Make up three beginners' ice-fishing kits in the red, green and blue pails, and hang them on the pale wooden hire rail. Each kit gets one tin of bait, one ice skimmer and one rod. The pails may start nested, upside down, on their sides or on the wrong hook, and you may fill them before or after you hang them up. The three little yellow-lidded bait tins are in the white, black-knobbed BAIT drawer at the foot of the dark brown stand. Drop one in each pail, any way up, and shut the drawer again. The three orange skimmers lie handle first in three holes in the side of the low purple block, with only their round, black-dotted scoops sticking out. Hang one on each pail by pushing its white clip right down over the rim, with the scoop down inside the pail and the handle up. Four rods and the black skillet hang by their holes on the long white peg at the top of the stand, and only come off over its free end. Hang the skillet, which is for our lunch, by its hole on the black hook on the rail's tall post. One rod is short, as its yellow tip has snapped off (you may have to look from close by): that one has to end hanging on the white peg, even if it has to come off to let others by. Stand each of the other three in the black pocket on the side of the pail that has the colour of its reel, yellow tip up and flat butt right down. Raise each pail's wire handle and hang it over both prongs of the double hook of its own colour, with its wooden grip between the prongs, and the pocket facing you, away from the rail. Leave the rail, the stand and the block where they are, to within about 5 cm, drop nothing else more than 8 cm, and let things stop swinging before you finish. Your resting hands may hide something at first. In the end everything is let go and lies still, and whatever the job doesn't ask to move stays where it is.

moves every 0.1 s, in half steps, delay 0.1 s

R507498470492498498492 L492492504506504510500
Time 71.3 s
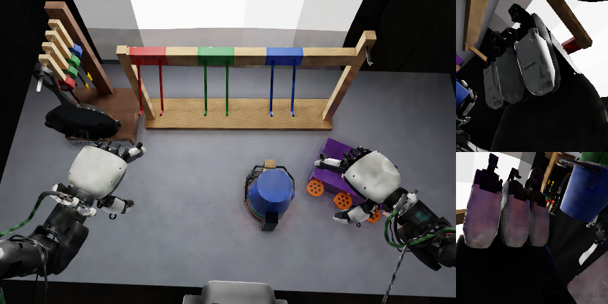C568 R557688303419557490533532411097 L446682309552582522525460588095

R513496441482496497492 L486486509513508519500
R513496437480494497495 L486484509515508519500
R515494437480494495482 L486480511515508519500
R517492431478494495483 L484480511517510521500
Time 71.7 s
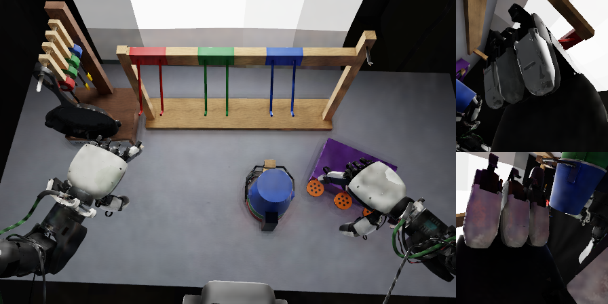C568 R559688293420557481536521409087 L444680310543586528534456583095

R515494437480496495488 L484482511515510519500
R513492437482496495483 L484482511515510519493
R513490431478494495486 L483480513517508523493
R511492435480494495490 L484482511515508521495
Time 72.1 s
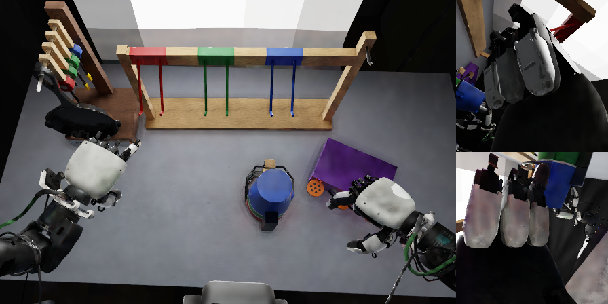C568 R561686280422555470540507409066 L441677313533588535545453576092

R513492437480494493500 L484482511513508519490
R513490431476496493500 L482480511515510523491
R511492437478496495500 L482480511515508521493
R506494466490498496500 L483478513517510523489
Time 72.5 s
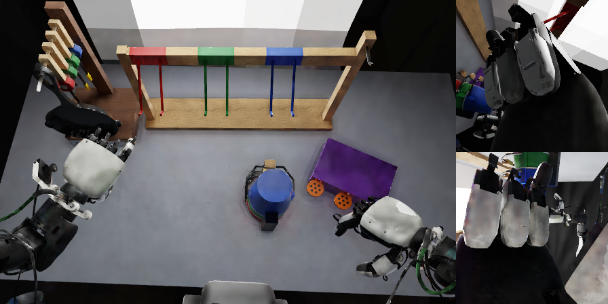C568 R563685269425554461543495410063 L439674314524588541554453570083

R504498490 L479476515519512527491
L477472517521512531486
L475472517523512531490
L477472517521512531486
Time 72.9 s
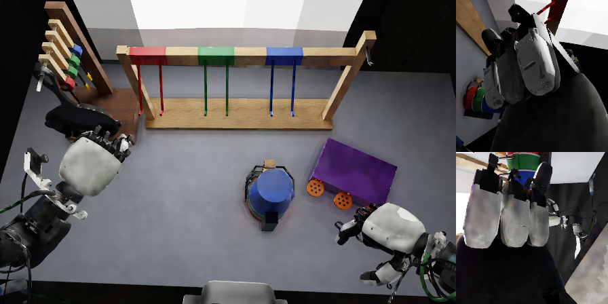C568 R563684266426553459544492410063 L435669318509584553569456557067

L477472515521512531490
L477470517521512531485
L479472517521512531490
L479472517522512533486
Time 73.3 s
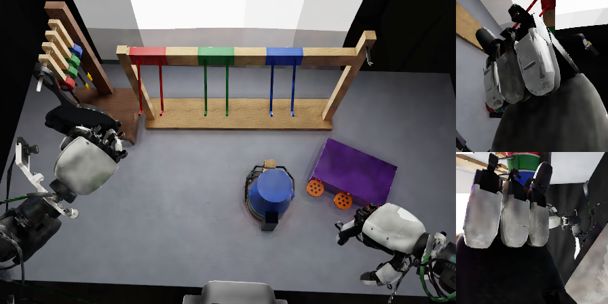C568 R563684266426553459544492410063 L430663321497576565581464546051

L479472515522512533490
L477472517522512533489
L477472517521512531494
L477470519521512531500
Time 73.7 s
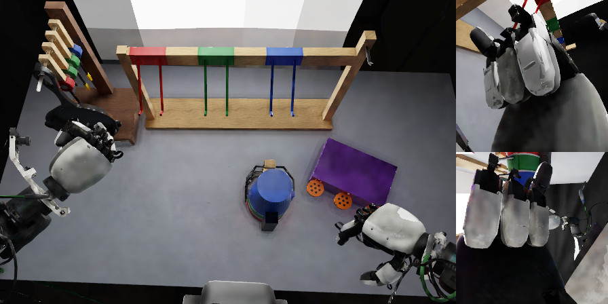C568 R563684266426553459544492410063 L426658324487563577591477535039

L479470519522512533500
L479470519522512533500
L481474519517510529500
L485482513513508519500
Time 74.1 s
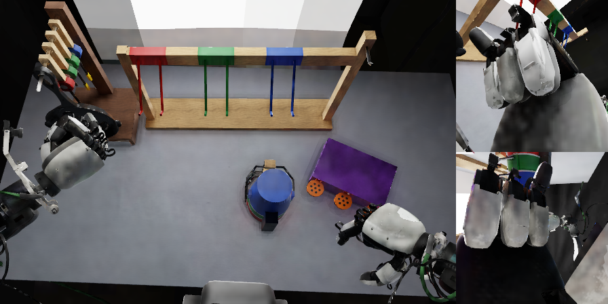C568 R563684266426553459543492410063 L423653328482548586596492525038

L489484513509506516500
L491488512507504514500
L493488512507504512500
L491488512506504510500
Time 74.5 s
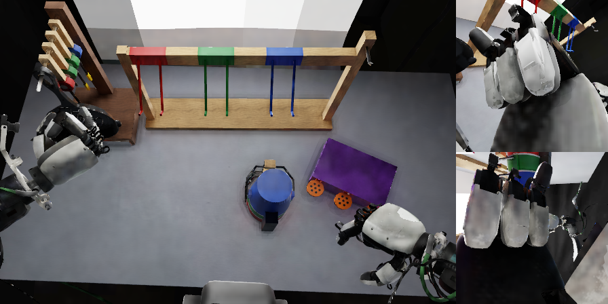C568 R563684266426553459543492410063 L421650330480542589598499522038

L490490510506504510500
L492490510506504510500
L494492508506502510500
L496496504504502506500
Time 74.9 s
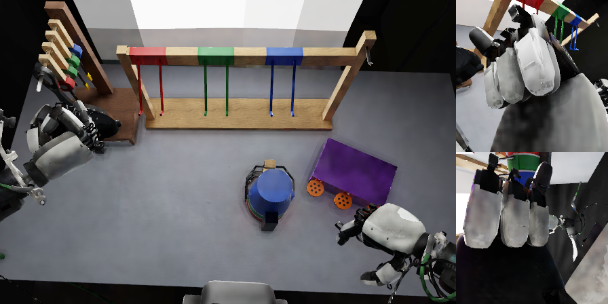C568 R563684266426553459543492410063 L419648332480536591598504520038

hold
hold
hold
hold
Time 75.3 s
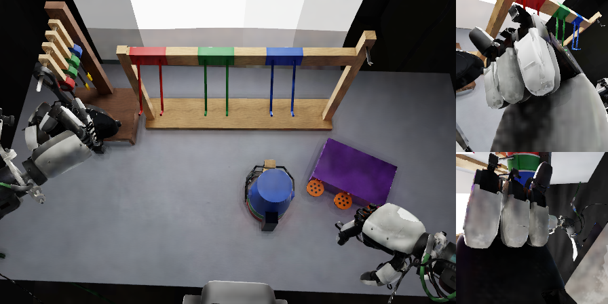C568 R563684266426553459543492410063 L419648333479535591598505520038

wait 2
L499506514498498500500
L495508524
L493508528
L493508522
L497508518
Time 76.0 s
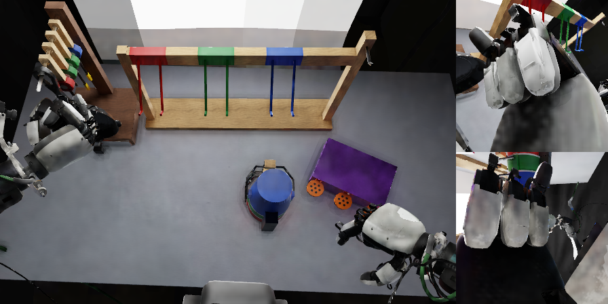C568 R563684266426553459543492410063 L418649337479536591598505521038

L497508516
L499504512
L496504510
L499506512
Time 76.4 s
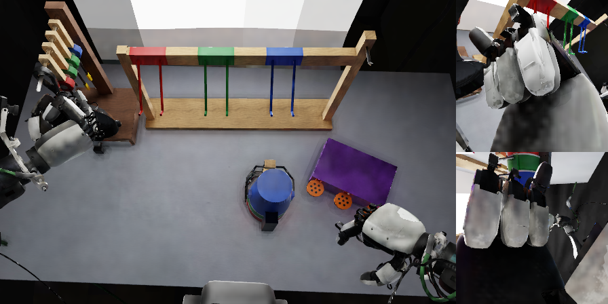C568 R563684266426553459543492410063 L417650339479536591598505520038

L497506512
L498504508500498502469
L500502504500498502469
L500500500500500500480
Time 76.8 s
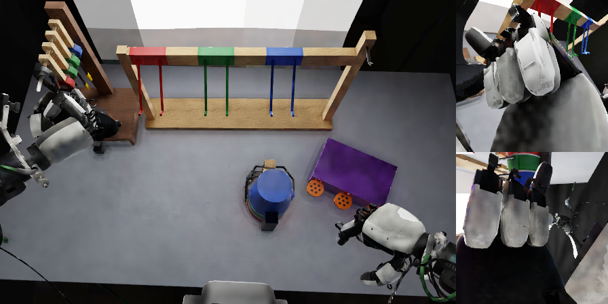C568 R563684266426553459543492410063 L417651341478536591597506521017

L500500500500500498493
L500500500500500498493
L502500500500500500493
hold
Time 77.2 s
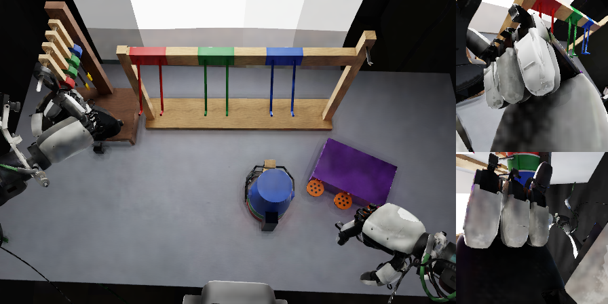C568 R563684266426553459543492410063 L417651341478536591598506521017

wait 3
L499498482
L500496466
L499498444
L499498430
L517498425496502498490
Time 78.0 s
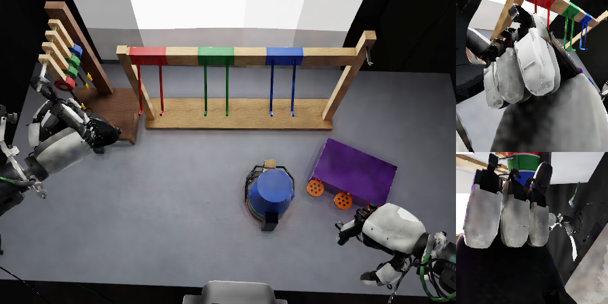C568 R563684266426553459543492410063 L416651332478535591598506521017

L531498429494504498490
L524494457
L537484482498502498490
L558480495498504502490
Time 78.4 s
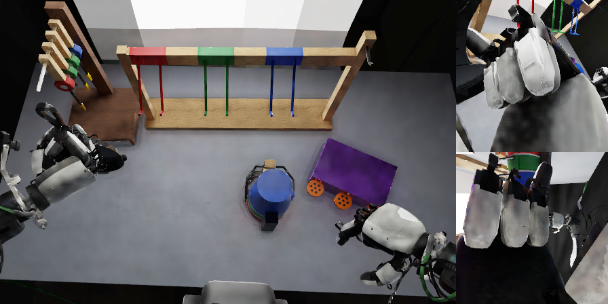C568 R563684266426553459543492410063 L422653322480540589598508519017

L560476495498506502490
L562478495498504502490
L562476499498502504490
L568470499498502502490
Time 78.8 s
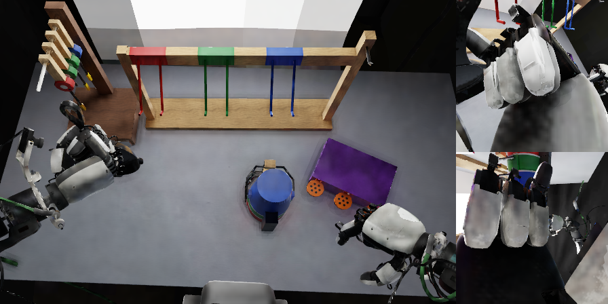C568 R563684266426553459543492410063 L435650321482543588598510515017

L566470497500502504490
L566468499502500504490
L566470499502498504490
L572470497504498506490
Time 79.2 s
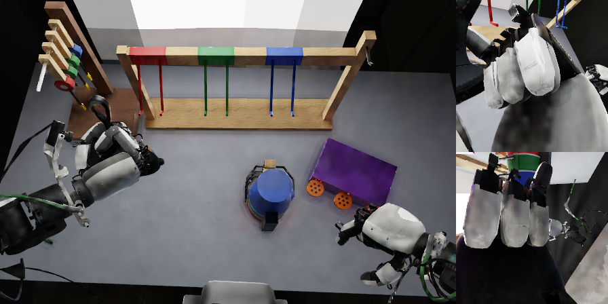C568 R563684266426553459543492410063 L447647321482545587598513514017

L578470496504498506490
L554478498
L560476495508502506490
L566482491504496506490
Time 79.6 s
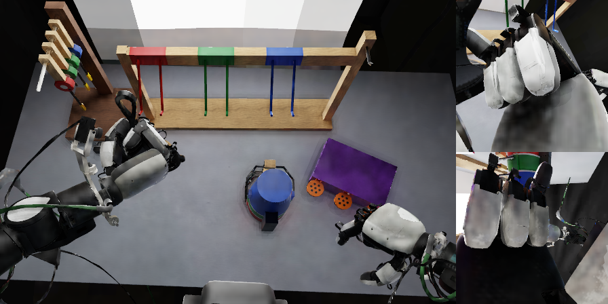C568 R563684266426553459543492410063 L458644320479545586597516516017

L577472482512494509490
L591476468514498507490
L567488473506500504490
L563494473510498502490
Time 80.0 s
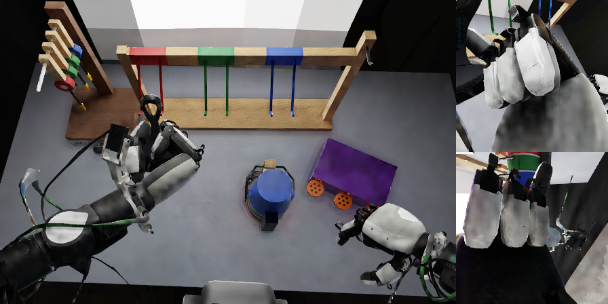C568 R563684266426553459543492410063 L471640316473537589596520520017

L567496471514494501490
L555488479518500505490
L571502487514504497490
L576510503516502495490
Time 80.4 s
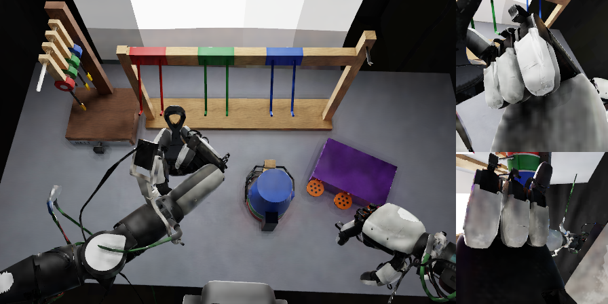C568 R563684266426553459543492410063 L480639313470531590595517526017

L571510511518500497490
L577520513512502495490
L577524519512500495490
L579526522512500493490
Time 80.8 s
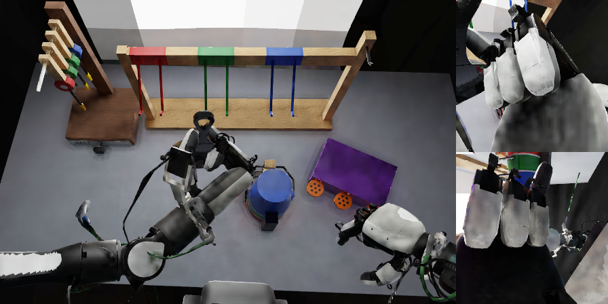C568 R563684266426553459543492410063 L491643316468523592595513529017

L583526516510500494490
L585526512510502496490
L585526510510502496490
L585526510508502496490
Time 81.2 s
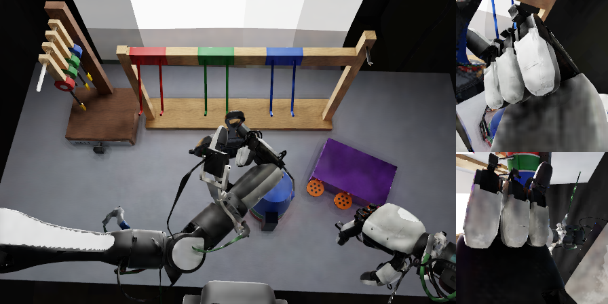C568 R563684266426553459543492410063 L505648320468518593595508531017

L584524508506500496490
L582522504506500498490
L586516502
L586514502
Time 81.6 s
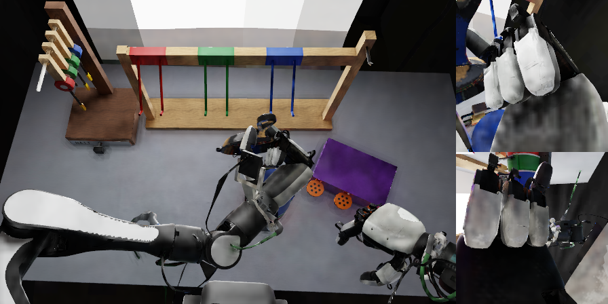C568 R563684266426553459543492410063 L518652322468515593595506532017

L586510504
L584504506
L585498510502504500490
L585494510500504502490
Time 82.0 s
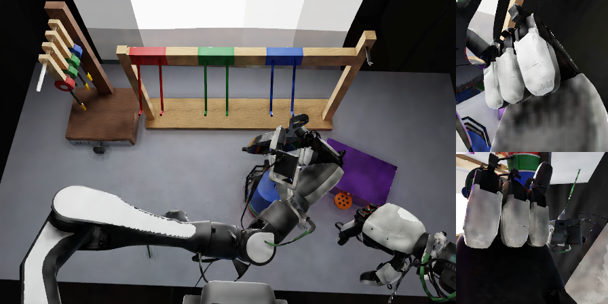C568 R563684266426553459543492410063 L533654324469515594595506531017

L581488516498506502490
L581482520494506500490
L577476523494506500490
L573472529492508498490
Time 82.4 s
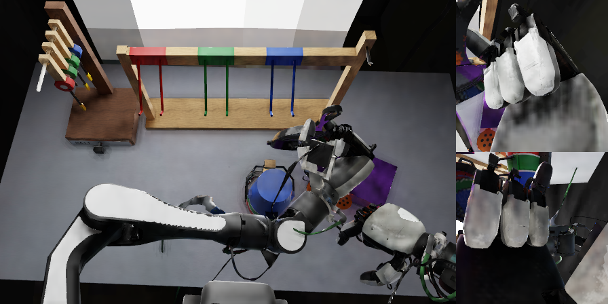C568 R563684266426553459543492410063 L547652328471518594596509528017

L567472529492510498490
L557470529492510498490
L543476522494506498490
L535488520492506496490
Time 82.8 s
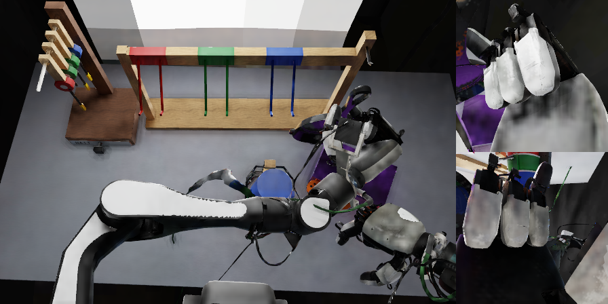C568 R563684266426553459543492410063 L557648333477524594597509521017

L529498521492506494490
L523502521492506494490
L519498517494504496490
L515498513494502498490
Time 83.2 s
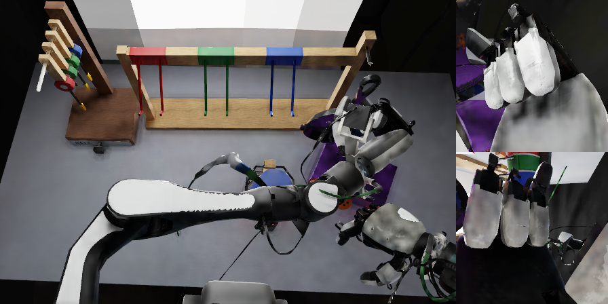C568 R563684266426553459543492410063 L562649336481530593598507517017

L515496511496504498490
L515496511496504498490
L515496511496504498490
L515496511496502498490
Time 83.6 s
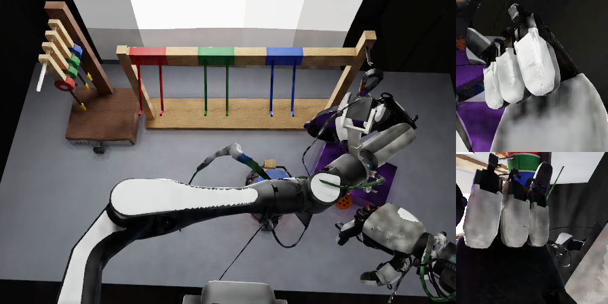C568 R563684266426553459543492410063 L564649338483534592599507515017

L510494506
L506494502
L504494500
L502494500
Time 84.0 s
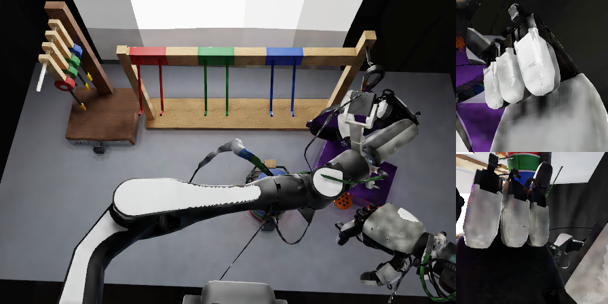C568 R563684266426553459543492410063 L565649339483535592599507515017

L502494500
L502494500
L502494500
L502494500
L502494500
L502496500
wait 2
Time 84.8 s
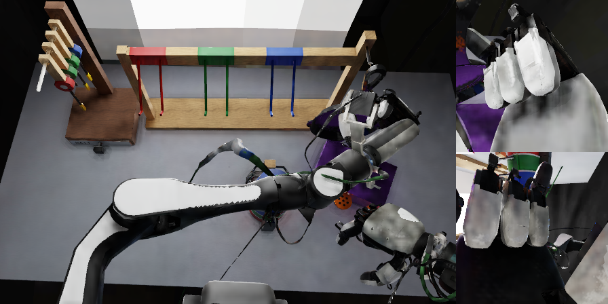C568 R563684266426553459543492410063 L565649339483535592599507515017

hold
L502498504508502504490
L502498510514502507490
L501504518510500508490
L499510524
L499510526
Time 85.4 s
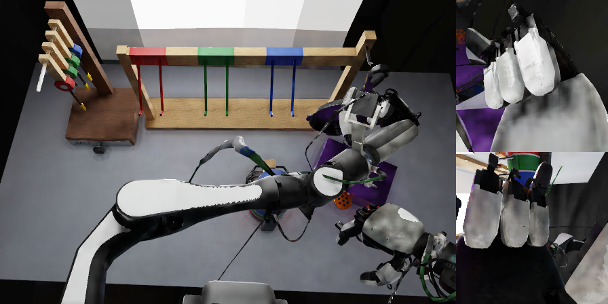C568 R563684266426553459543492410063 L566649342484529594599509514017

L499512526
L499516522
L501516518
L501512514
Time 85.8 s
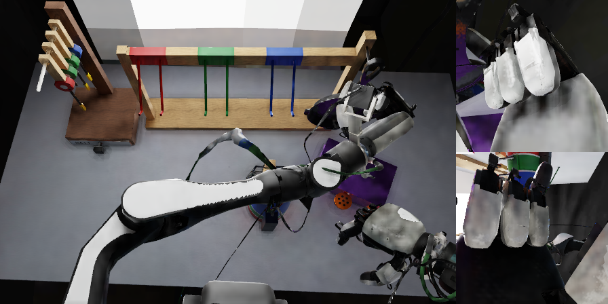C568 R563684266426553459543492410063 L565651346482529594598509516017

L502514510
L504516508
L504516508
L504514506
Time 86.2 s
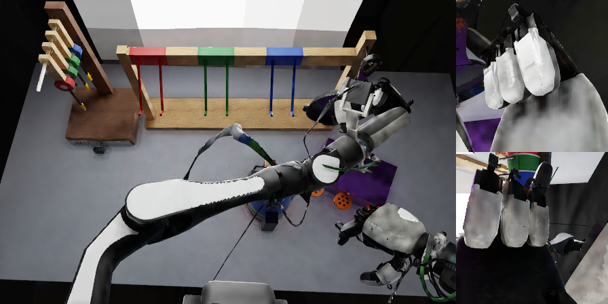C568 R563684266426553459543492410063 L565652349482528594598509516017

L504510500498502500520
L504508496498502500520
L504506496498502500517
L502506498498500500510
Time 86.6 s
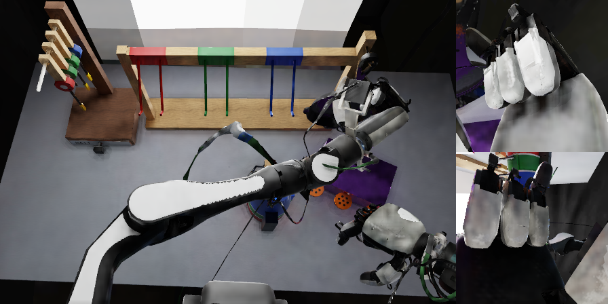C568 R563684266426553459543492410063 L565653350482528594598509516024

L500506498498500500507
L502506498498500500505
L500506498498500500505
L500506498498500500505
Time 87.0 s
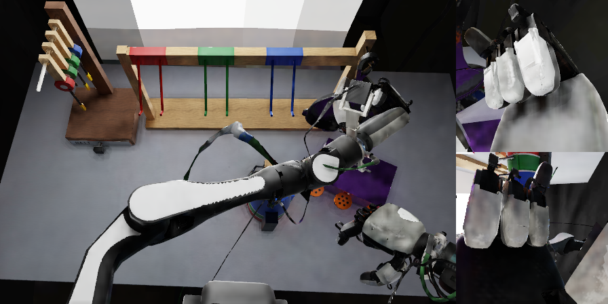C568 R563684266426553459543492410063 L565653349483528595598509515027

L498506498
L498506500
L498506500
L498506500
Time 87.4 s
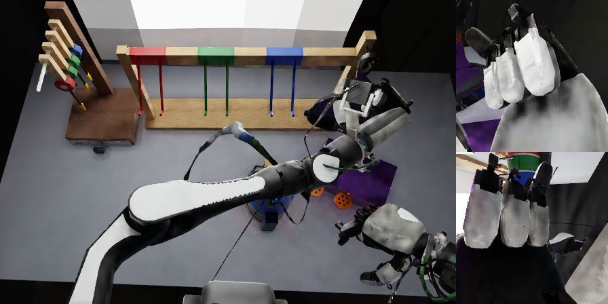C568 R563684266426553459543492410063 L565653349483527595598509515027

L498506500
L498506500
L498506500
L498506500
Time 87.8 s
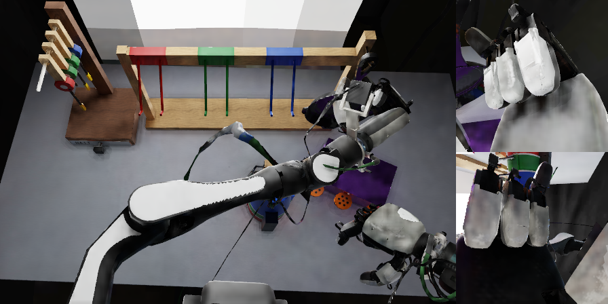C568 R563684266426553459543492410063 L565653349483528594598509515027

L498504500
L500502500
hold
hold
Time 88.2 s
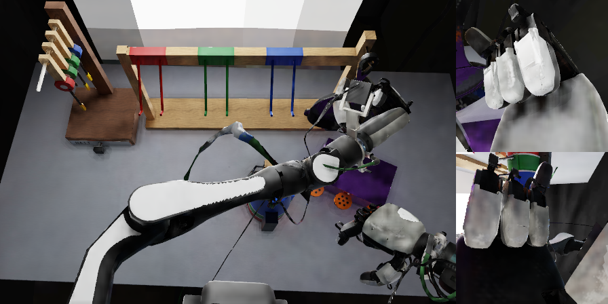C568 R563684266426553459543492410063 L565653349483528594598509515027

hold
hold
hold
hold
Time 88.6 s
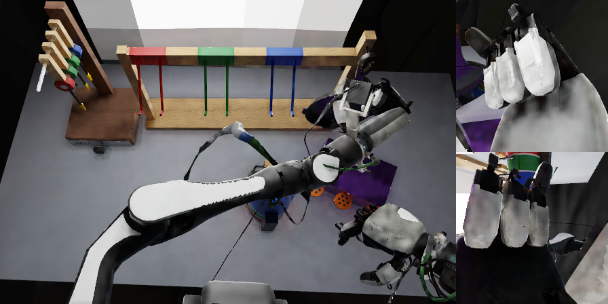C568 R563684266426553459543492410063 L565653349483528594598509515027

hold
hold
hold
hold
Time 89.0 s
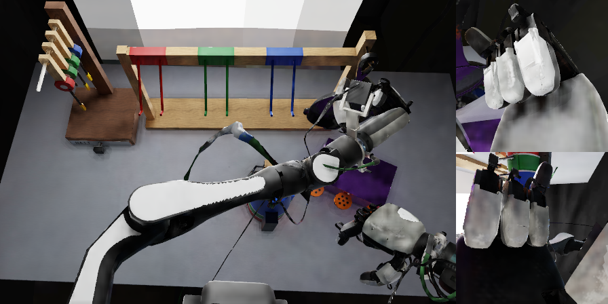C568 R563684266426553459543492410063 L565653349483528594598509515027

hold
hold
hold
hold
hold
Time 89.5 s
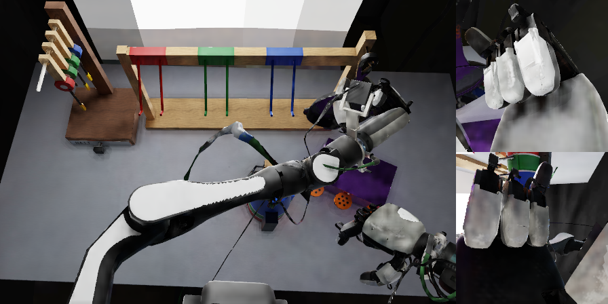C568 R563684266426553459543492410063 L565653349483528594598509515027

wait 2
L505492472
L509484444
L512488451
L492500450494502496505
L468510447490502496505
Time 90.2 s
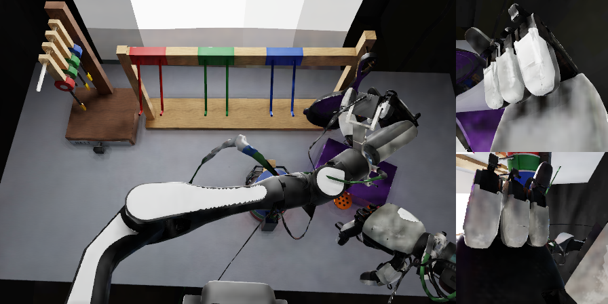C568 R563684266426553459543492410063 L568652340484529594599509514028

L452514452488500497500
L444516455488502497522
L438518453486504497522
L434518451486504495518
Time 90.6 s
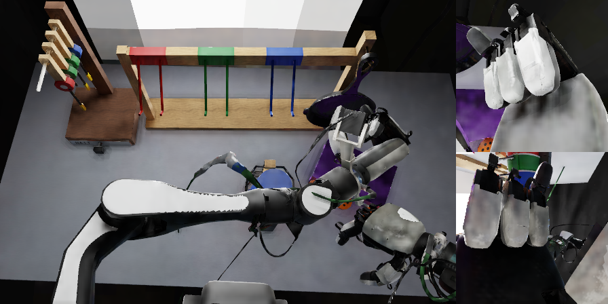C568 R563684266426553459543492410063 L559654330488537592599507511039

L451512470490502496511
L451510472492502498525
L444510463490504496523
L436512453486504497518
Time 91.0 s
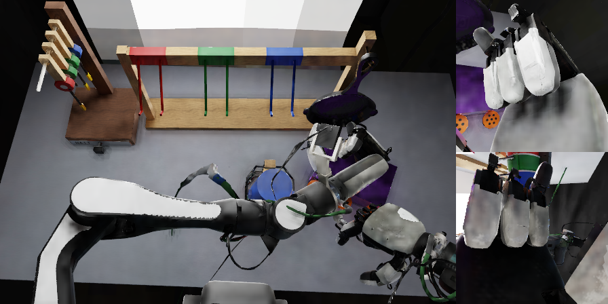C568 R563684266426553459543492410063 L551656322491545589600505507056

L452510468490502498511
L451508470490502498525
L446510460488504497523
L436514451486504497518
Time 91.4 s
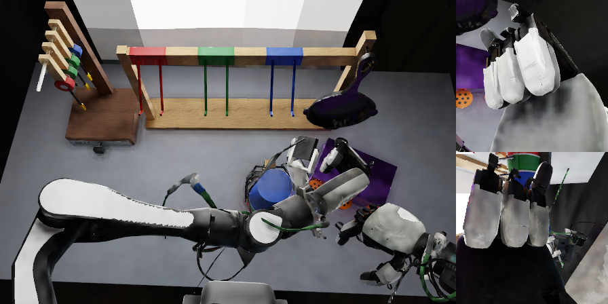C568 R563684266426553459543492410063 L542659315495552585600503504074

L452508468492502498511
L452506468492502498516
L448510460488502499514
L444510455488504499511
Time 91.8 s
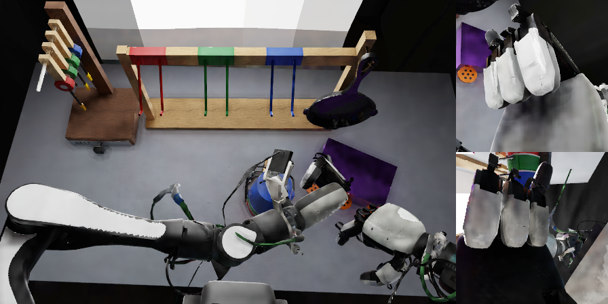C568 R563684266426553459543492410063 L533661307497559581600502502086

L456510466490502498507
L469514473492502498506
L477518477490504500505
L483520477490504500500
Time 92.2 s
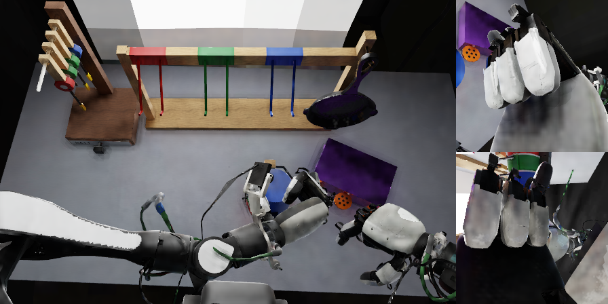C568 R563684266426553459543492410063 L527664300500565576600501499089

L485516481492502500500
L487514485494502500500
L491510486
L492508490496502500500
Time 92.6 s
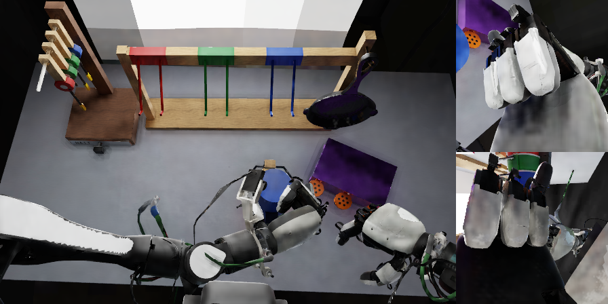C568 R563684266426553459543492410063 L525666297501568573600500498090

L492508490
L492510490496502498500
L492510490
L494504496
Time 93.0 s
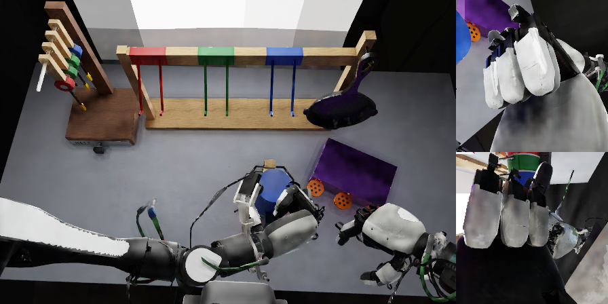C568 R563684266426553459543492410063 L524668295503570571600499496090

hold
hold
hold
L498510510498500502500
L499518520
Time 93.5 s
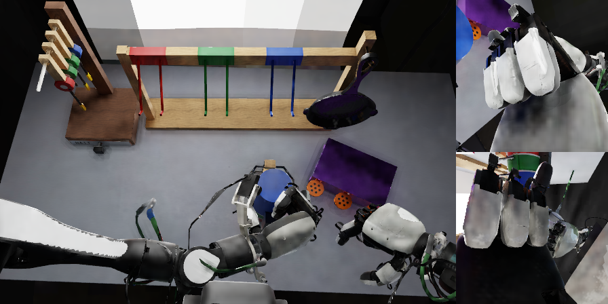C568 R563684266426553459543492410063 L524668295504571571600499495090

L499522524498502500500
L497520524
L499516518
L499514516
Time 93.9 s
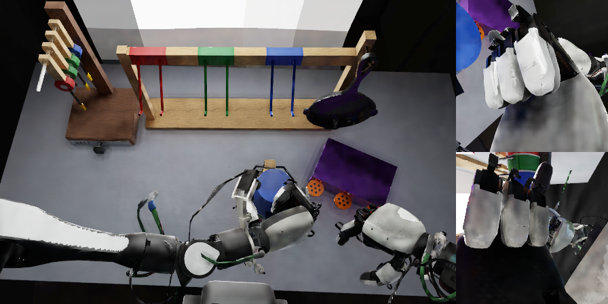C568 R563684266426553459543492410063 L524672298504571570600499495090

L499510512
L501510512
L502512510
L503512512
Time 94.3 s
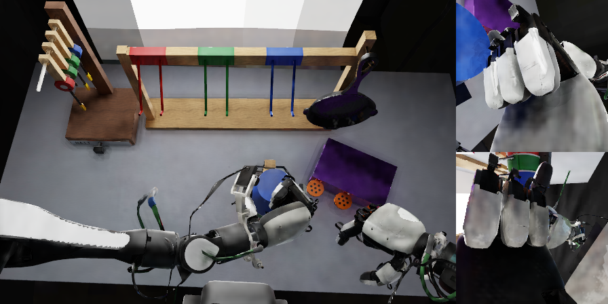C568 R563684266426553459543492410063 L524674301504571570600499495090

L500508508502500502468
L500504504502500502468
L502502500500500500476
L502500500500500500488
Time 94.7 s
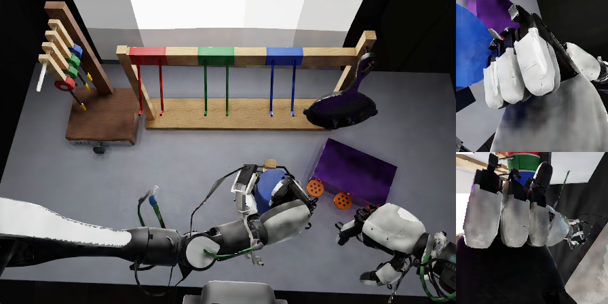C568 R563684266426553459543492410063 L524675301504571571600500495076

L502502500500500500488
L502502500498500500488
hold
hold
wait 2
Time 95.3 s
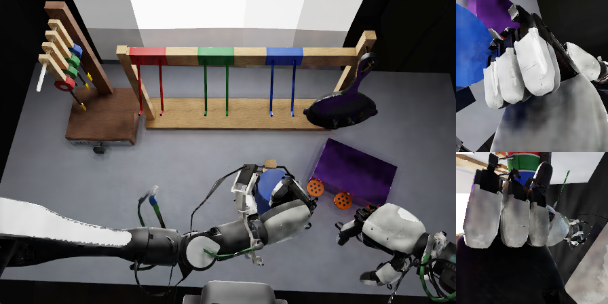C568 R563684266426553459543492410063 L524675302503571570600500495076

L500478500
L500452500
L500438498
L500430500
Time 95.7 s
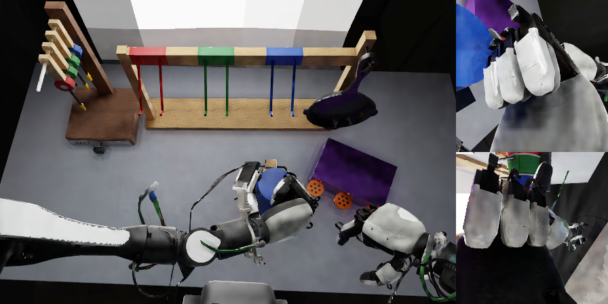C568 R563684266426553459543492410063 L524671301503572569600501494076

R469474521507504514500 L496432500
R438446545511508528500 L496434500502498498490
R430436553515508529491 L484448495512502499490
R442444547515508525491 L474464491520506501490
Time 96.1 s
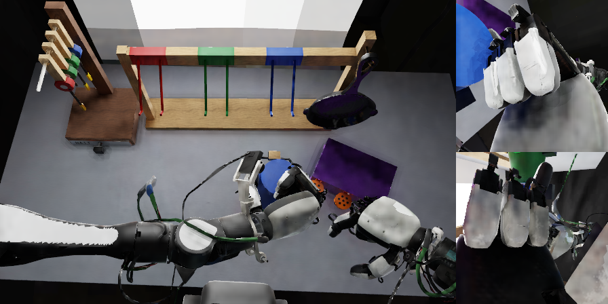C568 R555677272418545465541502409061 L524657301504570572600500494075

R450450538513508523493 L464472492524508505490
R467468524509506516500 L472484495516504503490
R467466524509506516491 L474488495516504503490
R459458530509506520491 L472488495522506507490
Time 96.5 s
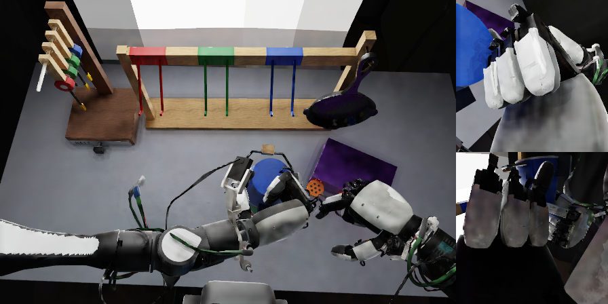C568 R548670278412537471535512407053 L519654300506561579599504490075

R450448536511508526494 L468490491526508509490
R469466523507506516500 L476494495518504505490
R469466521507504516491 L478494497518504505490
R461458528509506520491 L478494497520506507490
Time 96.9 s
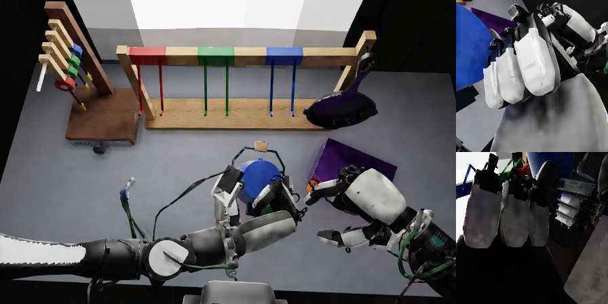C568 R541663283407527476530521407046 L515654298507551586599509487075

R452444534511508528493 L474494497525508511490
R469464521507504518500 L480496499516504507490
R469466519507504518500 L482496501516502507490
R463458526507506520500 L482498501520504507490
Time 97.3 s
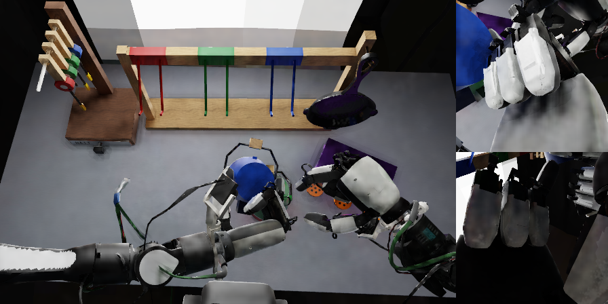C568 R534655289403516482523531408040 L512654298508542590597516484075

R451444530509506526500 L480498501524506509490
R467464518507504518500 L486496503518504507490
R467464516507504518500 L486498503516504507490
R459456522507504520500 L486498503520506509490
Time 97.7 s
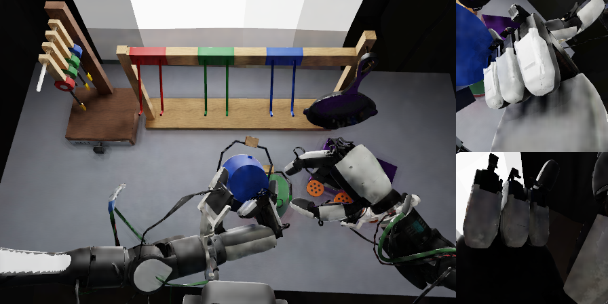C568 R528647293401505486515538409040 L509654297511532594596522482075

R449442526509504526500 L484500503527508511490
R465462516507504518500 L486500505518504507490
R482486505500500508500 L484500505525504511490
R494498498 L482502503531508515490
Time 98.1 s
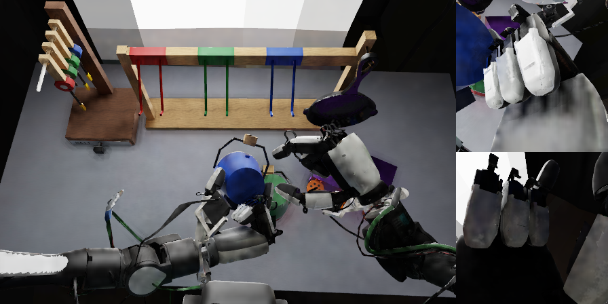C568 R522639297401495488508544411040 L508655297514520597593531481075

L480504501535510518490
L478506501537508520490
L480504499537506518490
L480504499535506518490
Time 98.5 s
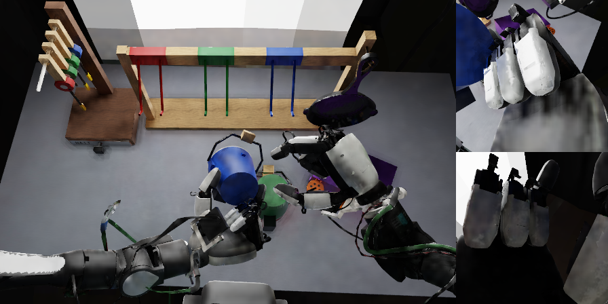C568 R522639297401495488508544410040 L504657296519499598587547484075

L482502497533506519490
L480502497535506520490
L480500493535506518490
L480500493533506519490
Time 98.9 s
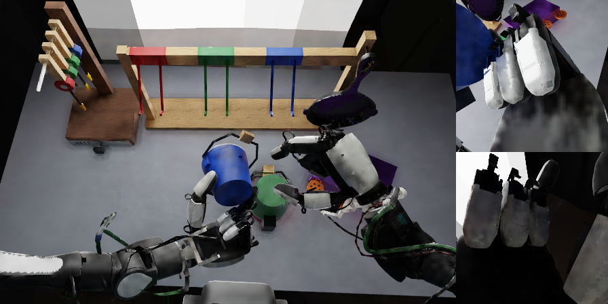C568 R521639297401494488508544410040 L502658295526479594579561492075

L484496491535506520490
L485496489535506520490
L485496489533504519490
L485494487533504519490
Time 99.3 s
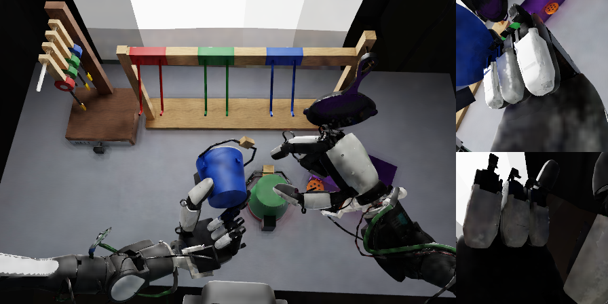C568 R521639297401494488508544410040 L500658291536462585568573503075

L487492487533504521490
L489490486533504521490
L489490486533502521490
L493488482533502521490
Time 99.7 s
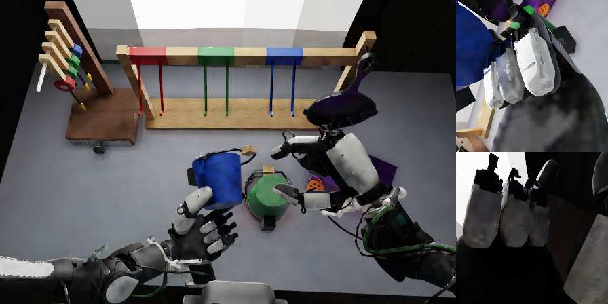C568 R521639297401494488508544410040 L498657289546450573557580519075

L495488482529502519490
L495488484525502515490
L495488488521500511490
L497488488521500513490
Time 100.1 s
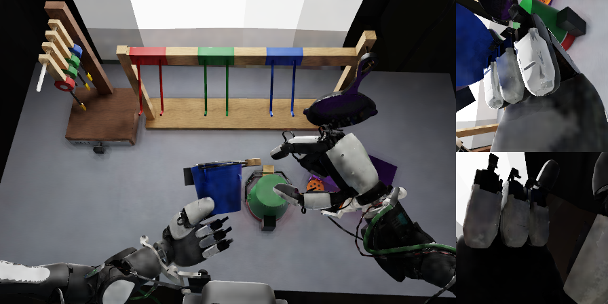C568 R521639297401494488508544410040 L497656285555444562547582532075

L499488488521500515490
L499488488521500513490
L498490494512500505490
L498492498
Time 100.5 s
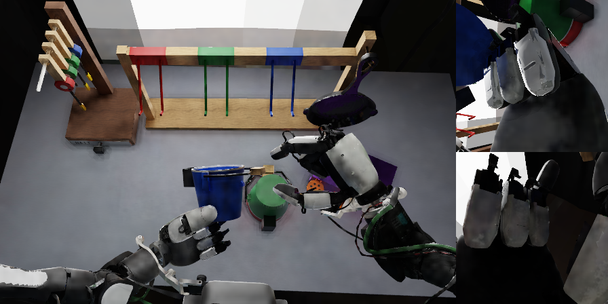C568 R521639297401494488508544410040 L497655283560442555540581542075

L500494498
L500494498
L500494498
L500494498
L500494498
L500494498
L500496500
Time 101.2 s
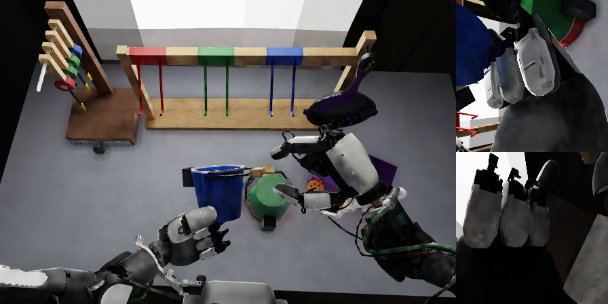C568 R521639297401494488508544410040 L497655283560442555541581542075

hold
hold
R486502503
R476504505
R472504503498500502500
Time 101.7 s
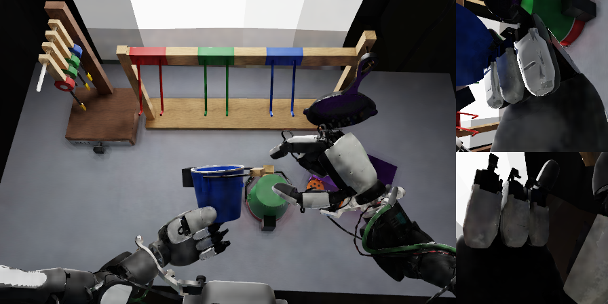C568 R520639297401495489508544411040 L497655283560442554540581542075

R474504499
R480502497
R482500497
R488500499
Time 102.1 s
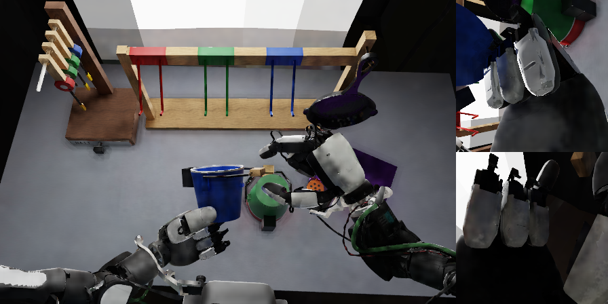C568 R516640297401494489508544410040 L497655283560442554540581542075

R488498499
R486500499
R486498499
R490500498500500500462
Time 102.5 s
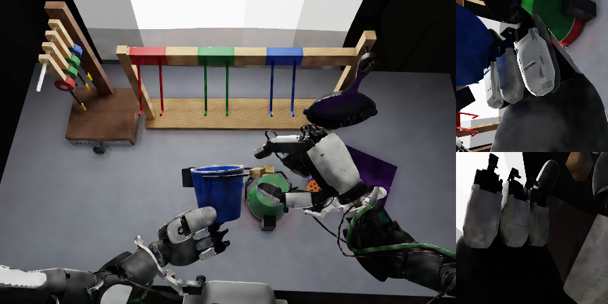C568 R514640297401494489508544410040 L497655283560442554540581542075

R496500500500500500462
R500500500500500500477
R500500500500500500493
R500500500500500500493
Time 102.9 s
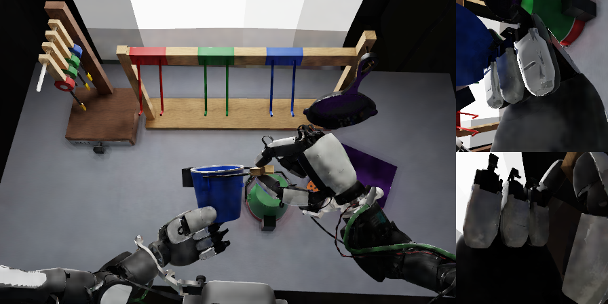C568 R513640297401494489508544410011 L497655283560442554540581542075

R500500500500500500493
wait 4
L500500500500500500524
L500500500500500500524
L500500500500500500517
L500500500500500500511
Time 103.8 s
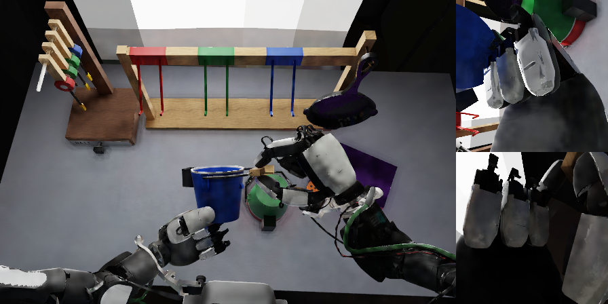C568 R513640297401495489508543410011 L497654283560441554541581542086

L500500500500500500507
L500500500500500500506
L500500500500500500505
hold
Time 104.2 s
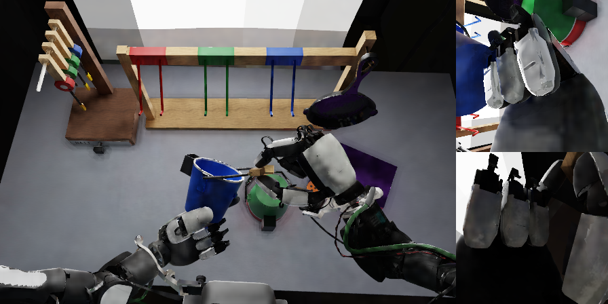C568 R513640297401495489508543410011 L497654283560441554541581543089

hold
L483518485
L467534469
L449546470498496502500
L439548479498494502500
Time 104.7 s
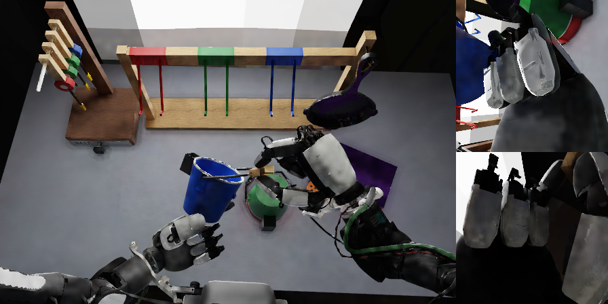C568 R513640297401495488508543410011 L492658279559441555541581543090

L456532492
R502508494504492494493 L454524506500492502496
R503514488508484490493 L443518519498488500500
R505518484511478487493 L429522525496484502500
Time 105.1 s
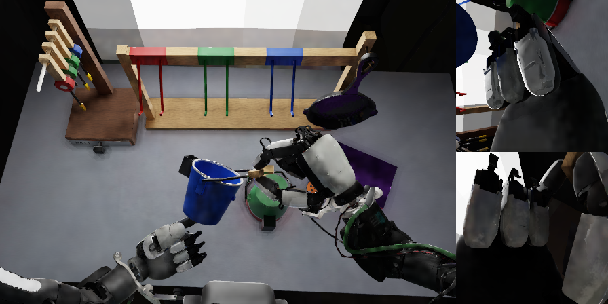C568 R512640295402497482514545412011 L482662280554441559540580544090

R509518486511478485493 L425524525496486502491
R509518488511478485493 L427520525498486500491
R509518488511480485493 L427520525498486502494
R507518488513480485493 L427518525496486502488
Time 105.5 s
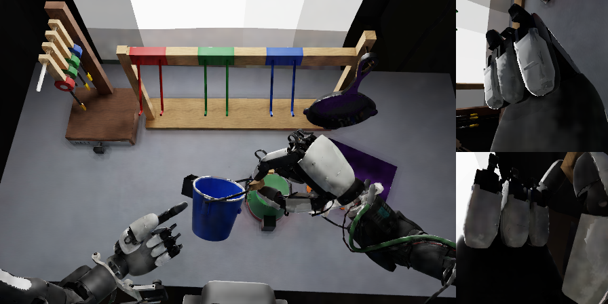C568 R513644292406506468531549419011 L468667285547443568535582545082

R507518486511478485493 L425518525496486502490
R507516486511478485493 L425516525498488502492
R506510494508488490493 L453510516500492502500
R504510496510488490493 L455510516498492502490
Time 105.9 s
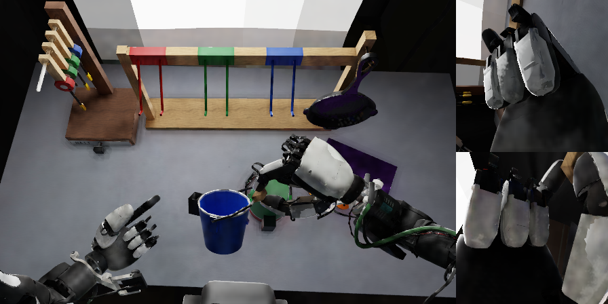C568 R514647289412517456546550427011 L455669289541445573531584545072

R504512490510482490493 L441512521496490500490
R503516488511478487493 L427516523496488500493
R502510494508488492493 L451512516498492502500
R502510494508488490493 L453510514498492502500
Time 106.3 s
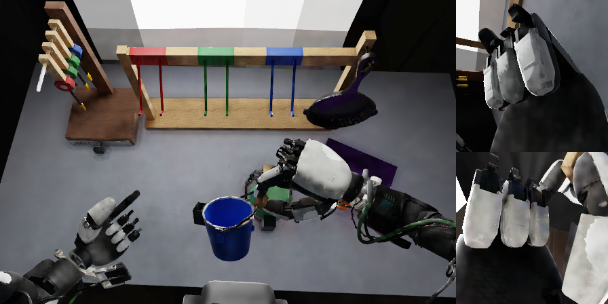C568 R515649286419525448557551436011 L444671293536447577529584545063

R501512488509482488493 L441512517496490500500
R503516488511480485493 L427516521496488500500
R502510494508488492493 L453510514498492502500
R500510496508488492493 L453510512498492502500
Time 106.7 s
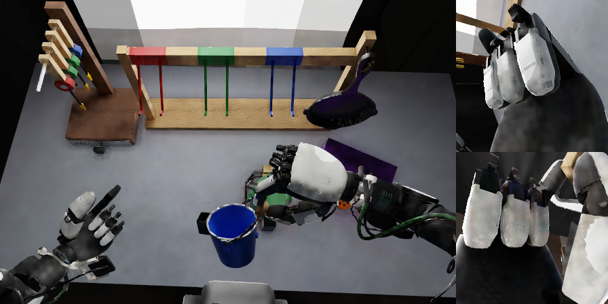C568 R515651284427534441567549445011 L434673296529448580526585545063

R500512490509484488493 L441512517496488498500
R497514488511480485493 L427514521496486500500
R498508494508488492493 L453510514498492502500
R496512494511484487493 L480506505
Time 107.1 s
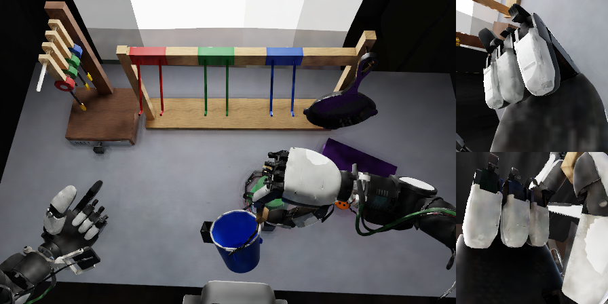C568 R515653282436542435576547455011 L423674299523450584524586545063

R495518486515476479493 L496504500
R491520482519472475493 L500504498
R489520484521472475493
R485520485521474473493
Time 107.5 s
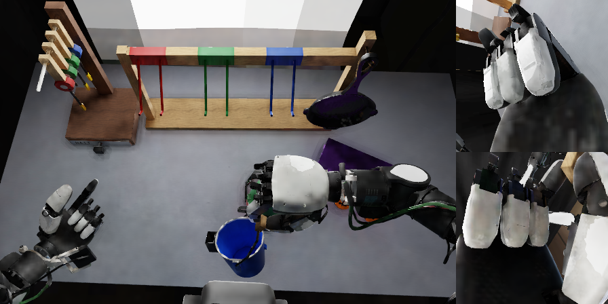C568 R514657278456557431589537474011 L423674299523450584524586545063

R483520483523474473493
R481518481525476473493
R479516479523476475493
R483510487517484485493
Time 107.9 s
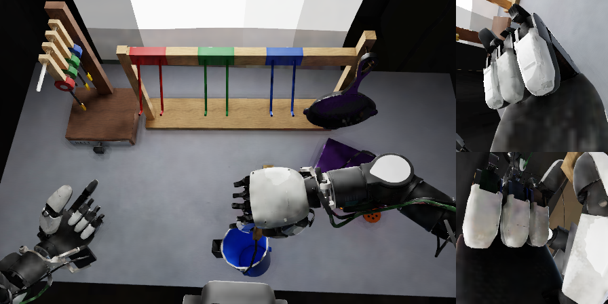C568 R512660275476570433597523490011 L423674299523450584524586544063

R486508491517488485493
R488510491515490483493
R488510493517488485493
R488506493512492491493
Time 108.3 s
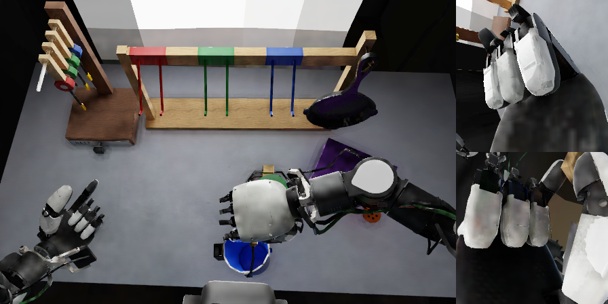C568 R510662273492579440599511501011 L423675299523450584524586544063

R490506494514494489493
R490510494515494487493
R488510495519490487493
R490510494516490489493
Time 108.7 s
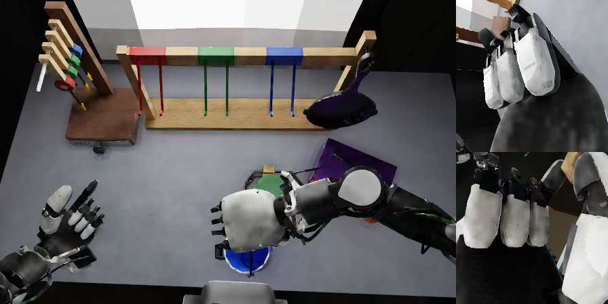C568 R509664271501585447600503506011 L423675299523450584524586544063

R492504496510494494493
R494500498
R496498502
hold
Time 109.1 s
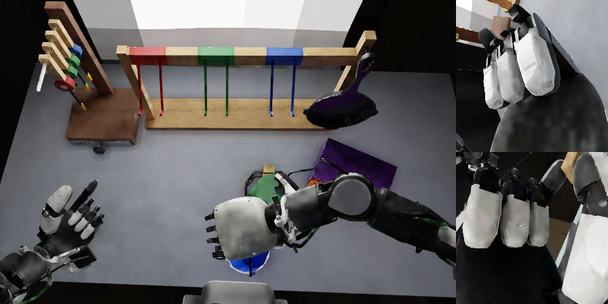C568 R508665271505586450600499509011 L423675299523450584524586544063

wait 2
R490512502500502504493
R482522503500504506493
R488520497496504504493
R490516496
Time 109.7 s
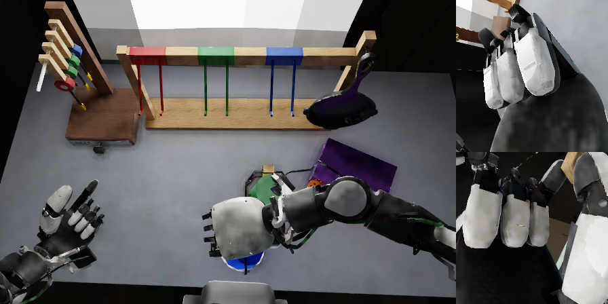C568 R506667271502587450600502508011 L423675299523450584524586544063

R490516498498504502493
R492514500
R498514500
R500514500498502502493
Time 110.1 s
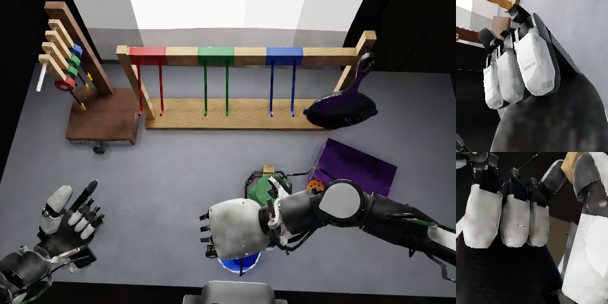C568 R505669271500587450600503506011 L423675299523450584524586544063

R502512498
R510514498
R518516499
R522518501
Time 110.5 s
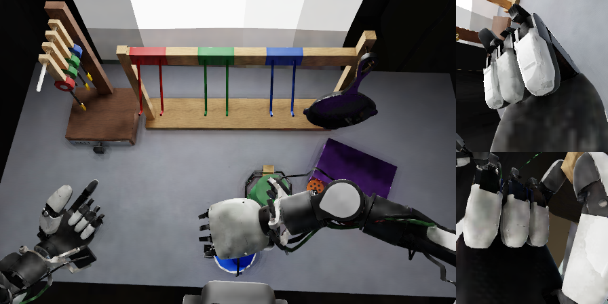C568 R504669271496586450600507505011 L423675299523450584524586544063

R522520501
R518520499500498496523
R514518499500498494523
R512518497500500494517
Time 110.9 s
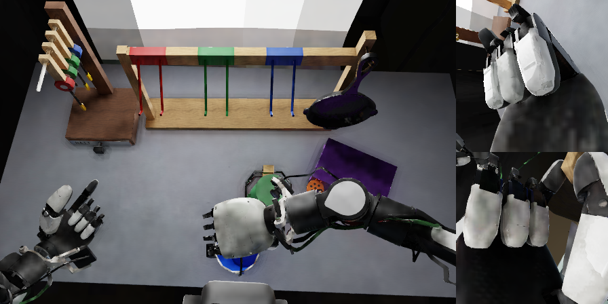C568 R507671271498586450600505506017 L423675299523450584524586544063

R504506500500500498512
R502502500500500500508
R502502500500500500507
R502502500500500500506
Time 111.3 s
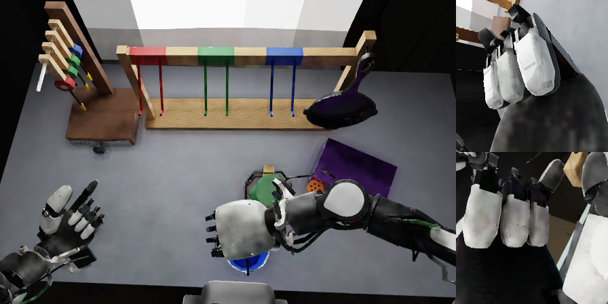C568 R507672271499587450600505506023 L423675299523450584524586544063

R502504500498500498505
R502504500498500498505
R502502500500500500505
R502502502500500500505
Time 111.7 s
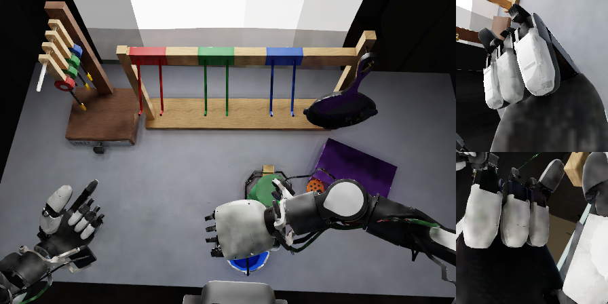C568 R507672271499586450600505506023 L423675299523450584524586544063

R502502500500502500505
R502502500500502498505
R502504500500500498505
R502502500500500500505
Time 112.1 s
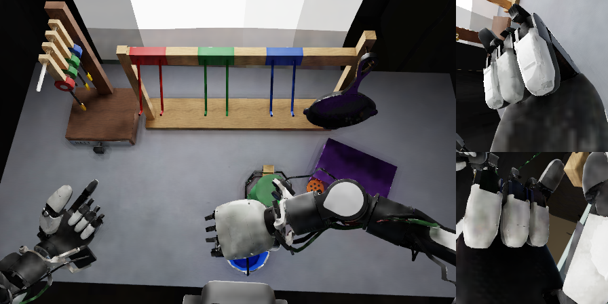C568 R507672271499586449600504505023 L423675299523450584524586544063

R502502500500500500505
R502502500500500500505
hold
hold
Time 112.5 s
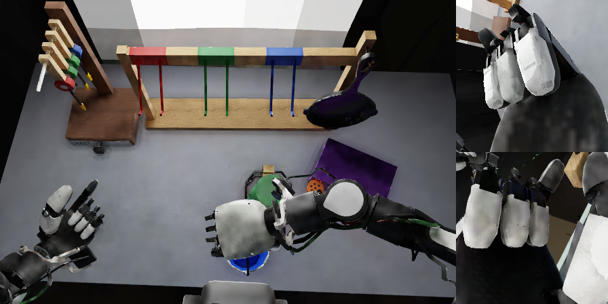C568 R507672272499587450600505506023 L423675299523450584524586544063

hold
R503478516 L524502503495492486500
R501450530 L548504504491484472500
R522458549502506498500 L562504501488482466500
R545482558502512496500 L560504501487484469500
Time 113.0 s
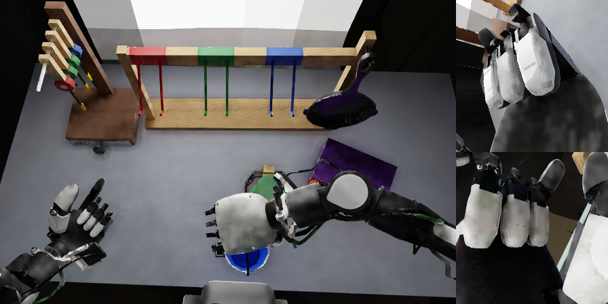C568 R507665275498586449600505505024 L430675300510451587532584544063

R552500546498512494500 L544504502489486476500
R560510539496514496510 L540502500491488478500
R565518531494516500510 L540502502491488478500
R575526529492518500509 L544502502489488476500
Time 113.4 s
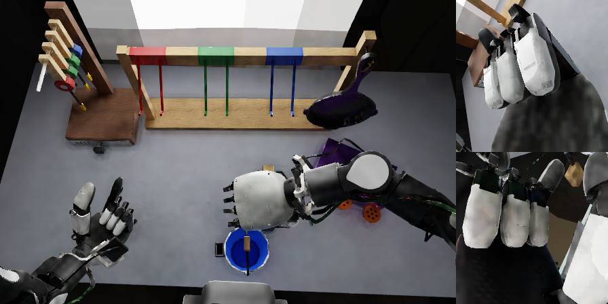C568 R516666282497585448600503498026 L436675301497455589540582542063

R555518520492514498507 L530502499491492484500
R555518512490516498516 L530500499493492484506
R562522507490516502515 L534500502491488480506
R578528504486518501513 L544502502489488476500
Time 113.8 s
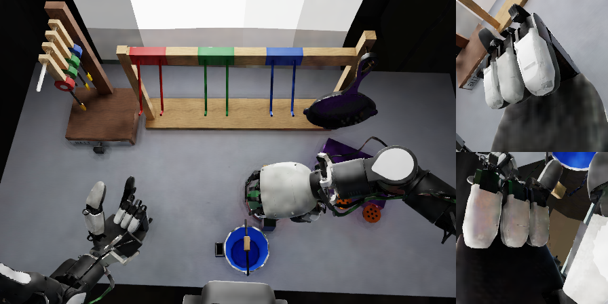C568 R528671285490582443599504489035 L443675301484462591547578541063

R560520507490516498509 L534500498493494482500
R556518507490518500519 L530502499491492482507
R564520507488520503518 L534500502491490480507
R578526504484524503515 L544498502489490476506
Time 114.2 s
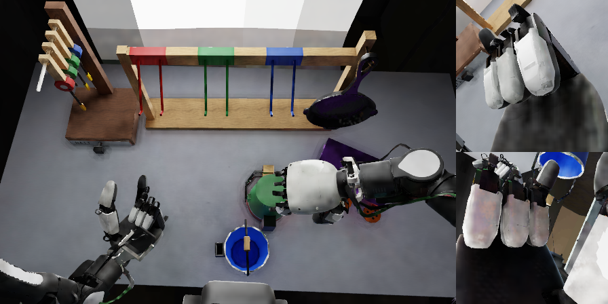C568 R537674286484578440598504479043 L448675302476468592553575540064

R558516507490518500510 L532498499493494482505
R558512503490516498510 L530500499491494484508
R564512499490514500508 L532500501491490480508
R580518496488518499507 L542498502489490476507
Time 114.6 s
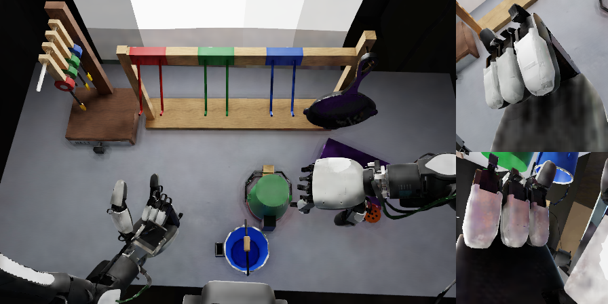C568 R550678286476573436595503468052 L455675303466478591560570539068

R560512501492514496506 L534500498491494482506
R558508499492512496505 L530498499491494482509
R564508495490512496505 L532498503491492480508
R580514492488516495505 L540496502489490476507
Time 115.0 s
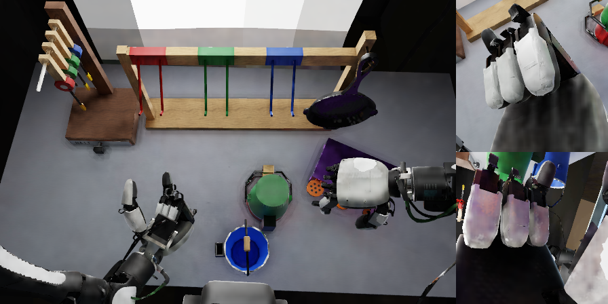C568 R562680286472569434592499460053 L460675303458487590566564540072

R558508497492512494505 L532498501491494484506
R528502499496506498505 L538496502489494478509
R506498502500502500505 L544492508485488471508
R502500498500500500505 L555486512482488463511
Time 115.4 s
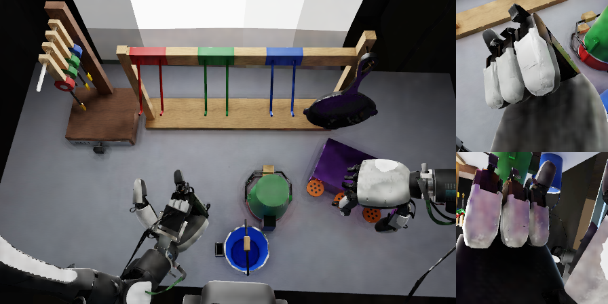C568 R569681286470568434589496455053 L466674305451500587572557540076

R500500500500500500505 L559482513482488461509
R500500500500500500505 L555484514482488463511
R500500500500500500505 L555484512482490463509
R502500500500500500505 L558486509480490463511
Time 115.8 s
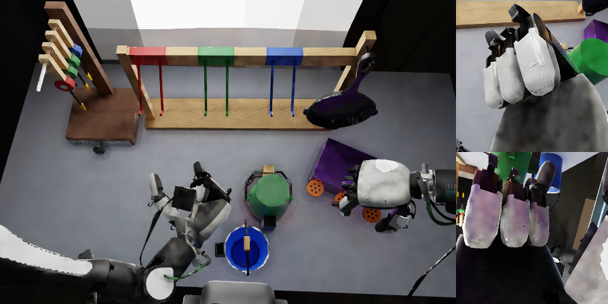C568 R569681286470568434589496455053 L476671308446523581581542541083

R502500500500500500505 L560486507480490465509
R500500500500500500505 L568488503480492465508
R500500500500500500505 L572492499480492465506
R500500500500500500505 L578494494478492465505
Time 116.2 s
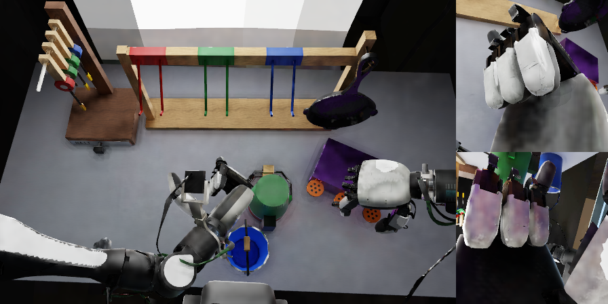C568 R569681286469568434589496455053 L488669308450547572586528542089

L582496490478492465505
L556496491487496479500
L555500487487498483500
L565504483483494477500
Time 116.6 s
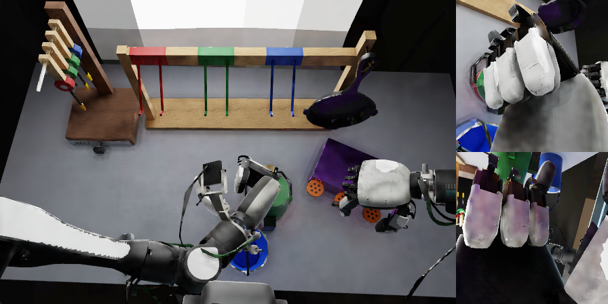C568 R569681286469568434589496455054 L500669307457563564589517543089

L557504485485494481500
L567502481489498480500
L567510477485496479500
L567510477485496479500
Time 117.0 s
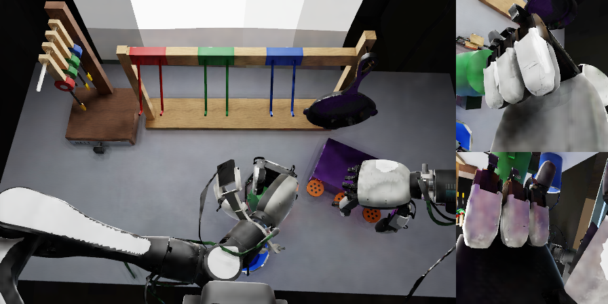C568 R569681286469568434589496455054 L509670304463574556588510546090

L559510477487500483500
L545512480491502488500
L533514482492502490500
L527512487494500492500
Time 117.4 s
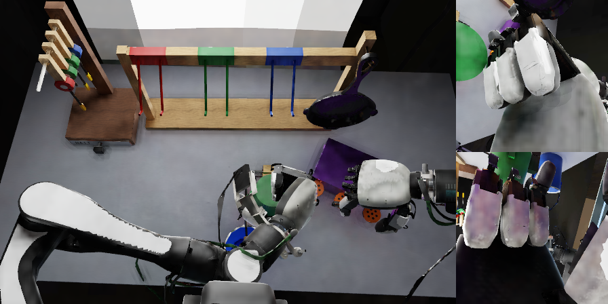C568 R569681286469568434589496455054 L519672300471583548588503547090

L522508491496500494500
L518506493498502494500
L516506493496502496500
L514508493496500496500
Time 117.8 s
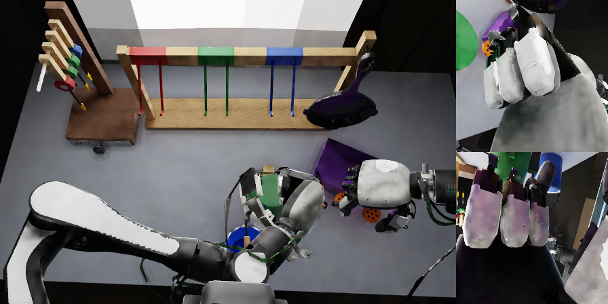C568 R569681286469568434589496455054 L523674299474585546589501546090

L514506493
L514506493498500496500
L510504496
L504502498
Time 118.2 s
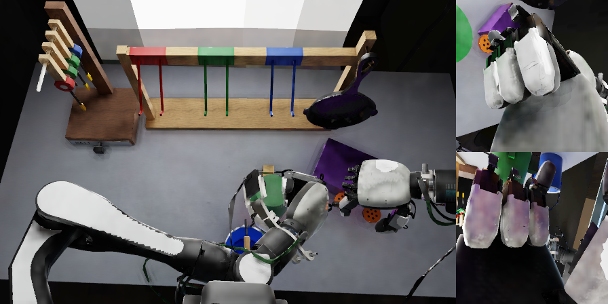C568 R569681286469568434589496455054 L525675297477586544589500546090

hold
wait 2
L496514506
L493526512
L489530515
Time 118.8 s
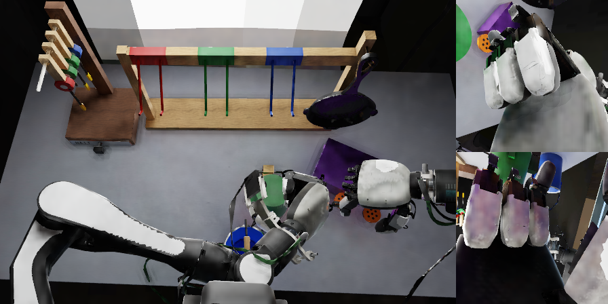C568 R569681286469568434589496455054 L525676298477587545589500546090

L491524514
L491518514
L493516512
L492514510
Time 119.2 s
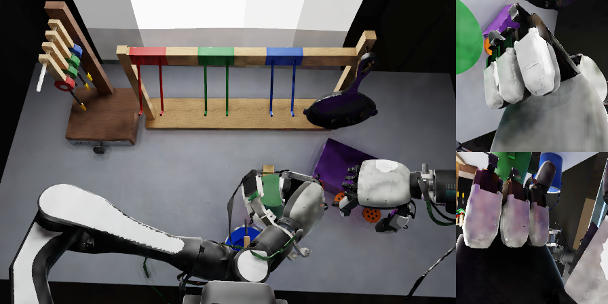C568 R569681286469568434589496455054 L524681300477587544589500546090

L492512510
L492512510
L492514510
L494508506500500500468
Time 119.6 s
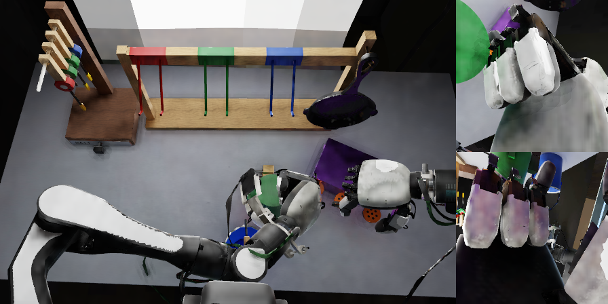C568 R569681286469568434589496455054 L524683301477587544589500546090

L496504504500500500468
L498500504500500500476
L498500502500500500487
L498498502500500500487
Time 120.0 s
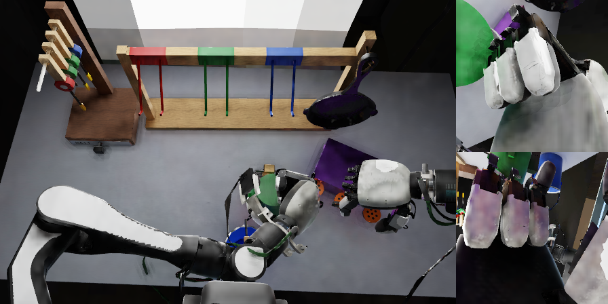C568 R569681286469568434589496455054 L523684301477587544589500546076

L498498502500500500487
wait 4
L498476502
L498452500
L500436500
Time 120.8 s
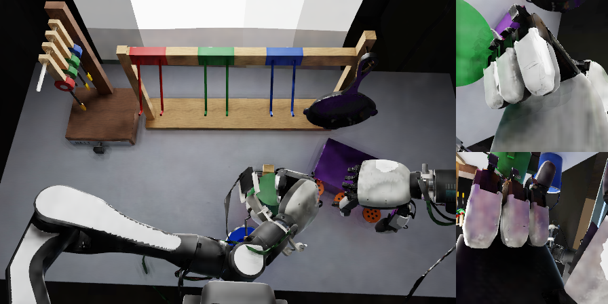C568 R569681286469568434589496455054 L523681301476587543589502546076

L504430502
L502432500
L498434502
L477442515510500508490
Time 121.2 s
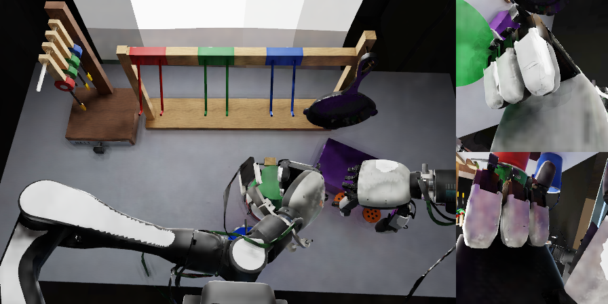C568 R569681286469568434589496455054 L523669302477587543589501546076

L457450528521502515490
L455466526519500515490
L447478522519502517490
L441482521525506523490
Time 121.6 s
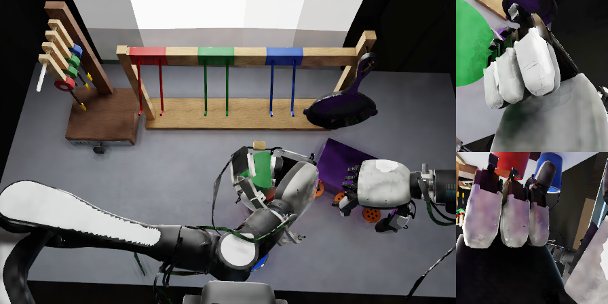C568 R569681286469568434589496455054 L515662306468578554589505545076

L431490517527506527490
L426498509525506529490
L426502501523508531490
L426502497523508531490
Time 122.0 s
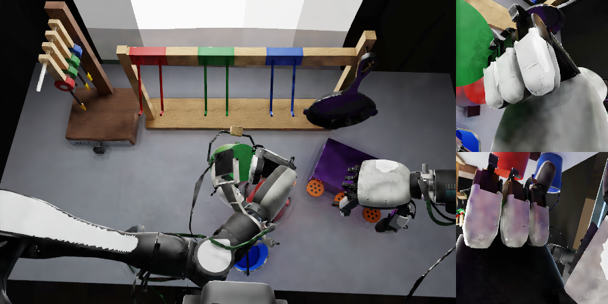C568 R569681286469568434589496455054 L502660309458559569590515542076

L430502495524506533490
L432500493524506533490
L442500493524506533490
L448496494524506533490
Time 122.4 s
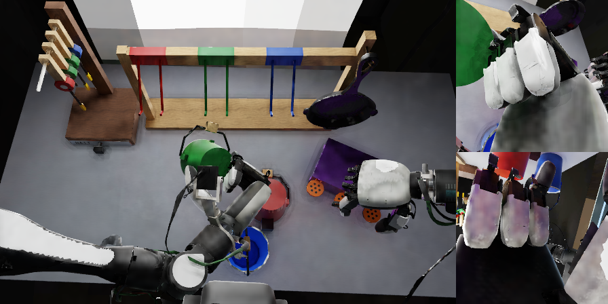C568 R569681286469568434589496455054 L490661308452537579587528540076

L458496498524506533490
L464494500523506531490
L470494501525506531490
L474494503525506531490
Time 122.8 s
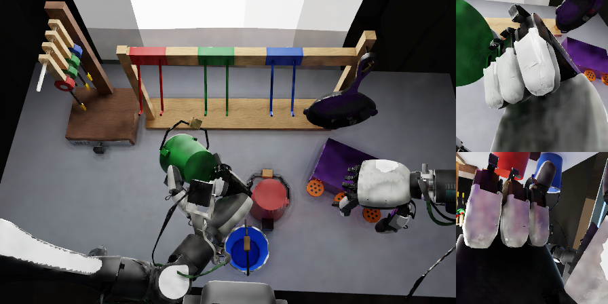C568 R569681286469568434589496455054 L484661307450517585582539541076

L480492503527506531490
L480492505527504531490
L484492505527504531490
L490492502527506531490
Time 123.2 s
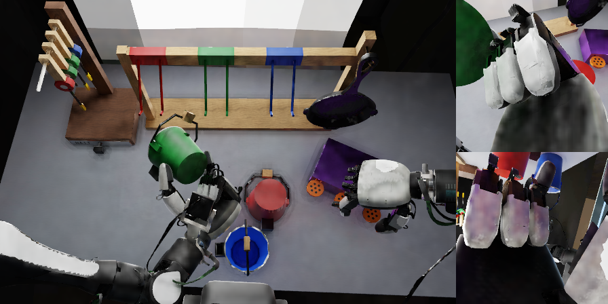C568 R569681286469568434589496455054 L479659308454487588574549546076

R476486509504508508500 L494492500525506527490
R451474520511514516500 L496494498523506525490
R447472520511514518500 L498494498517504519490
R445468517511514516500 L498494496517504519490
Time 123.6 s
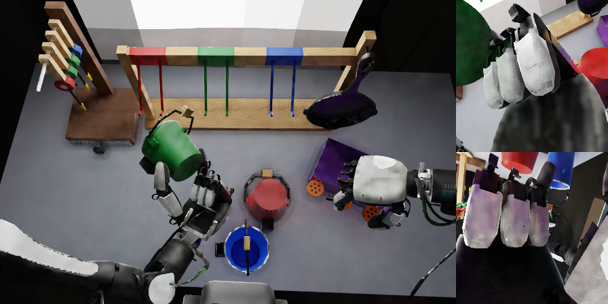C568 R562678288460569439586505449054 L478658308461467586567555551076

R443466519513516515500 L498494494519504519490
R441464517513516517500 L498494494517504519490
R441462515511516518494 L498498492517504519490
R439460515511516518494 L499494488517504521490
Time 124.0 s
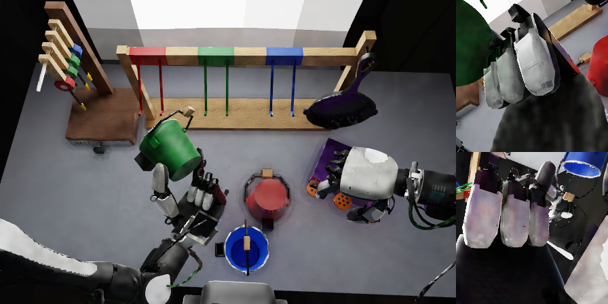C568 R552672292448569450579518442054 L478657307469453583561557555076

R437460513513514517500 L497494488519504521490
R434460511511514518493 L499496486517506519490
R434460511511514518493 L497496484517506519490
R435460513511514518495 L499494484517506519490
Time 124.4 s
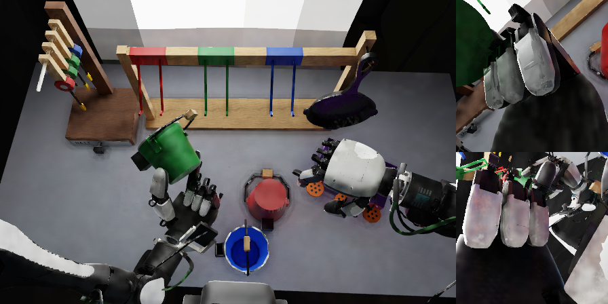C568 R540665296436567462571532437049 L478656304480440578555559559076

R434460511509512516492 L499494482517506521490
R434458511507512516493 L499494480519506521490
R434458511507512518495 L499494480519506519490
R434458509507510518493 L499496478517506519490
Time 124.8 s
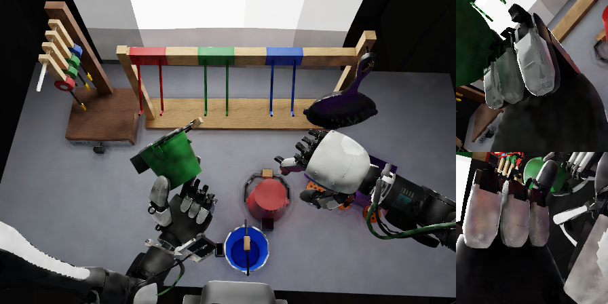C568 R529657299427563474561544434042 L478655300493430571550559564076

R432456507507508518494 L501494476517506521490
R432456507507508516500 L501494476517508521490
R434454507505506516500 L501494476517508519490
R434454505503506516500 L499494474517508519490
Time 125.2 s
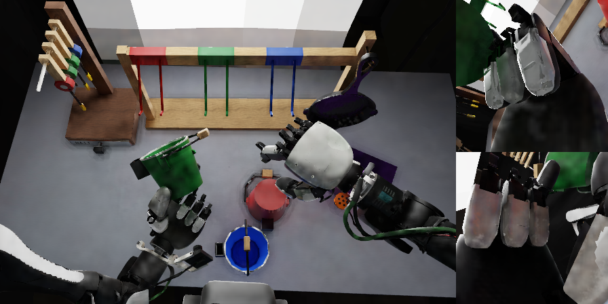C568 R518649302420557483552553433038 L479655295507423563544559567076

R438456507505504514500 L499496476515508517490
R456472500501500512500 L499496486511506512490
R462478500500500510500 L500496490510504510490
R466480502502502508500 L500496490510504510490
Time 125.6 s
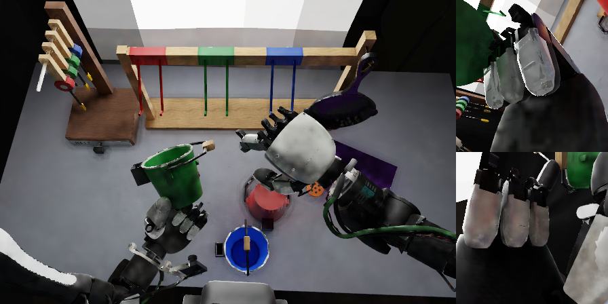C568 R510643304416552487546558433037 L479655292517420557542558570076

R464478500502500508500 L499496488508504510490
R468482497502498508500 L498496490506504508490
R474486499500498506500 L498496492506504506490
R480488499500500504500 L500496494506502504490
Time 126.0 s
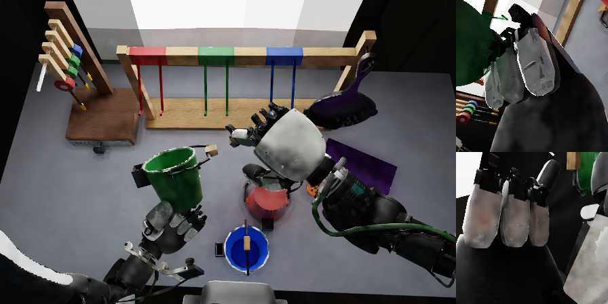C568 R505640304414549489543561434037 L479655290523418553541558571076

R482488501 L500496494506502504490
R482490499500498504500 L500496494504502504490
R482490499502498504500 L500496494504502504490
R486490501 L500496496504502504490
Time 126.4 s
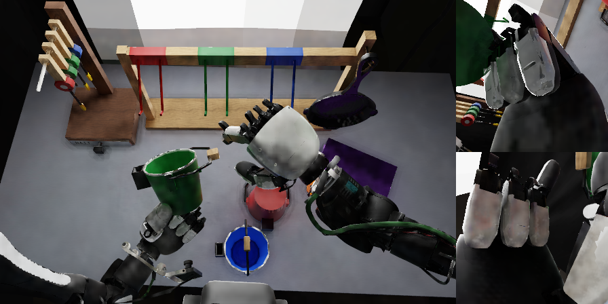C568 R502638305413548489543563435037 L479654289526418551540557572076

R490492500 L500498496
R496496500
hold
hold
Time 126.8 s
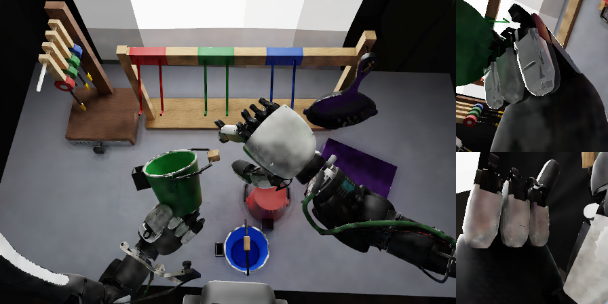C568 R501637305412547490542564435037 L479654289527418550540557572076

hold
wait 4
R488508499498500502500
R480514499498502504500
R476518497
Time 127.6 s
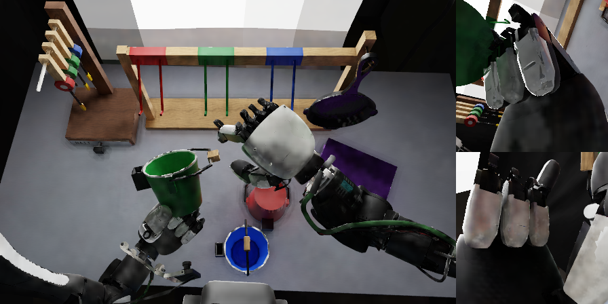C568 R499638305412546490541564435037 L479654289527417549540556572076

R478516495
R480512495
R484510497
R490506498
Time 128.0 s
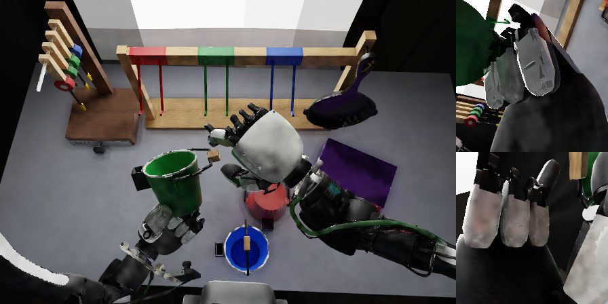C568 R496640304412546490541564435037 L479654289527417549540556572076

R490508498
R490508500
R490508498
R494506498498500500465
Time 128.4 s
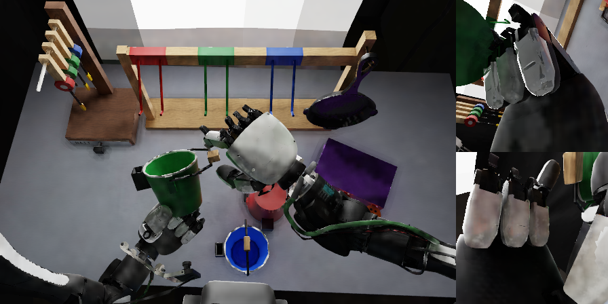C568 R494641304412546490541564435037 L479654289527417549540556572076

R498504500498500500465
R500502500498500500478
R500502502500500500492
R500502502500500500492
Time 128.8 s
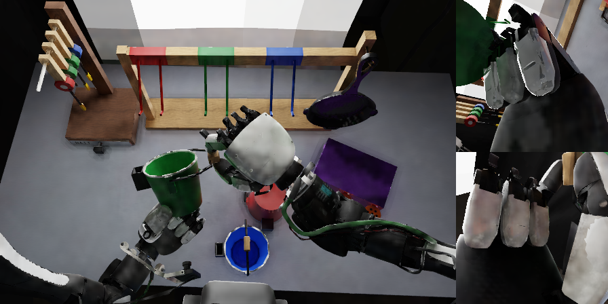C568 R493641304411545489541564434011 L479654289527417549540556572076

R500502502500500500492
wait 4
L500500500500500500523
L500500500500500500523
L500500500500500500518
L500500502500500500511
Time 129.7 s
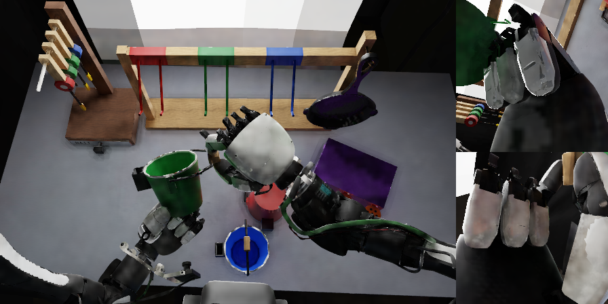C568 R494642304412546489541563434011 L479654289527417549540556573086

L500502502500500500507
L500502500500500500505
L500502500500500500505
hold
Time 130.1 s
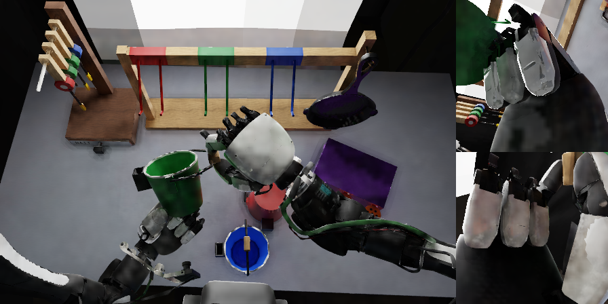C568 R494642304412546489541563434011 L479654289527417549540556573089

hold
L491526488
L483550473
L465560476498496500500
L451558484496494498500
R500504500508496496492 L440534505496490498491
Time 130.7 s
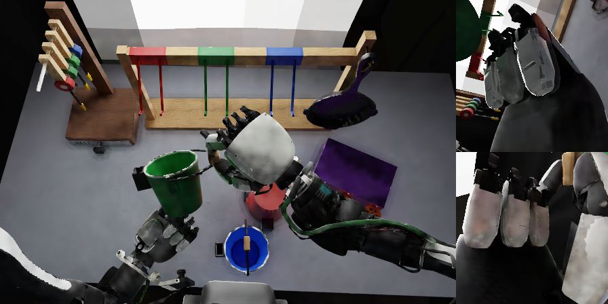C568 R494642304412546489541563434011 L473662285526417549539556573090

R500510502516490489492 L433516521494490498491
R500514504519488487492 L429502531494490498494
R502510506512492491492 L453498524498492502500
R502510506512492491492 L453498524498492502485
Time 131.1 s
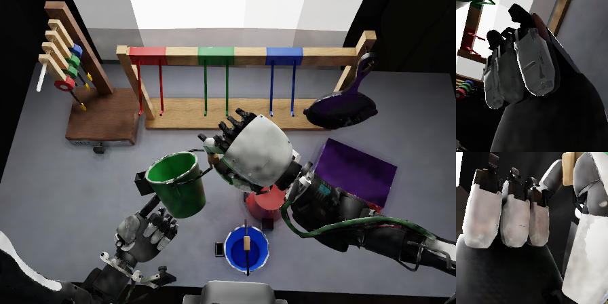C568 R494643304415552488549566443011 L461665289521419554535558573085

R500512504515490487492 L443496529494492498485
R500514506519488485492 L431496533494490500489
R500510504512492491492 L453496524498492504500
R500510506514492491492 L453496522496492502491
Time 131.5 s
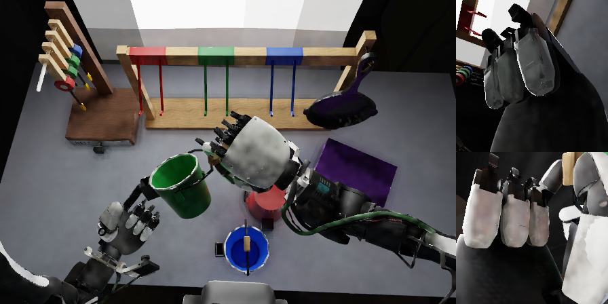C568 R494645305420559488557568454011 L451664294516420558532560573071

R500512504516490489492 L443496527494492498491
R500514504519488487492 L431496533492490500494
R500510504512492491492 L453494524496494504500
R500510504512492491492 L453492524498494502500
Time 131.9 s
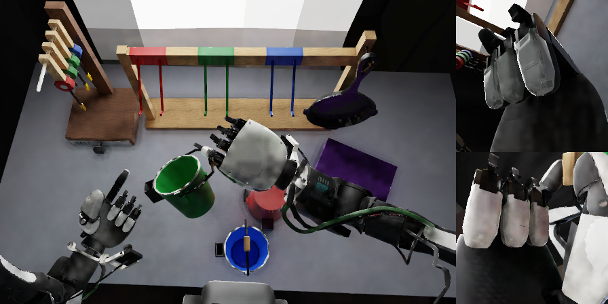C568 R494647305425565489564568464011 L441663299512423562529563572063

R500510504516490489492 L443494529494492498500
R500512506519488487492 L431494533492490500500
R500508506514492491492 L453494522496492504500
R500508506518490489492 L480494511
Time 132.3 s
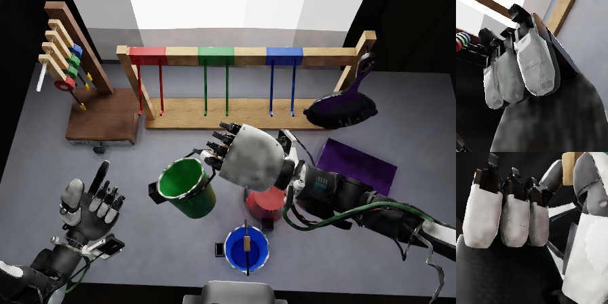C568 R494649306430571490571566475011 L430663304507425566526565571063

R500512506523484485492 L498498502
R500516508529480481492
R500516510529480479492
R500514510529480479492
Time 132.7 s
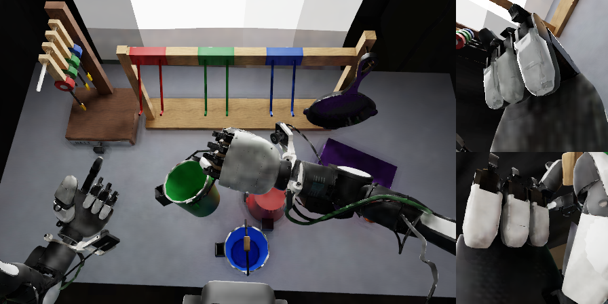C568 R494652306441580494580559495011 L430662304507425566526565571063

R499512512529480481492
R499512512529478481492
R498514510529478481492
R498514510529480479492
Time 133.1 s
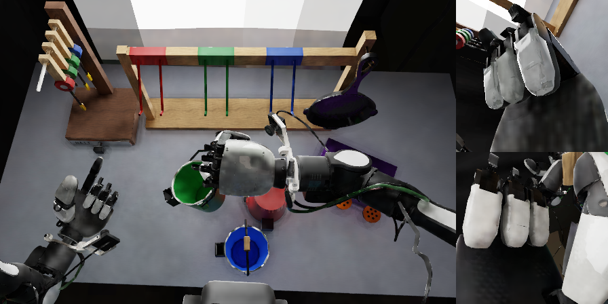C568 R494655307452588502587547517011 L430662304507425566526565571063

R498512510529480479492
R498510510529478479492
R499512512527478479492
R499512512527480479492
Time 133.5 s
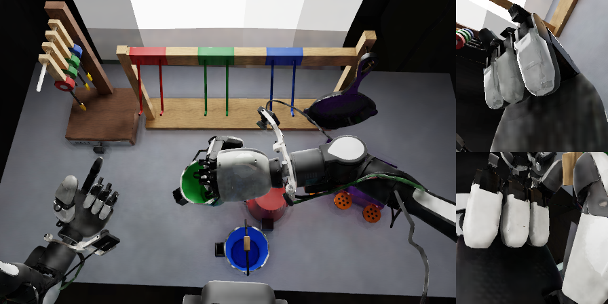C568 R495659308465593511589529536011 L430662304507425566526565571063

R498510510527480479492
R496510510527480479492
R496510510527478477492
R498510510527480477492
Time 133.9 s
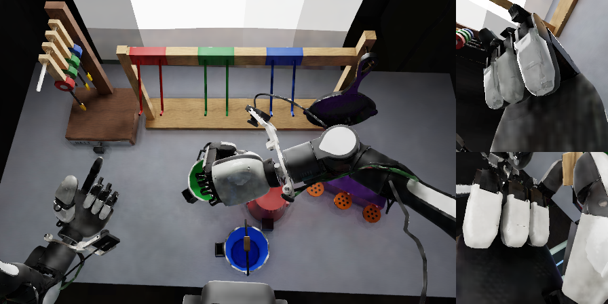C568 R495661310478595523585507552011 L430662304507425566526565571063

R498510508525480479492
R496506506517486487492
R498506506515488485492
R500508506517486483492
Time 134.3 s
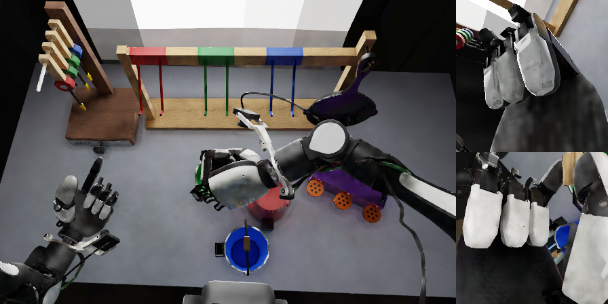C568 R495664310486594533579490561011 L430662304507425566526565571063

R498506506515488485492
R496500506508494494492
R496496506
R498494506
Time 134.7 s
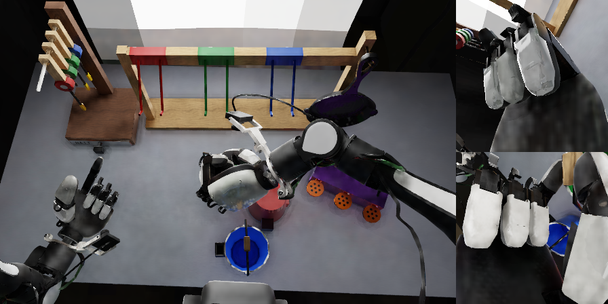C568 R495665310491592537574481565011 L430662304507425566526565571063

R498496504
R498496504
R498496504
R498496504
R498496504
R498496504
R498498502
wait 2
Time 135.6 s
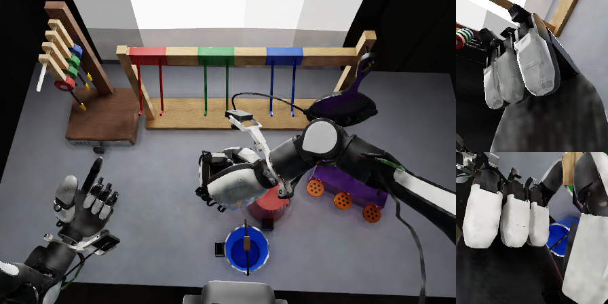C568 R495665311491592538574481564011 L430662304507425566526565571063

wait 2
R492508492
R485518485500498498492
R483522481
R481522479
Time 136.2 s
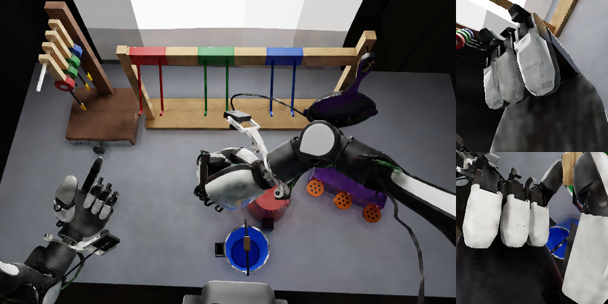C568 R493667310491592538574481564011 L430662304507425566526565571063

R487520485
R492518490498498500492
R502516500
R508512508
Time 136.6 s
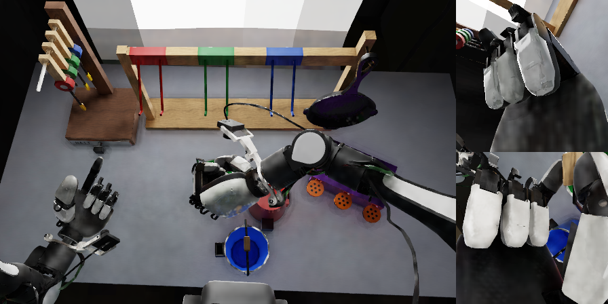C568 R492670307490592538573481566011 L430662304507425566526565571063

R515510511
R510506508
R508506506
R510508508
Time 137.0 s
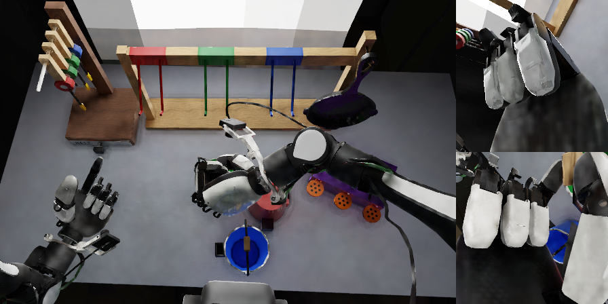C568 R493670309490592538573481565011 L430662304507425566526565571063

R512510509
R512510509
R508508504500500498523
R506506500500500498523
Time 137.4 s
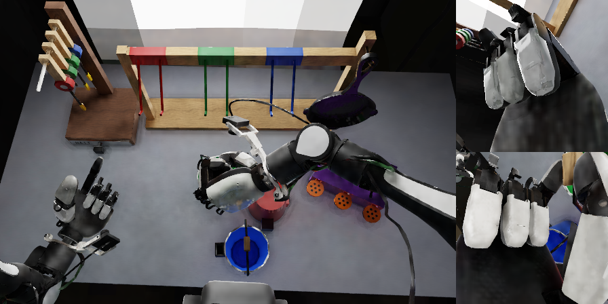C568 R494671311490592538574481565011 L430662304507425566526565571063

R504506498498500498519
R502506498498500498512
R502504498500500498508
R504504500500500500506
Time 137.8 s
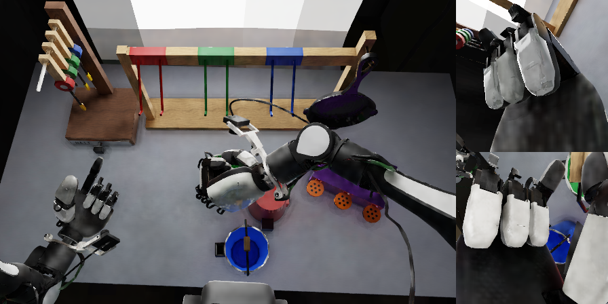C568 R494671311490592538574481565022 L430662304507425566526565571063

R502504498500500500505
R504506498498500498505
R504506498498500498505
R502504498500500498505
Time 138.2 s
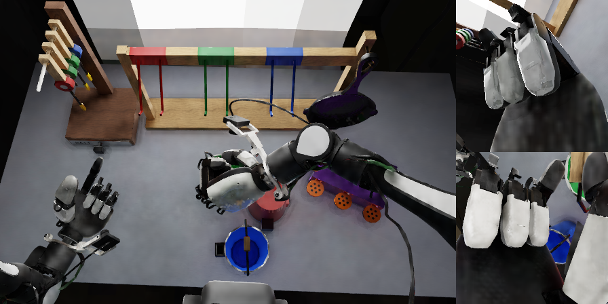C568 R494671311490592538573481565023 L430662304507425566526565571063

R502504500500500498505
R502504498498498498505
R504504498498498500505
R504504500500500500505
R502504500500500498505
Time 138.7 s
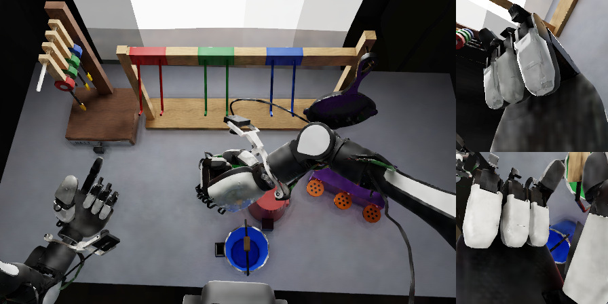C568 R494671311489592538573482566023 L430662304507425566526565571063

R502504498498500498505
R502504498498500498505
R502504498500500498505
R502504498500500500505
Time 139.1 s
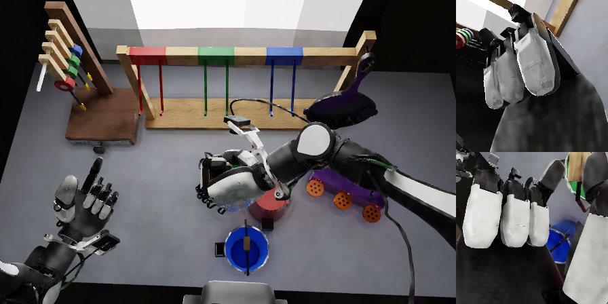C568 R495671311490592537573482565023 L430662304507425566526565571063

R502504498500500500505
R504504498500500498505
R504504498498500498505
R502504498498500498505
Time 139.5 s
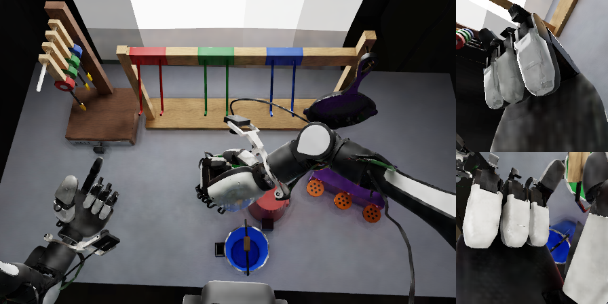C568 R495671311490592538573481565023 L430662304507425566526565571063

R503478488500500500505
R507452476500500500505
R527466473490504498511
R547498476482508495511
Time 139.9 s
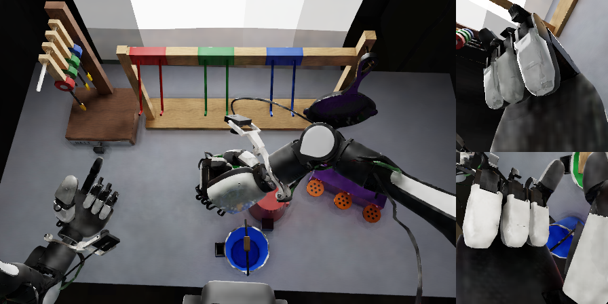C568 R495665308489593535574484565025 L430662304507425566526565571063

R565534481472512493537
R569546485470516495535
R554538490476512497527
R558534493480514497540
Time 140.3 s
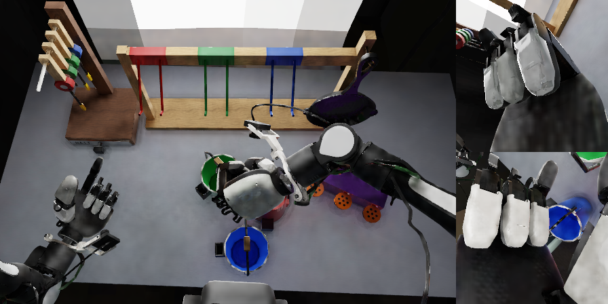C568 R506672305495598519579492561051 L430662304507425566526565571063

R560530491480516499539
R562532491480516497531
R548522496486510497519
R534522496490510498513
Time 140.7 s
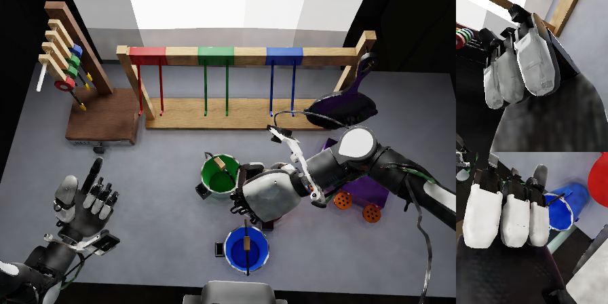C568 R515676303497600509584498555084 L430662304507425566526565571063

R526524495492510498509
R524526493492510496507
R520520495494508496506
R516516495494506496505
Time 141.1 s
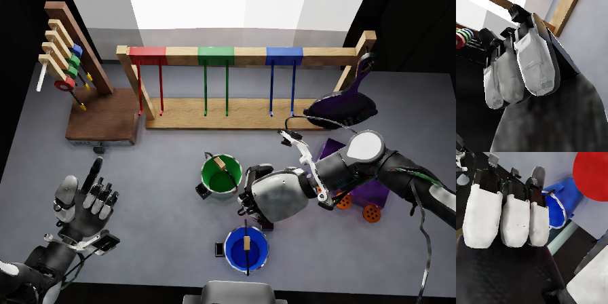C568 R519680303498600504587500550089 L430662304507425566526565571063

R516514495494504496500
R514514495496504496500
R516516495496506498500
R514514495496506498500
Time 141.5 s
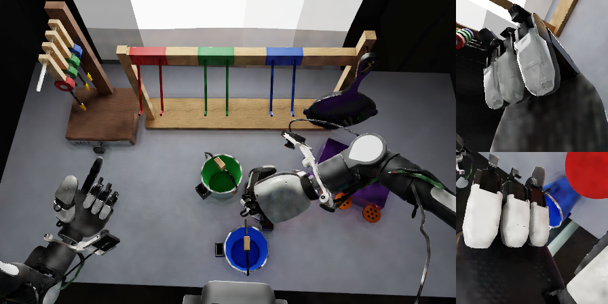C568 R521682302499600502588500547089 L430662304507425566526565571063

R510510496
R506504498
R504504498
R504504498
R504504498
R502502496
R502502496
R502502498
R504502498
R504502498
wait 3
R500518500
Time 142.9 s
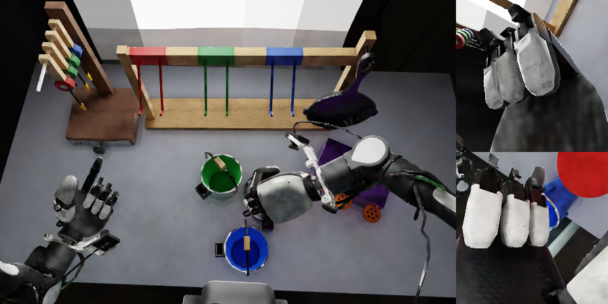C568 R522683302499600501589500546089 L430662304507425566526565571063

R500530500
R500534500
R498528500
R498522500
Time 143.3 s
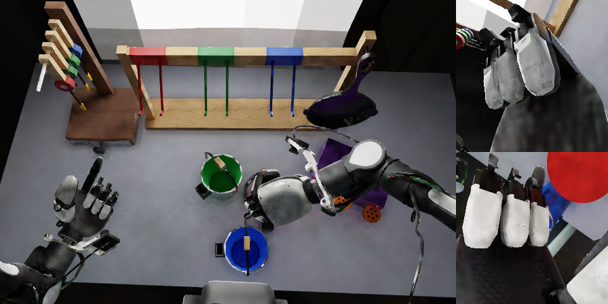C568 R522688302500600501589500546089 L430662304507425566526565571063

R498518500
R498514500
R498514500
R498516500
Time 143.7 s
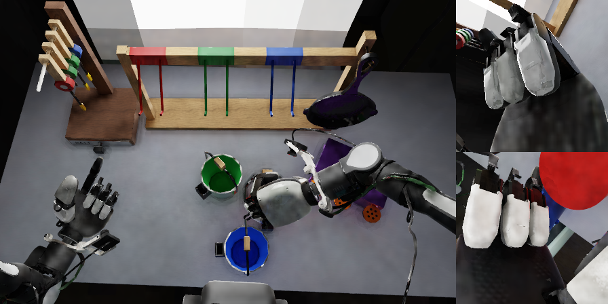C568 R522691301500600501589500546089 L430662304507425566526565571063

R498516502
R498510500498500500468
R498504502498500500468
R498502502500500500476
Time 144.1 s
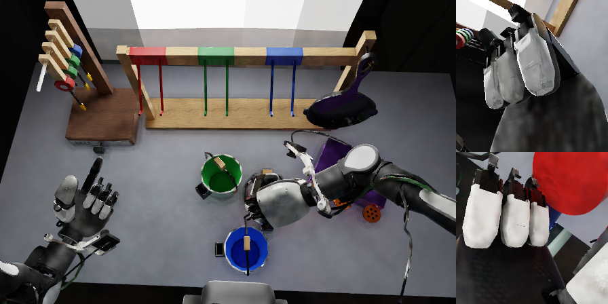C568 R522693302500600500589500546076 L430662304507425566526565571063

R498500502500500500487
R498500500500500500487
R498500500500500500487
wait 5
R498476500
R498452500
R512432503494508500490
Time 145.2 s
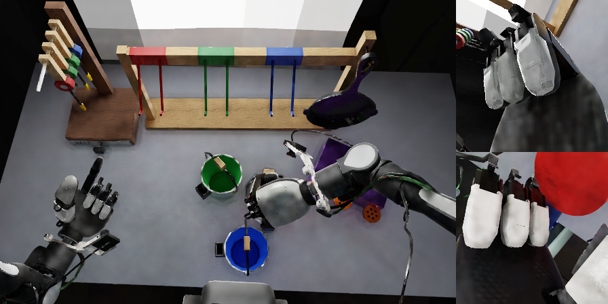C568 R522690302501600498589500545076 L430662304507425566526565571063

R528426505484516497490
R526448507490512498490
R524456507488514499490
R526458499476520495490
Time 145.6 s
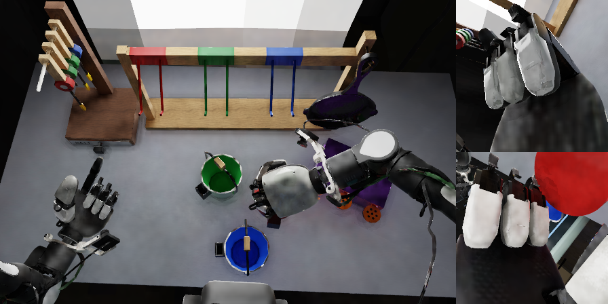C568 R527680302503599487594502535076 L430662304507425566526565571063

R522454499474522497490
R520460501474522497490
R520470499472524495490
R516474499474524497490
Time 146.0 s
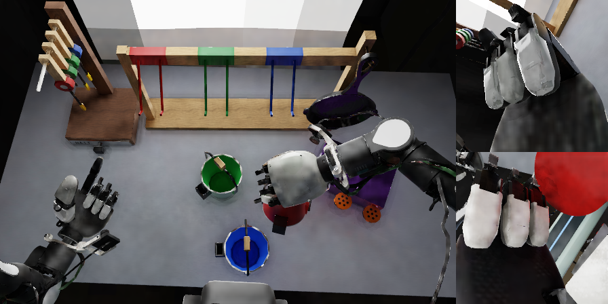C568 R530673300502594465598505519076 L430662304507425566526565571063

R510478500474524497490
R508480498472526497490
R506484498472526497490 L512502503494490490500
R504486498472524497490 L526506505485480481500
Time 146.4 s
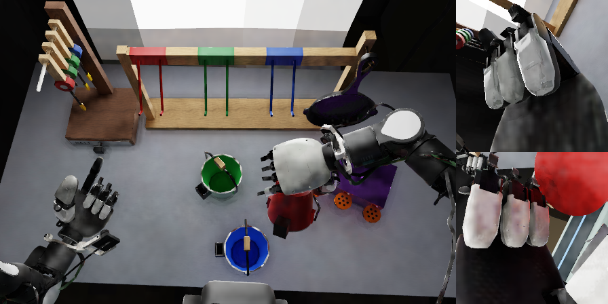C568 R532670298497584446600503500076 L430663304505426567524566571063

R502488498472524497490 L538506504481474473500
R500488498472524499490 L540506504479474471500
R500488496472524499490 L536504504479474471500
R500490494472524497490 L536502504479476473500
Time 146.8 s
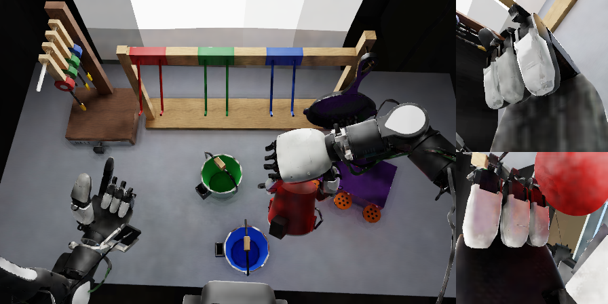C568 R533668297488571430599499483076 L437664305481437575524571566063

R500490494472524497490 L536502504479476473500
R500490494472524497490 L536500504479476471500
R502492494470524497490 L536500502479476469495
R502492492470524495490 L538500502479478469495
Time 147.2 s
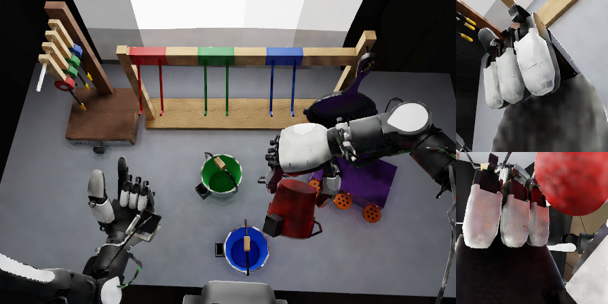C568 R532666295477555420594492467076 L443664307458453577526575561062

R502494494470524495490 L538500504477478471493
R500494494472524497490 L538500504477480469495
R500494494470524497490 L538498506477480469495
R500492494470524497490 L538496506477482469500
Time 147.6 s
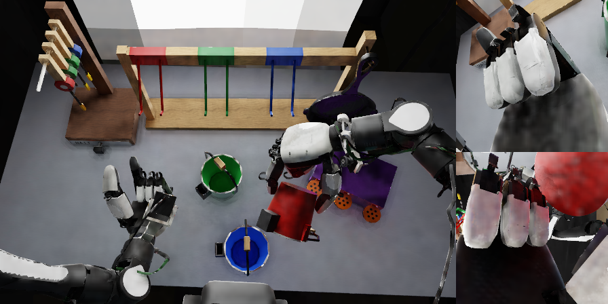C568 R532664293464537414587480455076 L449664308439474575532579553055

R498492496470526495490 L536494508477482469495
R498494496470526495490 L536492508477482469500
R500496498472524497490 L537490510475482469495
R500496498472524497490 L539488510475484469500
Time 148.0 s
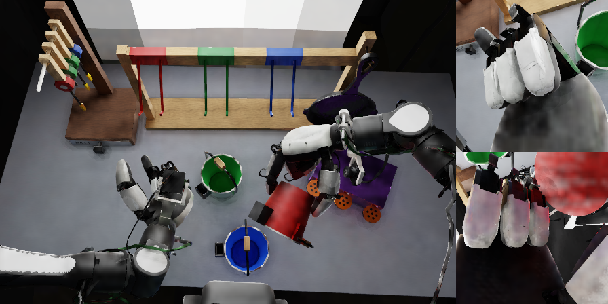C568 R531663292450519416578467446076 L455664309427500568541580544051

R500494500470526497490 L539484510477484469500
R500492500470526497490 L537482510477484469500
R504494502470524497490 L534478508475486469495
R504494504470524497490 L532474509475486471495
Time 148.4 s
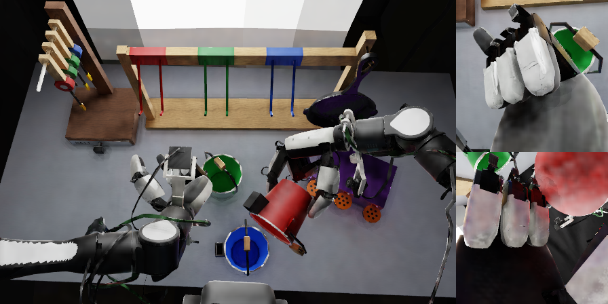C568 R530661291436502423567454442076 L462661310424527559554577534048

R504494506470524497490 L534470506475488471494
R502494506470524497490 L536468504473490469500
R502494508470526497490 L540464498473490469495
R502496508472526497490 L542460496473490469500
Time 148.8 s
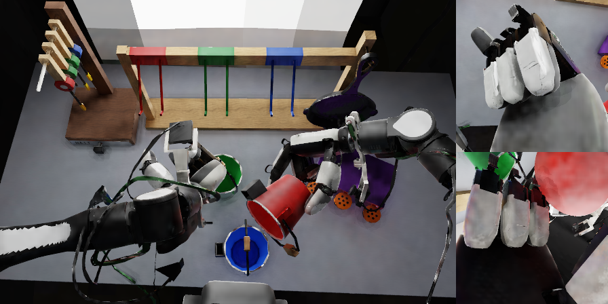C568 R529660292423487437556440444076 L469655310428552546566571524042

R500498510472524497490 L550456492475494469495
R498500510470524497490 L555452487475496469500
R496502510472524499490 L557452479477498471500
R494504510474522499490 L559450475477500471500
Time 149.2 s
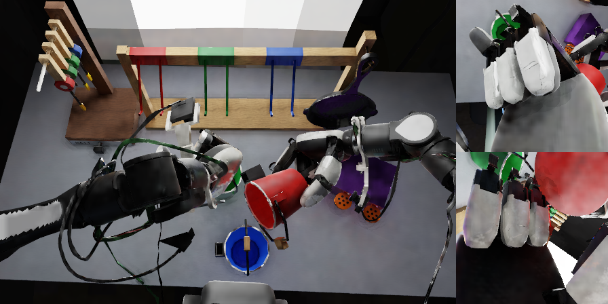C568 R529659294414478453547429447076 L477648308438570535578561516039

R494502506482516499490 L545462480483502479500
R494502506484514499490 L543464480485500483500
R492504508480516499490 L547462472481500481500
R490506506480516499490 L551462470481502481500
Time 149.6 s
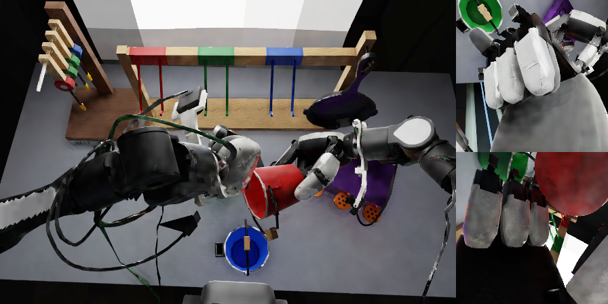C568 R527660297408473471539421453076 L487640302450583523586550508038

R488508505480516499490 L555462469483500481500
R486508505480516499490 L558468463481500481500
R488510505482514499490 L558472461481502481500
R486510505482514499490 L560490459481502483500
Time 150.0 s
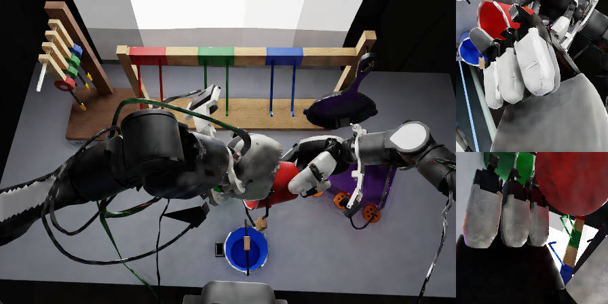C568 R525661299406470486533414460076 L497634295462592511592538502038

R484510505480516501490 L558508459481500485500
R484510503482514501490 L556516459483502487500
R490506500488510501490 L537514472490502492500
R496502498 L519520477494504496500
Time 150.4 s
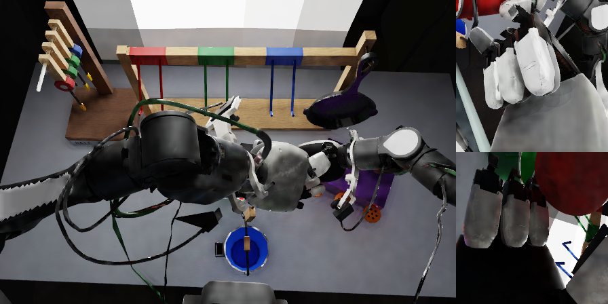C568 R523663300405469499529410467076 L507636289470595501595530499038

L509528478496504500500
L507532476494504500500
L505526482
L503520488
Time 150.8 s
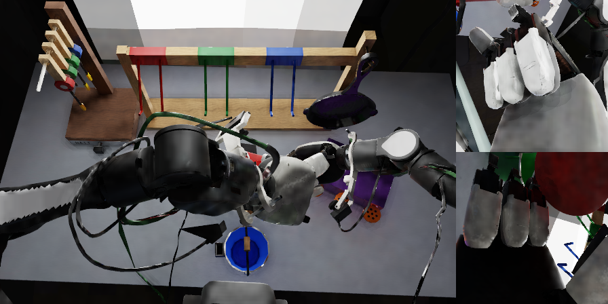C568 R522663300405470499529410467076 L509640285470596499595529496038

L501516488498502500500
L502516490
L502514490
L502514490
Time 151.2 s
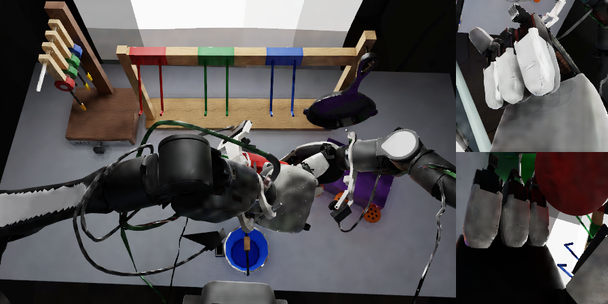C568 R522663300405469499529410468076 L509643283471596498595529495038

L502514490498502500500
L500510494
L500504498
hold
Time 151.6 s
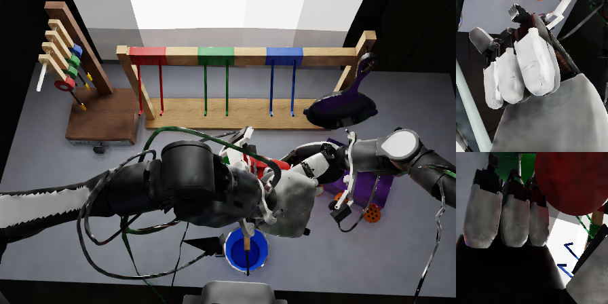C568 R522663300405469499529410468076 L510645282470595498595530494038

hold
L500514498498496500500
L500526496498492500500
L498528496498492500500
L494524496
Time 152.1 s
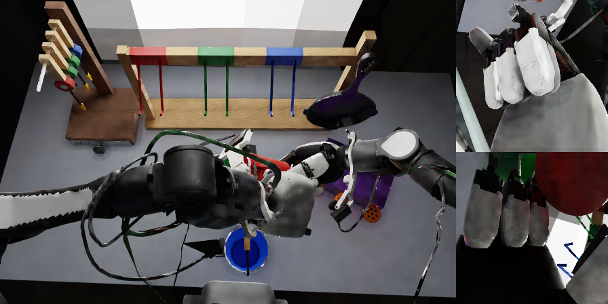C568 R522663300405469499529410468076 L510648281471595496596529497038

L494518498
L494516498
L494512500
L494512500
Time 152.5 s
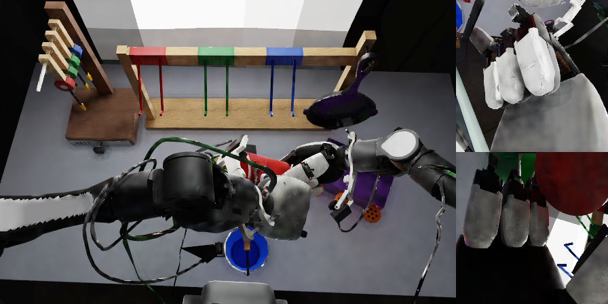C568 R522663300405469499529410468076 L509651281471595495596529498038

L494514500
L496514500
L496508500500500500464
L498502500500500500464
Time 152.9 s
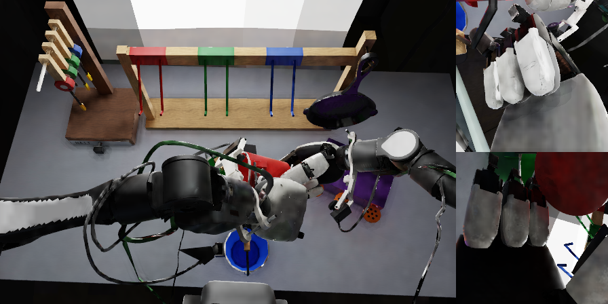C568 R522663300405469499529410468076 L508653281471595495596529498025

L498500500500498500477
L500500500500498500493
L500500500502500500493
L500500500502500500493
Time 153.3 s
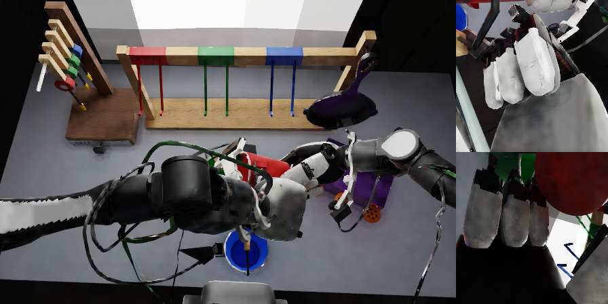C568 R522663300405469499529410468076 L508653281471595495596529498011

hold
hold
hold
hold
R500500500500500500523
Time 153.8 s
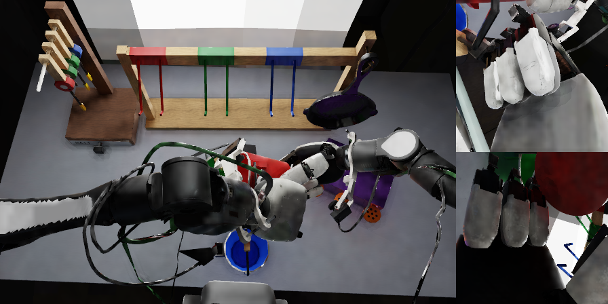C568 R522663300405469499529410468076 L508653281471596495596529498011

R500500500500500500523
R500500500500500500516
R500500500500498500510
R500500500500498500507
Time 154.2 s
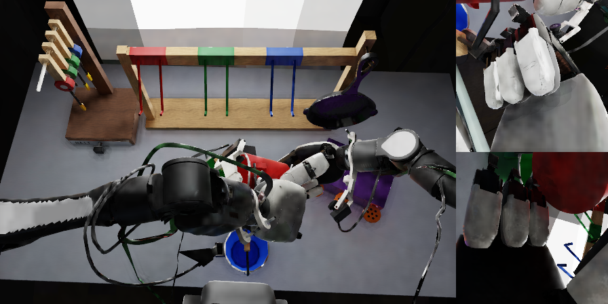C568 R522663300405469500529410468088 L508654281470595495595530498011

R500502500500500498505
R502502500500500498505
hold
R528508501
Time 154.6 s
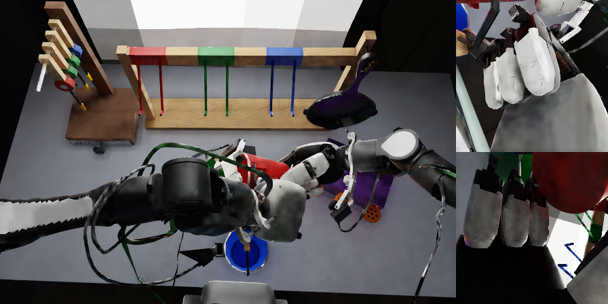C568 R522663300405469500529410468089 L508654281470595495595530498011

R556518501
R576522505
R584520508498508496500
R566510507498508498500
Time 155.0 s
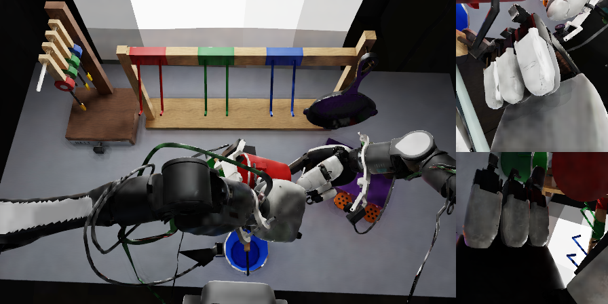C568 R533666299405469498529410468090 L508654281470595495595530498011

R566506503498506496476 L500490498494498492493
R572502501498506494476 L500482496487496485493
R582502500498508492482 L498478496483494481493
R560500503500508494493 L496486498489494486493
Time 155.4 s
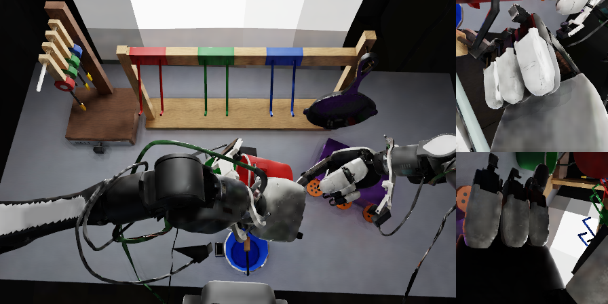C568 R546667299404472502526409469071 L508651279478597489597522497011

R558498501498506494491 L494486500489494486493
R568496499498506494492 L496480494487494483493
R580500496498506490494 L498476492483492479493
R558500501500506492500 L498484498489494486493
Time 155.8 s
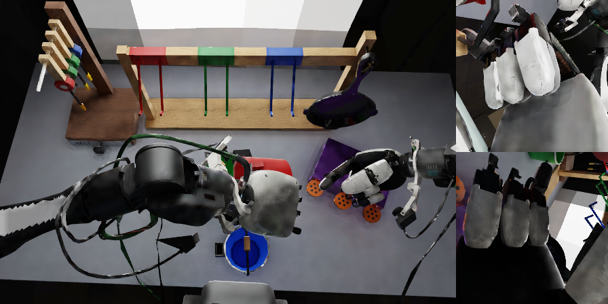C568 R557667298403476505521407469063 L508648279489597481599511499011

R528498503 L496480494485494483493
R506498502 L493470488481492475493
L489464488477486469493
L486466491477482469493
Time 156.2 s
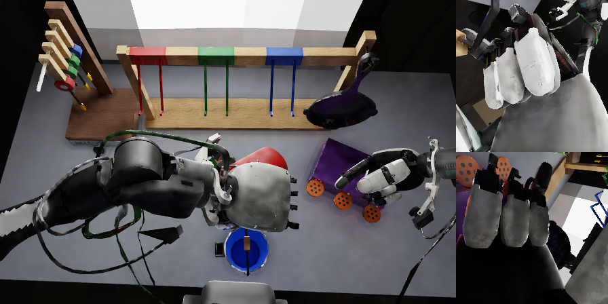C568 R561667299403478507519407468063 L507643277504595469600497504011

L482470491477480471493
L479472489477478473493
L476478493477474477493
L472484493477472479493
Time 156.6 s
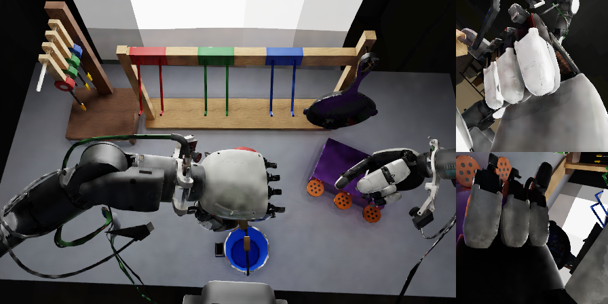C568 R561667299403478507519407468063 L504637275526587458596481520011

L470492495479470483493
L470498495477468483493
L472504497481466485493
L472510499481466487493
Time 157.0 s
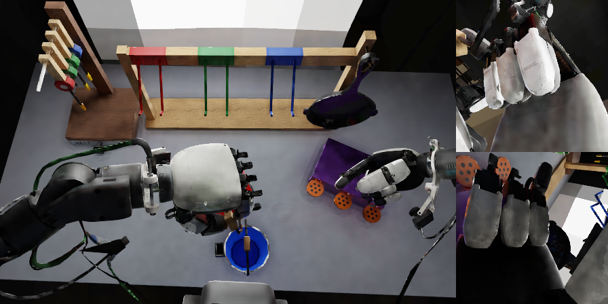C568 R561667299403478507519407468063 L500636275545577454587474542011

L470514503483464487493
L470516505485462489493
L468520511488460491493
L469522517490460494493
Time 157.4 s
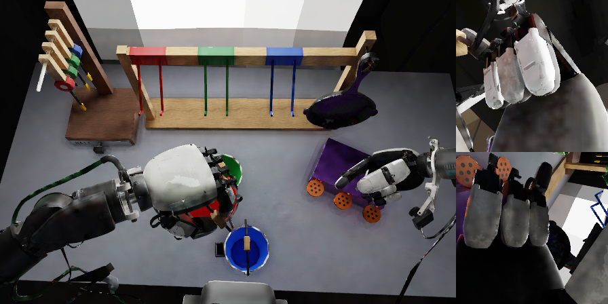C568 R561667299403478507519407468063 L495638276561569460573472563011

L465526526490460496493
L463530532492460500493
L460532544490458500493
L460534552490458502493
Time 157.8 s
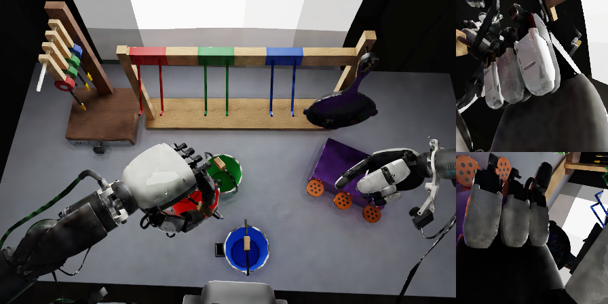C568 R561667299403478507519407468063 L488644283570566474553476582011

L474522535494474502493
L480520539492478502493
L480524551490474498493
L482524549490474498493
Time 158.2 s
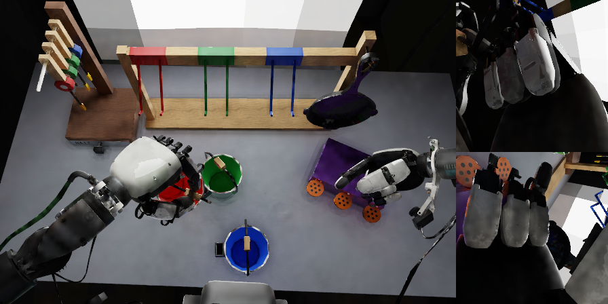C568 R561667299403478507519407468063 L483648291574565485536480591011

L484526553492474496493
L487530557490474492493
L486532555494478496493
L482532545494480494493
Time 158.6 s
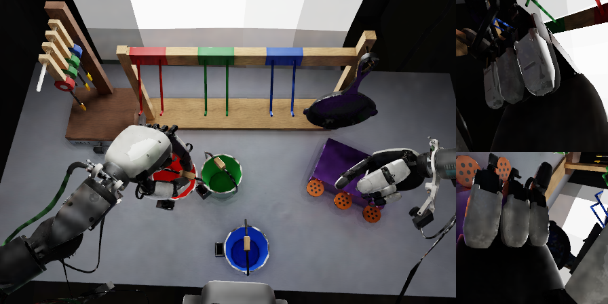C568 R561667299403478507519407468063 L479653302578562495518484597011

L479532533493482488493
L473528523495486488493
L469526515498490490493
L468522509498494490493
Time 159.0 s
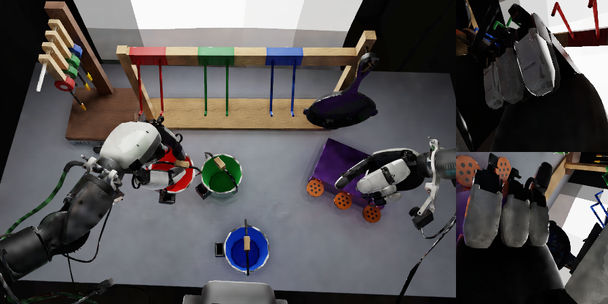C568 R561667299403478507519407468063 L476657306586552501506488599011

L468520507498496490493
L466518508497500488493
L466518510495502486493
L464520510495504486493
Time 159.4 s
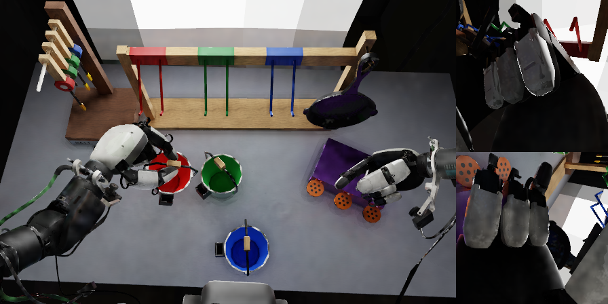C568 R561667299403478507519407468063 L471659307591541500504490599011

L464518508493506484493
L466520506491510484493
L466520506491510486493
L472518505496508492493
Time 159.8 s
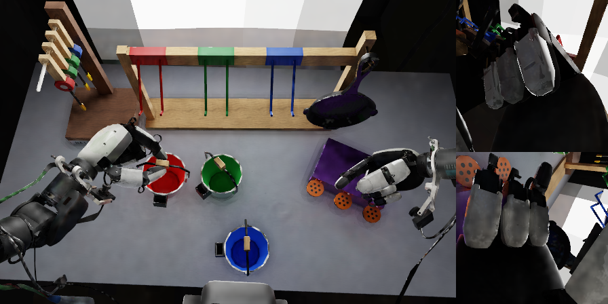C568 R561667299403478507519407468063 L466661308596527493509496600011

L478514505496508494493
L484510503496508492493
L484510505496506492493
L482510503496506492493
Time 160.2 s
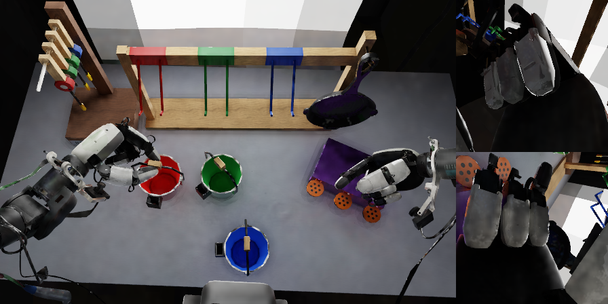C568 R561667299403478507519407468063 L462662308597522487514498599011

L482510503496506492493
L486508503496506494493
L492508502
L496506502
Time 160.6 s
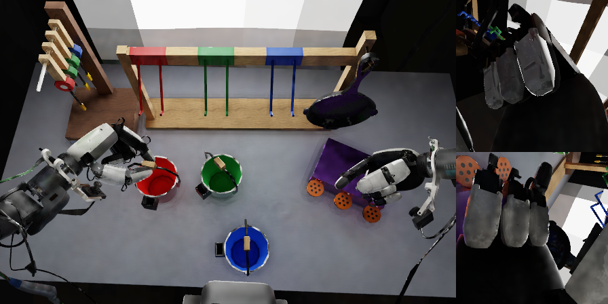C568 R561667299403478507519407468063 L460664308597518482518501598011

hold
hold
hold
L498510500
L498520500
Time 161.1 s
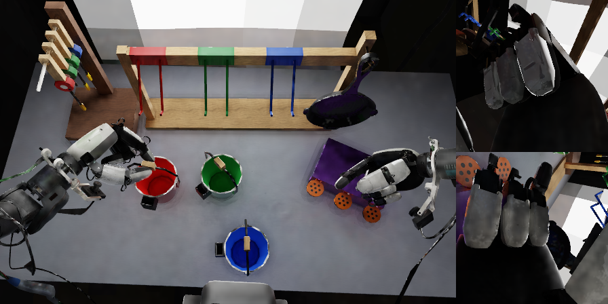C568 R561667299403478507519407468063 L460664308597518482518500598011

L500518500
L500518500500498498493
L498518502
L498518502
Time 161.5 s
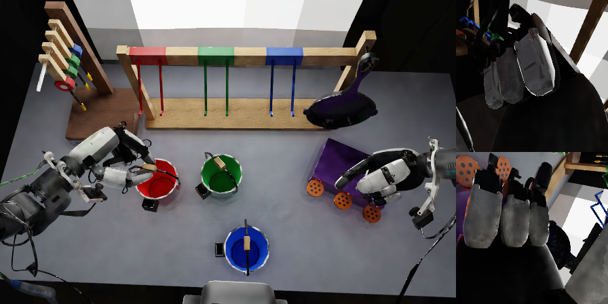C568 R561667299403478507519407468063 L459667308597517483518500598011

L498518500
L498516500
L498516502
L498514502
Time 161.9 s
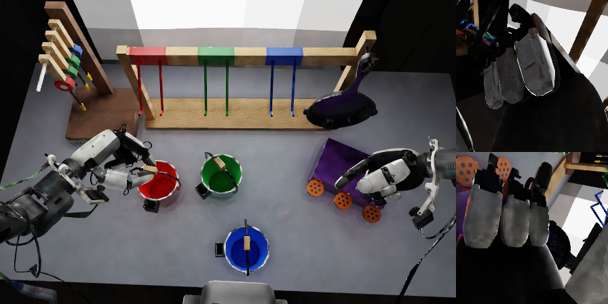C568 R561667299403478507519407468063 L459670308597517483518500598011

L500508502500498498523
L500504502500498498523
L500502502500498500518
L498504500500500500512
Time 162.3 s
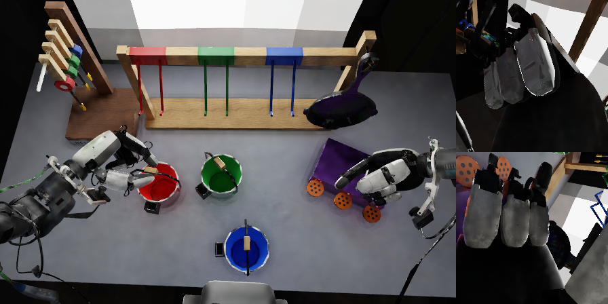C568 R561667299403478507519407468063 L459671308597516483517499599020

L498502500500500500508
L498504500500500502506
L500504500498500502505
L500502500498500500505
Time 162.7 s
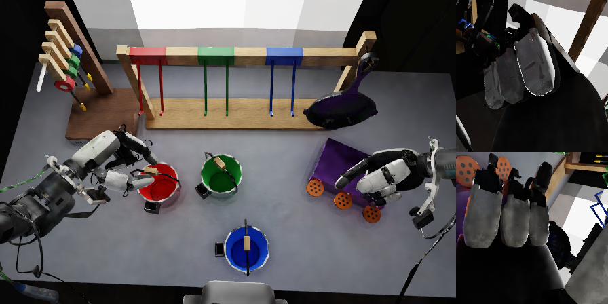C568 R561667299403478507519407468063 L459671308597515483517499599024

hold
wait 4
L470498505
L442492509
L427498513511504514500
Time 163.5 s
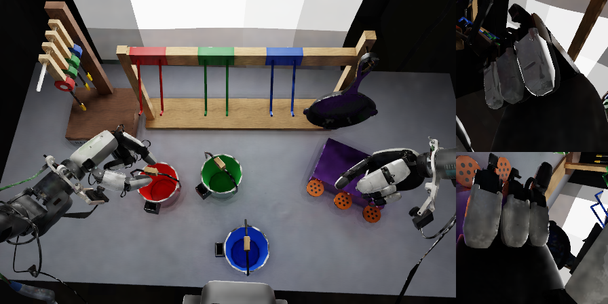C568 R561667299403478507519407468063 L455670309598513482518501598024

L431502513519508523500
L447506512523512527500
L460510512525514529500
L472514509527514529505
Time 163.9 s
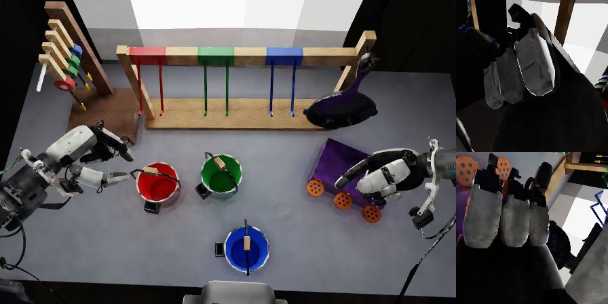C568 R561667299403478507519407468063 L444672311592532479525490596024

L478514507527514529505
L480514507525514527506
L482514507525514527506
L482514509527514527507
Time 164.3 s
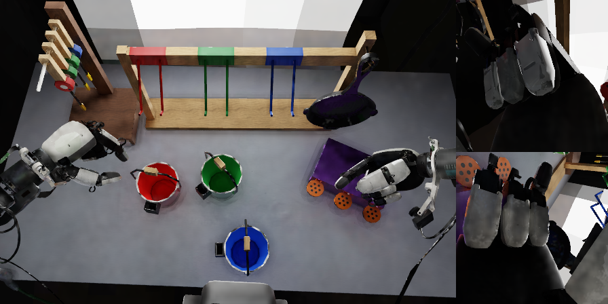C568 R561667299403478507519407468063 L440676312581554479537479590026

L484516507527514527507
L484516509527514527507
L484516509525514527506
L484514509525514527507
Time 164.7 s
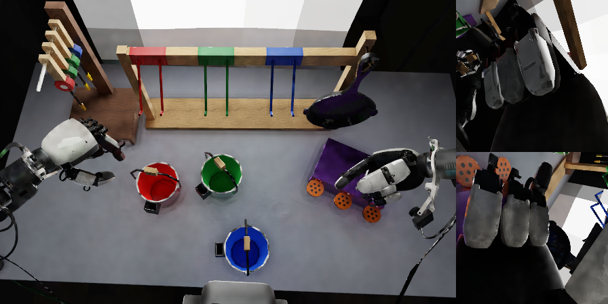C568 R561667299403478507519407468063 L436679314567573484551471581029

L484514509525516527507
L486516507525516525508
L486516509527514525507
L488518507525514525507
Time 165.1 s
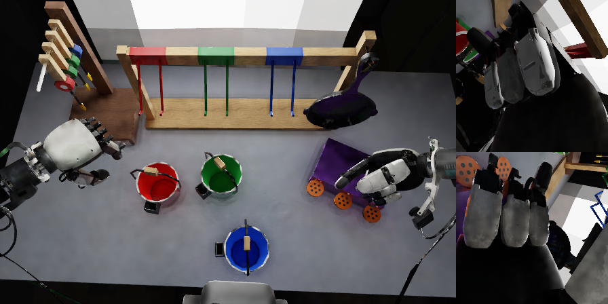C568 R561667299403478507519407468063 L433682316550586494565468569032

L488520505525516527506
L488520505525516527507
L488520507523514525507
L488520507523514525507
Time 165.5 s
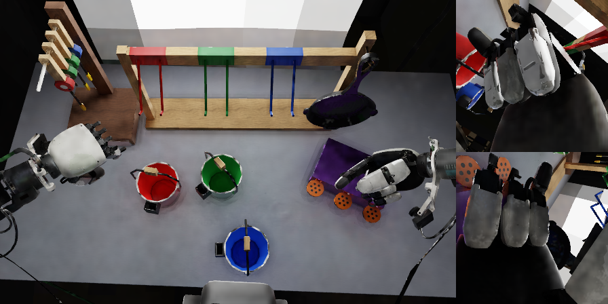C568 R561667299403478507519407468063 L430686318533594507577469556036

L488520507523516525506
L488522507523516527507
L486522507523516527506
L486522507523514527506
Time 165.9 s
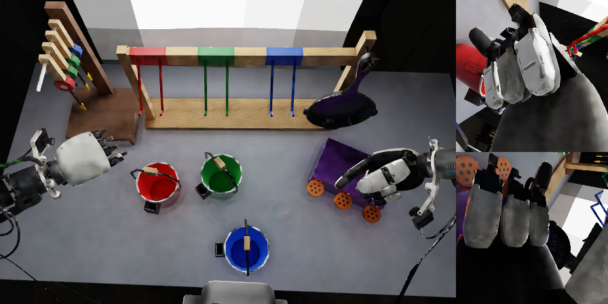C568 R561667299403478507519407468063 L428689320516596522588476541039

L486522509523516527506
L486522509523516525505
L484522509523516525500
L484522509523514527500
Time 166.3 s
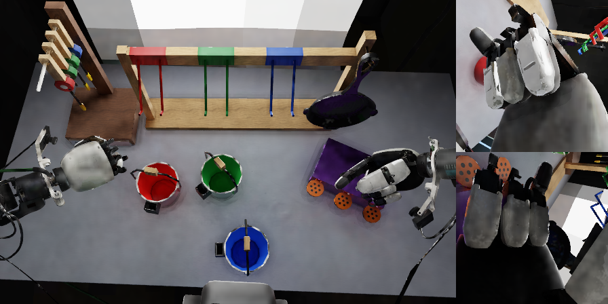C568 R561667299403478507519407468063 L425692322502592538595487528040

L484524511523516527500
L484524511523516527500
L485524513523516527500
L490518506513508515500
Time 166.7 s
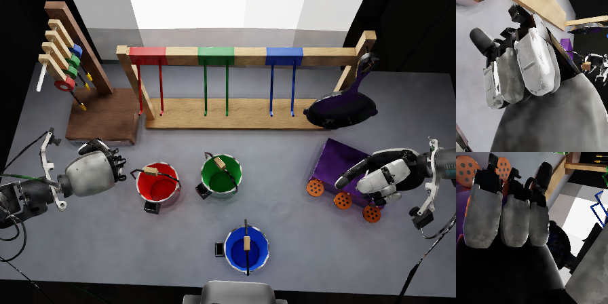C568 R561667299403478507519407468063 L421696325490583555599502516040

L492514506506504510500
L490510510506506508500
L491508512506506510500
L491508512506506510500
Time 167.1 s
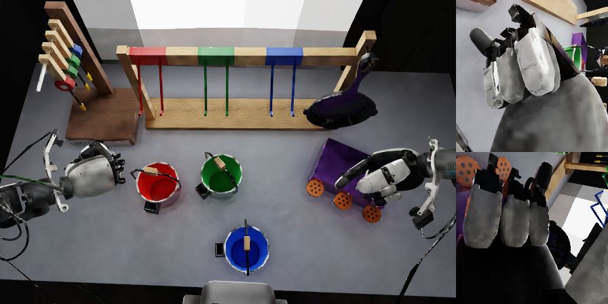C568 R561667299403478507519407468063 L420697327487580558599507513040

L492510510506506508500
L492510510508504508500
L494508508506504506500
L498506504
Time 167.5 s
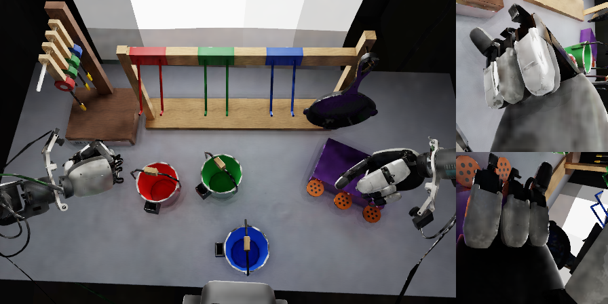C568 R561667299403478507519407468063 L418699329485576563599512510040

L498502502
hold
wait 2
L498512510
L495520518
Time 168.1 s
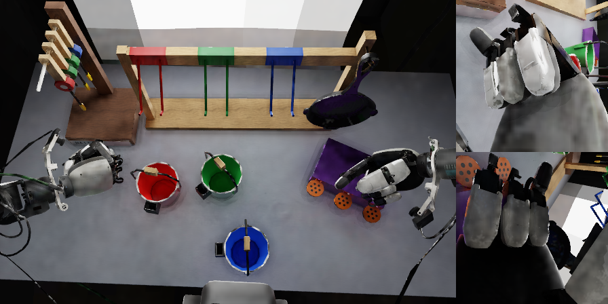C568 R561667299403478507519407468063 L418700330485576564599513509040

L495524518
L499520514
L501516512
L500514510
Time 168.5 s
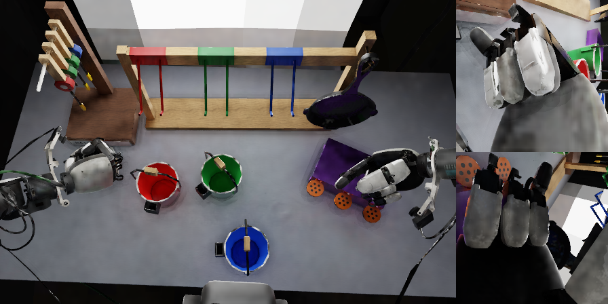C568 R561667299403478507519407468063 L417703332484576563599513509040

L498510508
L498510508
L498512508
L500510508
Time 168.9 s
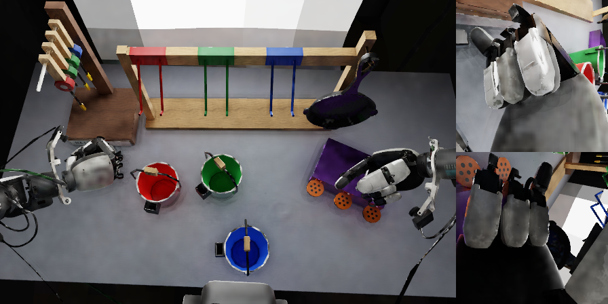C568 R561667299403478507519407468063 L416705334484575563599514509040

L502506504500500502466
L502504502500500502466
L502500500500500500476
L500500500500500500490
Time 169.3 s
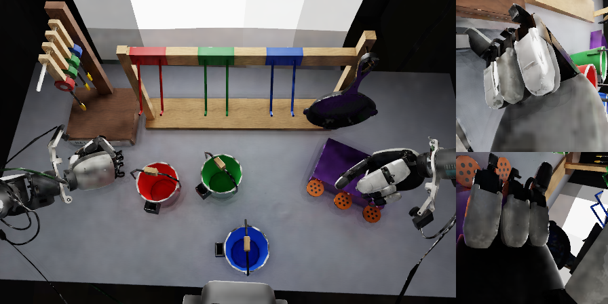C568 R561667299403478507519407468063 L416706335484575564599514509023

L500500500500500500490
L500500500500500500490
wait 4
L501500470
L499500440
L500504418
L500502416
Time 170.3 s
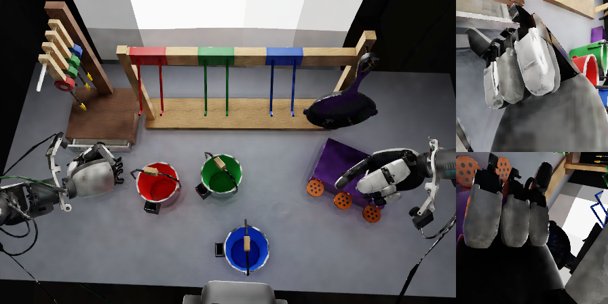C568 R561667299403478507519407468063 L416706327483574565599514509023

L501500424
L501500436
L502502446
L502502466
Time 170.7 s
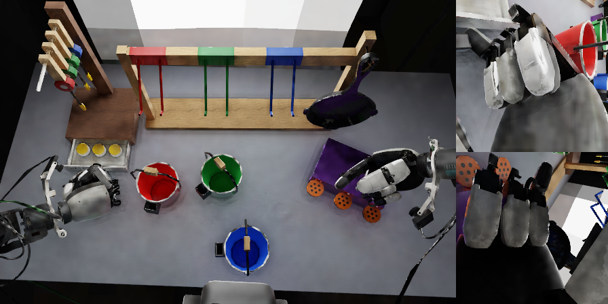C568 R561667299403478507519407468063 L416706315483574565598514510023

L503502472
L501502472
L501502472
L501500476
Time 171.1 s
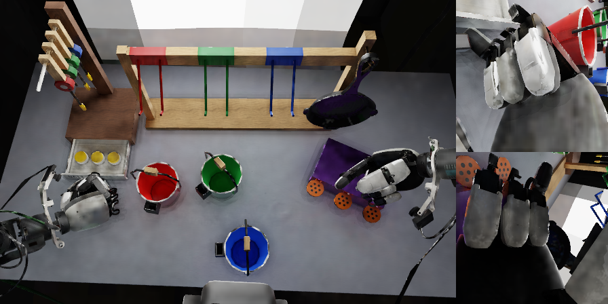C568 R561667299403478507519407468063 L416706311483574565598514510023

L501500480
L501500480
L503502480
L503502480
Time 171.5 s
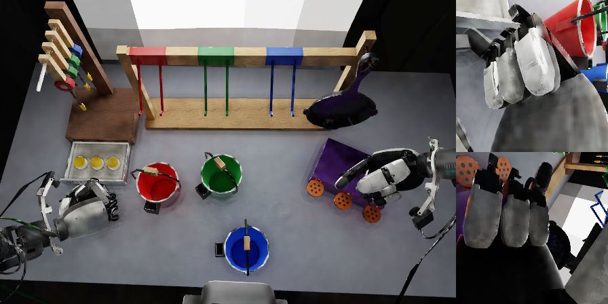C568 R561667299403478507519407468063 L415706307483574565598514510023

L501502486
L502500492498500498530
L502500496498500498530
L502500498500500500522
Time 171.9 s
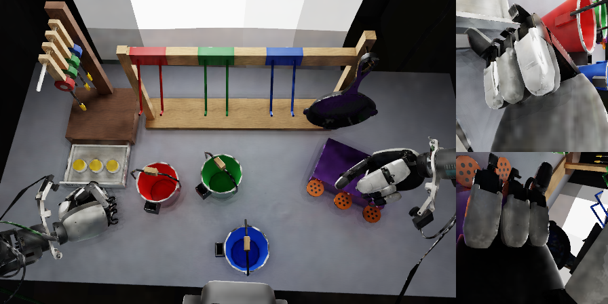C568 R561667299403478507519407468063 L416706306483575564599514510033

L502500498500500500513
L500500500500500500508
L500500500500500500506
L500500500500500500505
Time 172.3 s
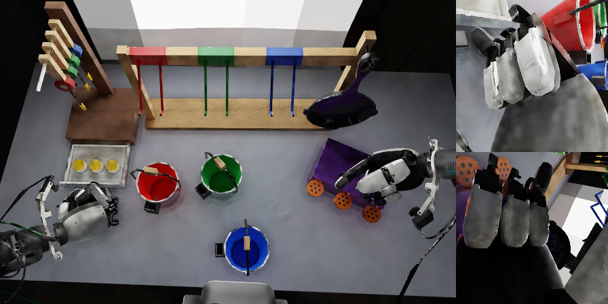C568 R561667299403478507519407468063 L416706306483575564599514510041

L500498500500500500505
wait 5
R500508500514492495500 L505478482
R500516500528486493500 L510458461
R498520502534484490500 L503448484492500492500
R496518502534484490500 L493448518483498485500
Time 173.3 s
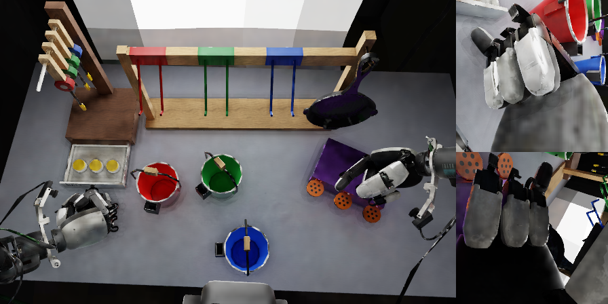C568 R561670298402482495519412456063 L418702299486579560599511509042

R496518504534484490500 L482456545483490487500
R496516506534484490500 L480466551483484489500
R496516506534484490500 L490478541482476493500
R496516506534484490500 L497484532482472499500
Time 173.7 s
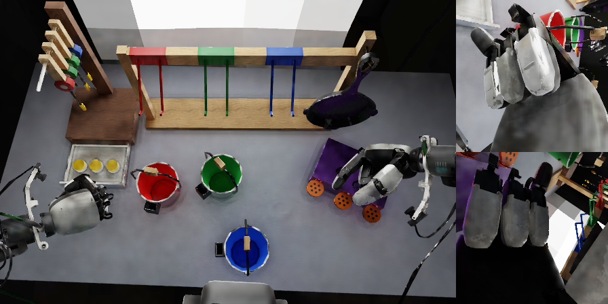C568 R561674298403493478520423439063 L415697306488588546598503519042

R494516506534484490500 L499488528480470499500
R494514506532484491500 L499490526478470497500
R492512506532482491500 L493492530478472493500
R494514506532482489500 L490490535479474489500
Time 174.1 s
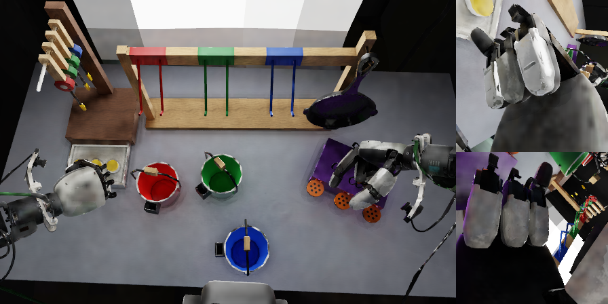C568 R561678299407507464524438425063 L416696310485595526592504539042

R492512508532484489500 L490490539481474487500
R492512506532484489500 L486488545483472487500
R492512506532482489500 L494488544485470487500
R490512506530482489500 L498490542487470487500
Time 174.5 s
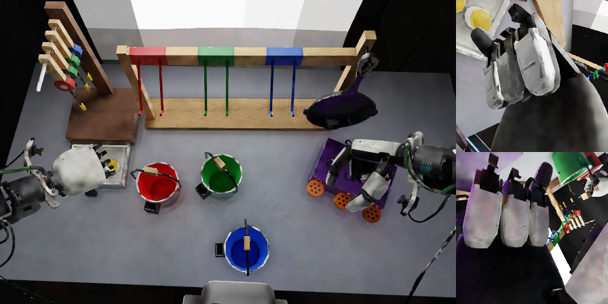C568 R560682300414525455530454417063 L415695316492599509583502555043

R492504506518490493500 L499494528494482492500
R492502504512494495500 L499498524496486496500
R496504504514492493500 L503506518494486494500
R496504504514492495500 L503508520496486494500
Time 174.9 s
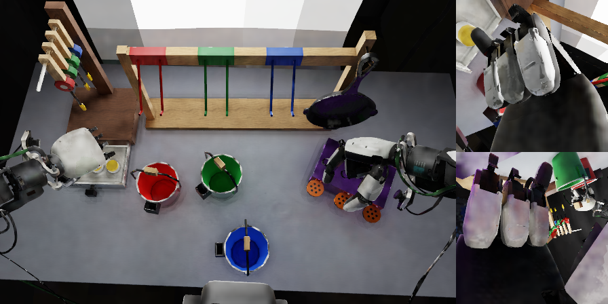C568 R559684301420536452534462414063 L416695321497600502576501566043

R494502502512494495500 L501506520496488494500
R496502502508496498500 L503506516496488496500
R496504504516490493500 L500502510500494498500
R494508506522486489500 L500502504
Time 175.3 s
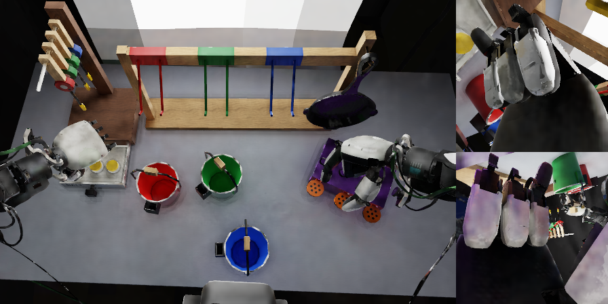C568 R559685302425544451538469413063 L416695323500600500571500570043

R490506504518490491500
R492500500508496498500
hold
hold
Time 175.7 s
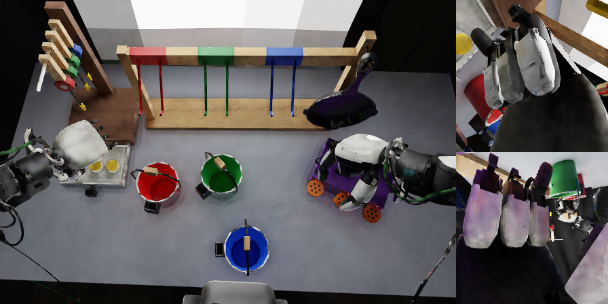C568 R558686302429550451542474413063 L416696323500600500571500570043

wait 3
L498514502
L494528504500498502500
L496532502
L500530500
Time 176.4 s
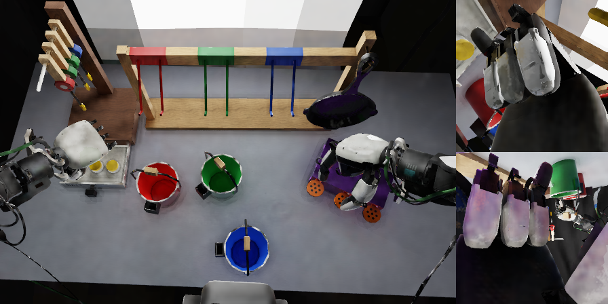C568 R558685302429550451541474413063 L416699324500600501571500571043

L502524500
L500520500
L502514498
L500514498
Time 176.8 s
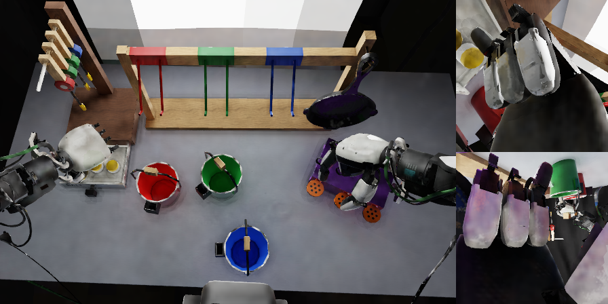C568 R558685302429550451541474413063 L415703324500600500570500571043

L500514500
L500516500
L502512500
L502506500500502500469
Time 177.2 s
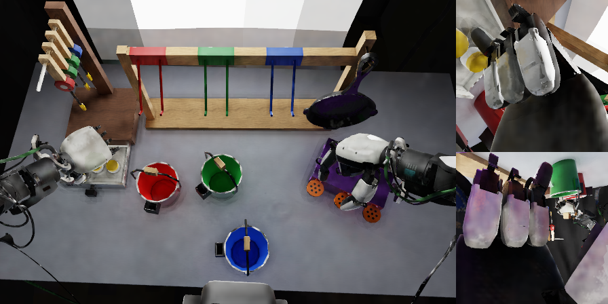C568 R558685302429550451541474413063 L415705324500600500570500571043

L500502500500502500469
L500500500500500500477
L500500500500500500489
L500500500500500500489
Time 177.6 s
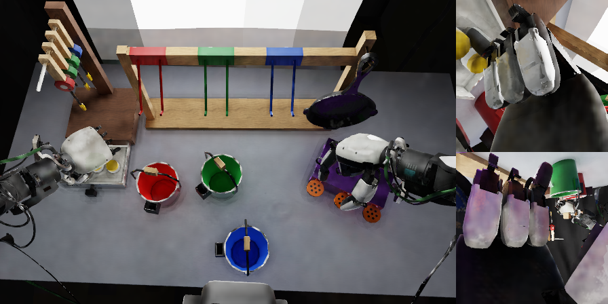C568 R558685302429550451541474413063 L415705324500600500571500571029

L500500500500500500489
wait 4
R496506506512492493500 L500478500
R494512510523482487500 L500454500
R488512511527480485500 L508434494502506502490
R484512509527480485500 L514422491506512504490
R484512509525480485500 L523428475508520508490
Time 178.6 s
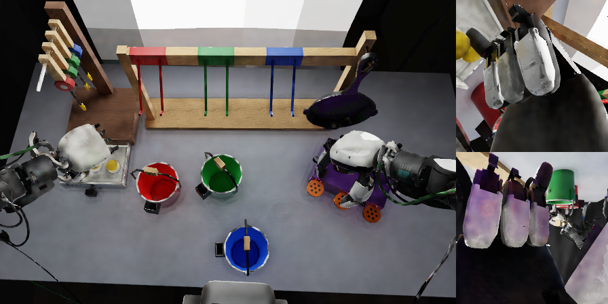C568 R558688305443568454551486415063 L417697323498600500573501568029

R484512509523482487500 L532434464513528511490
R490508504516488491500 L527454471508520508490
R486508503514488491495 L529458469508520508490
R488510507521482485495 L534454462512526509490
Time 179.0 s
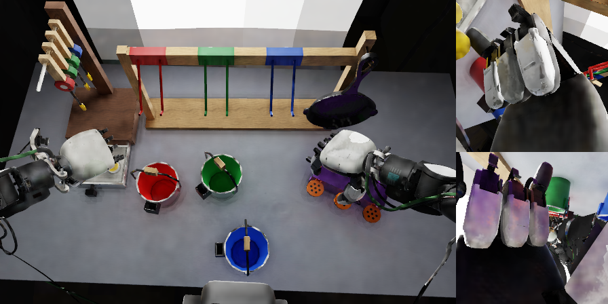C568 R557689307454579459560493420062 L423689317493600506583502556029

R488508505516488489500 L523462471510520508490
R484508501514488491500 L531462467510520506490
R488510507521482485500 L536460460514526509490
R490508502514488491500 L525468471510518506490
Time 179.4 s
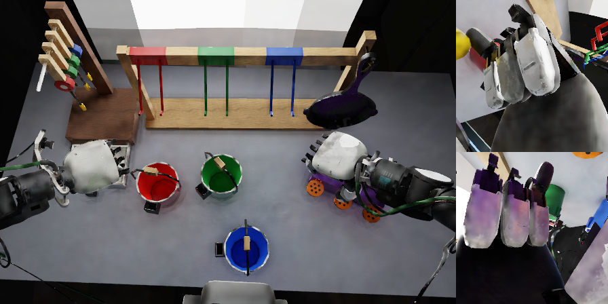C568 R555690310468589469568499427059 L428682310488598517591504542029

R488514499512488491500 L535472466510520506490
R494522504517484483500 L540470464514526509490
R492518498510490490500 L550472460517532511490
R492510492 L558480459518532509490
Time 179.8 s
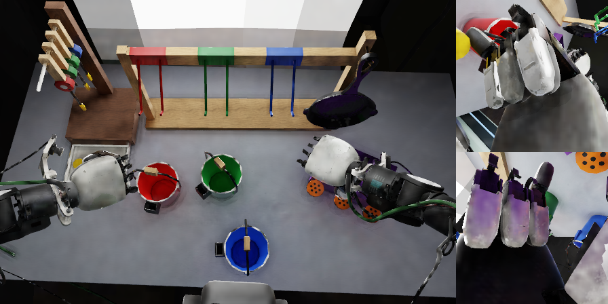C568 R554693311478594476574500433059 L436677304486595527596506526029

R498504494 L560490465518532509490
R500504498 L562498465516530507490
R500504498 L563504471518530507490
L557510473514526505490
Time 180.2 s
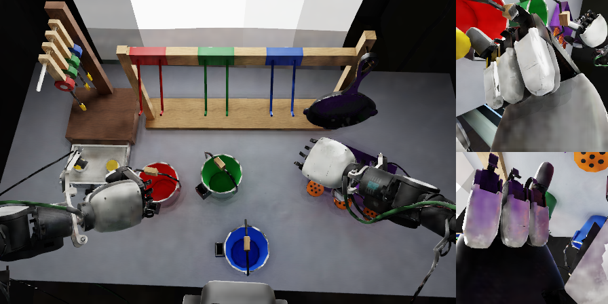C568 R553693310477594475574500433059 L446676299487589543599512507029

L549510478508520504490
L541512482506516502490
L534510488506514500490
L528510491502512500490
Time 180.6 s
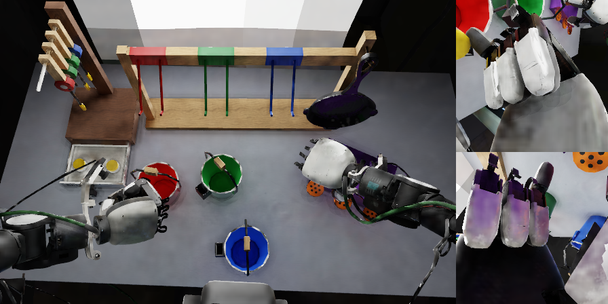C568 R554693310477594475574500433059 L453678296490586550599514496029

L524508493502510500490
L520506495504508500490
L518506495502508500490
L518508493502508500490
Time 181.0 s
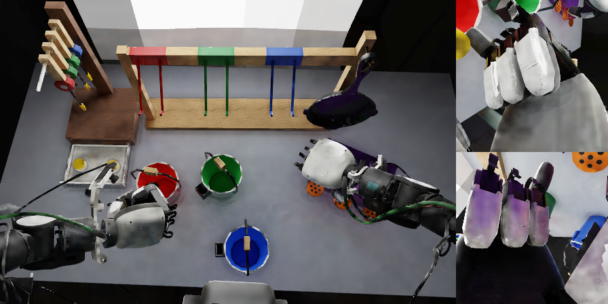C568 R553693310477594475574500433059 L456680295492585552598515490029

L518506495504508500490
L514504495
L508502496
L504500498
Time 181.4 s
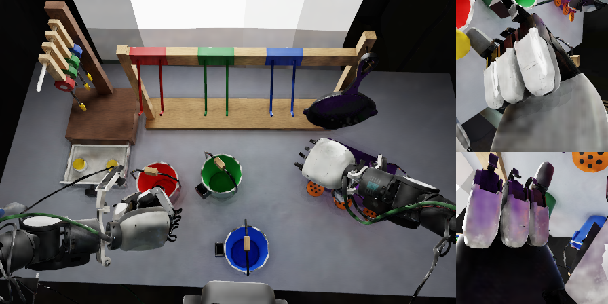C568 R553693310477594475574500433059 L458681295493584553598515488029

L504498498
L504498498
hold
hold
L504498498
L504498498
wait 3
L501504516
L499508528
L499506528500502498490
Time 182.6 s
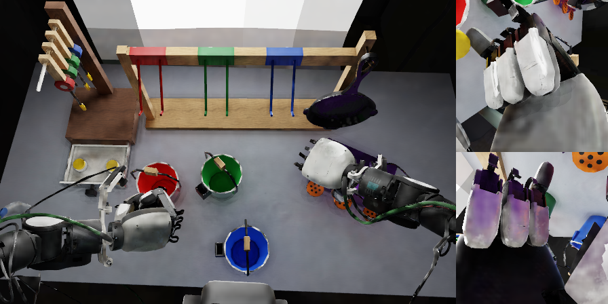C568 R553693310477594475574500433059 L460681295495585552598514487029

L497506526
L499506522
L501504520
L501502514
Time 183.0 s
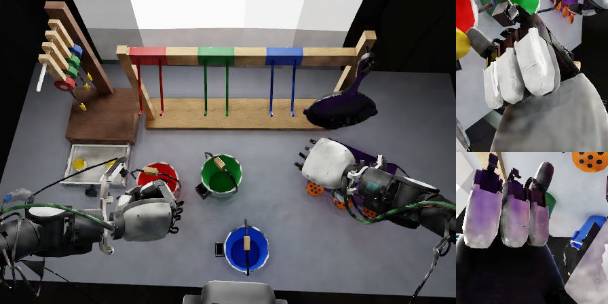C568 R553693310477594475574500433059 L459682299495585552598514486028

L499504516
L499504516
L499504518
L499504518
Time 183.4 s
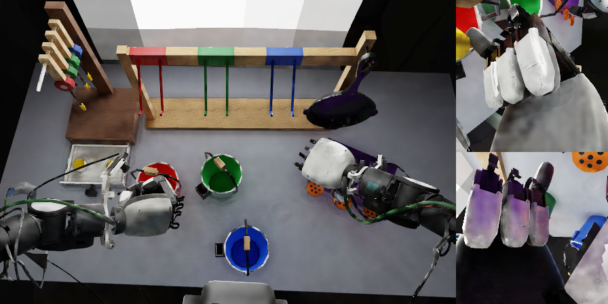C568 R553693310477594475574500433059 L459683302496585552598514486028

L499504512502500500518
L498502506502500500518
L500500502500500500514
L498500502500500500508
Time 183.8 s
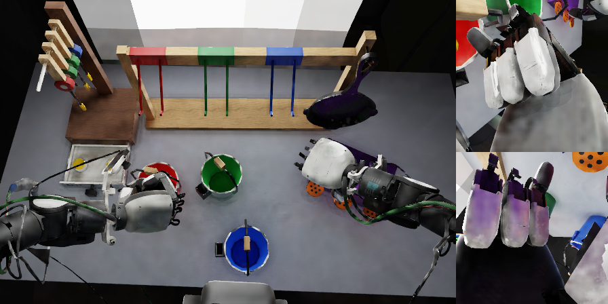C568 R553693310477594475574500433059 L460683303496585553598513486034

L498500502500500500506
L498502502500500500505
L496502502
L496502502
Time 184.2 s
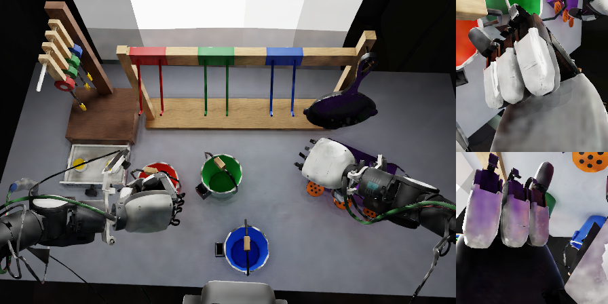C568 R553693310477594475574500433059 L460683303496585553598513486036

hold
hold
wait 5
R498512496
R496522492
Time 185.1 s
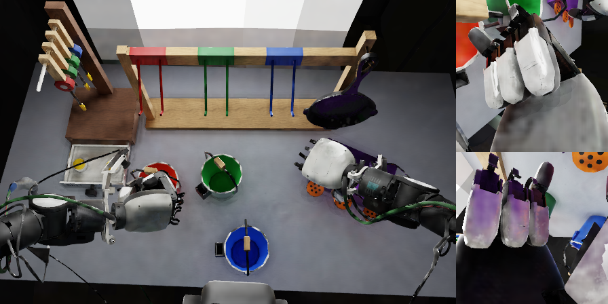C568 R554694310478594476574500433059 L459683303496585553598513486036

R491528488
R490524490
R490518492
R494516494
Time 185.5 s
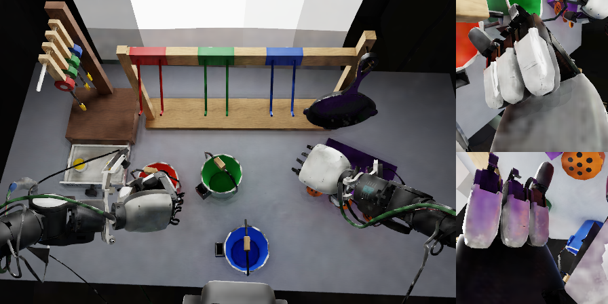C568 R552698308478594475574499433059 L459683303496585553598513486036

R498512496
R498512498
R498512498
R498512496
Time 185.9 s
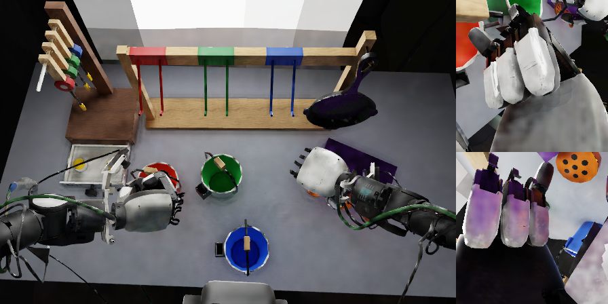C568 R552700308478594475574500433059 L459683303496585553598513486036

R498508496498500500495
R498504500498500500495
R500502502500500500493
R502500502502500500493
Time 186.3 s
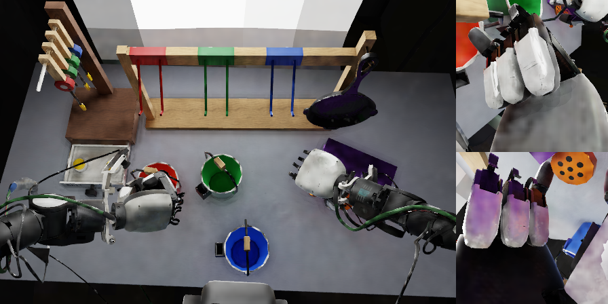C568 R551702307477594474574499433055 L459683303496585553598513486036

R500500502500500500493
R500500500500500500493
R500498502502500500493
R500498502500500500493
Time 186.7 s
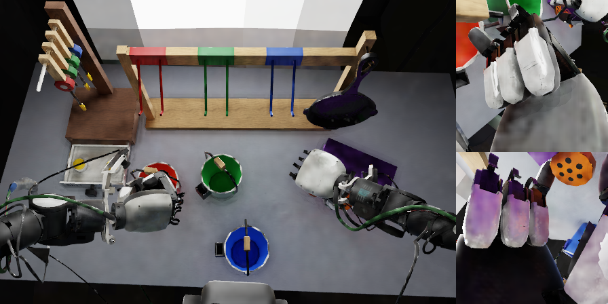C568 R552702308478594474574499433046 L459683303496585553598513486036

R500500500500500500493
R502500502502500500493
R500498502500500500493
R500500500500500500493
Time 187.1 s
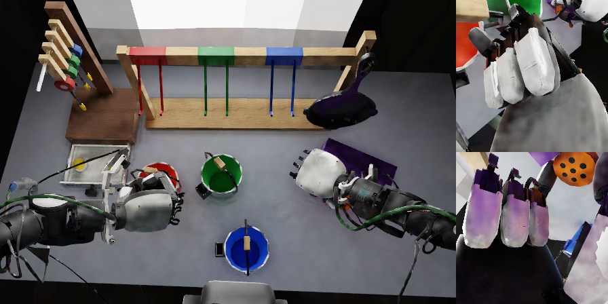C568 R551702307477594474574500433040 L459683303496585553598513486036

R500498500500500500493
R500498500500500500493
R500498502500500500495
R500500502500500500507
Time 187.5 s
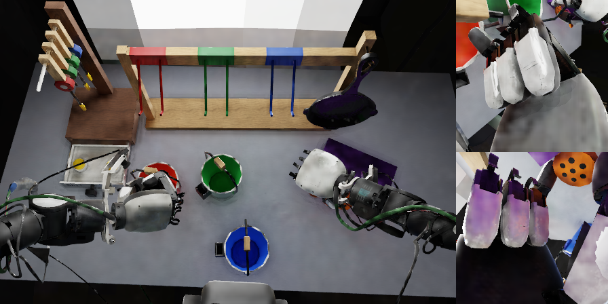C568 R551702307477594474574499433039 L459683303496585553598513486036

hold
hold
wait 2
R493498488 L503492472
R487498475 L505484442
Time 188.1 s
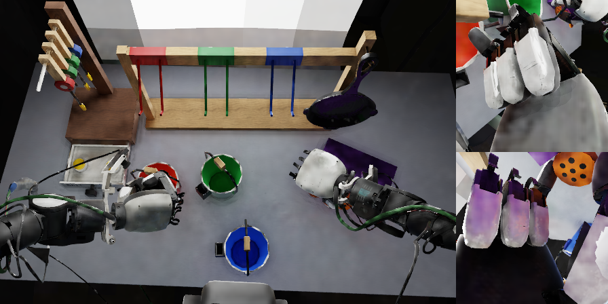C568 R551702307477594474574499433039 L459683303496585553598513486036

R482500463 L509478428490494494500
R478500457 L507476432483488489500
R471500443 L500474460477486483500
R467500429 L497478478471484479500
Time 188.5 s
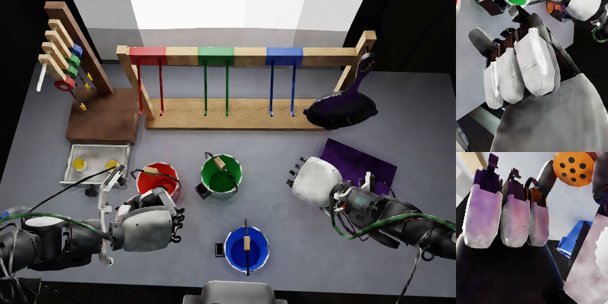C568 R548702301479595476574499433039 L461680290500590543599505491036

R460500422496502504500 L498478496473486479500
R460500420494502504500 L494478504473486479500
R460498422494502504500 L494476508473486479500
R460498422 L494476510473488479500
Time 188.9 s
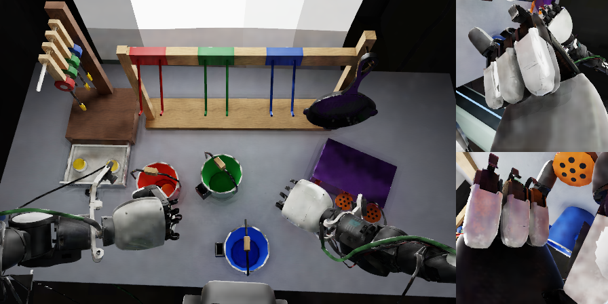C568 R542702288479595475575499434039 L461676289510597522599489503037

R473472435500498506500 L494476510477490481500
R486444449502494508500 L495480512477490483500
R499442474508492504500 L496484508483492487500
R500438494514484505500 L497482512481492485500
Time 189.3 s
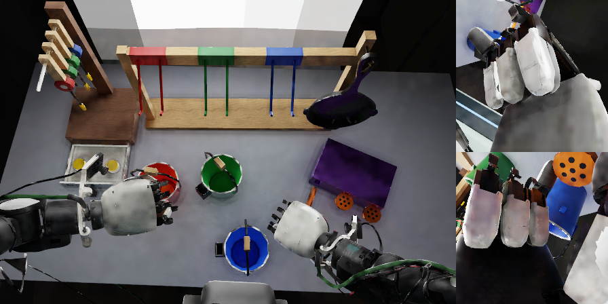C568 R537695277476594475577503436039 L460672291520598508597479512037

R492434498514474507500 L498480508473492481500
R483436515522466507500 L497476514471490479500
R477442529528466507500 L497476514471490479500
R467450534530466509500 L497474514469490479500
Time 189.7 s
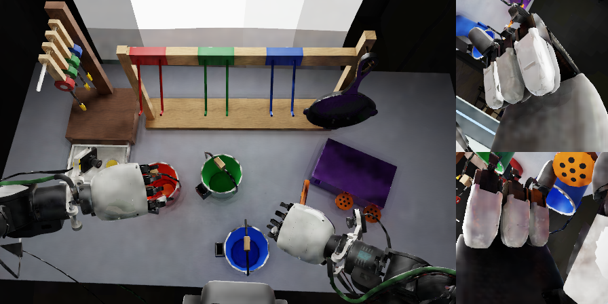C568 R533684278474594480587514453039 L460668291534593488592470525037

R463456534528466509500 L499474514469490479500
R460458534528468507500 L497474516471490481496
R455458532530468507500 L497474516469492481500
R447460526530468507500 L497472518469492481500
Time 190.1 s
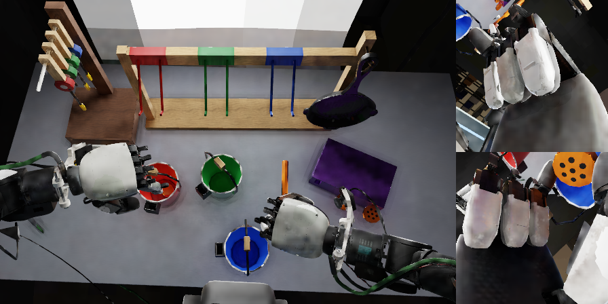C568 R526676284473596491594525476039 L459663293547583469586466539037

R443462525530470507500 L499474518469492481500
R439464519532470507500 L499474518469492481500
R437466517532470505500 L499474516469492479500
R434468511532472505500 L499472518469492479500
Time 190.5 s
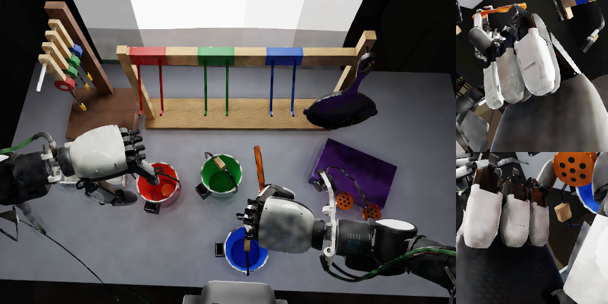C568 R517670288471595504596530498039 L459658295558569456579465550037

R432470511532474505500 L499472516467494481500
R432474505532474505500 L499474518467494483500
R430474505534474504500 L501472518467494481500
R430474503534474502500 L501470518467492481500
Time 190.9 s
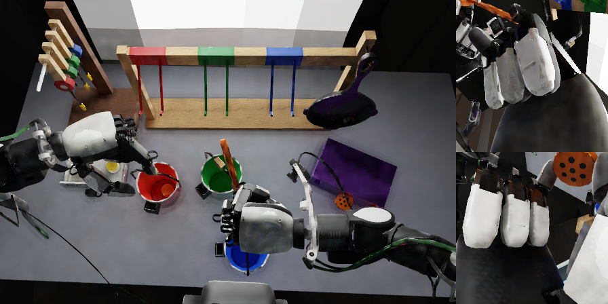C568 R503664290466591522593529524039 L459652298569545443571470564037

R430474501534476502500 L501470518467492481500
R430474499536478504500 L501472518467494481500
R430478497534478504500 L501472520467494481500
R430480495532478503500 L501474518467494483500
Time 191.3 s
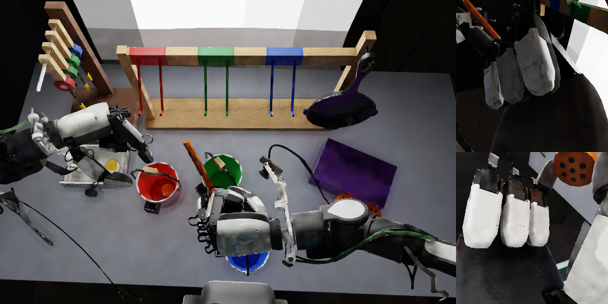C568 R491659290460584537587522544039 L459645301576520439565478573037

R438480495530480503500 L503476516471494485500
R454484494522486503500 L503484512481496489500
R476492495510492502500 L505480512477496487500
R490496498 L504476510473496485500
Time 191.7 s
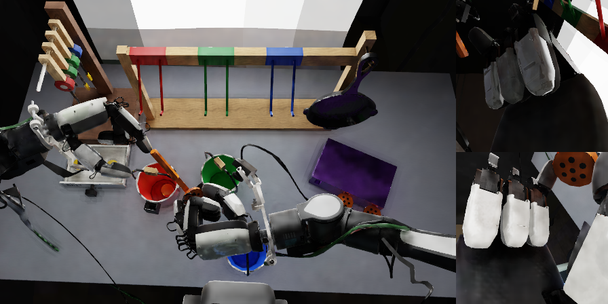C568 R482657289455577545582516555039 L459640303579501439561486578037

R498498502 L504484510481496489500
L506486506488496493500
L510486504488496493500
L510486502490496494500
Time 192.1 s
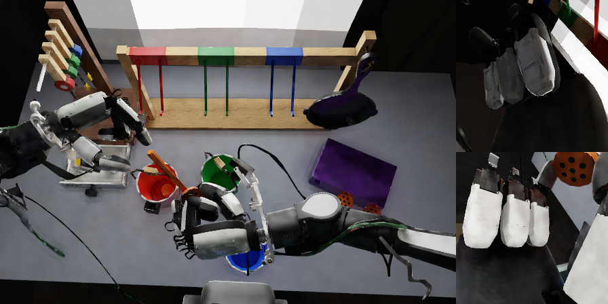C568 R482657290455577546582515555039 L460638306581489442557492582037

L510486500490498494500
L510486498490498492500
L508488500490498494500
L508488498492498494500
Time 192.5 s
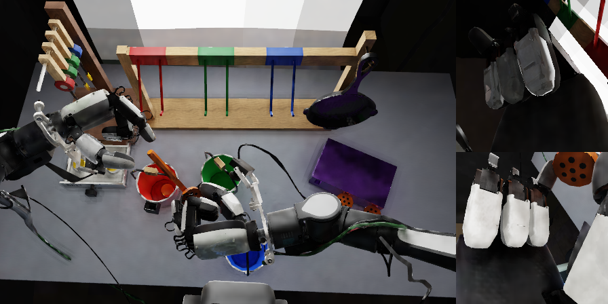C568 R482657290455577546582515555039 L462635305581481444556495583037

L504494500
hold
hold
hold
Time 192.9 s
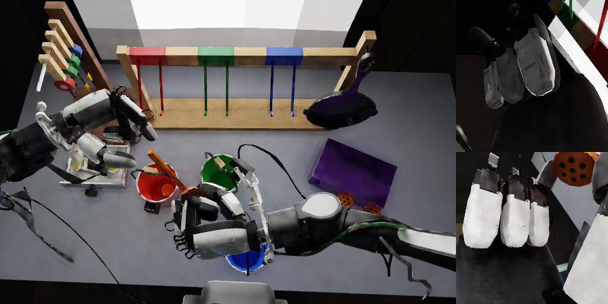C568 R482657290455577546582515555039 L463634305581479445555496583037

L512494489502496504500
L519490485502492506500
L521486481502492504500
L517488483
L515492487
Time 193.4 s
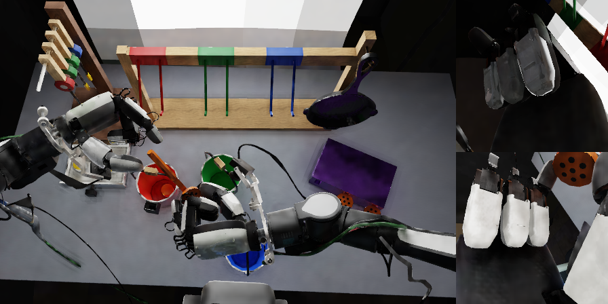C568 R482657290455577546582515555039 L466633303584482448552496585036

L514496489
L510498492
L510496492
L512496493
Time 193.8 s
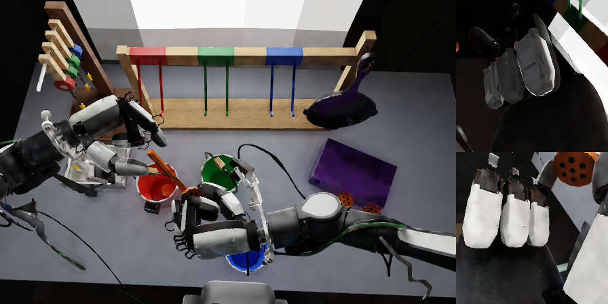C568 R482657290455577546582515555039 L469632301584482449552496586036

L512498491
L508498494500500502465
L504498496500500502465
L500500500500500500478
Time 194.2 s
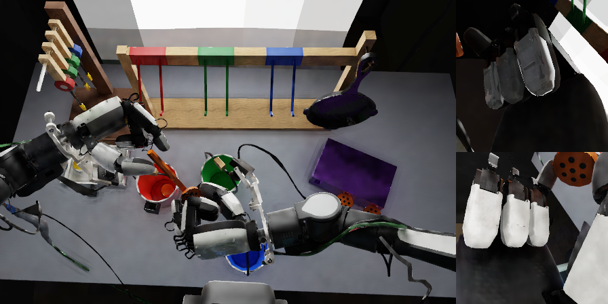C568 R483657290455577546582515555039 L470632300584483448552496586010

L500500500500500500494
L500500500500500500494
L500498500500500500494
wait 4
R500500498500500500529
R498500500500500500529
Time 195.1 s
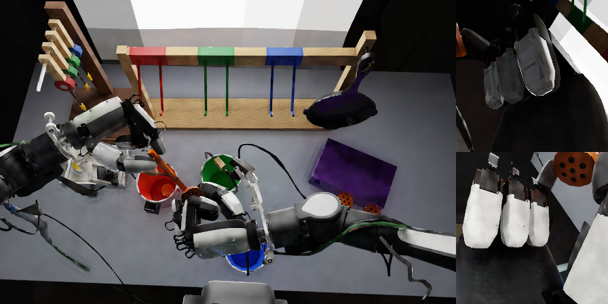C568 R482657290455577546582515555041 L470632300584483448552496585010

R500500500500500500521
R500500500500502500513
R500500500500502500509
R500502500500500500507
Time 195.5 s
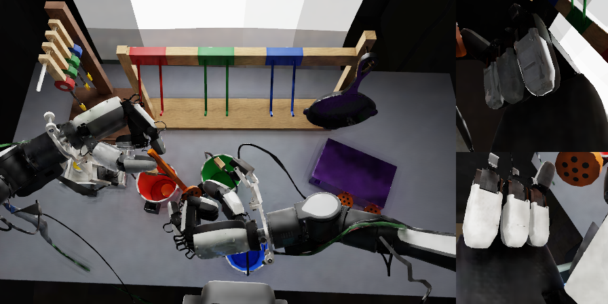C568 R482656290455576546582515555056 L470632300584483449552497586010

R500502500500500500506
R500502502500500498505
R502502502500502498505
R514480489500502500505
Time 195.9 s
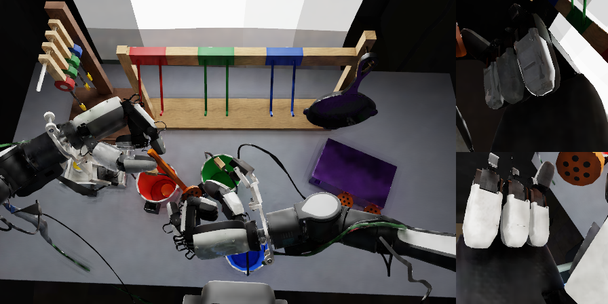C568 R482656290455577546582515555057 L470632300584483449552497586010

R525458475500500500505
R543452476502502498505
R557458485506506496505
R570484505506510494500 L495504512508502504494
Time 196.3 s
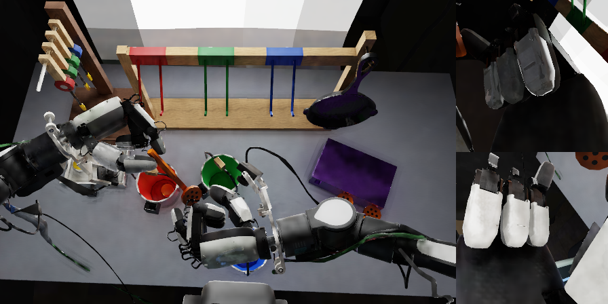C568 R488649285456577546582515555058 L470632300584483449552497586010

R579506518508510492500 L487506523518502509494
R579520524506510490500 L483506529523500511494
R579524524506508490500 L485508529523500511494
R579524526506508490500 L489510529523500513494
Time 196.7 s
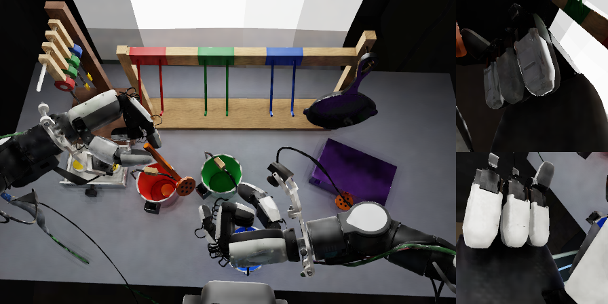C568 R501651287461576551585508552058 L467633304585495447553489584010

R579526526506510490500 L489510529521498513494
R579526524506510490500 L489512531521496513494
R581526522504508490500 L489516531521496513494
R579524522504508490500 L491518530521496513494
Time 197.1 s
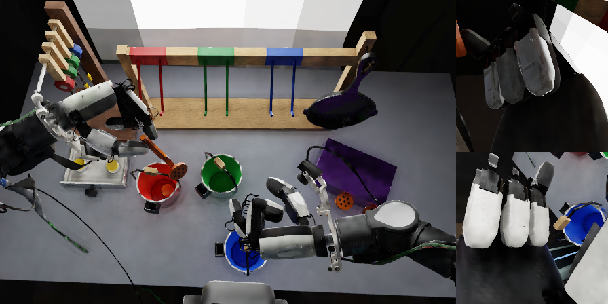C568 R514655291467576556587501550058 L465635309585510448553482583010

R579524524504508490500 L491526532515490513494
R581524522503508488500 L489534533509486514494
R579522522503508488500 L489536533507484512494
R579520522503508488500 L483542523498484508494
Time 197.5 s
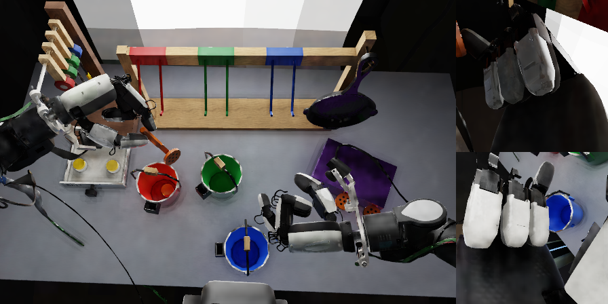C568 R528659295474576560588494547058 L463641316587524457548478585010

R581520522503506488500 L477542515492486502494
R579522520503506488500 L472544509490486502494
R579520520503508488500 L458536498484494505494
R579520520503508488500 L445530486480500505494
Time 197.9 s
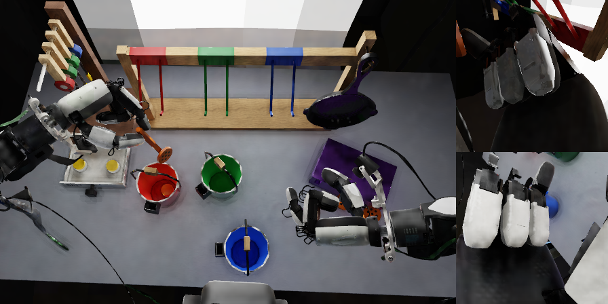C568 R541662298480575563589486544058 L458648318590522463541486590010

R575518519503506488500 L439526487482504507494
R553514514502504490500 L458518494488502505494
R541510510500504492500 L480508501
R536508508502504494500 L498502500
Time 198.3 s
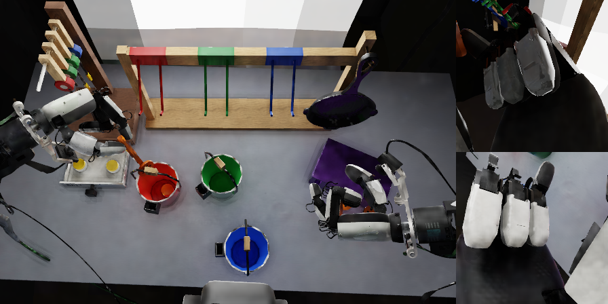C568 R552664301486575565589480542058 L449652316589522460542495591010

R539508510502504492500
R534508508500504492500
R526504509
R522504507502502496500
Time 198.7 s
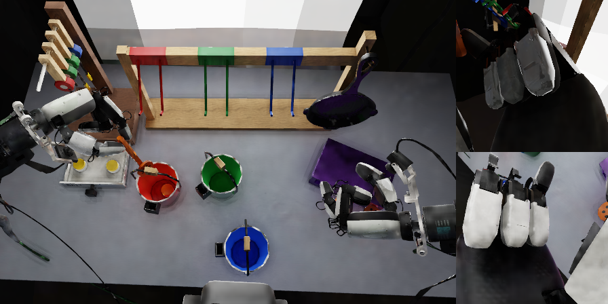C568 R557665302490575566589477540058 L450652316589522460542495591010

R520504507
R520506503500502496500
R520506505
R516506503500502496500
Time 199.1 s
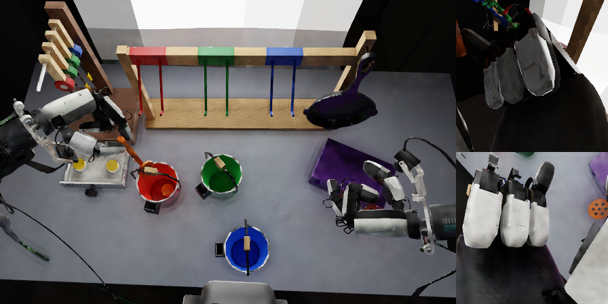C568 R561666303492574567588475539058 L450652316589522460542495590010

R510504504
R506504502
R504502502
R504502502
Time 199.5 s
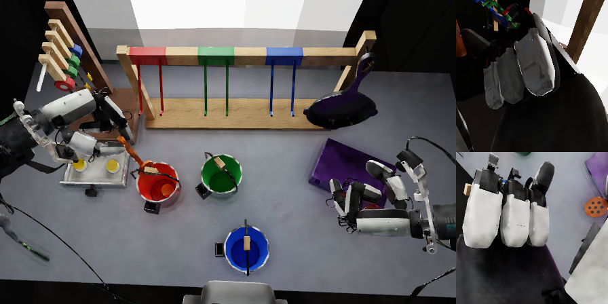C568 R562666303492574567588474539058 L450652316589522460542495590010

R504502502
R504502502
R502502502
R502504502
R502502500
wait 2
R502502502
R502502502
R502502500
L500514498500500502494
L502528496500502504494
L502536496
L502538498
L498532502
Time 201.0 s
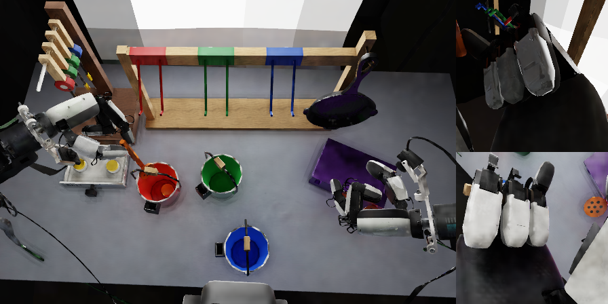C568 R562666303493574567588474539058 L450657316588523459543495590010

L498528502
L498526504
L498524502
L500522502
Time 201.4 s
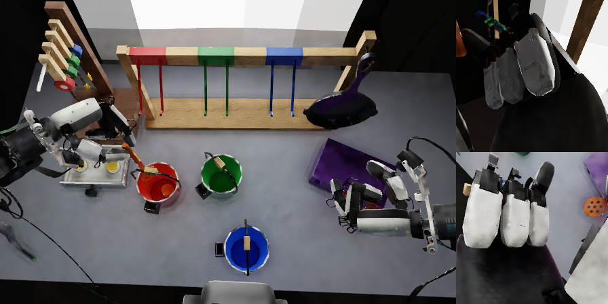C568 R562666303493574567588474539058 L449662316588523459543495590010

L500520500
L502520498
L502520498
L500514500
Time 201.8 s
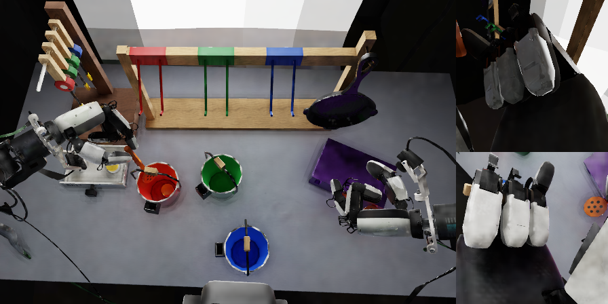C568 R562666303493574567588474539058 L450665316588523459543495590010

L502510500
L502512498
L502514498
L504516496
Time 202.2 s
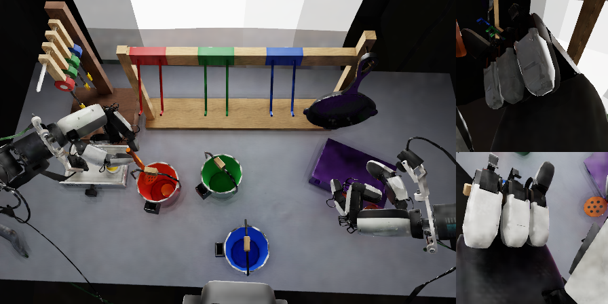C568 R562666303493574567588474539058 L450667316588523459543495590010

L502510498500500500524
L502504498500500500524
L500504500500500500519
L500502500500500500512
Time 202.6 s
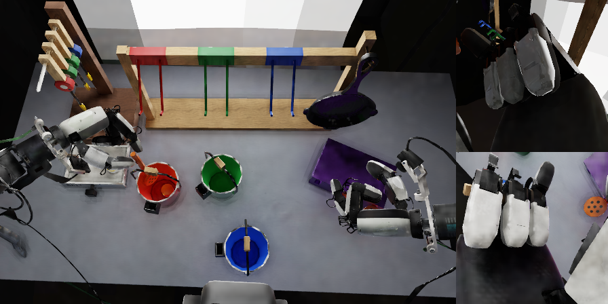C568 R562666303493574567588474539058 L450668315588523459543495590020

L500502500500500500508
L500502500500500500506
L500502500500500500505
L500502500500498500505
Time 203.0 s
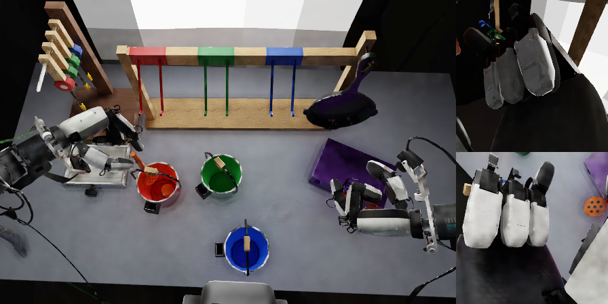C568 R562666303493574567588474539058 L450668315588522459543495590024

hold
hold
hold
hold
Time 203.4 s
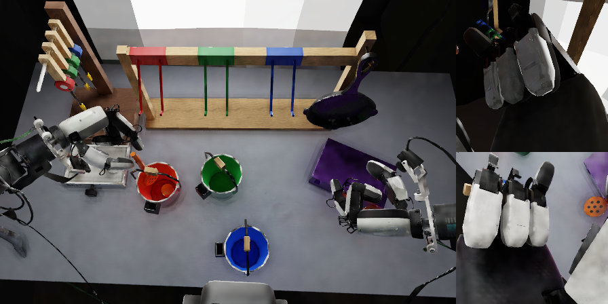C568 R562666303493574567588474539058 L450668316589522460543495590024

hold
L474494511
L447486524
L439490513494492500500
L446496492488484501500
L463490490490472498505
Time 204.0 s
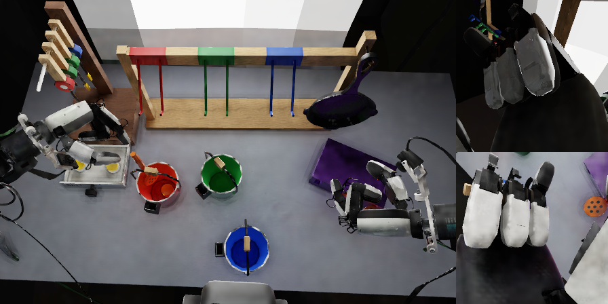C568 R562666303493574567588474539058 L441666318591520464537498593024

L474480499494464498505
L479468515498460498506
L477462525502458498506
L477460529504458498507
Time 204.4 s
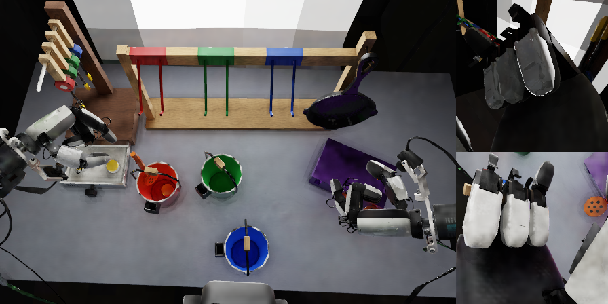C568 R562666303493574567588474539058 L436662320598517488513498599026

L477460527504458496506
L477462523504458496507
L477462521506458496506
L475462519506460494506
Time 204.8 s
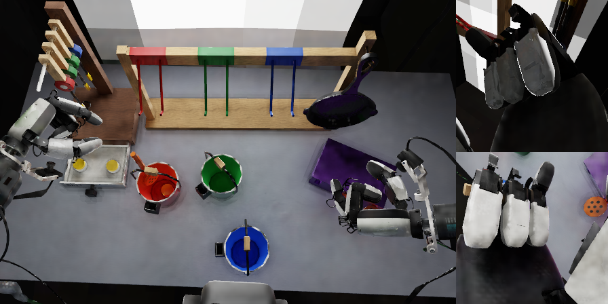C568 R562666303493574567588474539058 L432657325598516514487495599028

L475462517506460492506
L473462517506460492507
L473464515506460492506
L473466513508460490507
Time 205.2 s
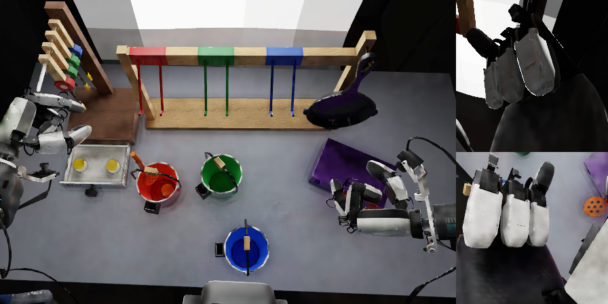C568 R562666303493574567588474539058 L425650329589512544457492590031

L472466511509460488506
L473470513509462488505
L473474515511462485505
L471482519515462483500
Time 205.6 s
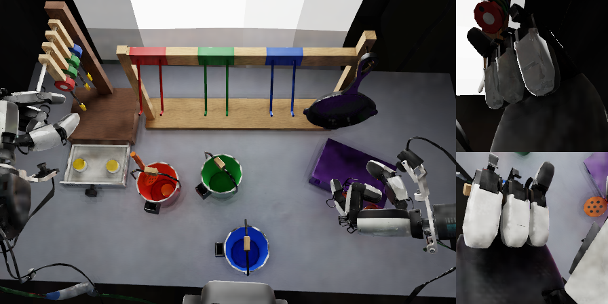C568 R562666303493574567588474539058 L419646332574504567434490574033

L475490521515466483500
L489502515509480488500
L497506516506488490500
L493504518506488494500
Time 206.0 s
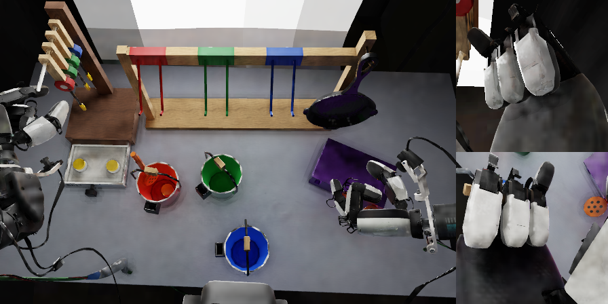C568 R562666303493574567588474539058 L415644335562493578422491561033

L491500518506490494500
L491500516506490496500
L493502516506492496500
L493502516506492496500
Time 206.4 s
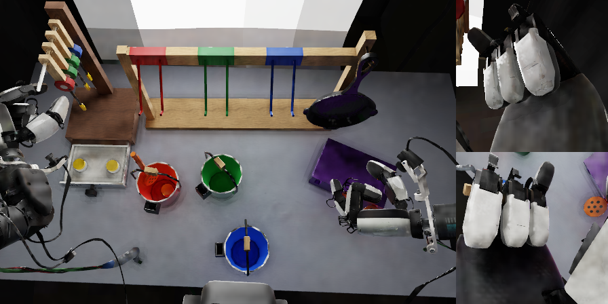C568 R562666303493574567588474539058 L413644338556489582417491556033

L493502516506492496500
L495500512504494498500
L498500506
hold
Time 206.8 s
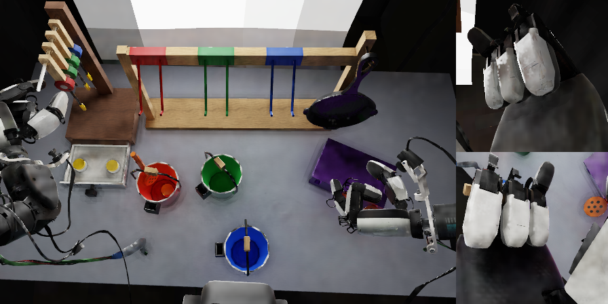C568 R562666303493574567588474539058 L413645340553486584415492552033

hold
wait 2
L503496516
L507494526502502500500
L509492528
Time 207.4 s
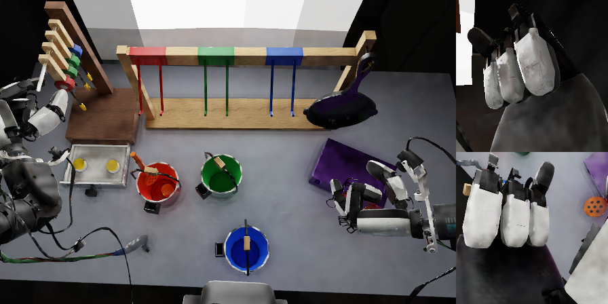C568 R562666303493574567588474539058 L412644342552485584415491552033

L511498522
L513498517
L513498513
L508498510
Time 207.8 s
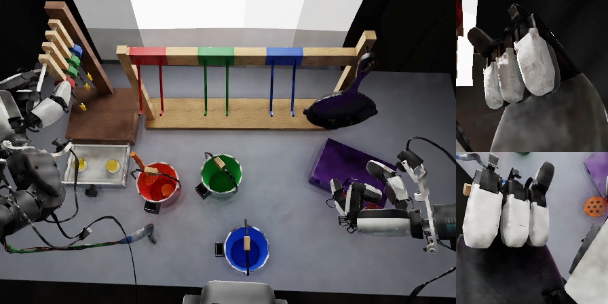C568 R562666303493574567588474539058 L414643346553485584415491552033

L508498510
L509498512
L509498512
L506498508500500500472
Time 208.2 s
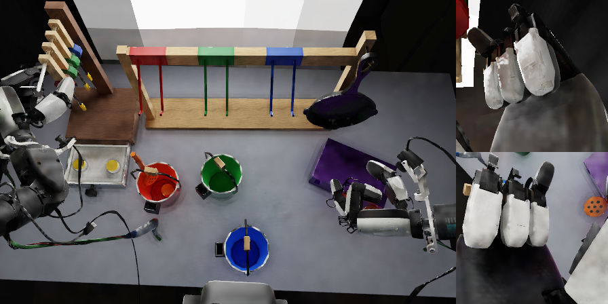C568 R562666303493574567588474539058 L415643347553485584415491552033

L504500504500500500472
L502500500500500500481
L500500500500502500491
L502500500500502500491
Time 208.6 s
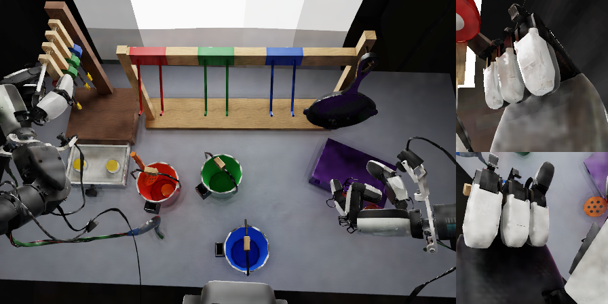C568 R562666303493574567588474539058 L416643348553485584415491552020

L500500500500500500491
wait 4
L501498486
L501498470
L502498448
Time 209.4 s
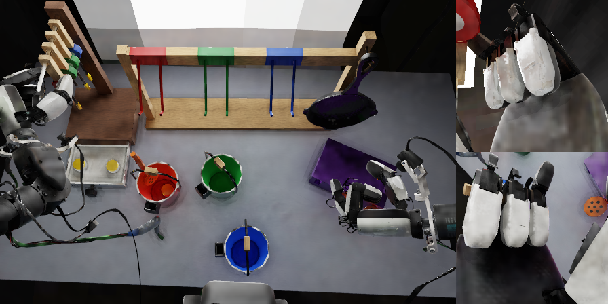C568 R562666303493574567588474539058 L416643346553484583415491552020

L499498434
L499500424
L498500420
L507498426500502498490
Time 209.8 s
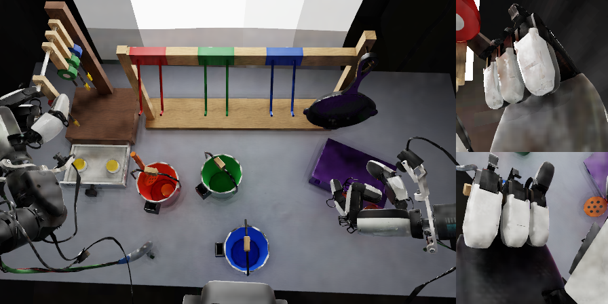C568 R562666303493574567588474539058 L416643335553484583415492552020

L513496431504504490490
L524494453507506478490
L531496473509508470490
L534496488510510463490
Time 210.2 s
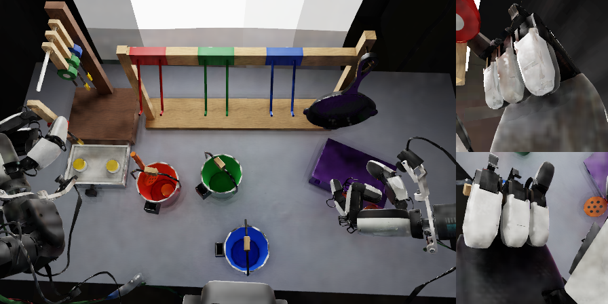C568 R562666303493574567588474539058 L419641323552472580416501555020

L534500492510510463490
L534504494508512464490
L532504495508512462490
L530506495508512462490
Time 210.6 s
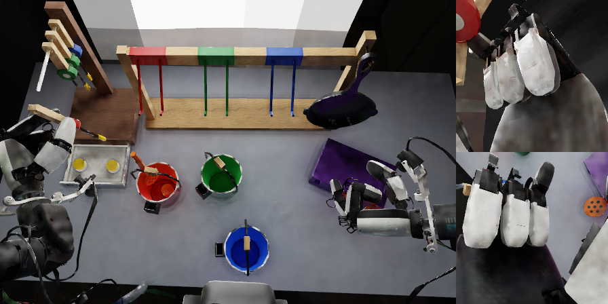C568 R562666303493574567588474539058 L424640322548452574423518561020

L530506493508512464490
L530510489506512464490
L527510487506512462490
L525512483506514462490
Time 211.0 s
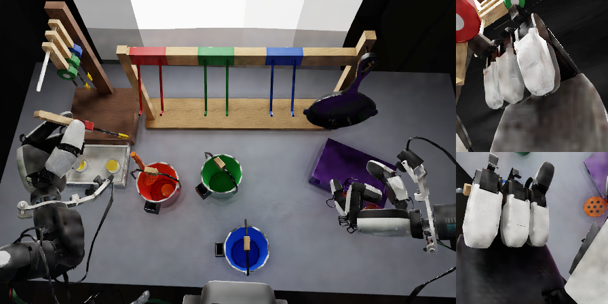C568 R562666303493574567588474539058 L429640320537436567435533568020

L525516481504514464490
L525518477502514464490
L525518475502514464490
L525520471502516464490
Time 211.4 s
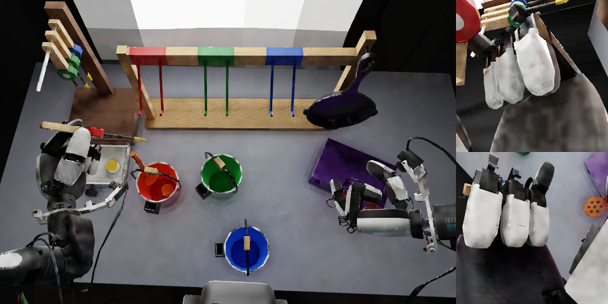C568 R562666303493574567588474539058 L432642316525425561452545575020

L523520469502516462490
L521522467500516462490
L521522467498516464490
L521522467498516464490
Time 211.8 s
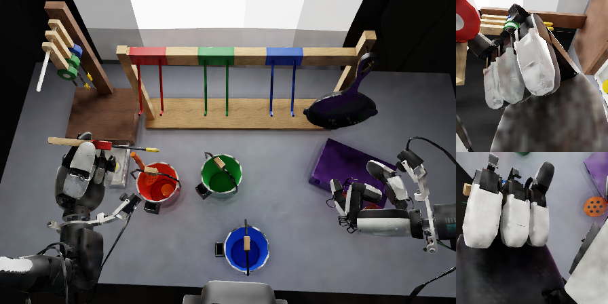C568 R562666303493574567588474539058 L436646311510419558473554580020

L521520467498516464490
L521520467496516462490
L519520467496516462490
L519520467496516464490
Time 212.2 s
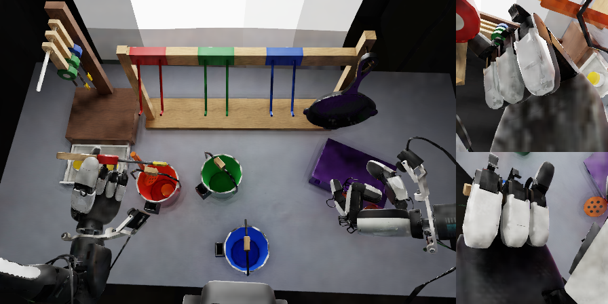C568 R562666303493574567588474539058 L438649305494419558497558581020

L519520469496516464490
L519520471496516462490
L519518473496516462490
L519520475494516462490
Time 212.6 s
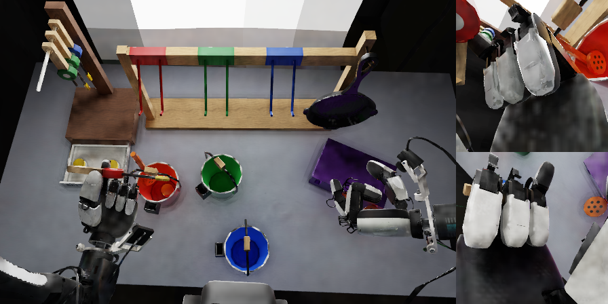C568 R562666303493574567588474539058 L441652300479423561521558579020

L517520477494516462490
L517520479494516464490
L519522481492518464490
L519522485490518464490
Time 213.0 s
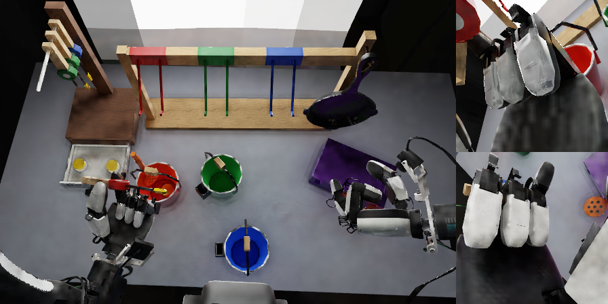C568 R562666303493574567588474539058 L444656296467434567544552573020

L519522487490516464490
L520522489492516464490
L522522489490518464490
L522522491490518464490
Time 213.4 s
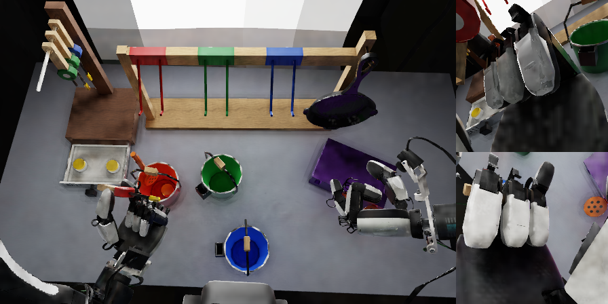C568 R562666303493574567588474539058 L448660294460448575564543564020

L522520493490518466490
L522520497488518466490
L522520497488518466490
L520518499491516470490
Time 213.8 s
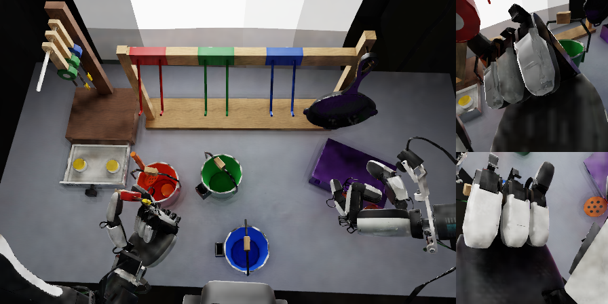C568 R562666303493574567588474539058 L451663293458462583578531554020

L518516499491514474490
L514512499493512478490
L510506500497506488490
L508506500498506490490
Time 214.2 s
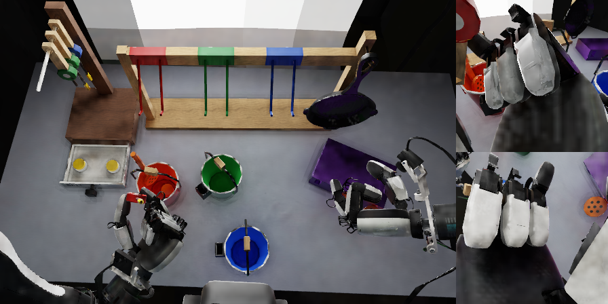C568 R562666303493574567588474539058 L454666293460475588587520545020

L510508502493508484490
L512508501493510482490
L512506499495510484490
L508504500498506492490
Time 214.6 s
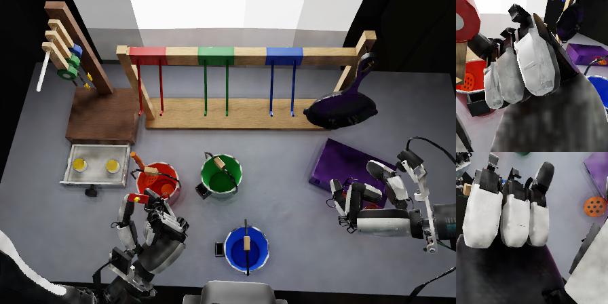C568 R562666303493574567588474539058 L456668293463484591591512539020

hold
hold
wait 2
L498508500502504492490
L498518498503508486490
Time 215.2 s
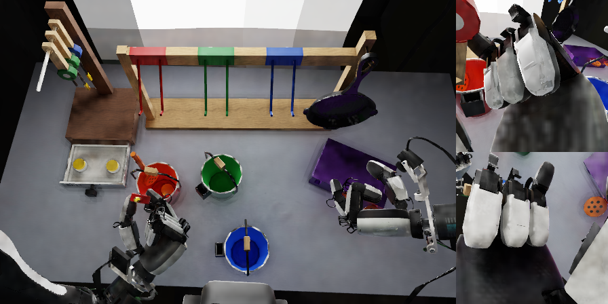C568 R562666303493574567588474539059 L456669293465485592592509537020

L500522496504506492490
L502522494
L506514490
L506510490
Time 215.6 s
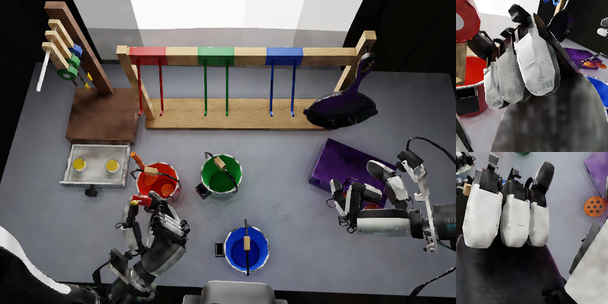C568 R562666303493574567588474539059 L457672293466485593594505535020

L508506490
L506506490
L505506488
L505506488
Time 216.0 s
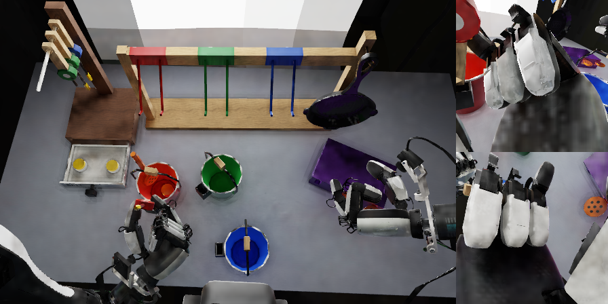C568 R562666303493574567588474539059 L458673291466485593594505535020

L508506490
L508506490
L506506492498500498490
L504508494
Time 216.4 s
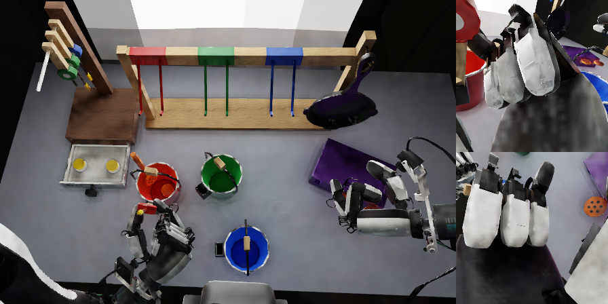C568 R562666303493574567588474539059 L459674289466485593594504535020

L500506498494500496490
L498504502490500496490
L498502506488500497490
L498502506486502497490
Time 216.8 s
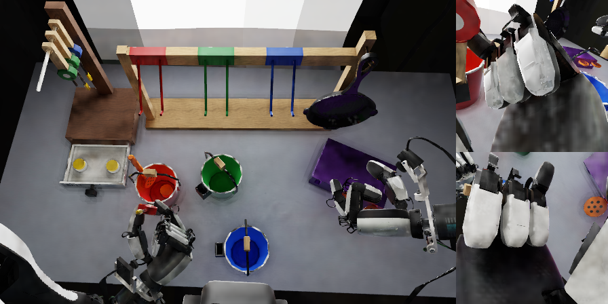C568 R562666303493574567588474539059 L459674289466490593594503535020

L496502508486502497490
L496504508486502497490
L496504508488502497490
L496506508486500497490
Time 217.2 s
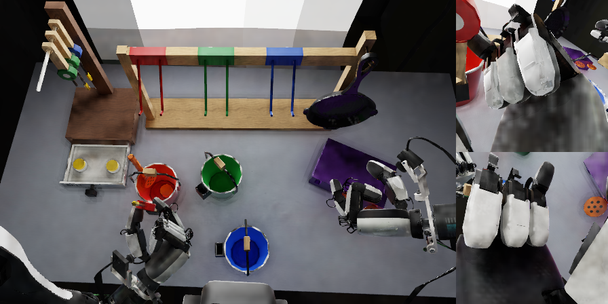C568 R562666303493574567588474539059 L458674291467498594594502533020

L496508508486500497490
L496508508484500497490
L496508508484502499490
L494508508484502499490
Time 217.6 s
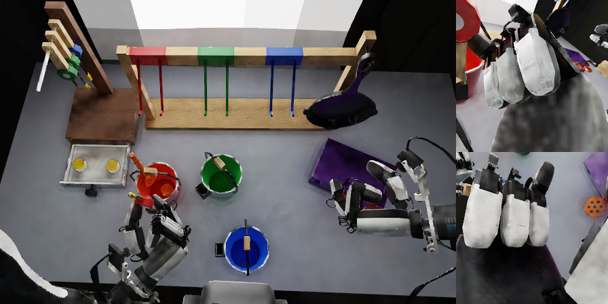C568 R562666303493574567588474539059 L458674292468506594595501532020

L494508508486500499490
L494510508486500497490
L498504504492500498490
hold
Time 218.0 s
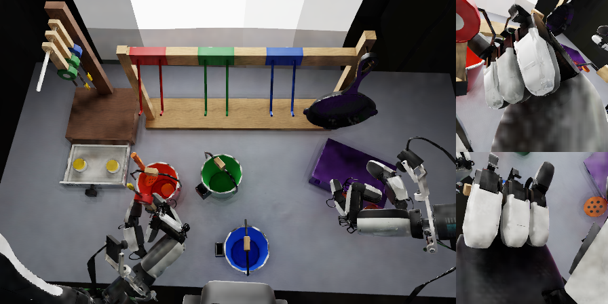C568 R562666303493574567588474539059 L457676294468515594595502532020

hold
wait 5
L500506500
L500512500
L498516500
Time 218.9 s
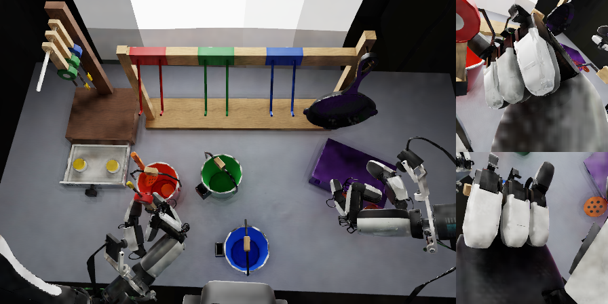C568 R562666303493574567588474539059 L457676293468515593595502532020

L500518500
L500520500
L500520500
L500514500
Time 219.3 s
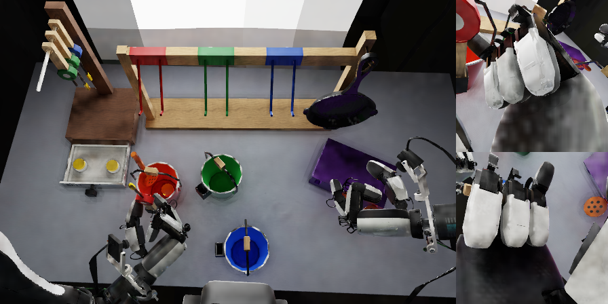C568 R562666303493574567588474539059 L457679294468515593595502532020

L500508500498500500519
L500504500500500500519
L500502500500500500515
L500502500500500500509
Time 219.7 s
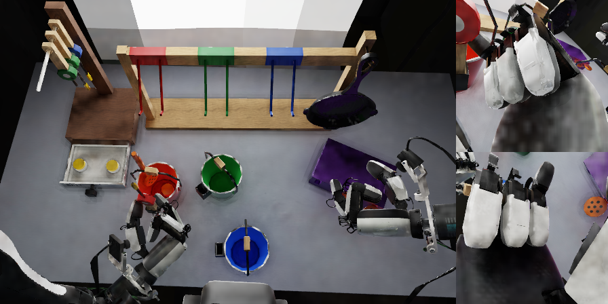C568 R562666303493574567588474539059 L457680294468516593595502532027

L500502500500500500506
L498502500500500500505
L498502500500500500505
L500502500500500500505
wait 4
L509496472
L518492445
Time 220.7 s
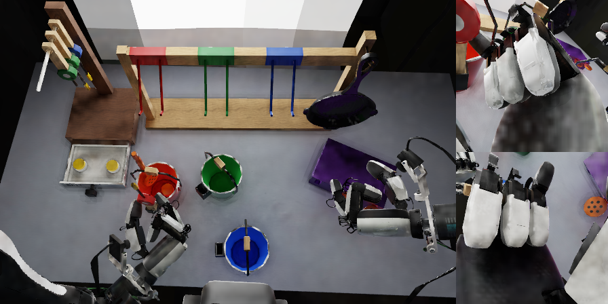C568 R562666303493574567588474539059 L457680293467514594595503533029

L523498437492508508500
L523504441487516517500
L514506463481522523500
L505502486481524527500
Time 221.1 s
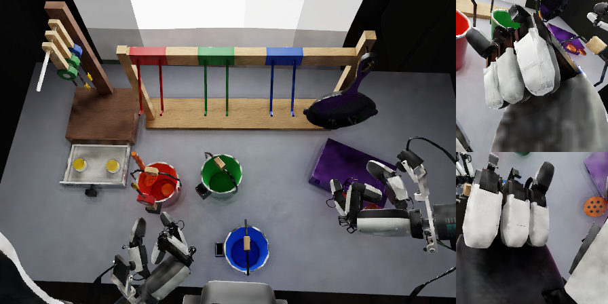C568 R562666303493574567588474539059 L462681282475519595596513523029

L500498498483524529500
L498498502483524529500
L500502498481526531505
L498502496483526531505
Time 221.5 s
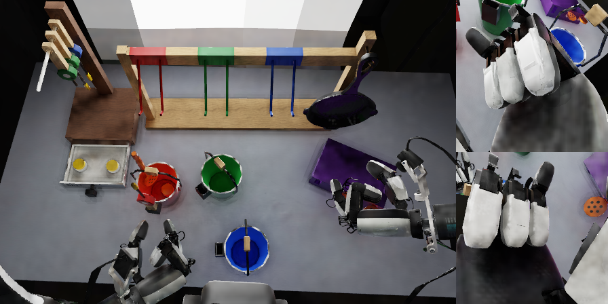C568 R562666303493574567588474539059 L462682281486528595595532504030

L498506496483526531506
L498508496485526533506
L498514498488524535506
L498520498488520537506
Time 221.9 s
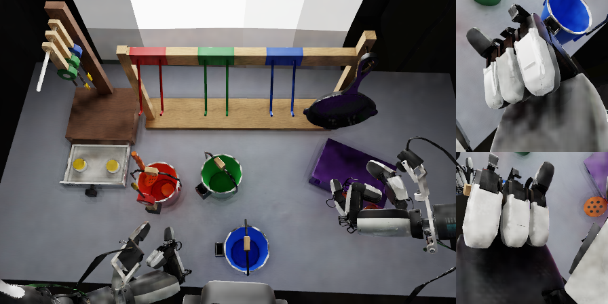C568 R562666303493574567588474539059 L462685279494537593587547486031

L504528500488516537507
L512534499488514537506
L514532499486510535507
L514530499483506531506
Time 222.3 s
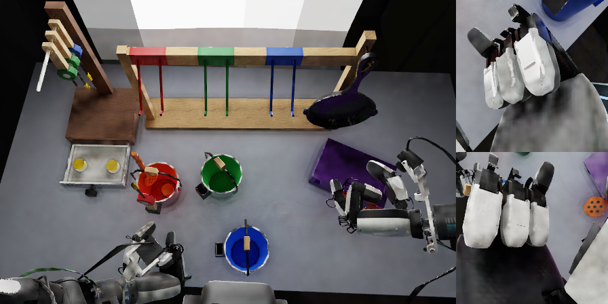C568 R562666303493574567588474539059 L464692279494544589568567471034

L508520500483504521507
L500516500481498513506
L496508504486502511506
L492502508488500507505
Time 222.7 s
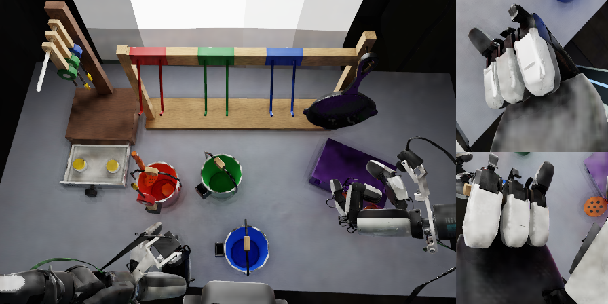C568 R562666303493574567588474539059 L466695279492553584560570461037

L490500508490500502505
L490498508490500498505
L486500505488496495505
L482500505486492491505
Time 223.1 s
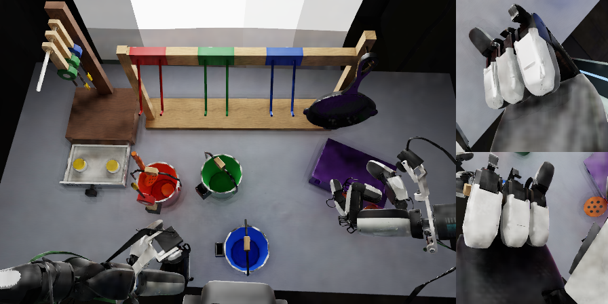C568 R562666303493574567588474539059 L465695280495558581558568455038

L482500505485490489505
L482500503485490487505
L482498501487492485505
L480498501487492483505
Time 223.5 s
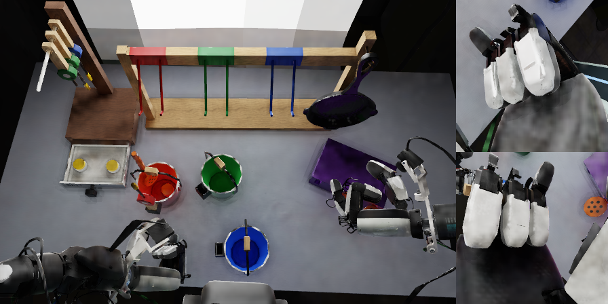C568 R562666303493574567588474539059 L464694280499564577566558452039

L476498503489490478505
L476496507491488474500
L472494509495484470500
L474490511500484466500
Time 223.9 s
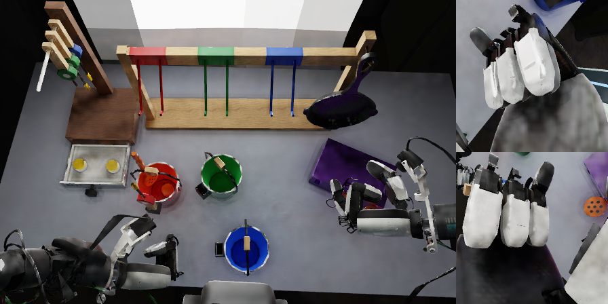C568 R562666303493574567588474539059 L461692281507566575577544454040

L478494507502482466500
L486494505504482466500
L490494500504480466500
L494494498504480466500
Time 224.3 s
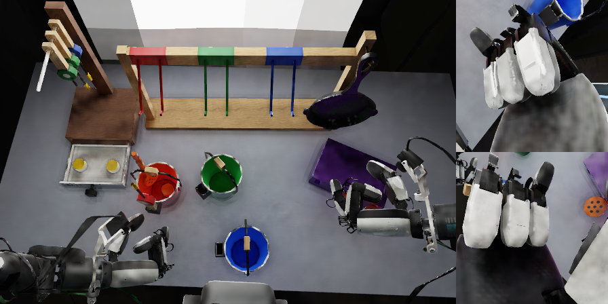C568 R562666303493574567588474539059 L458690283513561579588529463041

L494496498507478468500
L492498500507476468500
L496502504503480474500
L500504508503486480500
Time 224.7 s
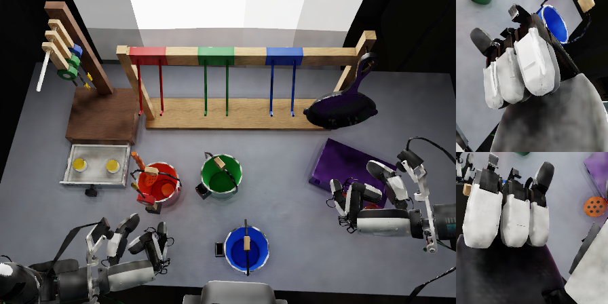C568 R562666303493574567588474539059 L456688284513553584597510479041

L503502512503488482500
L503502512503490484500
L502502506502494490500
hold
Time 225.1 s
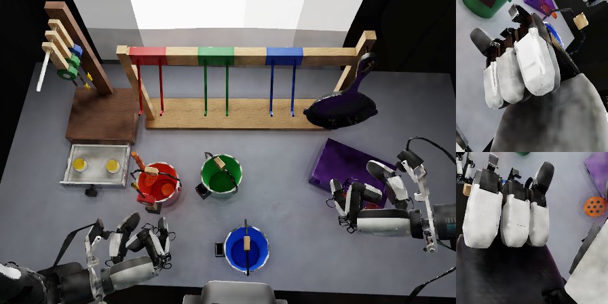C568 R562666303493574567588474539059 L456689285513551585599501485041

hold
hold
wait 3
L501506514
L503510524
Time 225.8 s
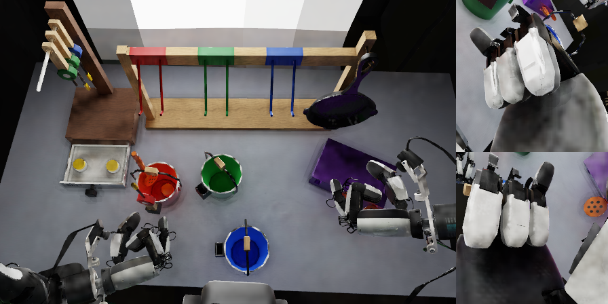C568 R562666303493574567588474539059 L457689286513550586599500485041

L503512526502498500500
L503512520
L503512516
L501510514
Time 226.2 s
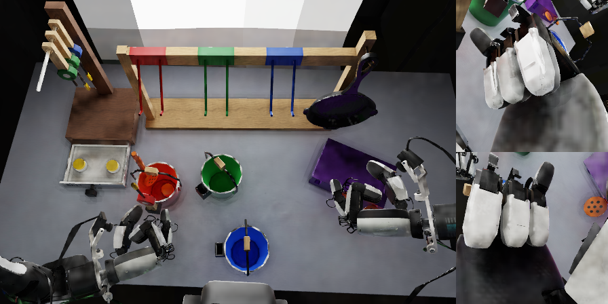C568 R562666303493574567588474539059 L457691291512549586599500486041

L500506510
L502506510
L502508510
L502508510
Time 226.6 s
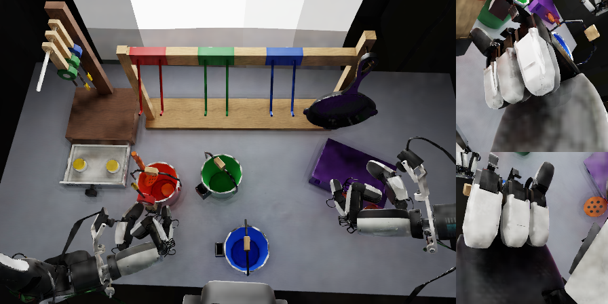C568 R562666303493574567588474539059 L457692293512549586599500487041

L500506506500500500468
L500502502500500500468
L500502498500502500477
L502500498500502500489
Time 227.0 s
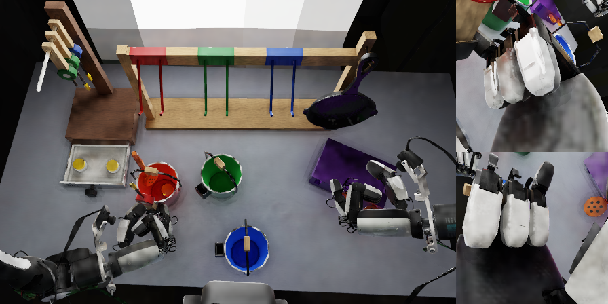C568 R562666303493574567588474539059 L457692294512549586599500487026

L500500500500500500489
L500502500498500500489
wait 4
L500476498
L500450498
L499424532500492502490
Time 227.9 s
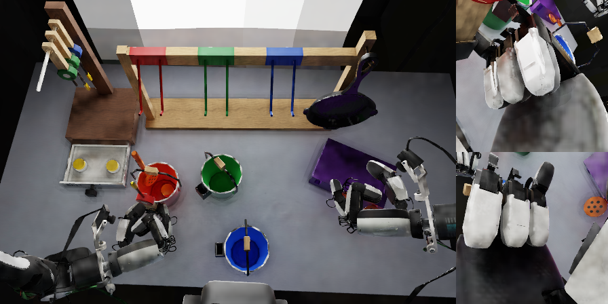C568 R562666303493574567588474539059 L457691293511552584599500487026

L497406568504484500490
L506402596510480500490
L517410601512482501490
L515440563510490500490
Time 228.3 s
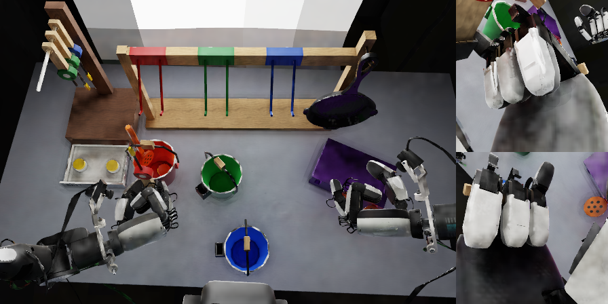C568 R562666303493574567588474539059 L459677308501553585600500499026

L505466526508498500490
L500488504
L502494500
L502490500
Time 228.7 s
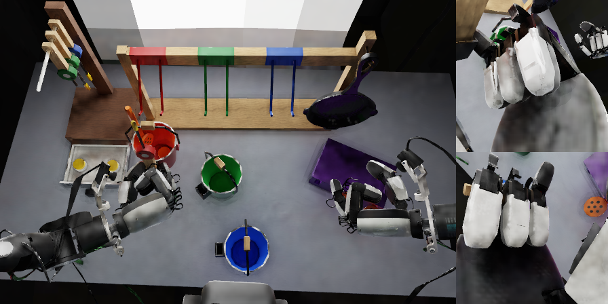C568 R562666303493574567588474539059 L459674311500552585600501500026

L502488502
L502490500
L502488502
L502488502
L502488502
L502488500
L502488500
L502492500
L502492500
L502494502
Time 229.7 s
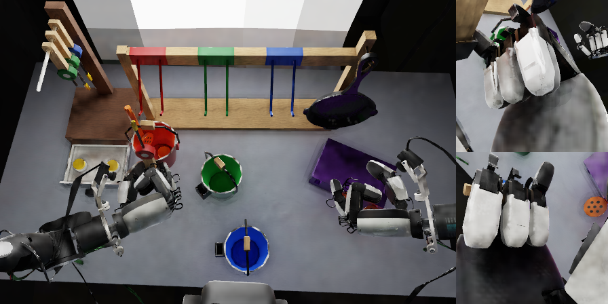C568 R562666303493574567588474539059 L459674311500551586600501500026

L502494502
L502494500
L502494500
L502494500
L502494500
L502494500
L502494500
L502494500
L502496500
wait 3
L501494522504498498490
L502492542506496498490
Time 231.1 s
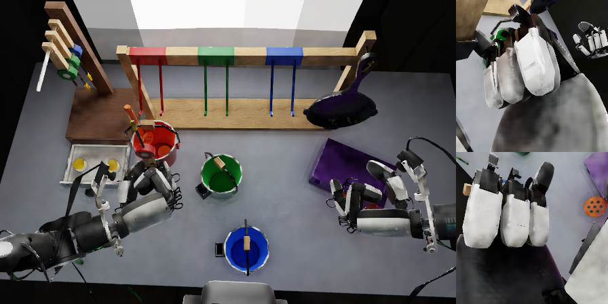C568 R562666303493574567588474539059 L460673311500550586600500500026

L502494536504496498490
L500500536
L500504534
L498504538
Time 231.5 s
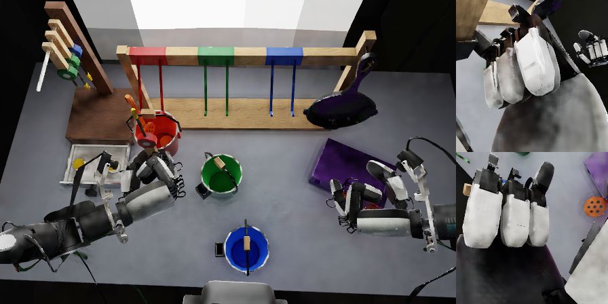C568 R562666303493574567588474539059 L461672318500549587600498501026

L499502526
L499510516
L500516508
L500518506
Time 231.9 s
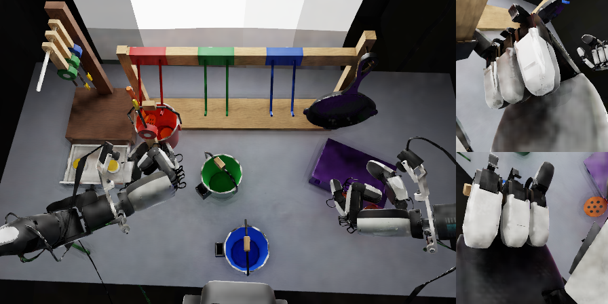C568 R562666303493574567588474539059 L460674322499548587600499501026

L500518504
L500516502
L498518502
L498516502
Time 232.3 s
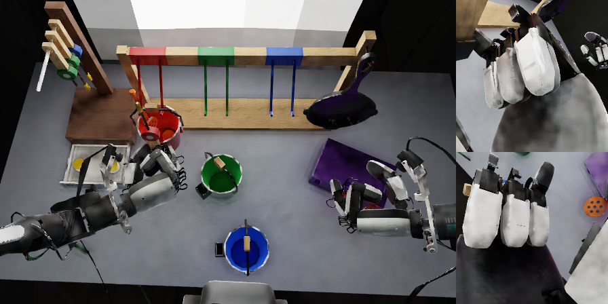C568 R562666303493574567588474539059 L461677322500548587600499501026

L498510502500498500523
L498504502500498500523
L498502502500500500515
L498508500496500500510
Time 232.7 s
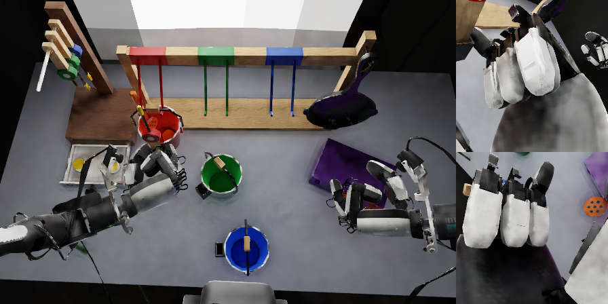C568 R562666303493574567588474539059 L461676322500547588600498501036

L496510502496498502507
L498510500496498502506
L498508500498498502505
L498508500
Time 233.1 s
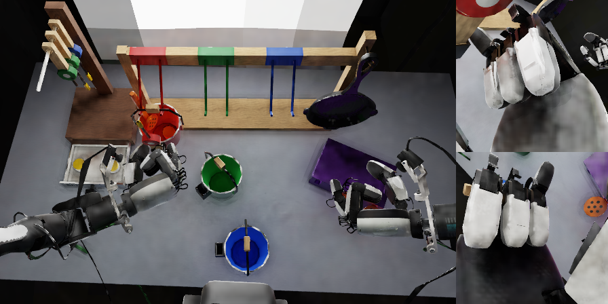C568 R562666303493574567588474539059 L461676322501546589600498500039

L498510500
L496510500
L496510500
L496510498
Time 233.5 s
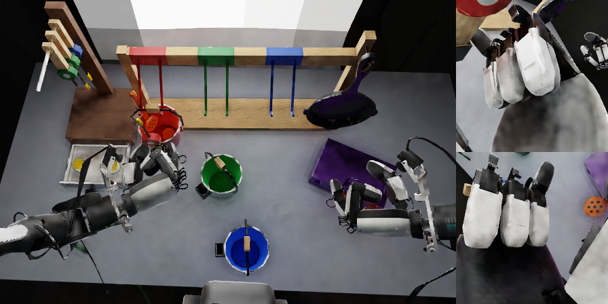C568 R562666303493574567588474539059 L461676322501546589600498500039

L496510498
L498510500
L498510500
L496510500
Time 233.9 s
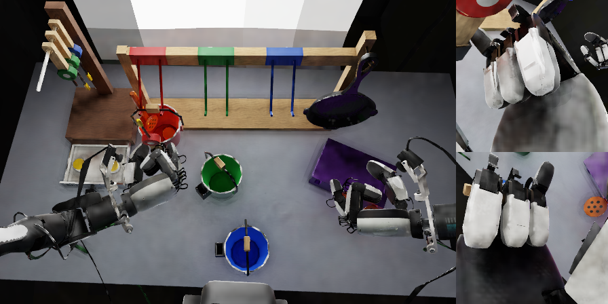C568 R562666303493574567588474539059 L461676322500546589600498500039

L496510500
L496510500
L498510500
L498510500
L496510498
L496510498
L496510500
L497496474
L498482448
L493490442497504512500
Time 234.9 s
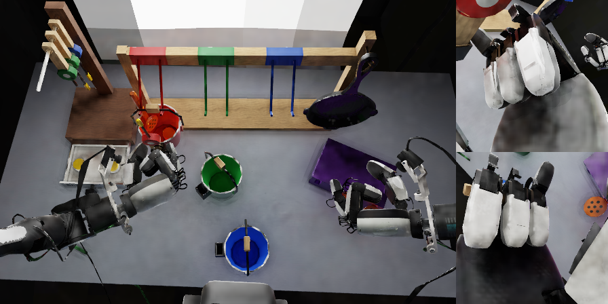C568 R562666303493574567588474539059 L460674319500545589600499501039

L486504453499508524500
L481524475504510536500
L484534491506514540500
L488540501506516540500
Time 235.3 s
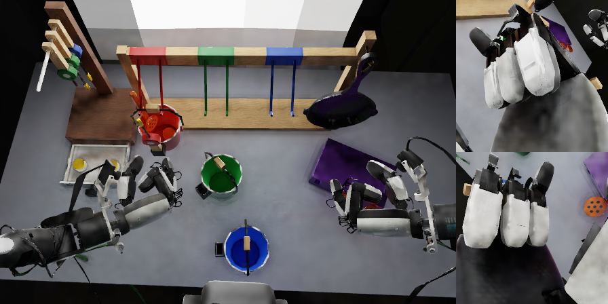C568 R562666303493574567588474539059 L459675312499542591598516493039

L486540507508516540500
L485536515512512538500
L485534515512512538500
L489532515512512538500
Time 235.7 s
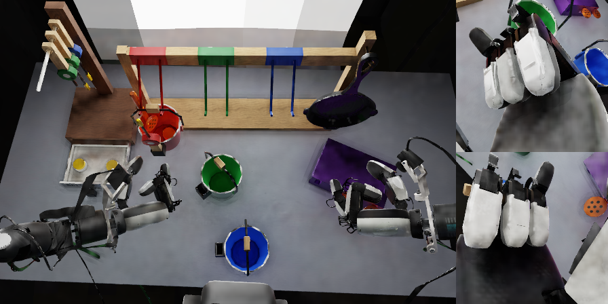C568 R562666303493574567588474539059 L457680314500533594590541485039

L487528517514510539500
L485522519516508539500
L485520517514508537500
L485516517514510537500
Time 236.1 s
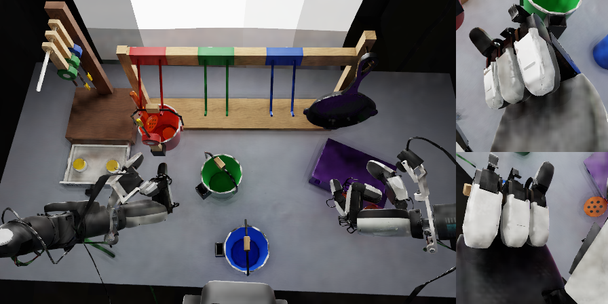C568 R562666303493574567588474539059 L456683317501522597575564484039

L483512519516510537500
L479508519518508537500
L477506519518508537500
L475506519518506537500
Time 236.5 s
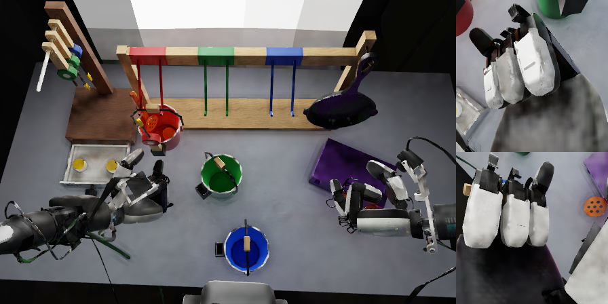C568 R562666303493574567588474539059 L454685319507511599557581487039

L475502519518506539500
L469500521518506539500
L471494521520508539500
L469492523520506537500
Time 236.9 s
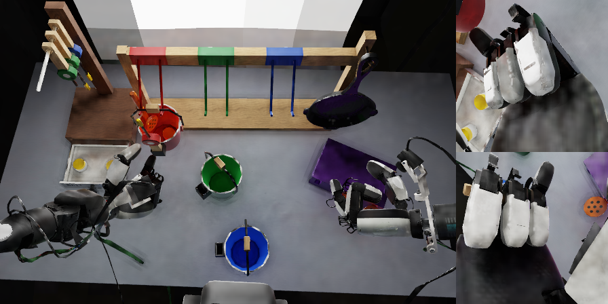C568 R562666303493574567588474539059 L451684323513500599534594495039

L469488523520504537500
L471486525520504537500
L469484527518500535500
L465482530518496533500
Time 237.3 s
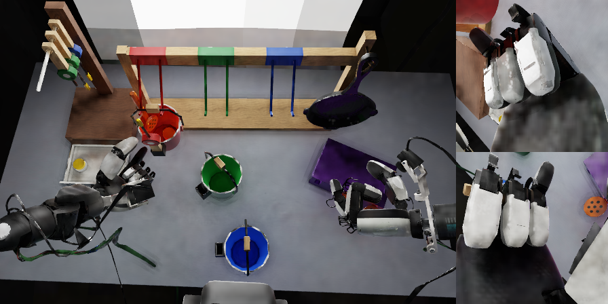C568 R562666303493574567588474539059 L447681327522489597510599509039

L465480530518494533500
L471480525520498537500
L473480523518498535500
L471480521516498537496
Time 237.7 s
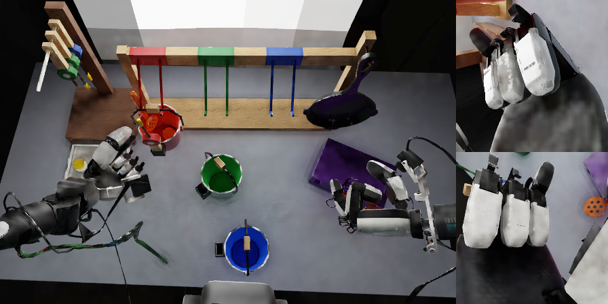C568 R562666303493574567588474539059 L442677332526482595487597521039

L469478521516496537500
L465478520516494537500
L465480518514494537500
L463480516514494537500
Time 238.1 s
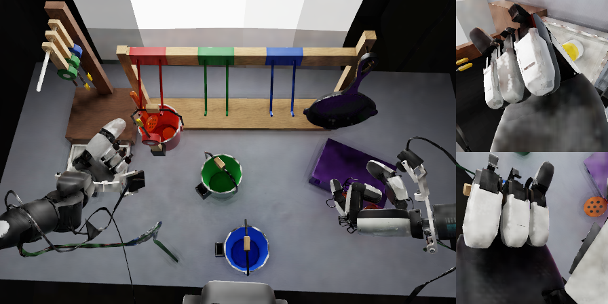C568 R562666303493574567588474539059 L437673335531480593463588531039

L461476516514494537500
L461474514514494539500
L460472512514492537500
L460470510516492537500
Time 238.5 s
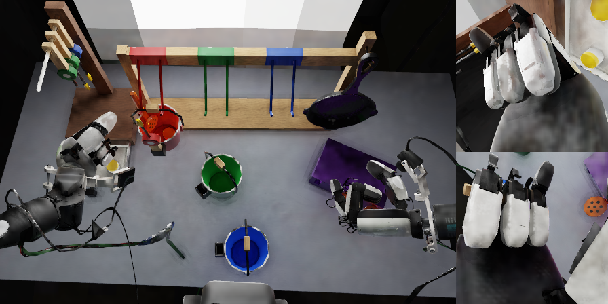C568 R562666303493574567588474539059 L431669338534481592442572537039

L462468510516492537500
L464466510516494539500
L466464508516492537500
L466462508514492537500
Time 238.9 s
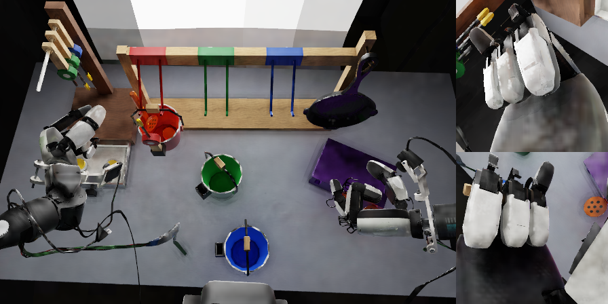C568 R562666303493574567588474539059 L425663340537481591425551541039

L468462505514492537500
L468458507516492537500
L468456507516492537500
L470454509516492537500
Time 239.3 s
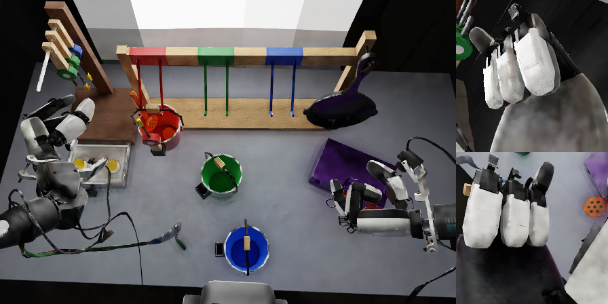C568 R562666303493574567588474539059 L420656341539484590413527543039

L472452511516492537500
L469446523516490537500
L468442536518490535500
L477460525513492519500
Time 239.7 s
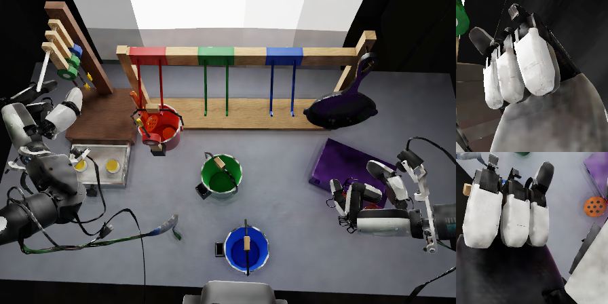C568 R562666303493574567588474539059 L415646345540486591408499540039

L488484511506496506500
L496498500
hold
hold
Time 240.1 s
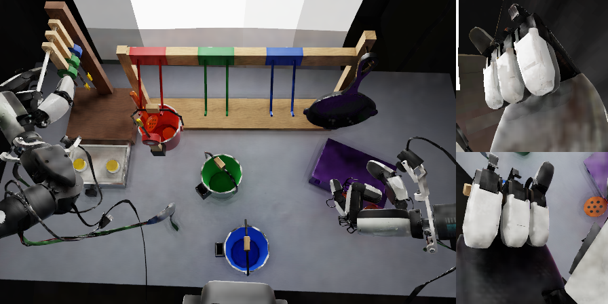C568 R562666303493574567588474539059 L413644347539485591408495539039

hold
L503492512504498500500
L507486522504498502500
L509486526
L507488524
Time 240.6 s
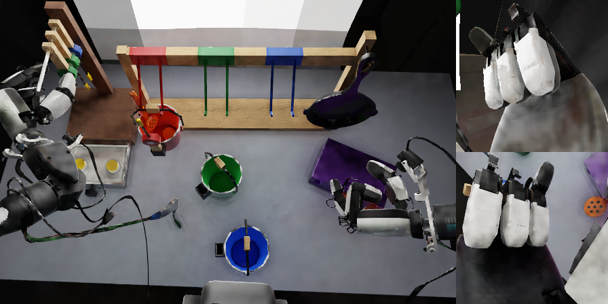C568 R562666303493574567588474539059 L415642349538485591408494538039

L507494520
L507496516
L507498512
L505498512
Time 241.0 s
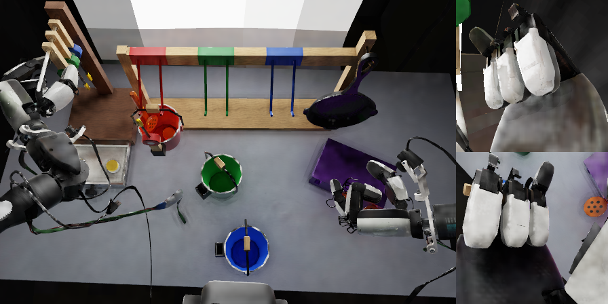C568 R562666303493574567588474539059 L416641352538484591408494538039

L505496514
L505496514
L502498508502500500470
L502500504502500500470
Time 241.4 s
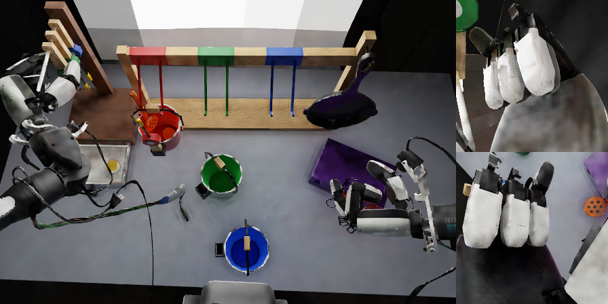C568 R562666303493574567588474539059 L416641354538484591408494538030

L500500502502500500480
L500498500502498500491
L500498500502498500491
L500500500500500500491
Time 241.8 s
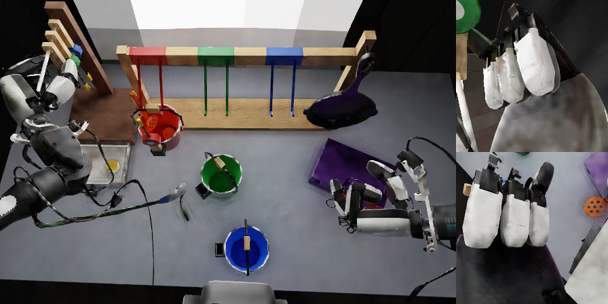C568 R562666303493574567588474539059 L417641354538484591408494538020

R500500500500500500496
hold
hold
hold
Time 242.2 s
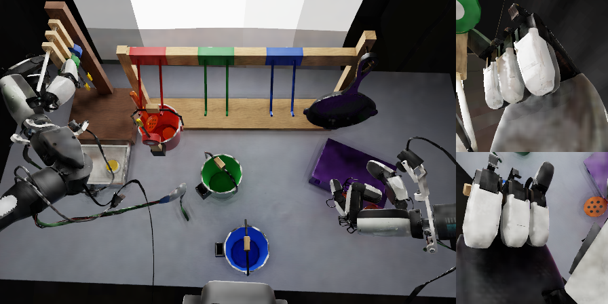C568 R562666303493574567588474539059 L417641354538484591408494538020

hold
L499498486
L501498472
L498498456
L498498446
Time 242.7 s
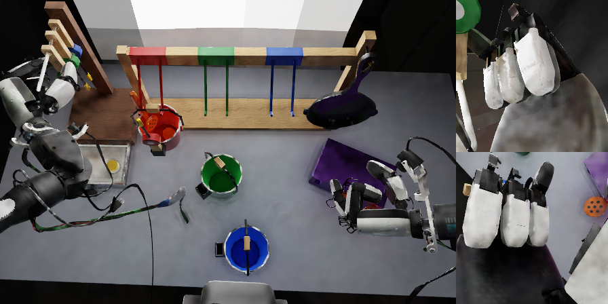C568 R562666303493574567588474539059 L417641351538483591408494538020

L497498434
L497498426
L496498422
L496498422
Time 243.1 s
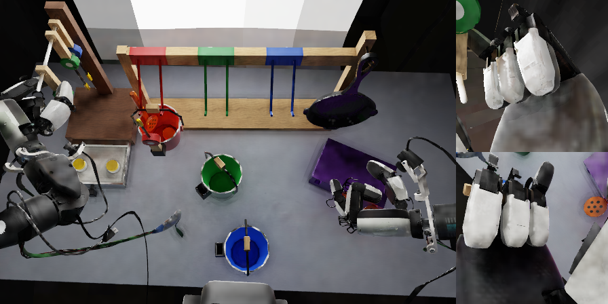C568 R562666303493574567588474539059 L417641338539483591408494538020

L498502422
L500504422496500504490
L513524433480504511490
L523540443471508515490
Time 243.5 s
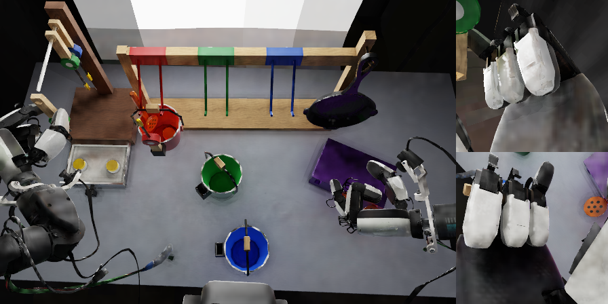C568 R562666303493574567588474539059 L418643324540489591409494540020

L528540455469512517490
L528540463467512518490
L527536471467512518490
L527534471469512517490
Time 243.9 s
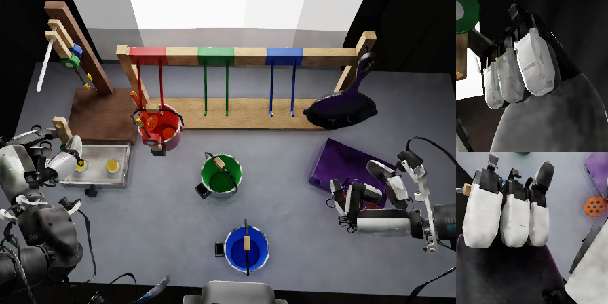C568 R562666303493574567588474539059 L423653317547517587413493549020

L525532473471512515490
L523534471471512515490
L523536471471512515490
L523536471471512515490
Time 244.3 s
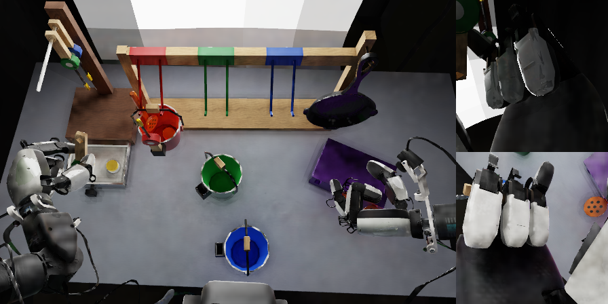C568 R562666303493574567588474539059 L428661311551541576419493558020

L523536473471514515490
L523536473471514513490
L521536473471514513490
L523536471471516513490
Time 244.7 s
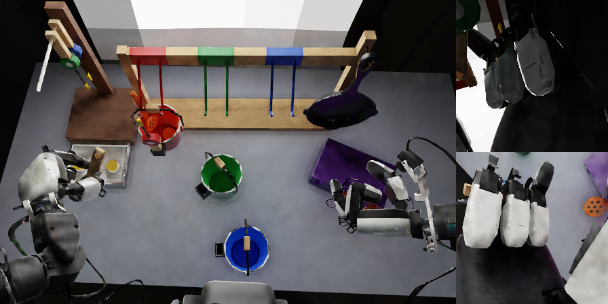C568 R562666303493574567588474539059 L432669305551563559426497567020

L523536471471516513490
L523536471471516513490
L523536471470518511490
L523538471470518511490
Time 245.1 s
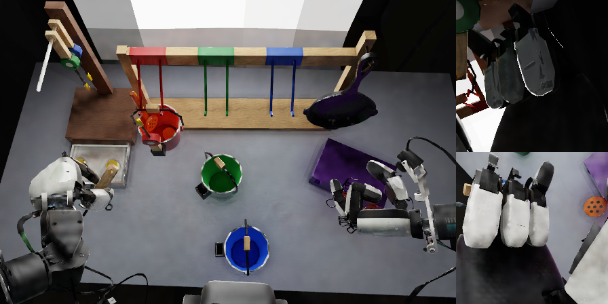C568 R562666303493574567588474539059 L435676299548580537435505576020

L521538471470518511490
L519538471472518511490
L519540471472518511490
L519540469470520511490
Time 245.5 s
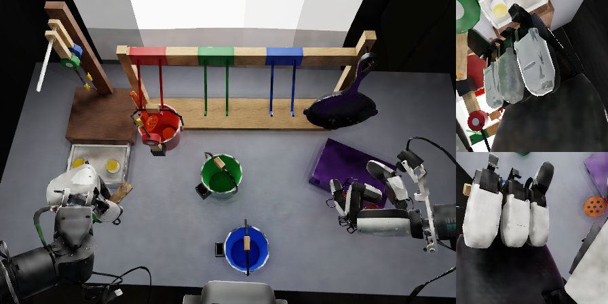C568 R562666303493574567588474539059 L438684292543589513444515582020

L519542471468520511490
L517538473472518509490
L515526483482510505490
L511522485488506503490
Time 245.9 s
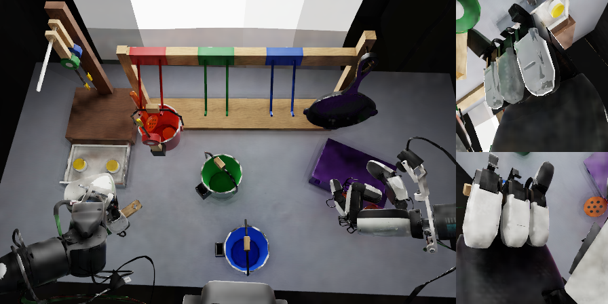C568 R562666303493574567588474539059 L441691286537593491453527584020

L507522488490506504490
L505524488490508504490
L505520488492506504490
L502516490494504504490
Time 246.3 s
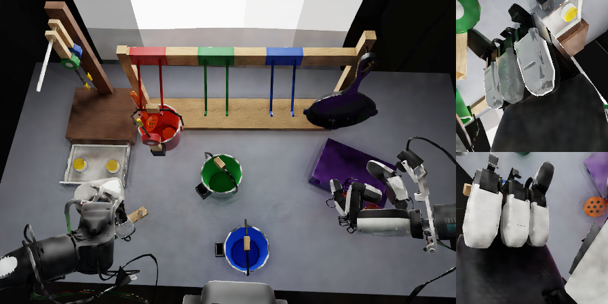C568 R562666303493574567588474539059 L442694285535593485456530585020

L502514492494504502490
L502514492494504502490
L502514492494502502490
L502512492494502502490
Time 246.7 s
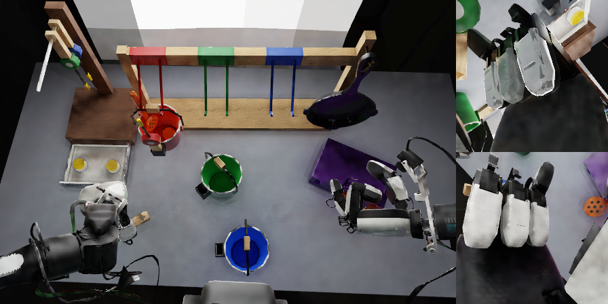C568 R562666303493574567588474539059 L443697283533592480458533585020

L500508496
hold
hold
hold
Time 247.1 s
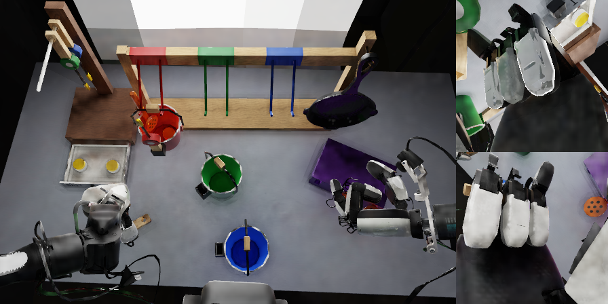C568 R562666303493574567588474539059 L443698282532592479459534584020

hold
L498512500
L498522500
L498520500
L500518500
L500516500
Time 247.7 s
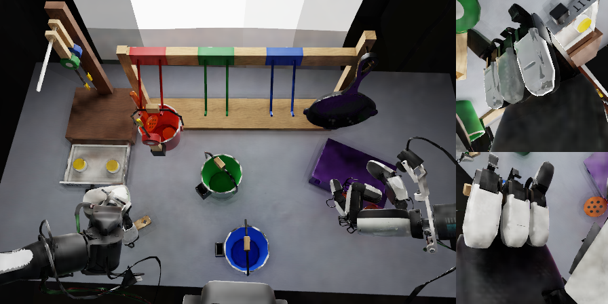C568 R562666303493574567588474539059 L442701282532592478458534584020

L500516500
L500514500
L500516502
L500514502
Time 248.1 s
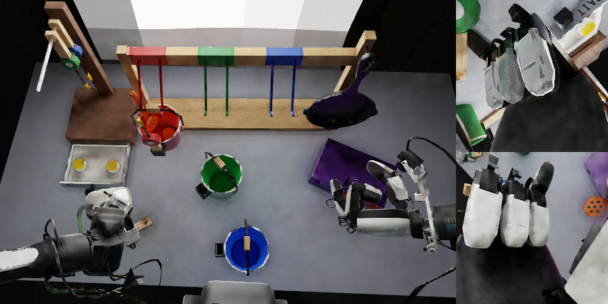C568 R562666303493574567588474539059 L442704282532592478458534584020

L500508500500502502517
L502502500502502502517
L502500500502500500513
L500500500500500500508
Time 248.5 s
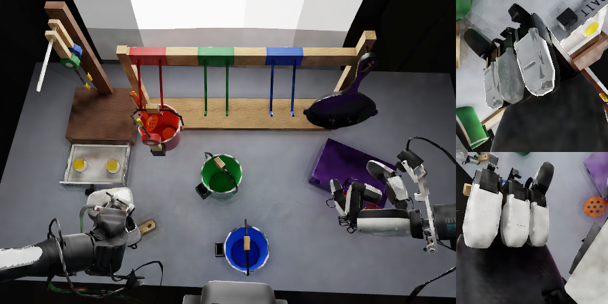C568 R562666303493574567588474539059 L442705282531593479458534584025

L500500500500500500506
L500500500500500500505
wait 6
R500510502492512502500 L496474502
R500518502484526507500 L492448506
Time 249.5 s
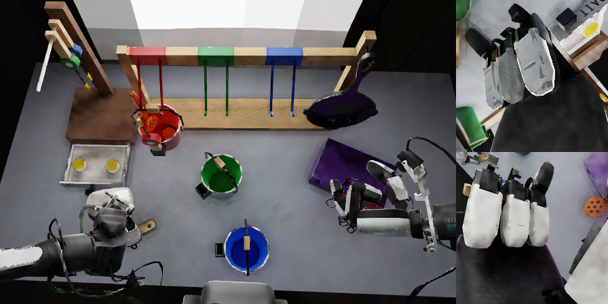C568 R562666304494575566589474537059 L442705281531592477459535584027

R500524500480534511500 L483432517504498500500
R500526496478534511500 L473430525508498500500
R500524496480532509500 L460456540514500499506
R500520496484528507500 L448480552518502501506
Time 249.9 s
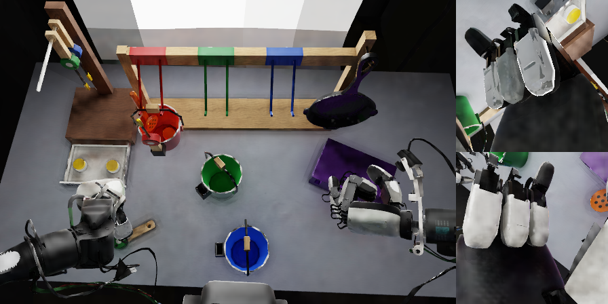C568 R563671304503583556597484518059 L439693286531593481460531587027

R500516496486524507500 L444494551516504503506
R502516496486522507500 L442500555516506503509
R502518496486524509500 L439502557516506503508
R502518496488524507500 L440502553514508503507
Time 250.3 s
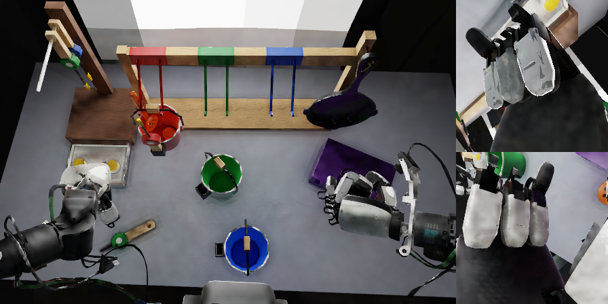C568 R563674304507587548599490503059 L430693296530595490464521591031

R502518494486524507500 L440500553512508503509
R500518492484524509500 L438500555512508503509
R500516494486522509500 L442500555512508503507
R500516496488522509500 L440500555510508506507
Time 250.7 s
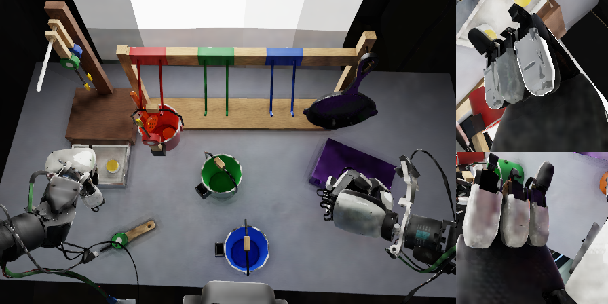C568 R564677303510592538599494488059 L420693307530595498468512594036

R502518496486524509500 L441502557510508506506
R500518494486524509500 L446502552510508506506
R500516494486524509500 L444508553510508508505
R500516494486524509500 L446514552508506508500
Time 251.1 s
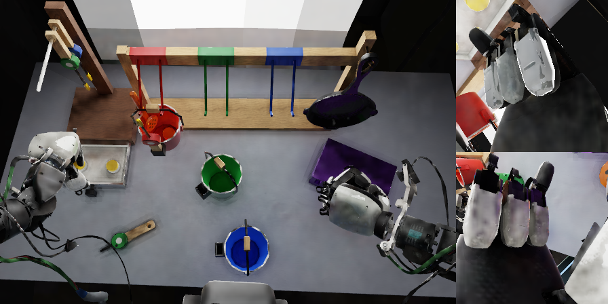C568 R565680302510595529596498473059 L411693317529596504472504596038

R502516496488522509500 L450516550508504510500
R500510496492512504500 L469510531504502506500
R500514494488518507500 L489506513
R502520494484528511500 L498504502
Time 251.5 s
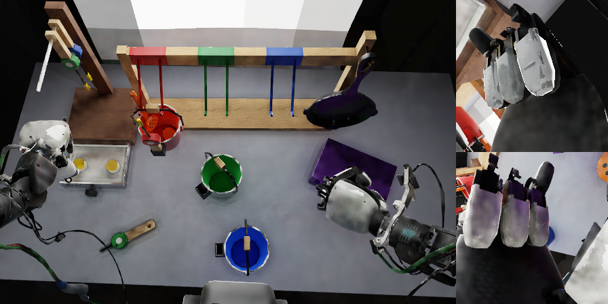C568 R566683302510597521592499461059 L404695324525597507474500596038

R504526492481534513500
R504528490481534513500
R500520494486520509500
R498518496490512506500
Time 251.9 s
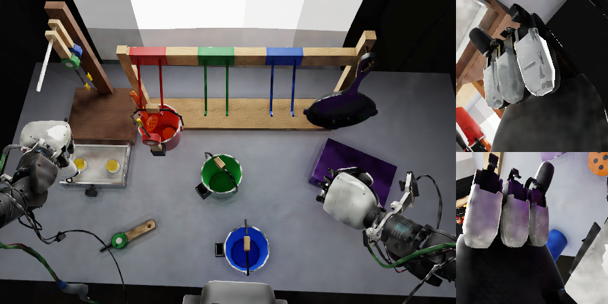C568 R567687301505600508582500443059 L405695324525596507474500597038

R500516498494510504500
R500518498494512506500
R502516498494512506500
R502516498494510504500
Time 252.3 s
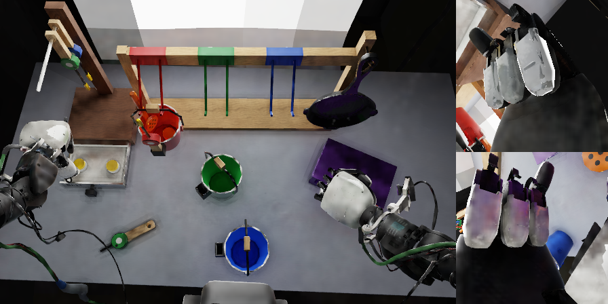C568 R567690300502600503578501437059 L404695324525597507474500597038

R504518498494510502500
R504514500494508502500
R502508500
hold
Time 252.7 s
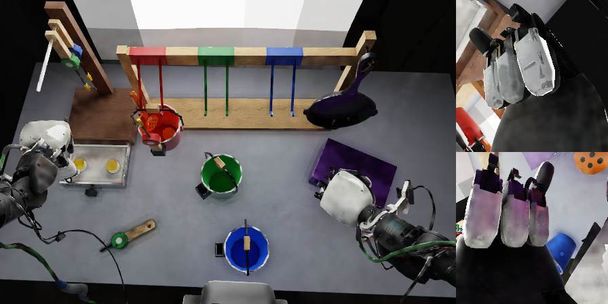C568 R567693299501600500575499434059 L404695324525597507474500597038

hold
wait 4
L498514500
L496528500
L496532500
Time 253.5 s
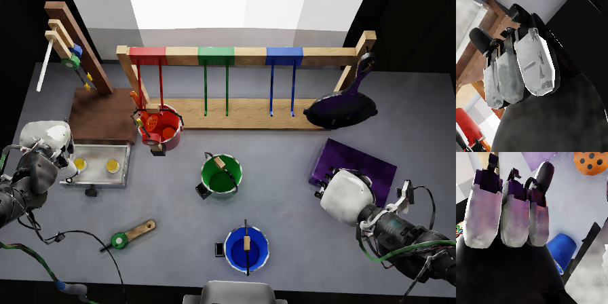C568 R567693300501600500575500434059 L404697324526596507473500596038

L500530500
L502524500
L502520500
L502514500
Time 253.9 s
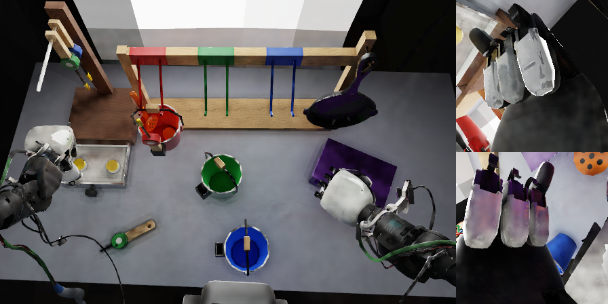C568 R567693300501600500575500434059 L404702323526596506474501597038

L502512502
L500514502
L500516500
L502512500
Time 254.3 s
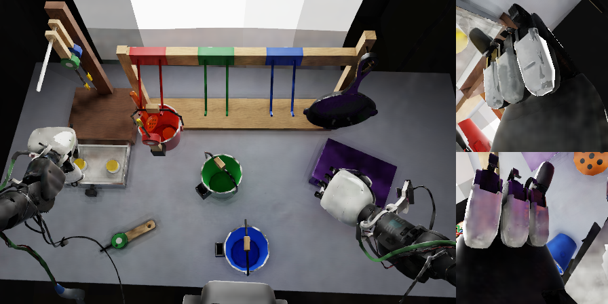C568 R567693300501600500575500434059 L404704324526596506474500597038

L502506500500502502473
L502502500500502502473
L502500500500500500480
L502500498500500500488
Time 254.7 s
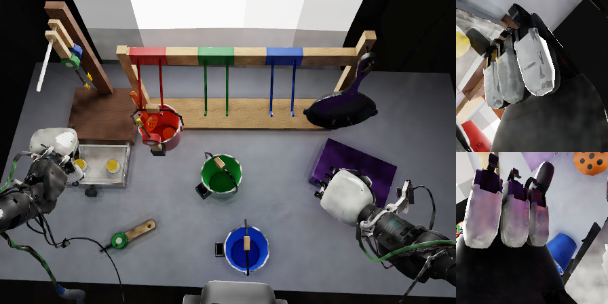C568 R567693300501600500575500434059 L404705324525597507474500597029

L500500498500500500489
L500500500500500500489
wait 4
L502476498
L502454500
L520442497502498492490
L534440496505496486490
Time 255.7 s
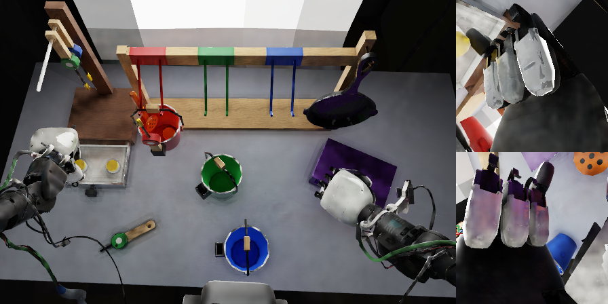C568 R567693300501600500575500434059 L406701323526596505475502597029

L551456488507496482490
L567472481509496478490
L573480477511494477490
L573484475511494477490
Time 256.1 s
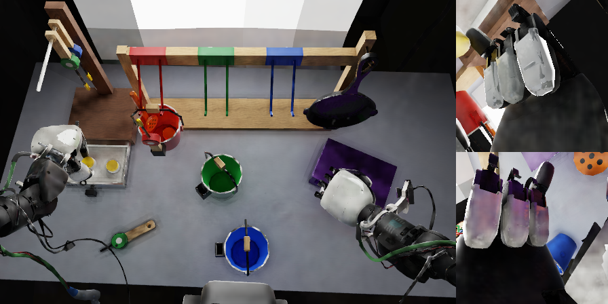C568 R567693300501600500575500434059 L418695320539592511472500596029

L571482477511494477490
L571482477511494477490
L573482477511494477490
L573482477511494477490
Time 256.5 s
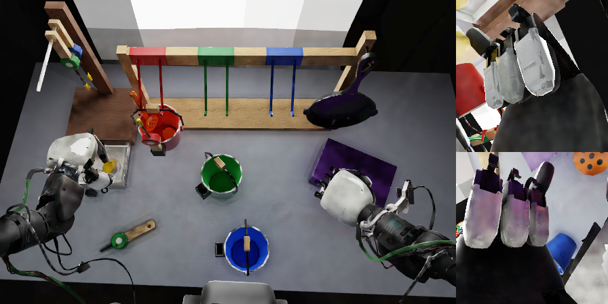C568 R567693300501600500575500434059 L431692316552583519468498595029

L573482477511494477490
L575482475511494475490
L577484474511496475490
L577484472511496475490
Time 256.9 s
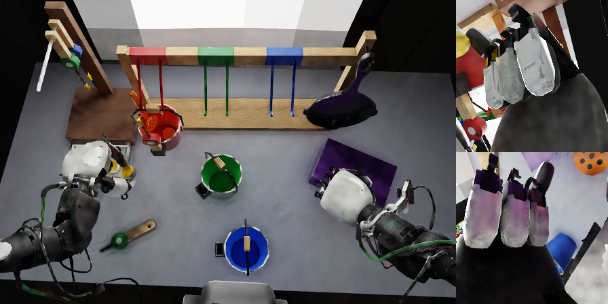C568 R567693300501600500575500434059 L444688312563572528463496593029

L577484474511496475490
L579484474509496476490
L579484476509496476490
L581482480509496476490
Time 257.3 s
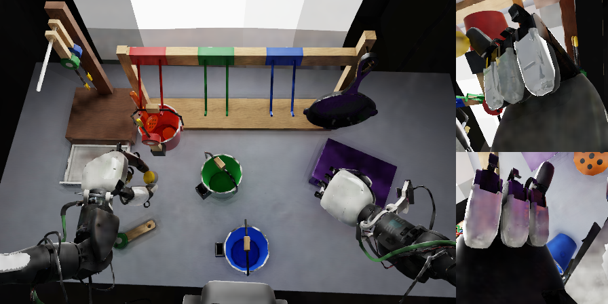C568 R567693300501600500575500434059 L458685308572560535459496591029

L581484482507498476490
L577484484507498476490
L555490487503498484490
L546496492501500488490
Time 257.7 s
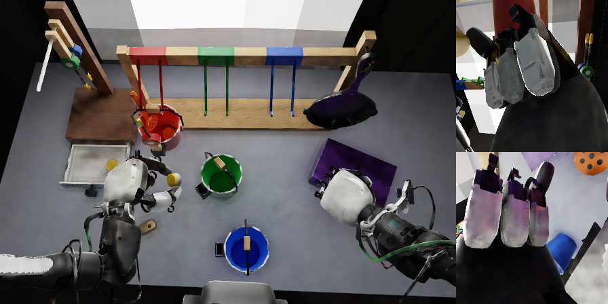C568 R567693300501600500575500434059 L471682305579548539457498590029

L542496498502500490490
L538496500504500492490
L536498500504500492490
L528498499502500492490
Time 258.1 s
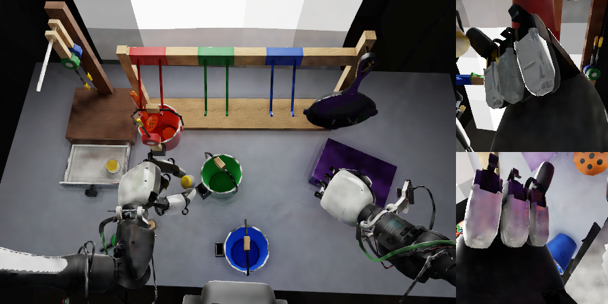C568 R567693300501600500575500434059 L478682304581543539457499590029

L522498501502500494490
L518496503502500496490
L516498503502500496490
L516498503502500494490
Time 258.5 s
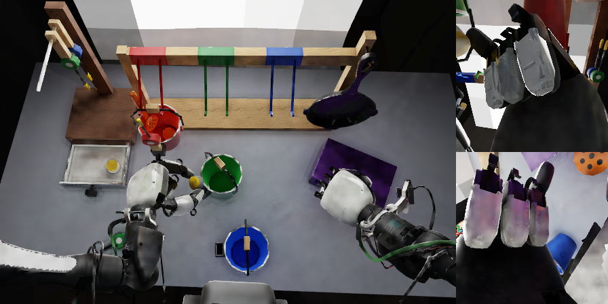C568 R567693300501600500575500434059 L481682304583541539457500590029

L516498503
L510496504
L504496502
hold
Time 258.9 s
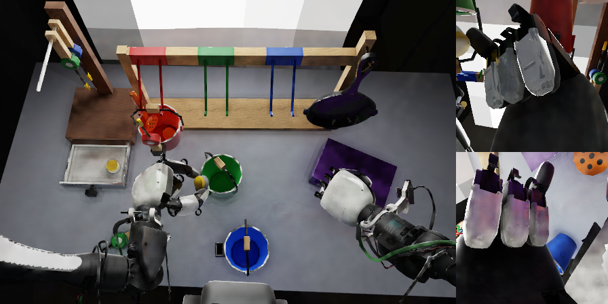C568 R567693300501600500575500434059 L483682304583539539457501590029

hold
L514502509
L525504517
L527504515
L523504513502500498490
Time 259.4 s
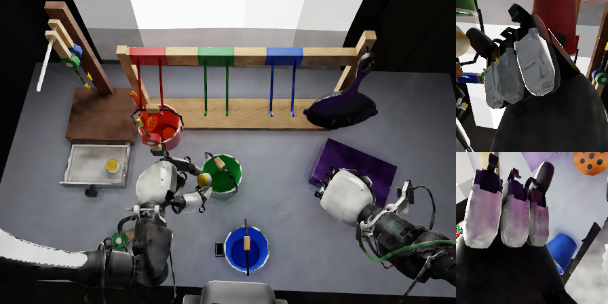C568 R567693300501600500575500434059 L486682306583539540457501590029

L521504511
L519502511
L514500507
L512502507
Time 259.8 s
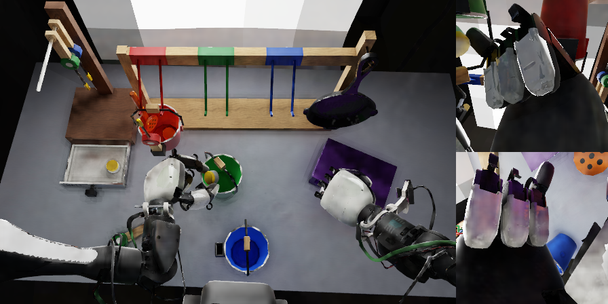C568 R567693300501600500575500434059 L489683308583538540457500590029

L510502510
L514502509
L514502509502498498490
L510500506502498498518
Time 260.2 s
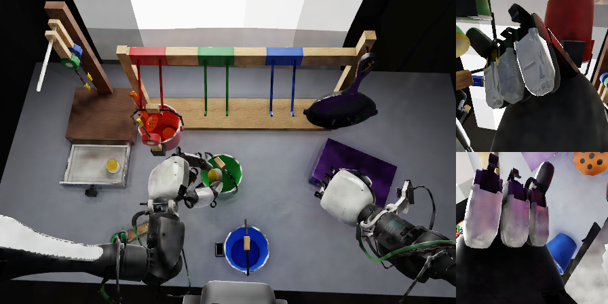C568 R567693300501600500575500434059 L491684309583538540456500590029

L504500504502500498518
L502498504500500500513
L500500502500500500508
L500498502500500500506
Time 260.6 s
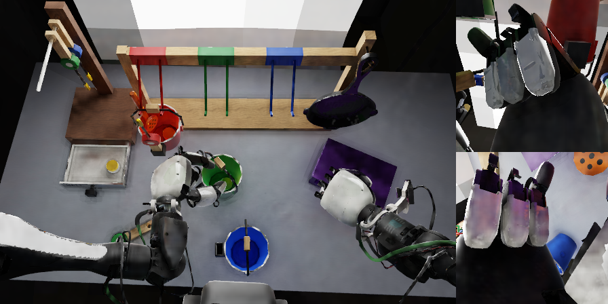C568 R567693300501600500575500434059 L492683310583537541456499590035

L498500500500500500505
hold
hold
hold
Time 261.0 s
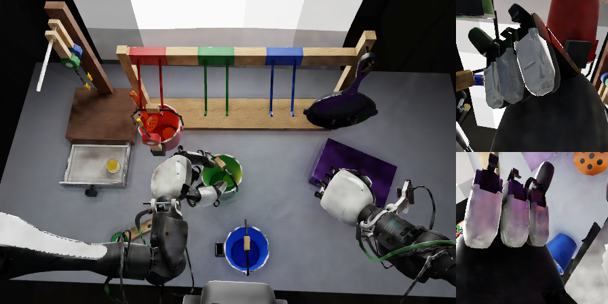C568 R567693300501600500575500434059 L492683310583537541456500590036

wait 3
R500514498504498504500
R500526496504498506500
R502532492502498506500
R500528494
R498522498
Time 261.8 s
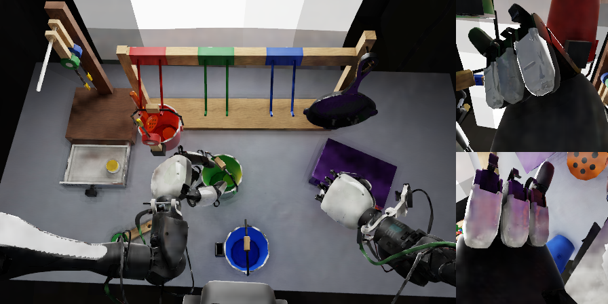C568 R568697299497600502575504434059 L492683310583537541456500590036

R498520498
R498516498
R500516498
R500516498
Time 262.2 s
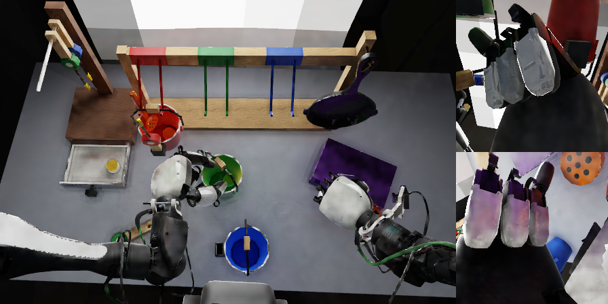C568 R567700299497600503575504435059 L492683310583537541456500590036

R500516498
R500510498500500500495
R502506498500500500495
R502504498500500500493
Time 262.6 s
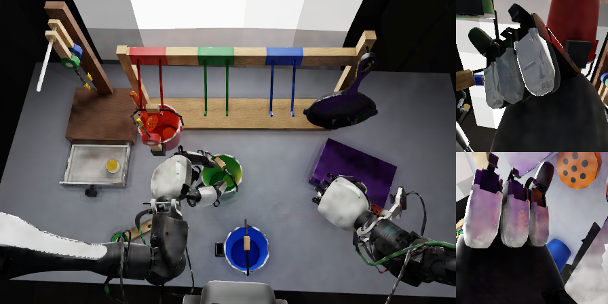C568 R567701299497600503575504435057 L492683310583537541456500590036

R502502498500500500493
R500502498500500500493
R502502498500500500493
R502502498498500500493
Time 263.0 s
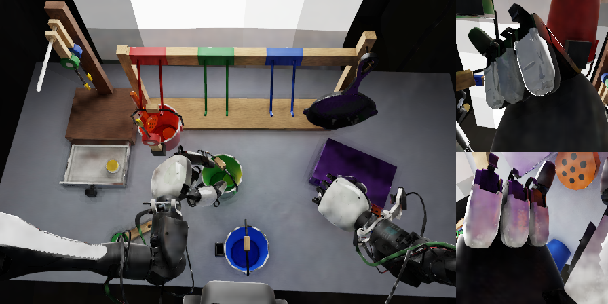C568 R567702299496600503575505434049 L492683310583537541456500590036

R502500498498500500493
R502500500500500498493
R500500500500500498493
R498500498500500500493
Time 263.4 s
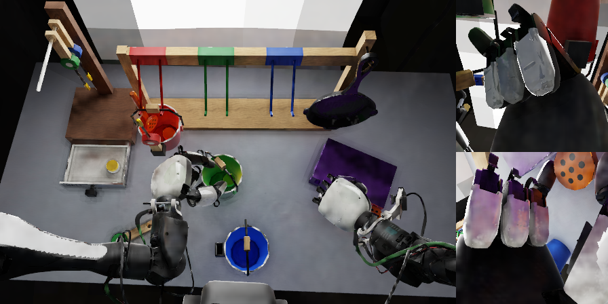C568 R567702299497600503575504434041 L492683310583537541456500590036

R500500498500500500493
R500500498500500500493
R500500498500500500493
R500500498500500500495
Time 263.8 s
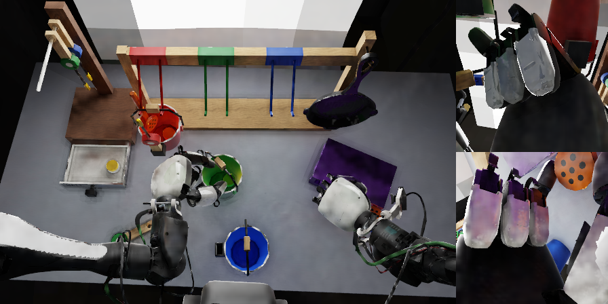C568 R567702299497600503575504434039 L492683310583537541456500590036

R500502498500500500495
R502502498500500500507
R502500498
hold
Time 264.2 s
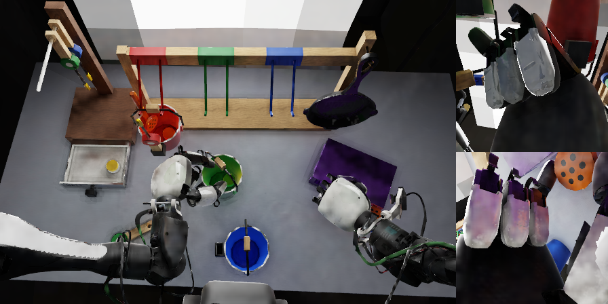C568 R567702299497600503575504434039 L492683310583537541456500590036

hold
R493502484 L475492489
R489502472 L451484476
R484502463 L448470464502506502500
R480502459 L460456460504512504500
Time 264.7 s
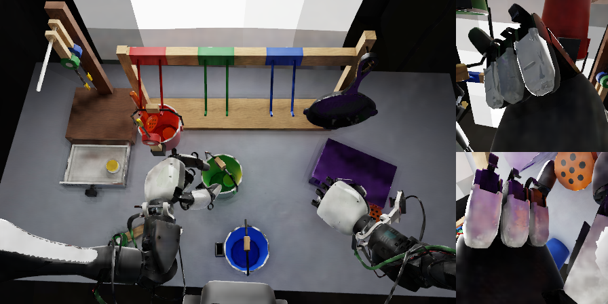C568 R566702296497600504575505434039 L486681306584537540457500590036

R476502447 L494444462508524504500
R469502435 L518438465510532506500
R476504451 L515458479508524506500
R475504445 L519458485510524506500
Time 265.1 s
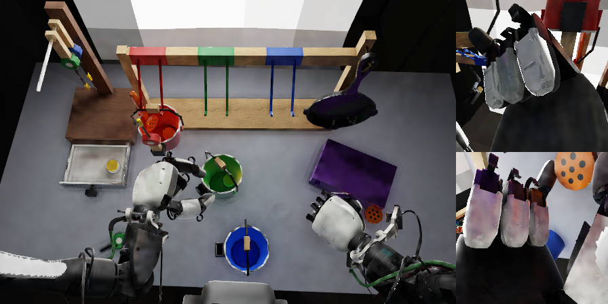C568 R562702288498600504576504435039 L488671300589536527474494596036

R471502437 L527456487510528508500
R462504424 L537446484514534509500
R460504422 L537444486516536509500
R453484440500490502500 L534448490516536509500
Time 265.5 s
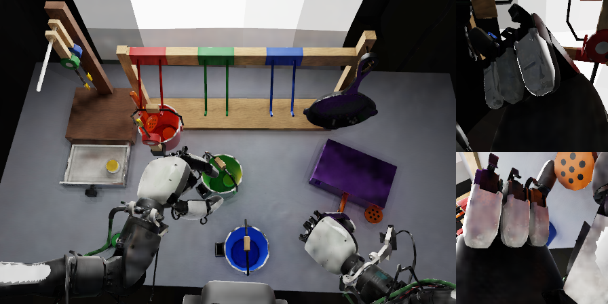C568 R557702277499600505576504435039 L495663297591540510495485599036

R444464459504480502500 L528450493517534511500
R443444489506468502500 L524450495519532511500
R450436510506462500500 L520450497521532511500
R459430526510458494500 L516450497521532513500
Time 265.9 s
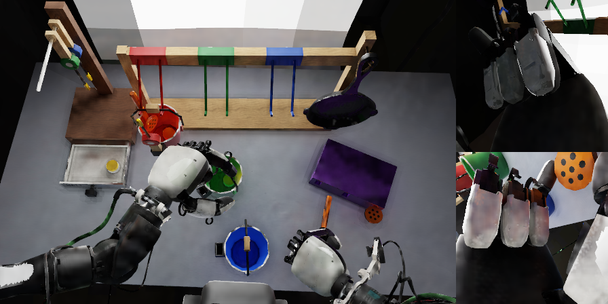C568 R546694271496600504586506450039 L501653294589546493520474594036

R463428532514460491500 L510452500521530515500
R463428530518460491500 L504450500521528515496
R461430528520460491500 L502450498523528515500
R459434524522462491500 L494452500523528517500
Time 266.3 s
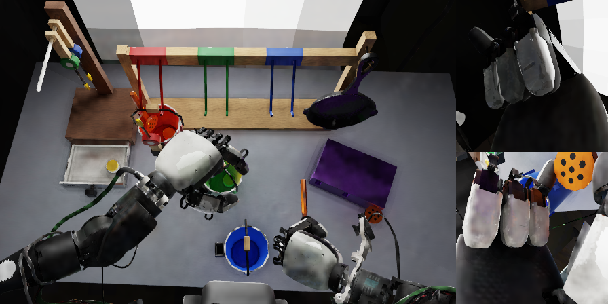C568 R538682276496599511597506475039 L504644293581556483542465583036

R457434522526464491500 L486454501523526519500
R457438518528466491500 L468456509523522525500
R455440518530466493500 L455458516523518529500
R455448516532466495500 L443464523519510527500
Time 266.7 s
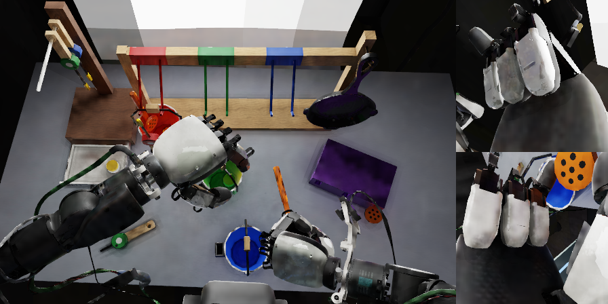C568 R529671279497597524600504498039 L500635293568570479562461568036

R455452514534466494500 L437474527519504529500
R452460510532468497500 L437480523517500527500
R451462512532470499500 L437480521515498527500
R448470510530470501500 L441492523515496527500
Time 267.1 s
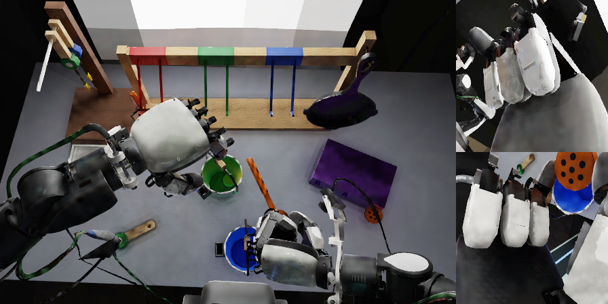C568 R520663281492590542598499520039 L489631297552584487571466562036

R449472512530470501500 L447502528517494525500
R468484509518480501500 L467506520511494516500
R470486507518482501500 L484504509502496506500
R468488507518482501500 L496500502
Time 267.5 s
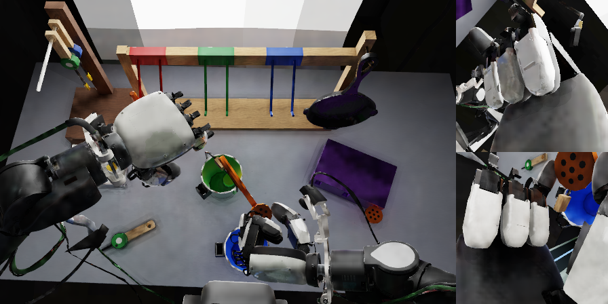C568 R514659283485583554594495533039 L482632300542590495573470562036

R466488508518482501500
R478492505512488501500
R482494503510490500500
R484494505510490500500
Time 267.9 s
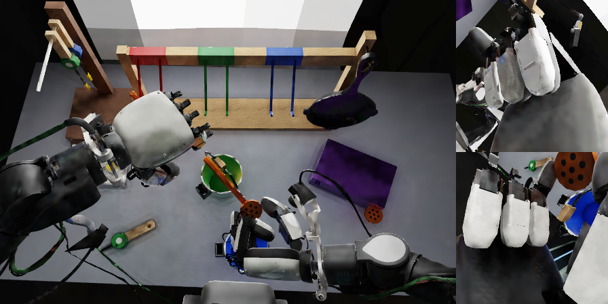C568 R509658284480578560591492541039 L482632300543590495572469562036

R482492505510490502500
R484494505510492502500
R482494503510492502500
R482494503510490500500
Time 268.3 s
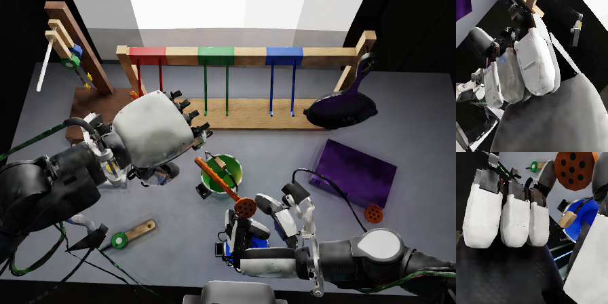C568 R506656285476574563589489545039 L482631300543590495572469562036

R488496503508492500500
R494496502
hold
hold
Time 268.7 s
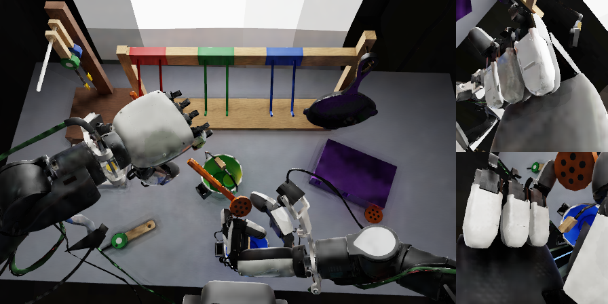C568 R505656285475571565587487548039 L482631300543590495572469562036

hold
L504516500500502494500
L508528500500504490500
L506530498496502490500
L506524496496500494500
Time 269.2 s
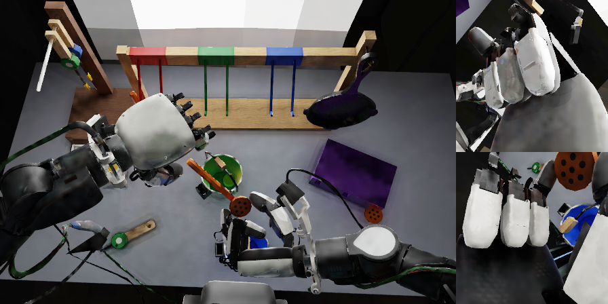C568 R505656285474571565587487548039 L483635300546589494573467560036

L506518498
L508516498
L506514498
L508514496
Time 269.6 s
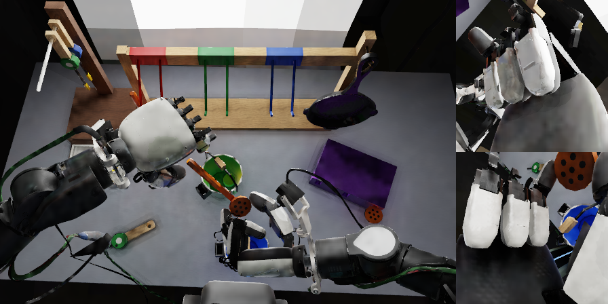C568 R505656285474571565587487548039 L484638301547588494571466561036

L510514496
L512514493
L508508494498502498466
L506504494498502498466
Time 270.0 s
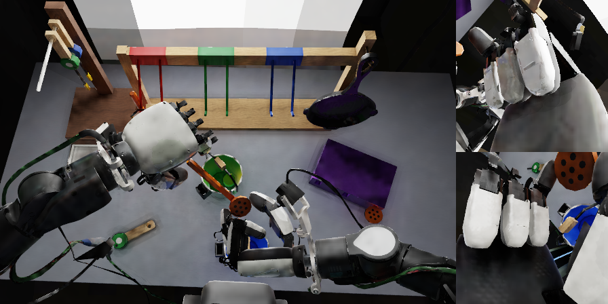C568 R505656285474571565587487548039 L485640301547588495571465561024

L504500496498500498478
L502500498500500500494
L502500498500500500494
L504500498500500500494
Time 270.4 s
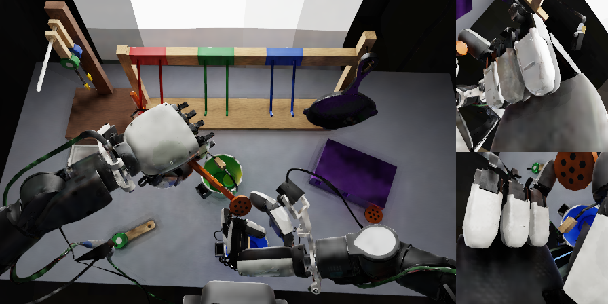C568 R505656285474571565587488548039 L485640301548588494571466562010

hold
hold
hold
L504498498
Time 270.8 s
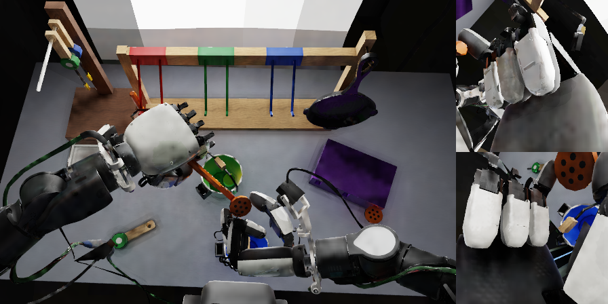C568 R505656285474571565587488548039 L485641301548588494571466562010

hold
hold
hold
hold
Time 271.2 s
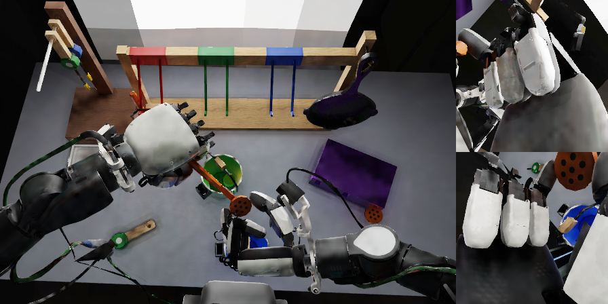C568 R505656285474571565587488548039 L485641301547588494571466562010

hold
R500500500498500500529
R498500500498500500529
R498500500500500500521
R500500502502500500513
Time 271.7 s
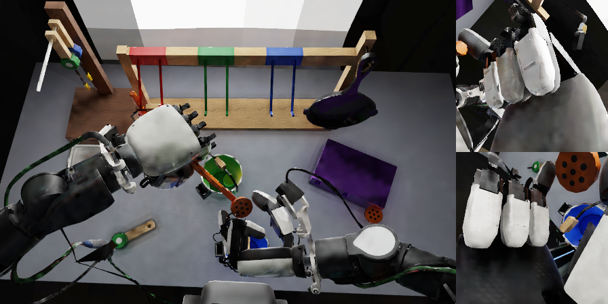C568 R505656285474572565587488548053 L485641300547588494571466561010

R502500502500500500509
R502500502500502500507
R502500502500502500506
R502500502500502500505
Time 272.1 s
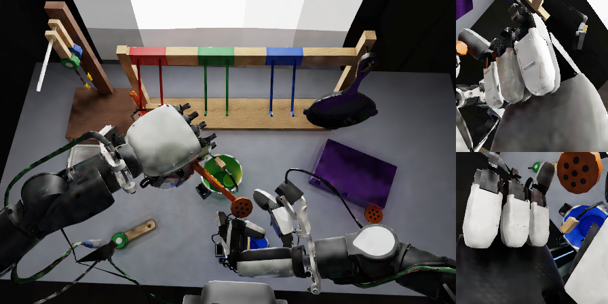C568 R505655285474571565587488548057 L485641300547588494571466561010

R502502502498502500505
R509482484498502500505
R517464467500500500505
R528458457502500498505
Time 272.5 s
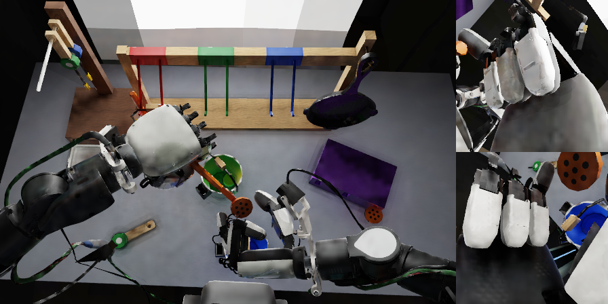C568 R505653282474572564587489548058 L485641300547588494571466561010

R540468460500502494500
R557500475497500488500 L500494508508504506494
R565526487497498484500 L499486516517508511494
R566542493493498482500 L503482518519510513494
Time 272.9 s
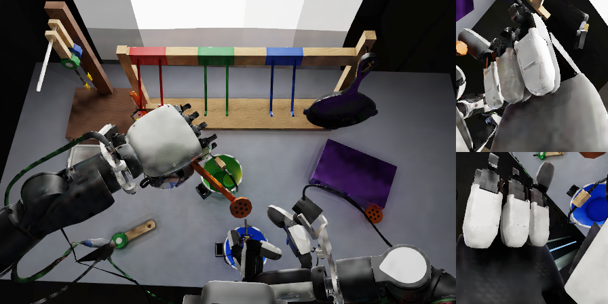C568 R513652275475575562584485552058 L485640301544590496574466558010

R568546499491500482500 L505482522519510513494
R568546497491498484500 L507482524519510515494
R566546495491498484500 L507484524517510515494
R566546495491496484500 L509484526519510515494
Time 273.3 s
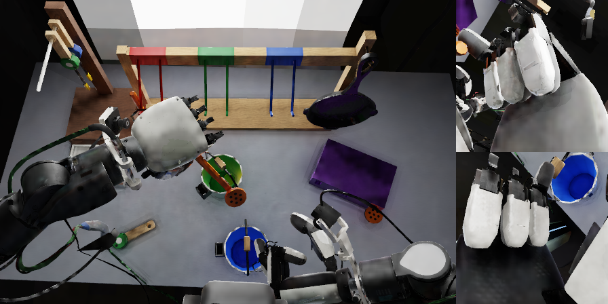C568 R524660274482579558581478555058 L486637305535593505581467549010

R568546493491496484500 L511484526519512515494
R566546495489496484500 L511484524517510515494
R568546493489498484500 L513484525517510515494
R568542493491496484500 L515486527519510517494
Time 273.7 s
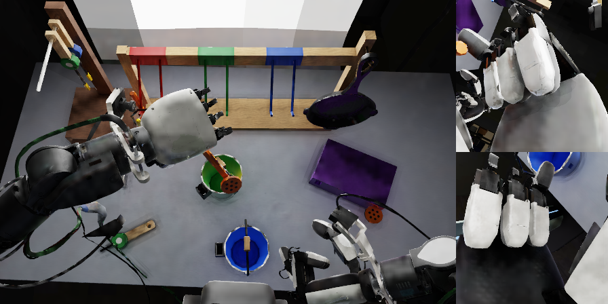C568 R535667272486583554576474559058 L487634309527595514586470541010

R566544489489496484500 L515488525517510515494
R564542491491494486500 L517490527519510515494
R566544489491496486500 L519490531519510515494
R566542489491496484500 L521492531517508515494
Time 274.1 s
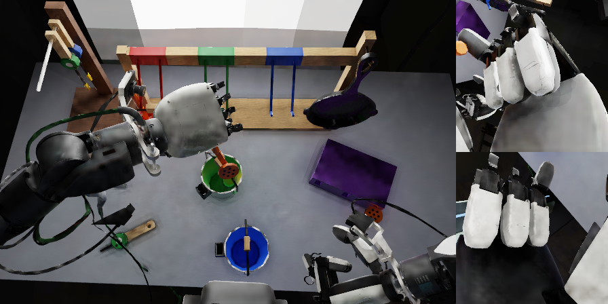C568 R547675270491586550571470564058 L489632314518595524592475532010

R566542489491496484500 L528502533517508515494
R566540489493496486500 L532510537521510517494
R565540487491496486500 L532516537519510517494
R542526492494498492500 L530536533513508515494
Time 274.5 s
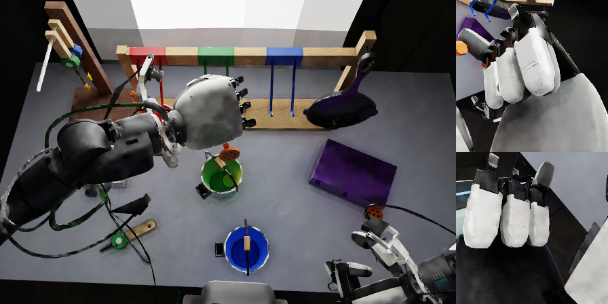C568 R560683267498589545564466569058 L494633322508592537596483522010

R516510499 L525554527509506516494
L521560521505504516494
L515538511502504510494
L502528504500502508494
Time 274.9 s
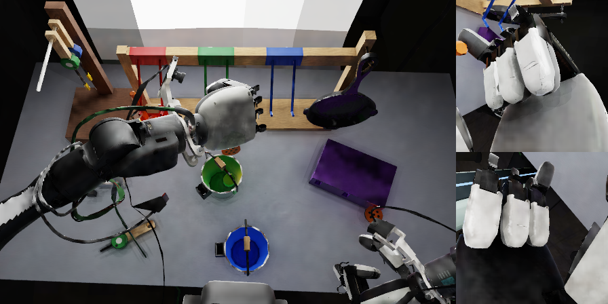C568 R562684267499590544564467569058 L497643326500591541598492519010

L492526500498500506494
L488528499498500506494
L488526499496500506494
L490520498496500506494
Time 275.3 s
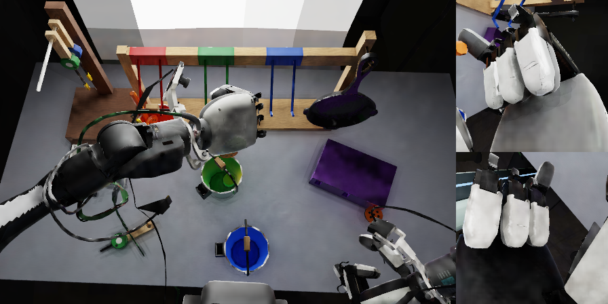C568 R562684267499590544564466569058 L496648325497592540598495518010

L490516500
L490516500500500504494
L490516500
L490514500498500504494
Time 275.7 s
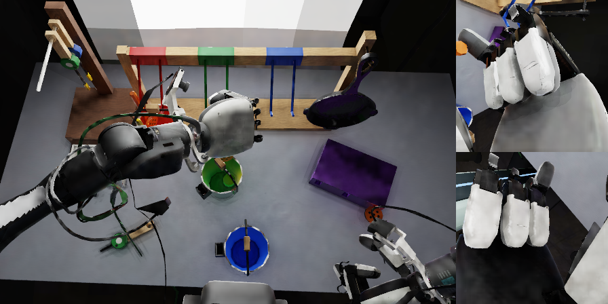C568 R562684267499590544564466569058 L495651325494592539598498518010

L492510500
L496506500
hold
hold
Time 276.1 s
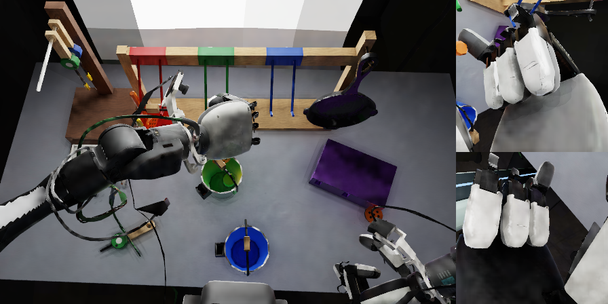C568 R562684267499590544564466569058 L494652325493592538598500518010

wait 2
L494510506502496500494
L490522508504494502494
L490532504504496502494
L496536502
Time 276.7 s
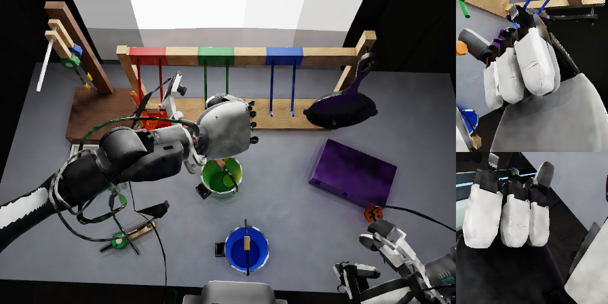C568 R562684267499590544564466569058 L493655327492591540598500521010

L498532502
L500528502
L500524504
L500522506
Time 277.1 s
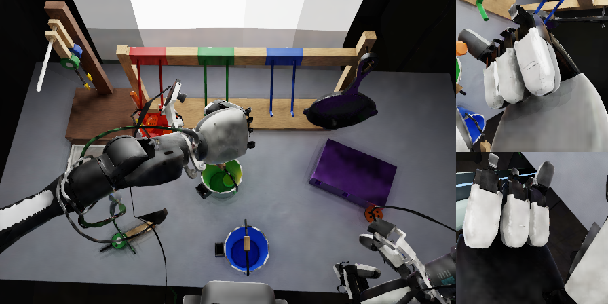C568 R562684267499590544564466569058 L492661327492591540598500521010

L502520504
L502522500
L502526494
L504524492
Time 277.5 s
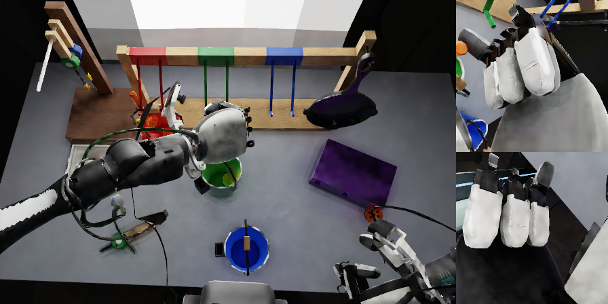C568 R562684267499590544564466569058 L492664328492591541598499521010

L502510498
L502508500
L504510498
L504512498
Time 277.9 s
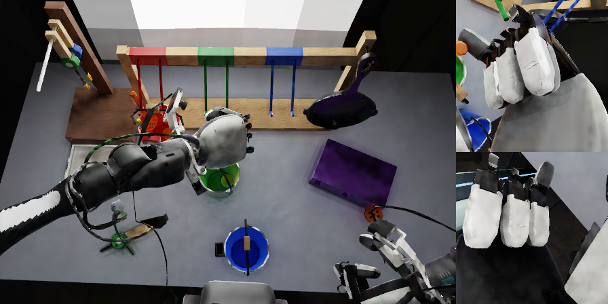C568 R562684267499590544564466569058 L492667327492592539598499521010

L504514496
L504508496500500500524
L504504498500500500524
L504500498500502500519
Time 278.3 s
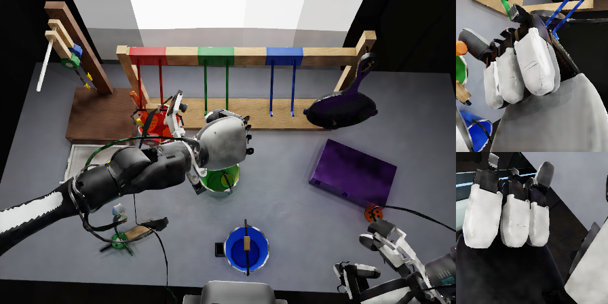C568 R562684267499590544564466569058 L492668327491591540598500522016

L504500498500502500512
L504502498500500500508
L504502498500500500506
L504500498500502500505
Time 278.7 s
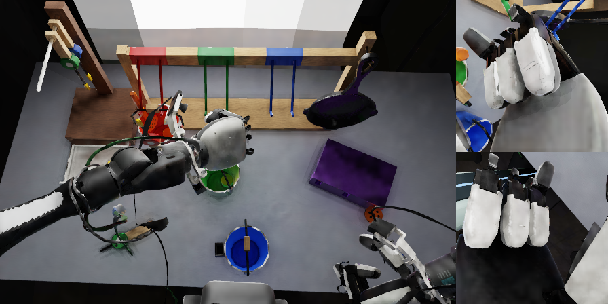C568 R562684267499590544564466569058 L492669327491591540598500522023

L504500498500502500505
L504500498
hold
hold
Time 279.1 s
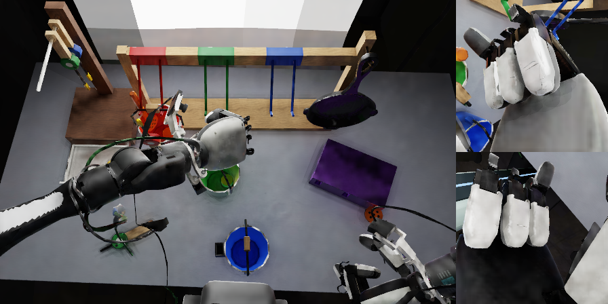C568 R562684267499590544564466569058 L492668327492591540598499521024

L504502498
L504502498
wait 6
L502480492
L503462484
L509452470500502498500
L510456459498500494500
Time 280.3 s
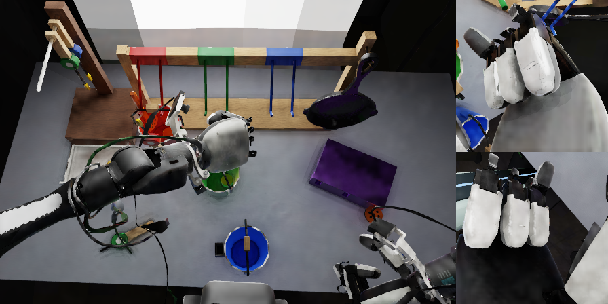C568 R562684267499590544564466569058 L494664323493592538598499522024

L507482442493500488500
L507500430491498480500
L501508438491496482500
L491510438489492478500
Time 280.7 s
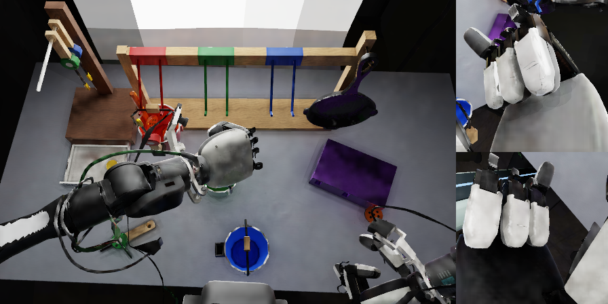C568 R562684267499590544564466569058 L496663311502595532597490523024

L487506435491488472500
L486506447491488478500
L476502453491484478500
L470498453489480472500
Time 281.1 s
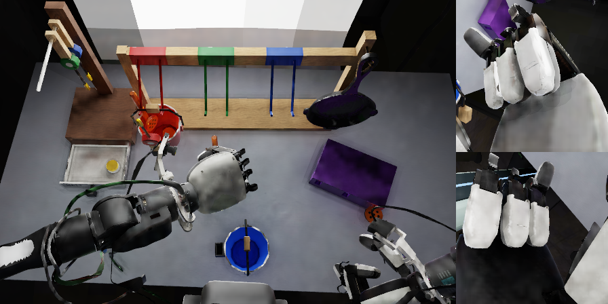C568 R562684267499590544564466569058 L494664301515595527592477531024

L458494456487474471505
L450492466489472476505
L445488478489468474506
L443486485487468475505
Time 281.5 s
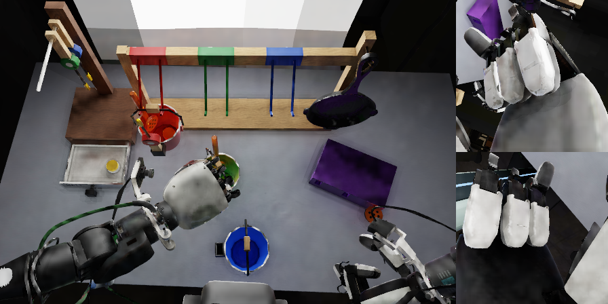C568 R562684267499590544564466569058 L487663294530593521579463549025

L440486493489468478505
L438484497489466478505
L438486501487466479506
L438486503489466478505
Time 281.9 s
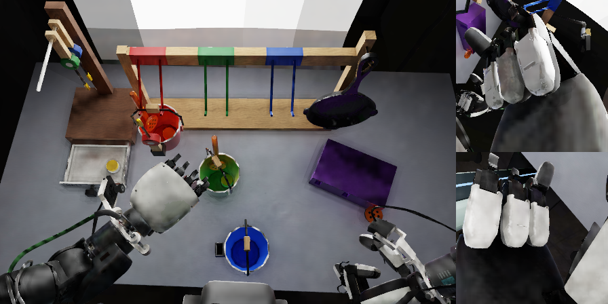C568 R562684267499590544564466569058 L477661292541589519560458568027

L438486509489466480506
L438486509489466480505
L439484515491466478506
L439486517493466480505
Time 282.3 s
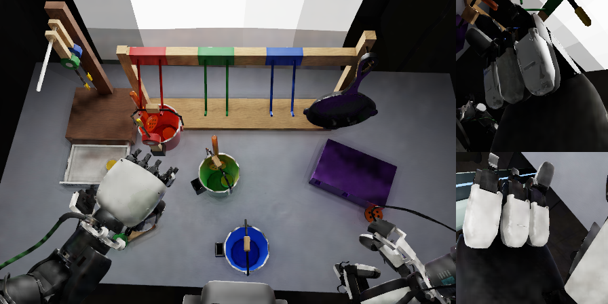C568 R562684267499590544564466569058 L467659293551583521536457583028

L437486523493468480506
L439486527493468478505
L438486535497468476506
L438486541499468476505
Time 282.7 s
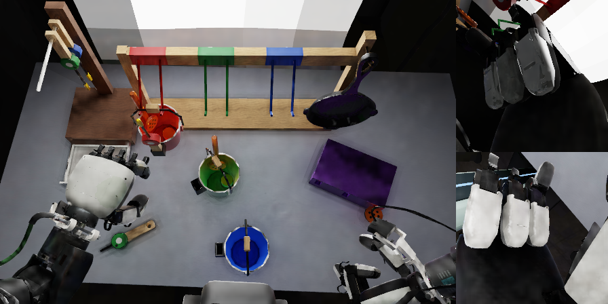C568 R562684267499590544564466569058 L457656297560575528510459590030

L440490545499470476505
L444492549501470472505
L446494552503472472506
L448498552503474470505
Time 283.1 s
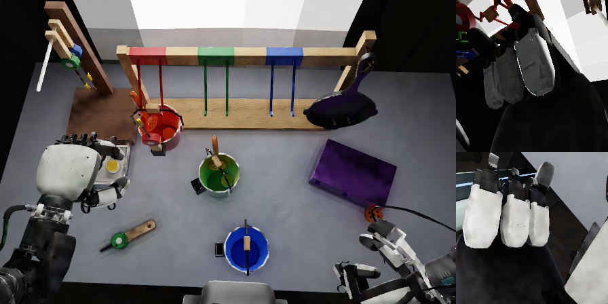C568 R562684267499590544564466569058 L446654306567562540484459590031

L450498554503474470506
L449498556505474470505
L453496558507476468505
L453496560507476468505
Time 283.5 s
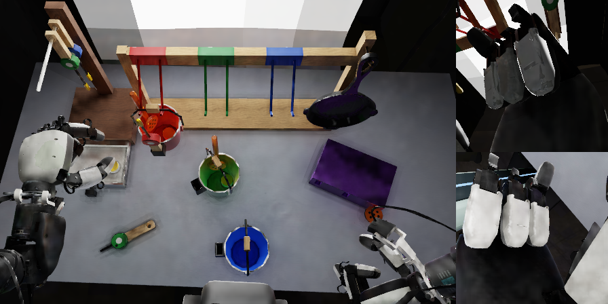C568 R562684267499590544564466569058 L437654316571546553461464584032

L453494562509476468505
L453494562511478467505
L453494564511478467500
L453494564511478467500
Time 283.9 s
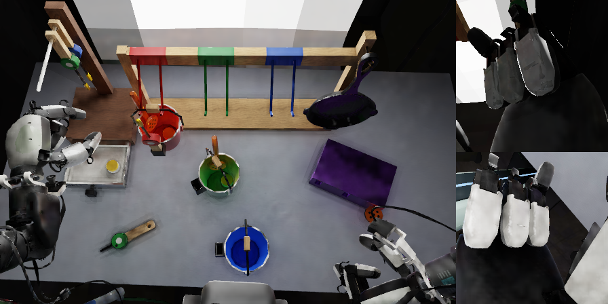C568 R562684267499590544564466569058 L428652328570526566441470575033

L470496541507486480500
L472496541507488482500
L464490554511484473500
L470494543507486480500
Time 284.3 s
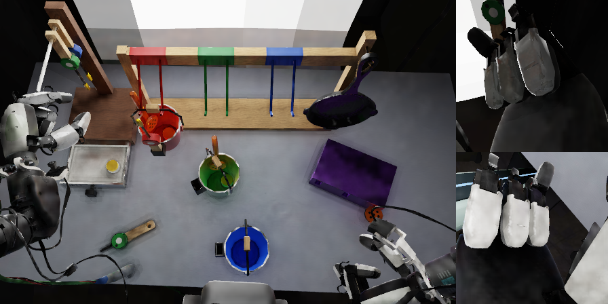C568 R562684267499590544564466569058 L422650337566510574429477566033

L470492543507488480500
L470488547509488478500
L472490547509488480500
L478488539509488484500
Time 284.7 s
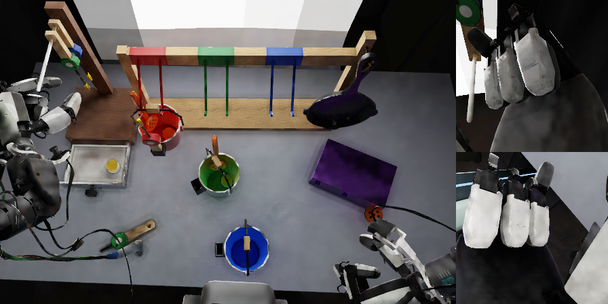C568 R562684267499590544564466569058 L416648345560497580421483559034

L483490533507490486500
L489490529505494488500
L491492522504496492500
L491492518504494494500
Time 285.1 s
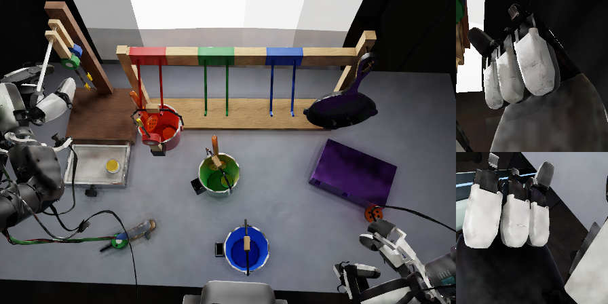C568 R562684267499590544564466569058 L414646350556490582418487555034

L491492516504494494500
L493494514502496494500
L491494514502496494500
L491494514504496494500
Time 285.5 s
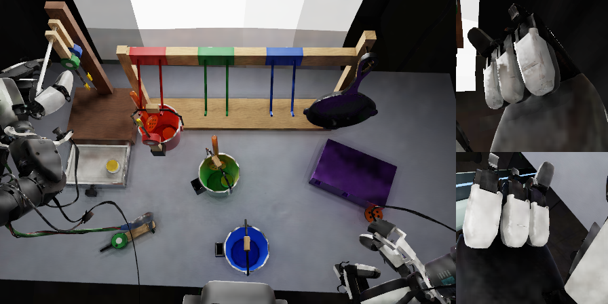C568 R562684267499590544564466569058 L412645353554486583416489552034

L494496510
L496498504
L498498502
hold
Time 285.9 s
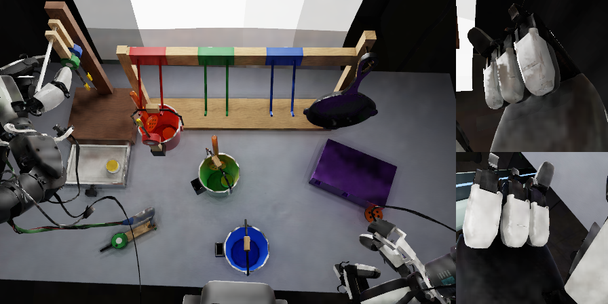C568 R562684267499590544564466569058 L412644354553485584415490552034

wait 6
L507498512
L513498521
L517498523
L517500519
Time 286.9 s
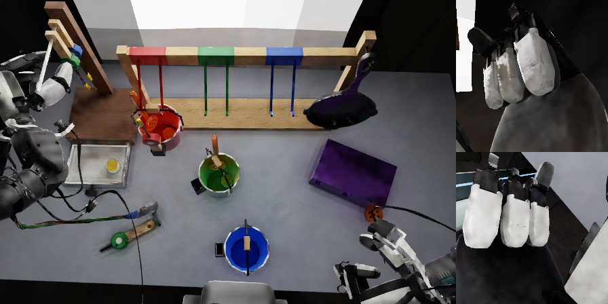C568 R562684267499590544564466569058 L413644357552484584415490551034

L513500515
L511498514
L508500510
L508500510
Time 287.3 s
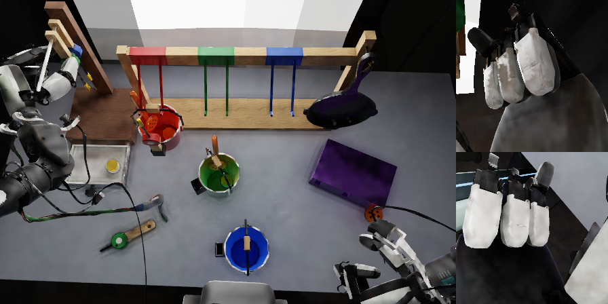C568 R562684267499590544564466569058 L415643359552484584415490551034

L509500512
L509498512
L504500508498500500472
L502500502498500500472
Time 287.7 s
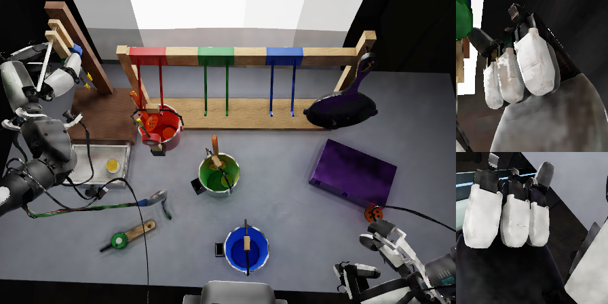C568 R562684267499590544564466569058 L416643361552485584415490551029

L500500500500500500481
L500500500500500500491
L500500500500500500491
L500500500500500500491
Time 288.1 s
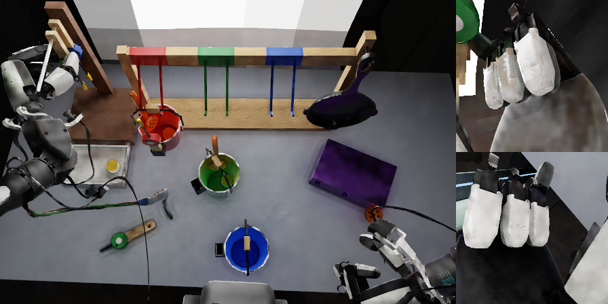C568 R562684267499590544564466569058 L416643361552485584415490551020

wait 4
R477492515503504512500 L499498486
R454482534505506526500 L499498472
R457484530503504524500 L501498476
R457482530503504526505 L501498472
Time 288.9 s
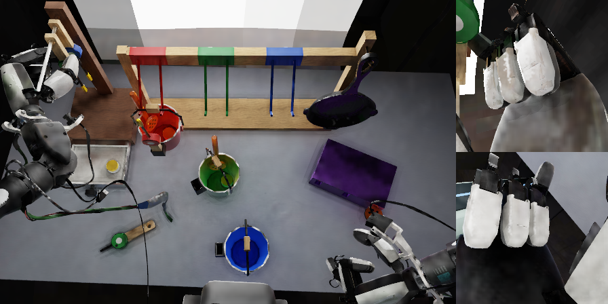C568 R556682271491588547569472566058 L416643359552485584415491551020

R450478536505504530505 L500498466
R457482530505504524505 L501500470
R455482530505502524513 L500498458
R448478536503502528513 L499498442
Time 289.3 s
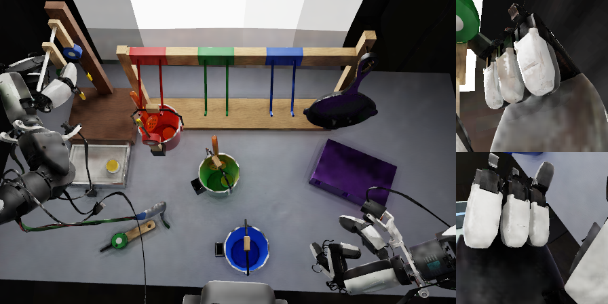C568 R549679277479584549574481564061 L416643353552484584415491551020

R455482532503504524511 L500498450
R455480532503504526515 L500498448
R448478534503502530514 L499498440
R453480530503502526511 L500498450
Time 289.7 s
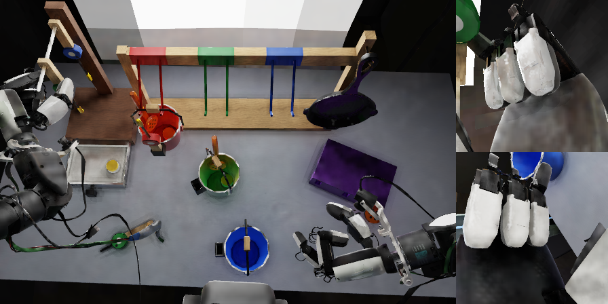C568 R542675283468579552578491562070 L416643344552484584415491551020

R453480530503502526516 L500498450
R448476536503502528514 L499496442
R453478532503504524511 L500498450
R451478532503504526513 L502502452
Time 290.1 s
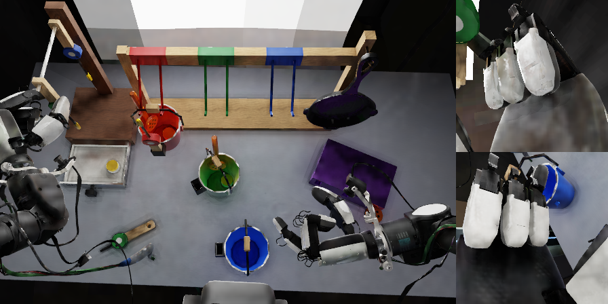C568 R532670291455570555580504560082 L416643333552485584415491551020

R446474537503502528512 L504504446498502500490
R452476534503502526509 L504506452
R449476532503502526507 L516526463490502490490
R446474535503502528505 L529544469485504481490
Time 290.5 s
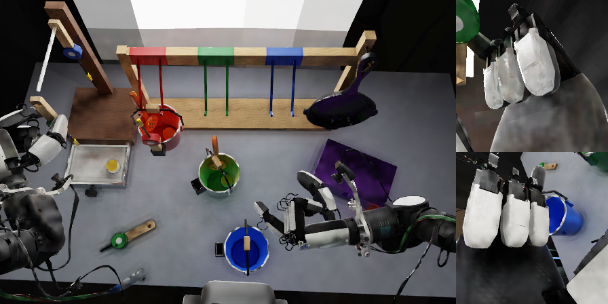C568 R524666297446561557579515559089 L417645325552485584415494552020

R449474532503502526505 L533550470483504481490
R447474532501502526500 L531554477481504481490
R444472537503502528500 L533554482481504475490
R448472534503502526500 L529548487483504479490
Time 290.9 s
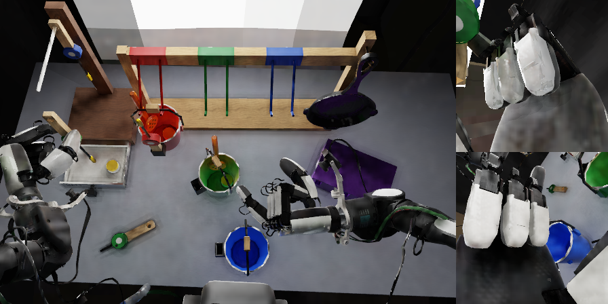C568 R515661304437550560577527558089 L422654321552487584416512554020

R467486518501500514500 L532552489479504475490
R484496505 L536556488477506471490
R496498500 L538558490474506467490
L538556490472506467490
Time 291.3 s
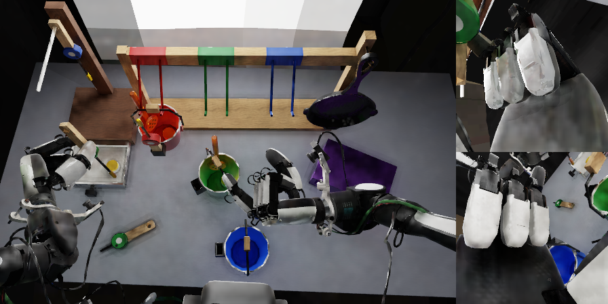C568 R511659306435546560575532557090 L427663319552490584421531553020

L534550492472504467490
L530546495474504467490
L526540495474504467490
L524538495475504469490
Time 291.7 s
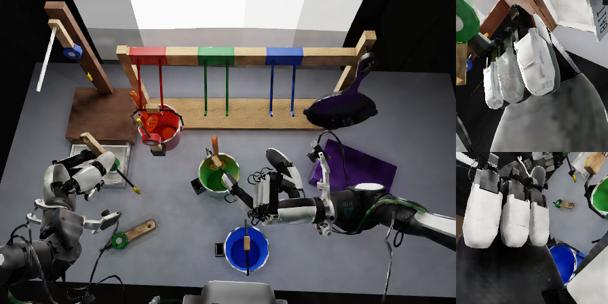C568 R511659306435545561575532557090 L434674317553494584434560546020

L524532495475504469490
L522528495474504467490
L518524495474504467490
L516522495475504469490
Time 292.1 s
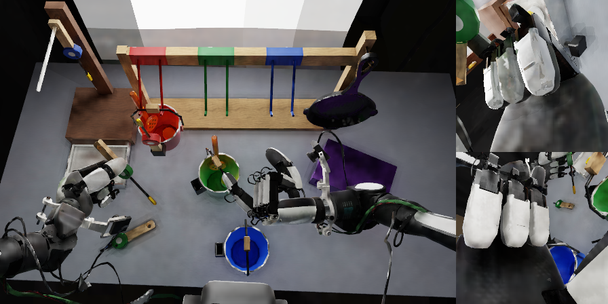C568 R511659306434545561575532557090 L439681315555498583452581534020

L516516497477504469490
L516514497477504469490
L518512495477504469490
L518508493475504469490
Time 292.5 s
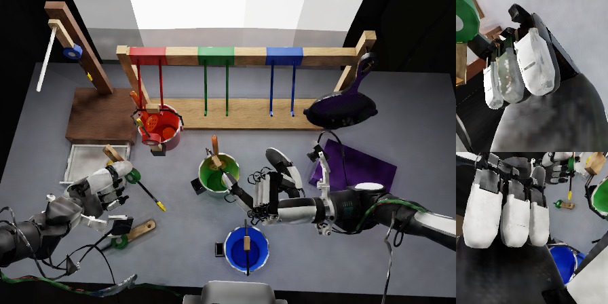C568 R511659306434545561575532557090 L442684314557500582471593521020

L520506493474504467490
L520502497474500463490
L524504497474502465490
L530504491475506469490
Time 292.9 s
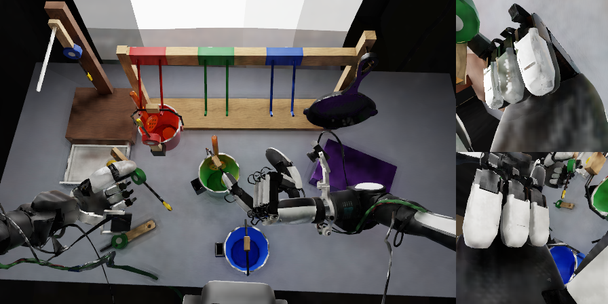C568 R511659306434545561575532557090 L445684314555498584496600505020

L536504488477510471490
L536500492476506467490
L536500496476502465490
L538500498476500463490
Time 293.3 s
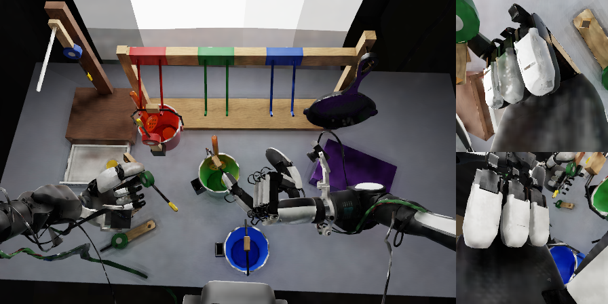C568 R511659306434545561575532557090 L452685312559500581516598489020

L540498496476500463490
L542498492478500463490
L540494488478500463490
L537492486478500463490
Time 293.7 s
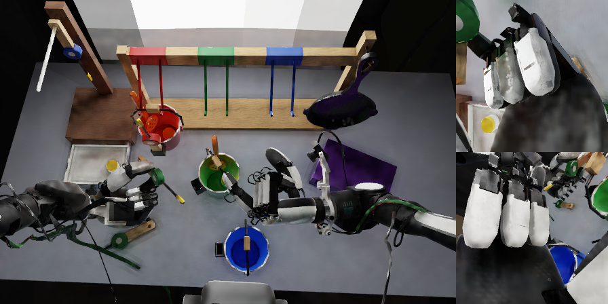C568 R511659306434545561575532557090 L459683312557497582540588476020

L531486483478500463490
L529480483480498461490
L525474483480498461490
L523472483482498461490
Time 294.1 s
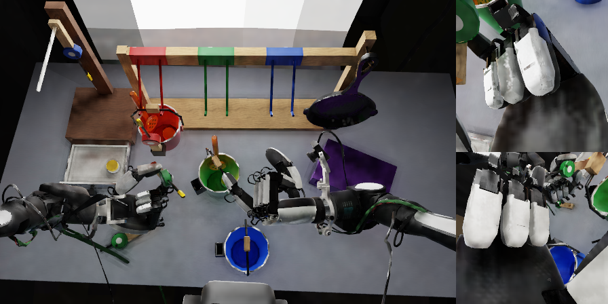C568 R511659306434545561575532557090 L465679309555493583561571465020

L523470485484498461490
L524468489484498461490
L530470491484498461490
L534472492484500459490
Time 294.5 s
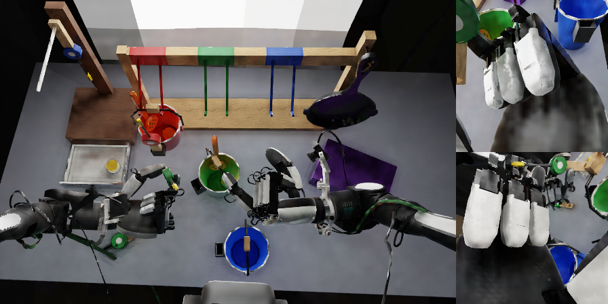C568 R511659306434545561575532557090 L469672307551488585578549461020

L538478492484500463490
L536484494484502467490
L532488495489502472490
L520494495495502484490
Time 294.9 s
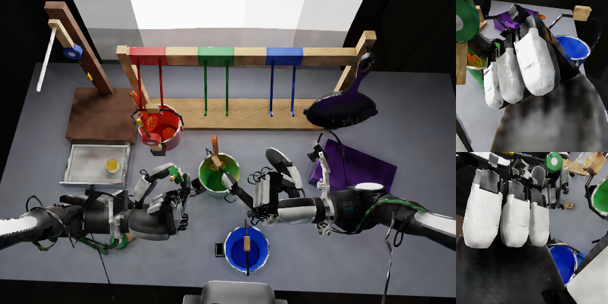C568 R511659306434545561575532557090 L475669306548485586586527457020

L516498497495502488490
L516496499493500488490
L518494499493500486490
L518496497493502486490
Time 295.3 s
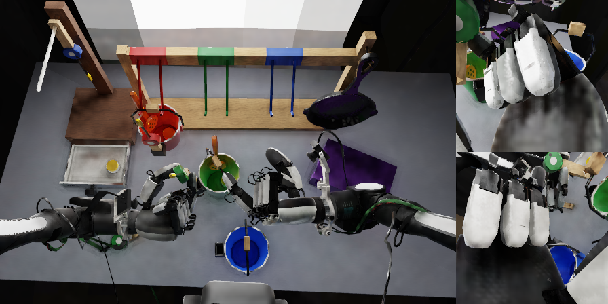C568 R511659306434545561575532557090 L477669306547485587588519456020

L518496497495502486490
L518496499495500486490
L512498499496500492490
L508498498
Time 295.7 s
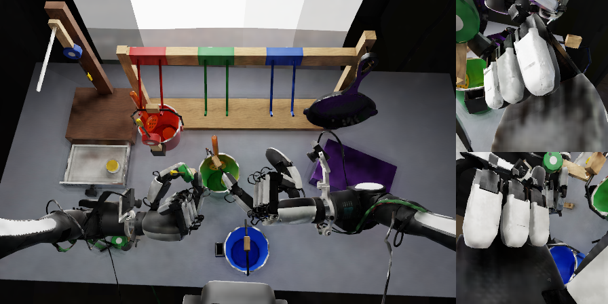C568 R511659306434545561575532557090 L480668306546484587589511455020

hold
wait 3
L500512500498504496490
L502522500496506494490
L502526498
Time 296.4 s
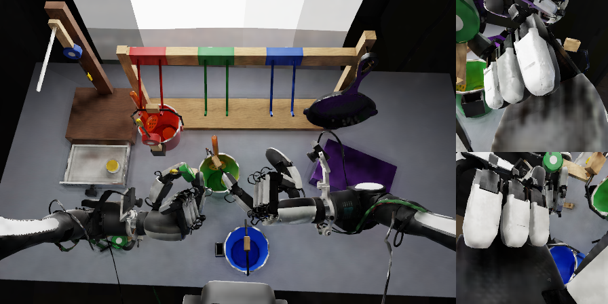C568 R511659306434545561575532557090 L480668306547484587588508454020

L502524494
L500516490
L497510488
L497506488
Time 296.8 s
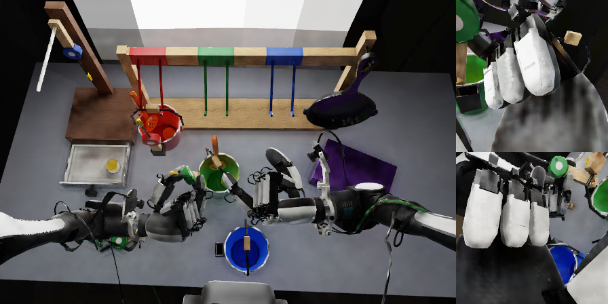C568 R511659306434545561575532557090 L481672305548484586588507453020

L497506486
L497506486
L497508486
L499506488
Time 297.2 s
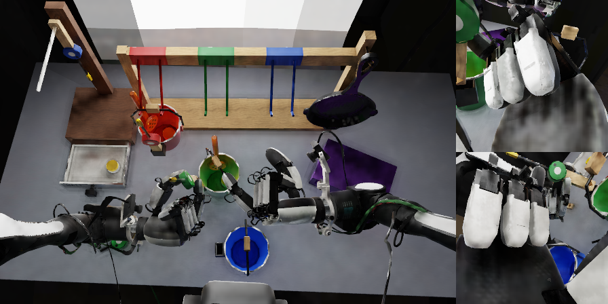C568 R511659306434545561575532557090 L480673303548484586588508453020

L499506486
L499506488498500500490
L500506490
L502504498492500502490
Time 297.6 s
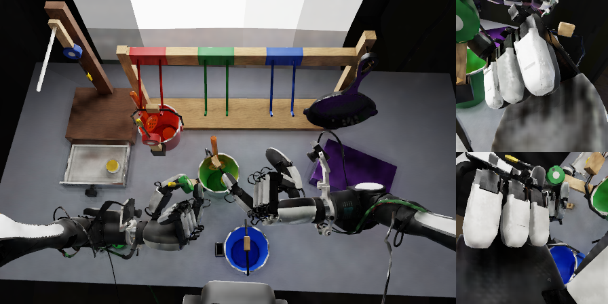C568 R511659306434545561575532557090 L479674301548484586588508453020

L502504502488500505490
L504502504488502507490
L502502506490502508490
L502502506490502508490
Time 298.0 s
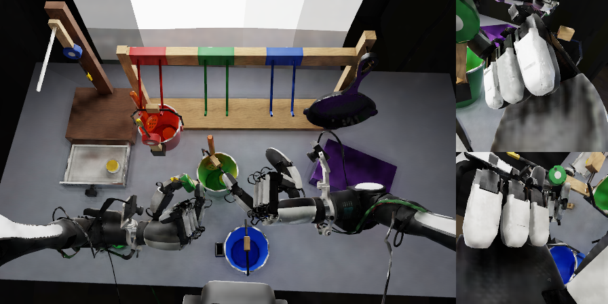C568 R511659306434545561575532557090 L480674302549492587587506452020

L502504508488500507490
L502504508488500509490
L502506508490500508490
L504506506488500509490
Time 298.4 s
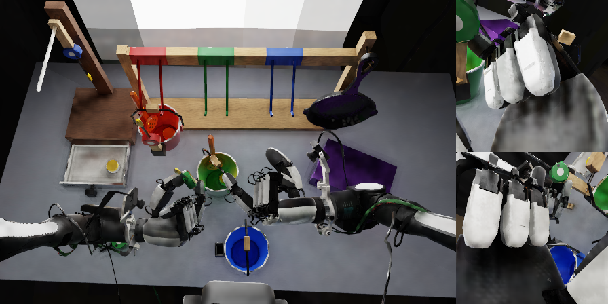C568 R511659306434545561575532557090 L481674304549501587587506451020

L502506508488500509490
L504506506488502509490
L504506506490502508490
L504504506490502508490
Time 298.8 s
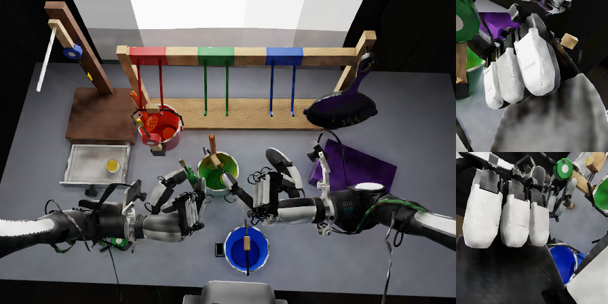C568 R511659306434545561575532557090 L481675305550510586586505450020

L504506506490500508490
L502504502494500506490
hold
hold
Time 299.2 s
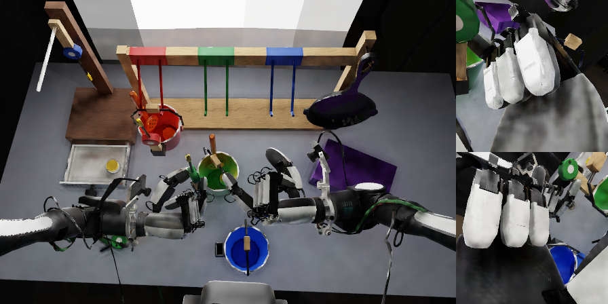C568 R511659306434545561575532557090 L482676306549516586586506450020

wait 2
L500506500
L500512500
L500516500
L502518500
L502520500
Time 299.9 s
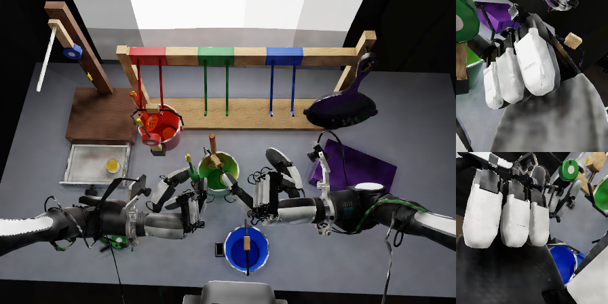C568 R511659306434545561575532557090 L482677306550515585586506449020

L502520498
L502516498498500500519
L502510498498500500519
L502508498498500500515
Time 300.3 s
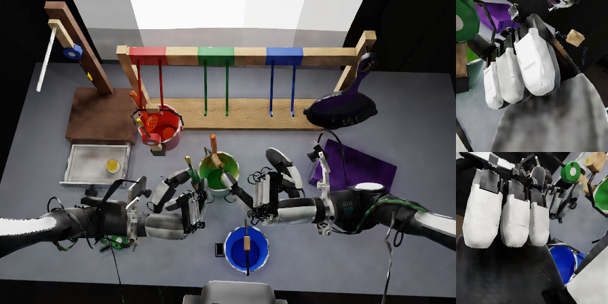C568 R511659306434545561575532557090 L482679306550515585586505449024

L500506500500500500509
L500504500500500500506
L500504500500500500505
L500504500500500500505
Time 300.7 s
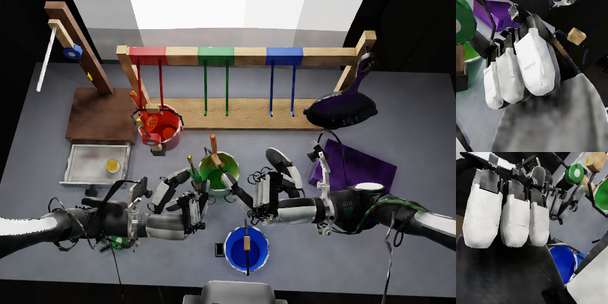C568 R511659306434545561575532557090 L482679306550515585586505449029

L500504500
L500504500
L500504500
L500504500
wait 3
R526514491494500492500 L489498484
R551526482487502487500 L480494467
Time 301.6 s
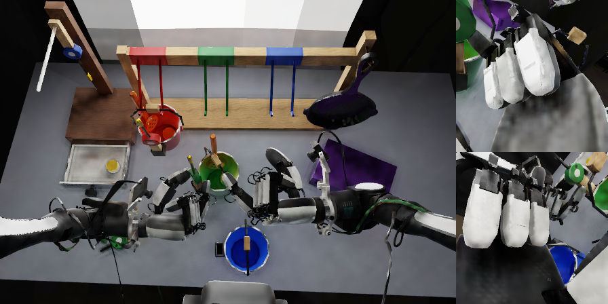C568 R511659306435546560575532557090 L482680306550515585586505449029

R567530479485504481500 L476492459
R569530477485504481491 L478496467494502506507
R571528479485504479491 L481506477491504512507
R569528479485504479494 L483508483491504514506
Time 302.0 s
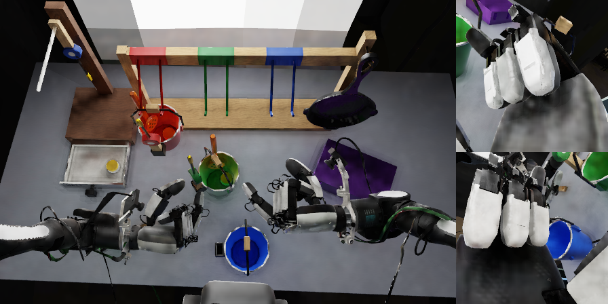C568 R524666302443560555580529552087 L478680299551519584585506447031

R569526477485504479487 L490512490489506519511
R571528475485504479488 L496516498485508521511
R567526477485504479491 L498514506489508521509
R567526477485504479486 L503516512491508520508
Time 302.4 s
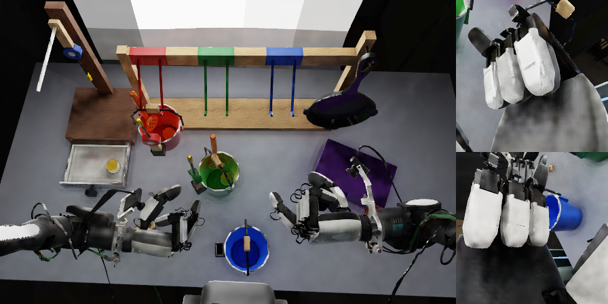C568 R536671298453573550585523548075 L477684297551535579581511442037

R569524475483504479488 L505526514489508523507
R565524477485502479492 L505524514491508518506
R565522477485502479500 L503510512496504510505
R563522477485504479500 L500500506
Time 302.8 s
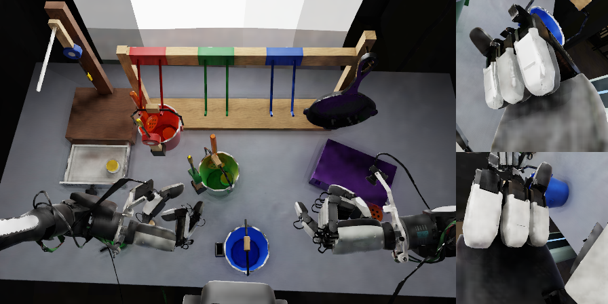C568 R547676293463583542588517544065 L478689299550547573577516438040

R561520481487504479500
R540512490491502486500
R532510491493502488500
R530510491494502490500
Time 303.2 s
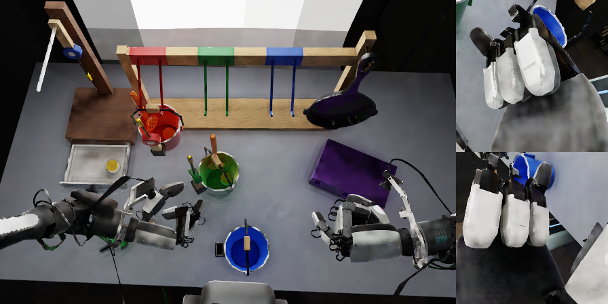C568 R556679290473589536590511542065 L478689299550547573576516438040

R532510489494502490500
R526508491494502490500
R522508495496502492500
R518506497496502494500
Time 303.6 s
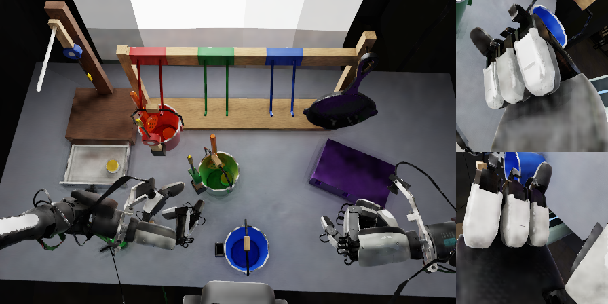C568 R560680288478592532591508541065 L478689299550547573576516438040

R518506495496502494500
R518506495496502494500
R518504495496500494500
R514504497
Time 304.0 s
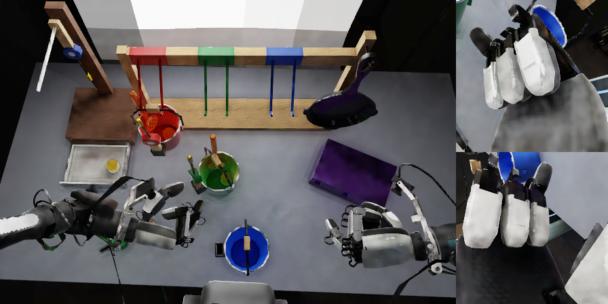C568 R563682286481594530592506540065 L478689299550547573576516438040

R508502500
R504500500
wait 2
L507508512
L511512522
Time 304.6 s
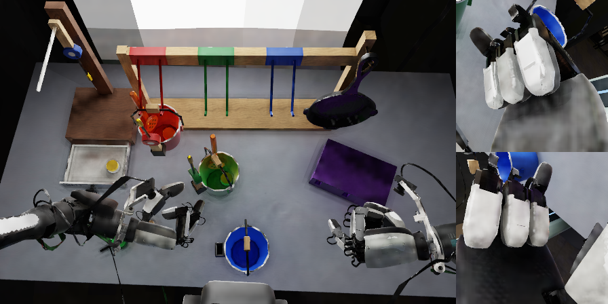C568 R564682287482594530592505540065 L478689299550547573576516437040

L511514526
L513514517
L511512514
L511510512
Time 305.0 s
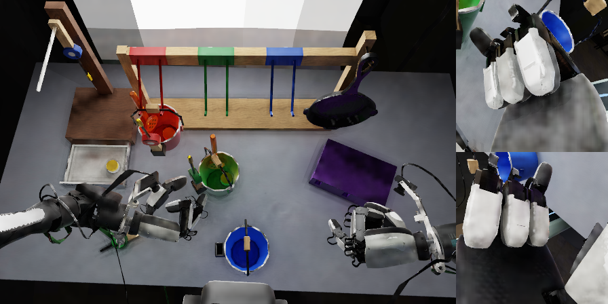C568 R564682287482594530592505540065 L480691303550547573576517438040

L508508510
L508508508
L508510510
L508508510
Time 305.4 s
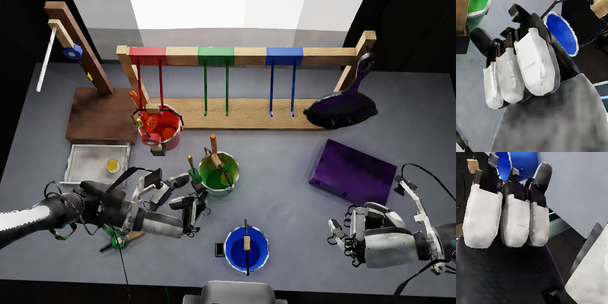C568 R564682287482594530592505540065 L481692305550547573576517438040

L506506506500500502469
L504504500500500502469
L502502500502500500477
L500502502500500500485
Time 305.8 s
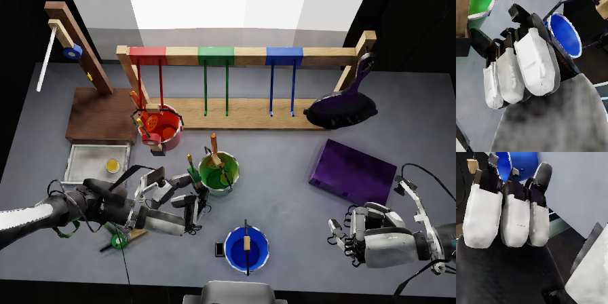C568 R564682287482594530592505540065 L481693306550547573576517437030

L502502502500500500485
L502502500500500500485
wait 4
L502480500
L502458500
L508434496498494506490
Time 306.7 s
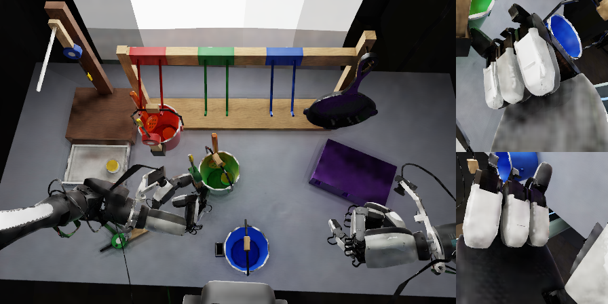C568 R564682287482594530592505540065 L482692306548549573576518438030

L514416495499488512490
L526410491503480516490
L531414485505476518490
L531428481507474516490
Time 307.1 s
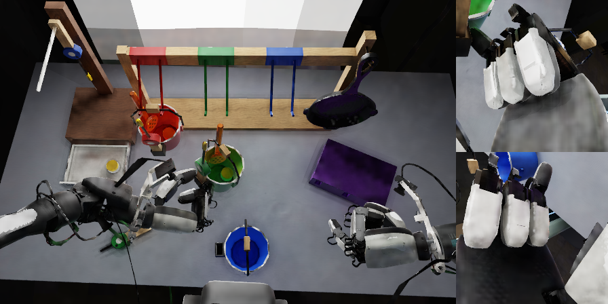C568 R564682287482594530592505540065 L486680305531557576581525448030

L531434479509474514490
L525448481508472510490
L525450483512474507490
L519462487512474503490
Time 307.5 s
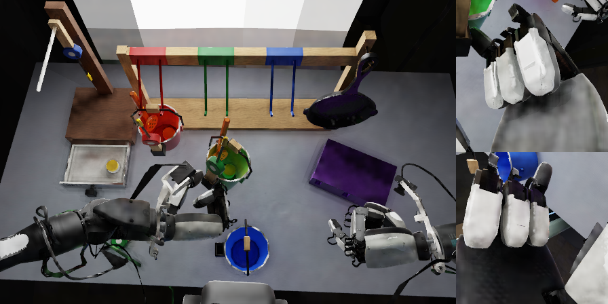C568 R564682287482594530592505540065 L490672301510560580588532465030

L520464491516478501490
L508476496514472495490
L504478500520472493490
L494492506512472489490
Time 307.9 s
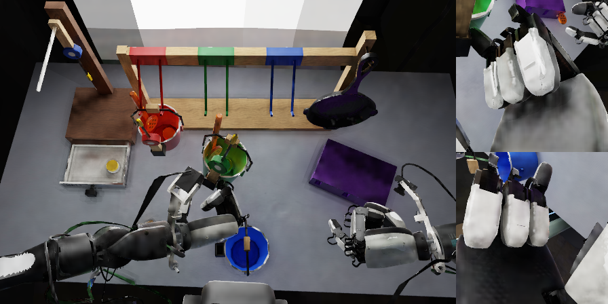C568 R564682287482594530592505540065 L491667301495551586593533486030

L487504513503472486490
L489502527507474486490
L494500536513474487490
L502508536510472490490
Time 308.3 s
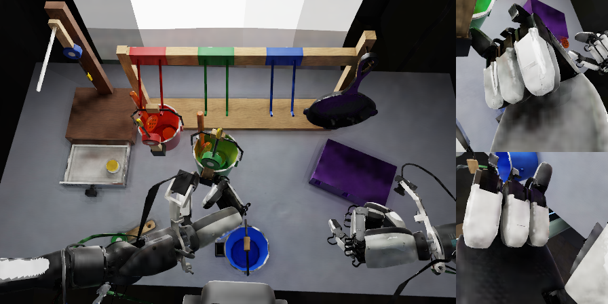C568 R564682287482594530592505540064 L488669304483552584597524505030

L507512532508474492490
L513510517506482494490
L518508509506490496490
L518504507506492498490
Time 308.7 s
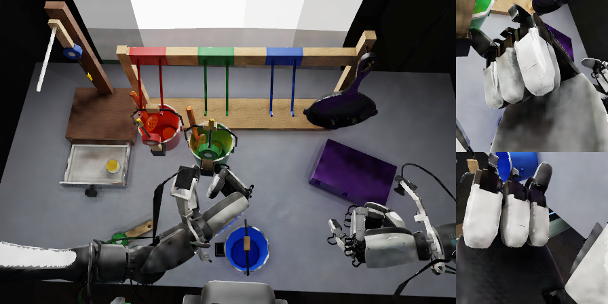C568 R564682287482594530592505540064 L489672308473551582596520519030

L514502509506492498490
L514502509506492498490
L515502511506492500490
L514502509506492500490
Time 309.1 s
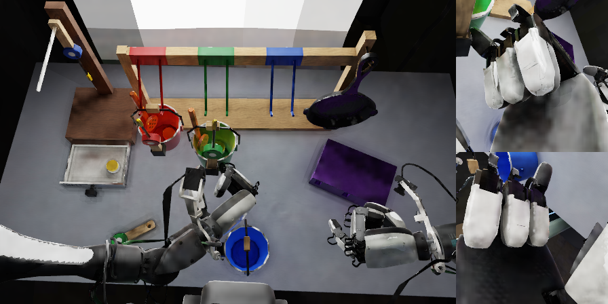C568 R564682287482594530592505540064 L492673310469549581595519525030

L512498507506494498490
L508494506506498500490
L504492504
L500492504
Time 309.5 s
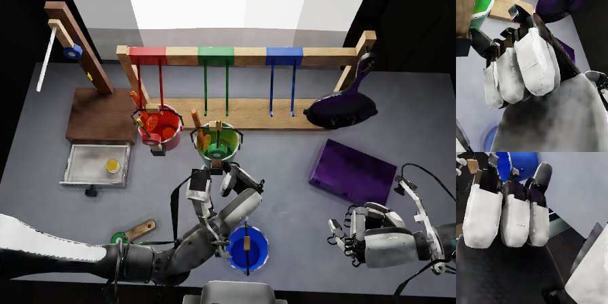C568 R564682287482594530592505540064 L494674310467549581594518528029

L500490506
L498490506
L498490506
L498490506
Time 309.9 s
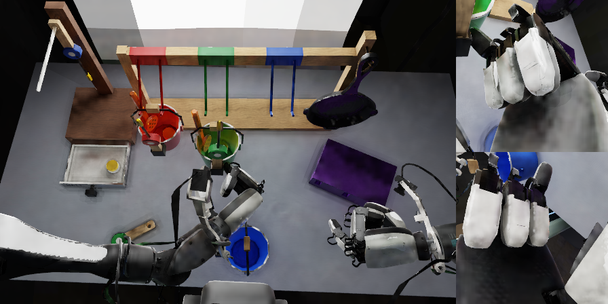C568 R564682287482594530592505540064 L494674310467549581594518528029

L500490504
L500490504
L500490504
L498490506
L498490506
L500492504
L500492504
L500492504
L500492504
L500492504
L500492504
L500494502
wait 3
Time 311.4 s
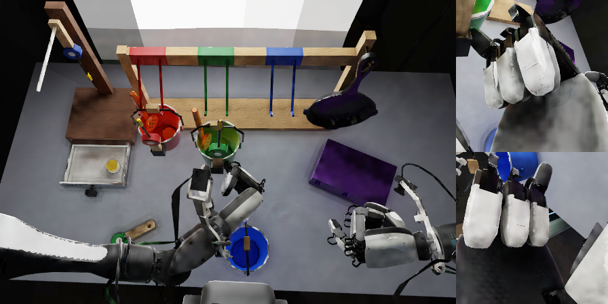C568 R564682287482594530592505540064 L494674310467548581594518528029

L497496524504498500490
L496492544506496500490
L496494538504496500490
L498500534
L499506532
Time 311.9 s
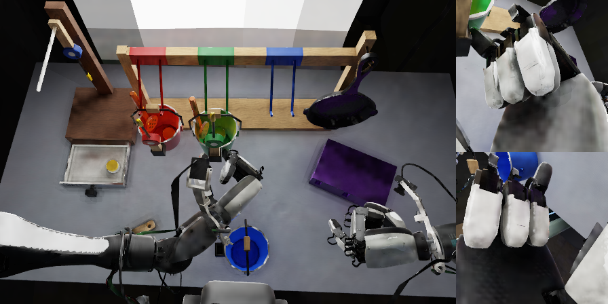C568 R564682287482594530592505540064 L493672317465545582594517530029

L502504534
L499502526
L499510516
L500518508
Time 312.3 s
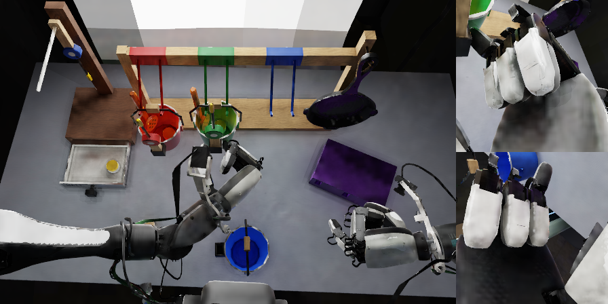C568 R564682287482594530592505540064 L493673322465546582594517531029

L500520506
L502518502
L502518500
L502518500
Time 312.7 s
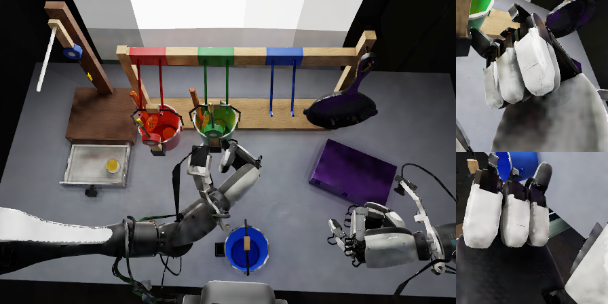C568 R564682287482594530592505540064 L493676323465546582594517530029

L502518500
L500510500500500500519
L500506500500500500519
L500504498500500500515
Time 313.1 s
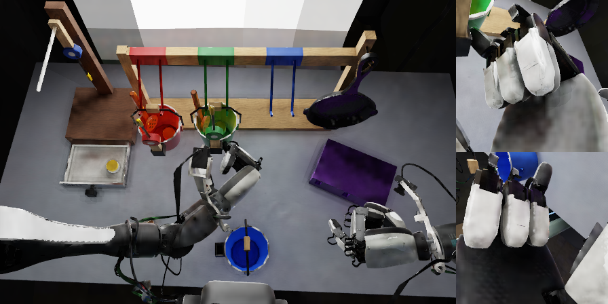C568 R564682287482594530592505540064 L493677323466544583594516530034

L498508498496498498509
L500512496496498498507
L500512496496498500505
L500512496494500500505
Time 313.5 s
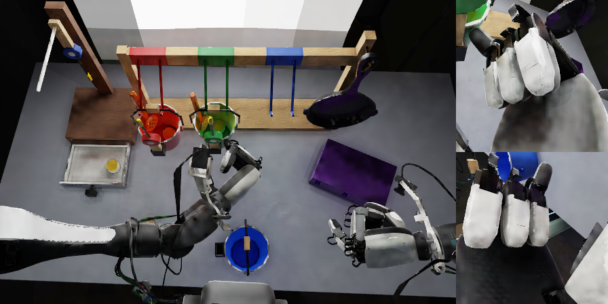C568 R564682287482594530592505540064 L493676324465543584594516531038

L498512496494500498500
L498514496494500498500
L500514496
L500512496
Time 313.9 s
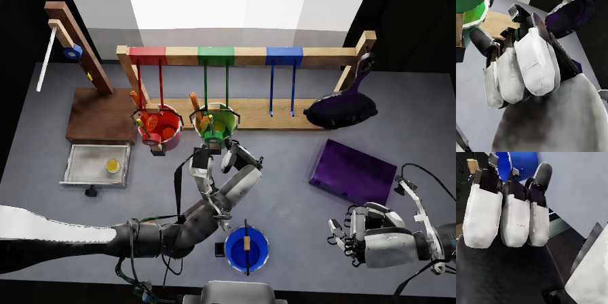C568 R564682287482594530592505540064 L493676324466543584594515531039

L498512496
L498514496494498500500
L498514494
L500512496
L498514496494500498500
L498514494494500498500
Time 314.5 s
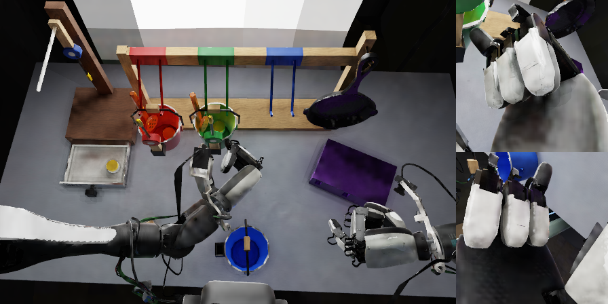C568 R564682287482594530592505540064 L493676324466543584594516530039

L498512496
L500512496
L500512496494500500500
L500514494494500500500
L509500470494498500500
L520486445494498500500
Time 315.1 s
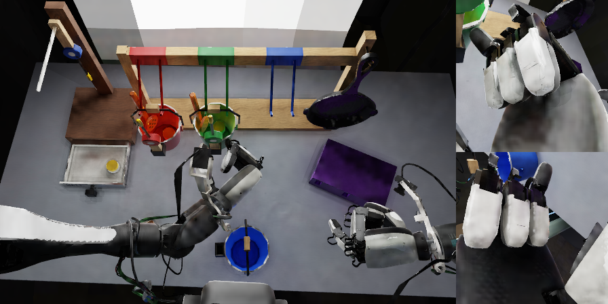C568 R564682287482594530592505540064 L493675323464542584593517531039

L509476440498506508500
L498474446505512516500
L474482463509514526500
L459488476511516530500
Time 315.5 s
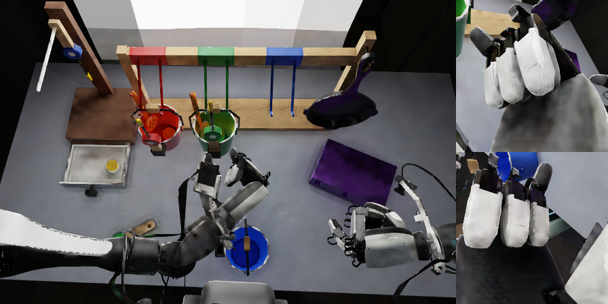C568 R564682287482594530592505540064 L495667314468531589594524525039

L457492480509516532500
L457492484511516532500
L463496484511518532500
L463500484512518534500
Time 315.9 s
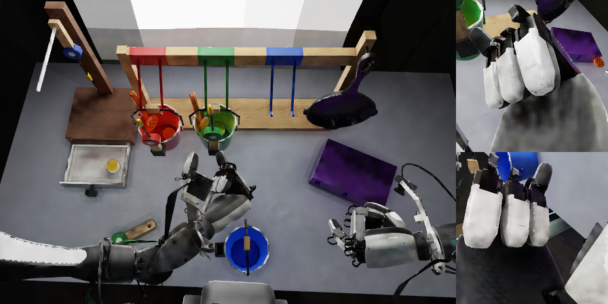C568 R564682287482594530592505540064 L488664312474513596589542519039

L461502488511516532500
L463502490511516532500
L466504494514514533500
L466506496516512533500
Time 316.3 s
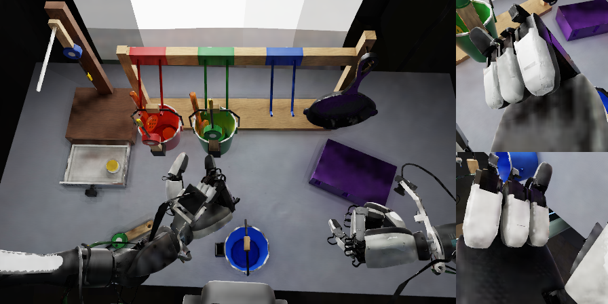C568 R564682287482594530592505540064 L483662310485495599580559515039

L466508496515512531500
L466510498515514531500
L468510501518512533500
L466510506518512533500
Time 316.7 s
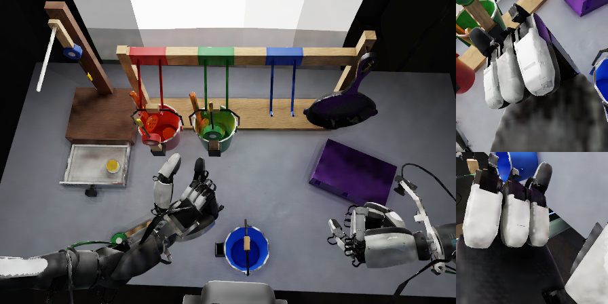C568 R564682287482594530592505540064 L479661309499478598567572517039

L466512506517510531500
L466510506519512531500
L466512504517512531500
L468512503517512531500
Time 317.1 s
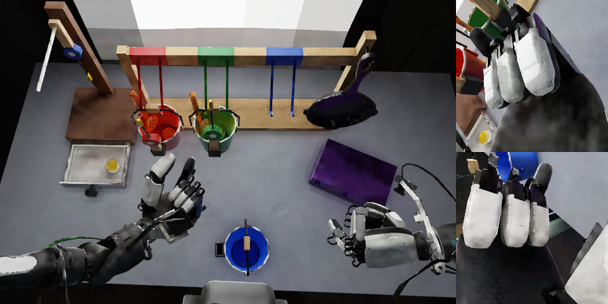C568 R564682287482594530592505540064 L475661309515465592553582523039

L468512503517512531500
L468512503519512531500
L468510503519512531500
L468510501517512531500
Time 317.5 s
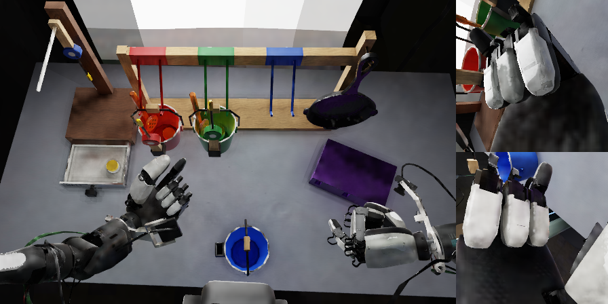C568 R564682287482594530592505540064 L471662309533456583538587531039

L470510501517512531500
L470510501517512531500
L468510501517514531500
L468508501517514531500
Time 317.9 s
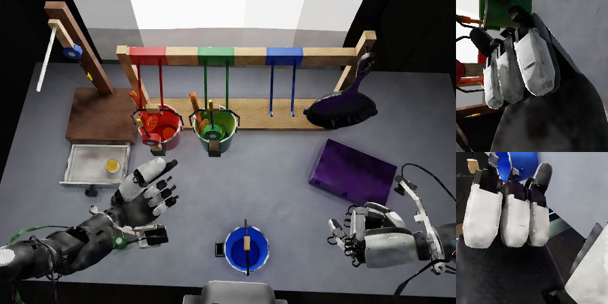C568 R564682287482594530592505540064 L468663308550453573525588540039

L468510501519514531500
L468508501519514529500
L468510501517514529500
L470510503517514531500
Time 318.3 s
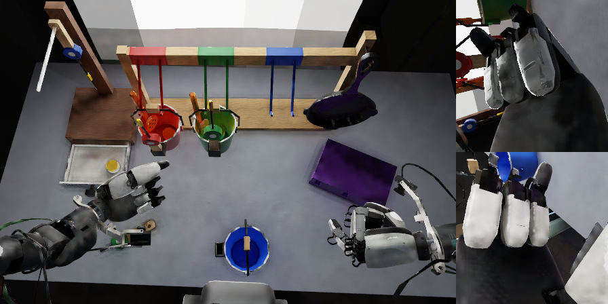C568 R564682287482594530592505540064 L464664307570456556512585552039

L468512505519514531500
L468512505519514529500
L468514505519514529500
L468512507519514529500
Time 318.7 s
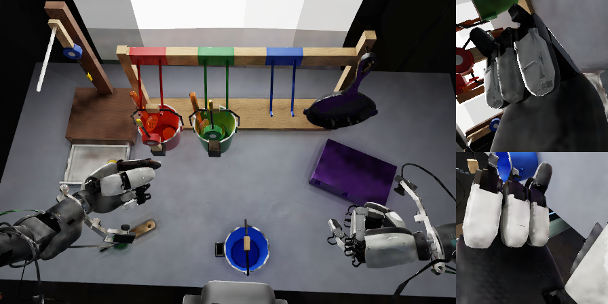C568 R564682287482594530592505540064 L460666306585465539502577564039

L468512509519514527500
L466514512519514527500
L466516512519516529500
L468518511517516529500
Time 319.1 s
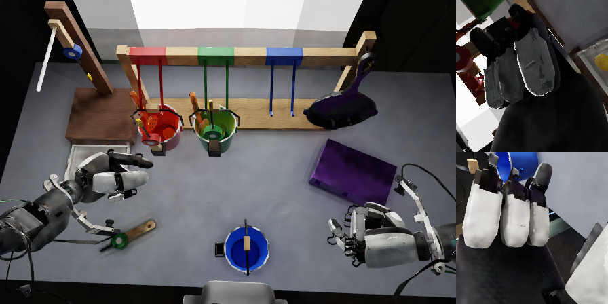C568 R564682287482594530592505540064 L455668307595478522497566575039

L469518513519516527500
L469520515519516527500
L467520518519514527500
L469524515519516527500
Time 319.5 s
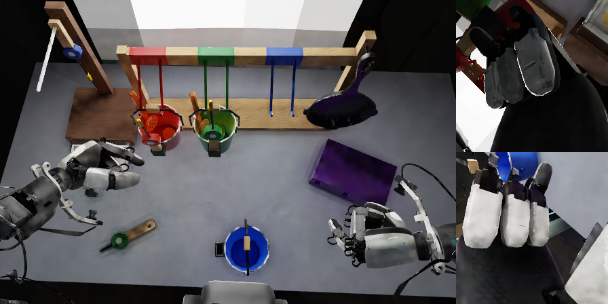C568 R564682287482594530592505540064 L450671308600496507496552585039

L471526517519516525500
L469526519519516525500
L469530521519516525500
L469530523519516525500
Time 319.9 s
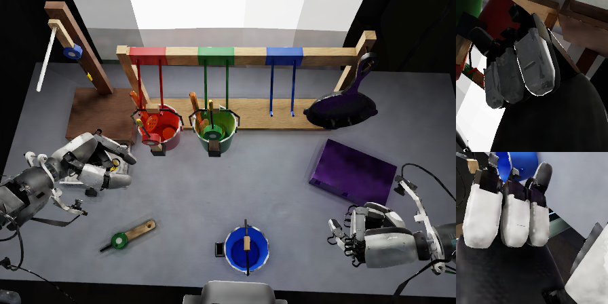C568 R564682287482594530592505540064 L444676311598516493500538592039

L467530524519516525500
L467532524521516525500
L465534524521516525500
L467536524519516523500
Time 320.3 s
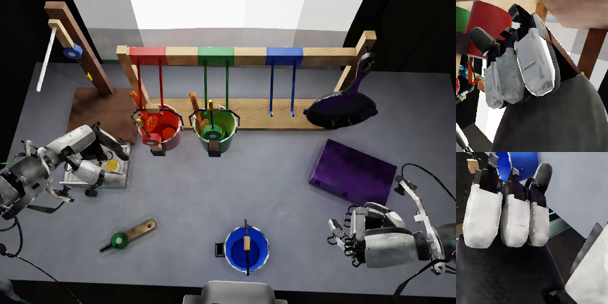C568 R564682287482594530592505540064 L438682315592537484508523597040

L465538522519516523500
L463540522521516523500
L463542520519514523500
L467538520517512521500
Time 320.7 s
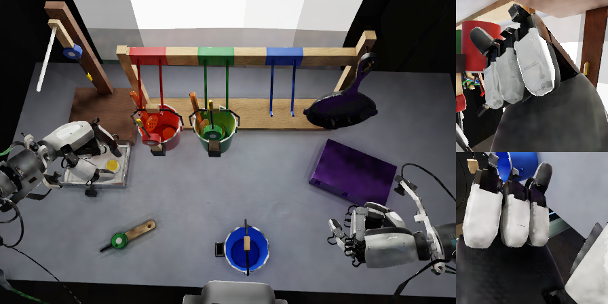C568 R564682287482594530592505540064 L431688319581555480518509598040

L477530513511508516500
L480526511508504510500
L482524511506502508500
L484522509504502506500
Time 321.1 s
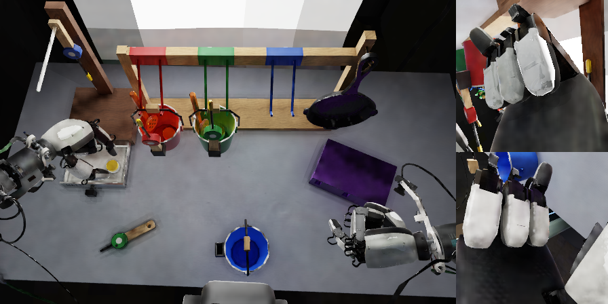C568 R564682287482594530592505540064 L427693321573565480524503597040

L488518509502500506500
L488516507502500506500
L490516506502500504500
L488514507502500504500
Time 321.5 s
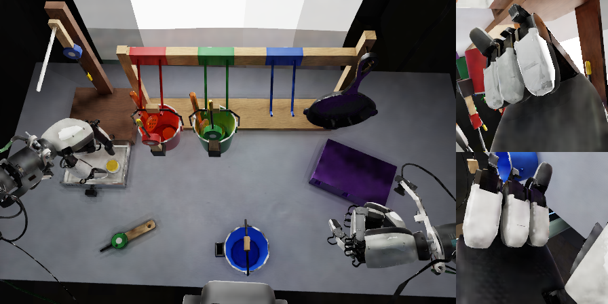C568 R564682287482594530592505540064 L426696323570569480527501596040

L488516505502498504500
L492512502
L498508500
L498504502
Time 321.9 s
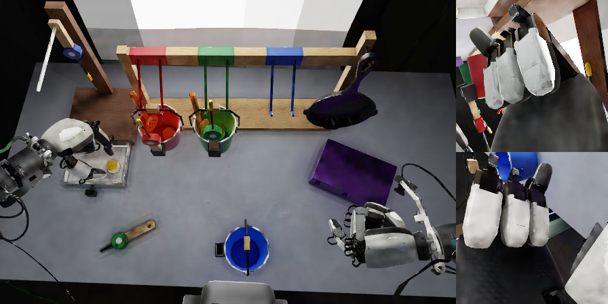C568 R564682287482594530592505540064 L424697323567571480528500596040

hold
hold
hold
hold
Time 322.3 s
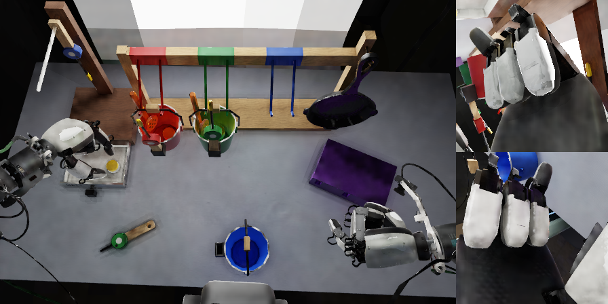C568 R564682287482594530592505540064 L424697323568571481528500596040

hold
hold
hold
hold
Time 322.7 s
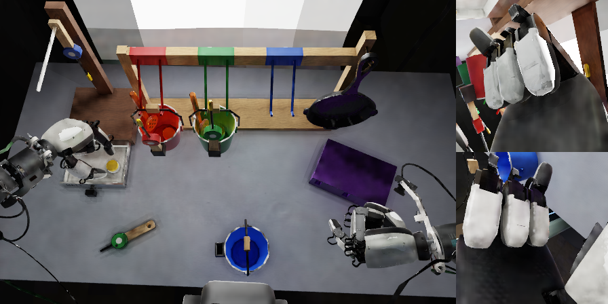C568 R564682287482594530592505540064 L424698323568571481527500596040

L504512502
L506524502498498500500
L510526502
L510524498
L506520500
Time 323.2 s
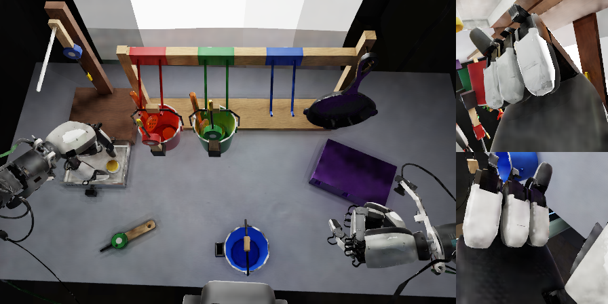C568 R564682287482594530592505540064 L425702323568571481526501597040

L504516500
L504510500
L504512500
L504514500
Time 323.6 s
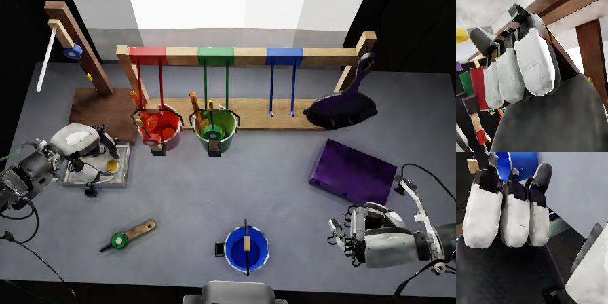C568 R564682287482594530592505540064 L426704323569570481525501597040

L504514500
L504510498500500500472
L502504498500500500472
L502502498500500500480
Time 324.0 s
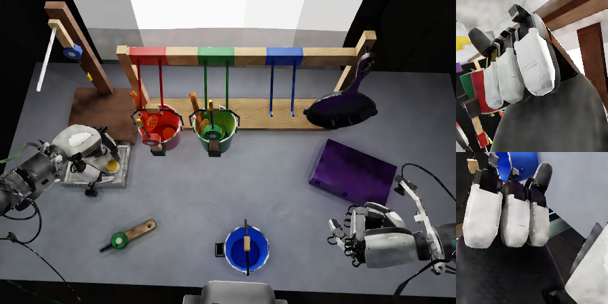C568 R564682287482594530592505540064 L426706323569570482525501597029

L502502498500500500489
L502502500500500500489
L502500500500500500489
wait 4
L500476500
L500452500
L519442485498502496490
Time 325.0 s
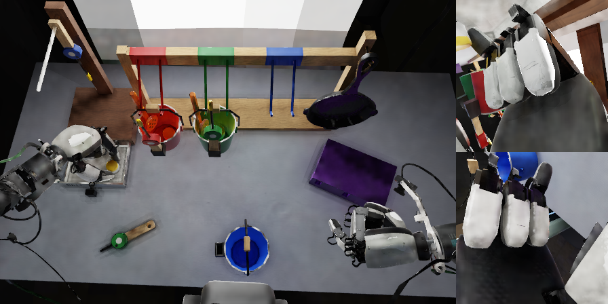C568 R564682287482594530592505540064 L426705323568571481525502597028

L535438478498502492490
L552458466498504490490
L562478457498504490490
L568488455497504488490
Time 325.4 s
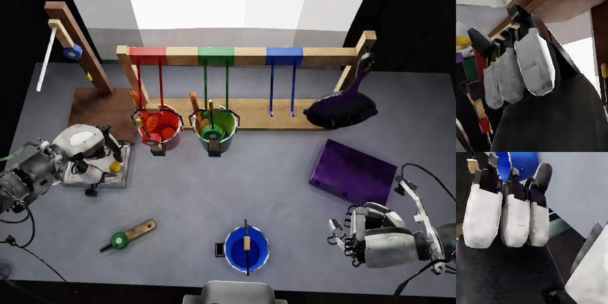C568 R564682287482594530592505540064 L434697317570568478527503596028

L549490468498502490490
L545486470499500488490
L550484466499500488490
L562482459499500486490
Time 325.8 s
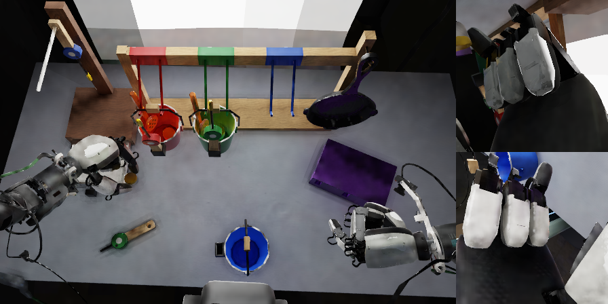C568 R564682287482594530592505540064 L443695311574563477528502596028

L549488468497502488490
L546484466497500488490
L548480462499498488490
L560474453499498484490
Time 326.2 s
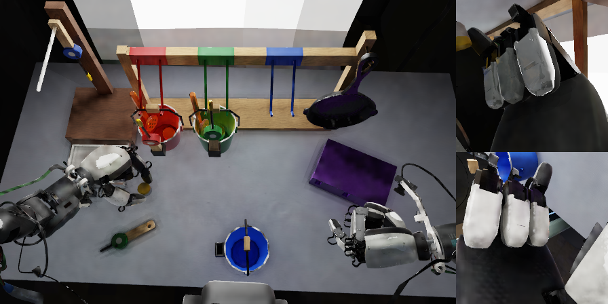C568 R564682287482594530592505540064 L453694304578558476528501596028

L544482464497500488490
L542482466498500490490
L548478462500498490490
L558470455499496488490
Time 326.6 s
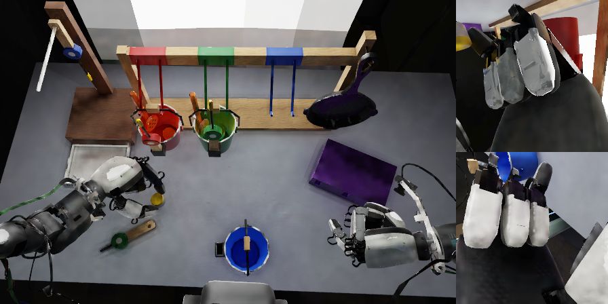C568 R564682287482594530592505540064 L460692297581554476528501596028

L546476466497498488490
L547476468498498490490
L550476466500496492490
L564470457497496488490
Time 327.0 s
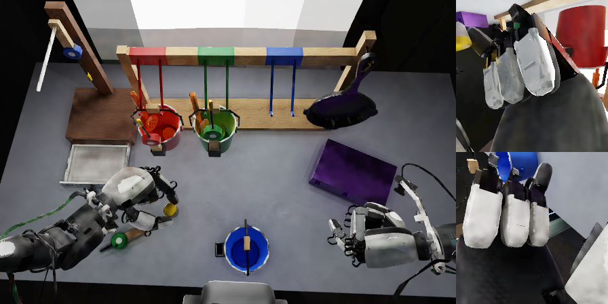C568 R564682287482594530592505540064 L469688291583550477526500596028

L548478466498498490490
L549480470498498490490
L554478465498496490490
L564474461497496488490
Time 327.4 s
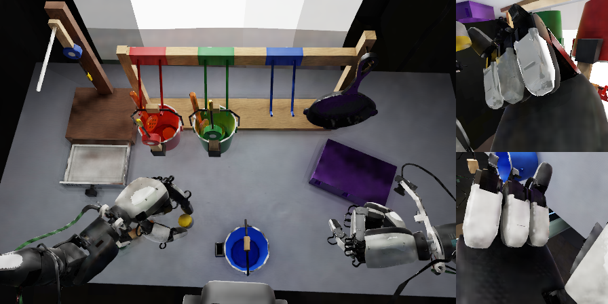C568 R564682287482594530592505540064 L478685284586547479523500597028

L552480466497500488490
L545486472498500490490
L537492480498498494490
L537492482498498492490
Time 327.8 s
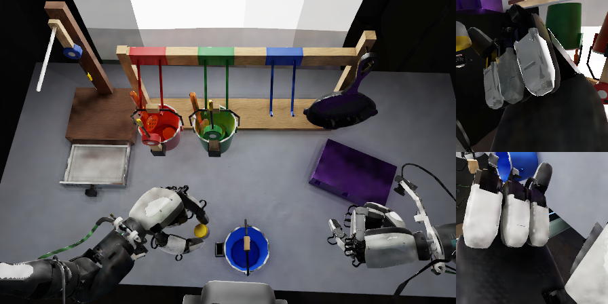C568 R564682287482594530592505540064 L486683279588543479524500597028

L535490480498500492490
L529492483498500494490
L521494487
L520494491
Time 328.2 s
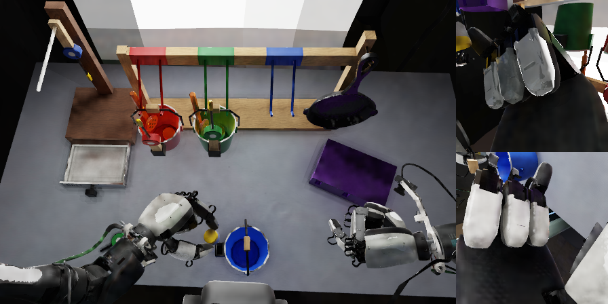C568 R564682287482594530592505540064 L491682276589540478523501597028

L520494491
L520492491500500494490
L520492489498500494490
L512494493
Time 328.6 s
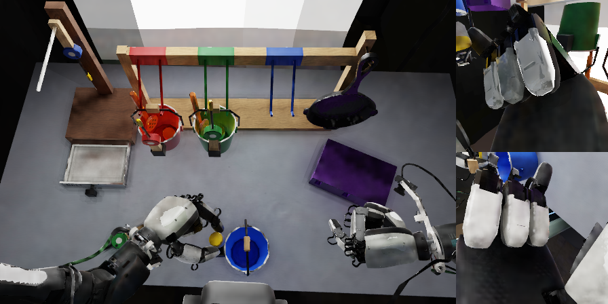C568 R564682287482594530592505540064 L494682274589539478523502597028

L508496498
L504496500
L504496500
L502496500
L502496500
L502496500
L502496500
L502496500
hold
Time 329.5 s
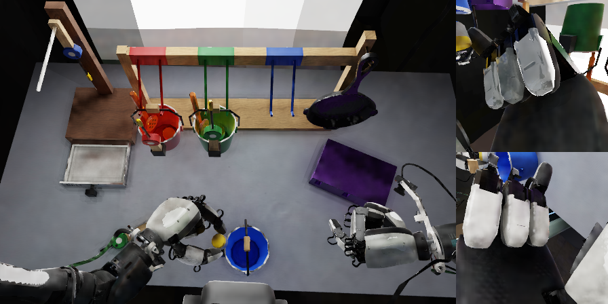C568 R564682287482594530592505540064 L495682274589539478523502597028

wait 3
L516504497
L528508495502500498490
L530504491
L528506491
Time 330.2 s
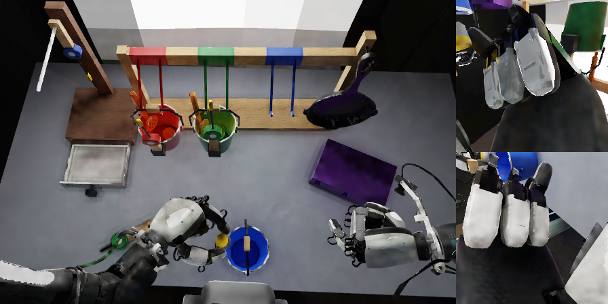C568 R564682287482594530592505540064 L498682273590538478523501597028

L524506495
L522504495
L516504495
L512504497
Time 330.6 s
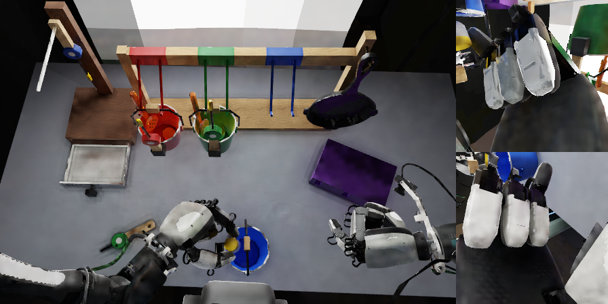C568 R564682287482594530592505540064 L502683272590538478523501597028

L514504497
L516504497
L518504495502500498490
L510504498502500498518
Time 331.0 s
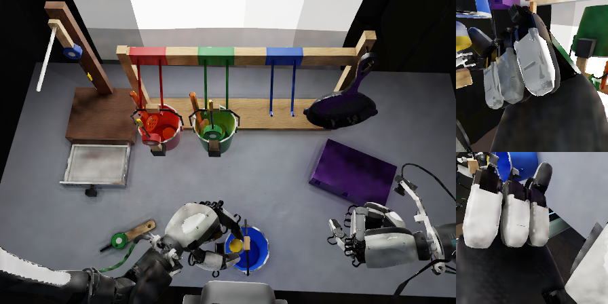C568 R564682287482594530592505540064 L504683271590538479523500597028

L504502498500500500518
L500502500500500500514
L500502500500500500508
L498504500500500502506
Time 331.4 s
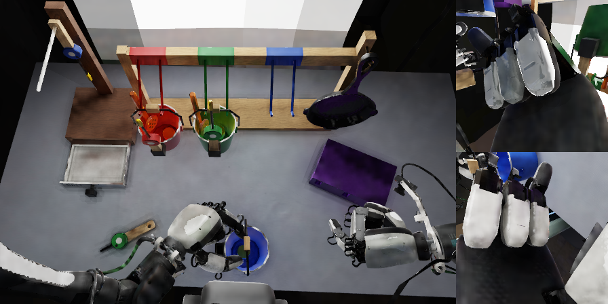C568 R564682287482594530592505540064 L505683271590537479523500597035

L500504500500500502505
hold
hold
hold
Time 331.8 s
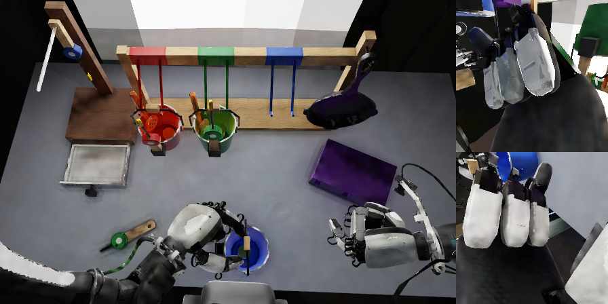C568 R564682287482594530592505540064 L505683271590537479523499597036

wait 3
R510506506492514498500 L472494505
R521510511482526497500 L444486511
R525510515478532495500 L423492526506502508500
R525510513480532497500 L416498536513502515500
R516506509488520499500 L441500527511502514500
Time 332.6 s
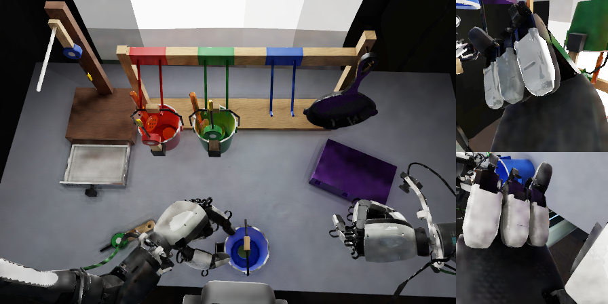C568 R568684289488597519598508521064 L496681274590538478525498597036

R518508507486522499500 L443510533519502519500
R522508509482528497500 L442516537525508523500
R516506507488520497500 L455514528519506517500
R518506507488520499495 L453514532519504519500
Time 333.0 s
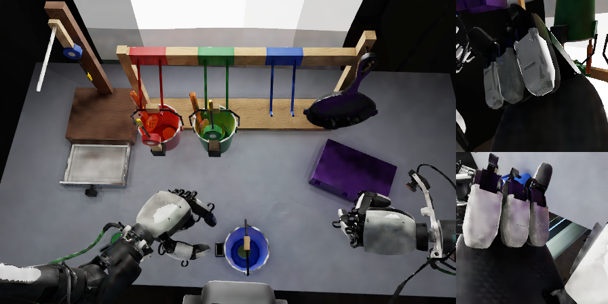C568 R571685290492599510600507505064 L486683279584550480528490595036

R522508507482528499495 L450516534525508523500
R529512511480534497495 L442520539529512527500
R531510511480534497500 L438520543529512527500
R533512511480534499500 L440520541529512527505
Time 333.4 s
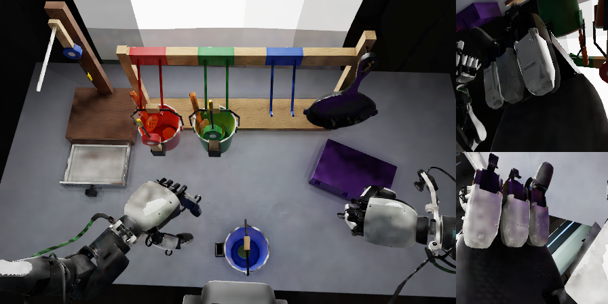C568 R576687291493600498598506484060 L477687285574565485537479590036

R532514509480534499500 L440520539529512529505
R534526508482534497500 L442520535527512529505
R536536508484534497500 L443520533527512527500
R526526507490522496500 L445522531527514527505
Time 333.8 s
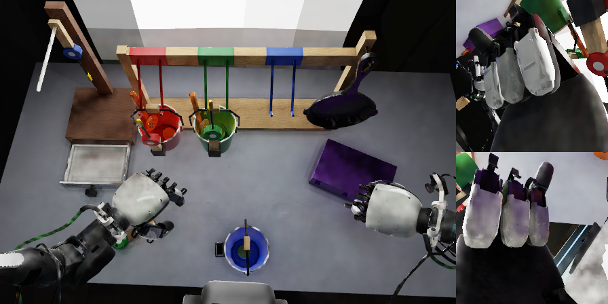C568 R582691293492599487592502461060 L467691291559580493549471582037

R510514502496508498500 L447526528527514527500
L453530520525514527500
L457532514523516527500
L458532508521518525500
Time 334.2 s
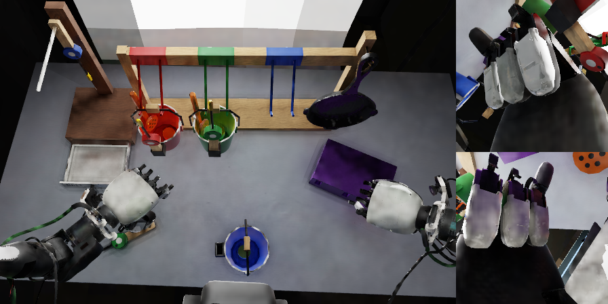C568 R584693293493599485590500457060 L457696296543590505562467571038

L458530504521520525500
L458524498519522527505
L460520492517522527505
L457512488515524527505
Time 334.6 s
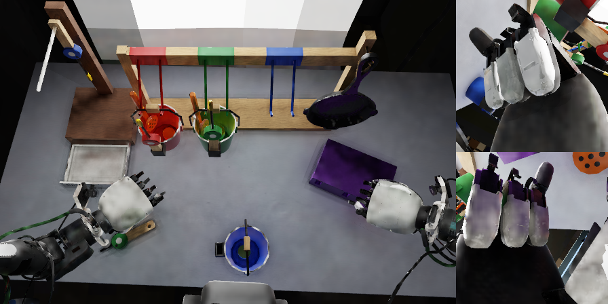C568 R584693293493599485590500457060 L449701296527595513577471556039

L455506484513524527505
L451502486513526527505
L446498492513526527500
L438500503517526527500
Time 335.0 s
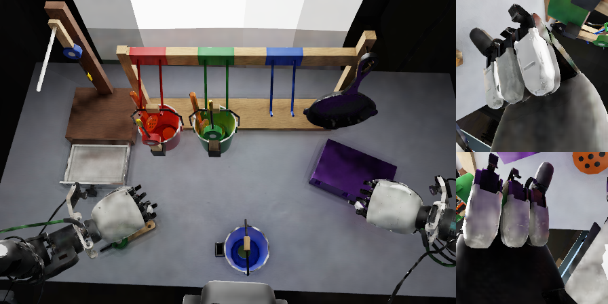C568 R584693293493599485590500457060 L441702293513598518590481540040

L434502507519528525500
L432502511521528521500
L433502513521528519500
L456504506513518511500
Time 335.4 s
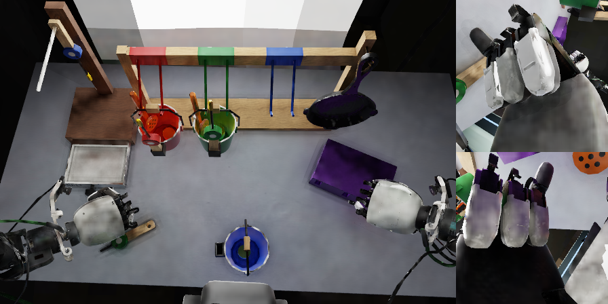C568 R584693293493599485590500457060 L429702295502595532598491520040

L462498504512516507500
L464492504514518507500
L462490506514518507500
L474494503508510506500
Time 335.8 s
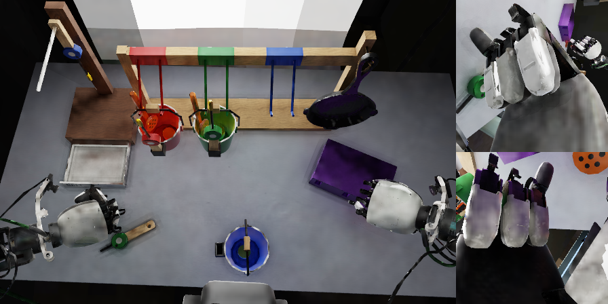C568 R584693293493599485590500457060 L422701297501591541599495509040

L482496507506508504500
L486496509506508504500
L484496511508508506500
L484496509508508504500
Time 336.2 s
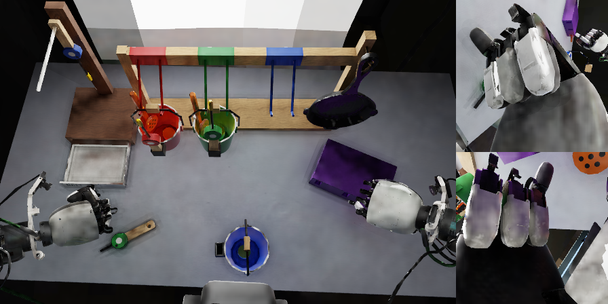C568 R584693293493599485590500457060 L419700298501589545600497504040

L486496507506508504500
L486496509506508504500
L488496509506508504500
L490498506504506502500
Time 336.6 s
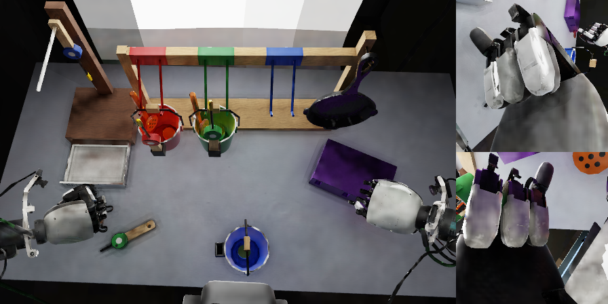C568 R584693293493599485590500457060 L417699300501587549600499499040

L494500502
hold
hold
hold
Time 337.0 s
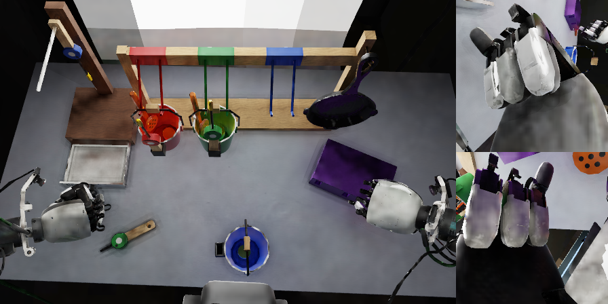C568 R584693293493599485590500457060 L416699301502587550600499498040

L498512504
L498522510500500502500
L498526510
L498522508
L500518508
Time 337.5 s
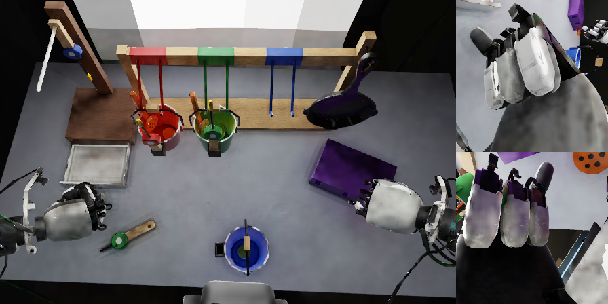C568 R584693293493599485590500457060 L416702302501587550600500498040

L500516508
L500510506
L500510506
L500512506
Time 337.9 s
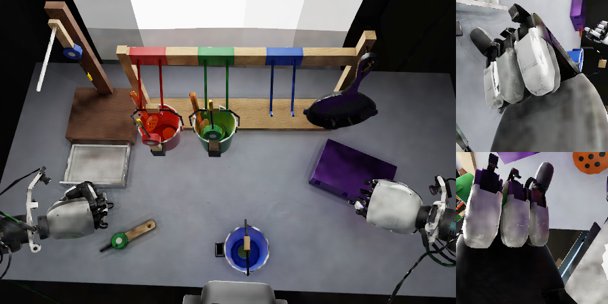C568 R584693293493599485590500457060 L416704303501587550600500498040

L500512506
L500508502498500502466
L500504502498500502466
L500500502500500500476
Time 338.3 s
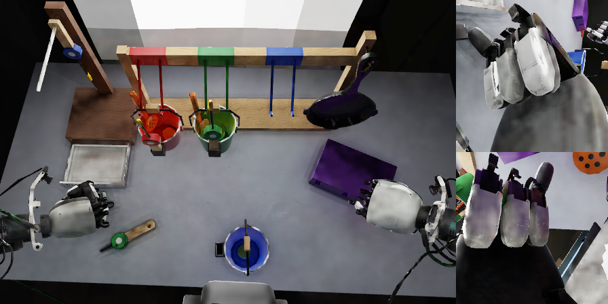C568 R584693293493599485590500457060 L416706304500587549600501498021

L500500502500500500492
L500500502500500500492
L500498502500500500492
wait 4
L501500528
L500500554
L499498574
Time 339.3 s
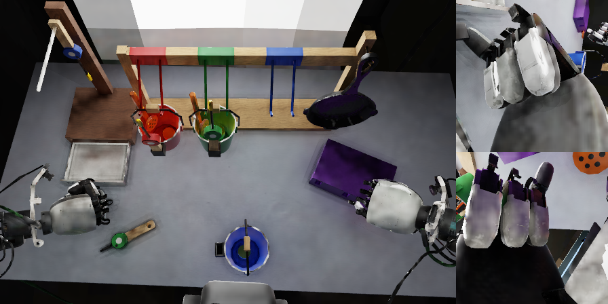C568 R584693293493599485590500457060 L416706308500588548600501498021

L499500576
L499500576
L499500572
L498500548
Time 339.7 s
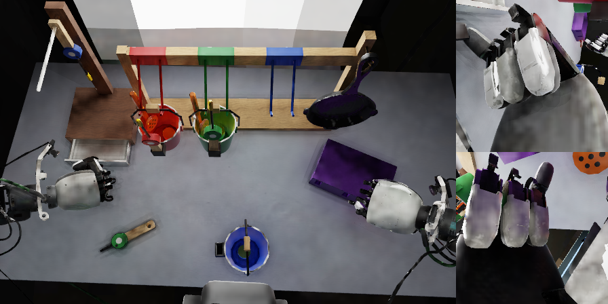C568 R584693293493599485590500457060 L416706322501588548600500497021

L500500540
L500500538
L500498540
L500500534
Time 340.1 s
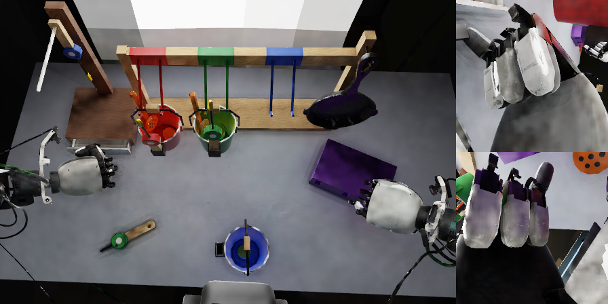C568 R584693293493599485590500457060 L416706328501588548600500497021

L499500522
L499500518
L499500516
L499500516
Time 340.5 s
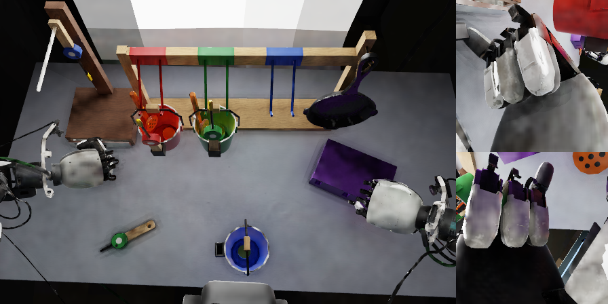C568 R584693293493599485590500457060 L416706332501588548600500497021

L499500516
L499500518
L499500522
L499502520506496502532
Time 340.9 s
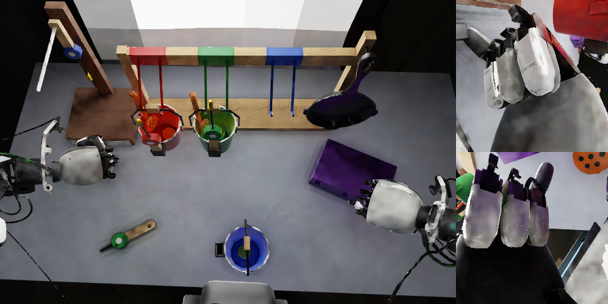C568 R584693293493599485590500457060 L416706332503589546600500494021

L499502520508494502532
L499502518506492500524
L502500500500498500514
L502502498500500500509
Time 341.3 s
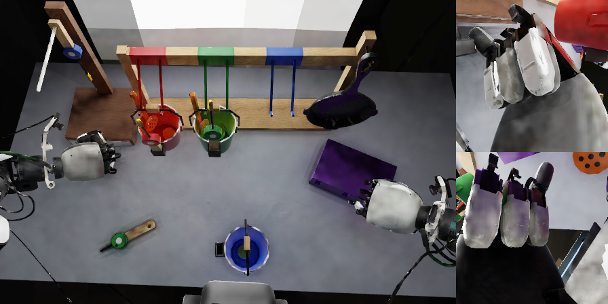C568 R584693293493599485590500457060 L416706336500587550600501498040

L502500498500500500506
L500500500500500500505
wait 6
R500514496
R498526494500500502500
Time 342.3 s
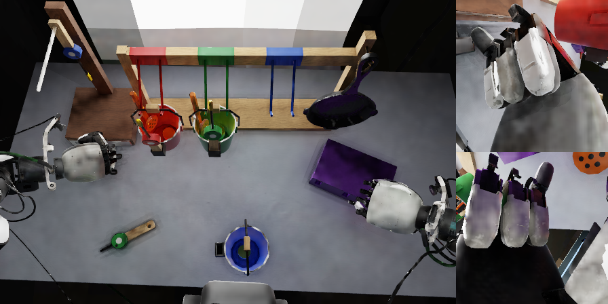C568 R584693293493599485590500457060 L416706335500587549600501498042

R498530492500500504500
R498528492
R498522492
R500520494
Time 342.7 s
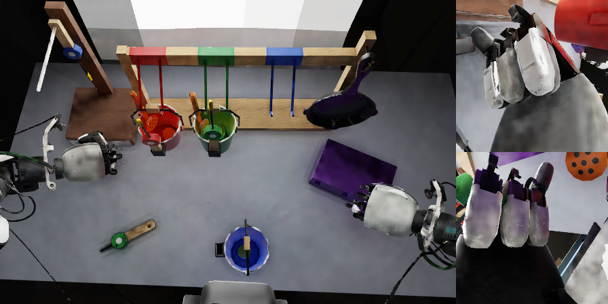C568 R583698293491599486591502458060 L416706335500587549600501498042

R502514496
R502514496
R500514496
R500514496
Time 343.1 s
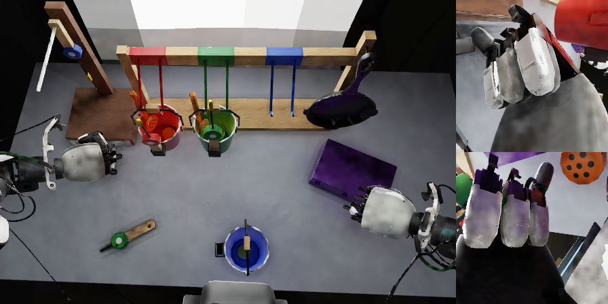C568 R583700292491599486591502458060 L416706335500587549600501498042

R502510496498500500495
R502506498500500500495
R502502500500500498493
R502502498498500498493
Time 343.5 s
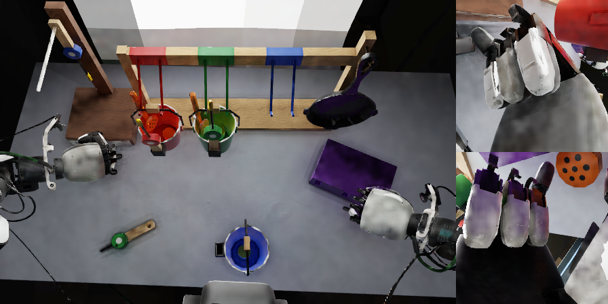C568 R583702292491599486591502458055 L416706335500587549600501498042

R502500498500500500493
R500500500500500500493
R500500500500500500493
R502500500500500500493
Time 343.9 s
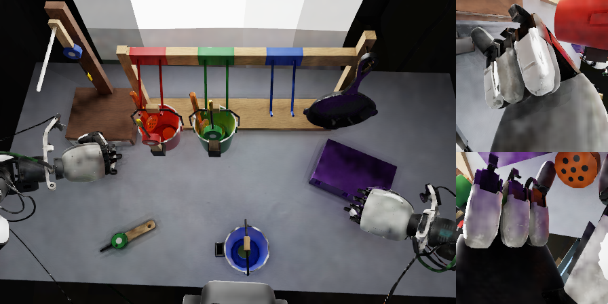C568 R583702292491599485591502458047 L416706335500587549600501498042

R502500500500500500493
R502500500500500500493
R502500498500500500493
R500502498500500500493
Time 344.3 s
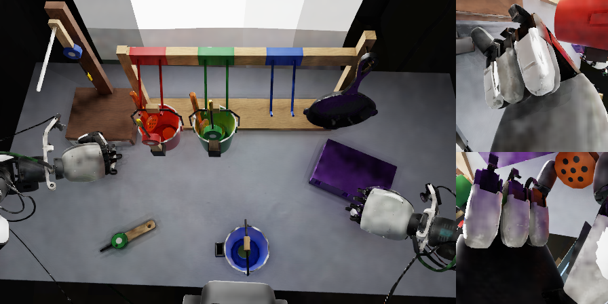C568 R583701292491599486591502458039 L416706335500587549600501498042

R502502498498500498493
R502502498498500498493
R500500500500500500495
R500500498500500500495
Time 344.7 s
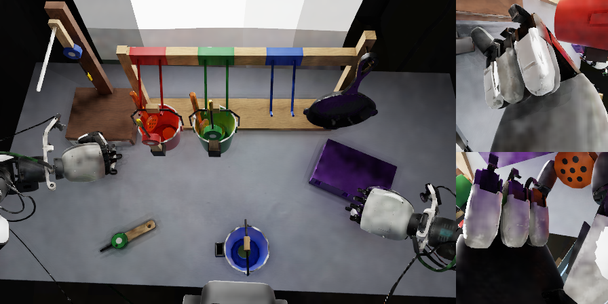C568 R583702292491599486591502458039 L416706335500587549600501498042

R500500498500500500507
hold
hold
hold
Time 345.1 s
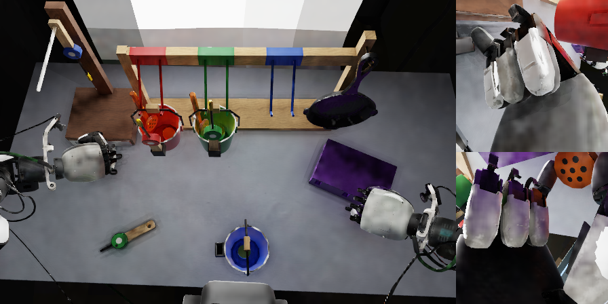C568 R583702292491599486591502458039 L416706335500587549600501498042

R495500486 L501476486
R489500474 L501450472
R484502465 L510432461492506496500
R484502463 L516426461486508497500
R489502470 L517440471488508497500
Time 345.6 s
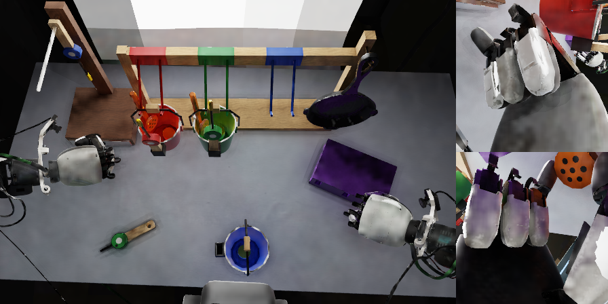C568 R581702288492599487591502458039 L418698329503589545600499495042

R484500461 L523440473484508497500
R478500449 L527438471476510497500
R478502451 L525446477480510497500
R478500453 L521440479484508499500
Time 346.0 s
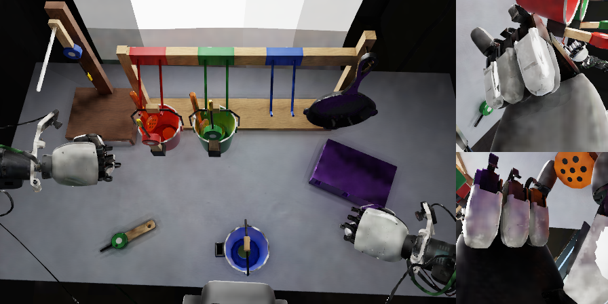C568 R578702280492599486591502459039 L424688323508595530599495489042

R478500451 L523442469478506499500
R478500451 L525442469480506499500
R478500451 L525440469484504497500
R478500451 L528442463482502497500
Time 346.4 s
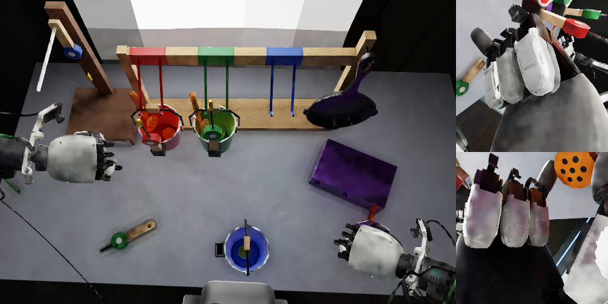C568 R574702272492599486591502459039 L428678316509599513599492487042

R478500451 L528446465484502497500
R460490466502494502500 L529446467486502495496
R443480481508486504500 L530444463484498495500
R448480490508486506500 L525456471490498496500
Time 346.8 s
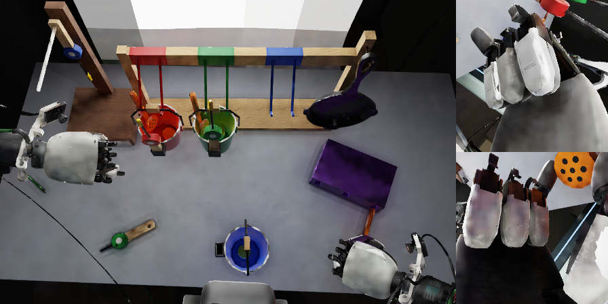C568 R568701265492599488593503462039 L434669308511599497599489489042

R446476508508482506500 L525458477492498494500
R441472523510474506500 L523458473484496497500
R447472526510476504500 L521462479488496495500
R443464529514472503500 L523456483490494492500
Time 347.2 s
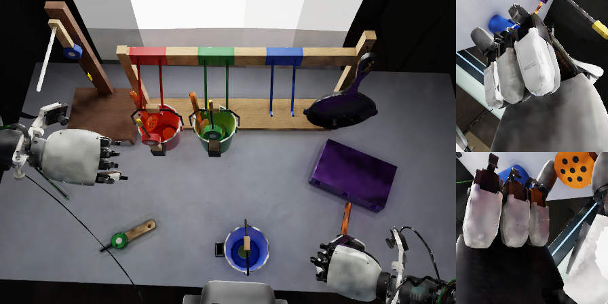C568 R557696268489599493597509476039 L439661303515598488599484493042

R435456529518468505500 L523452477482490495500
R427442531522464509500 L527440483482486493500
R429438529524466509500 L530438489484486491500
R433432525528468507500 L528438497484482493495
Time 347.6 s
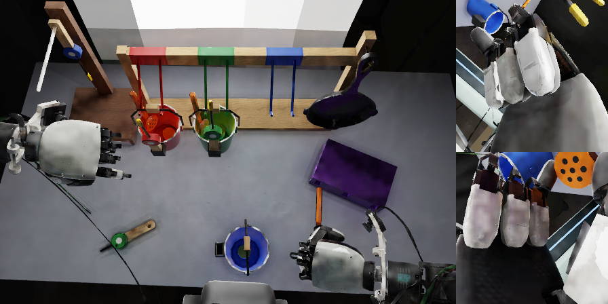C568 R544687273485599502599515499039 L443651299519594473598482506042

R435430521528468509500 L528438501482478495495
R435426517528470509500 L535438510482476497494
R435424517532470509500 L541438518482474499500
R431424513534472508500 L549440526484472503500
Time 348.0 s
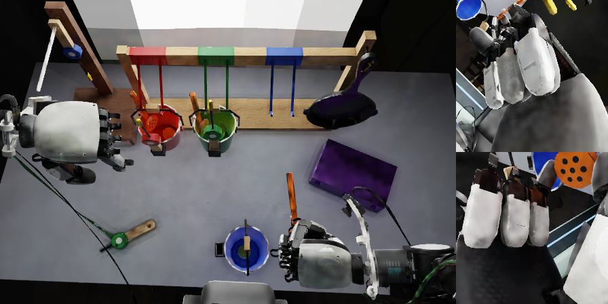C568 R531674276478596516596518523039 L448640299527588460595483527037

R426426511534474508500 L553442528484472505500
R426440511532478507500 L551450528488474507500
R426454511530480507500 L547458526490478506500
R436468507524484505500 L539468522490484506500
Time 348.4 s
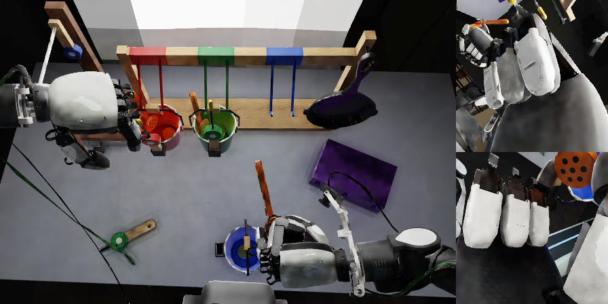C568 R518662278471590532590515540039 L457631303533583455588491547037

R430474505522484503500 L539478520492484504500
R426480507522484503500 L543484520492480504500
R420480510524482505500 L545490520492478502500
R418486512522484503500 L531494511496490502500
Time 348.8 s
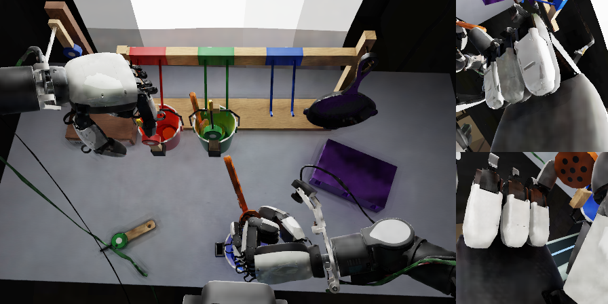C568 R506658280466584541586510551039 L464627307538580453580496559037

R419488518522488501500 L514498503
R423490522520490501500
R445492513514492503500
R454494510510494502500
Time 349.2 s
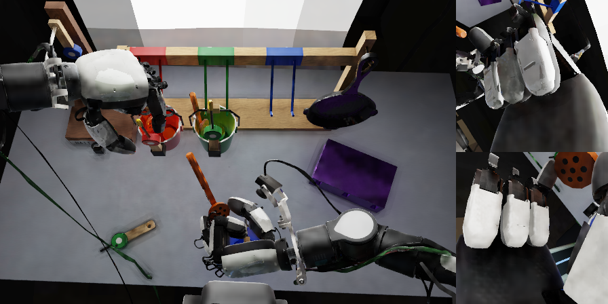C568 R494657283463579549583504556039 L466627307538580453580497560037

R460496512510496500500
R461494516512496501500
R466496512508496502500
R472498507506496502500
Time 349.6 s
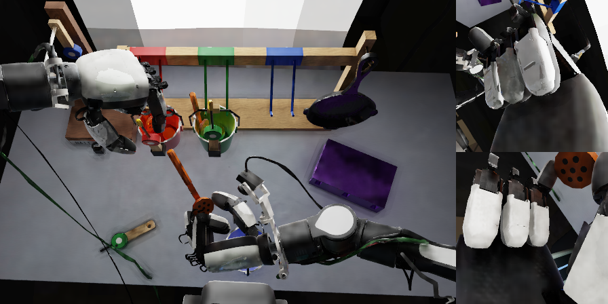C568 R487656286461576553581501559039 L466627307538580453580497560037

R478496507506498502500
R482498507
R484496507504498500500
R482496507506498500500
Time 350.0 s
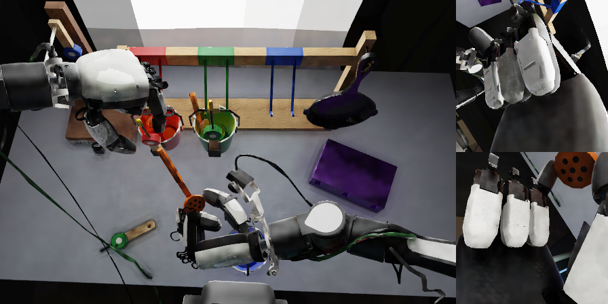C568 R484656287460574554580499560039 L466627307538580453580497560037

R482496507506498500500
R488498505
R494498502
hold
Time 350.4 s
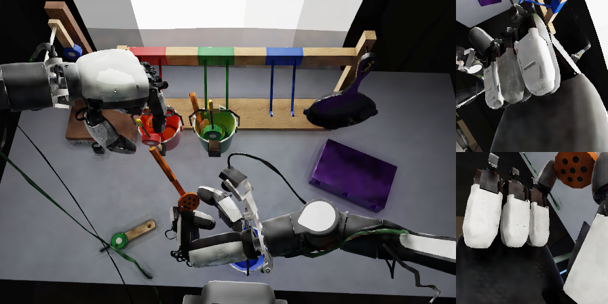C568 R481656287460573555580498560039 L466627307538580453580497560037

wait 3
L506510490502502500500
L511518483504504502500
L513520479504504502500
L507518484
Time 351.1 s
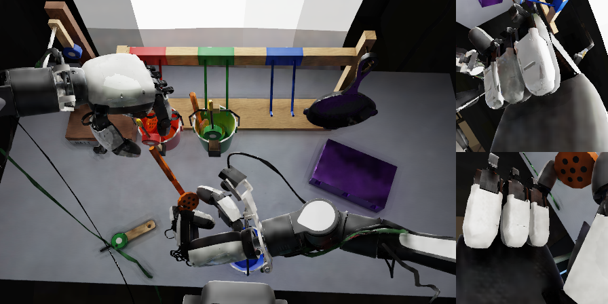C568 R481656287460573555580498560039 L468629305536582455581497558037

L505516488
L504514492
L502510494
L502510494
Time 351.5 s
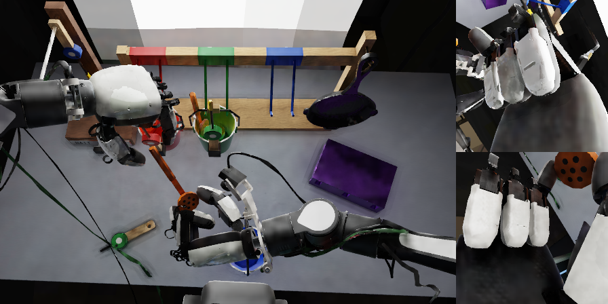C568 R481656287460573555580498560039 L469632303536582455581497558037

L504512492
L504512492
L502508494500500498465
L498502498500500498465
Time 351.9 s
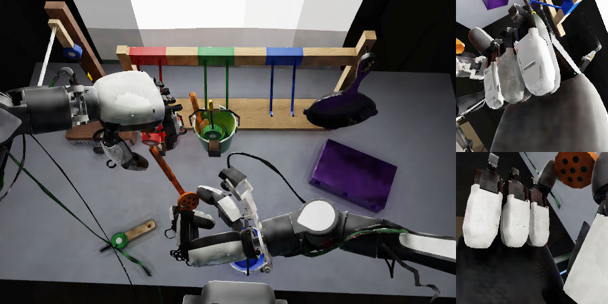C568 R481656287460573555580498560039 L470634302536582455582496558024

L498500500500500500478
L498500500500500500493
L498500500500500498494
L498500500500500498494
hold
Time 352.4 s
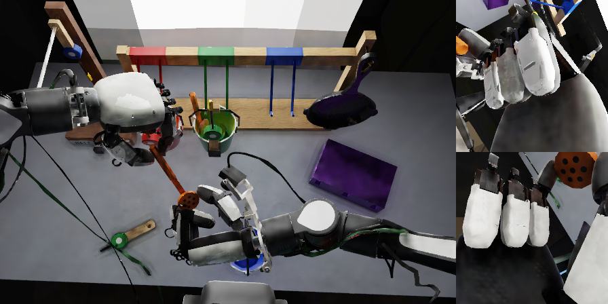C568 R481656288461573556580497560038 L470634302536582455582496558010

hold
hold
hold
R500500500500500500529
R500500500500500500529
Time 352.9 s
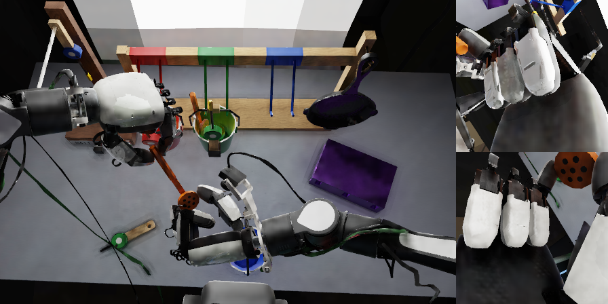C568 R481656288460573556580497560041 L470634302536582455582496557010

R500500500500500500521
R500500500500500500513
R500500500500500500509
R500500500500500500507
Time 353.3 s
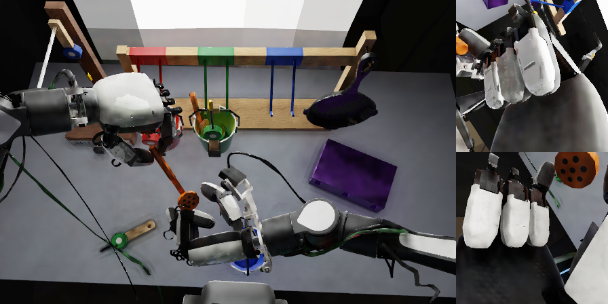C568 R481656288460573556580497560056 L470634302536582455582496557010

R500500500500500500506
R500500500500500500505
R500500500500500500505
R511480483500500500505
R523458469500500500505
R543452468504502500505
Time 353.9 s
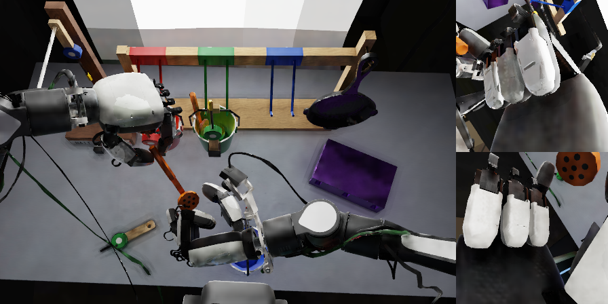C568 R483653285461574555580498560057 L470634302536582455582496557010

R557458479506504498505
R570486503506508494500 L520498497504508502494
R577506521508508492500 L540498492510518502494
R579520526506510490500 L552498490512522501494
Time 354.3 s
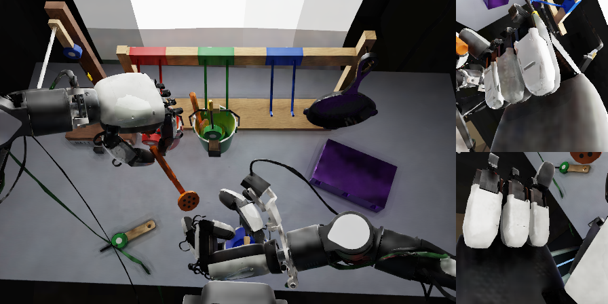C568 R493649283463572559581494558057 L472634302534583456584494554010

R579524526504510490500 L555496485512524501494
R579524528504508490500 L555498485514524501494
R579526528504508490500 L555498485512524499494
R581526528506508490500 L555500483512524499494
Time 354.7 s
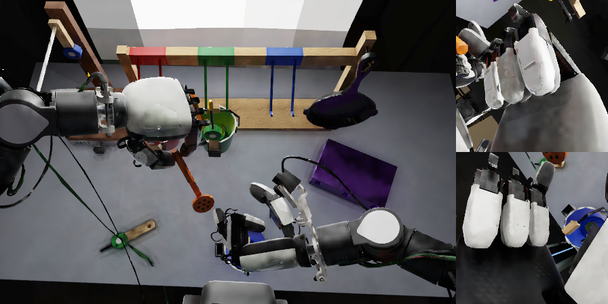C568 R507653288470572563582487555057 L481634300527587459591490540010

R581526526504508490500 L555500483512524501494
R579526524504508490500 L555502481512524501494
R579524524504508490500 L557502481512526501494
R581524524504508490500 L557502481512526499494
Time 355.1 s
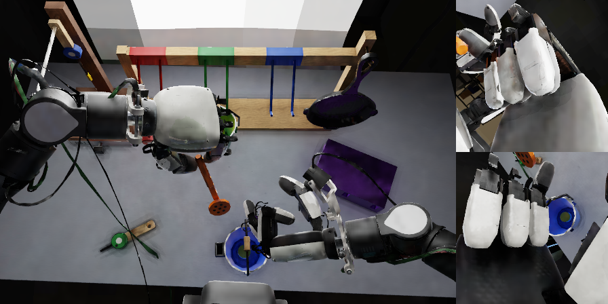C568 R520657292476571567583480552057 L491634297520591464596488524010

R581522524504508490500 L555504481512526499494
R581522524503508488500 L555504479510524500494
R579520522503506488500 L553506478510524502494
R579520522503506488500 L553506478512524501494
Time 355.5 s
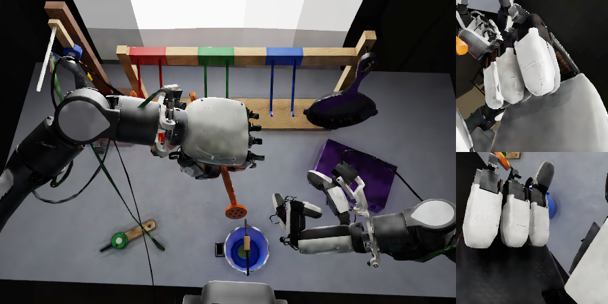C568 R534661296482569570583472548057 L500635294515594469599487507010

R579518522503506488500 L553510476512526501494
R581518522503506488500 L553512474510526500494
R579518522503506488500 L551514474508526502494
R581518522501508488500 L547518474508524502494
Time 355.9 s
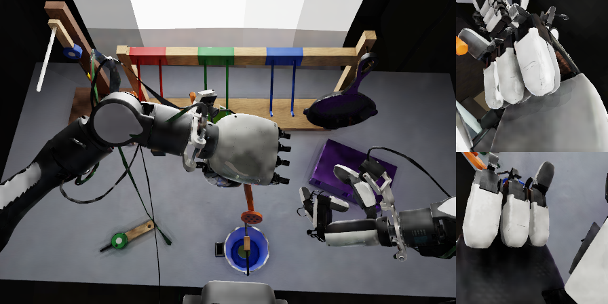C568 R548664300489568573582464545057 L510637290510596474599487489010

R579516522503506486500 L545522472508526502494
R577516521503506486500 L543526474508526504494
R549510514502504492500 L527516483504516502494
R522506505 L521524479506520504494
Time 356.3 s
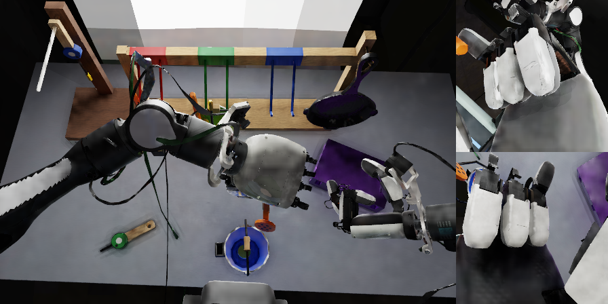C568 R562666304498566575580456541057 L517641286505598479596489474010

L517532477508524506494
L515532477506522508494
L503526484506518506494
L492522494506512504494
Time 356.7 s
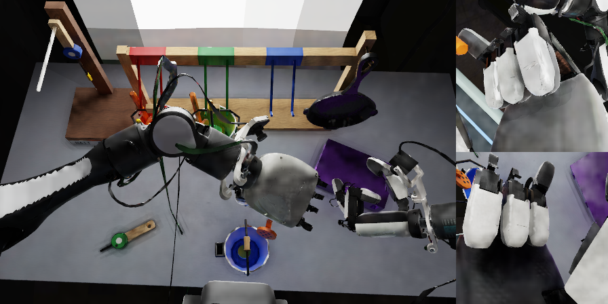C568 R562666304497566575580457541057 L519647283499599484592494460010

L486520499504508506494
L486518499502506506494
L490516500504506504494
L490514500504506502494
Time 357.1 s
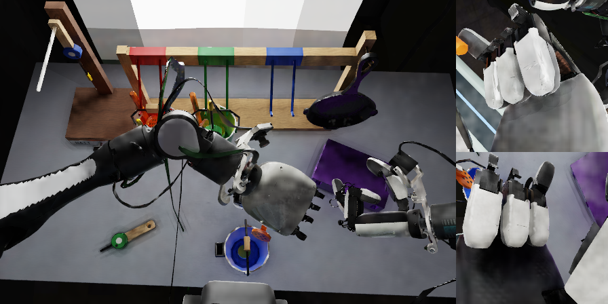C568 R562666304497566575580457541057 L517650282497599487589497455010

L490514500504506504494
L488514501504506504494
L492510500
L496506500
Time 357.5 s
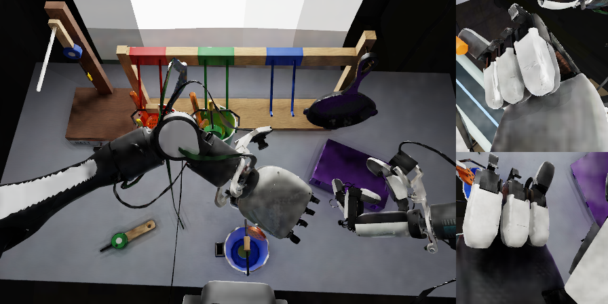C568 R562666304497566575580457541057 L516652282495599489588499452010

hold
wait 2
L498514500
L496528500504500502494
L496538498
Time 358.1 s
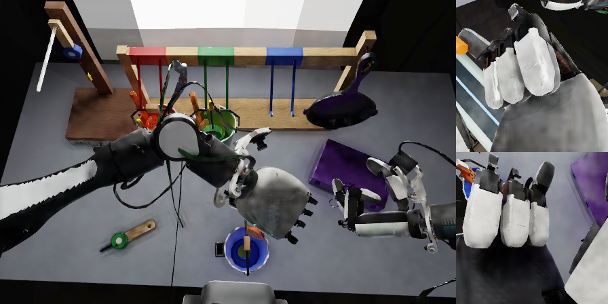C568 R562666304497566575580457541058 L515654282494599490588501452010

L498538498
L500532500
L500528504
L502524504
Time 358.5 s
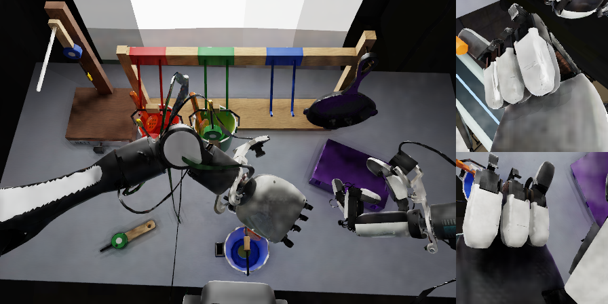C568 R562666304497566575580457541058 L515661283493599492587502451010

L504522502
L502520502
L502518500
L502518500
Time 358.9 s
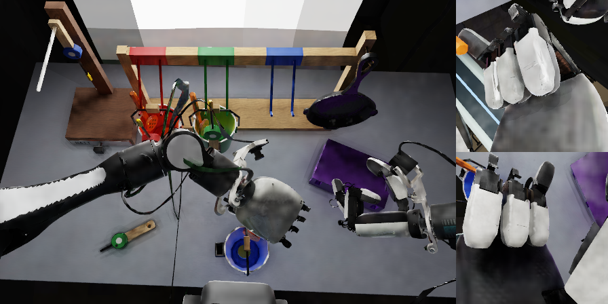C568 R562666304497566575580457541058 L515665283493599491588502452010

L502516500
L502510500
L500510500
L500512498
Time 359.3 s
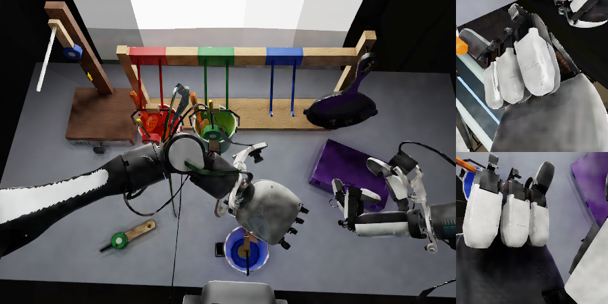C568 R562666304497566575580457541058 L515667283493599491588502452010

L500514496
L500512496
L500508498500498500524
L500504498500500500524
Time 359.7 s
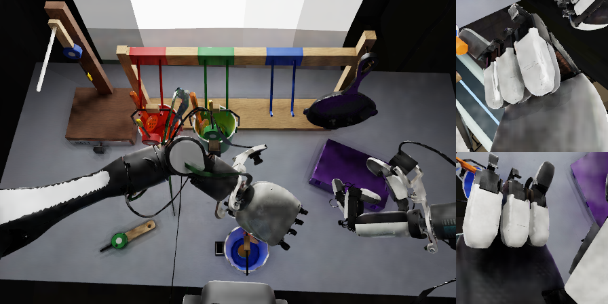C568 R562666304497566575580457541058 L515669282494599491588501452011

L500504498500500500519
L500502498500500500511
L500500498500500500508
L500500498500500500506
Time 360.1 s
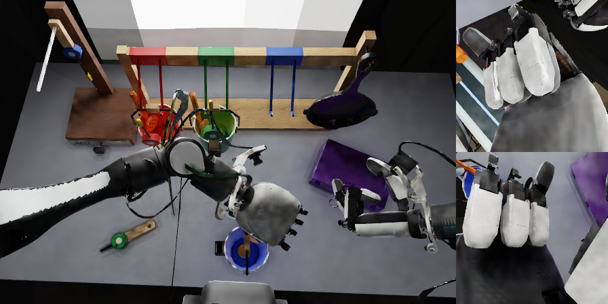C568 R562666304497566575580457541058 L515670282494599491588501452023

L500500498500500500505
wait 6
L502472504
L502444506
L496438502496490500500
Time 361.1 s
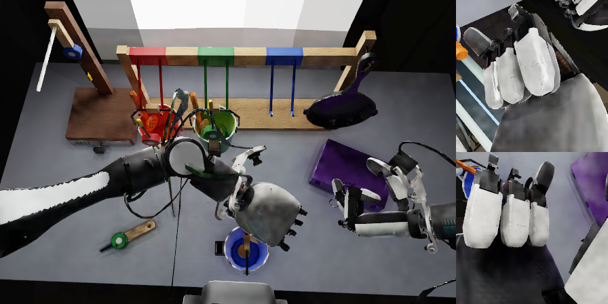C568 R562666304497566575580457541058 L514666282492599490588502453024

L488450495490480500500
L477474487490472500500
L473492479492466498500
L471502475492462496500
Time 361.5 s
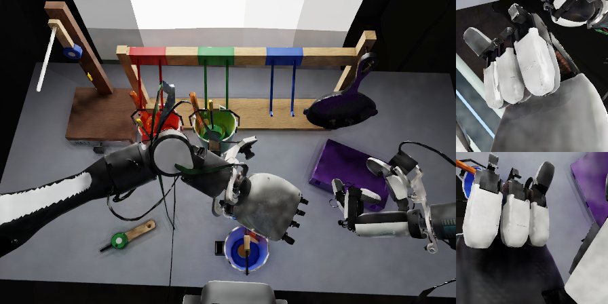C568 R562666304497566575580457541058 L512659280495598482595499469024

L471504475492462494500
L469506479492462494506
L469506481494462494506
L469508487494460494507
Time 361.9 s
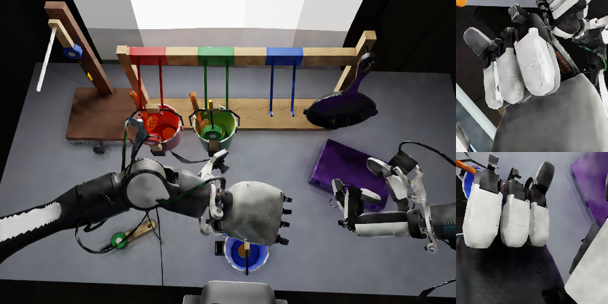C568 R562666304497566575580457541058 L507660275503597475600495495025

L468508491492460494506
L466508500492462494507
L464508504492462494507
L462508508492460494508
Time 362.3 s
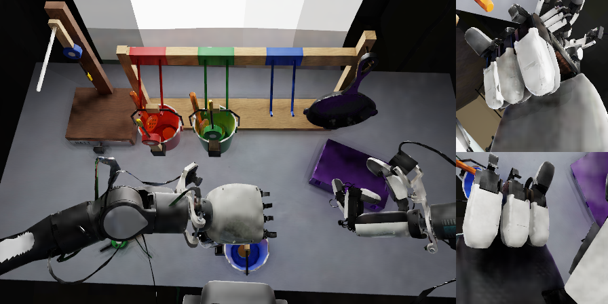C568 R562666304497566575580457541058 L502662274514594470598492521028

L462510508492460496507
L460510512492460494507
L459510514494462494506
L457510514490460494507
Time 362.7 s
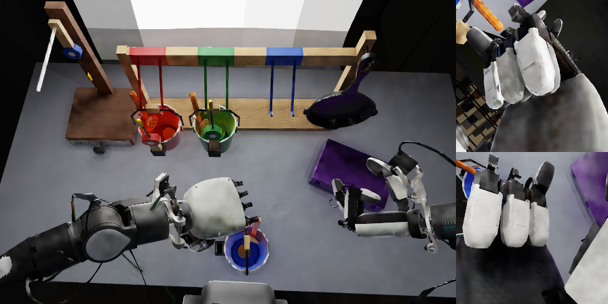C568 R562666304497566575580457541058 L495664275526591469588491546031

L455510516492462494506
L451510518494462494508
L449510518492458492507
L449508518490458490508
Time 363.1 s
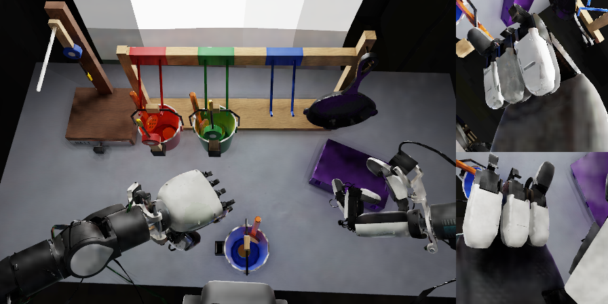C568 R562666304497566575580457541058 L487666278538588472573490568035

L449506520492460490506
L447506522494462492507
L445506525496464492506
L447504526493462488507
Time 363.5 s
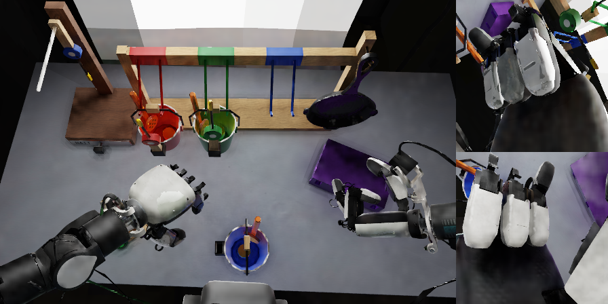C568 R562666304497566575580457541058 L478667282552582477551491585038

L445504529495464488507
L443504533495462486508
L442504537497464488507
L442500543499464488507
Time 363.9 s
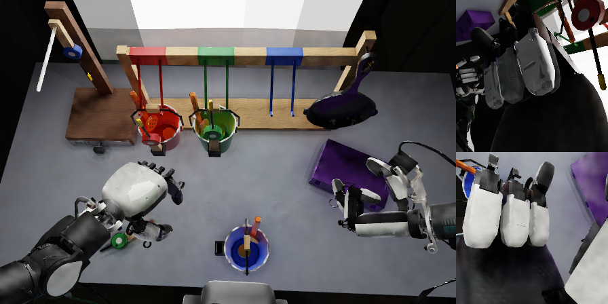C568 R562666304497566575580457541058 L471667285564576486532491594041

L442498545499464486506
L442496551501464484507
L440496555505464484507
L443494561507466482507
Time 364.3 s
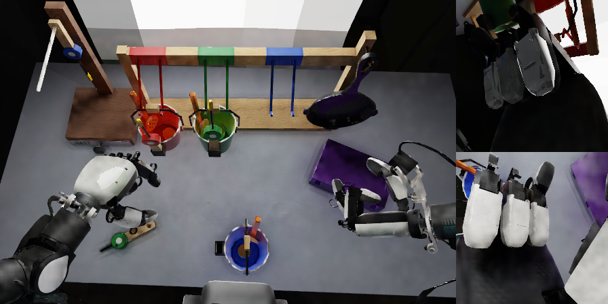C568 R562666304497566575580457541058 L459666296574567505503489599045

L447494560507466480506
L468498540506480490506
L470498539508480490506
L466494550509476482505
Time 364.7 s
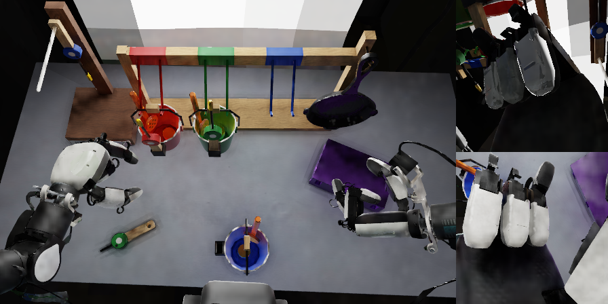C568 R562666304497566575580457541058 L452664304579558521485485598048

L474498539505482486505
L468498546507480488500
L464494554509476482500
L474498541505482486500
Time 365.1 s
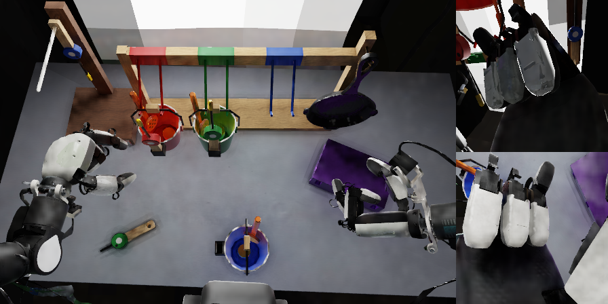C568 R562666304497566575580457541058 L445663313580547536468483593048

L472496543507480488500
L468494555511476481500
L476498541507482486500
L474498545507480486500
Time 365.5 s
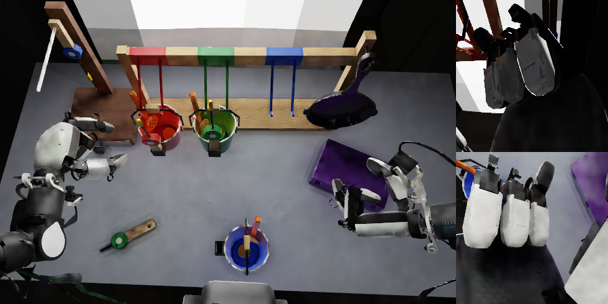C568 R562666304497566575580457541058 L439662322578538549454481587049

L468494555511476479500
L478498541507482484500
L474500543509482486500
L468496555511476481500
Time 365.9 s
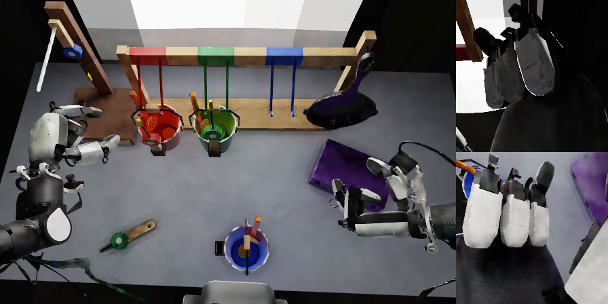C568 R562666304497566575580457541058 L435660329575526561442482579049

L476500543507482486500
L476496543509482486500
L466492554513476481500
L476496541509482486500
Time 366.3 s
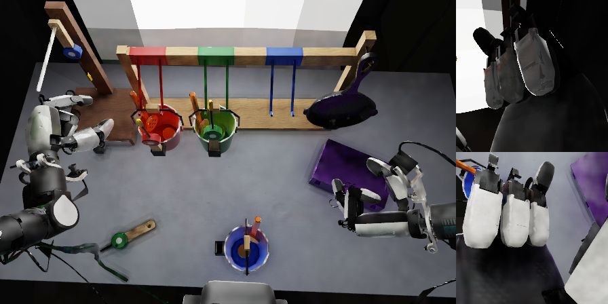C568 R562666304497566575580457541058 L429659337569516571431484570049

L476496541511482485500
L468492551513476481500
L461488560515472479500
L464486556515474481500
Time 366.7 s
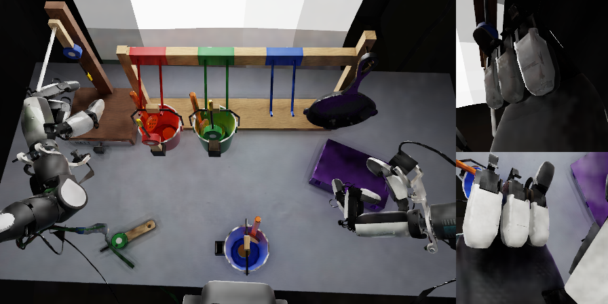C568 R562666304497566575580457541058 L423657346558503581420487558049

L474490543511480485500
L481492533507486488500
L483492527506490490500
L485492523506490492500
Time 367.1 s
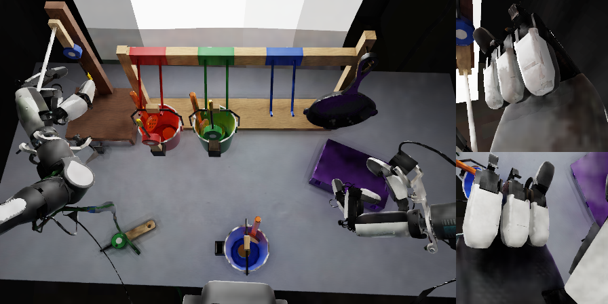C568 R562666304497566575580457541058 L417654354547491588412491546049

L487492521506492494500
L491494516504494496500
L491496514504494496500
L491496512504494496500
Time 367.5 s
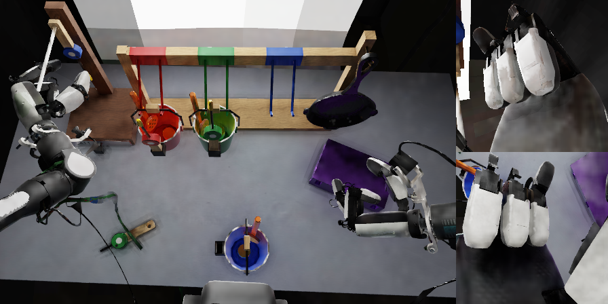C568 R562666304497566575580457541058 L415652357542487590409492541049

L493496512502494496500
L493496512502494496500
L494498508
L498500504
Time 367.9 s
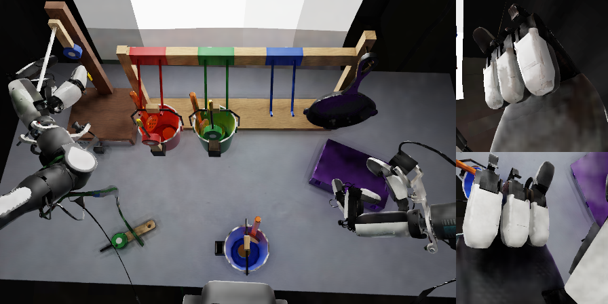C568 R562666304497566575580457541058 L413651359539484591408493538049

hold
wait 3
L505500516
L507496526
L509494528
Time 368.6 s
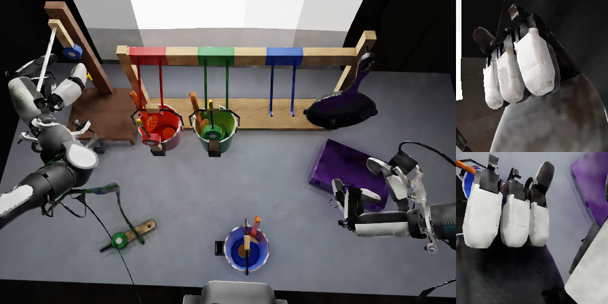C568 R562666304497566575580457541058 L413651361538484591407493537049

L511498524
L509498520
L509498516
L507498512
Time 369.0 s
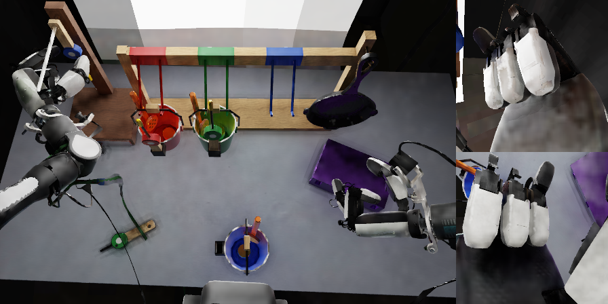C568 R562666304497566575580457541058 L415650365538484591407493537049

L507498512
L507500514
L507498512
L504500508502500500469
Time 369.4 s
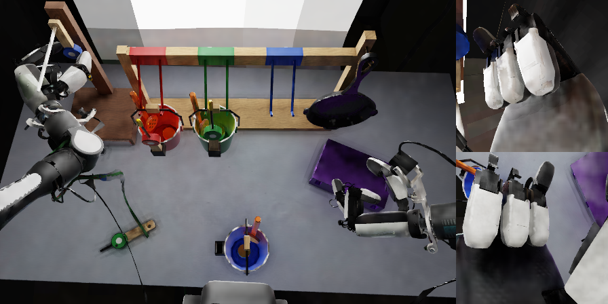C568 R562666304497566575580457541058 L416650367538484591407494537049

L502500504502500500469
L502502502500500500478
L502500500500500500487
L500500500500500500487
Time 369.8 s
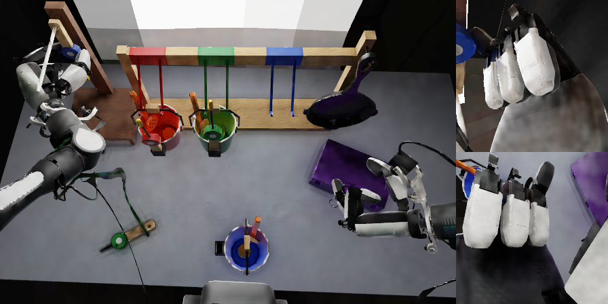C568 R562666304497566575580457541058 L416650368538484591407494537037

L502500500500500500487
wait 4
L501500486
L501498470
L500498460
L498500458
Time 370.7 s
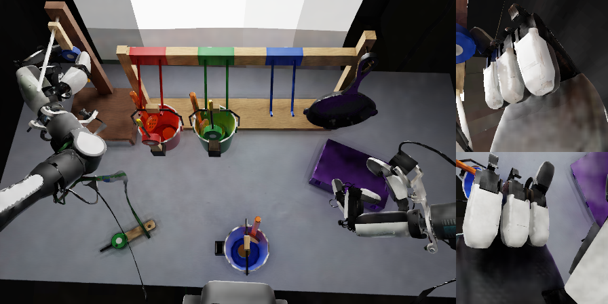C568 R562666304497566575580457541058 L416650364537483591407494536037

L498498446
L497498434
L497498424
L496498420
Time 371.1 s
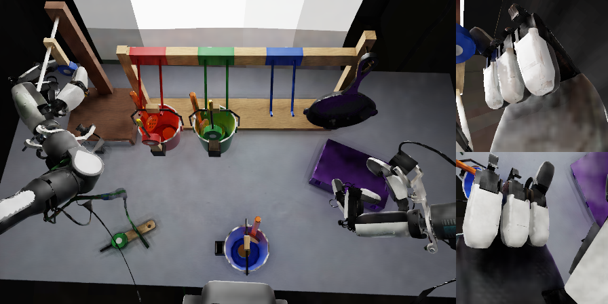C568 R562666304497566575580457541058 L416650353537483591407494536037

L496498418
L496498418
L496498418
L498498418
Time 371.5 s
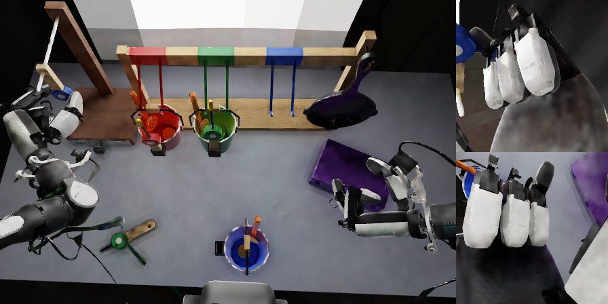C568 R562666304497566575580457541058 L416650340537483591407494537037

L502502420496502500490
L506506422496502498490
L521518433485502487490
L537528442473502477490
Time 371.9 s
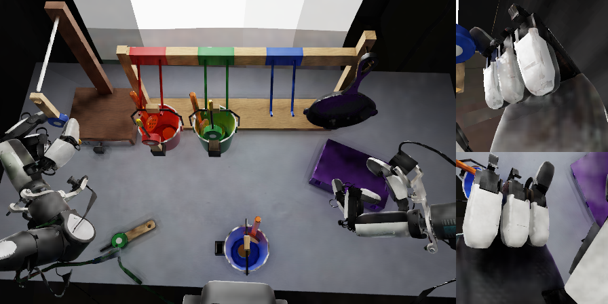C568 R562666304497566575580457541058 L418652323537485592407499537037

L542524456471502471490
L542516464471502469490
L539512468473500469490
L537510470472500467490
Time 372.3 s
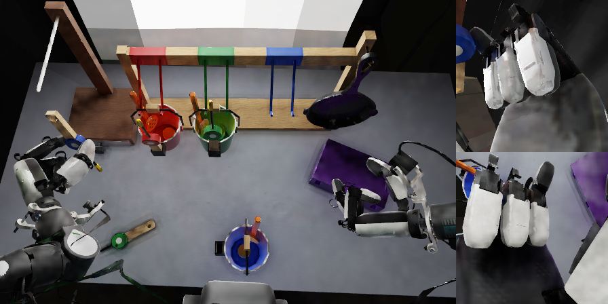C568 R562666304497566575580457541058 L426657316537498593410525536037

L535510472473502469490
L535508472474500467490
L533508472474500467490
L531510473474500467490
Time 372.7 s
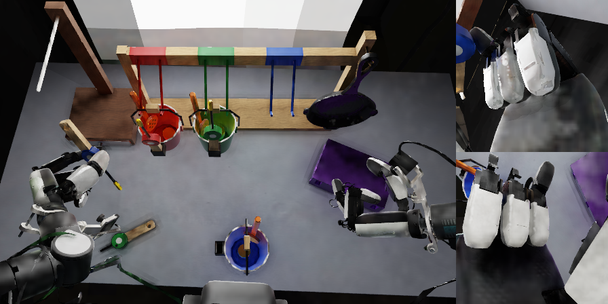C568 R562666304497566575580457541058 L434661310539510591418549530037

L529508473474500467490
L529508475474500467490
L529506475476502465490
L527506475476502465490
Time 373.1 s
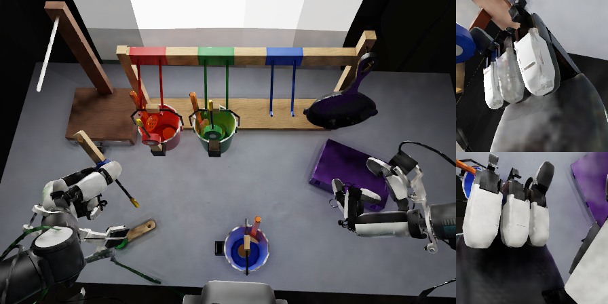C568 R562666304497566575580457541058 L441664305545519587432570520037

L523504475476500465490
L523504477476500465490
L521504479476500467490
L519504479476500467490
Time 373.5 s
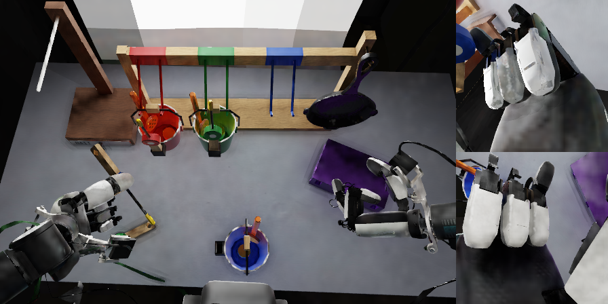C568 R562666304497566575580457541058 L448666298553524581450586508037

L521502479474502467490
L521500481474502467490
L521498483475500469490
L523500483473502469490
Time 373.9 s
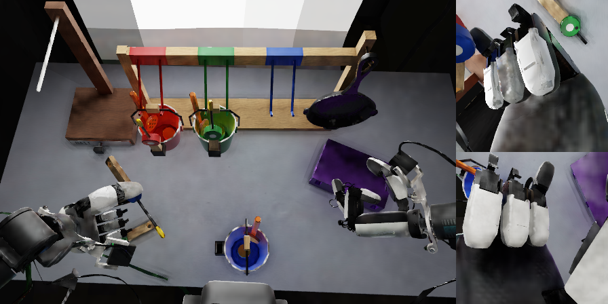C568 R562666304497566575580457541058 L453667294561525575467594495037

L527500483473504469490
L527498485473504471490
L529498485471504471490
L529498485471504471490
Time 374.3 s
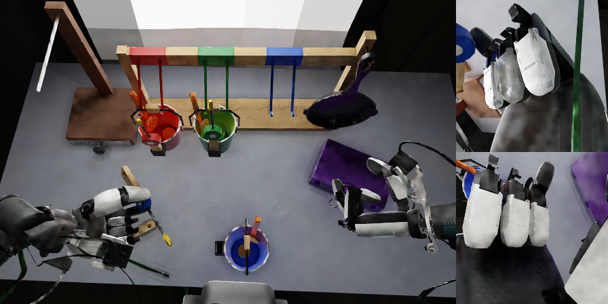C568 R562666304497566575580457541058 L460666289570525567489596476037

L529498487469506471490
L531498487469506473490
L533496486469506473490
L535496484469508473490
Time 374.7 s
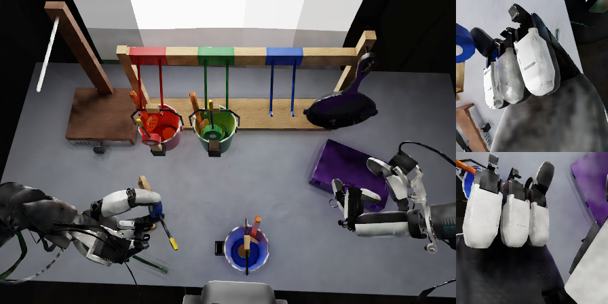C568 R562666304497566575580457541058 L466665286579523558506590457037

L535496484469508473490
L535496484469506473490
L535498484469506471490
L535498482467508471490
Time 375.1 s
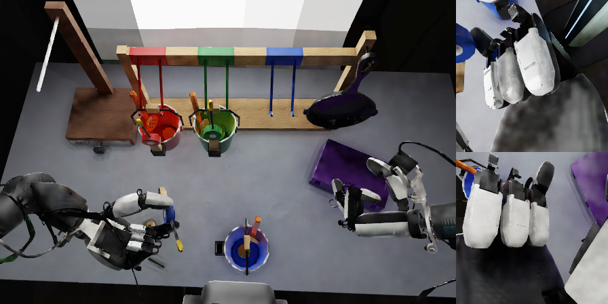C568 R562666304497566575580457541058 L473663282586517549519577440037

L535500484467506473490
L537500482469506471490
L537500480469508471490
L535502480469508471490
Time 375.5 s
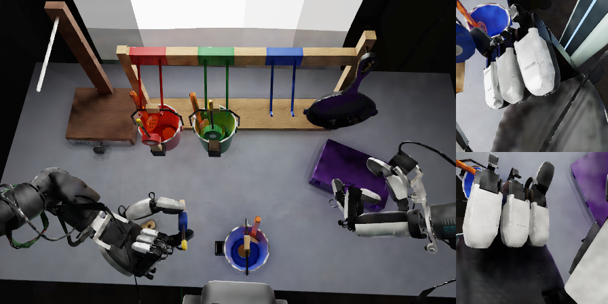C568 R562666304497566575580457541058 L480662278591509541529559424037

L535502480469506469490
L533502480469506471490
L521504487479504483490
L519504487483504483490
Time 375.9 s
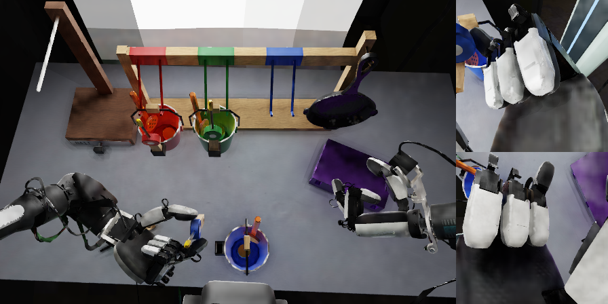C568 R562666304497566575580457541058 L486662275593499537534538414037

L519502487483504481490
L517502487481502483490
L514502491487502489490
L510502492490502490490
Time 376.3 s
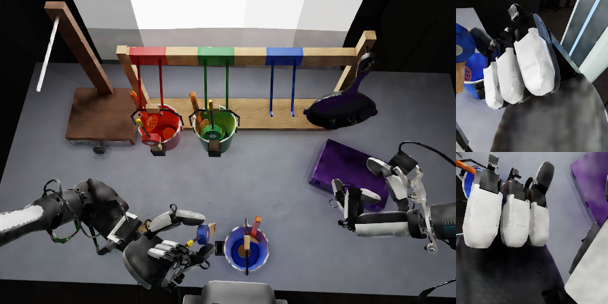C568 R562666304497566575580457541058 L489661273593492536536526411037

L510502494489502488490
L512502491487502487490
L514502489485502487490
L512502491487502489490
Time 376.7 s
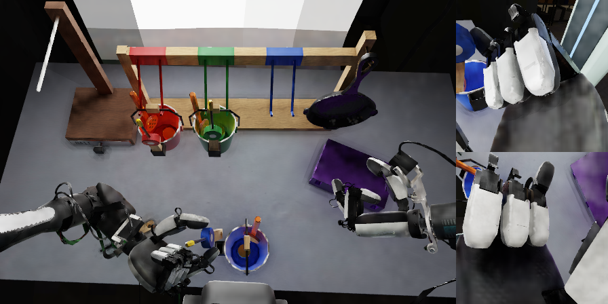C568 R562666304497566575580457541058 L491661271593487535537517409037

L508502494494500494490
hold
hold
hold
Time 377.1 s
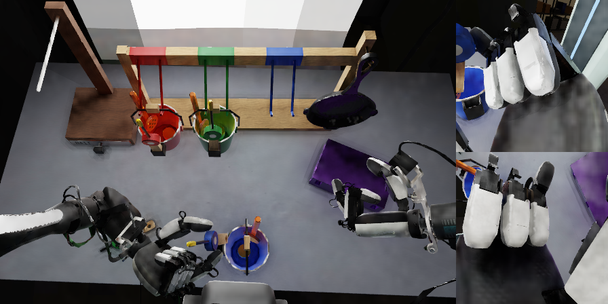C568 R562666304497566575580457541058 L492661271592486536537514408037

hold
L498510500498500502490
L498522498498498504490
L498524496
L498522494
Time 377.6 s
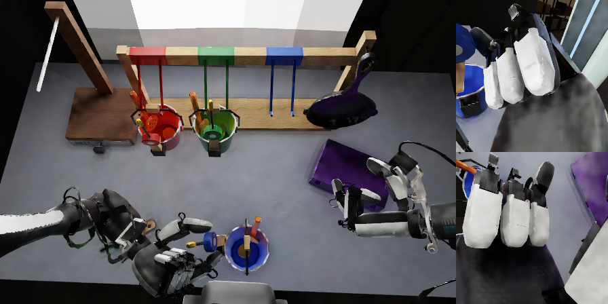C568 R562666304497566575580457541058 L491664270592487536538513408037

L496514494
L494510492
L492506492
L492506492
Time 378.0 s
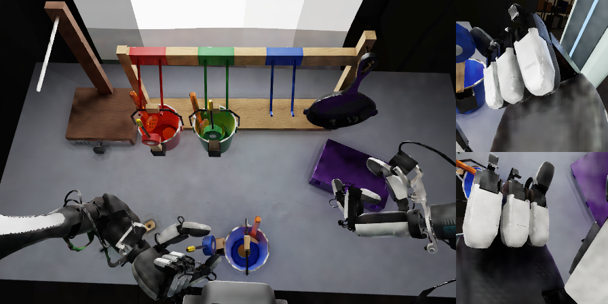C568 R562666304497566575580457541058 L490666269592488537538514409037

L492506492
L492506492
L492506492
L492504492
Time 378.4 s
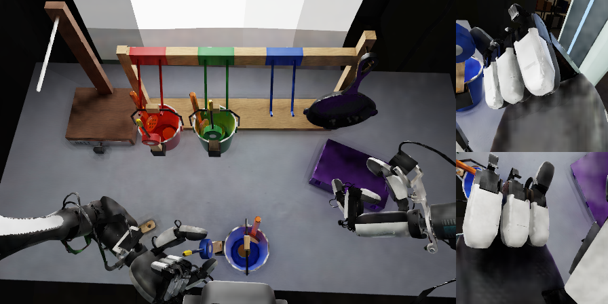C568 R562666304497566575580457541058 L489667267592488537538514409037

L494504494
L496504494498502504490
L500504498494502508490
L504504504494502510490
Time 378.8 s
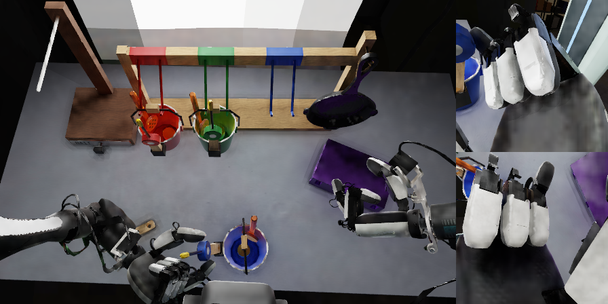C568 R562666304497566575580457541058 L488668267592490537538512408037

L506502504494502510490
L508500506494502510490
L508500504494502510490
L508500504494502510490
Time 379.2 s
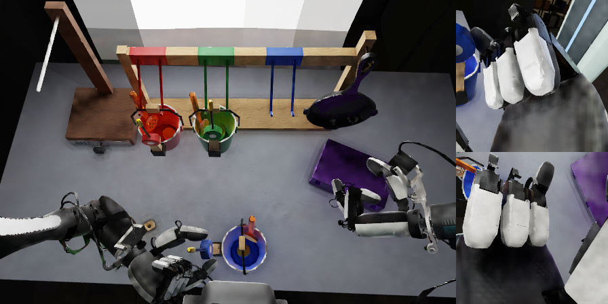C568 R562666304497566575580457541058 L490669268593498536536510407037

L508500504495502512490
L508500506497502512490
L508500506496502510490
L508500506494502510490
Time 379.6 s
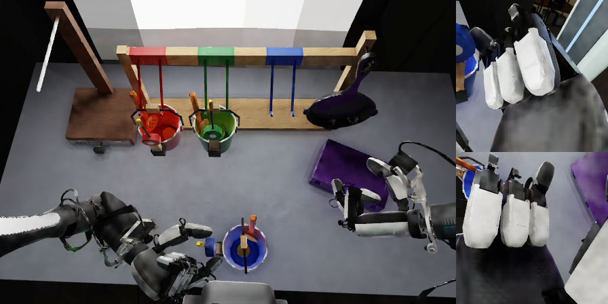C568 R562666304497566575580457541058 L492669269593507535535509407037

L508502504494502510490
L506500504496502510490
L506502504495502512490
L508500504494500510490
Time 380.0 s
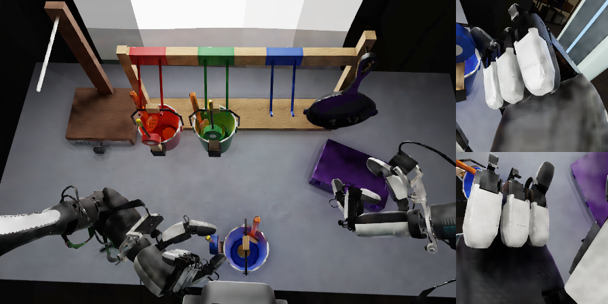C568 R562666304497566575580457541058 L493669270593515534533506406037

L504500502498500506490
hold
hold
hold
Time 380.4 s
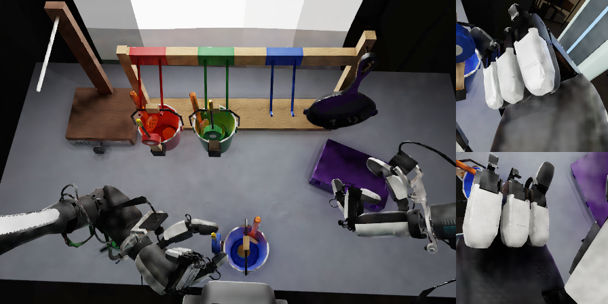C568 R562666304497566575580457541058 L494669271592518534533507406037

hold
L500506500
L500512500
L500516500
L500516500
L500518500
L500518500
L500514500500500500518
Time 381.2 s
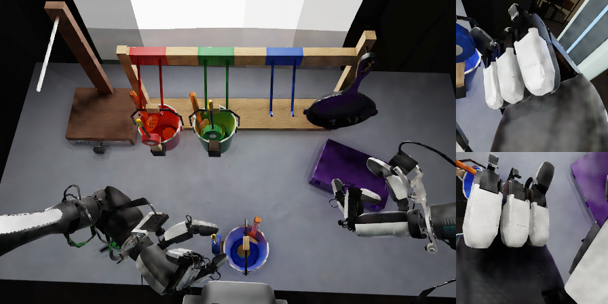C568 R562666304497566575580457541058 L494672270592518534533507406037

L502508500500500500518
L502504502498500500513
L500502502500500500508
L500502502500500500506
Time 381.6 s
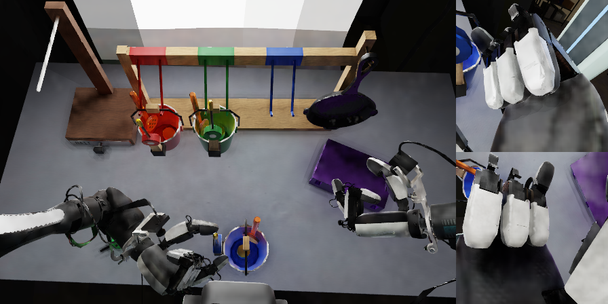C568 R562666304497566575580457541058 L494673270592518534533507406043

L500502500500500500505
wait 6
R522522501 L482498493
R544542504 L461492486
R556558503496504498500 L453490484
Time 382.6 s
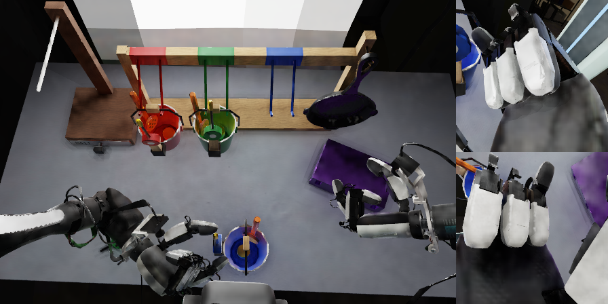C568 R565669304496565576580457542058 L491673269592518534533507406044

R532538503496504498500 L455508488497504512500
R510518500 L460528492495510522500
L476542501495516528500
L490544510497516528500
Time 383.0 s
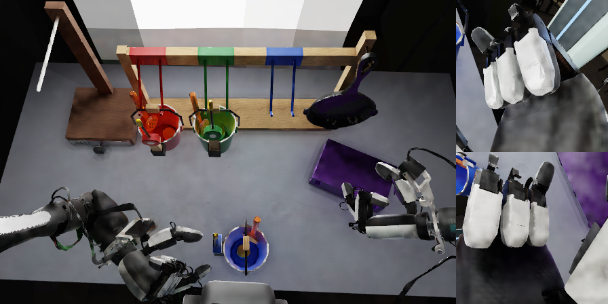C568 R570674304498566575580456541058 L484678266591531526525506403044

L501532514501512518500
L508524508499508512500
L508524504499506512500
L508520504498506508500
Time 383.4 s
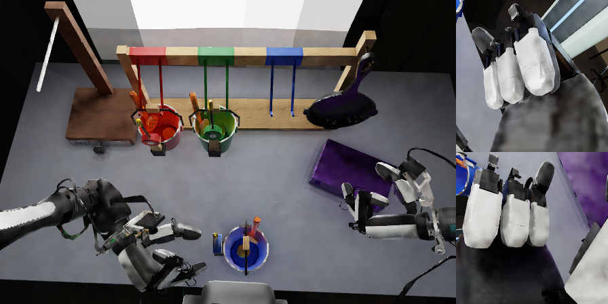C568 R570674304498566575580456541058 L484684269588542521519508402044

L508516504500506506500
L506516504500504506500
L506514504498504506500
L506514502498504508500
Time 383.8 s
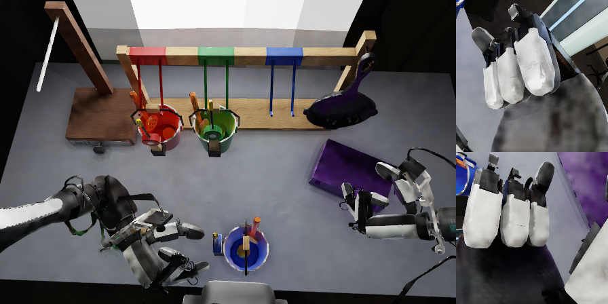C568 R570674304498566575580456541058 L485687269587547518516508402044

L506514502500504506500
L504508502
L502504502
hold
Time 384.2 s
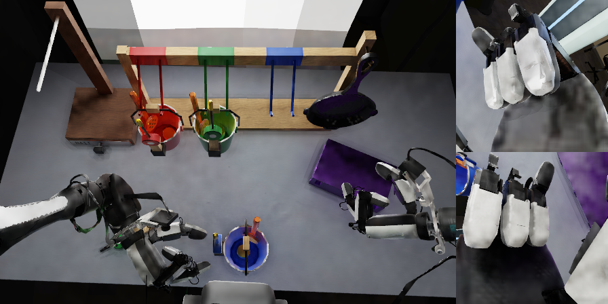C568 R570674304498566575580456541058 L486689270586549517514509401044

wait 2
L512506501
L522512503
L526512503
L524512503
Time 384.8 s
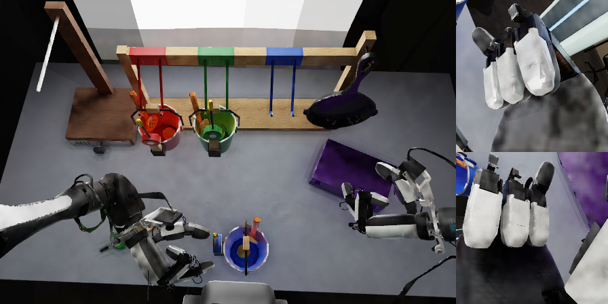C568 R570674304498566575580456541058 L489690270586549516514508401044

L518510501
L516510501
L510506502
L510506502
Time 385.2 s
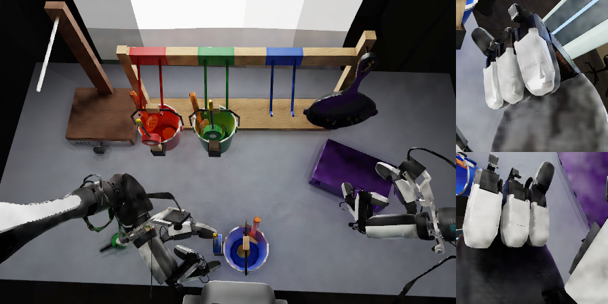C568 R570674304498566575580456541058 L492692270586549516514508401044

L512506501
L512506501
L508504502500500500464
L504502502498500500464
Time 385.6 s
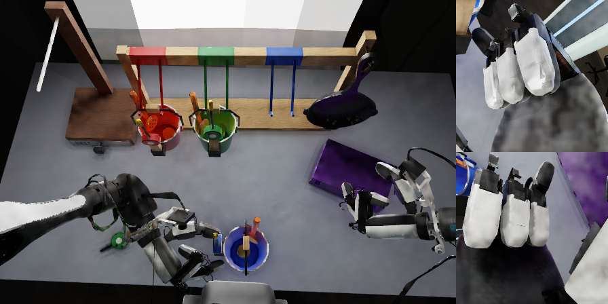C568 R570674304498566575580456541058 L493693271586549516514508401039

L502500500500500500474
L502500500500500500488
L500500500500500500488
L500500500500500500488
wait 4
L500476500
L500454500
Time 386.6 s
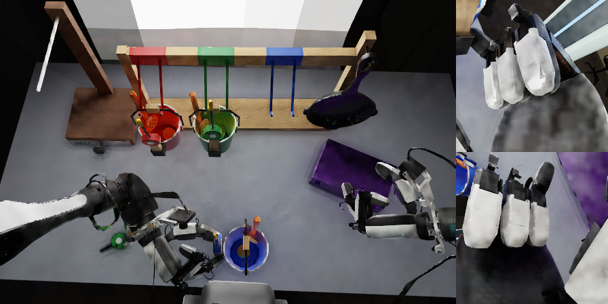C568 R570674304498566575580456541058 L493693271585550516513508401027

L507440516502488504490
L513432531506476506490
L526442541508466506490
L532454539506464506490
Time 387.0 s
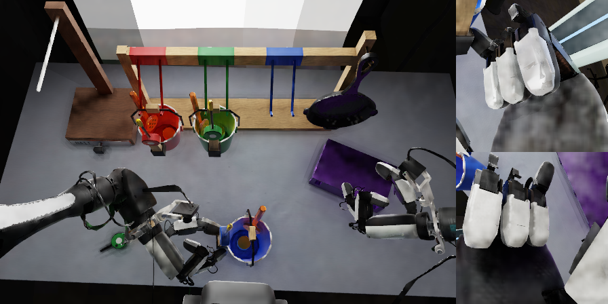C568 R570674304498566575580456541058 L496684276578556528526512404027

L534468535506462506490
L536470532506462506490
L536474532504462506490
L536474532506462504490
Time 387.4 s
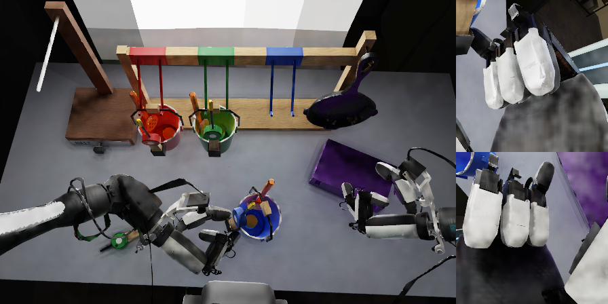C568 R570674304498566575580456541058 L502681283564560548549517414027

L536478532506462504490
L535478530506462504490
L535480530506464504490
L535480528506464502490
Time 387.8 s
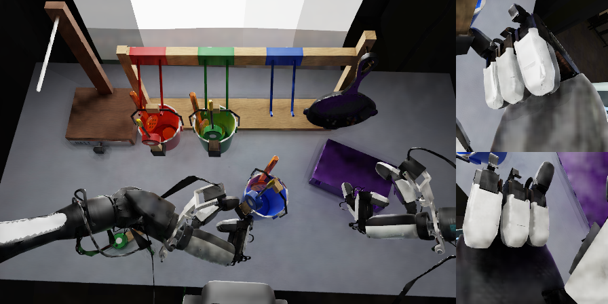C568 R570674304498566575580456541059 L508678290545562564569521431027

L535482528506464502490
L535482524506464500490
L535482522508464498490
L533484523508464498490
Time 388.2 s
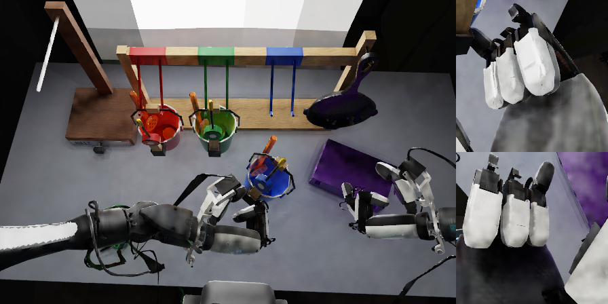C568 R570674304498566575580456541059 L512677295527562574583524449027

L533484525510464496490
L535480526514464493490
L533484525512462491490
L529496521504460490490
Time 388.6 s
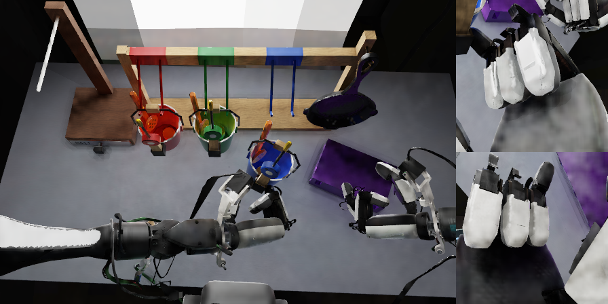C568 R570674304498566575580456541059 L516675302505557582595523478027

L533494523509464488490
L537488524515470487490
L529490519512480491490
L525490517510486494490
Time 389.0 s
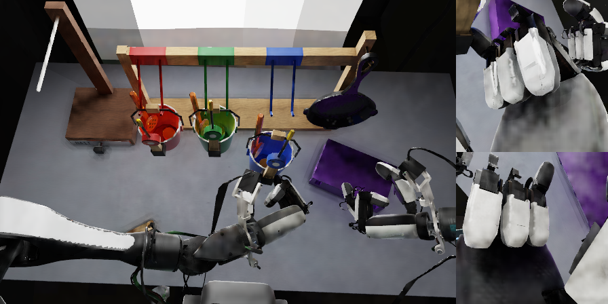C568 R570674304498566575580456541059 L521675305491555583599516500027

L523490515508490494490
L519488517510490494490
L519488515510492494490
L519488515510492496490
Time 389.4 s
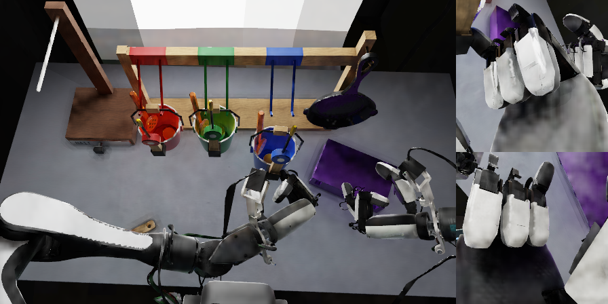C568 R570674304498566575580456541059 L524675308487553584599512507027

L517490513508492496490
L515490513508492496490
L513488511508494498490
L508488508506498500490
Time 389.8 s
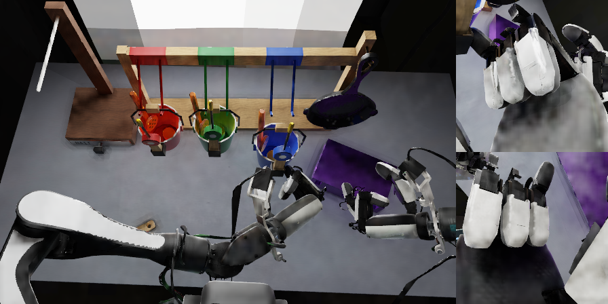C568 R570674304498566575580456541059 L526675309484552584599510513027

L504488506
L502488506
L500488506
L500488506
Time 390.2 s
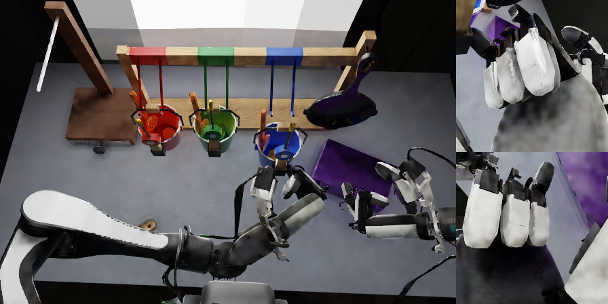C568 R570674304498566575580456541059 L527675309484552584599510513027

L500488506
L500488506
L500488506506500500490
L500492504
L500494502
hold
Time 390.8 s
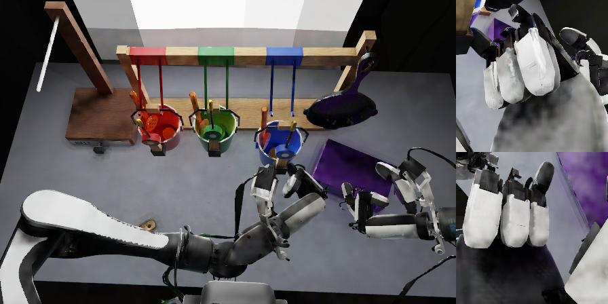C568 R570674304498566575580456541059 L527674310484551585599509513027

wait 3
L499492522504502500490
L498488542506502500490
L494490554506500500490
L490496552
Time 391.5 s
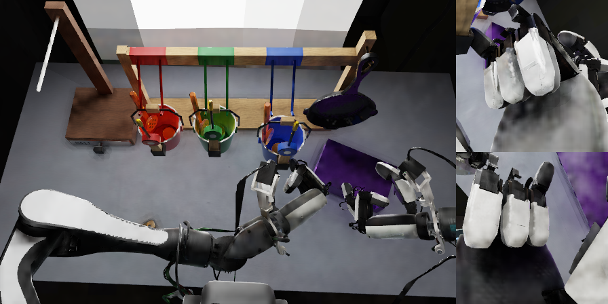C568 R570674304498566575580456541059 L528672315486549586599508511027

L494502542
L497502524
L499508514
L500512508
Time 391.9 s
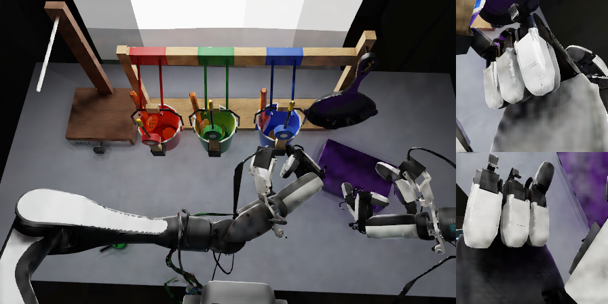C568 R570674304498566575580456541059 L527673320485548586599508512027

L500516506
L500518504
L502518500
L502518498
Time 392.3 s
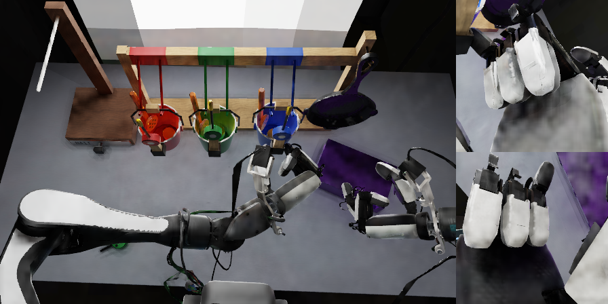C568 R570674304498566575580456541059 L526675322485548586599508513027

L500514500
L500508500500500500522
L500504500500500500522
L500502500500500500516
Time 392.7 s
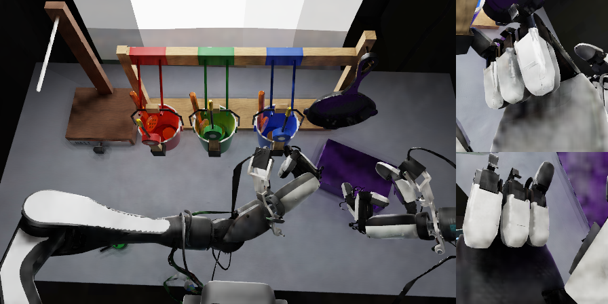C568 R570674304498566575580456541059 L526677322485547587599508513030

L500510498496500500510
L498512496496500500507
L498512496496500500505
L498512496494500500505
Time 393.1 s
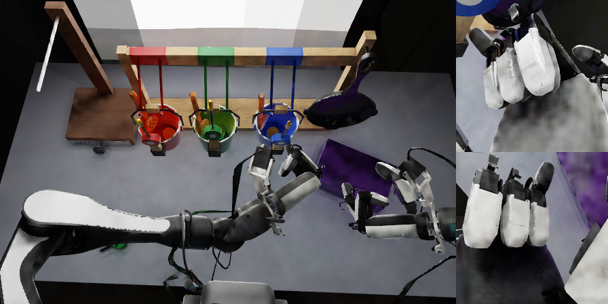C568 R570674304498566575580456541059 L527675322485545588599508512038

L498512496
L498512496
L498512496
L498512496
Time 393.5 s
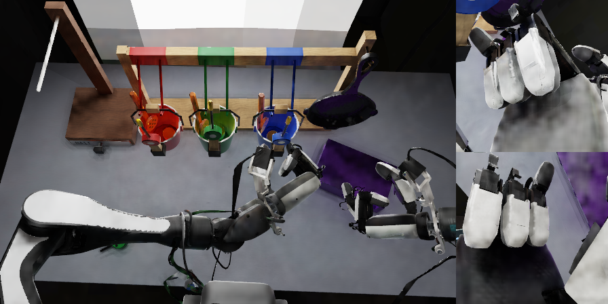C568 R570674304498566575580456541059 L527675322485545588599508512039

L498514496
L498514496
L498508498
L498508498
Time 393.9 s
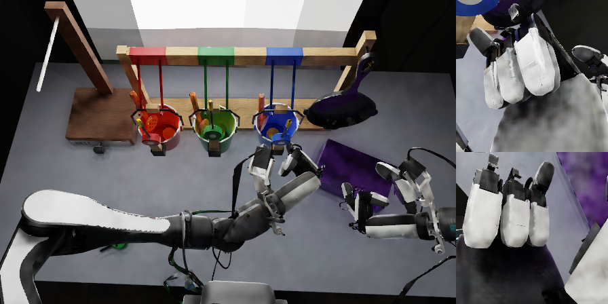C568 R570674304498566575580456541059 L527676322485546588599508512039

L498508498
L500510496
L500510496
L498508498
L498508498
L498508498
L498510498
L498510498
L503494474
L506480450
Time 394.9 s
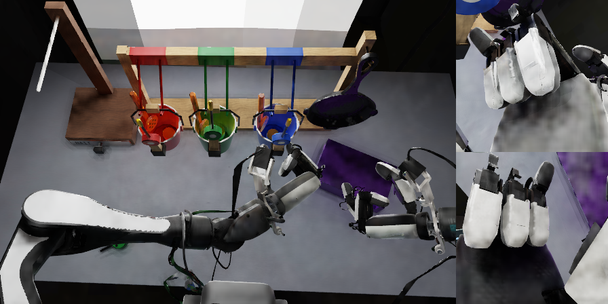C568 R570674304498566575580456541059 L526676322484545588599509513039

L491486430498500504500
L473498425500502510500
L467510445498500510500
R474512499496506502500 L445518468499496512500
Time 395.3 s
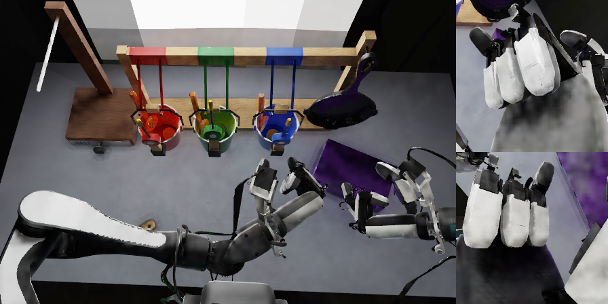C568 R570674304498566575580456541059 L524673309484543589598513512039

R450524496492512504500 L431516477503496516500
R432528493492514504500 L417516484505492520500
R425530489490512504500 L417520486503494520506
R424528491492514504500 L417520490503494520506
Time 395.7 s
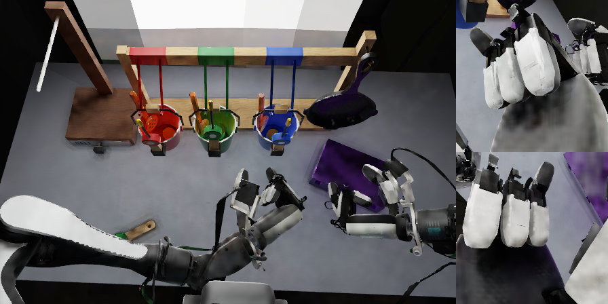C568 R560678304504571571585460535059 L512675306477537590596523515040

R426526493492512504500 L416518494503494520505
R424526491490514504496 L416516496503494520506
R424524493490514502500 L416514498503494522506
R422524492490514502500 L414514498505492522506
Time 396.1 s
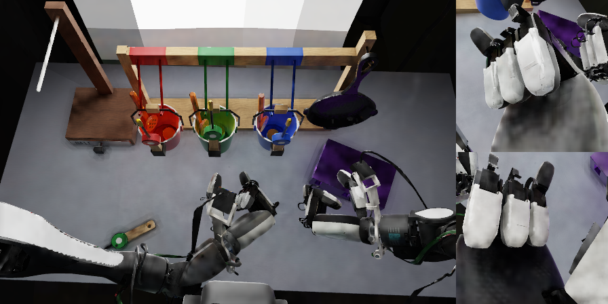C568 R548683304511575565589464527059 L497677305470530591592535519042

R422522492490512504500 L414512498503492522507
R419522490488514505500 L414512496503492524506
R419522490488514505500 L416510496503492522505
R417520490488514505495 L416510494503492522507
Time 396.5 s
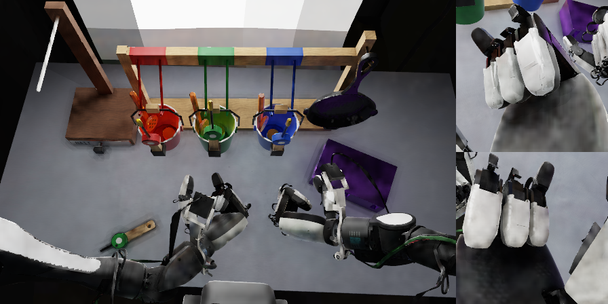C568 R537687304516579559592467520059 L484678305463522590586545524044

R419518490486516505495 L416506492503492524506
R420516492486516505500 L416506492503490524506
R420514492484518507495 L417504490503490524507
R417512490482520507500 L417504488503490526506
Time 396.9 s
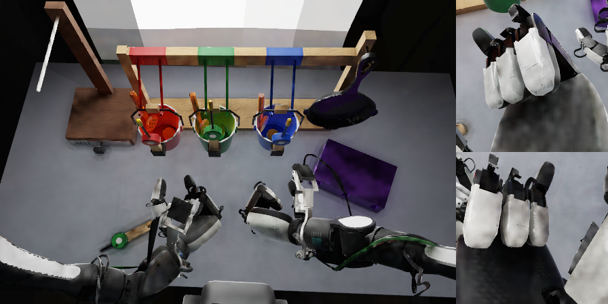C568 R522690304521585548595471510055 L468679304455512588575558531047

R417512488484520507500 L417502486501490526506
R421508488488518509500 L417502484501488524507
R422500496496514508500 L417500482501488526506
R426496499498514506500 L419498482503488526505
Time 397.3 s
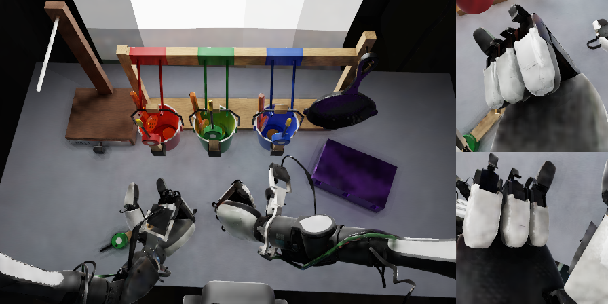C568 R511693302524592533597476497053 L453679301448501586563569537050

R426498495494516506494 L419498482501488526507
R431502489490520506494 L419498480501488526506
R437502489490520506500 L423496479501488524506
R439500487492520508500 L423496477501488526506
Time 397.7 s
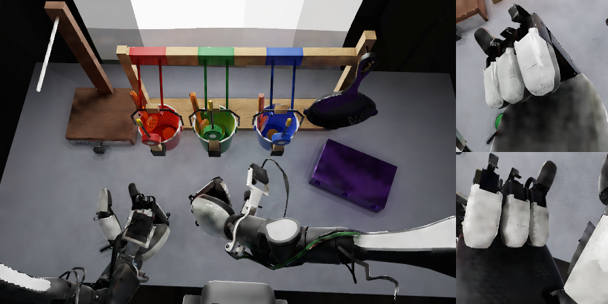C568 R499693301524594525597480485048 L439678298444490582548577542052

R441502485492520508500 L421494478501488526506
R443500487494520506500 L423496477501488526505
R443498487494520508495 L421494480501488526505
R443498485494520508495 L421494478501488526500
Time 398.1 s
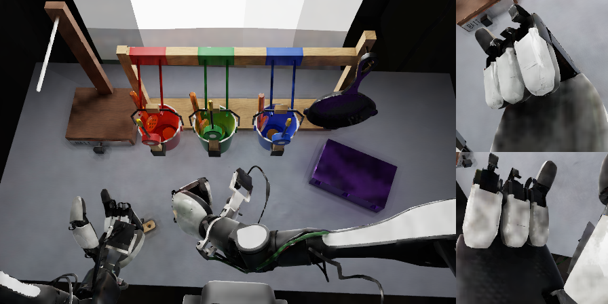C568 R490693299521597514594484470047 L426677293441480578532583546054

R447498484494520508500 L421492480501488526500
R447498482494520508500 L421492480501488526500
R447500482494522508500 L419490478501488526500
R449500484496520508500 L421490478501488526500
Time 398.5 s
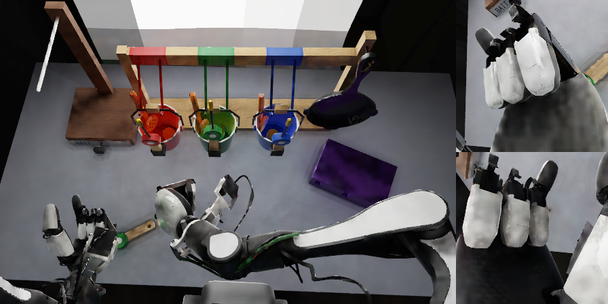C568 R482693296517598506589487456044 L412675290440469574515586549055

R449498482496520510500 L423490477501488526500
R451500480496520510500 L421490478501488526500
R451500482496520508500 L423490475499488526500
R451500480496520508500 L423490475499488526500
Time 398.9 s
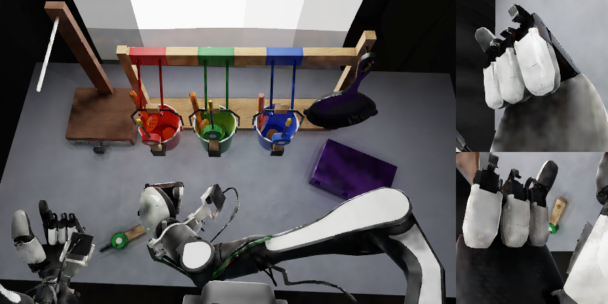C568 R473694294512599501582491443044 L398672286442457569496586550055

R451500480494522510500 L423488473501488526500
R453500480494522510500 L423488473501488526500
R447502476494526510500 L451494482499492516500
R441502473495530512500 L478500491498496506500
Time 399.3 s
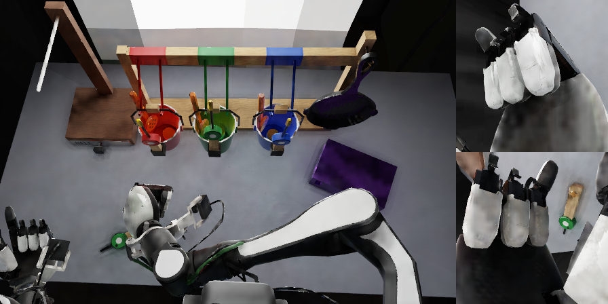C568 R465694291504600496571494430044 L385670282445448566480584550055

R437504469495530514500 L494502496
R441504469495526514500 L496502496
R455504476496520510500 L494502496
R465506484498514508500 L494502498
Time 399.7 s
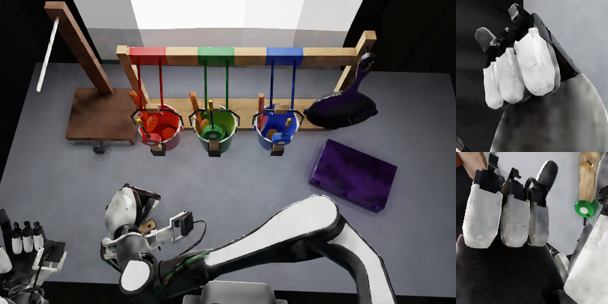C568 R455695286493599492557497418044 L385670282445448566480584550055

R469510487498510506500 L496502498
R475510489498508504500 L496502498
R478510491500506504500 L494502496
R484510491500506504500 L494502496
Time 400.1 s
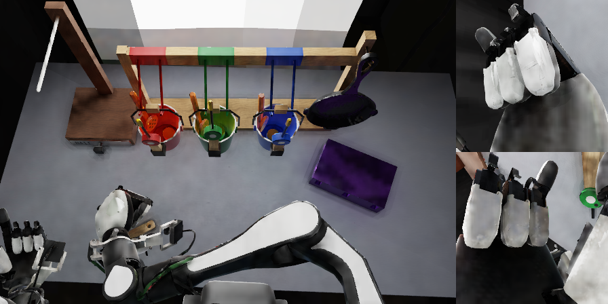C568 R451696285488599491551499414044 L385670282445448566480584550055

R486510493500506504500 L496502496
R486508493498506504500 L496502496
R486508493498506504500 L494502496
R490506494 L494502496
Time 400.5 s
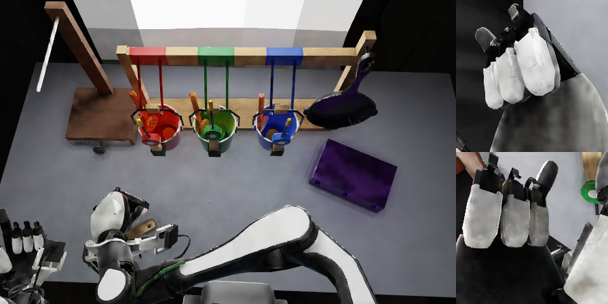C568 R448698284485598491548500412044 L385670282445448566480584550055

R496506494 L496502498
R498504496 L496502498
L496500496
L494500496
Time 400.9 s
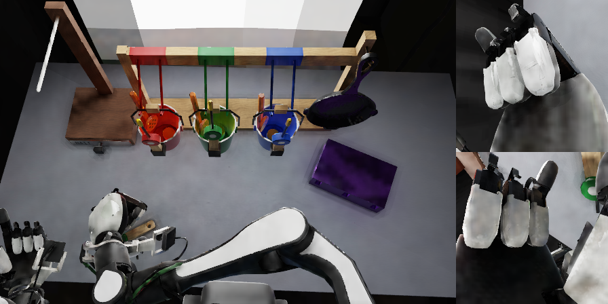C568 R447698284484598491547500412044 L385670282445448566480584550055

L494500496
L496500498
L496502498
L496502498
L496500496
L494500496
L494500496
L496502498
L496502498
R500516502 L496500498
R498528502502500500500 L494500496
R500530500 L494500496
R496524496 L496502496
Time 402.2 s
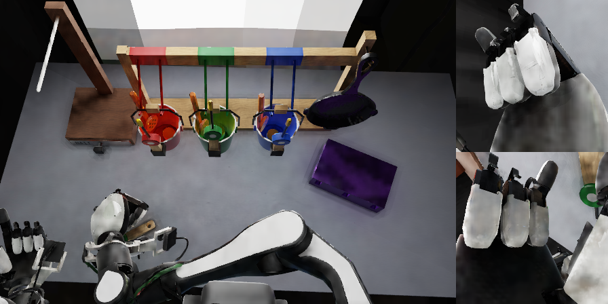C568 R448702284485599492546500411044 L385670282445448566480584550055

R494518498 L496502498
R494514500 L496502498
R496516498 L494500496
R496516496 L494500496
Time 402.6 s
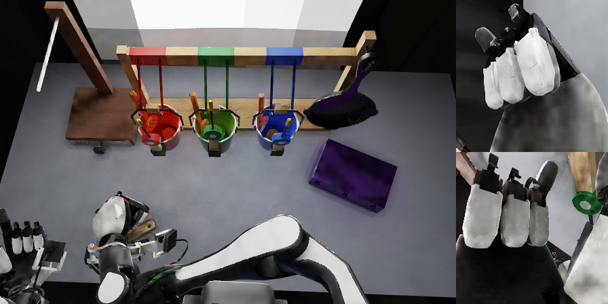C568 R447705284485599492546500411044 L385670282445448566480584550055

R496514496 L496500496
R498510498500500500490 L496502498
R498506500500500500490 L496502498
R498504500500500500485 L496500496
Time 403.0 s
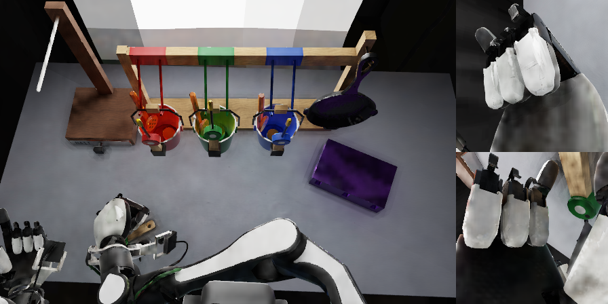C568 R447708284485599492546500411037 L385670282445448566480584550055

R498506500500500500489 L494500496
R498504498500498500477 L494502498
R500502498500498500481 L496502498
R500500500500500500489 L496500496
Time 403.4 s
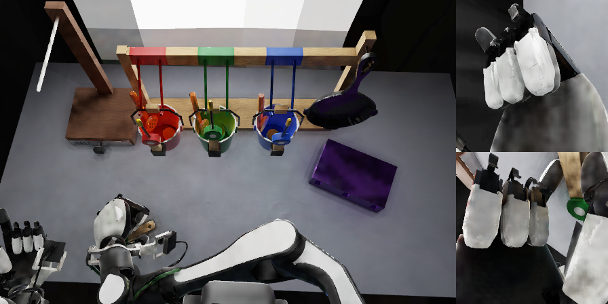C568 R446708283485599493547501412018 L385670282445448566480584550055

R500500500500500500493 L494500496
R500500498500500500493 L494502496
R500500500500500500493 L496502498
L496502498
L496500496
L494500496
L496500496
L496502498
L496502498
L494500496
L494500496
L496502496
L496502498
L496502498
L494500496
L494500496
R500480500 L496500496
R500462500 L496502498
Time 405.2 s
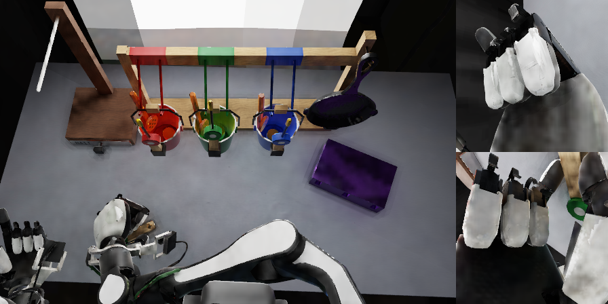C568 R446708283485599492547500411018 L385670282445448566480584550055

R498446502 L496502498
R498442506 L496500496
R495430520514492495490 L494500496
R487420531524484489490 L494500496
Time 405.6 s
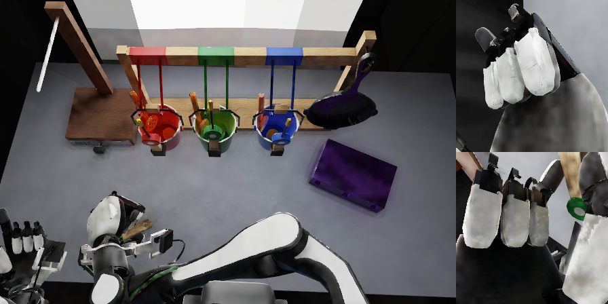C568 R446698284487599494549501413018 L385670282445448566480584550055

R478424535530480489490 L496500498
R472434535532478489490 L496502498
R471446529531478487490 L496502498
R469450527529478487490 L496502496
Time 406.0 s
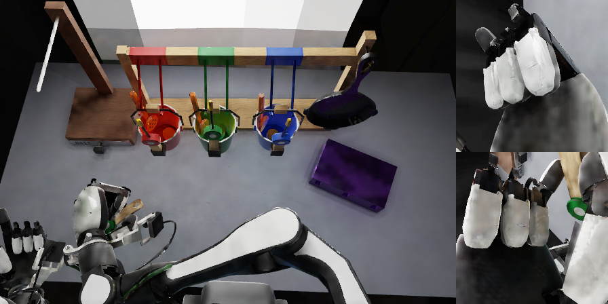C568 R443685291497599514561513422018 L385670282445448566480584550055

R471450529529480487490 L494500496
R471448533531480487490 L494500496
R469450531533480484490 L496502496
R469452531533480484490 L496502498
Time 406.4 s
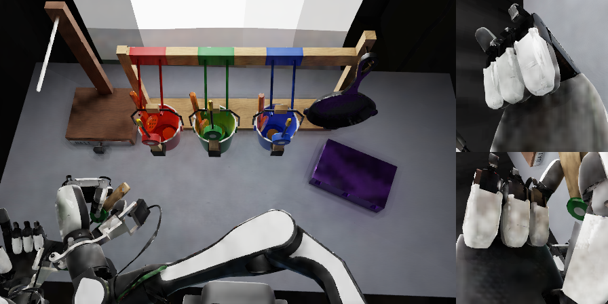C568 R438676297505594535573520435018 L385670282445448566480584550055

R469454529531480485490 L496500498
R471456529531480485490 L494500496
R473456529531482485490 L494500496
R473456531531482485490 L496502498
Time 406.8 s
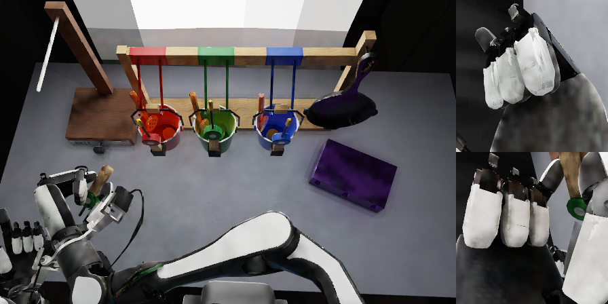C568 R432667303509583555584524451018 L385670282445448566480584550055

R473458529531482483490 L496502498
R473456529533482482490 L496500496
R475456531533484482490 L494500496
R475458531531484483490 L494500496
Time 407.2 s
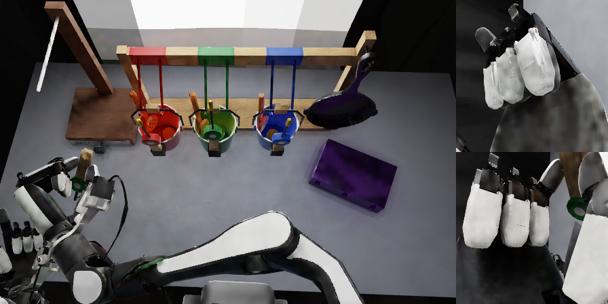C568 R426658308510567573592522467018 L385670282445448566480584550055

R477458533531484483490 L496500498
R477456533533484480490 L496502498
R480454535533484480490 L496502498
R480452535533486482490 L496500496
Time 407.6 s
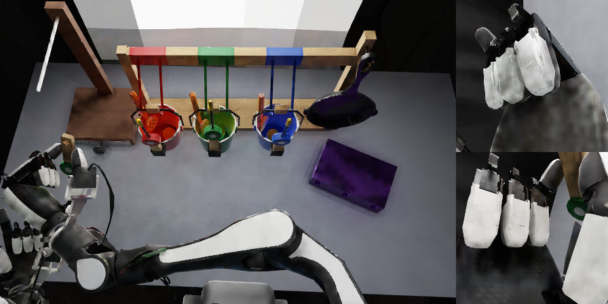C568 R422651313508549587597515482018 L385670282445448566480584550055

R480450539533486482490 L494500496
R480450541535486480490 L494500496
R482444549535486480490 L496502498
R485440557535488482490 L496502498
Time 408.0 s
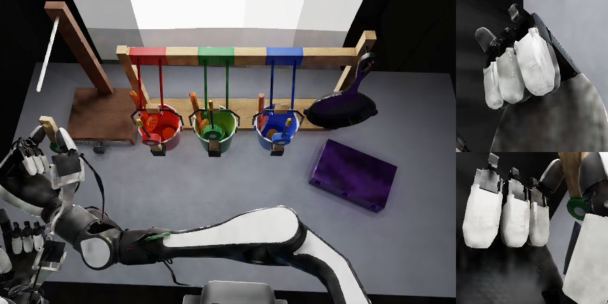C568 R417642319503527596600505495018 L385670282445448566480584550055

R494458542524494491490 L496500496
R501480522510500496490 L494500496
R502494506 L496500498
L496502498
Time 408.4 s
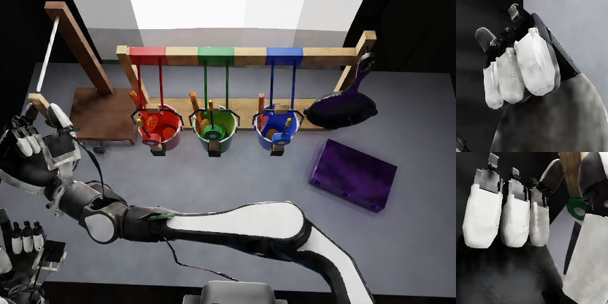C568 R417637325503517598600500497018 L385670282445448566480584550055

L496502496
L494500496
L494500496
L496502496
L496502498
L496500498
L496500496
L496500496
L494502496
L494502498
L496500498
R496500506504496502490 L496500498
R495502512508492502490 L494500496
R497502516512492499490 L494502496
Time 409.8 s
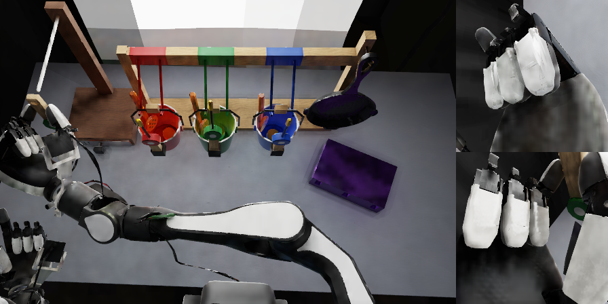C568 R415636325498516599600502501018 L385670282445448566480584550055

R501506518508496498490 L496502496
R503506516506498498490 L496500498
R503504516 L496500496
R503504516 L496500496
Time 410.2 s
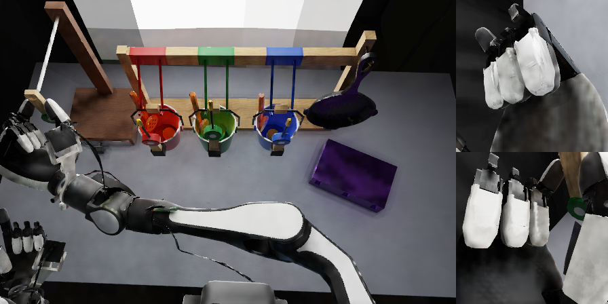C568 R415636328496512599600502504018 L385670282445448566480584550055

R503504516 L496502496
R503504518 L494502498
R503504520 L494500498
R505502524 L496500496
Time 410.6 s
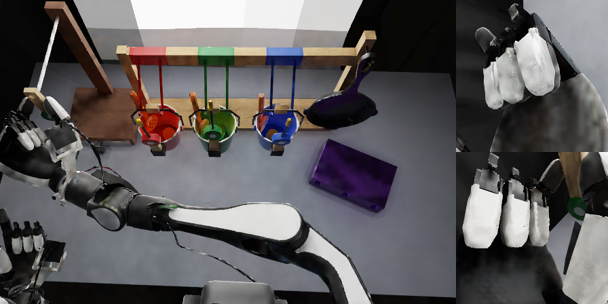C568 R414636328494511599600502506018 L385670282445448566480584550055

R509502528 L496500496
R513502525 L496502498
R515502521 L496502498
R515502519 L494500496
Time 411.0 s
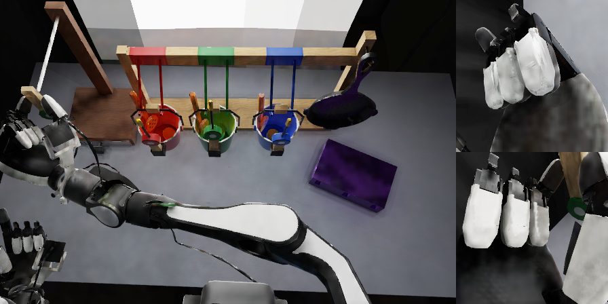C568 R413637329493512599600500507018 L385670282445448566480584550055

R515502519 L494500496
R515502517 L496500498
R515502517 L496502498
R515502517 L496502496
R515502517 L494500496
R515502517 L494500496
R515502517 L496502498
R517502517 L496502498
R515502517 L496500496
R515500515 L494500496
R515502515 L494500496
R514502509 L497502526492512506500
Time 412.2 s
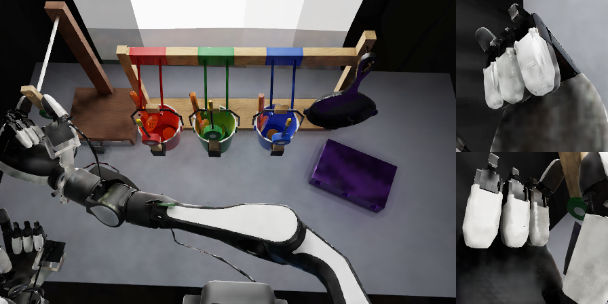C568 R413637330494511599600500506018 L385670282445448566480584550055

R514502501 L498502554485526513500
R514500495 L497498570483532517500
R514500493 L493492574483532519500
R512502491 L497492576483532519500
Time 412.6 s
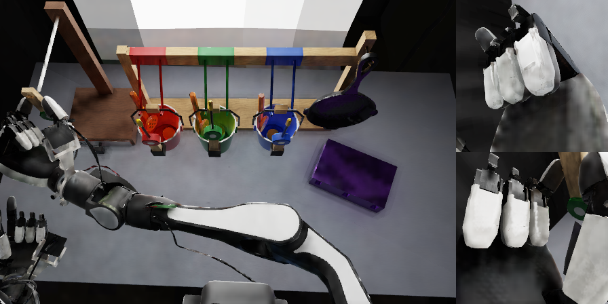C568 R414636328495511599600501505018 L387671293463453580483588544055

R507504488 L497492576481532521500
R503506484 L497490576481532521500
R497506478 L497490574483530521500
R495506482 L499488574483530523500
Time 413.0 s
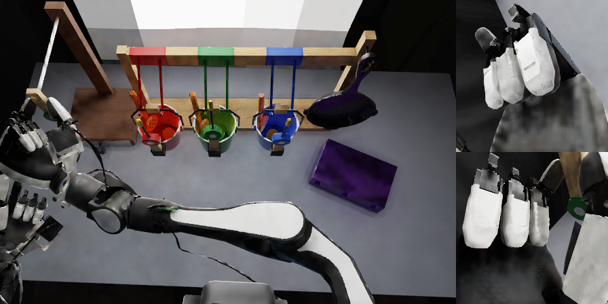C568 R416636327497511599600502503018 L388672306488461591481591536055

R495504488 L499488572483530523500
R498504494 L499486570483530523500
R498504494 L499484570485530525500
R498504494 L501482566485530527500
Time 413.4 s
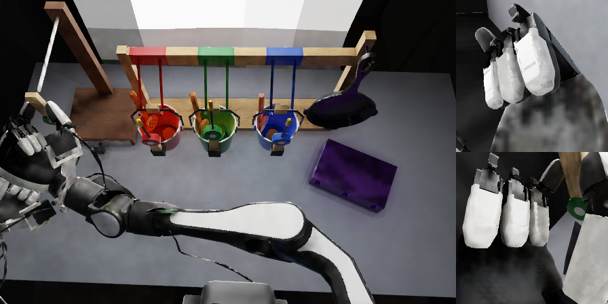C568 R415636326497512599600502503018 L389671317510472595476593530055

R498504494 L499480564487528527500
R498504494 L499478558489528529500
R498504496 L500476554491528530500
R498502496 L500474548491526530500
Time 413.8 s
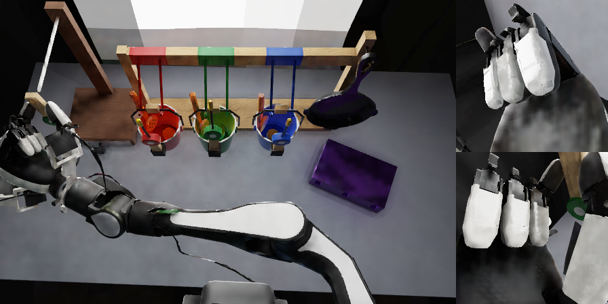C568 R415636326496512599600502503018 L392669328537487592465590527055

R498502496 L500472544493526530500
R498502496 L500468538497528530500
R498502498 L500466534499528530500
R498502498 L497462528501528530500
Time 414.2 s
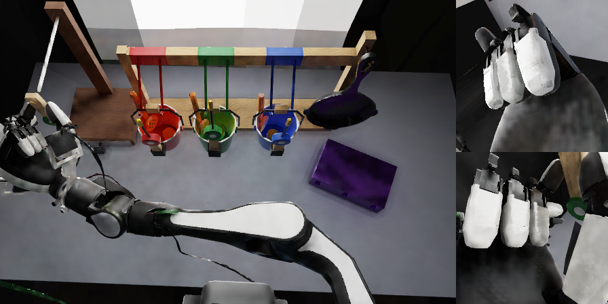C568 R415636326496512599600502503018 L393666334556500583454583531055

R498502498 L497458526503528530500
R498502498 L495452524505528528500
R498502496 L495446520507528526500
R498502496 L495442514509530526500
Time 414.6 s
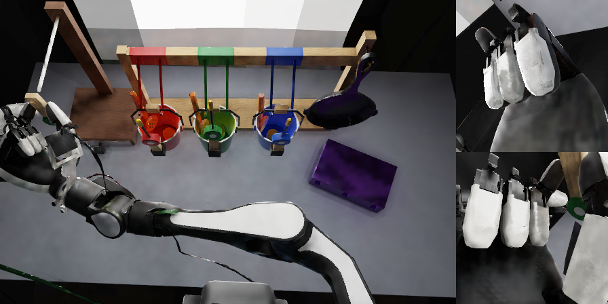C568 R415636326496512599600502503018 L394659338571511569447573542055

L496440510507530526500
L500436504507530524500
L504434498507530524500
L510432490511528524500
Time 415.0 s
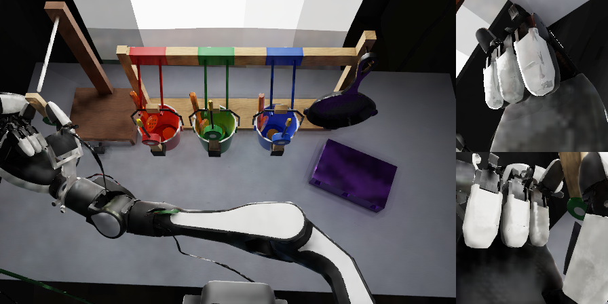C568 R415637326497512599600502503018 L394649337582522552447563557055

L511432483513528525500
L515432477515526523500
L519436473515526521500
L521440469515526519500
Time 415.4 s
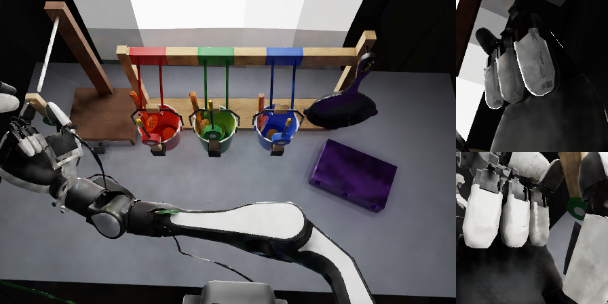C568 R415637326496512599600502503018 L397639332587535536451547573055

L521442469517526519500
L517446469519528515500
L513450471519528511500
L507468484510518506500
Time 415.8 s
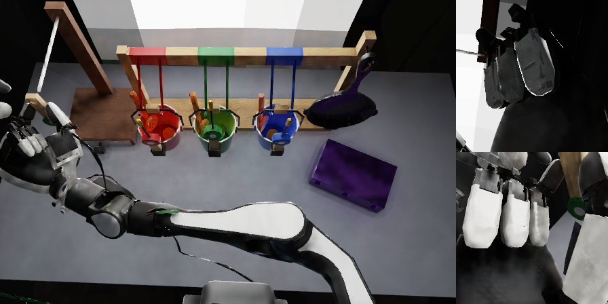C568 R415637326496512599600502503018 L400630326588543522463532587055

L503474486510518504500
L501478484510520506500
L499476484510520506500
L500482492506510504500
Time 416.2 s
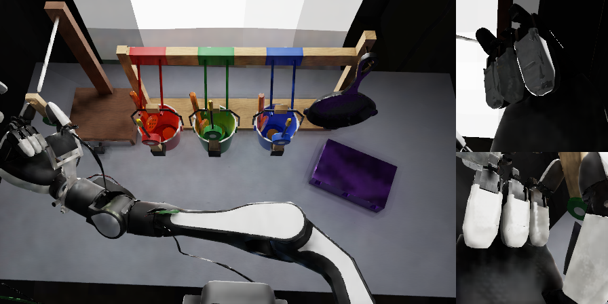C568 R415637326496512599600502503018 L401626322588545512474526593055

L498486494506508502500
L498486494508510502500
L498484492508512502500
L498484492506512502500
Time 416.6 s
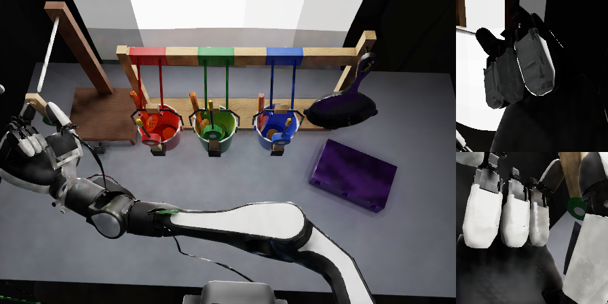C568 R415637326496512599600502503018 L401624321588547507481522596055

L498486492506512502500
L498488494506508502500
L500492500
hold
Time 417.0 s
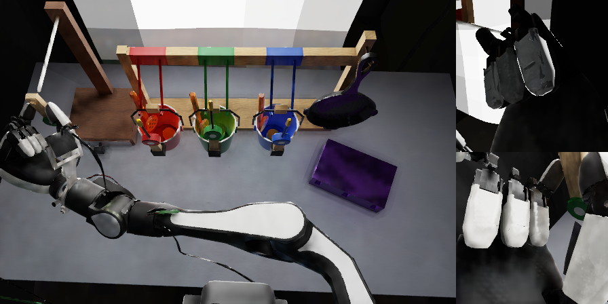C568 R415637326496512599600502503018 L401622319587548503487518597055

hold
hold
hold
hold
hold
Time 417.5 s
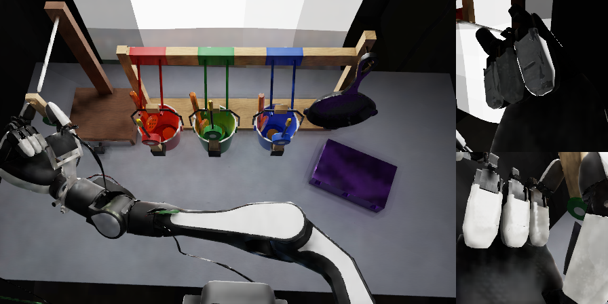C568 R415637326496512599600502503018 L401622319588548503487518597055

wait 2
R500502504
R502502508
R504502510
R507502512500502498490
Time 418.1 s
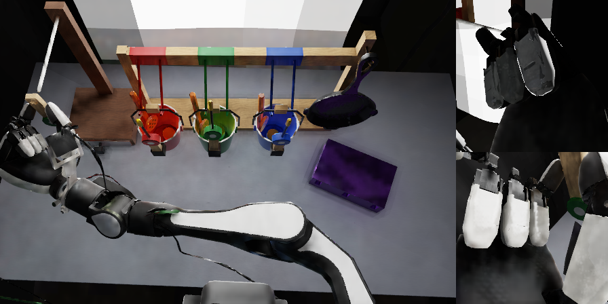C568 R415637326496512599600502504018 L401622319588548503487518597055

R504502510
R504502508
R502500506
R502500506
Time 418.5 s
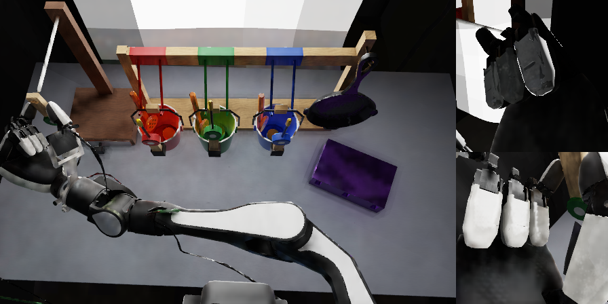C568 R415637326496512599600501504018 L401622319588548503487518597055

R502500506
R502498504
R502500504
R502500504
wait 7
R500498502
R502498504
R502500504
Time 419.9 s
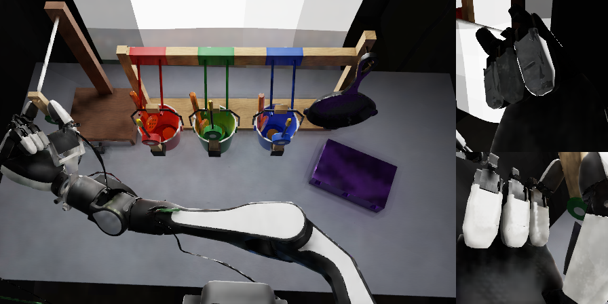C568 R416637327497513599600501503018 L401622319588548503487518597055

R502500504
R502498506
R500498506
R500498508
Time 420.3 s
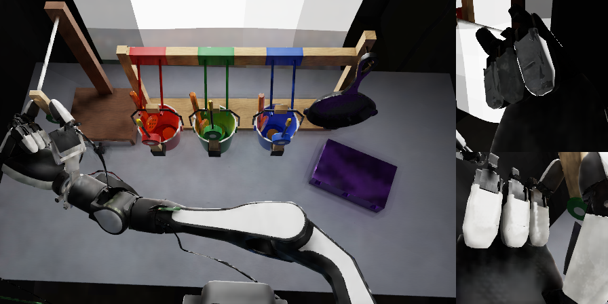C568 R416638328497513599600501503018 L401622319588548503487518597055

R500496510
R500496508
R500496510
R500498510
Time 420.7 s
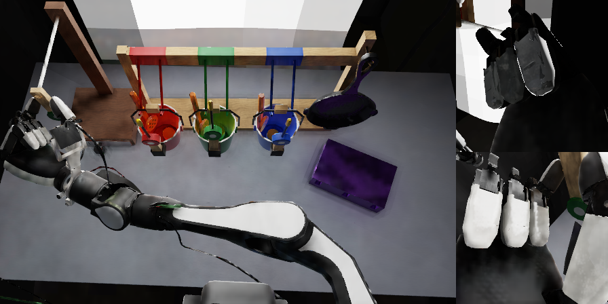C568 R416638330496513599600501504018 L401622319588548503487518597055

R500496510
R500496510
R498498510
R498498510
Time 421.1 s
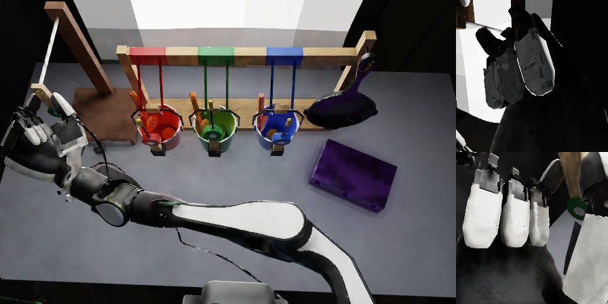C568 R416637331497512599600501503018 L401622319588548503487518597055

R500498510
R500498506
hold
hold
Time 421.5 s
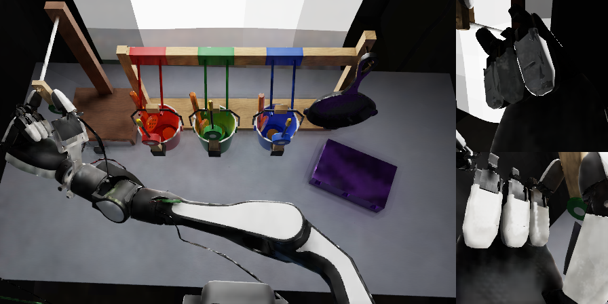C568 R416637333497512599600501503018 L401622319588548503487518597055

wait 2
R500498506
R501500512
R500500510
R500498510
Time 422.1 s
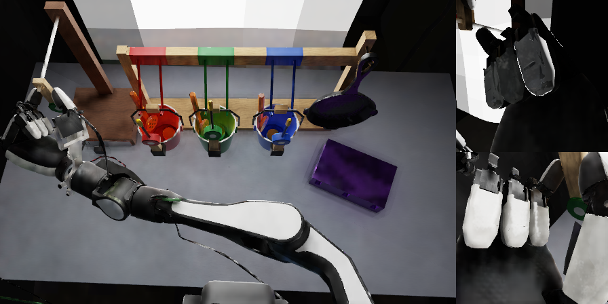C568 R416637334497512599600501503018 L401622319588548503487518597055

R499500512
R500500510
R500500510
R498502510
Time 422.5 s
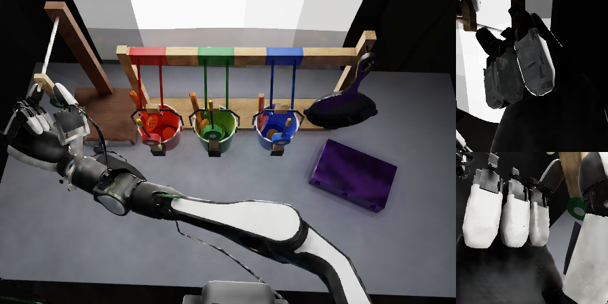C568 R416637336497512599600501503018 L401622319588548503487518597055

R498502508502500498525
R500500502502500498525
R500500500500500500518
R500500498500500500512
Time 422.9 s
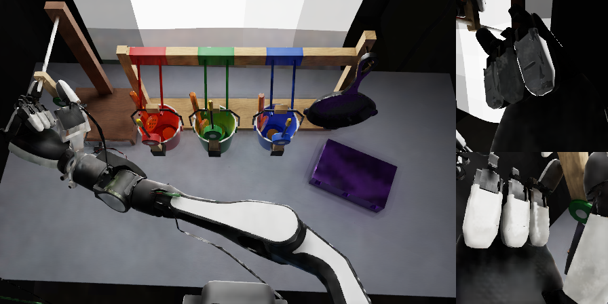C568 R417638337497512599600501503029 L401622319588548503487518597055

R498500498500500500508
R498500498500498500506
R498500498500498500506
R500498498500500500505
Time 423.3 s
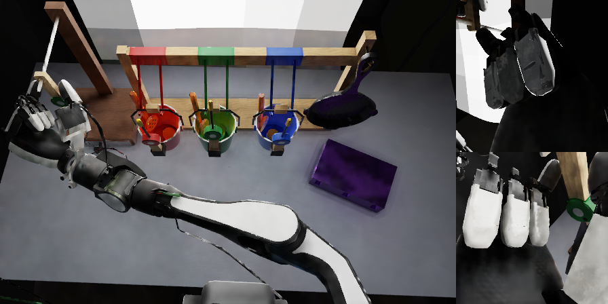C568 R416638337496512599600501503032 L401622319588548503487518597055

R500500498500500500505
R500500498500500500505
R500500498500500500505
R498500498500500500505
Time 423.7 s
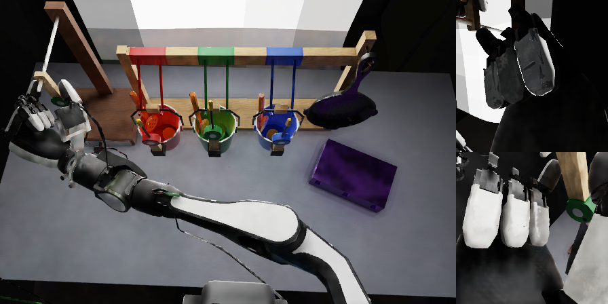C568 R417638338497512599600501503032 L401622319588548503487518597055

R498500490500500500505 L485498487
R495500484500498500505 L473494473
R495502476498498500505 L464492466
R495502474500498500505 L460488466
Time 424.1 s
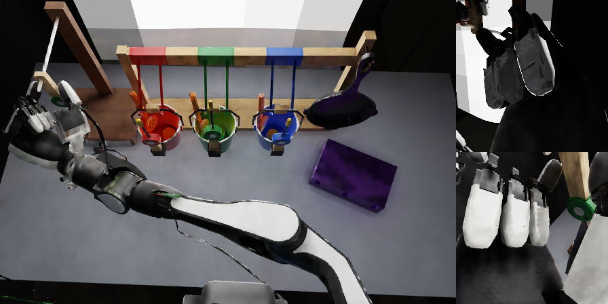C568 R416637336497511599600499503032 L397622315588548502487519597055

R498504462496500502505 L460486466
R500504450498500502505 L460486464
R513518441494498502513 L475490477
R524526445496498500513 L488494491
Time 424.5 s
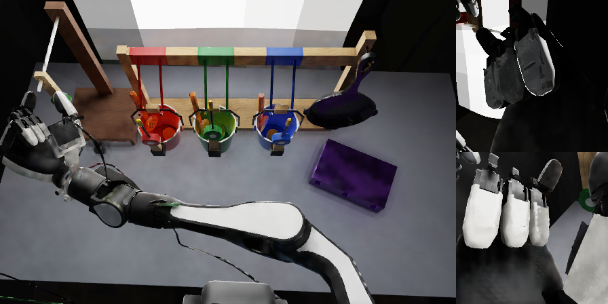C568 R416636327497510599600500503034 L391620310588548503487518597055

R526528461494498500511
R527524473496500500521
R525516477498502502519
R519514475498500502515
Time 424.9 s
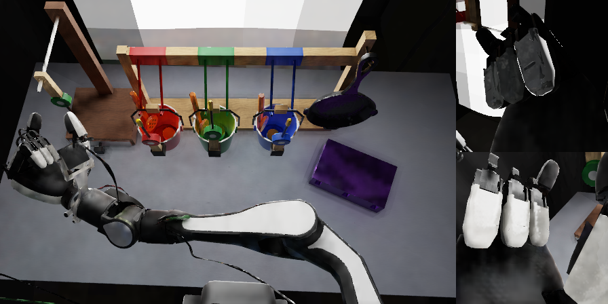C568 R421640321497512599600501503048 L390620309587548503487518597055

R515514477498500500510
R513512481500500500508
R511510485500500500506
R509510486500500500506
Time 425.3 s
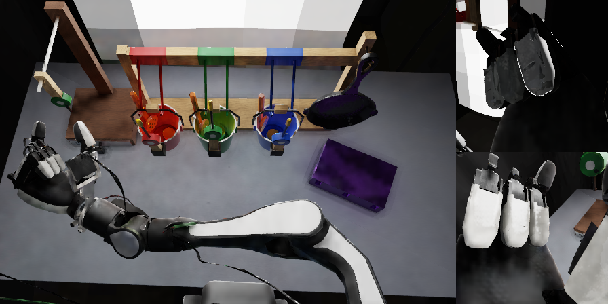C568 R423642317497512599600501503053 L390619309588548503487518597055

R509510486498498500505
R509510486498498500505
R508508490500500498505
R504504496500500498505
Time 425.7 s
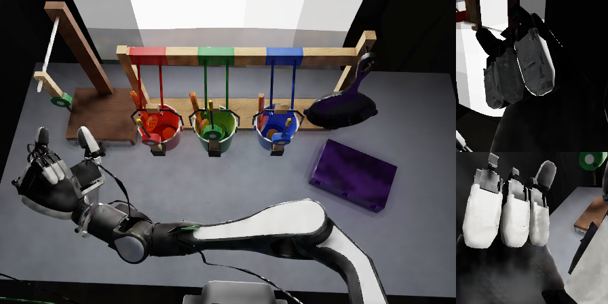C568 R424643315497512599600501503053 L390619309588548503487518597055

R502504496498500500505
R502502498500500500505
R500502496500500500505
R500502496500500500505
R500502496500500500505
R500502498500498500505
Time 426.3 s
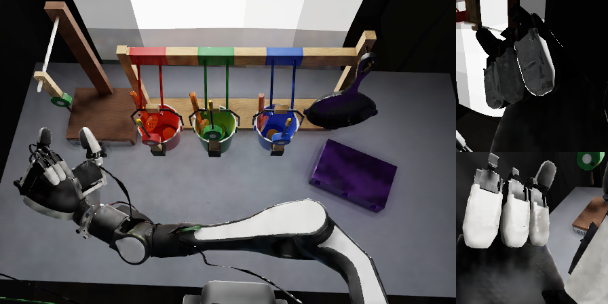C568 R425643315497512599600501503053 L390619309588548503487518597055

R500504498500498500505
hold
hold
hold
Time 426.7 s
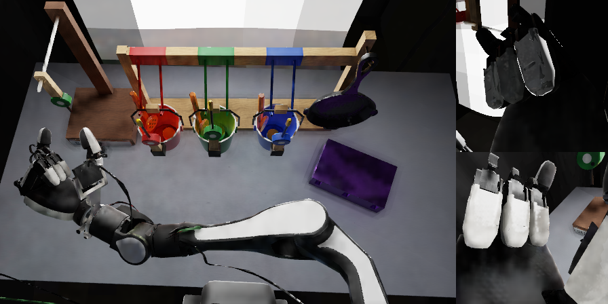C568 R425643315497512599600501503054 L390619309588548503487518597055

hold
hold
hold
hold
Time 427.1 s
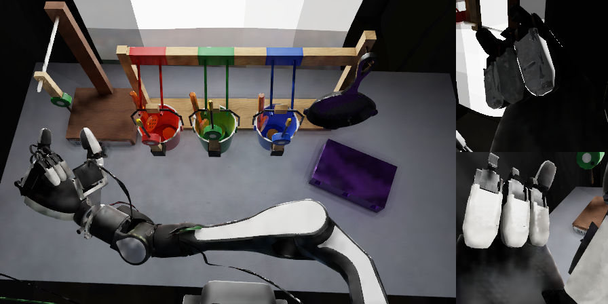C568 R425644315497512599600501503054 L390619309588548503487518597055

hold
hold
hold
hold
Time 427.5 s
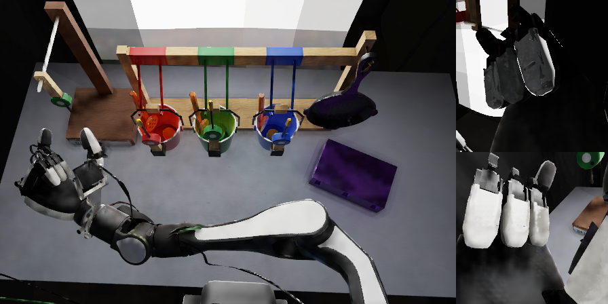C568 R425644315497512599600501503054 L390619309588548503487518597055

hold
hold
hold
hold
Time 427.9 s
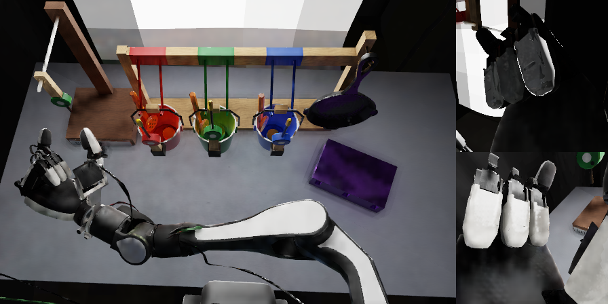C568 R425644315497512599600501503054 L390619309588548503487518597055

done
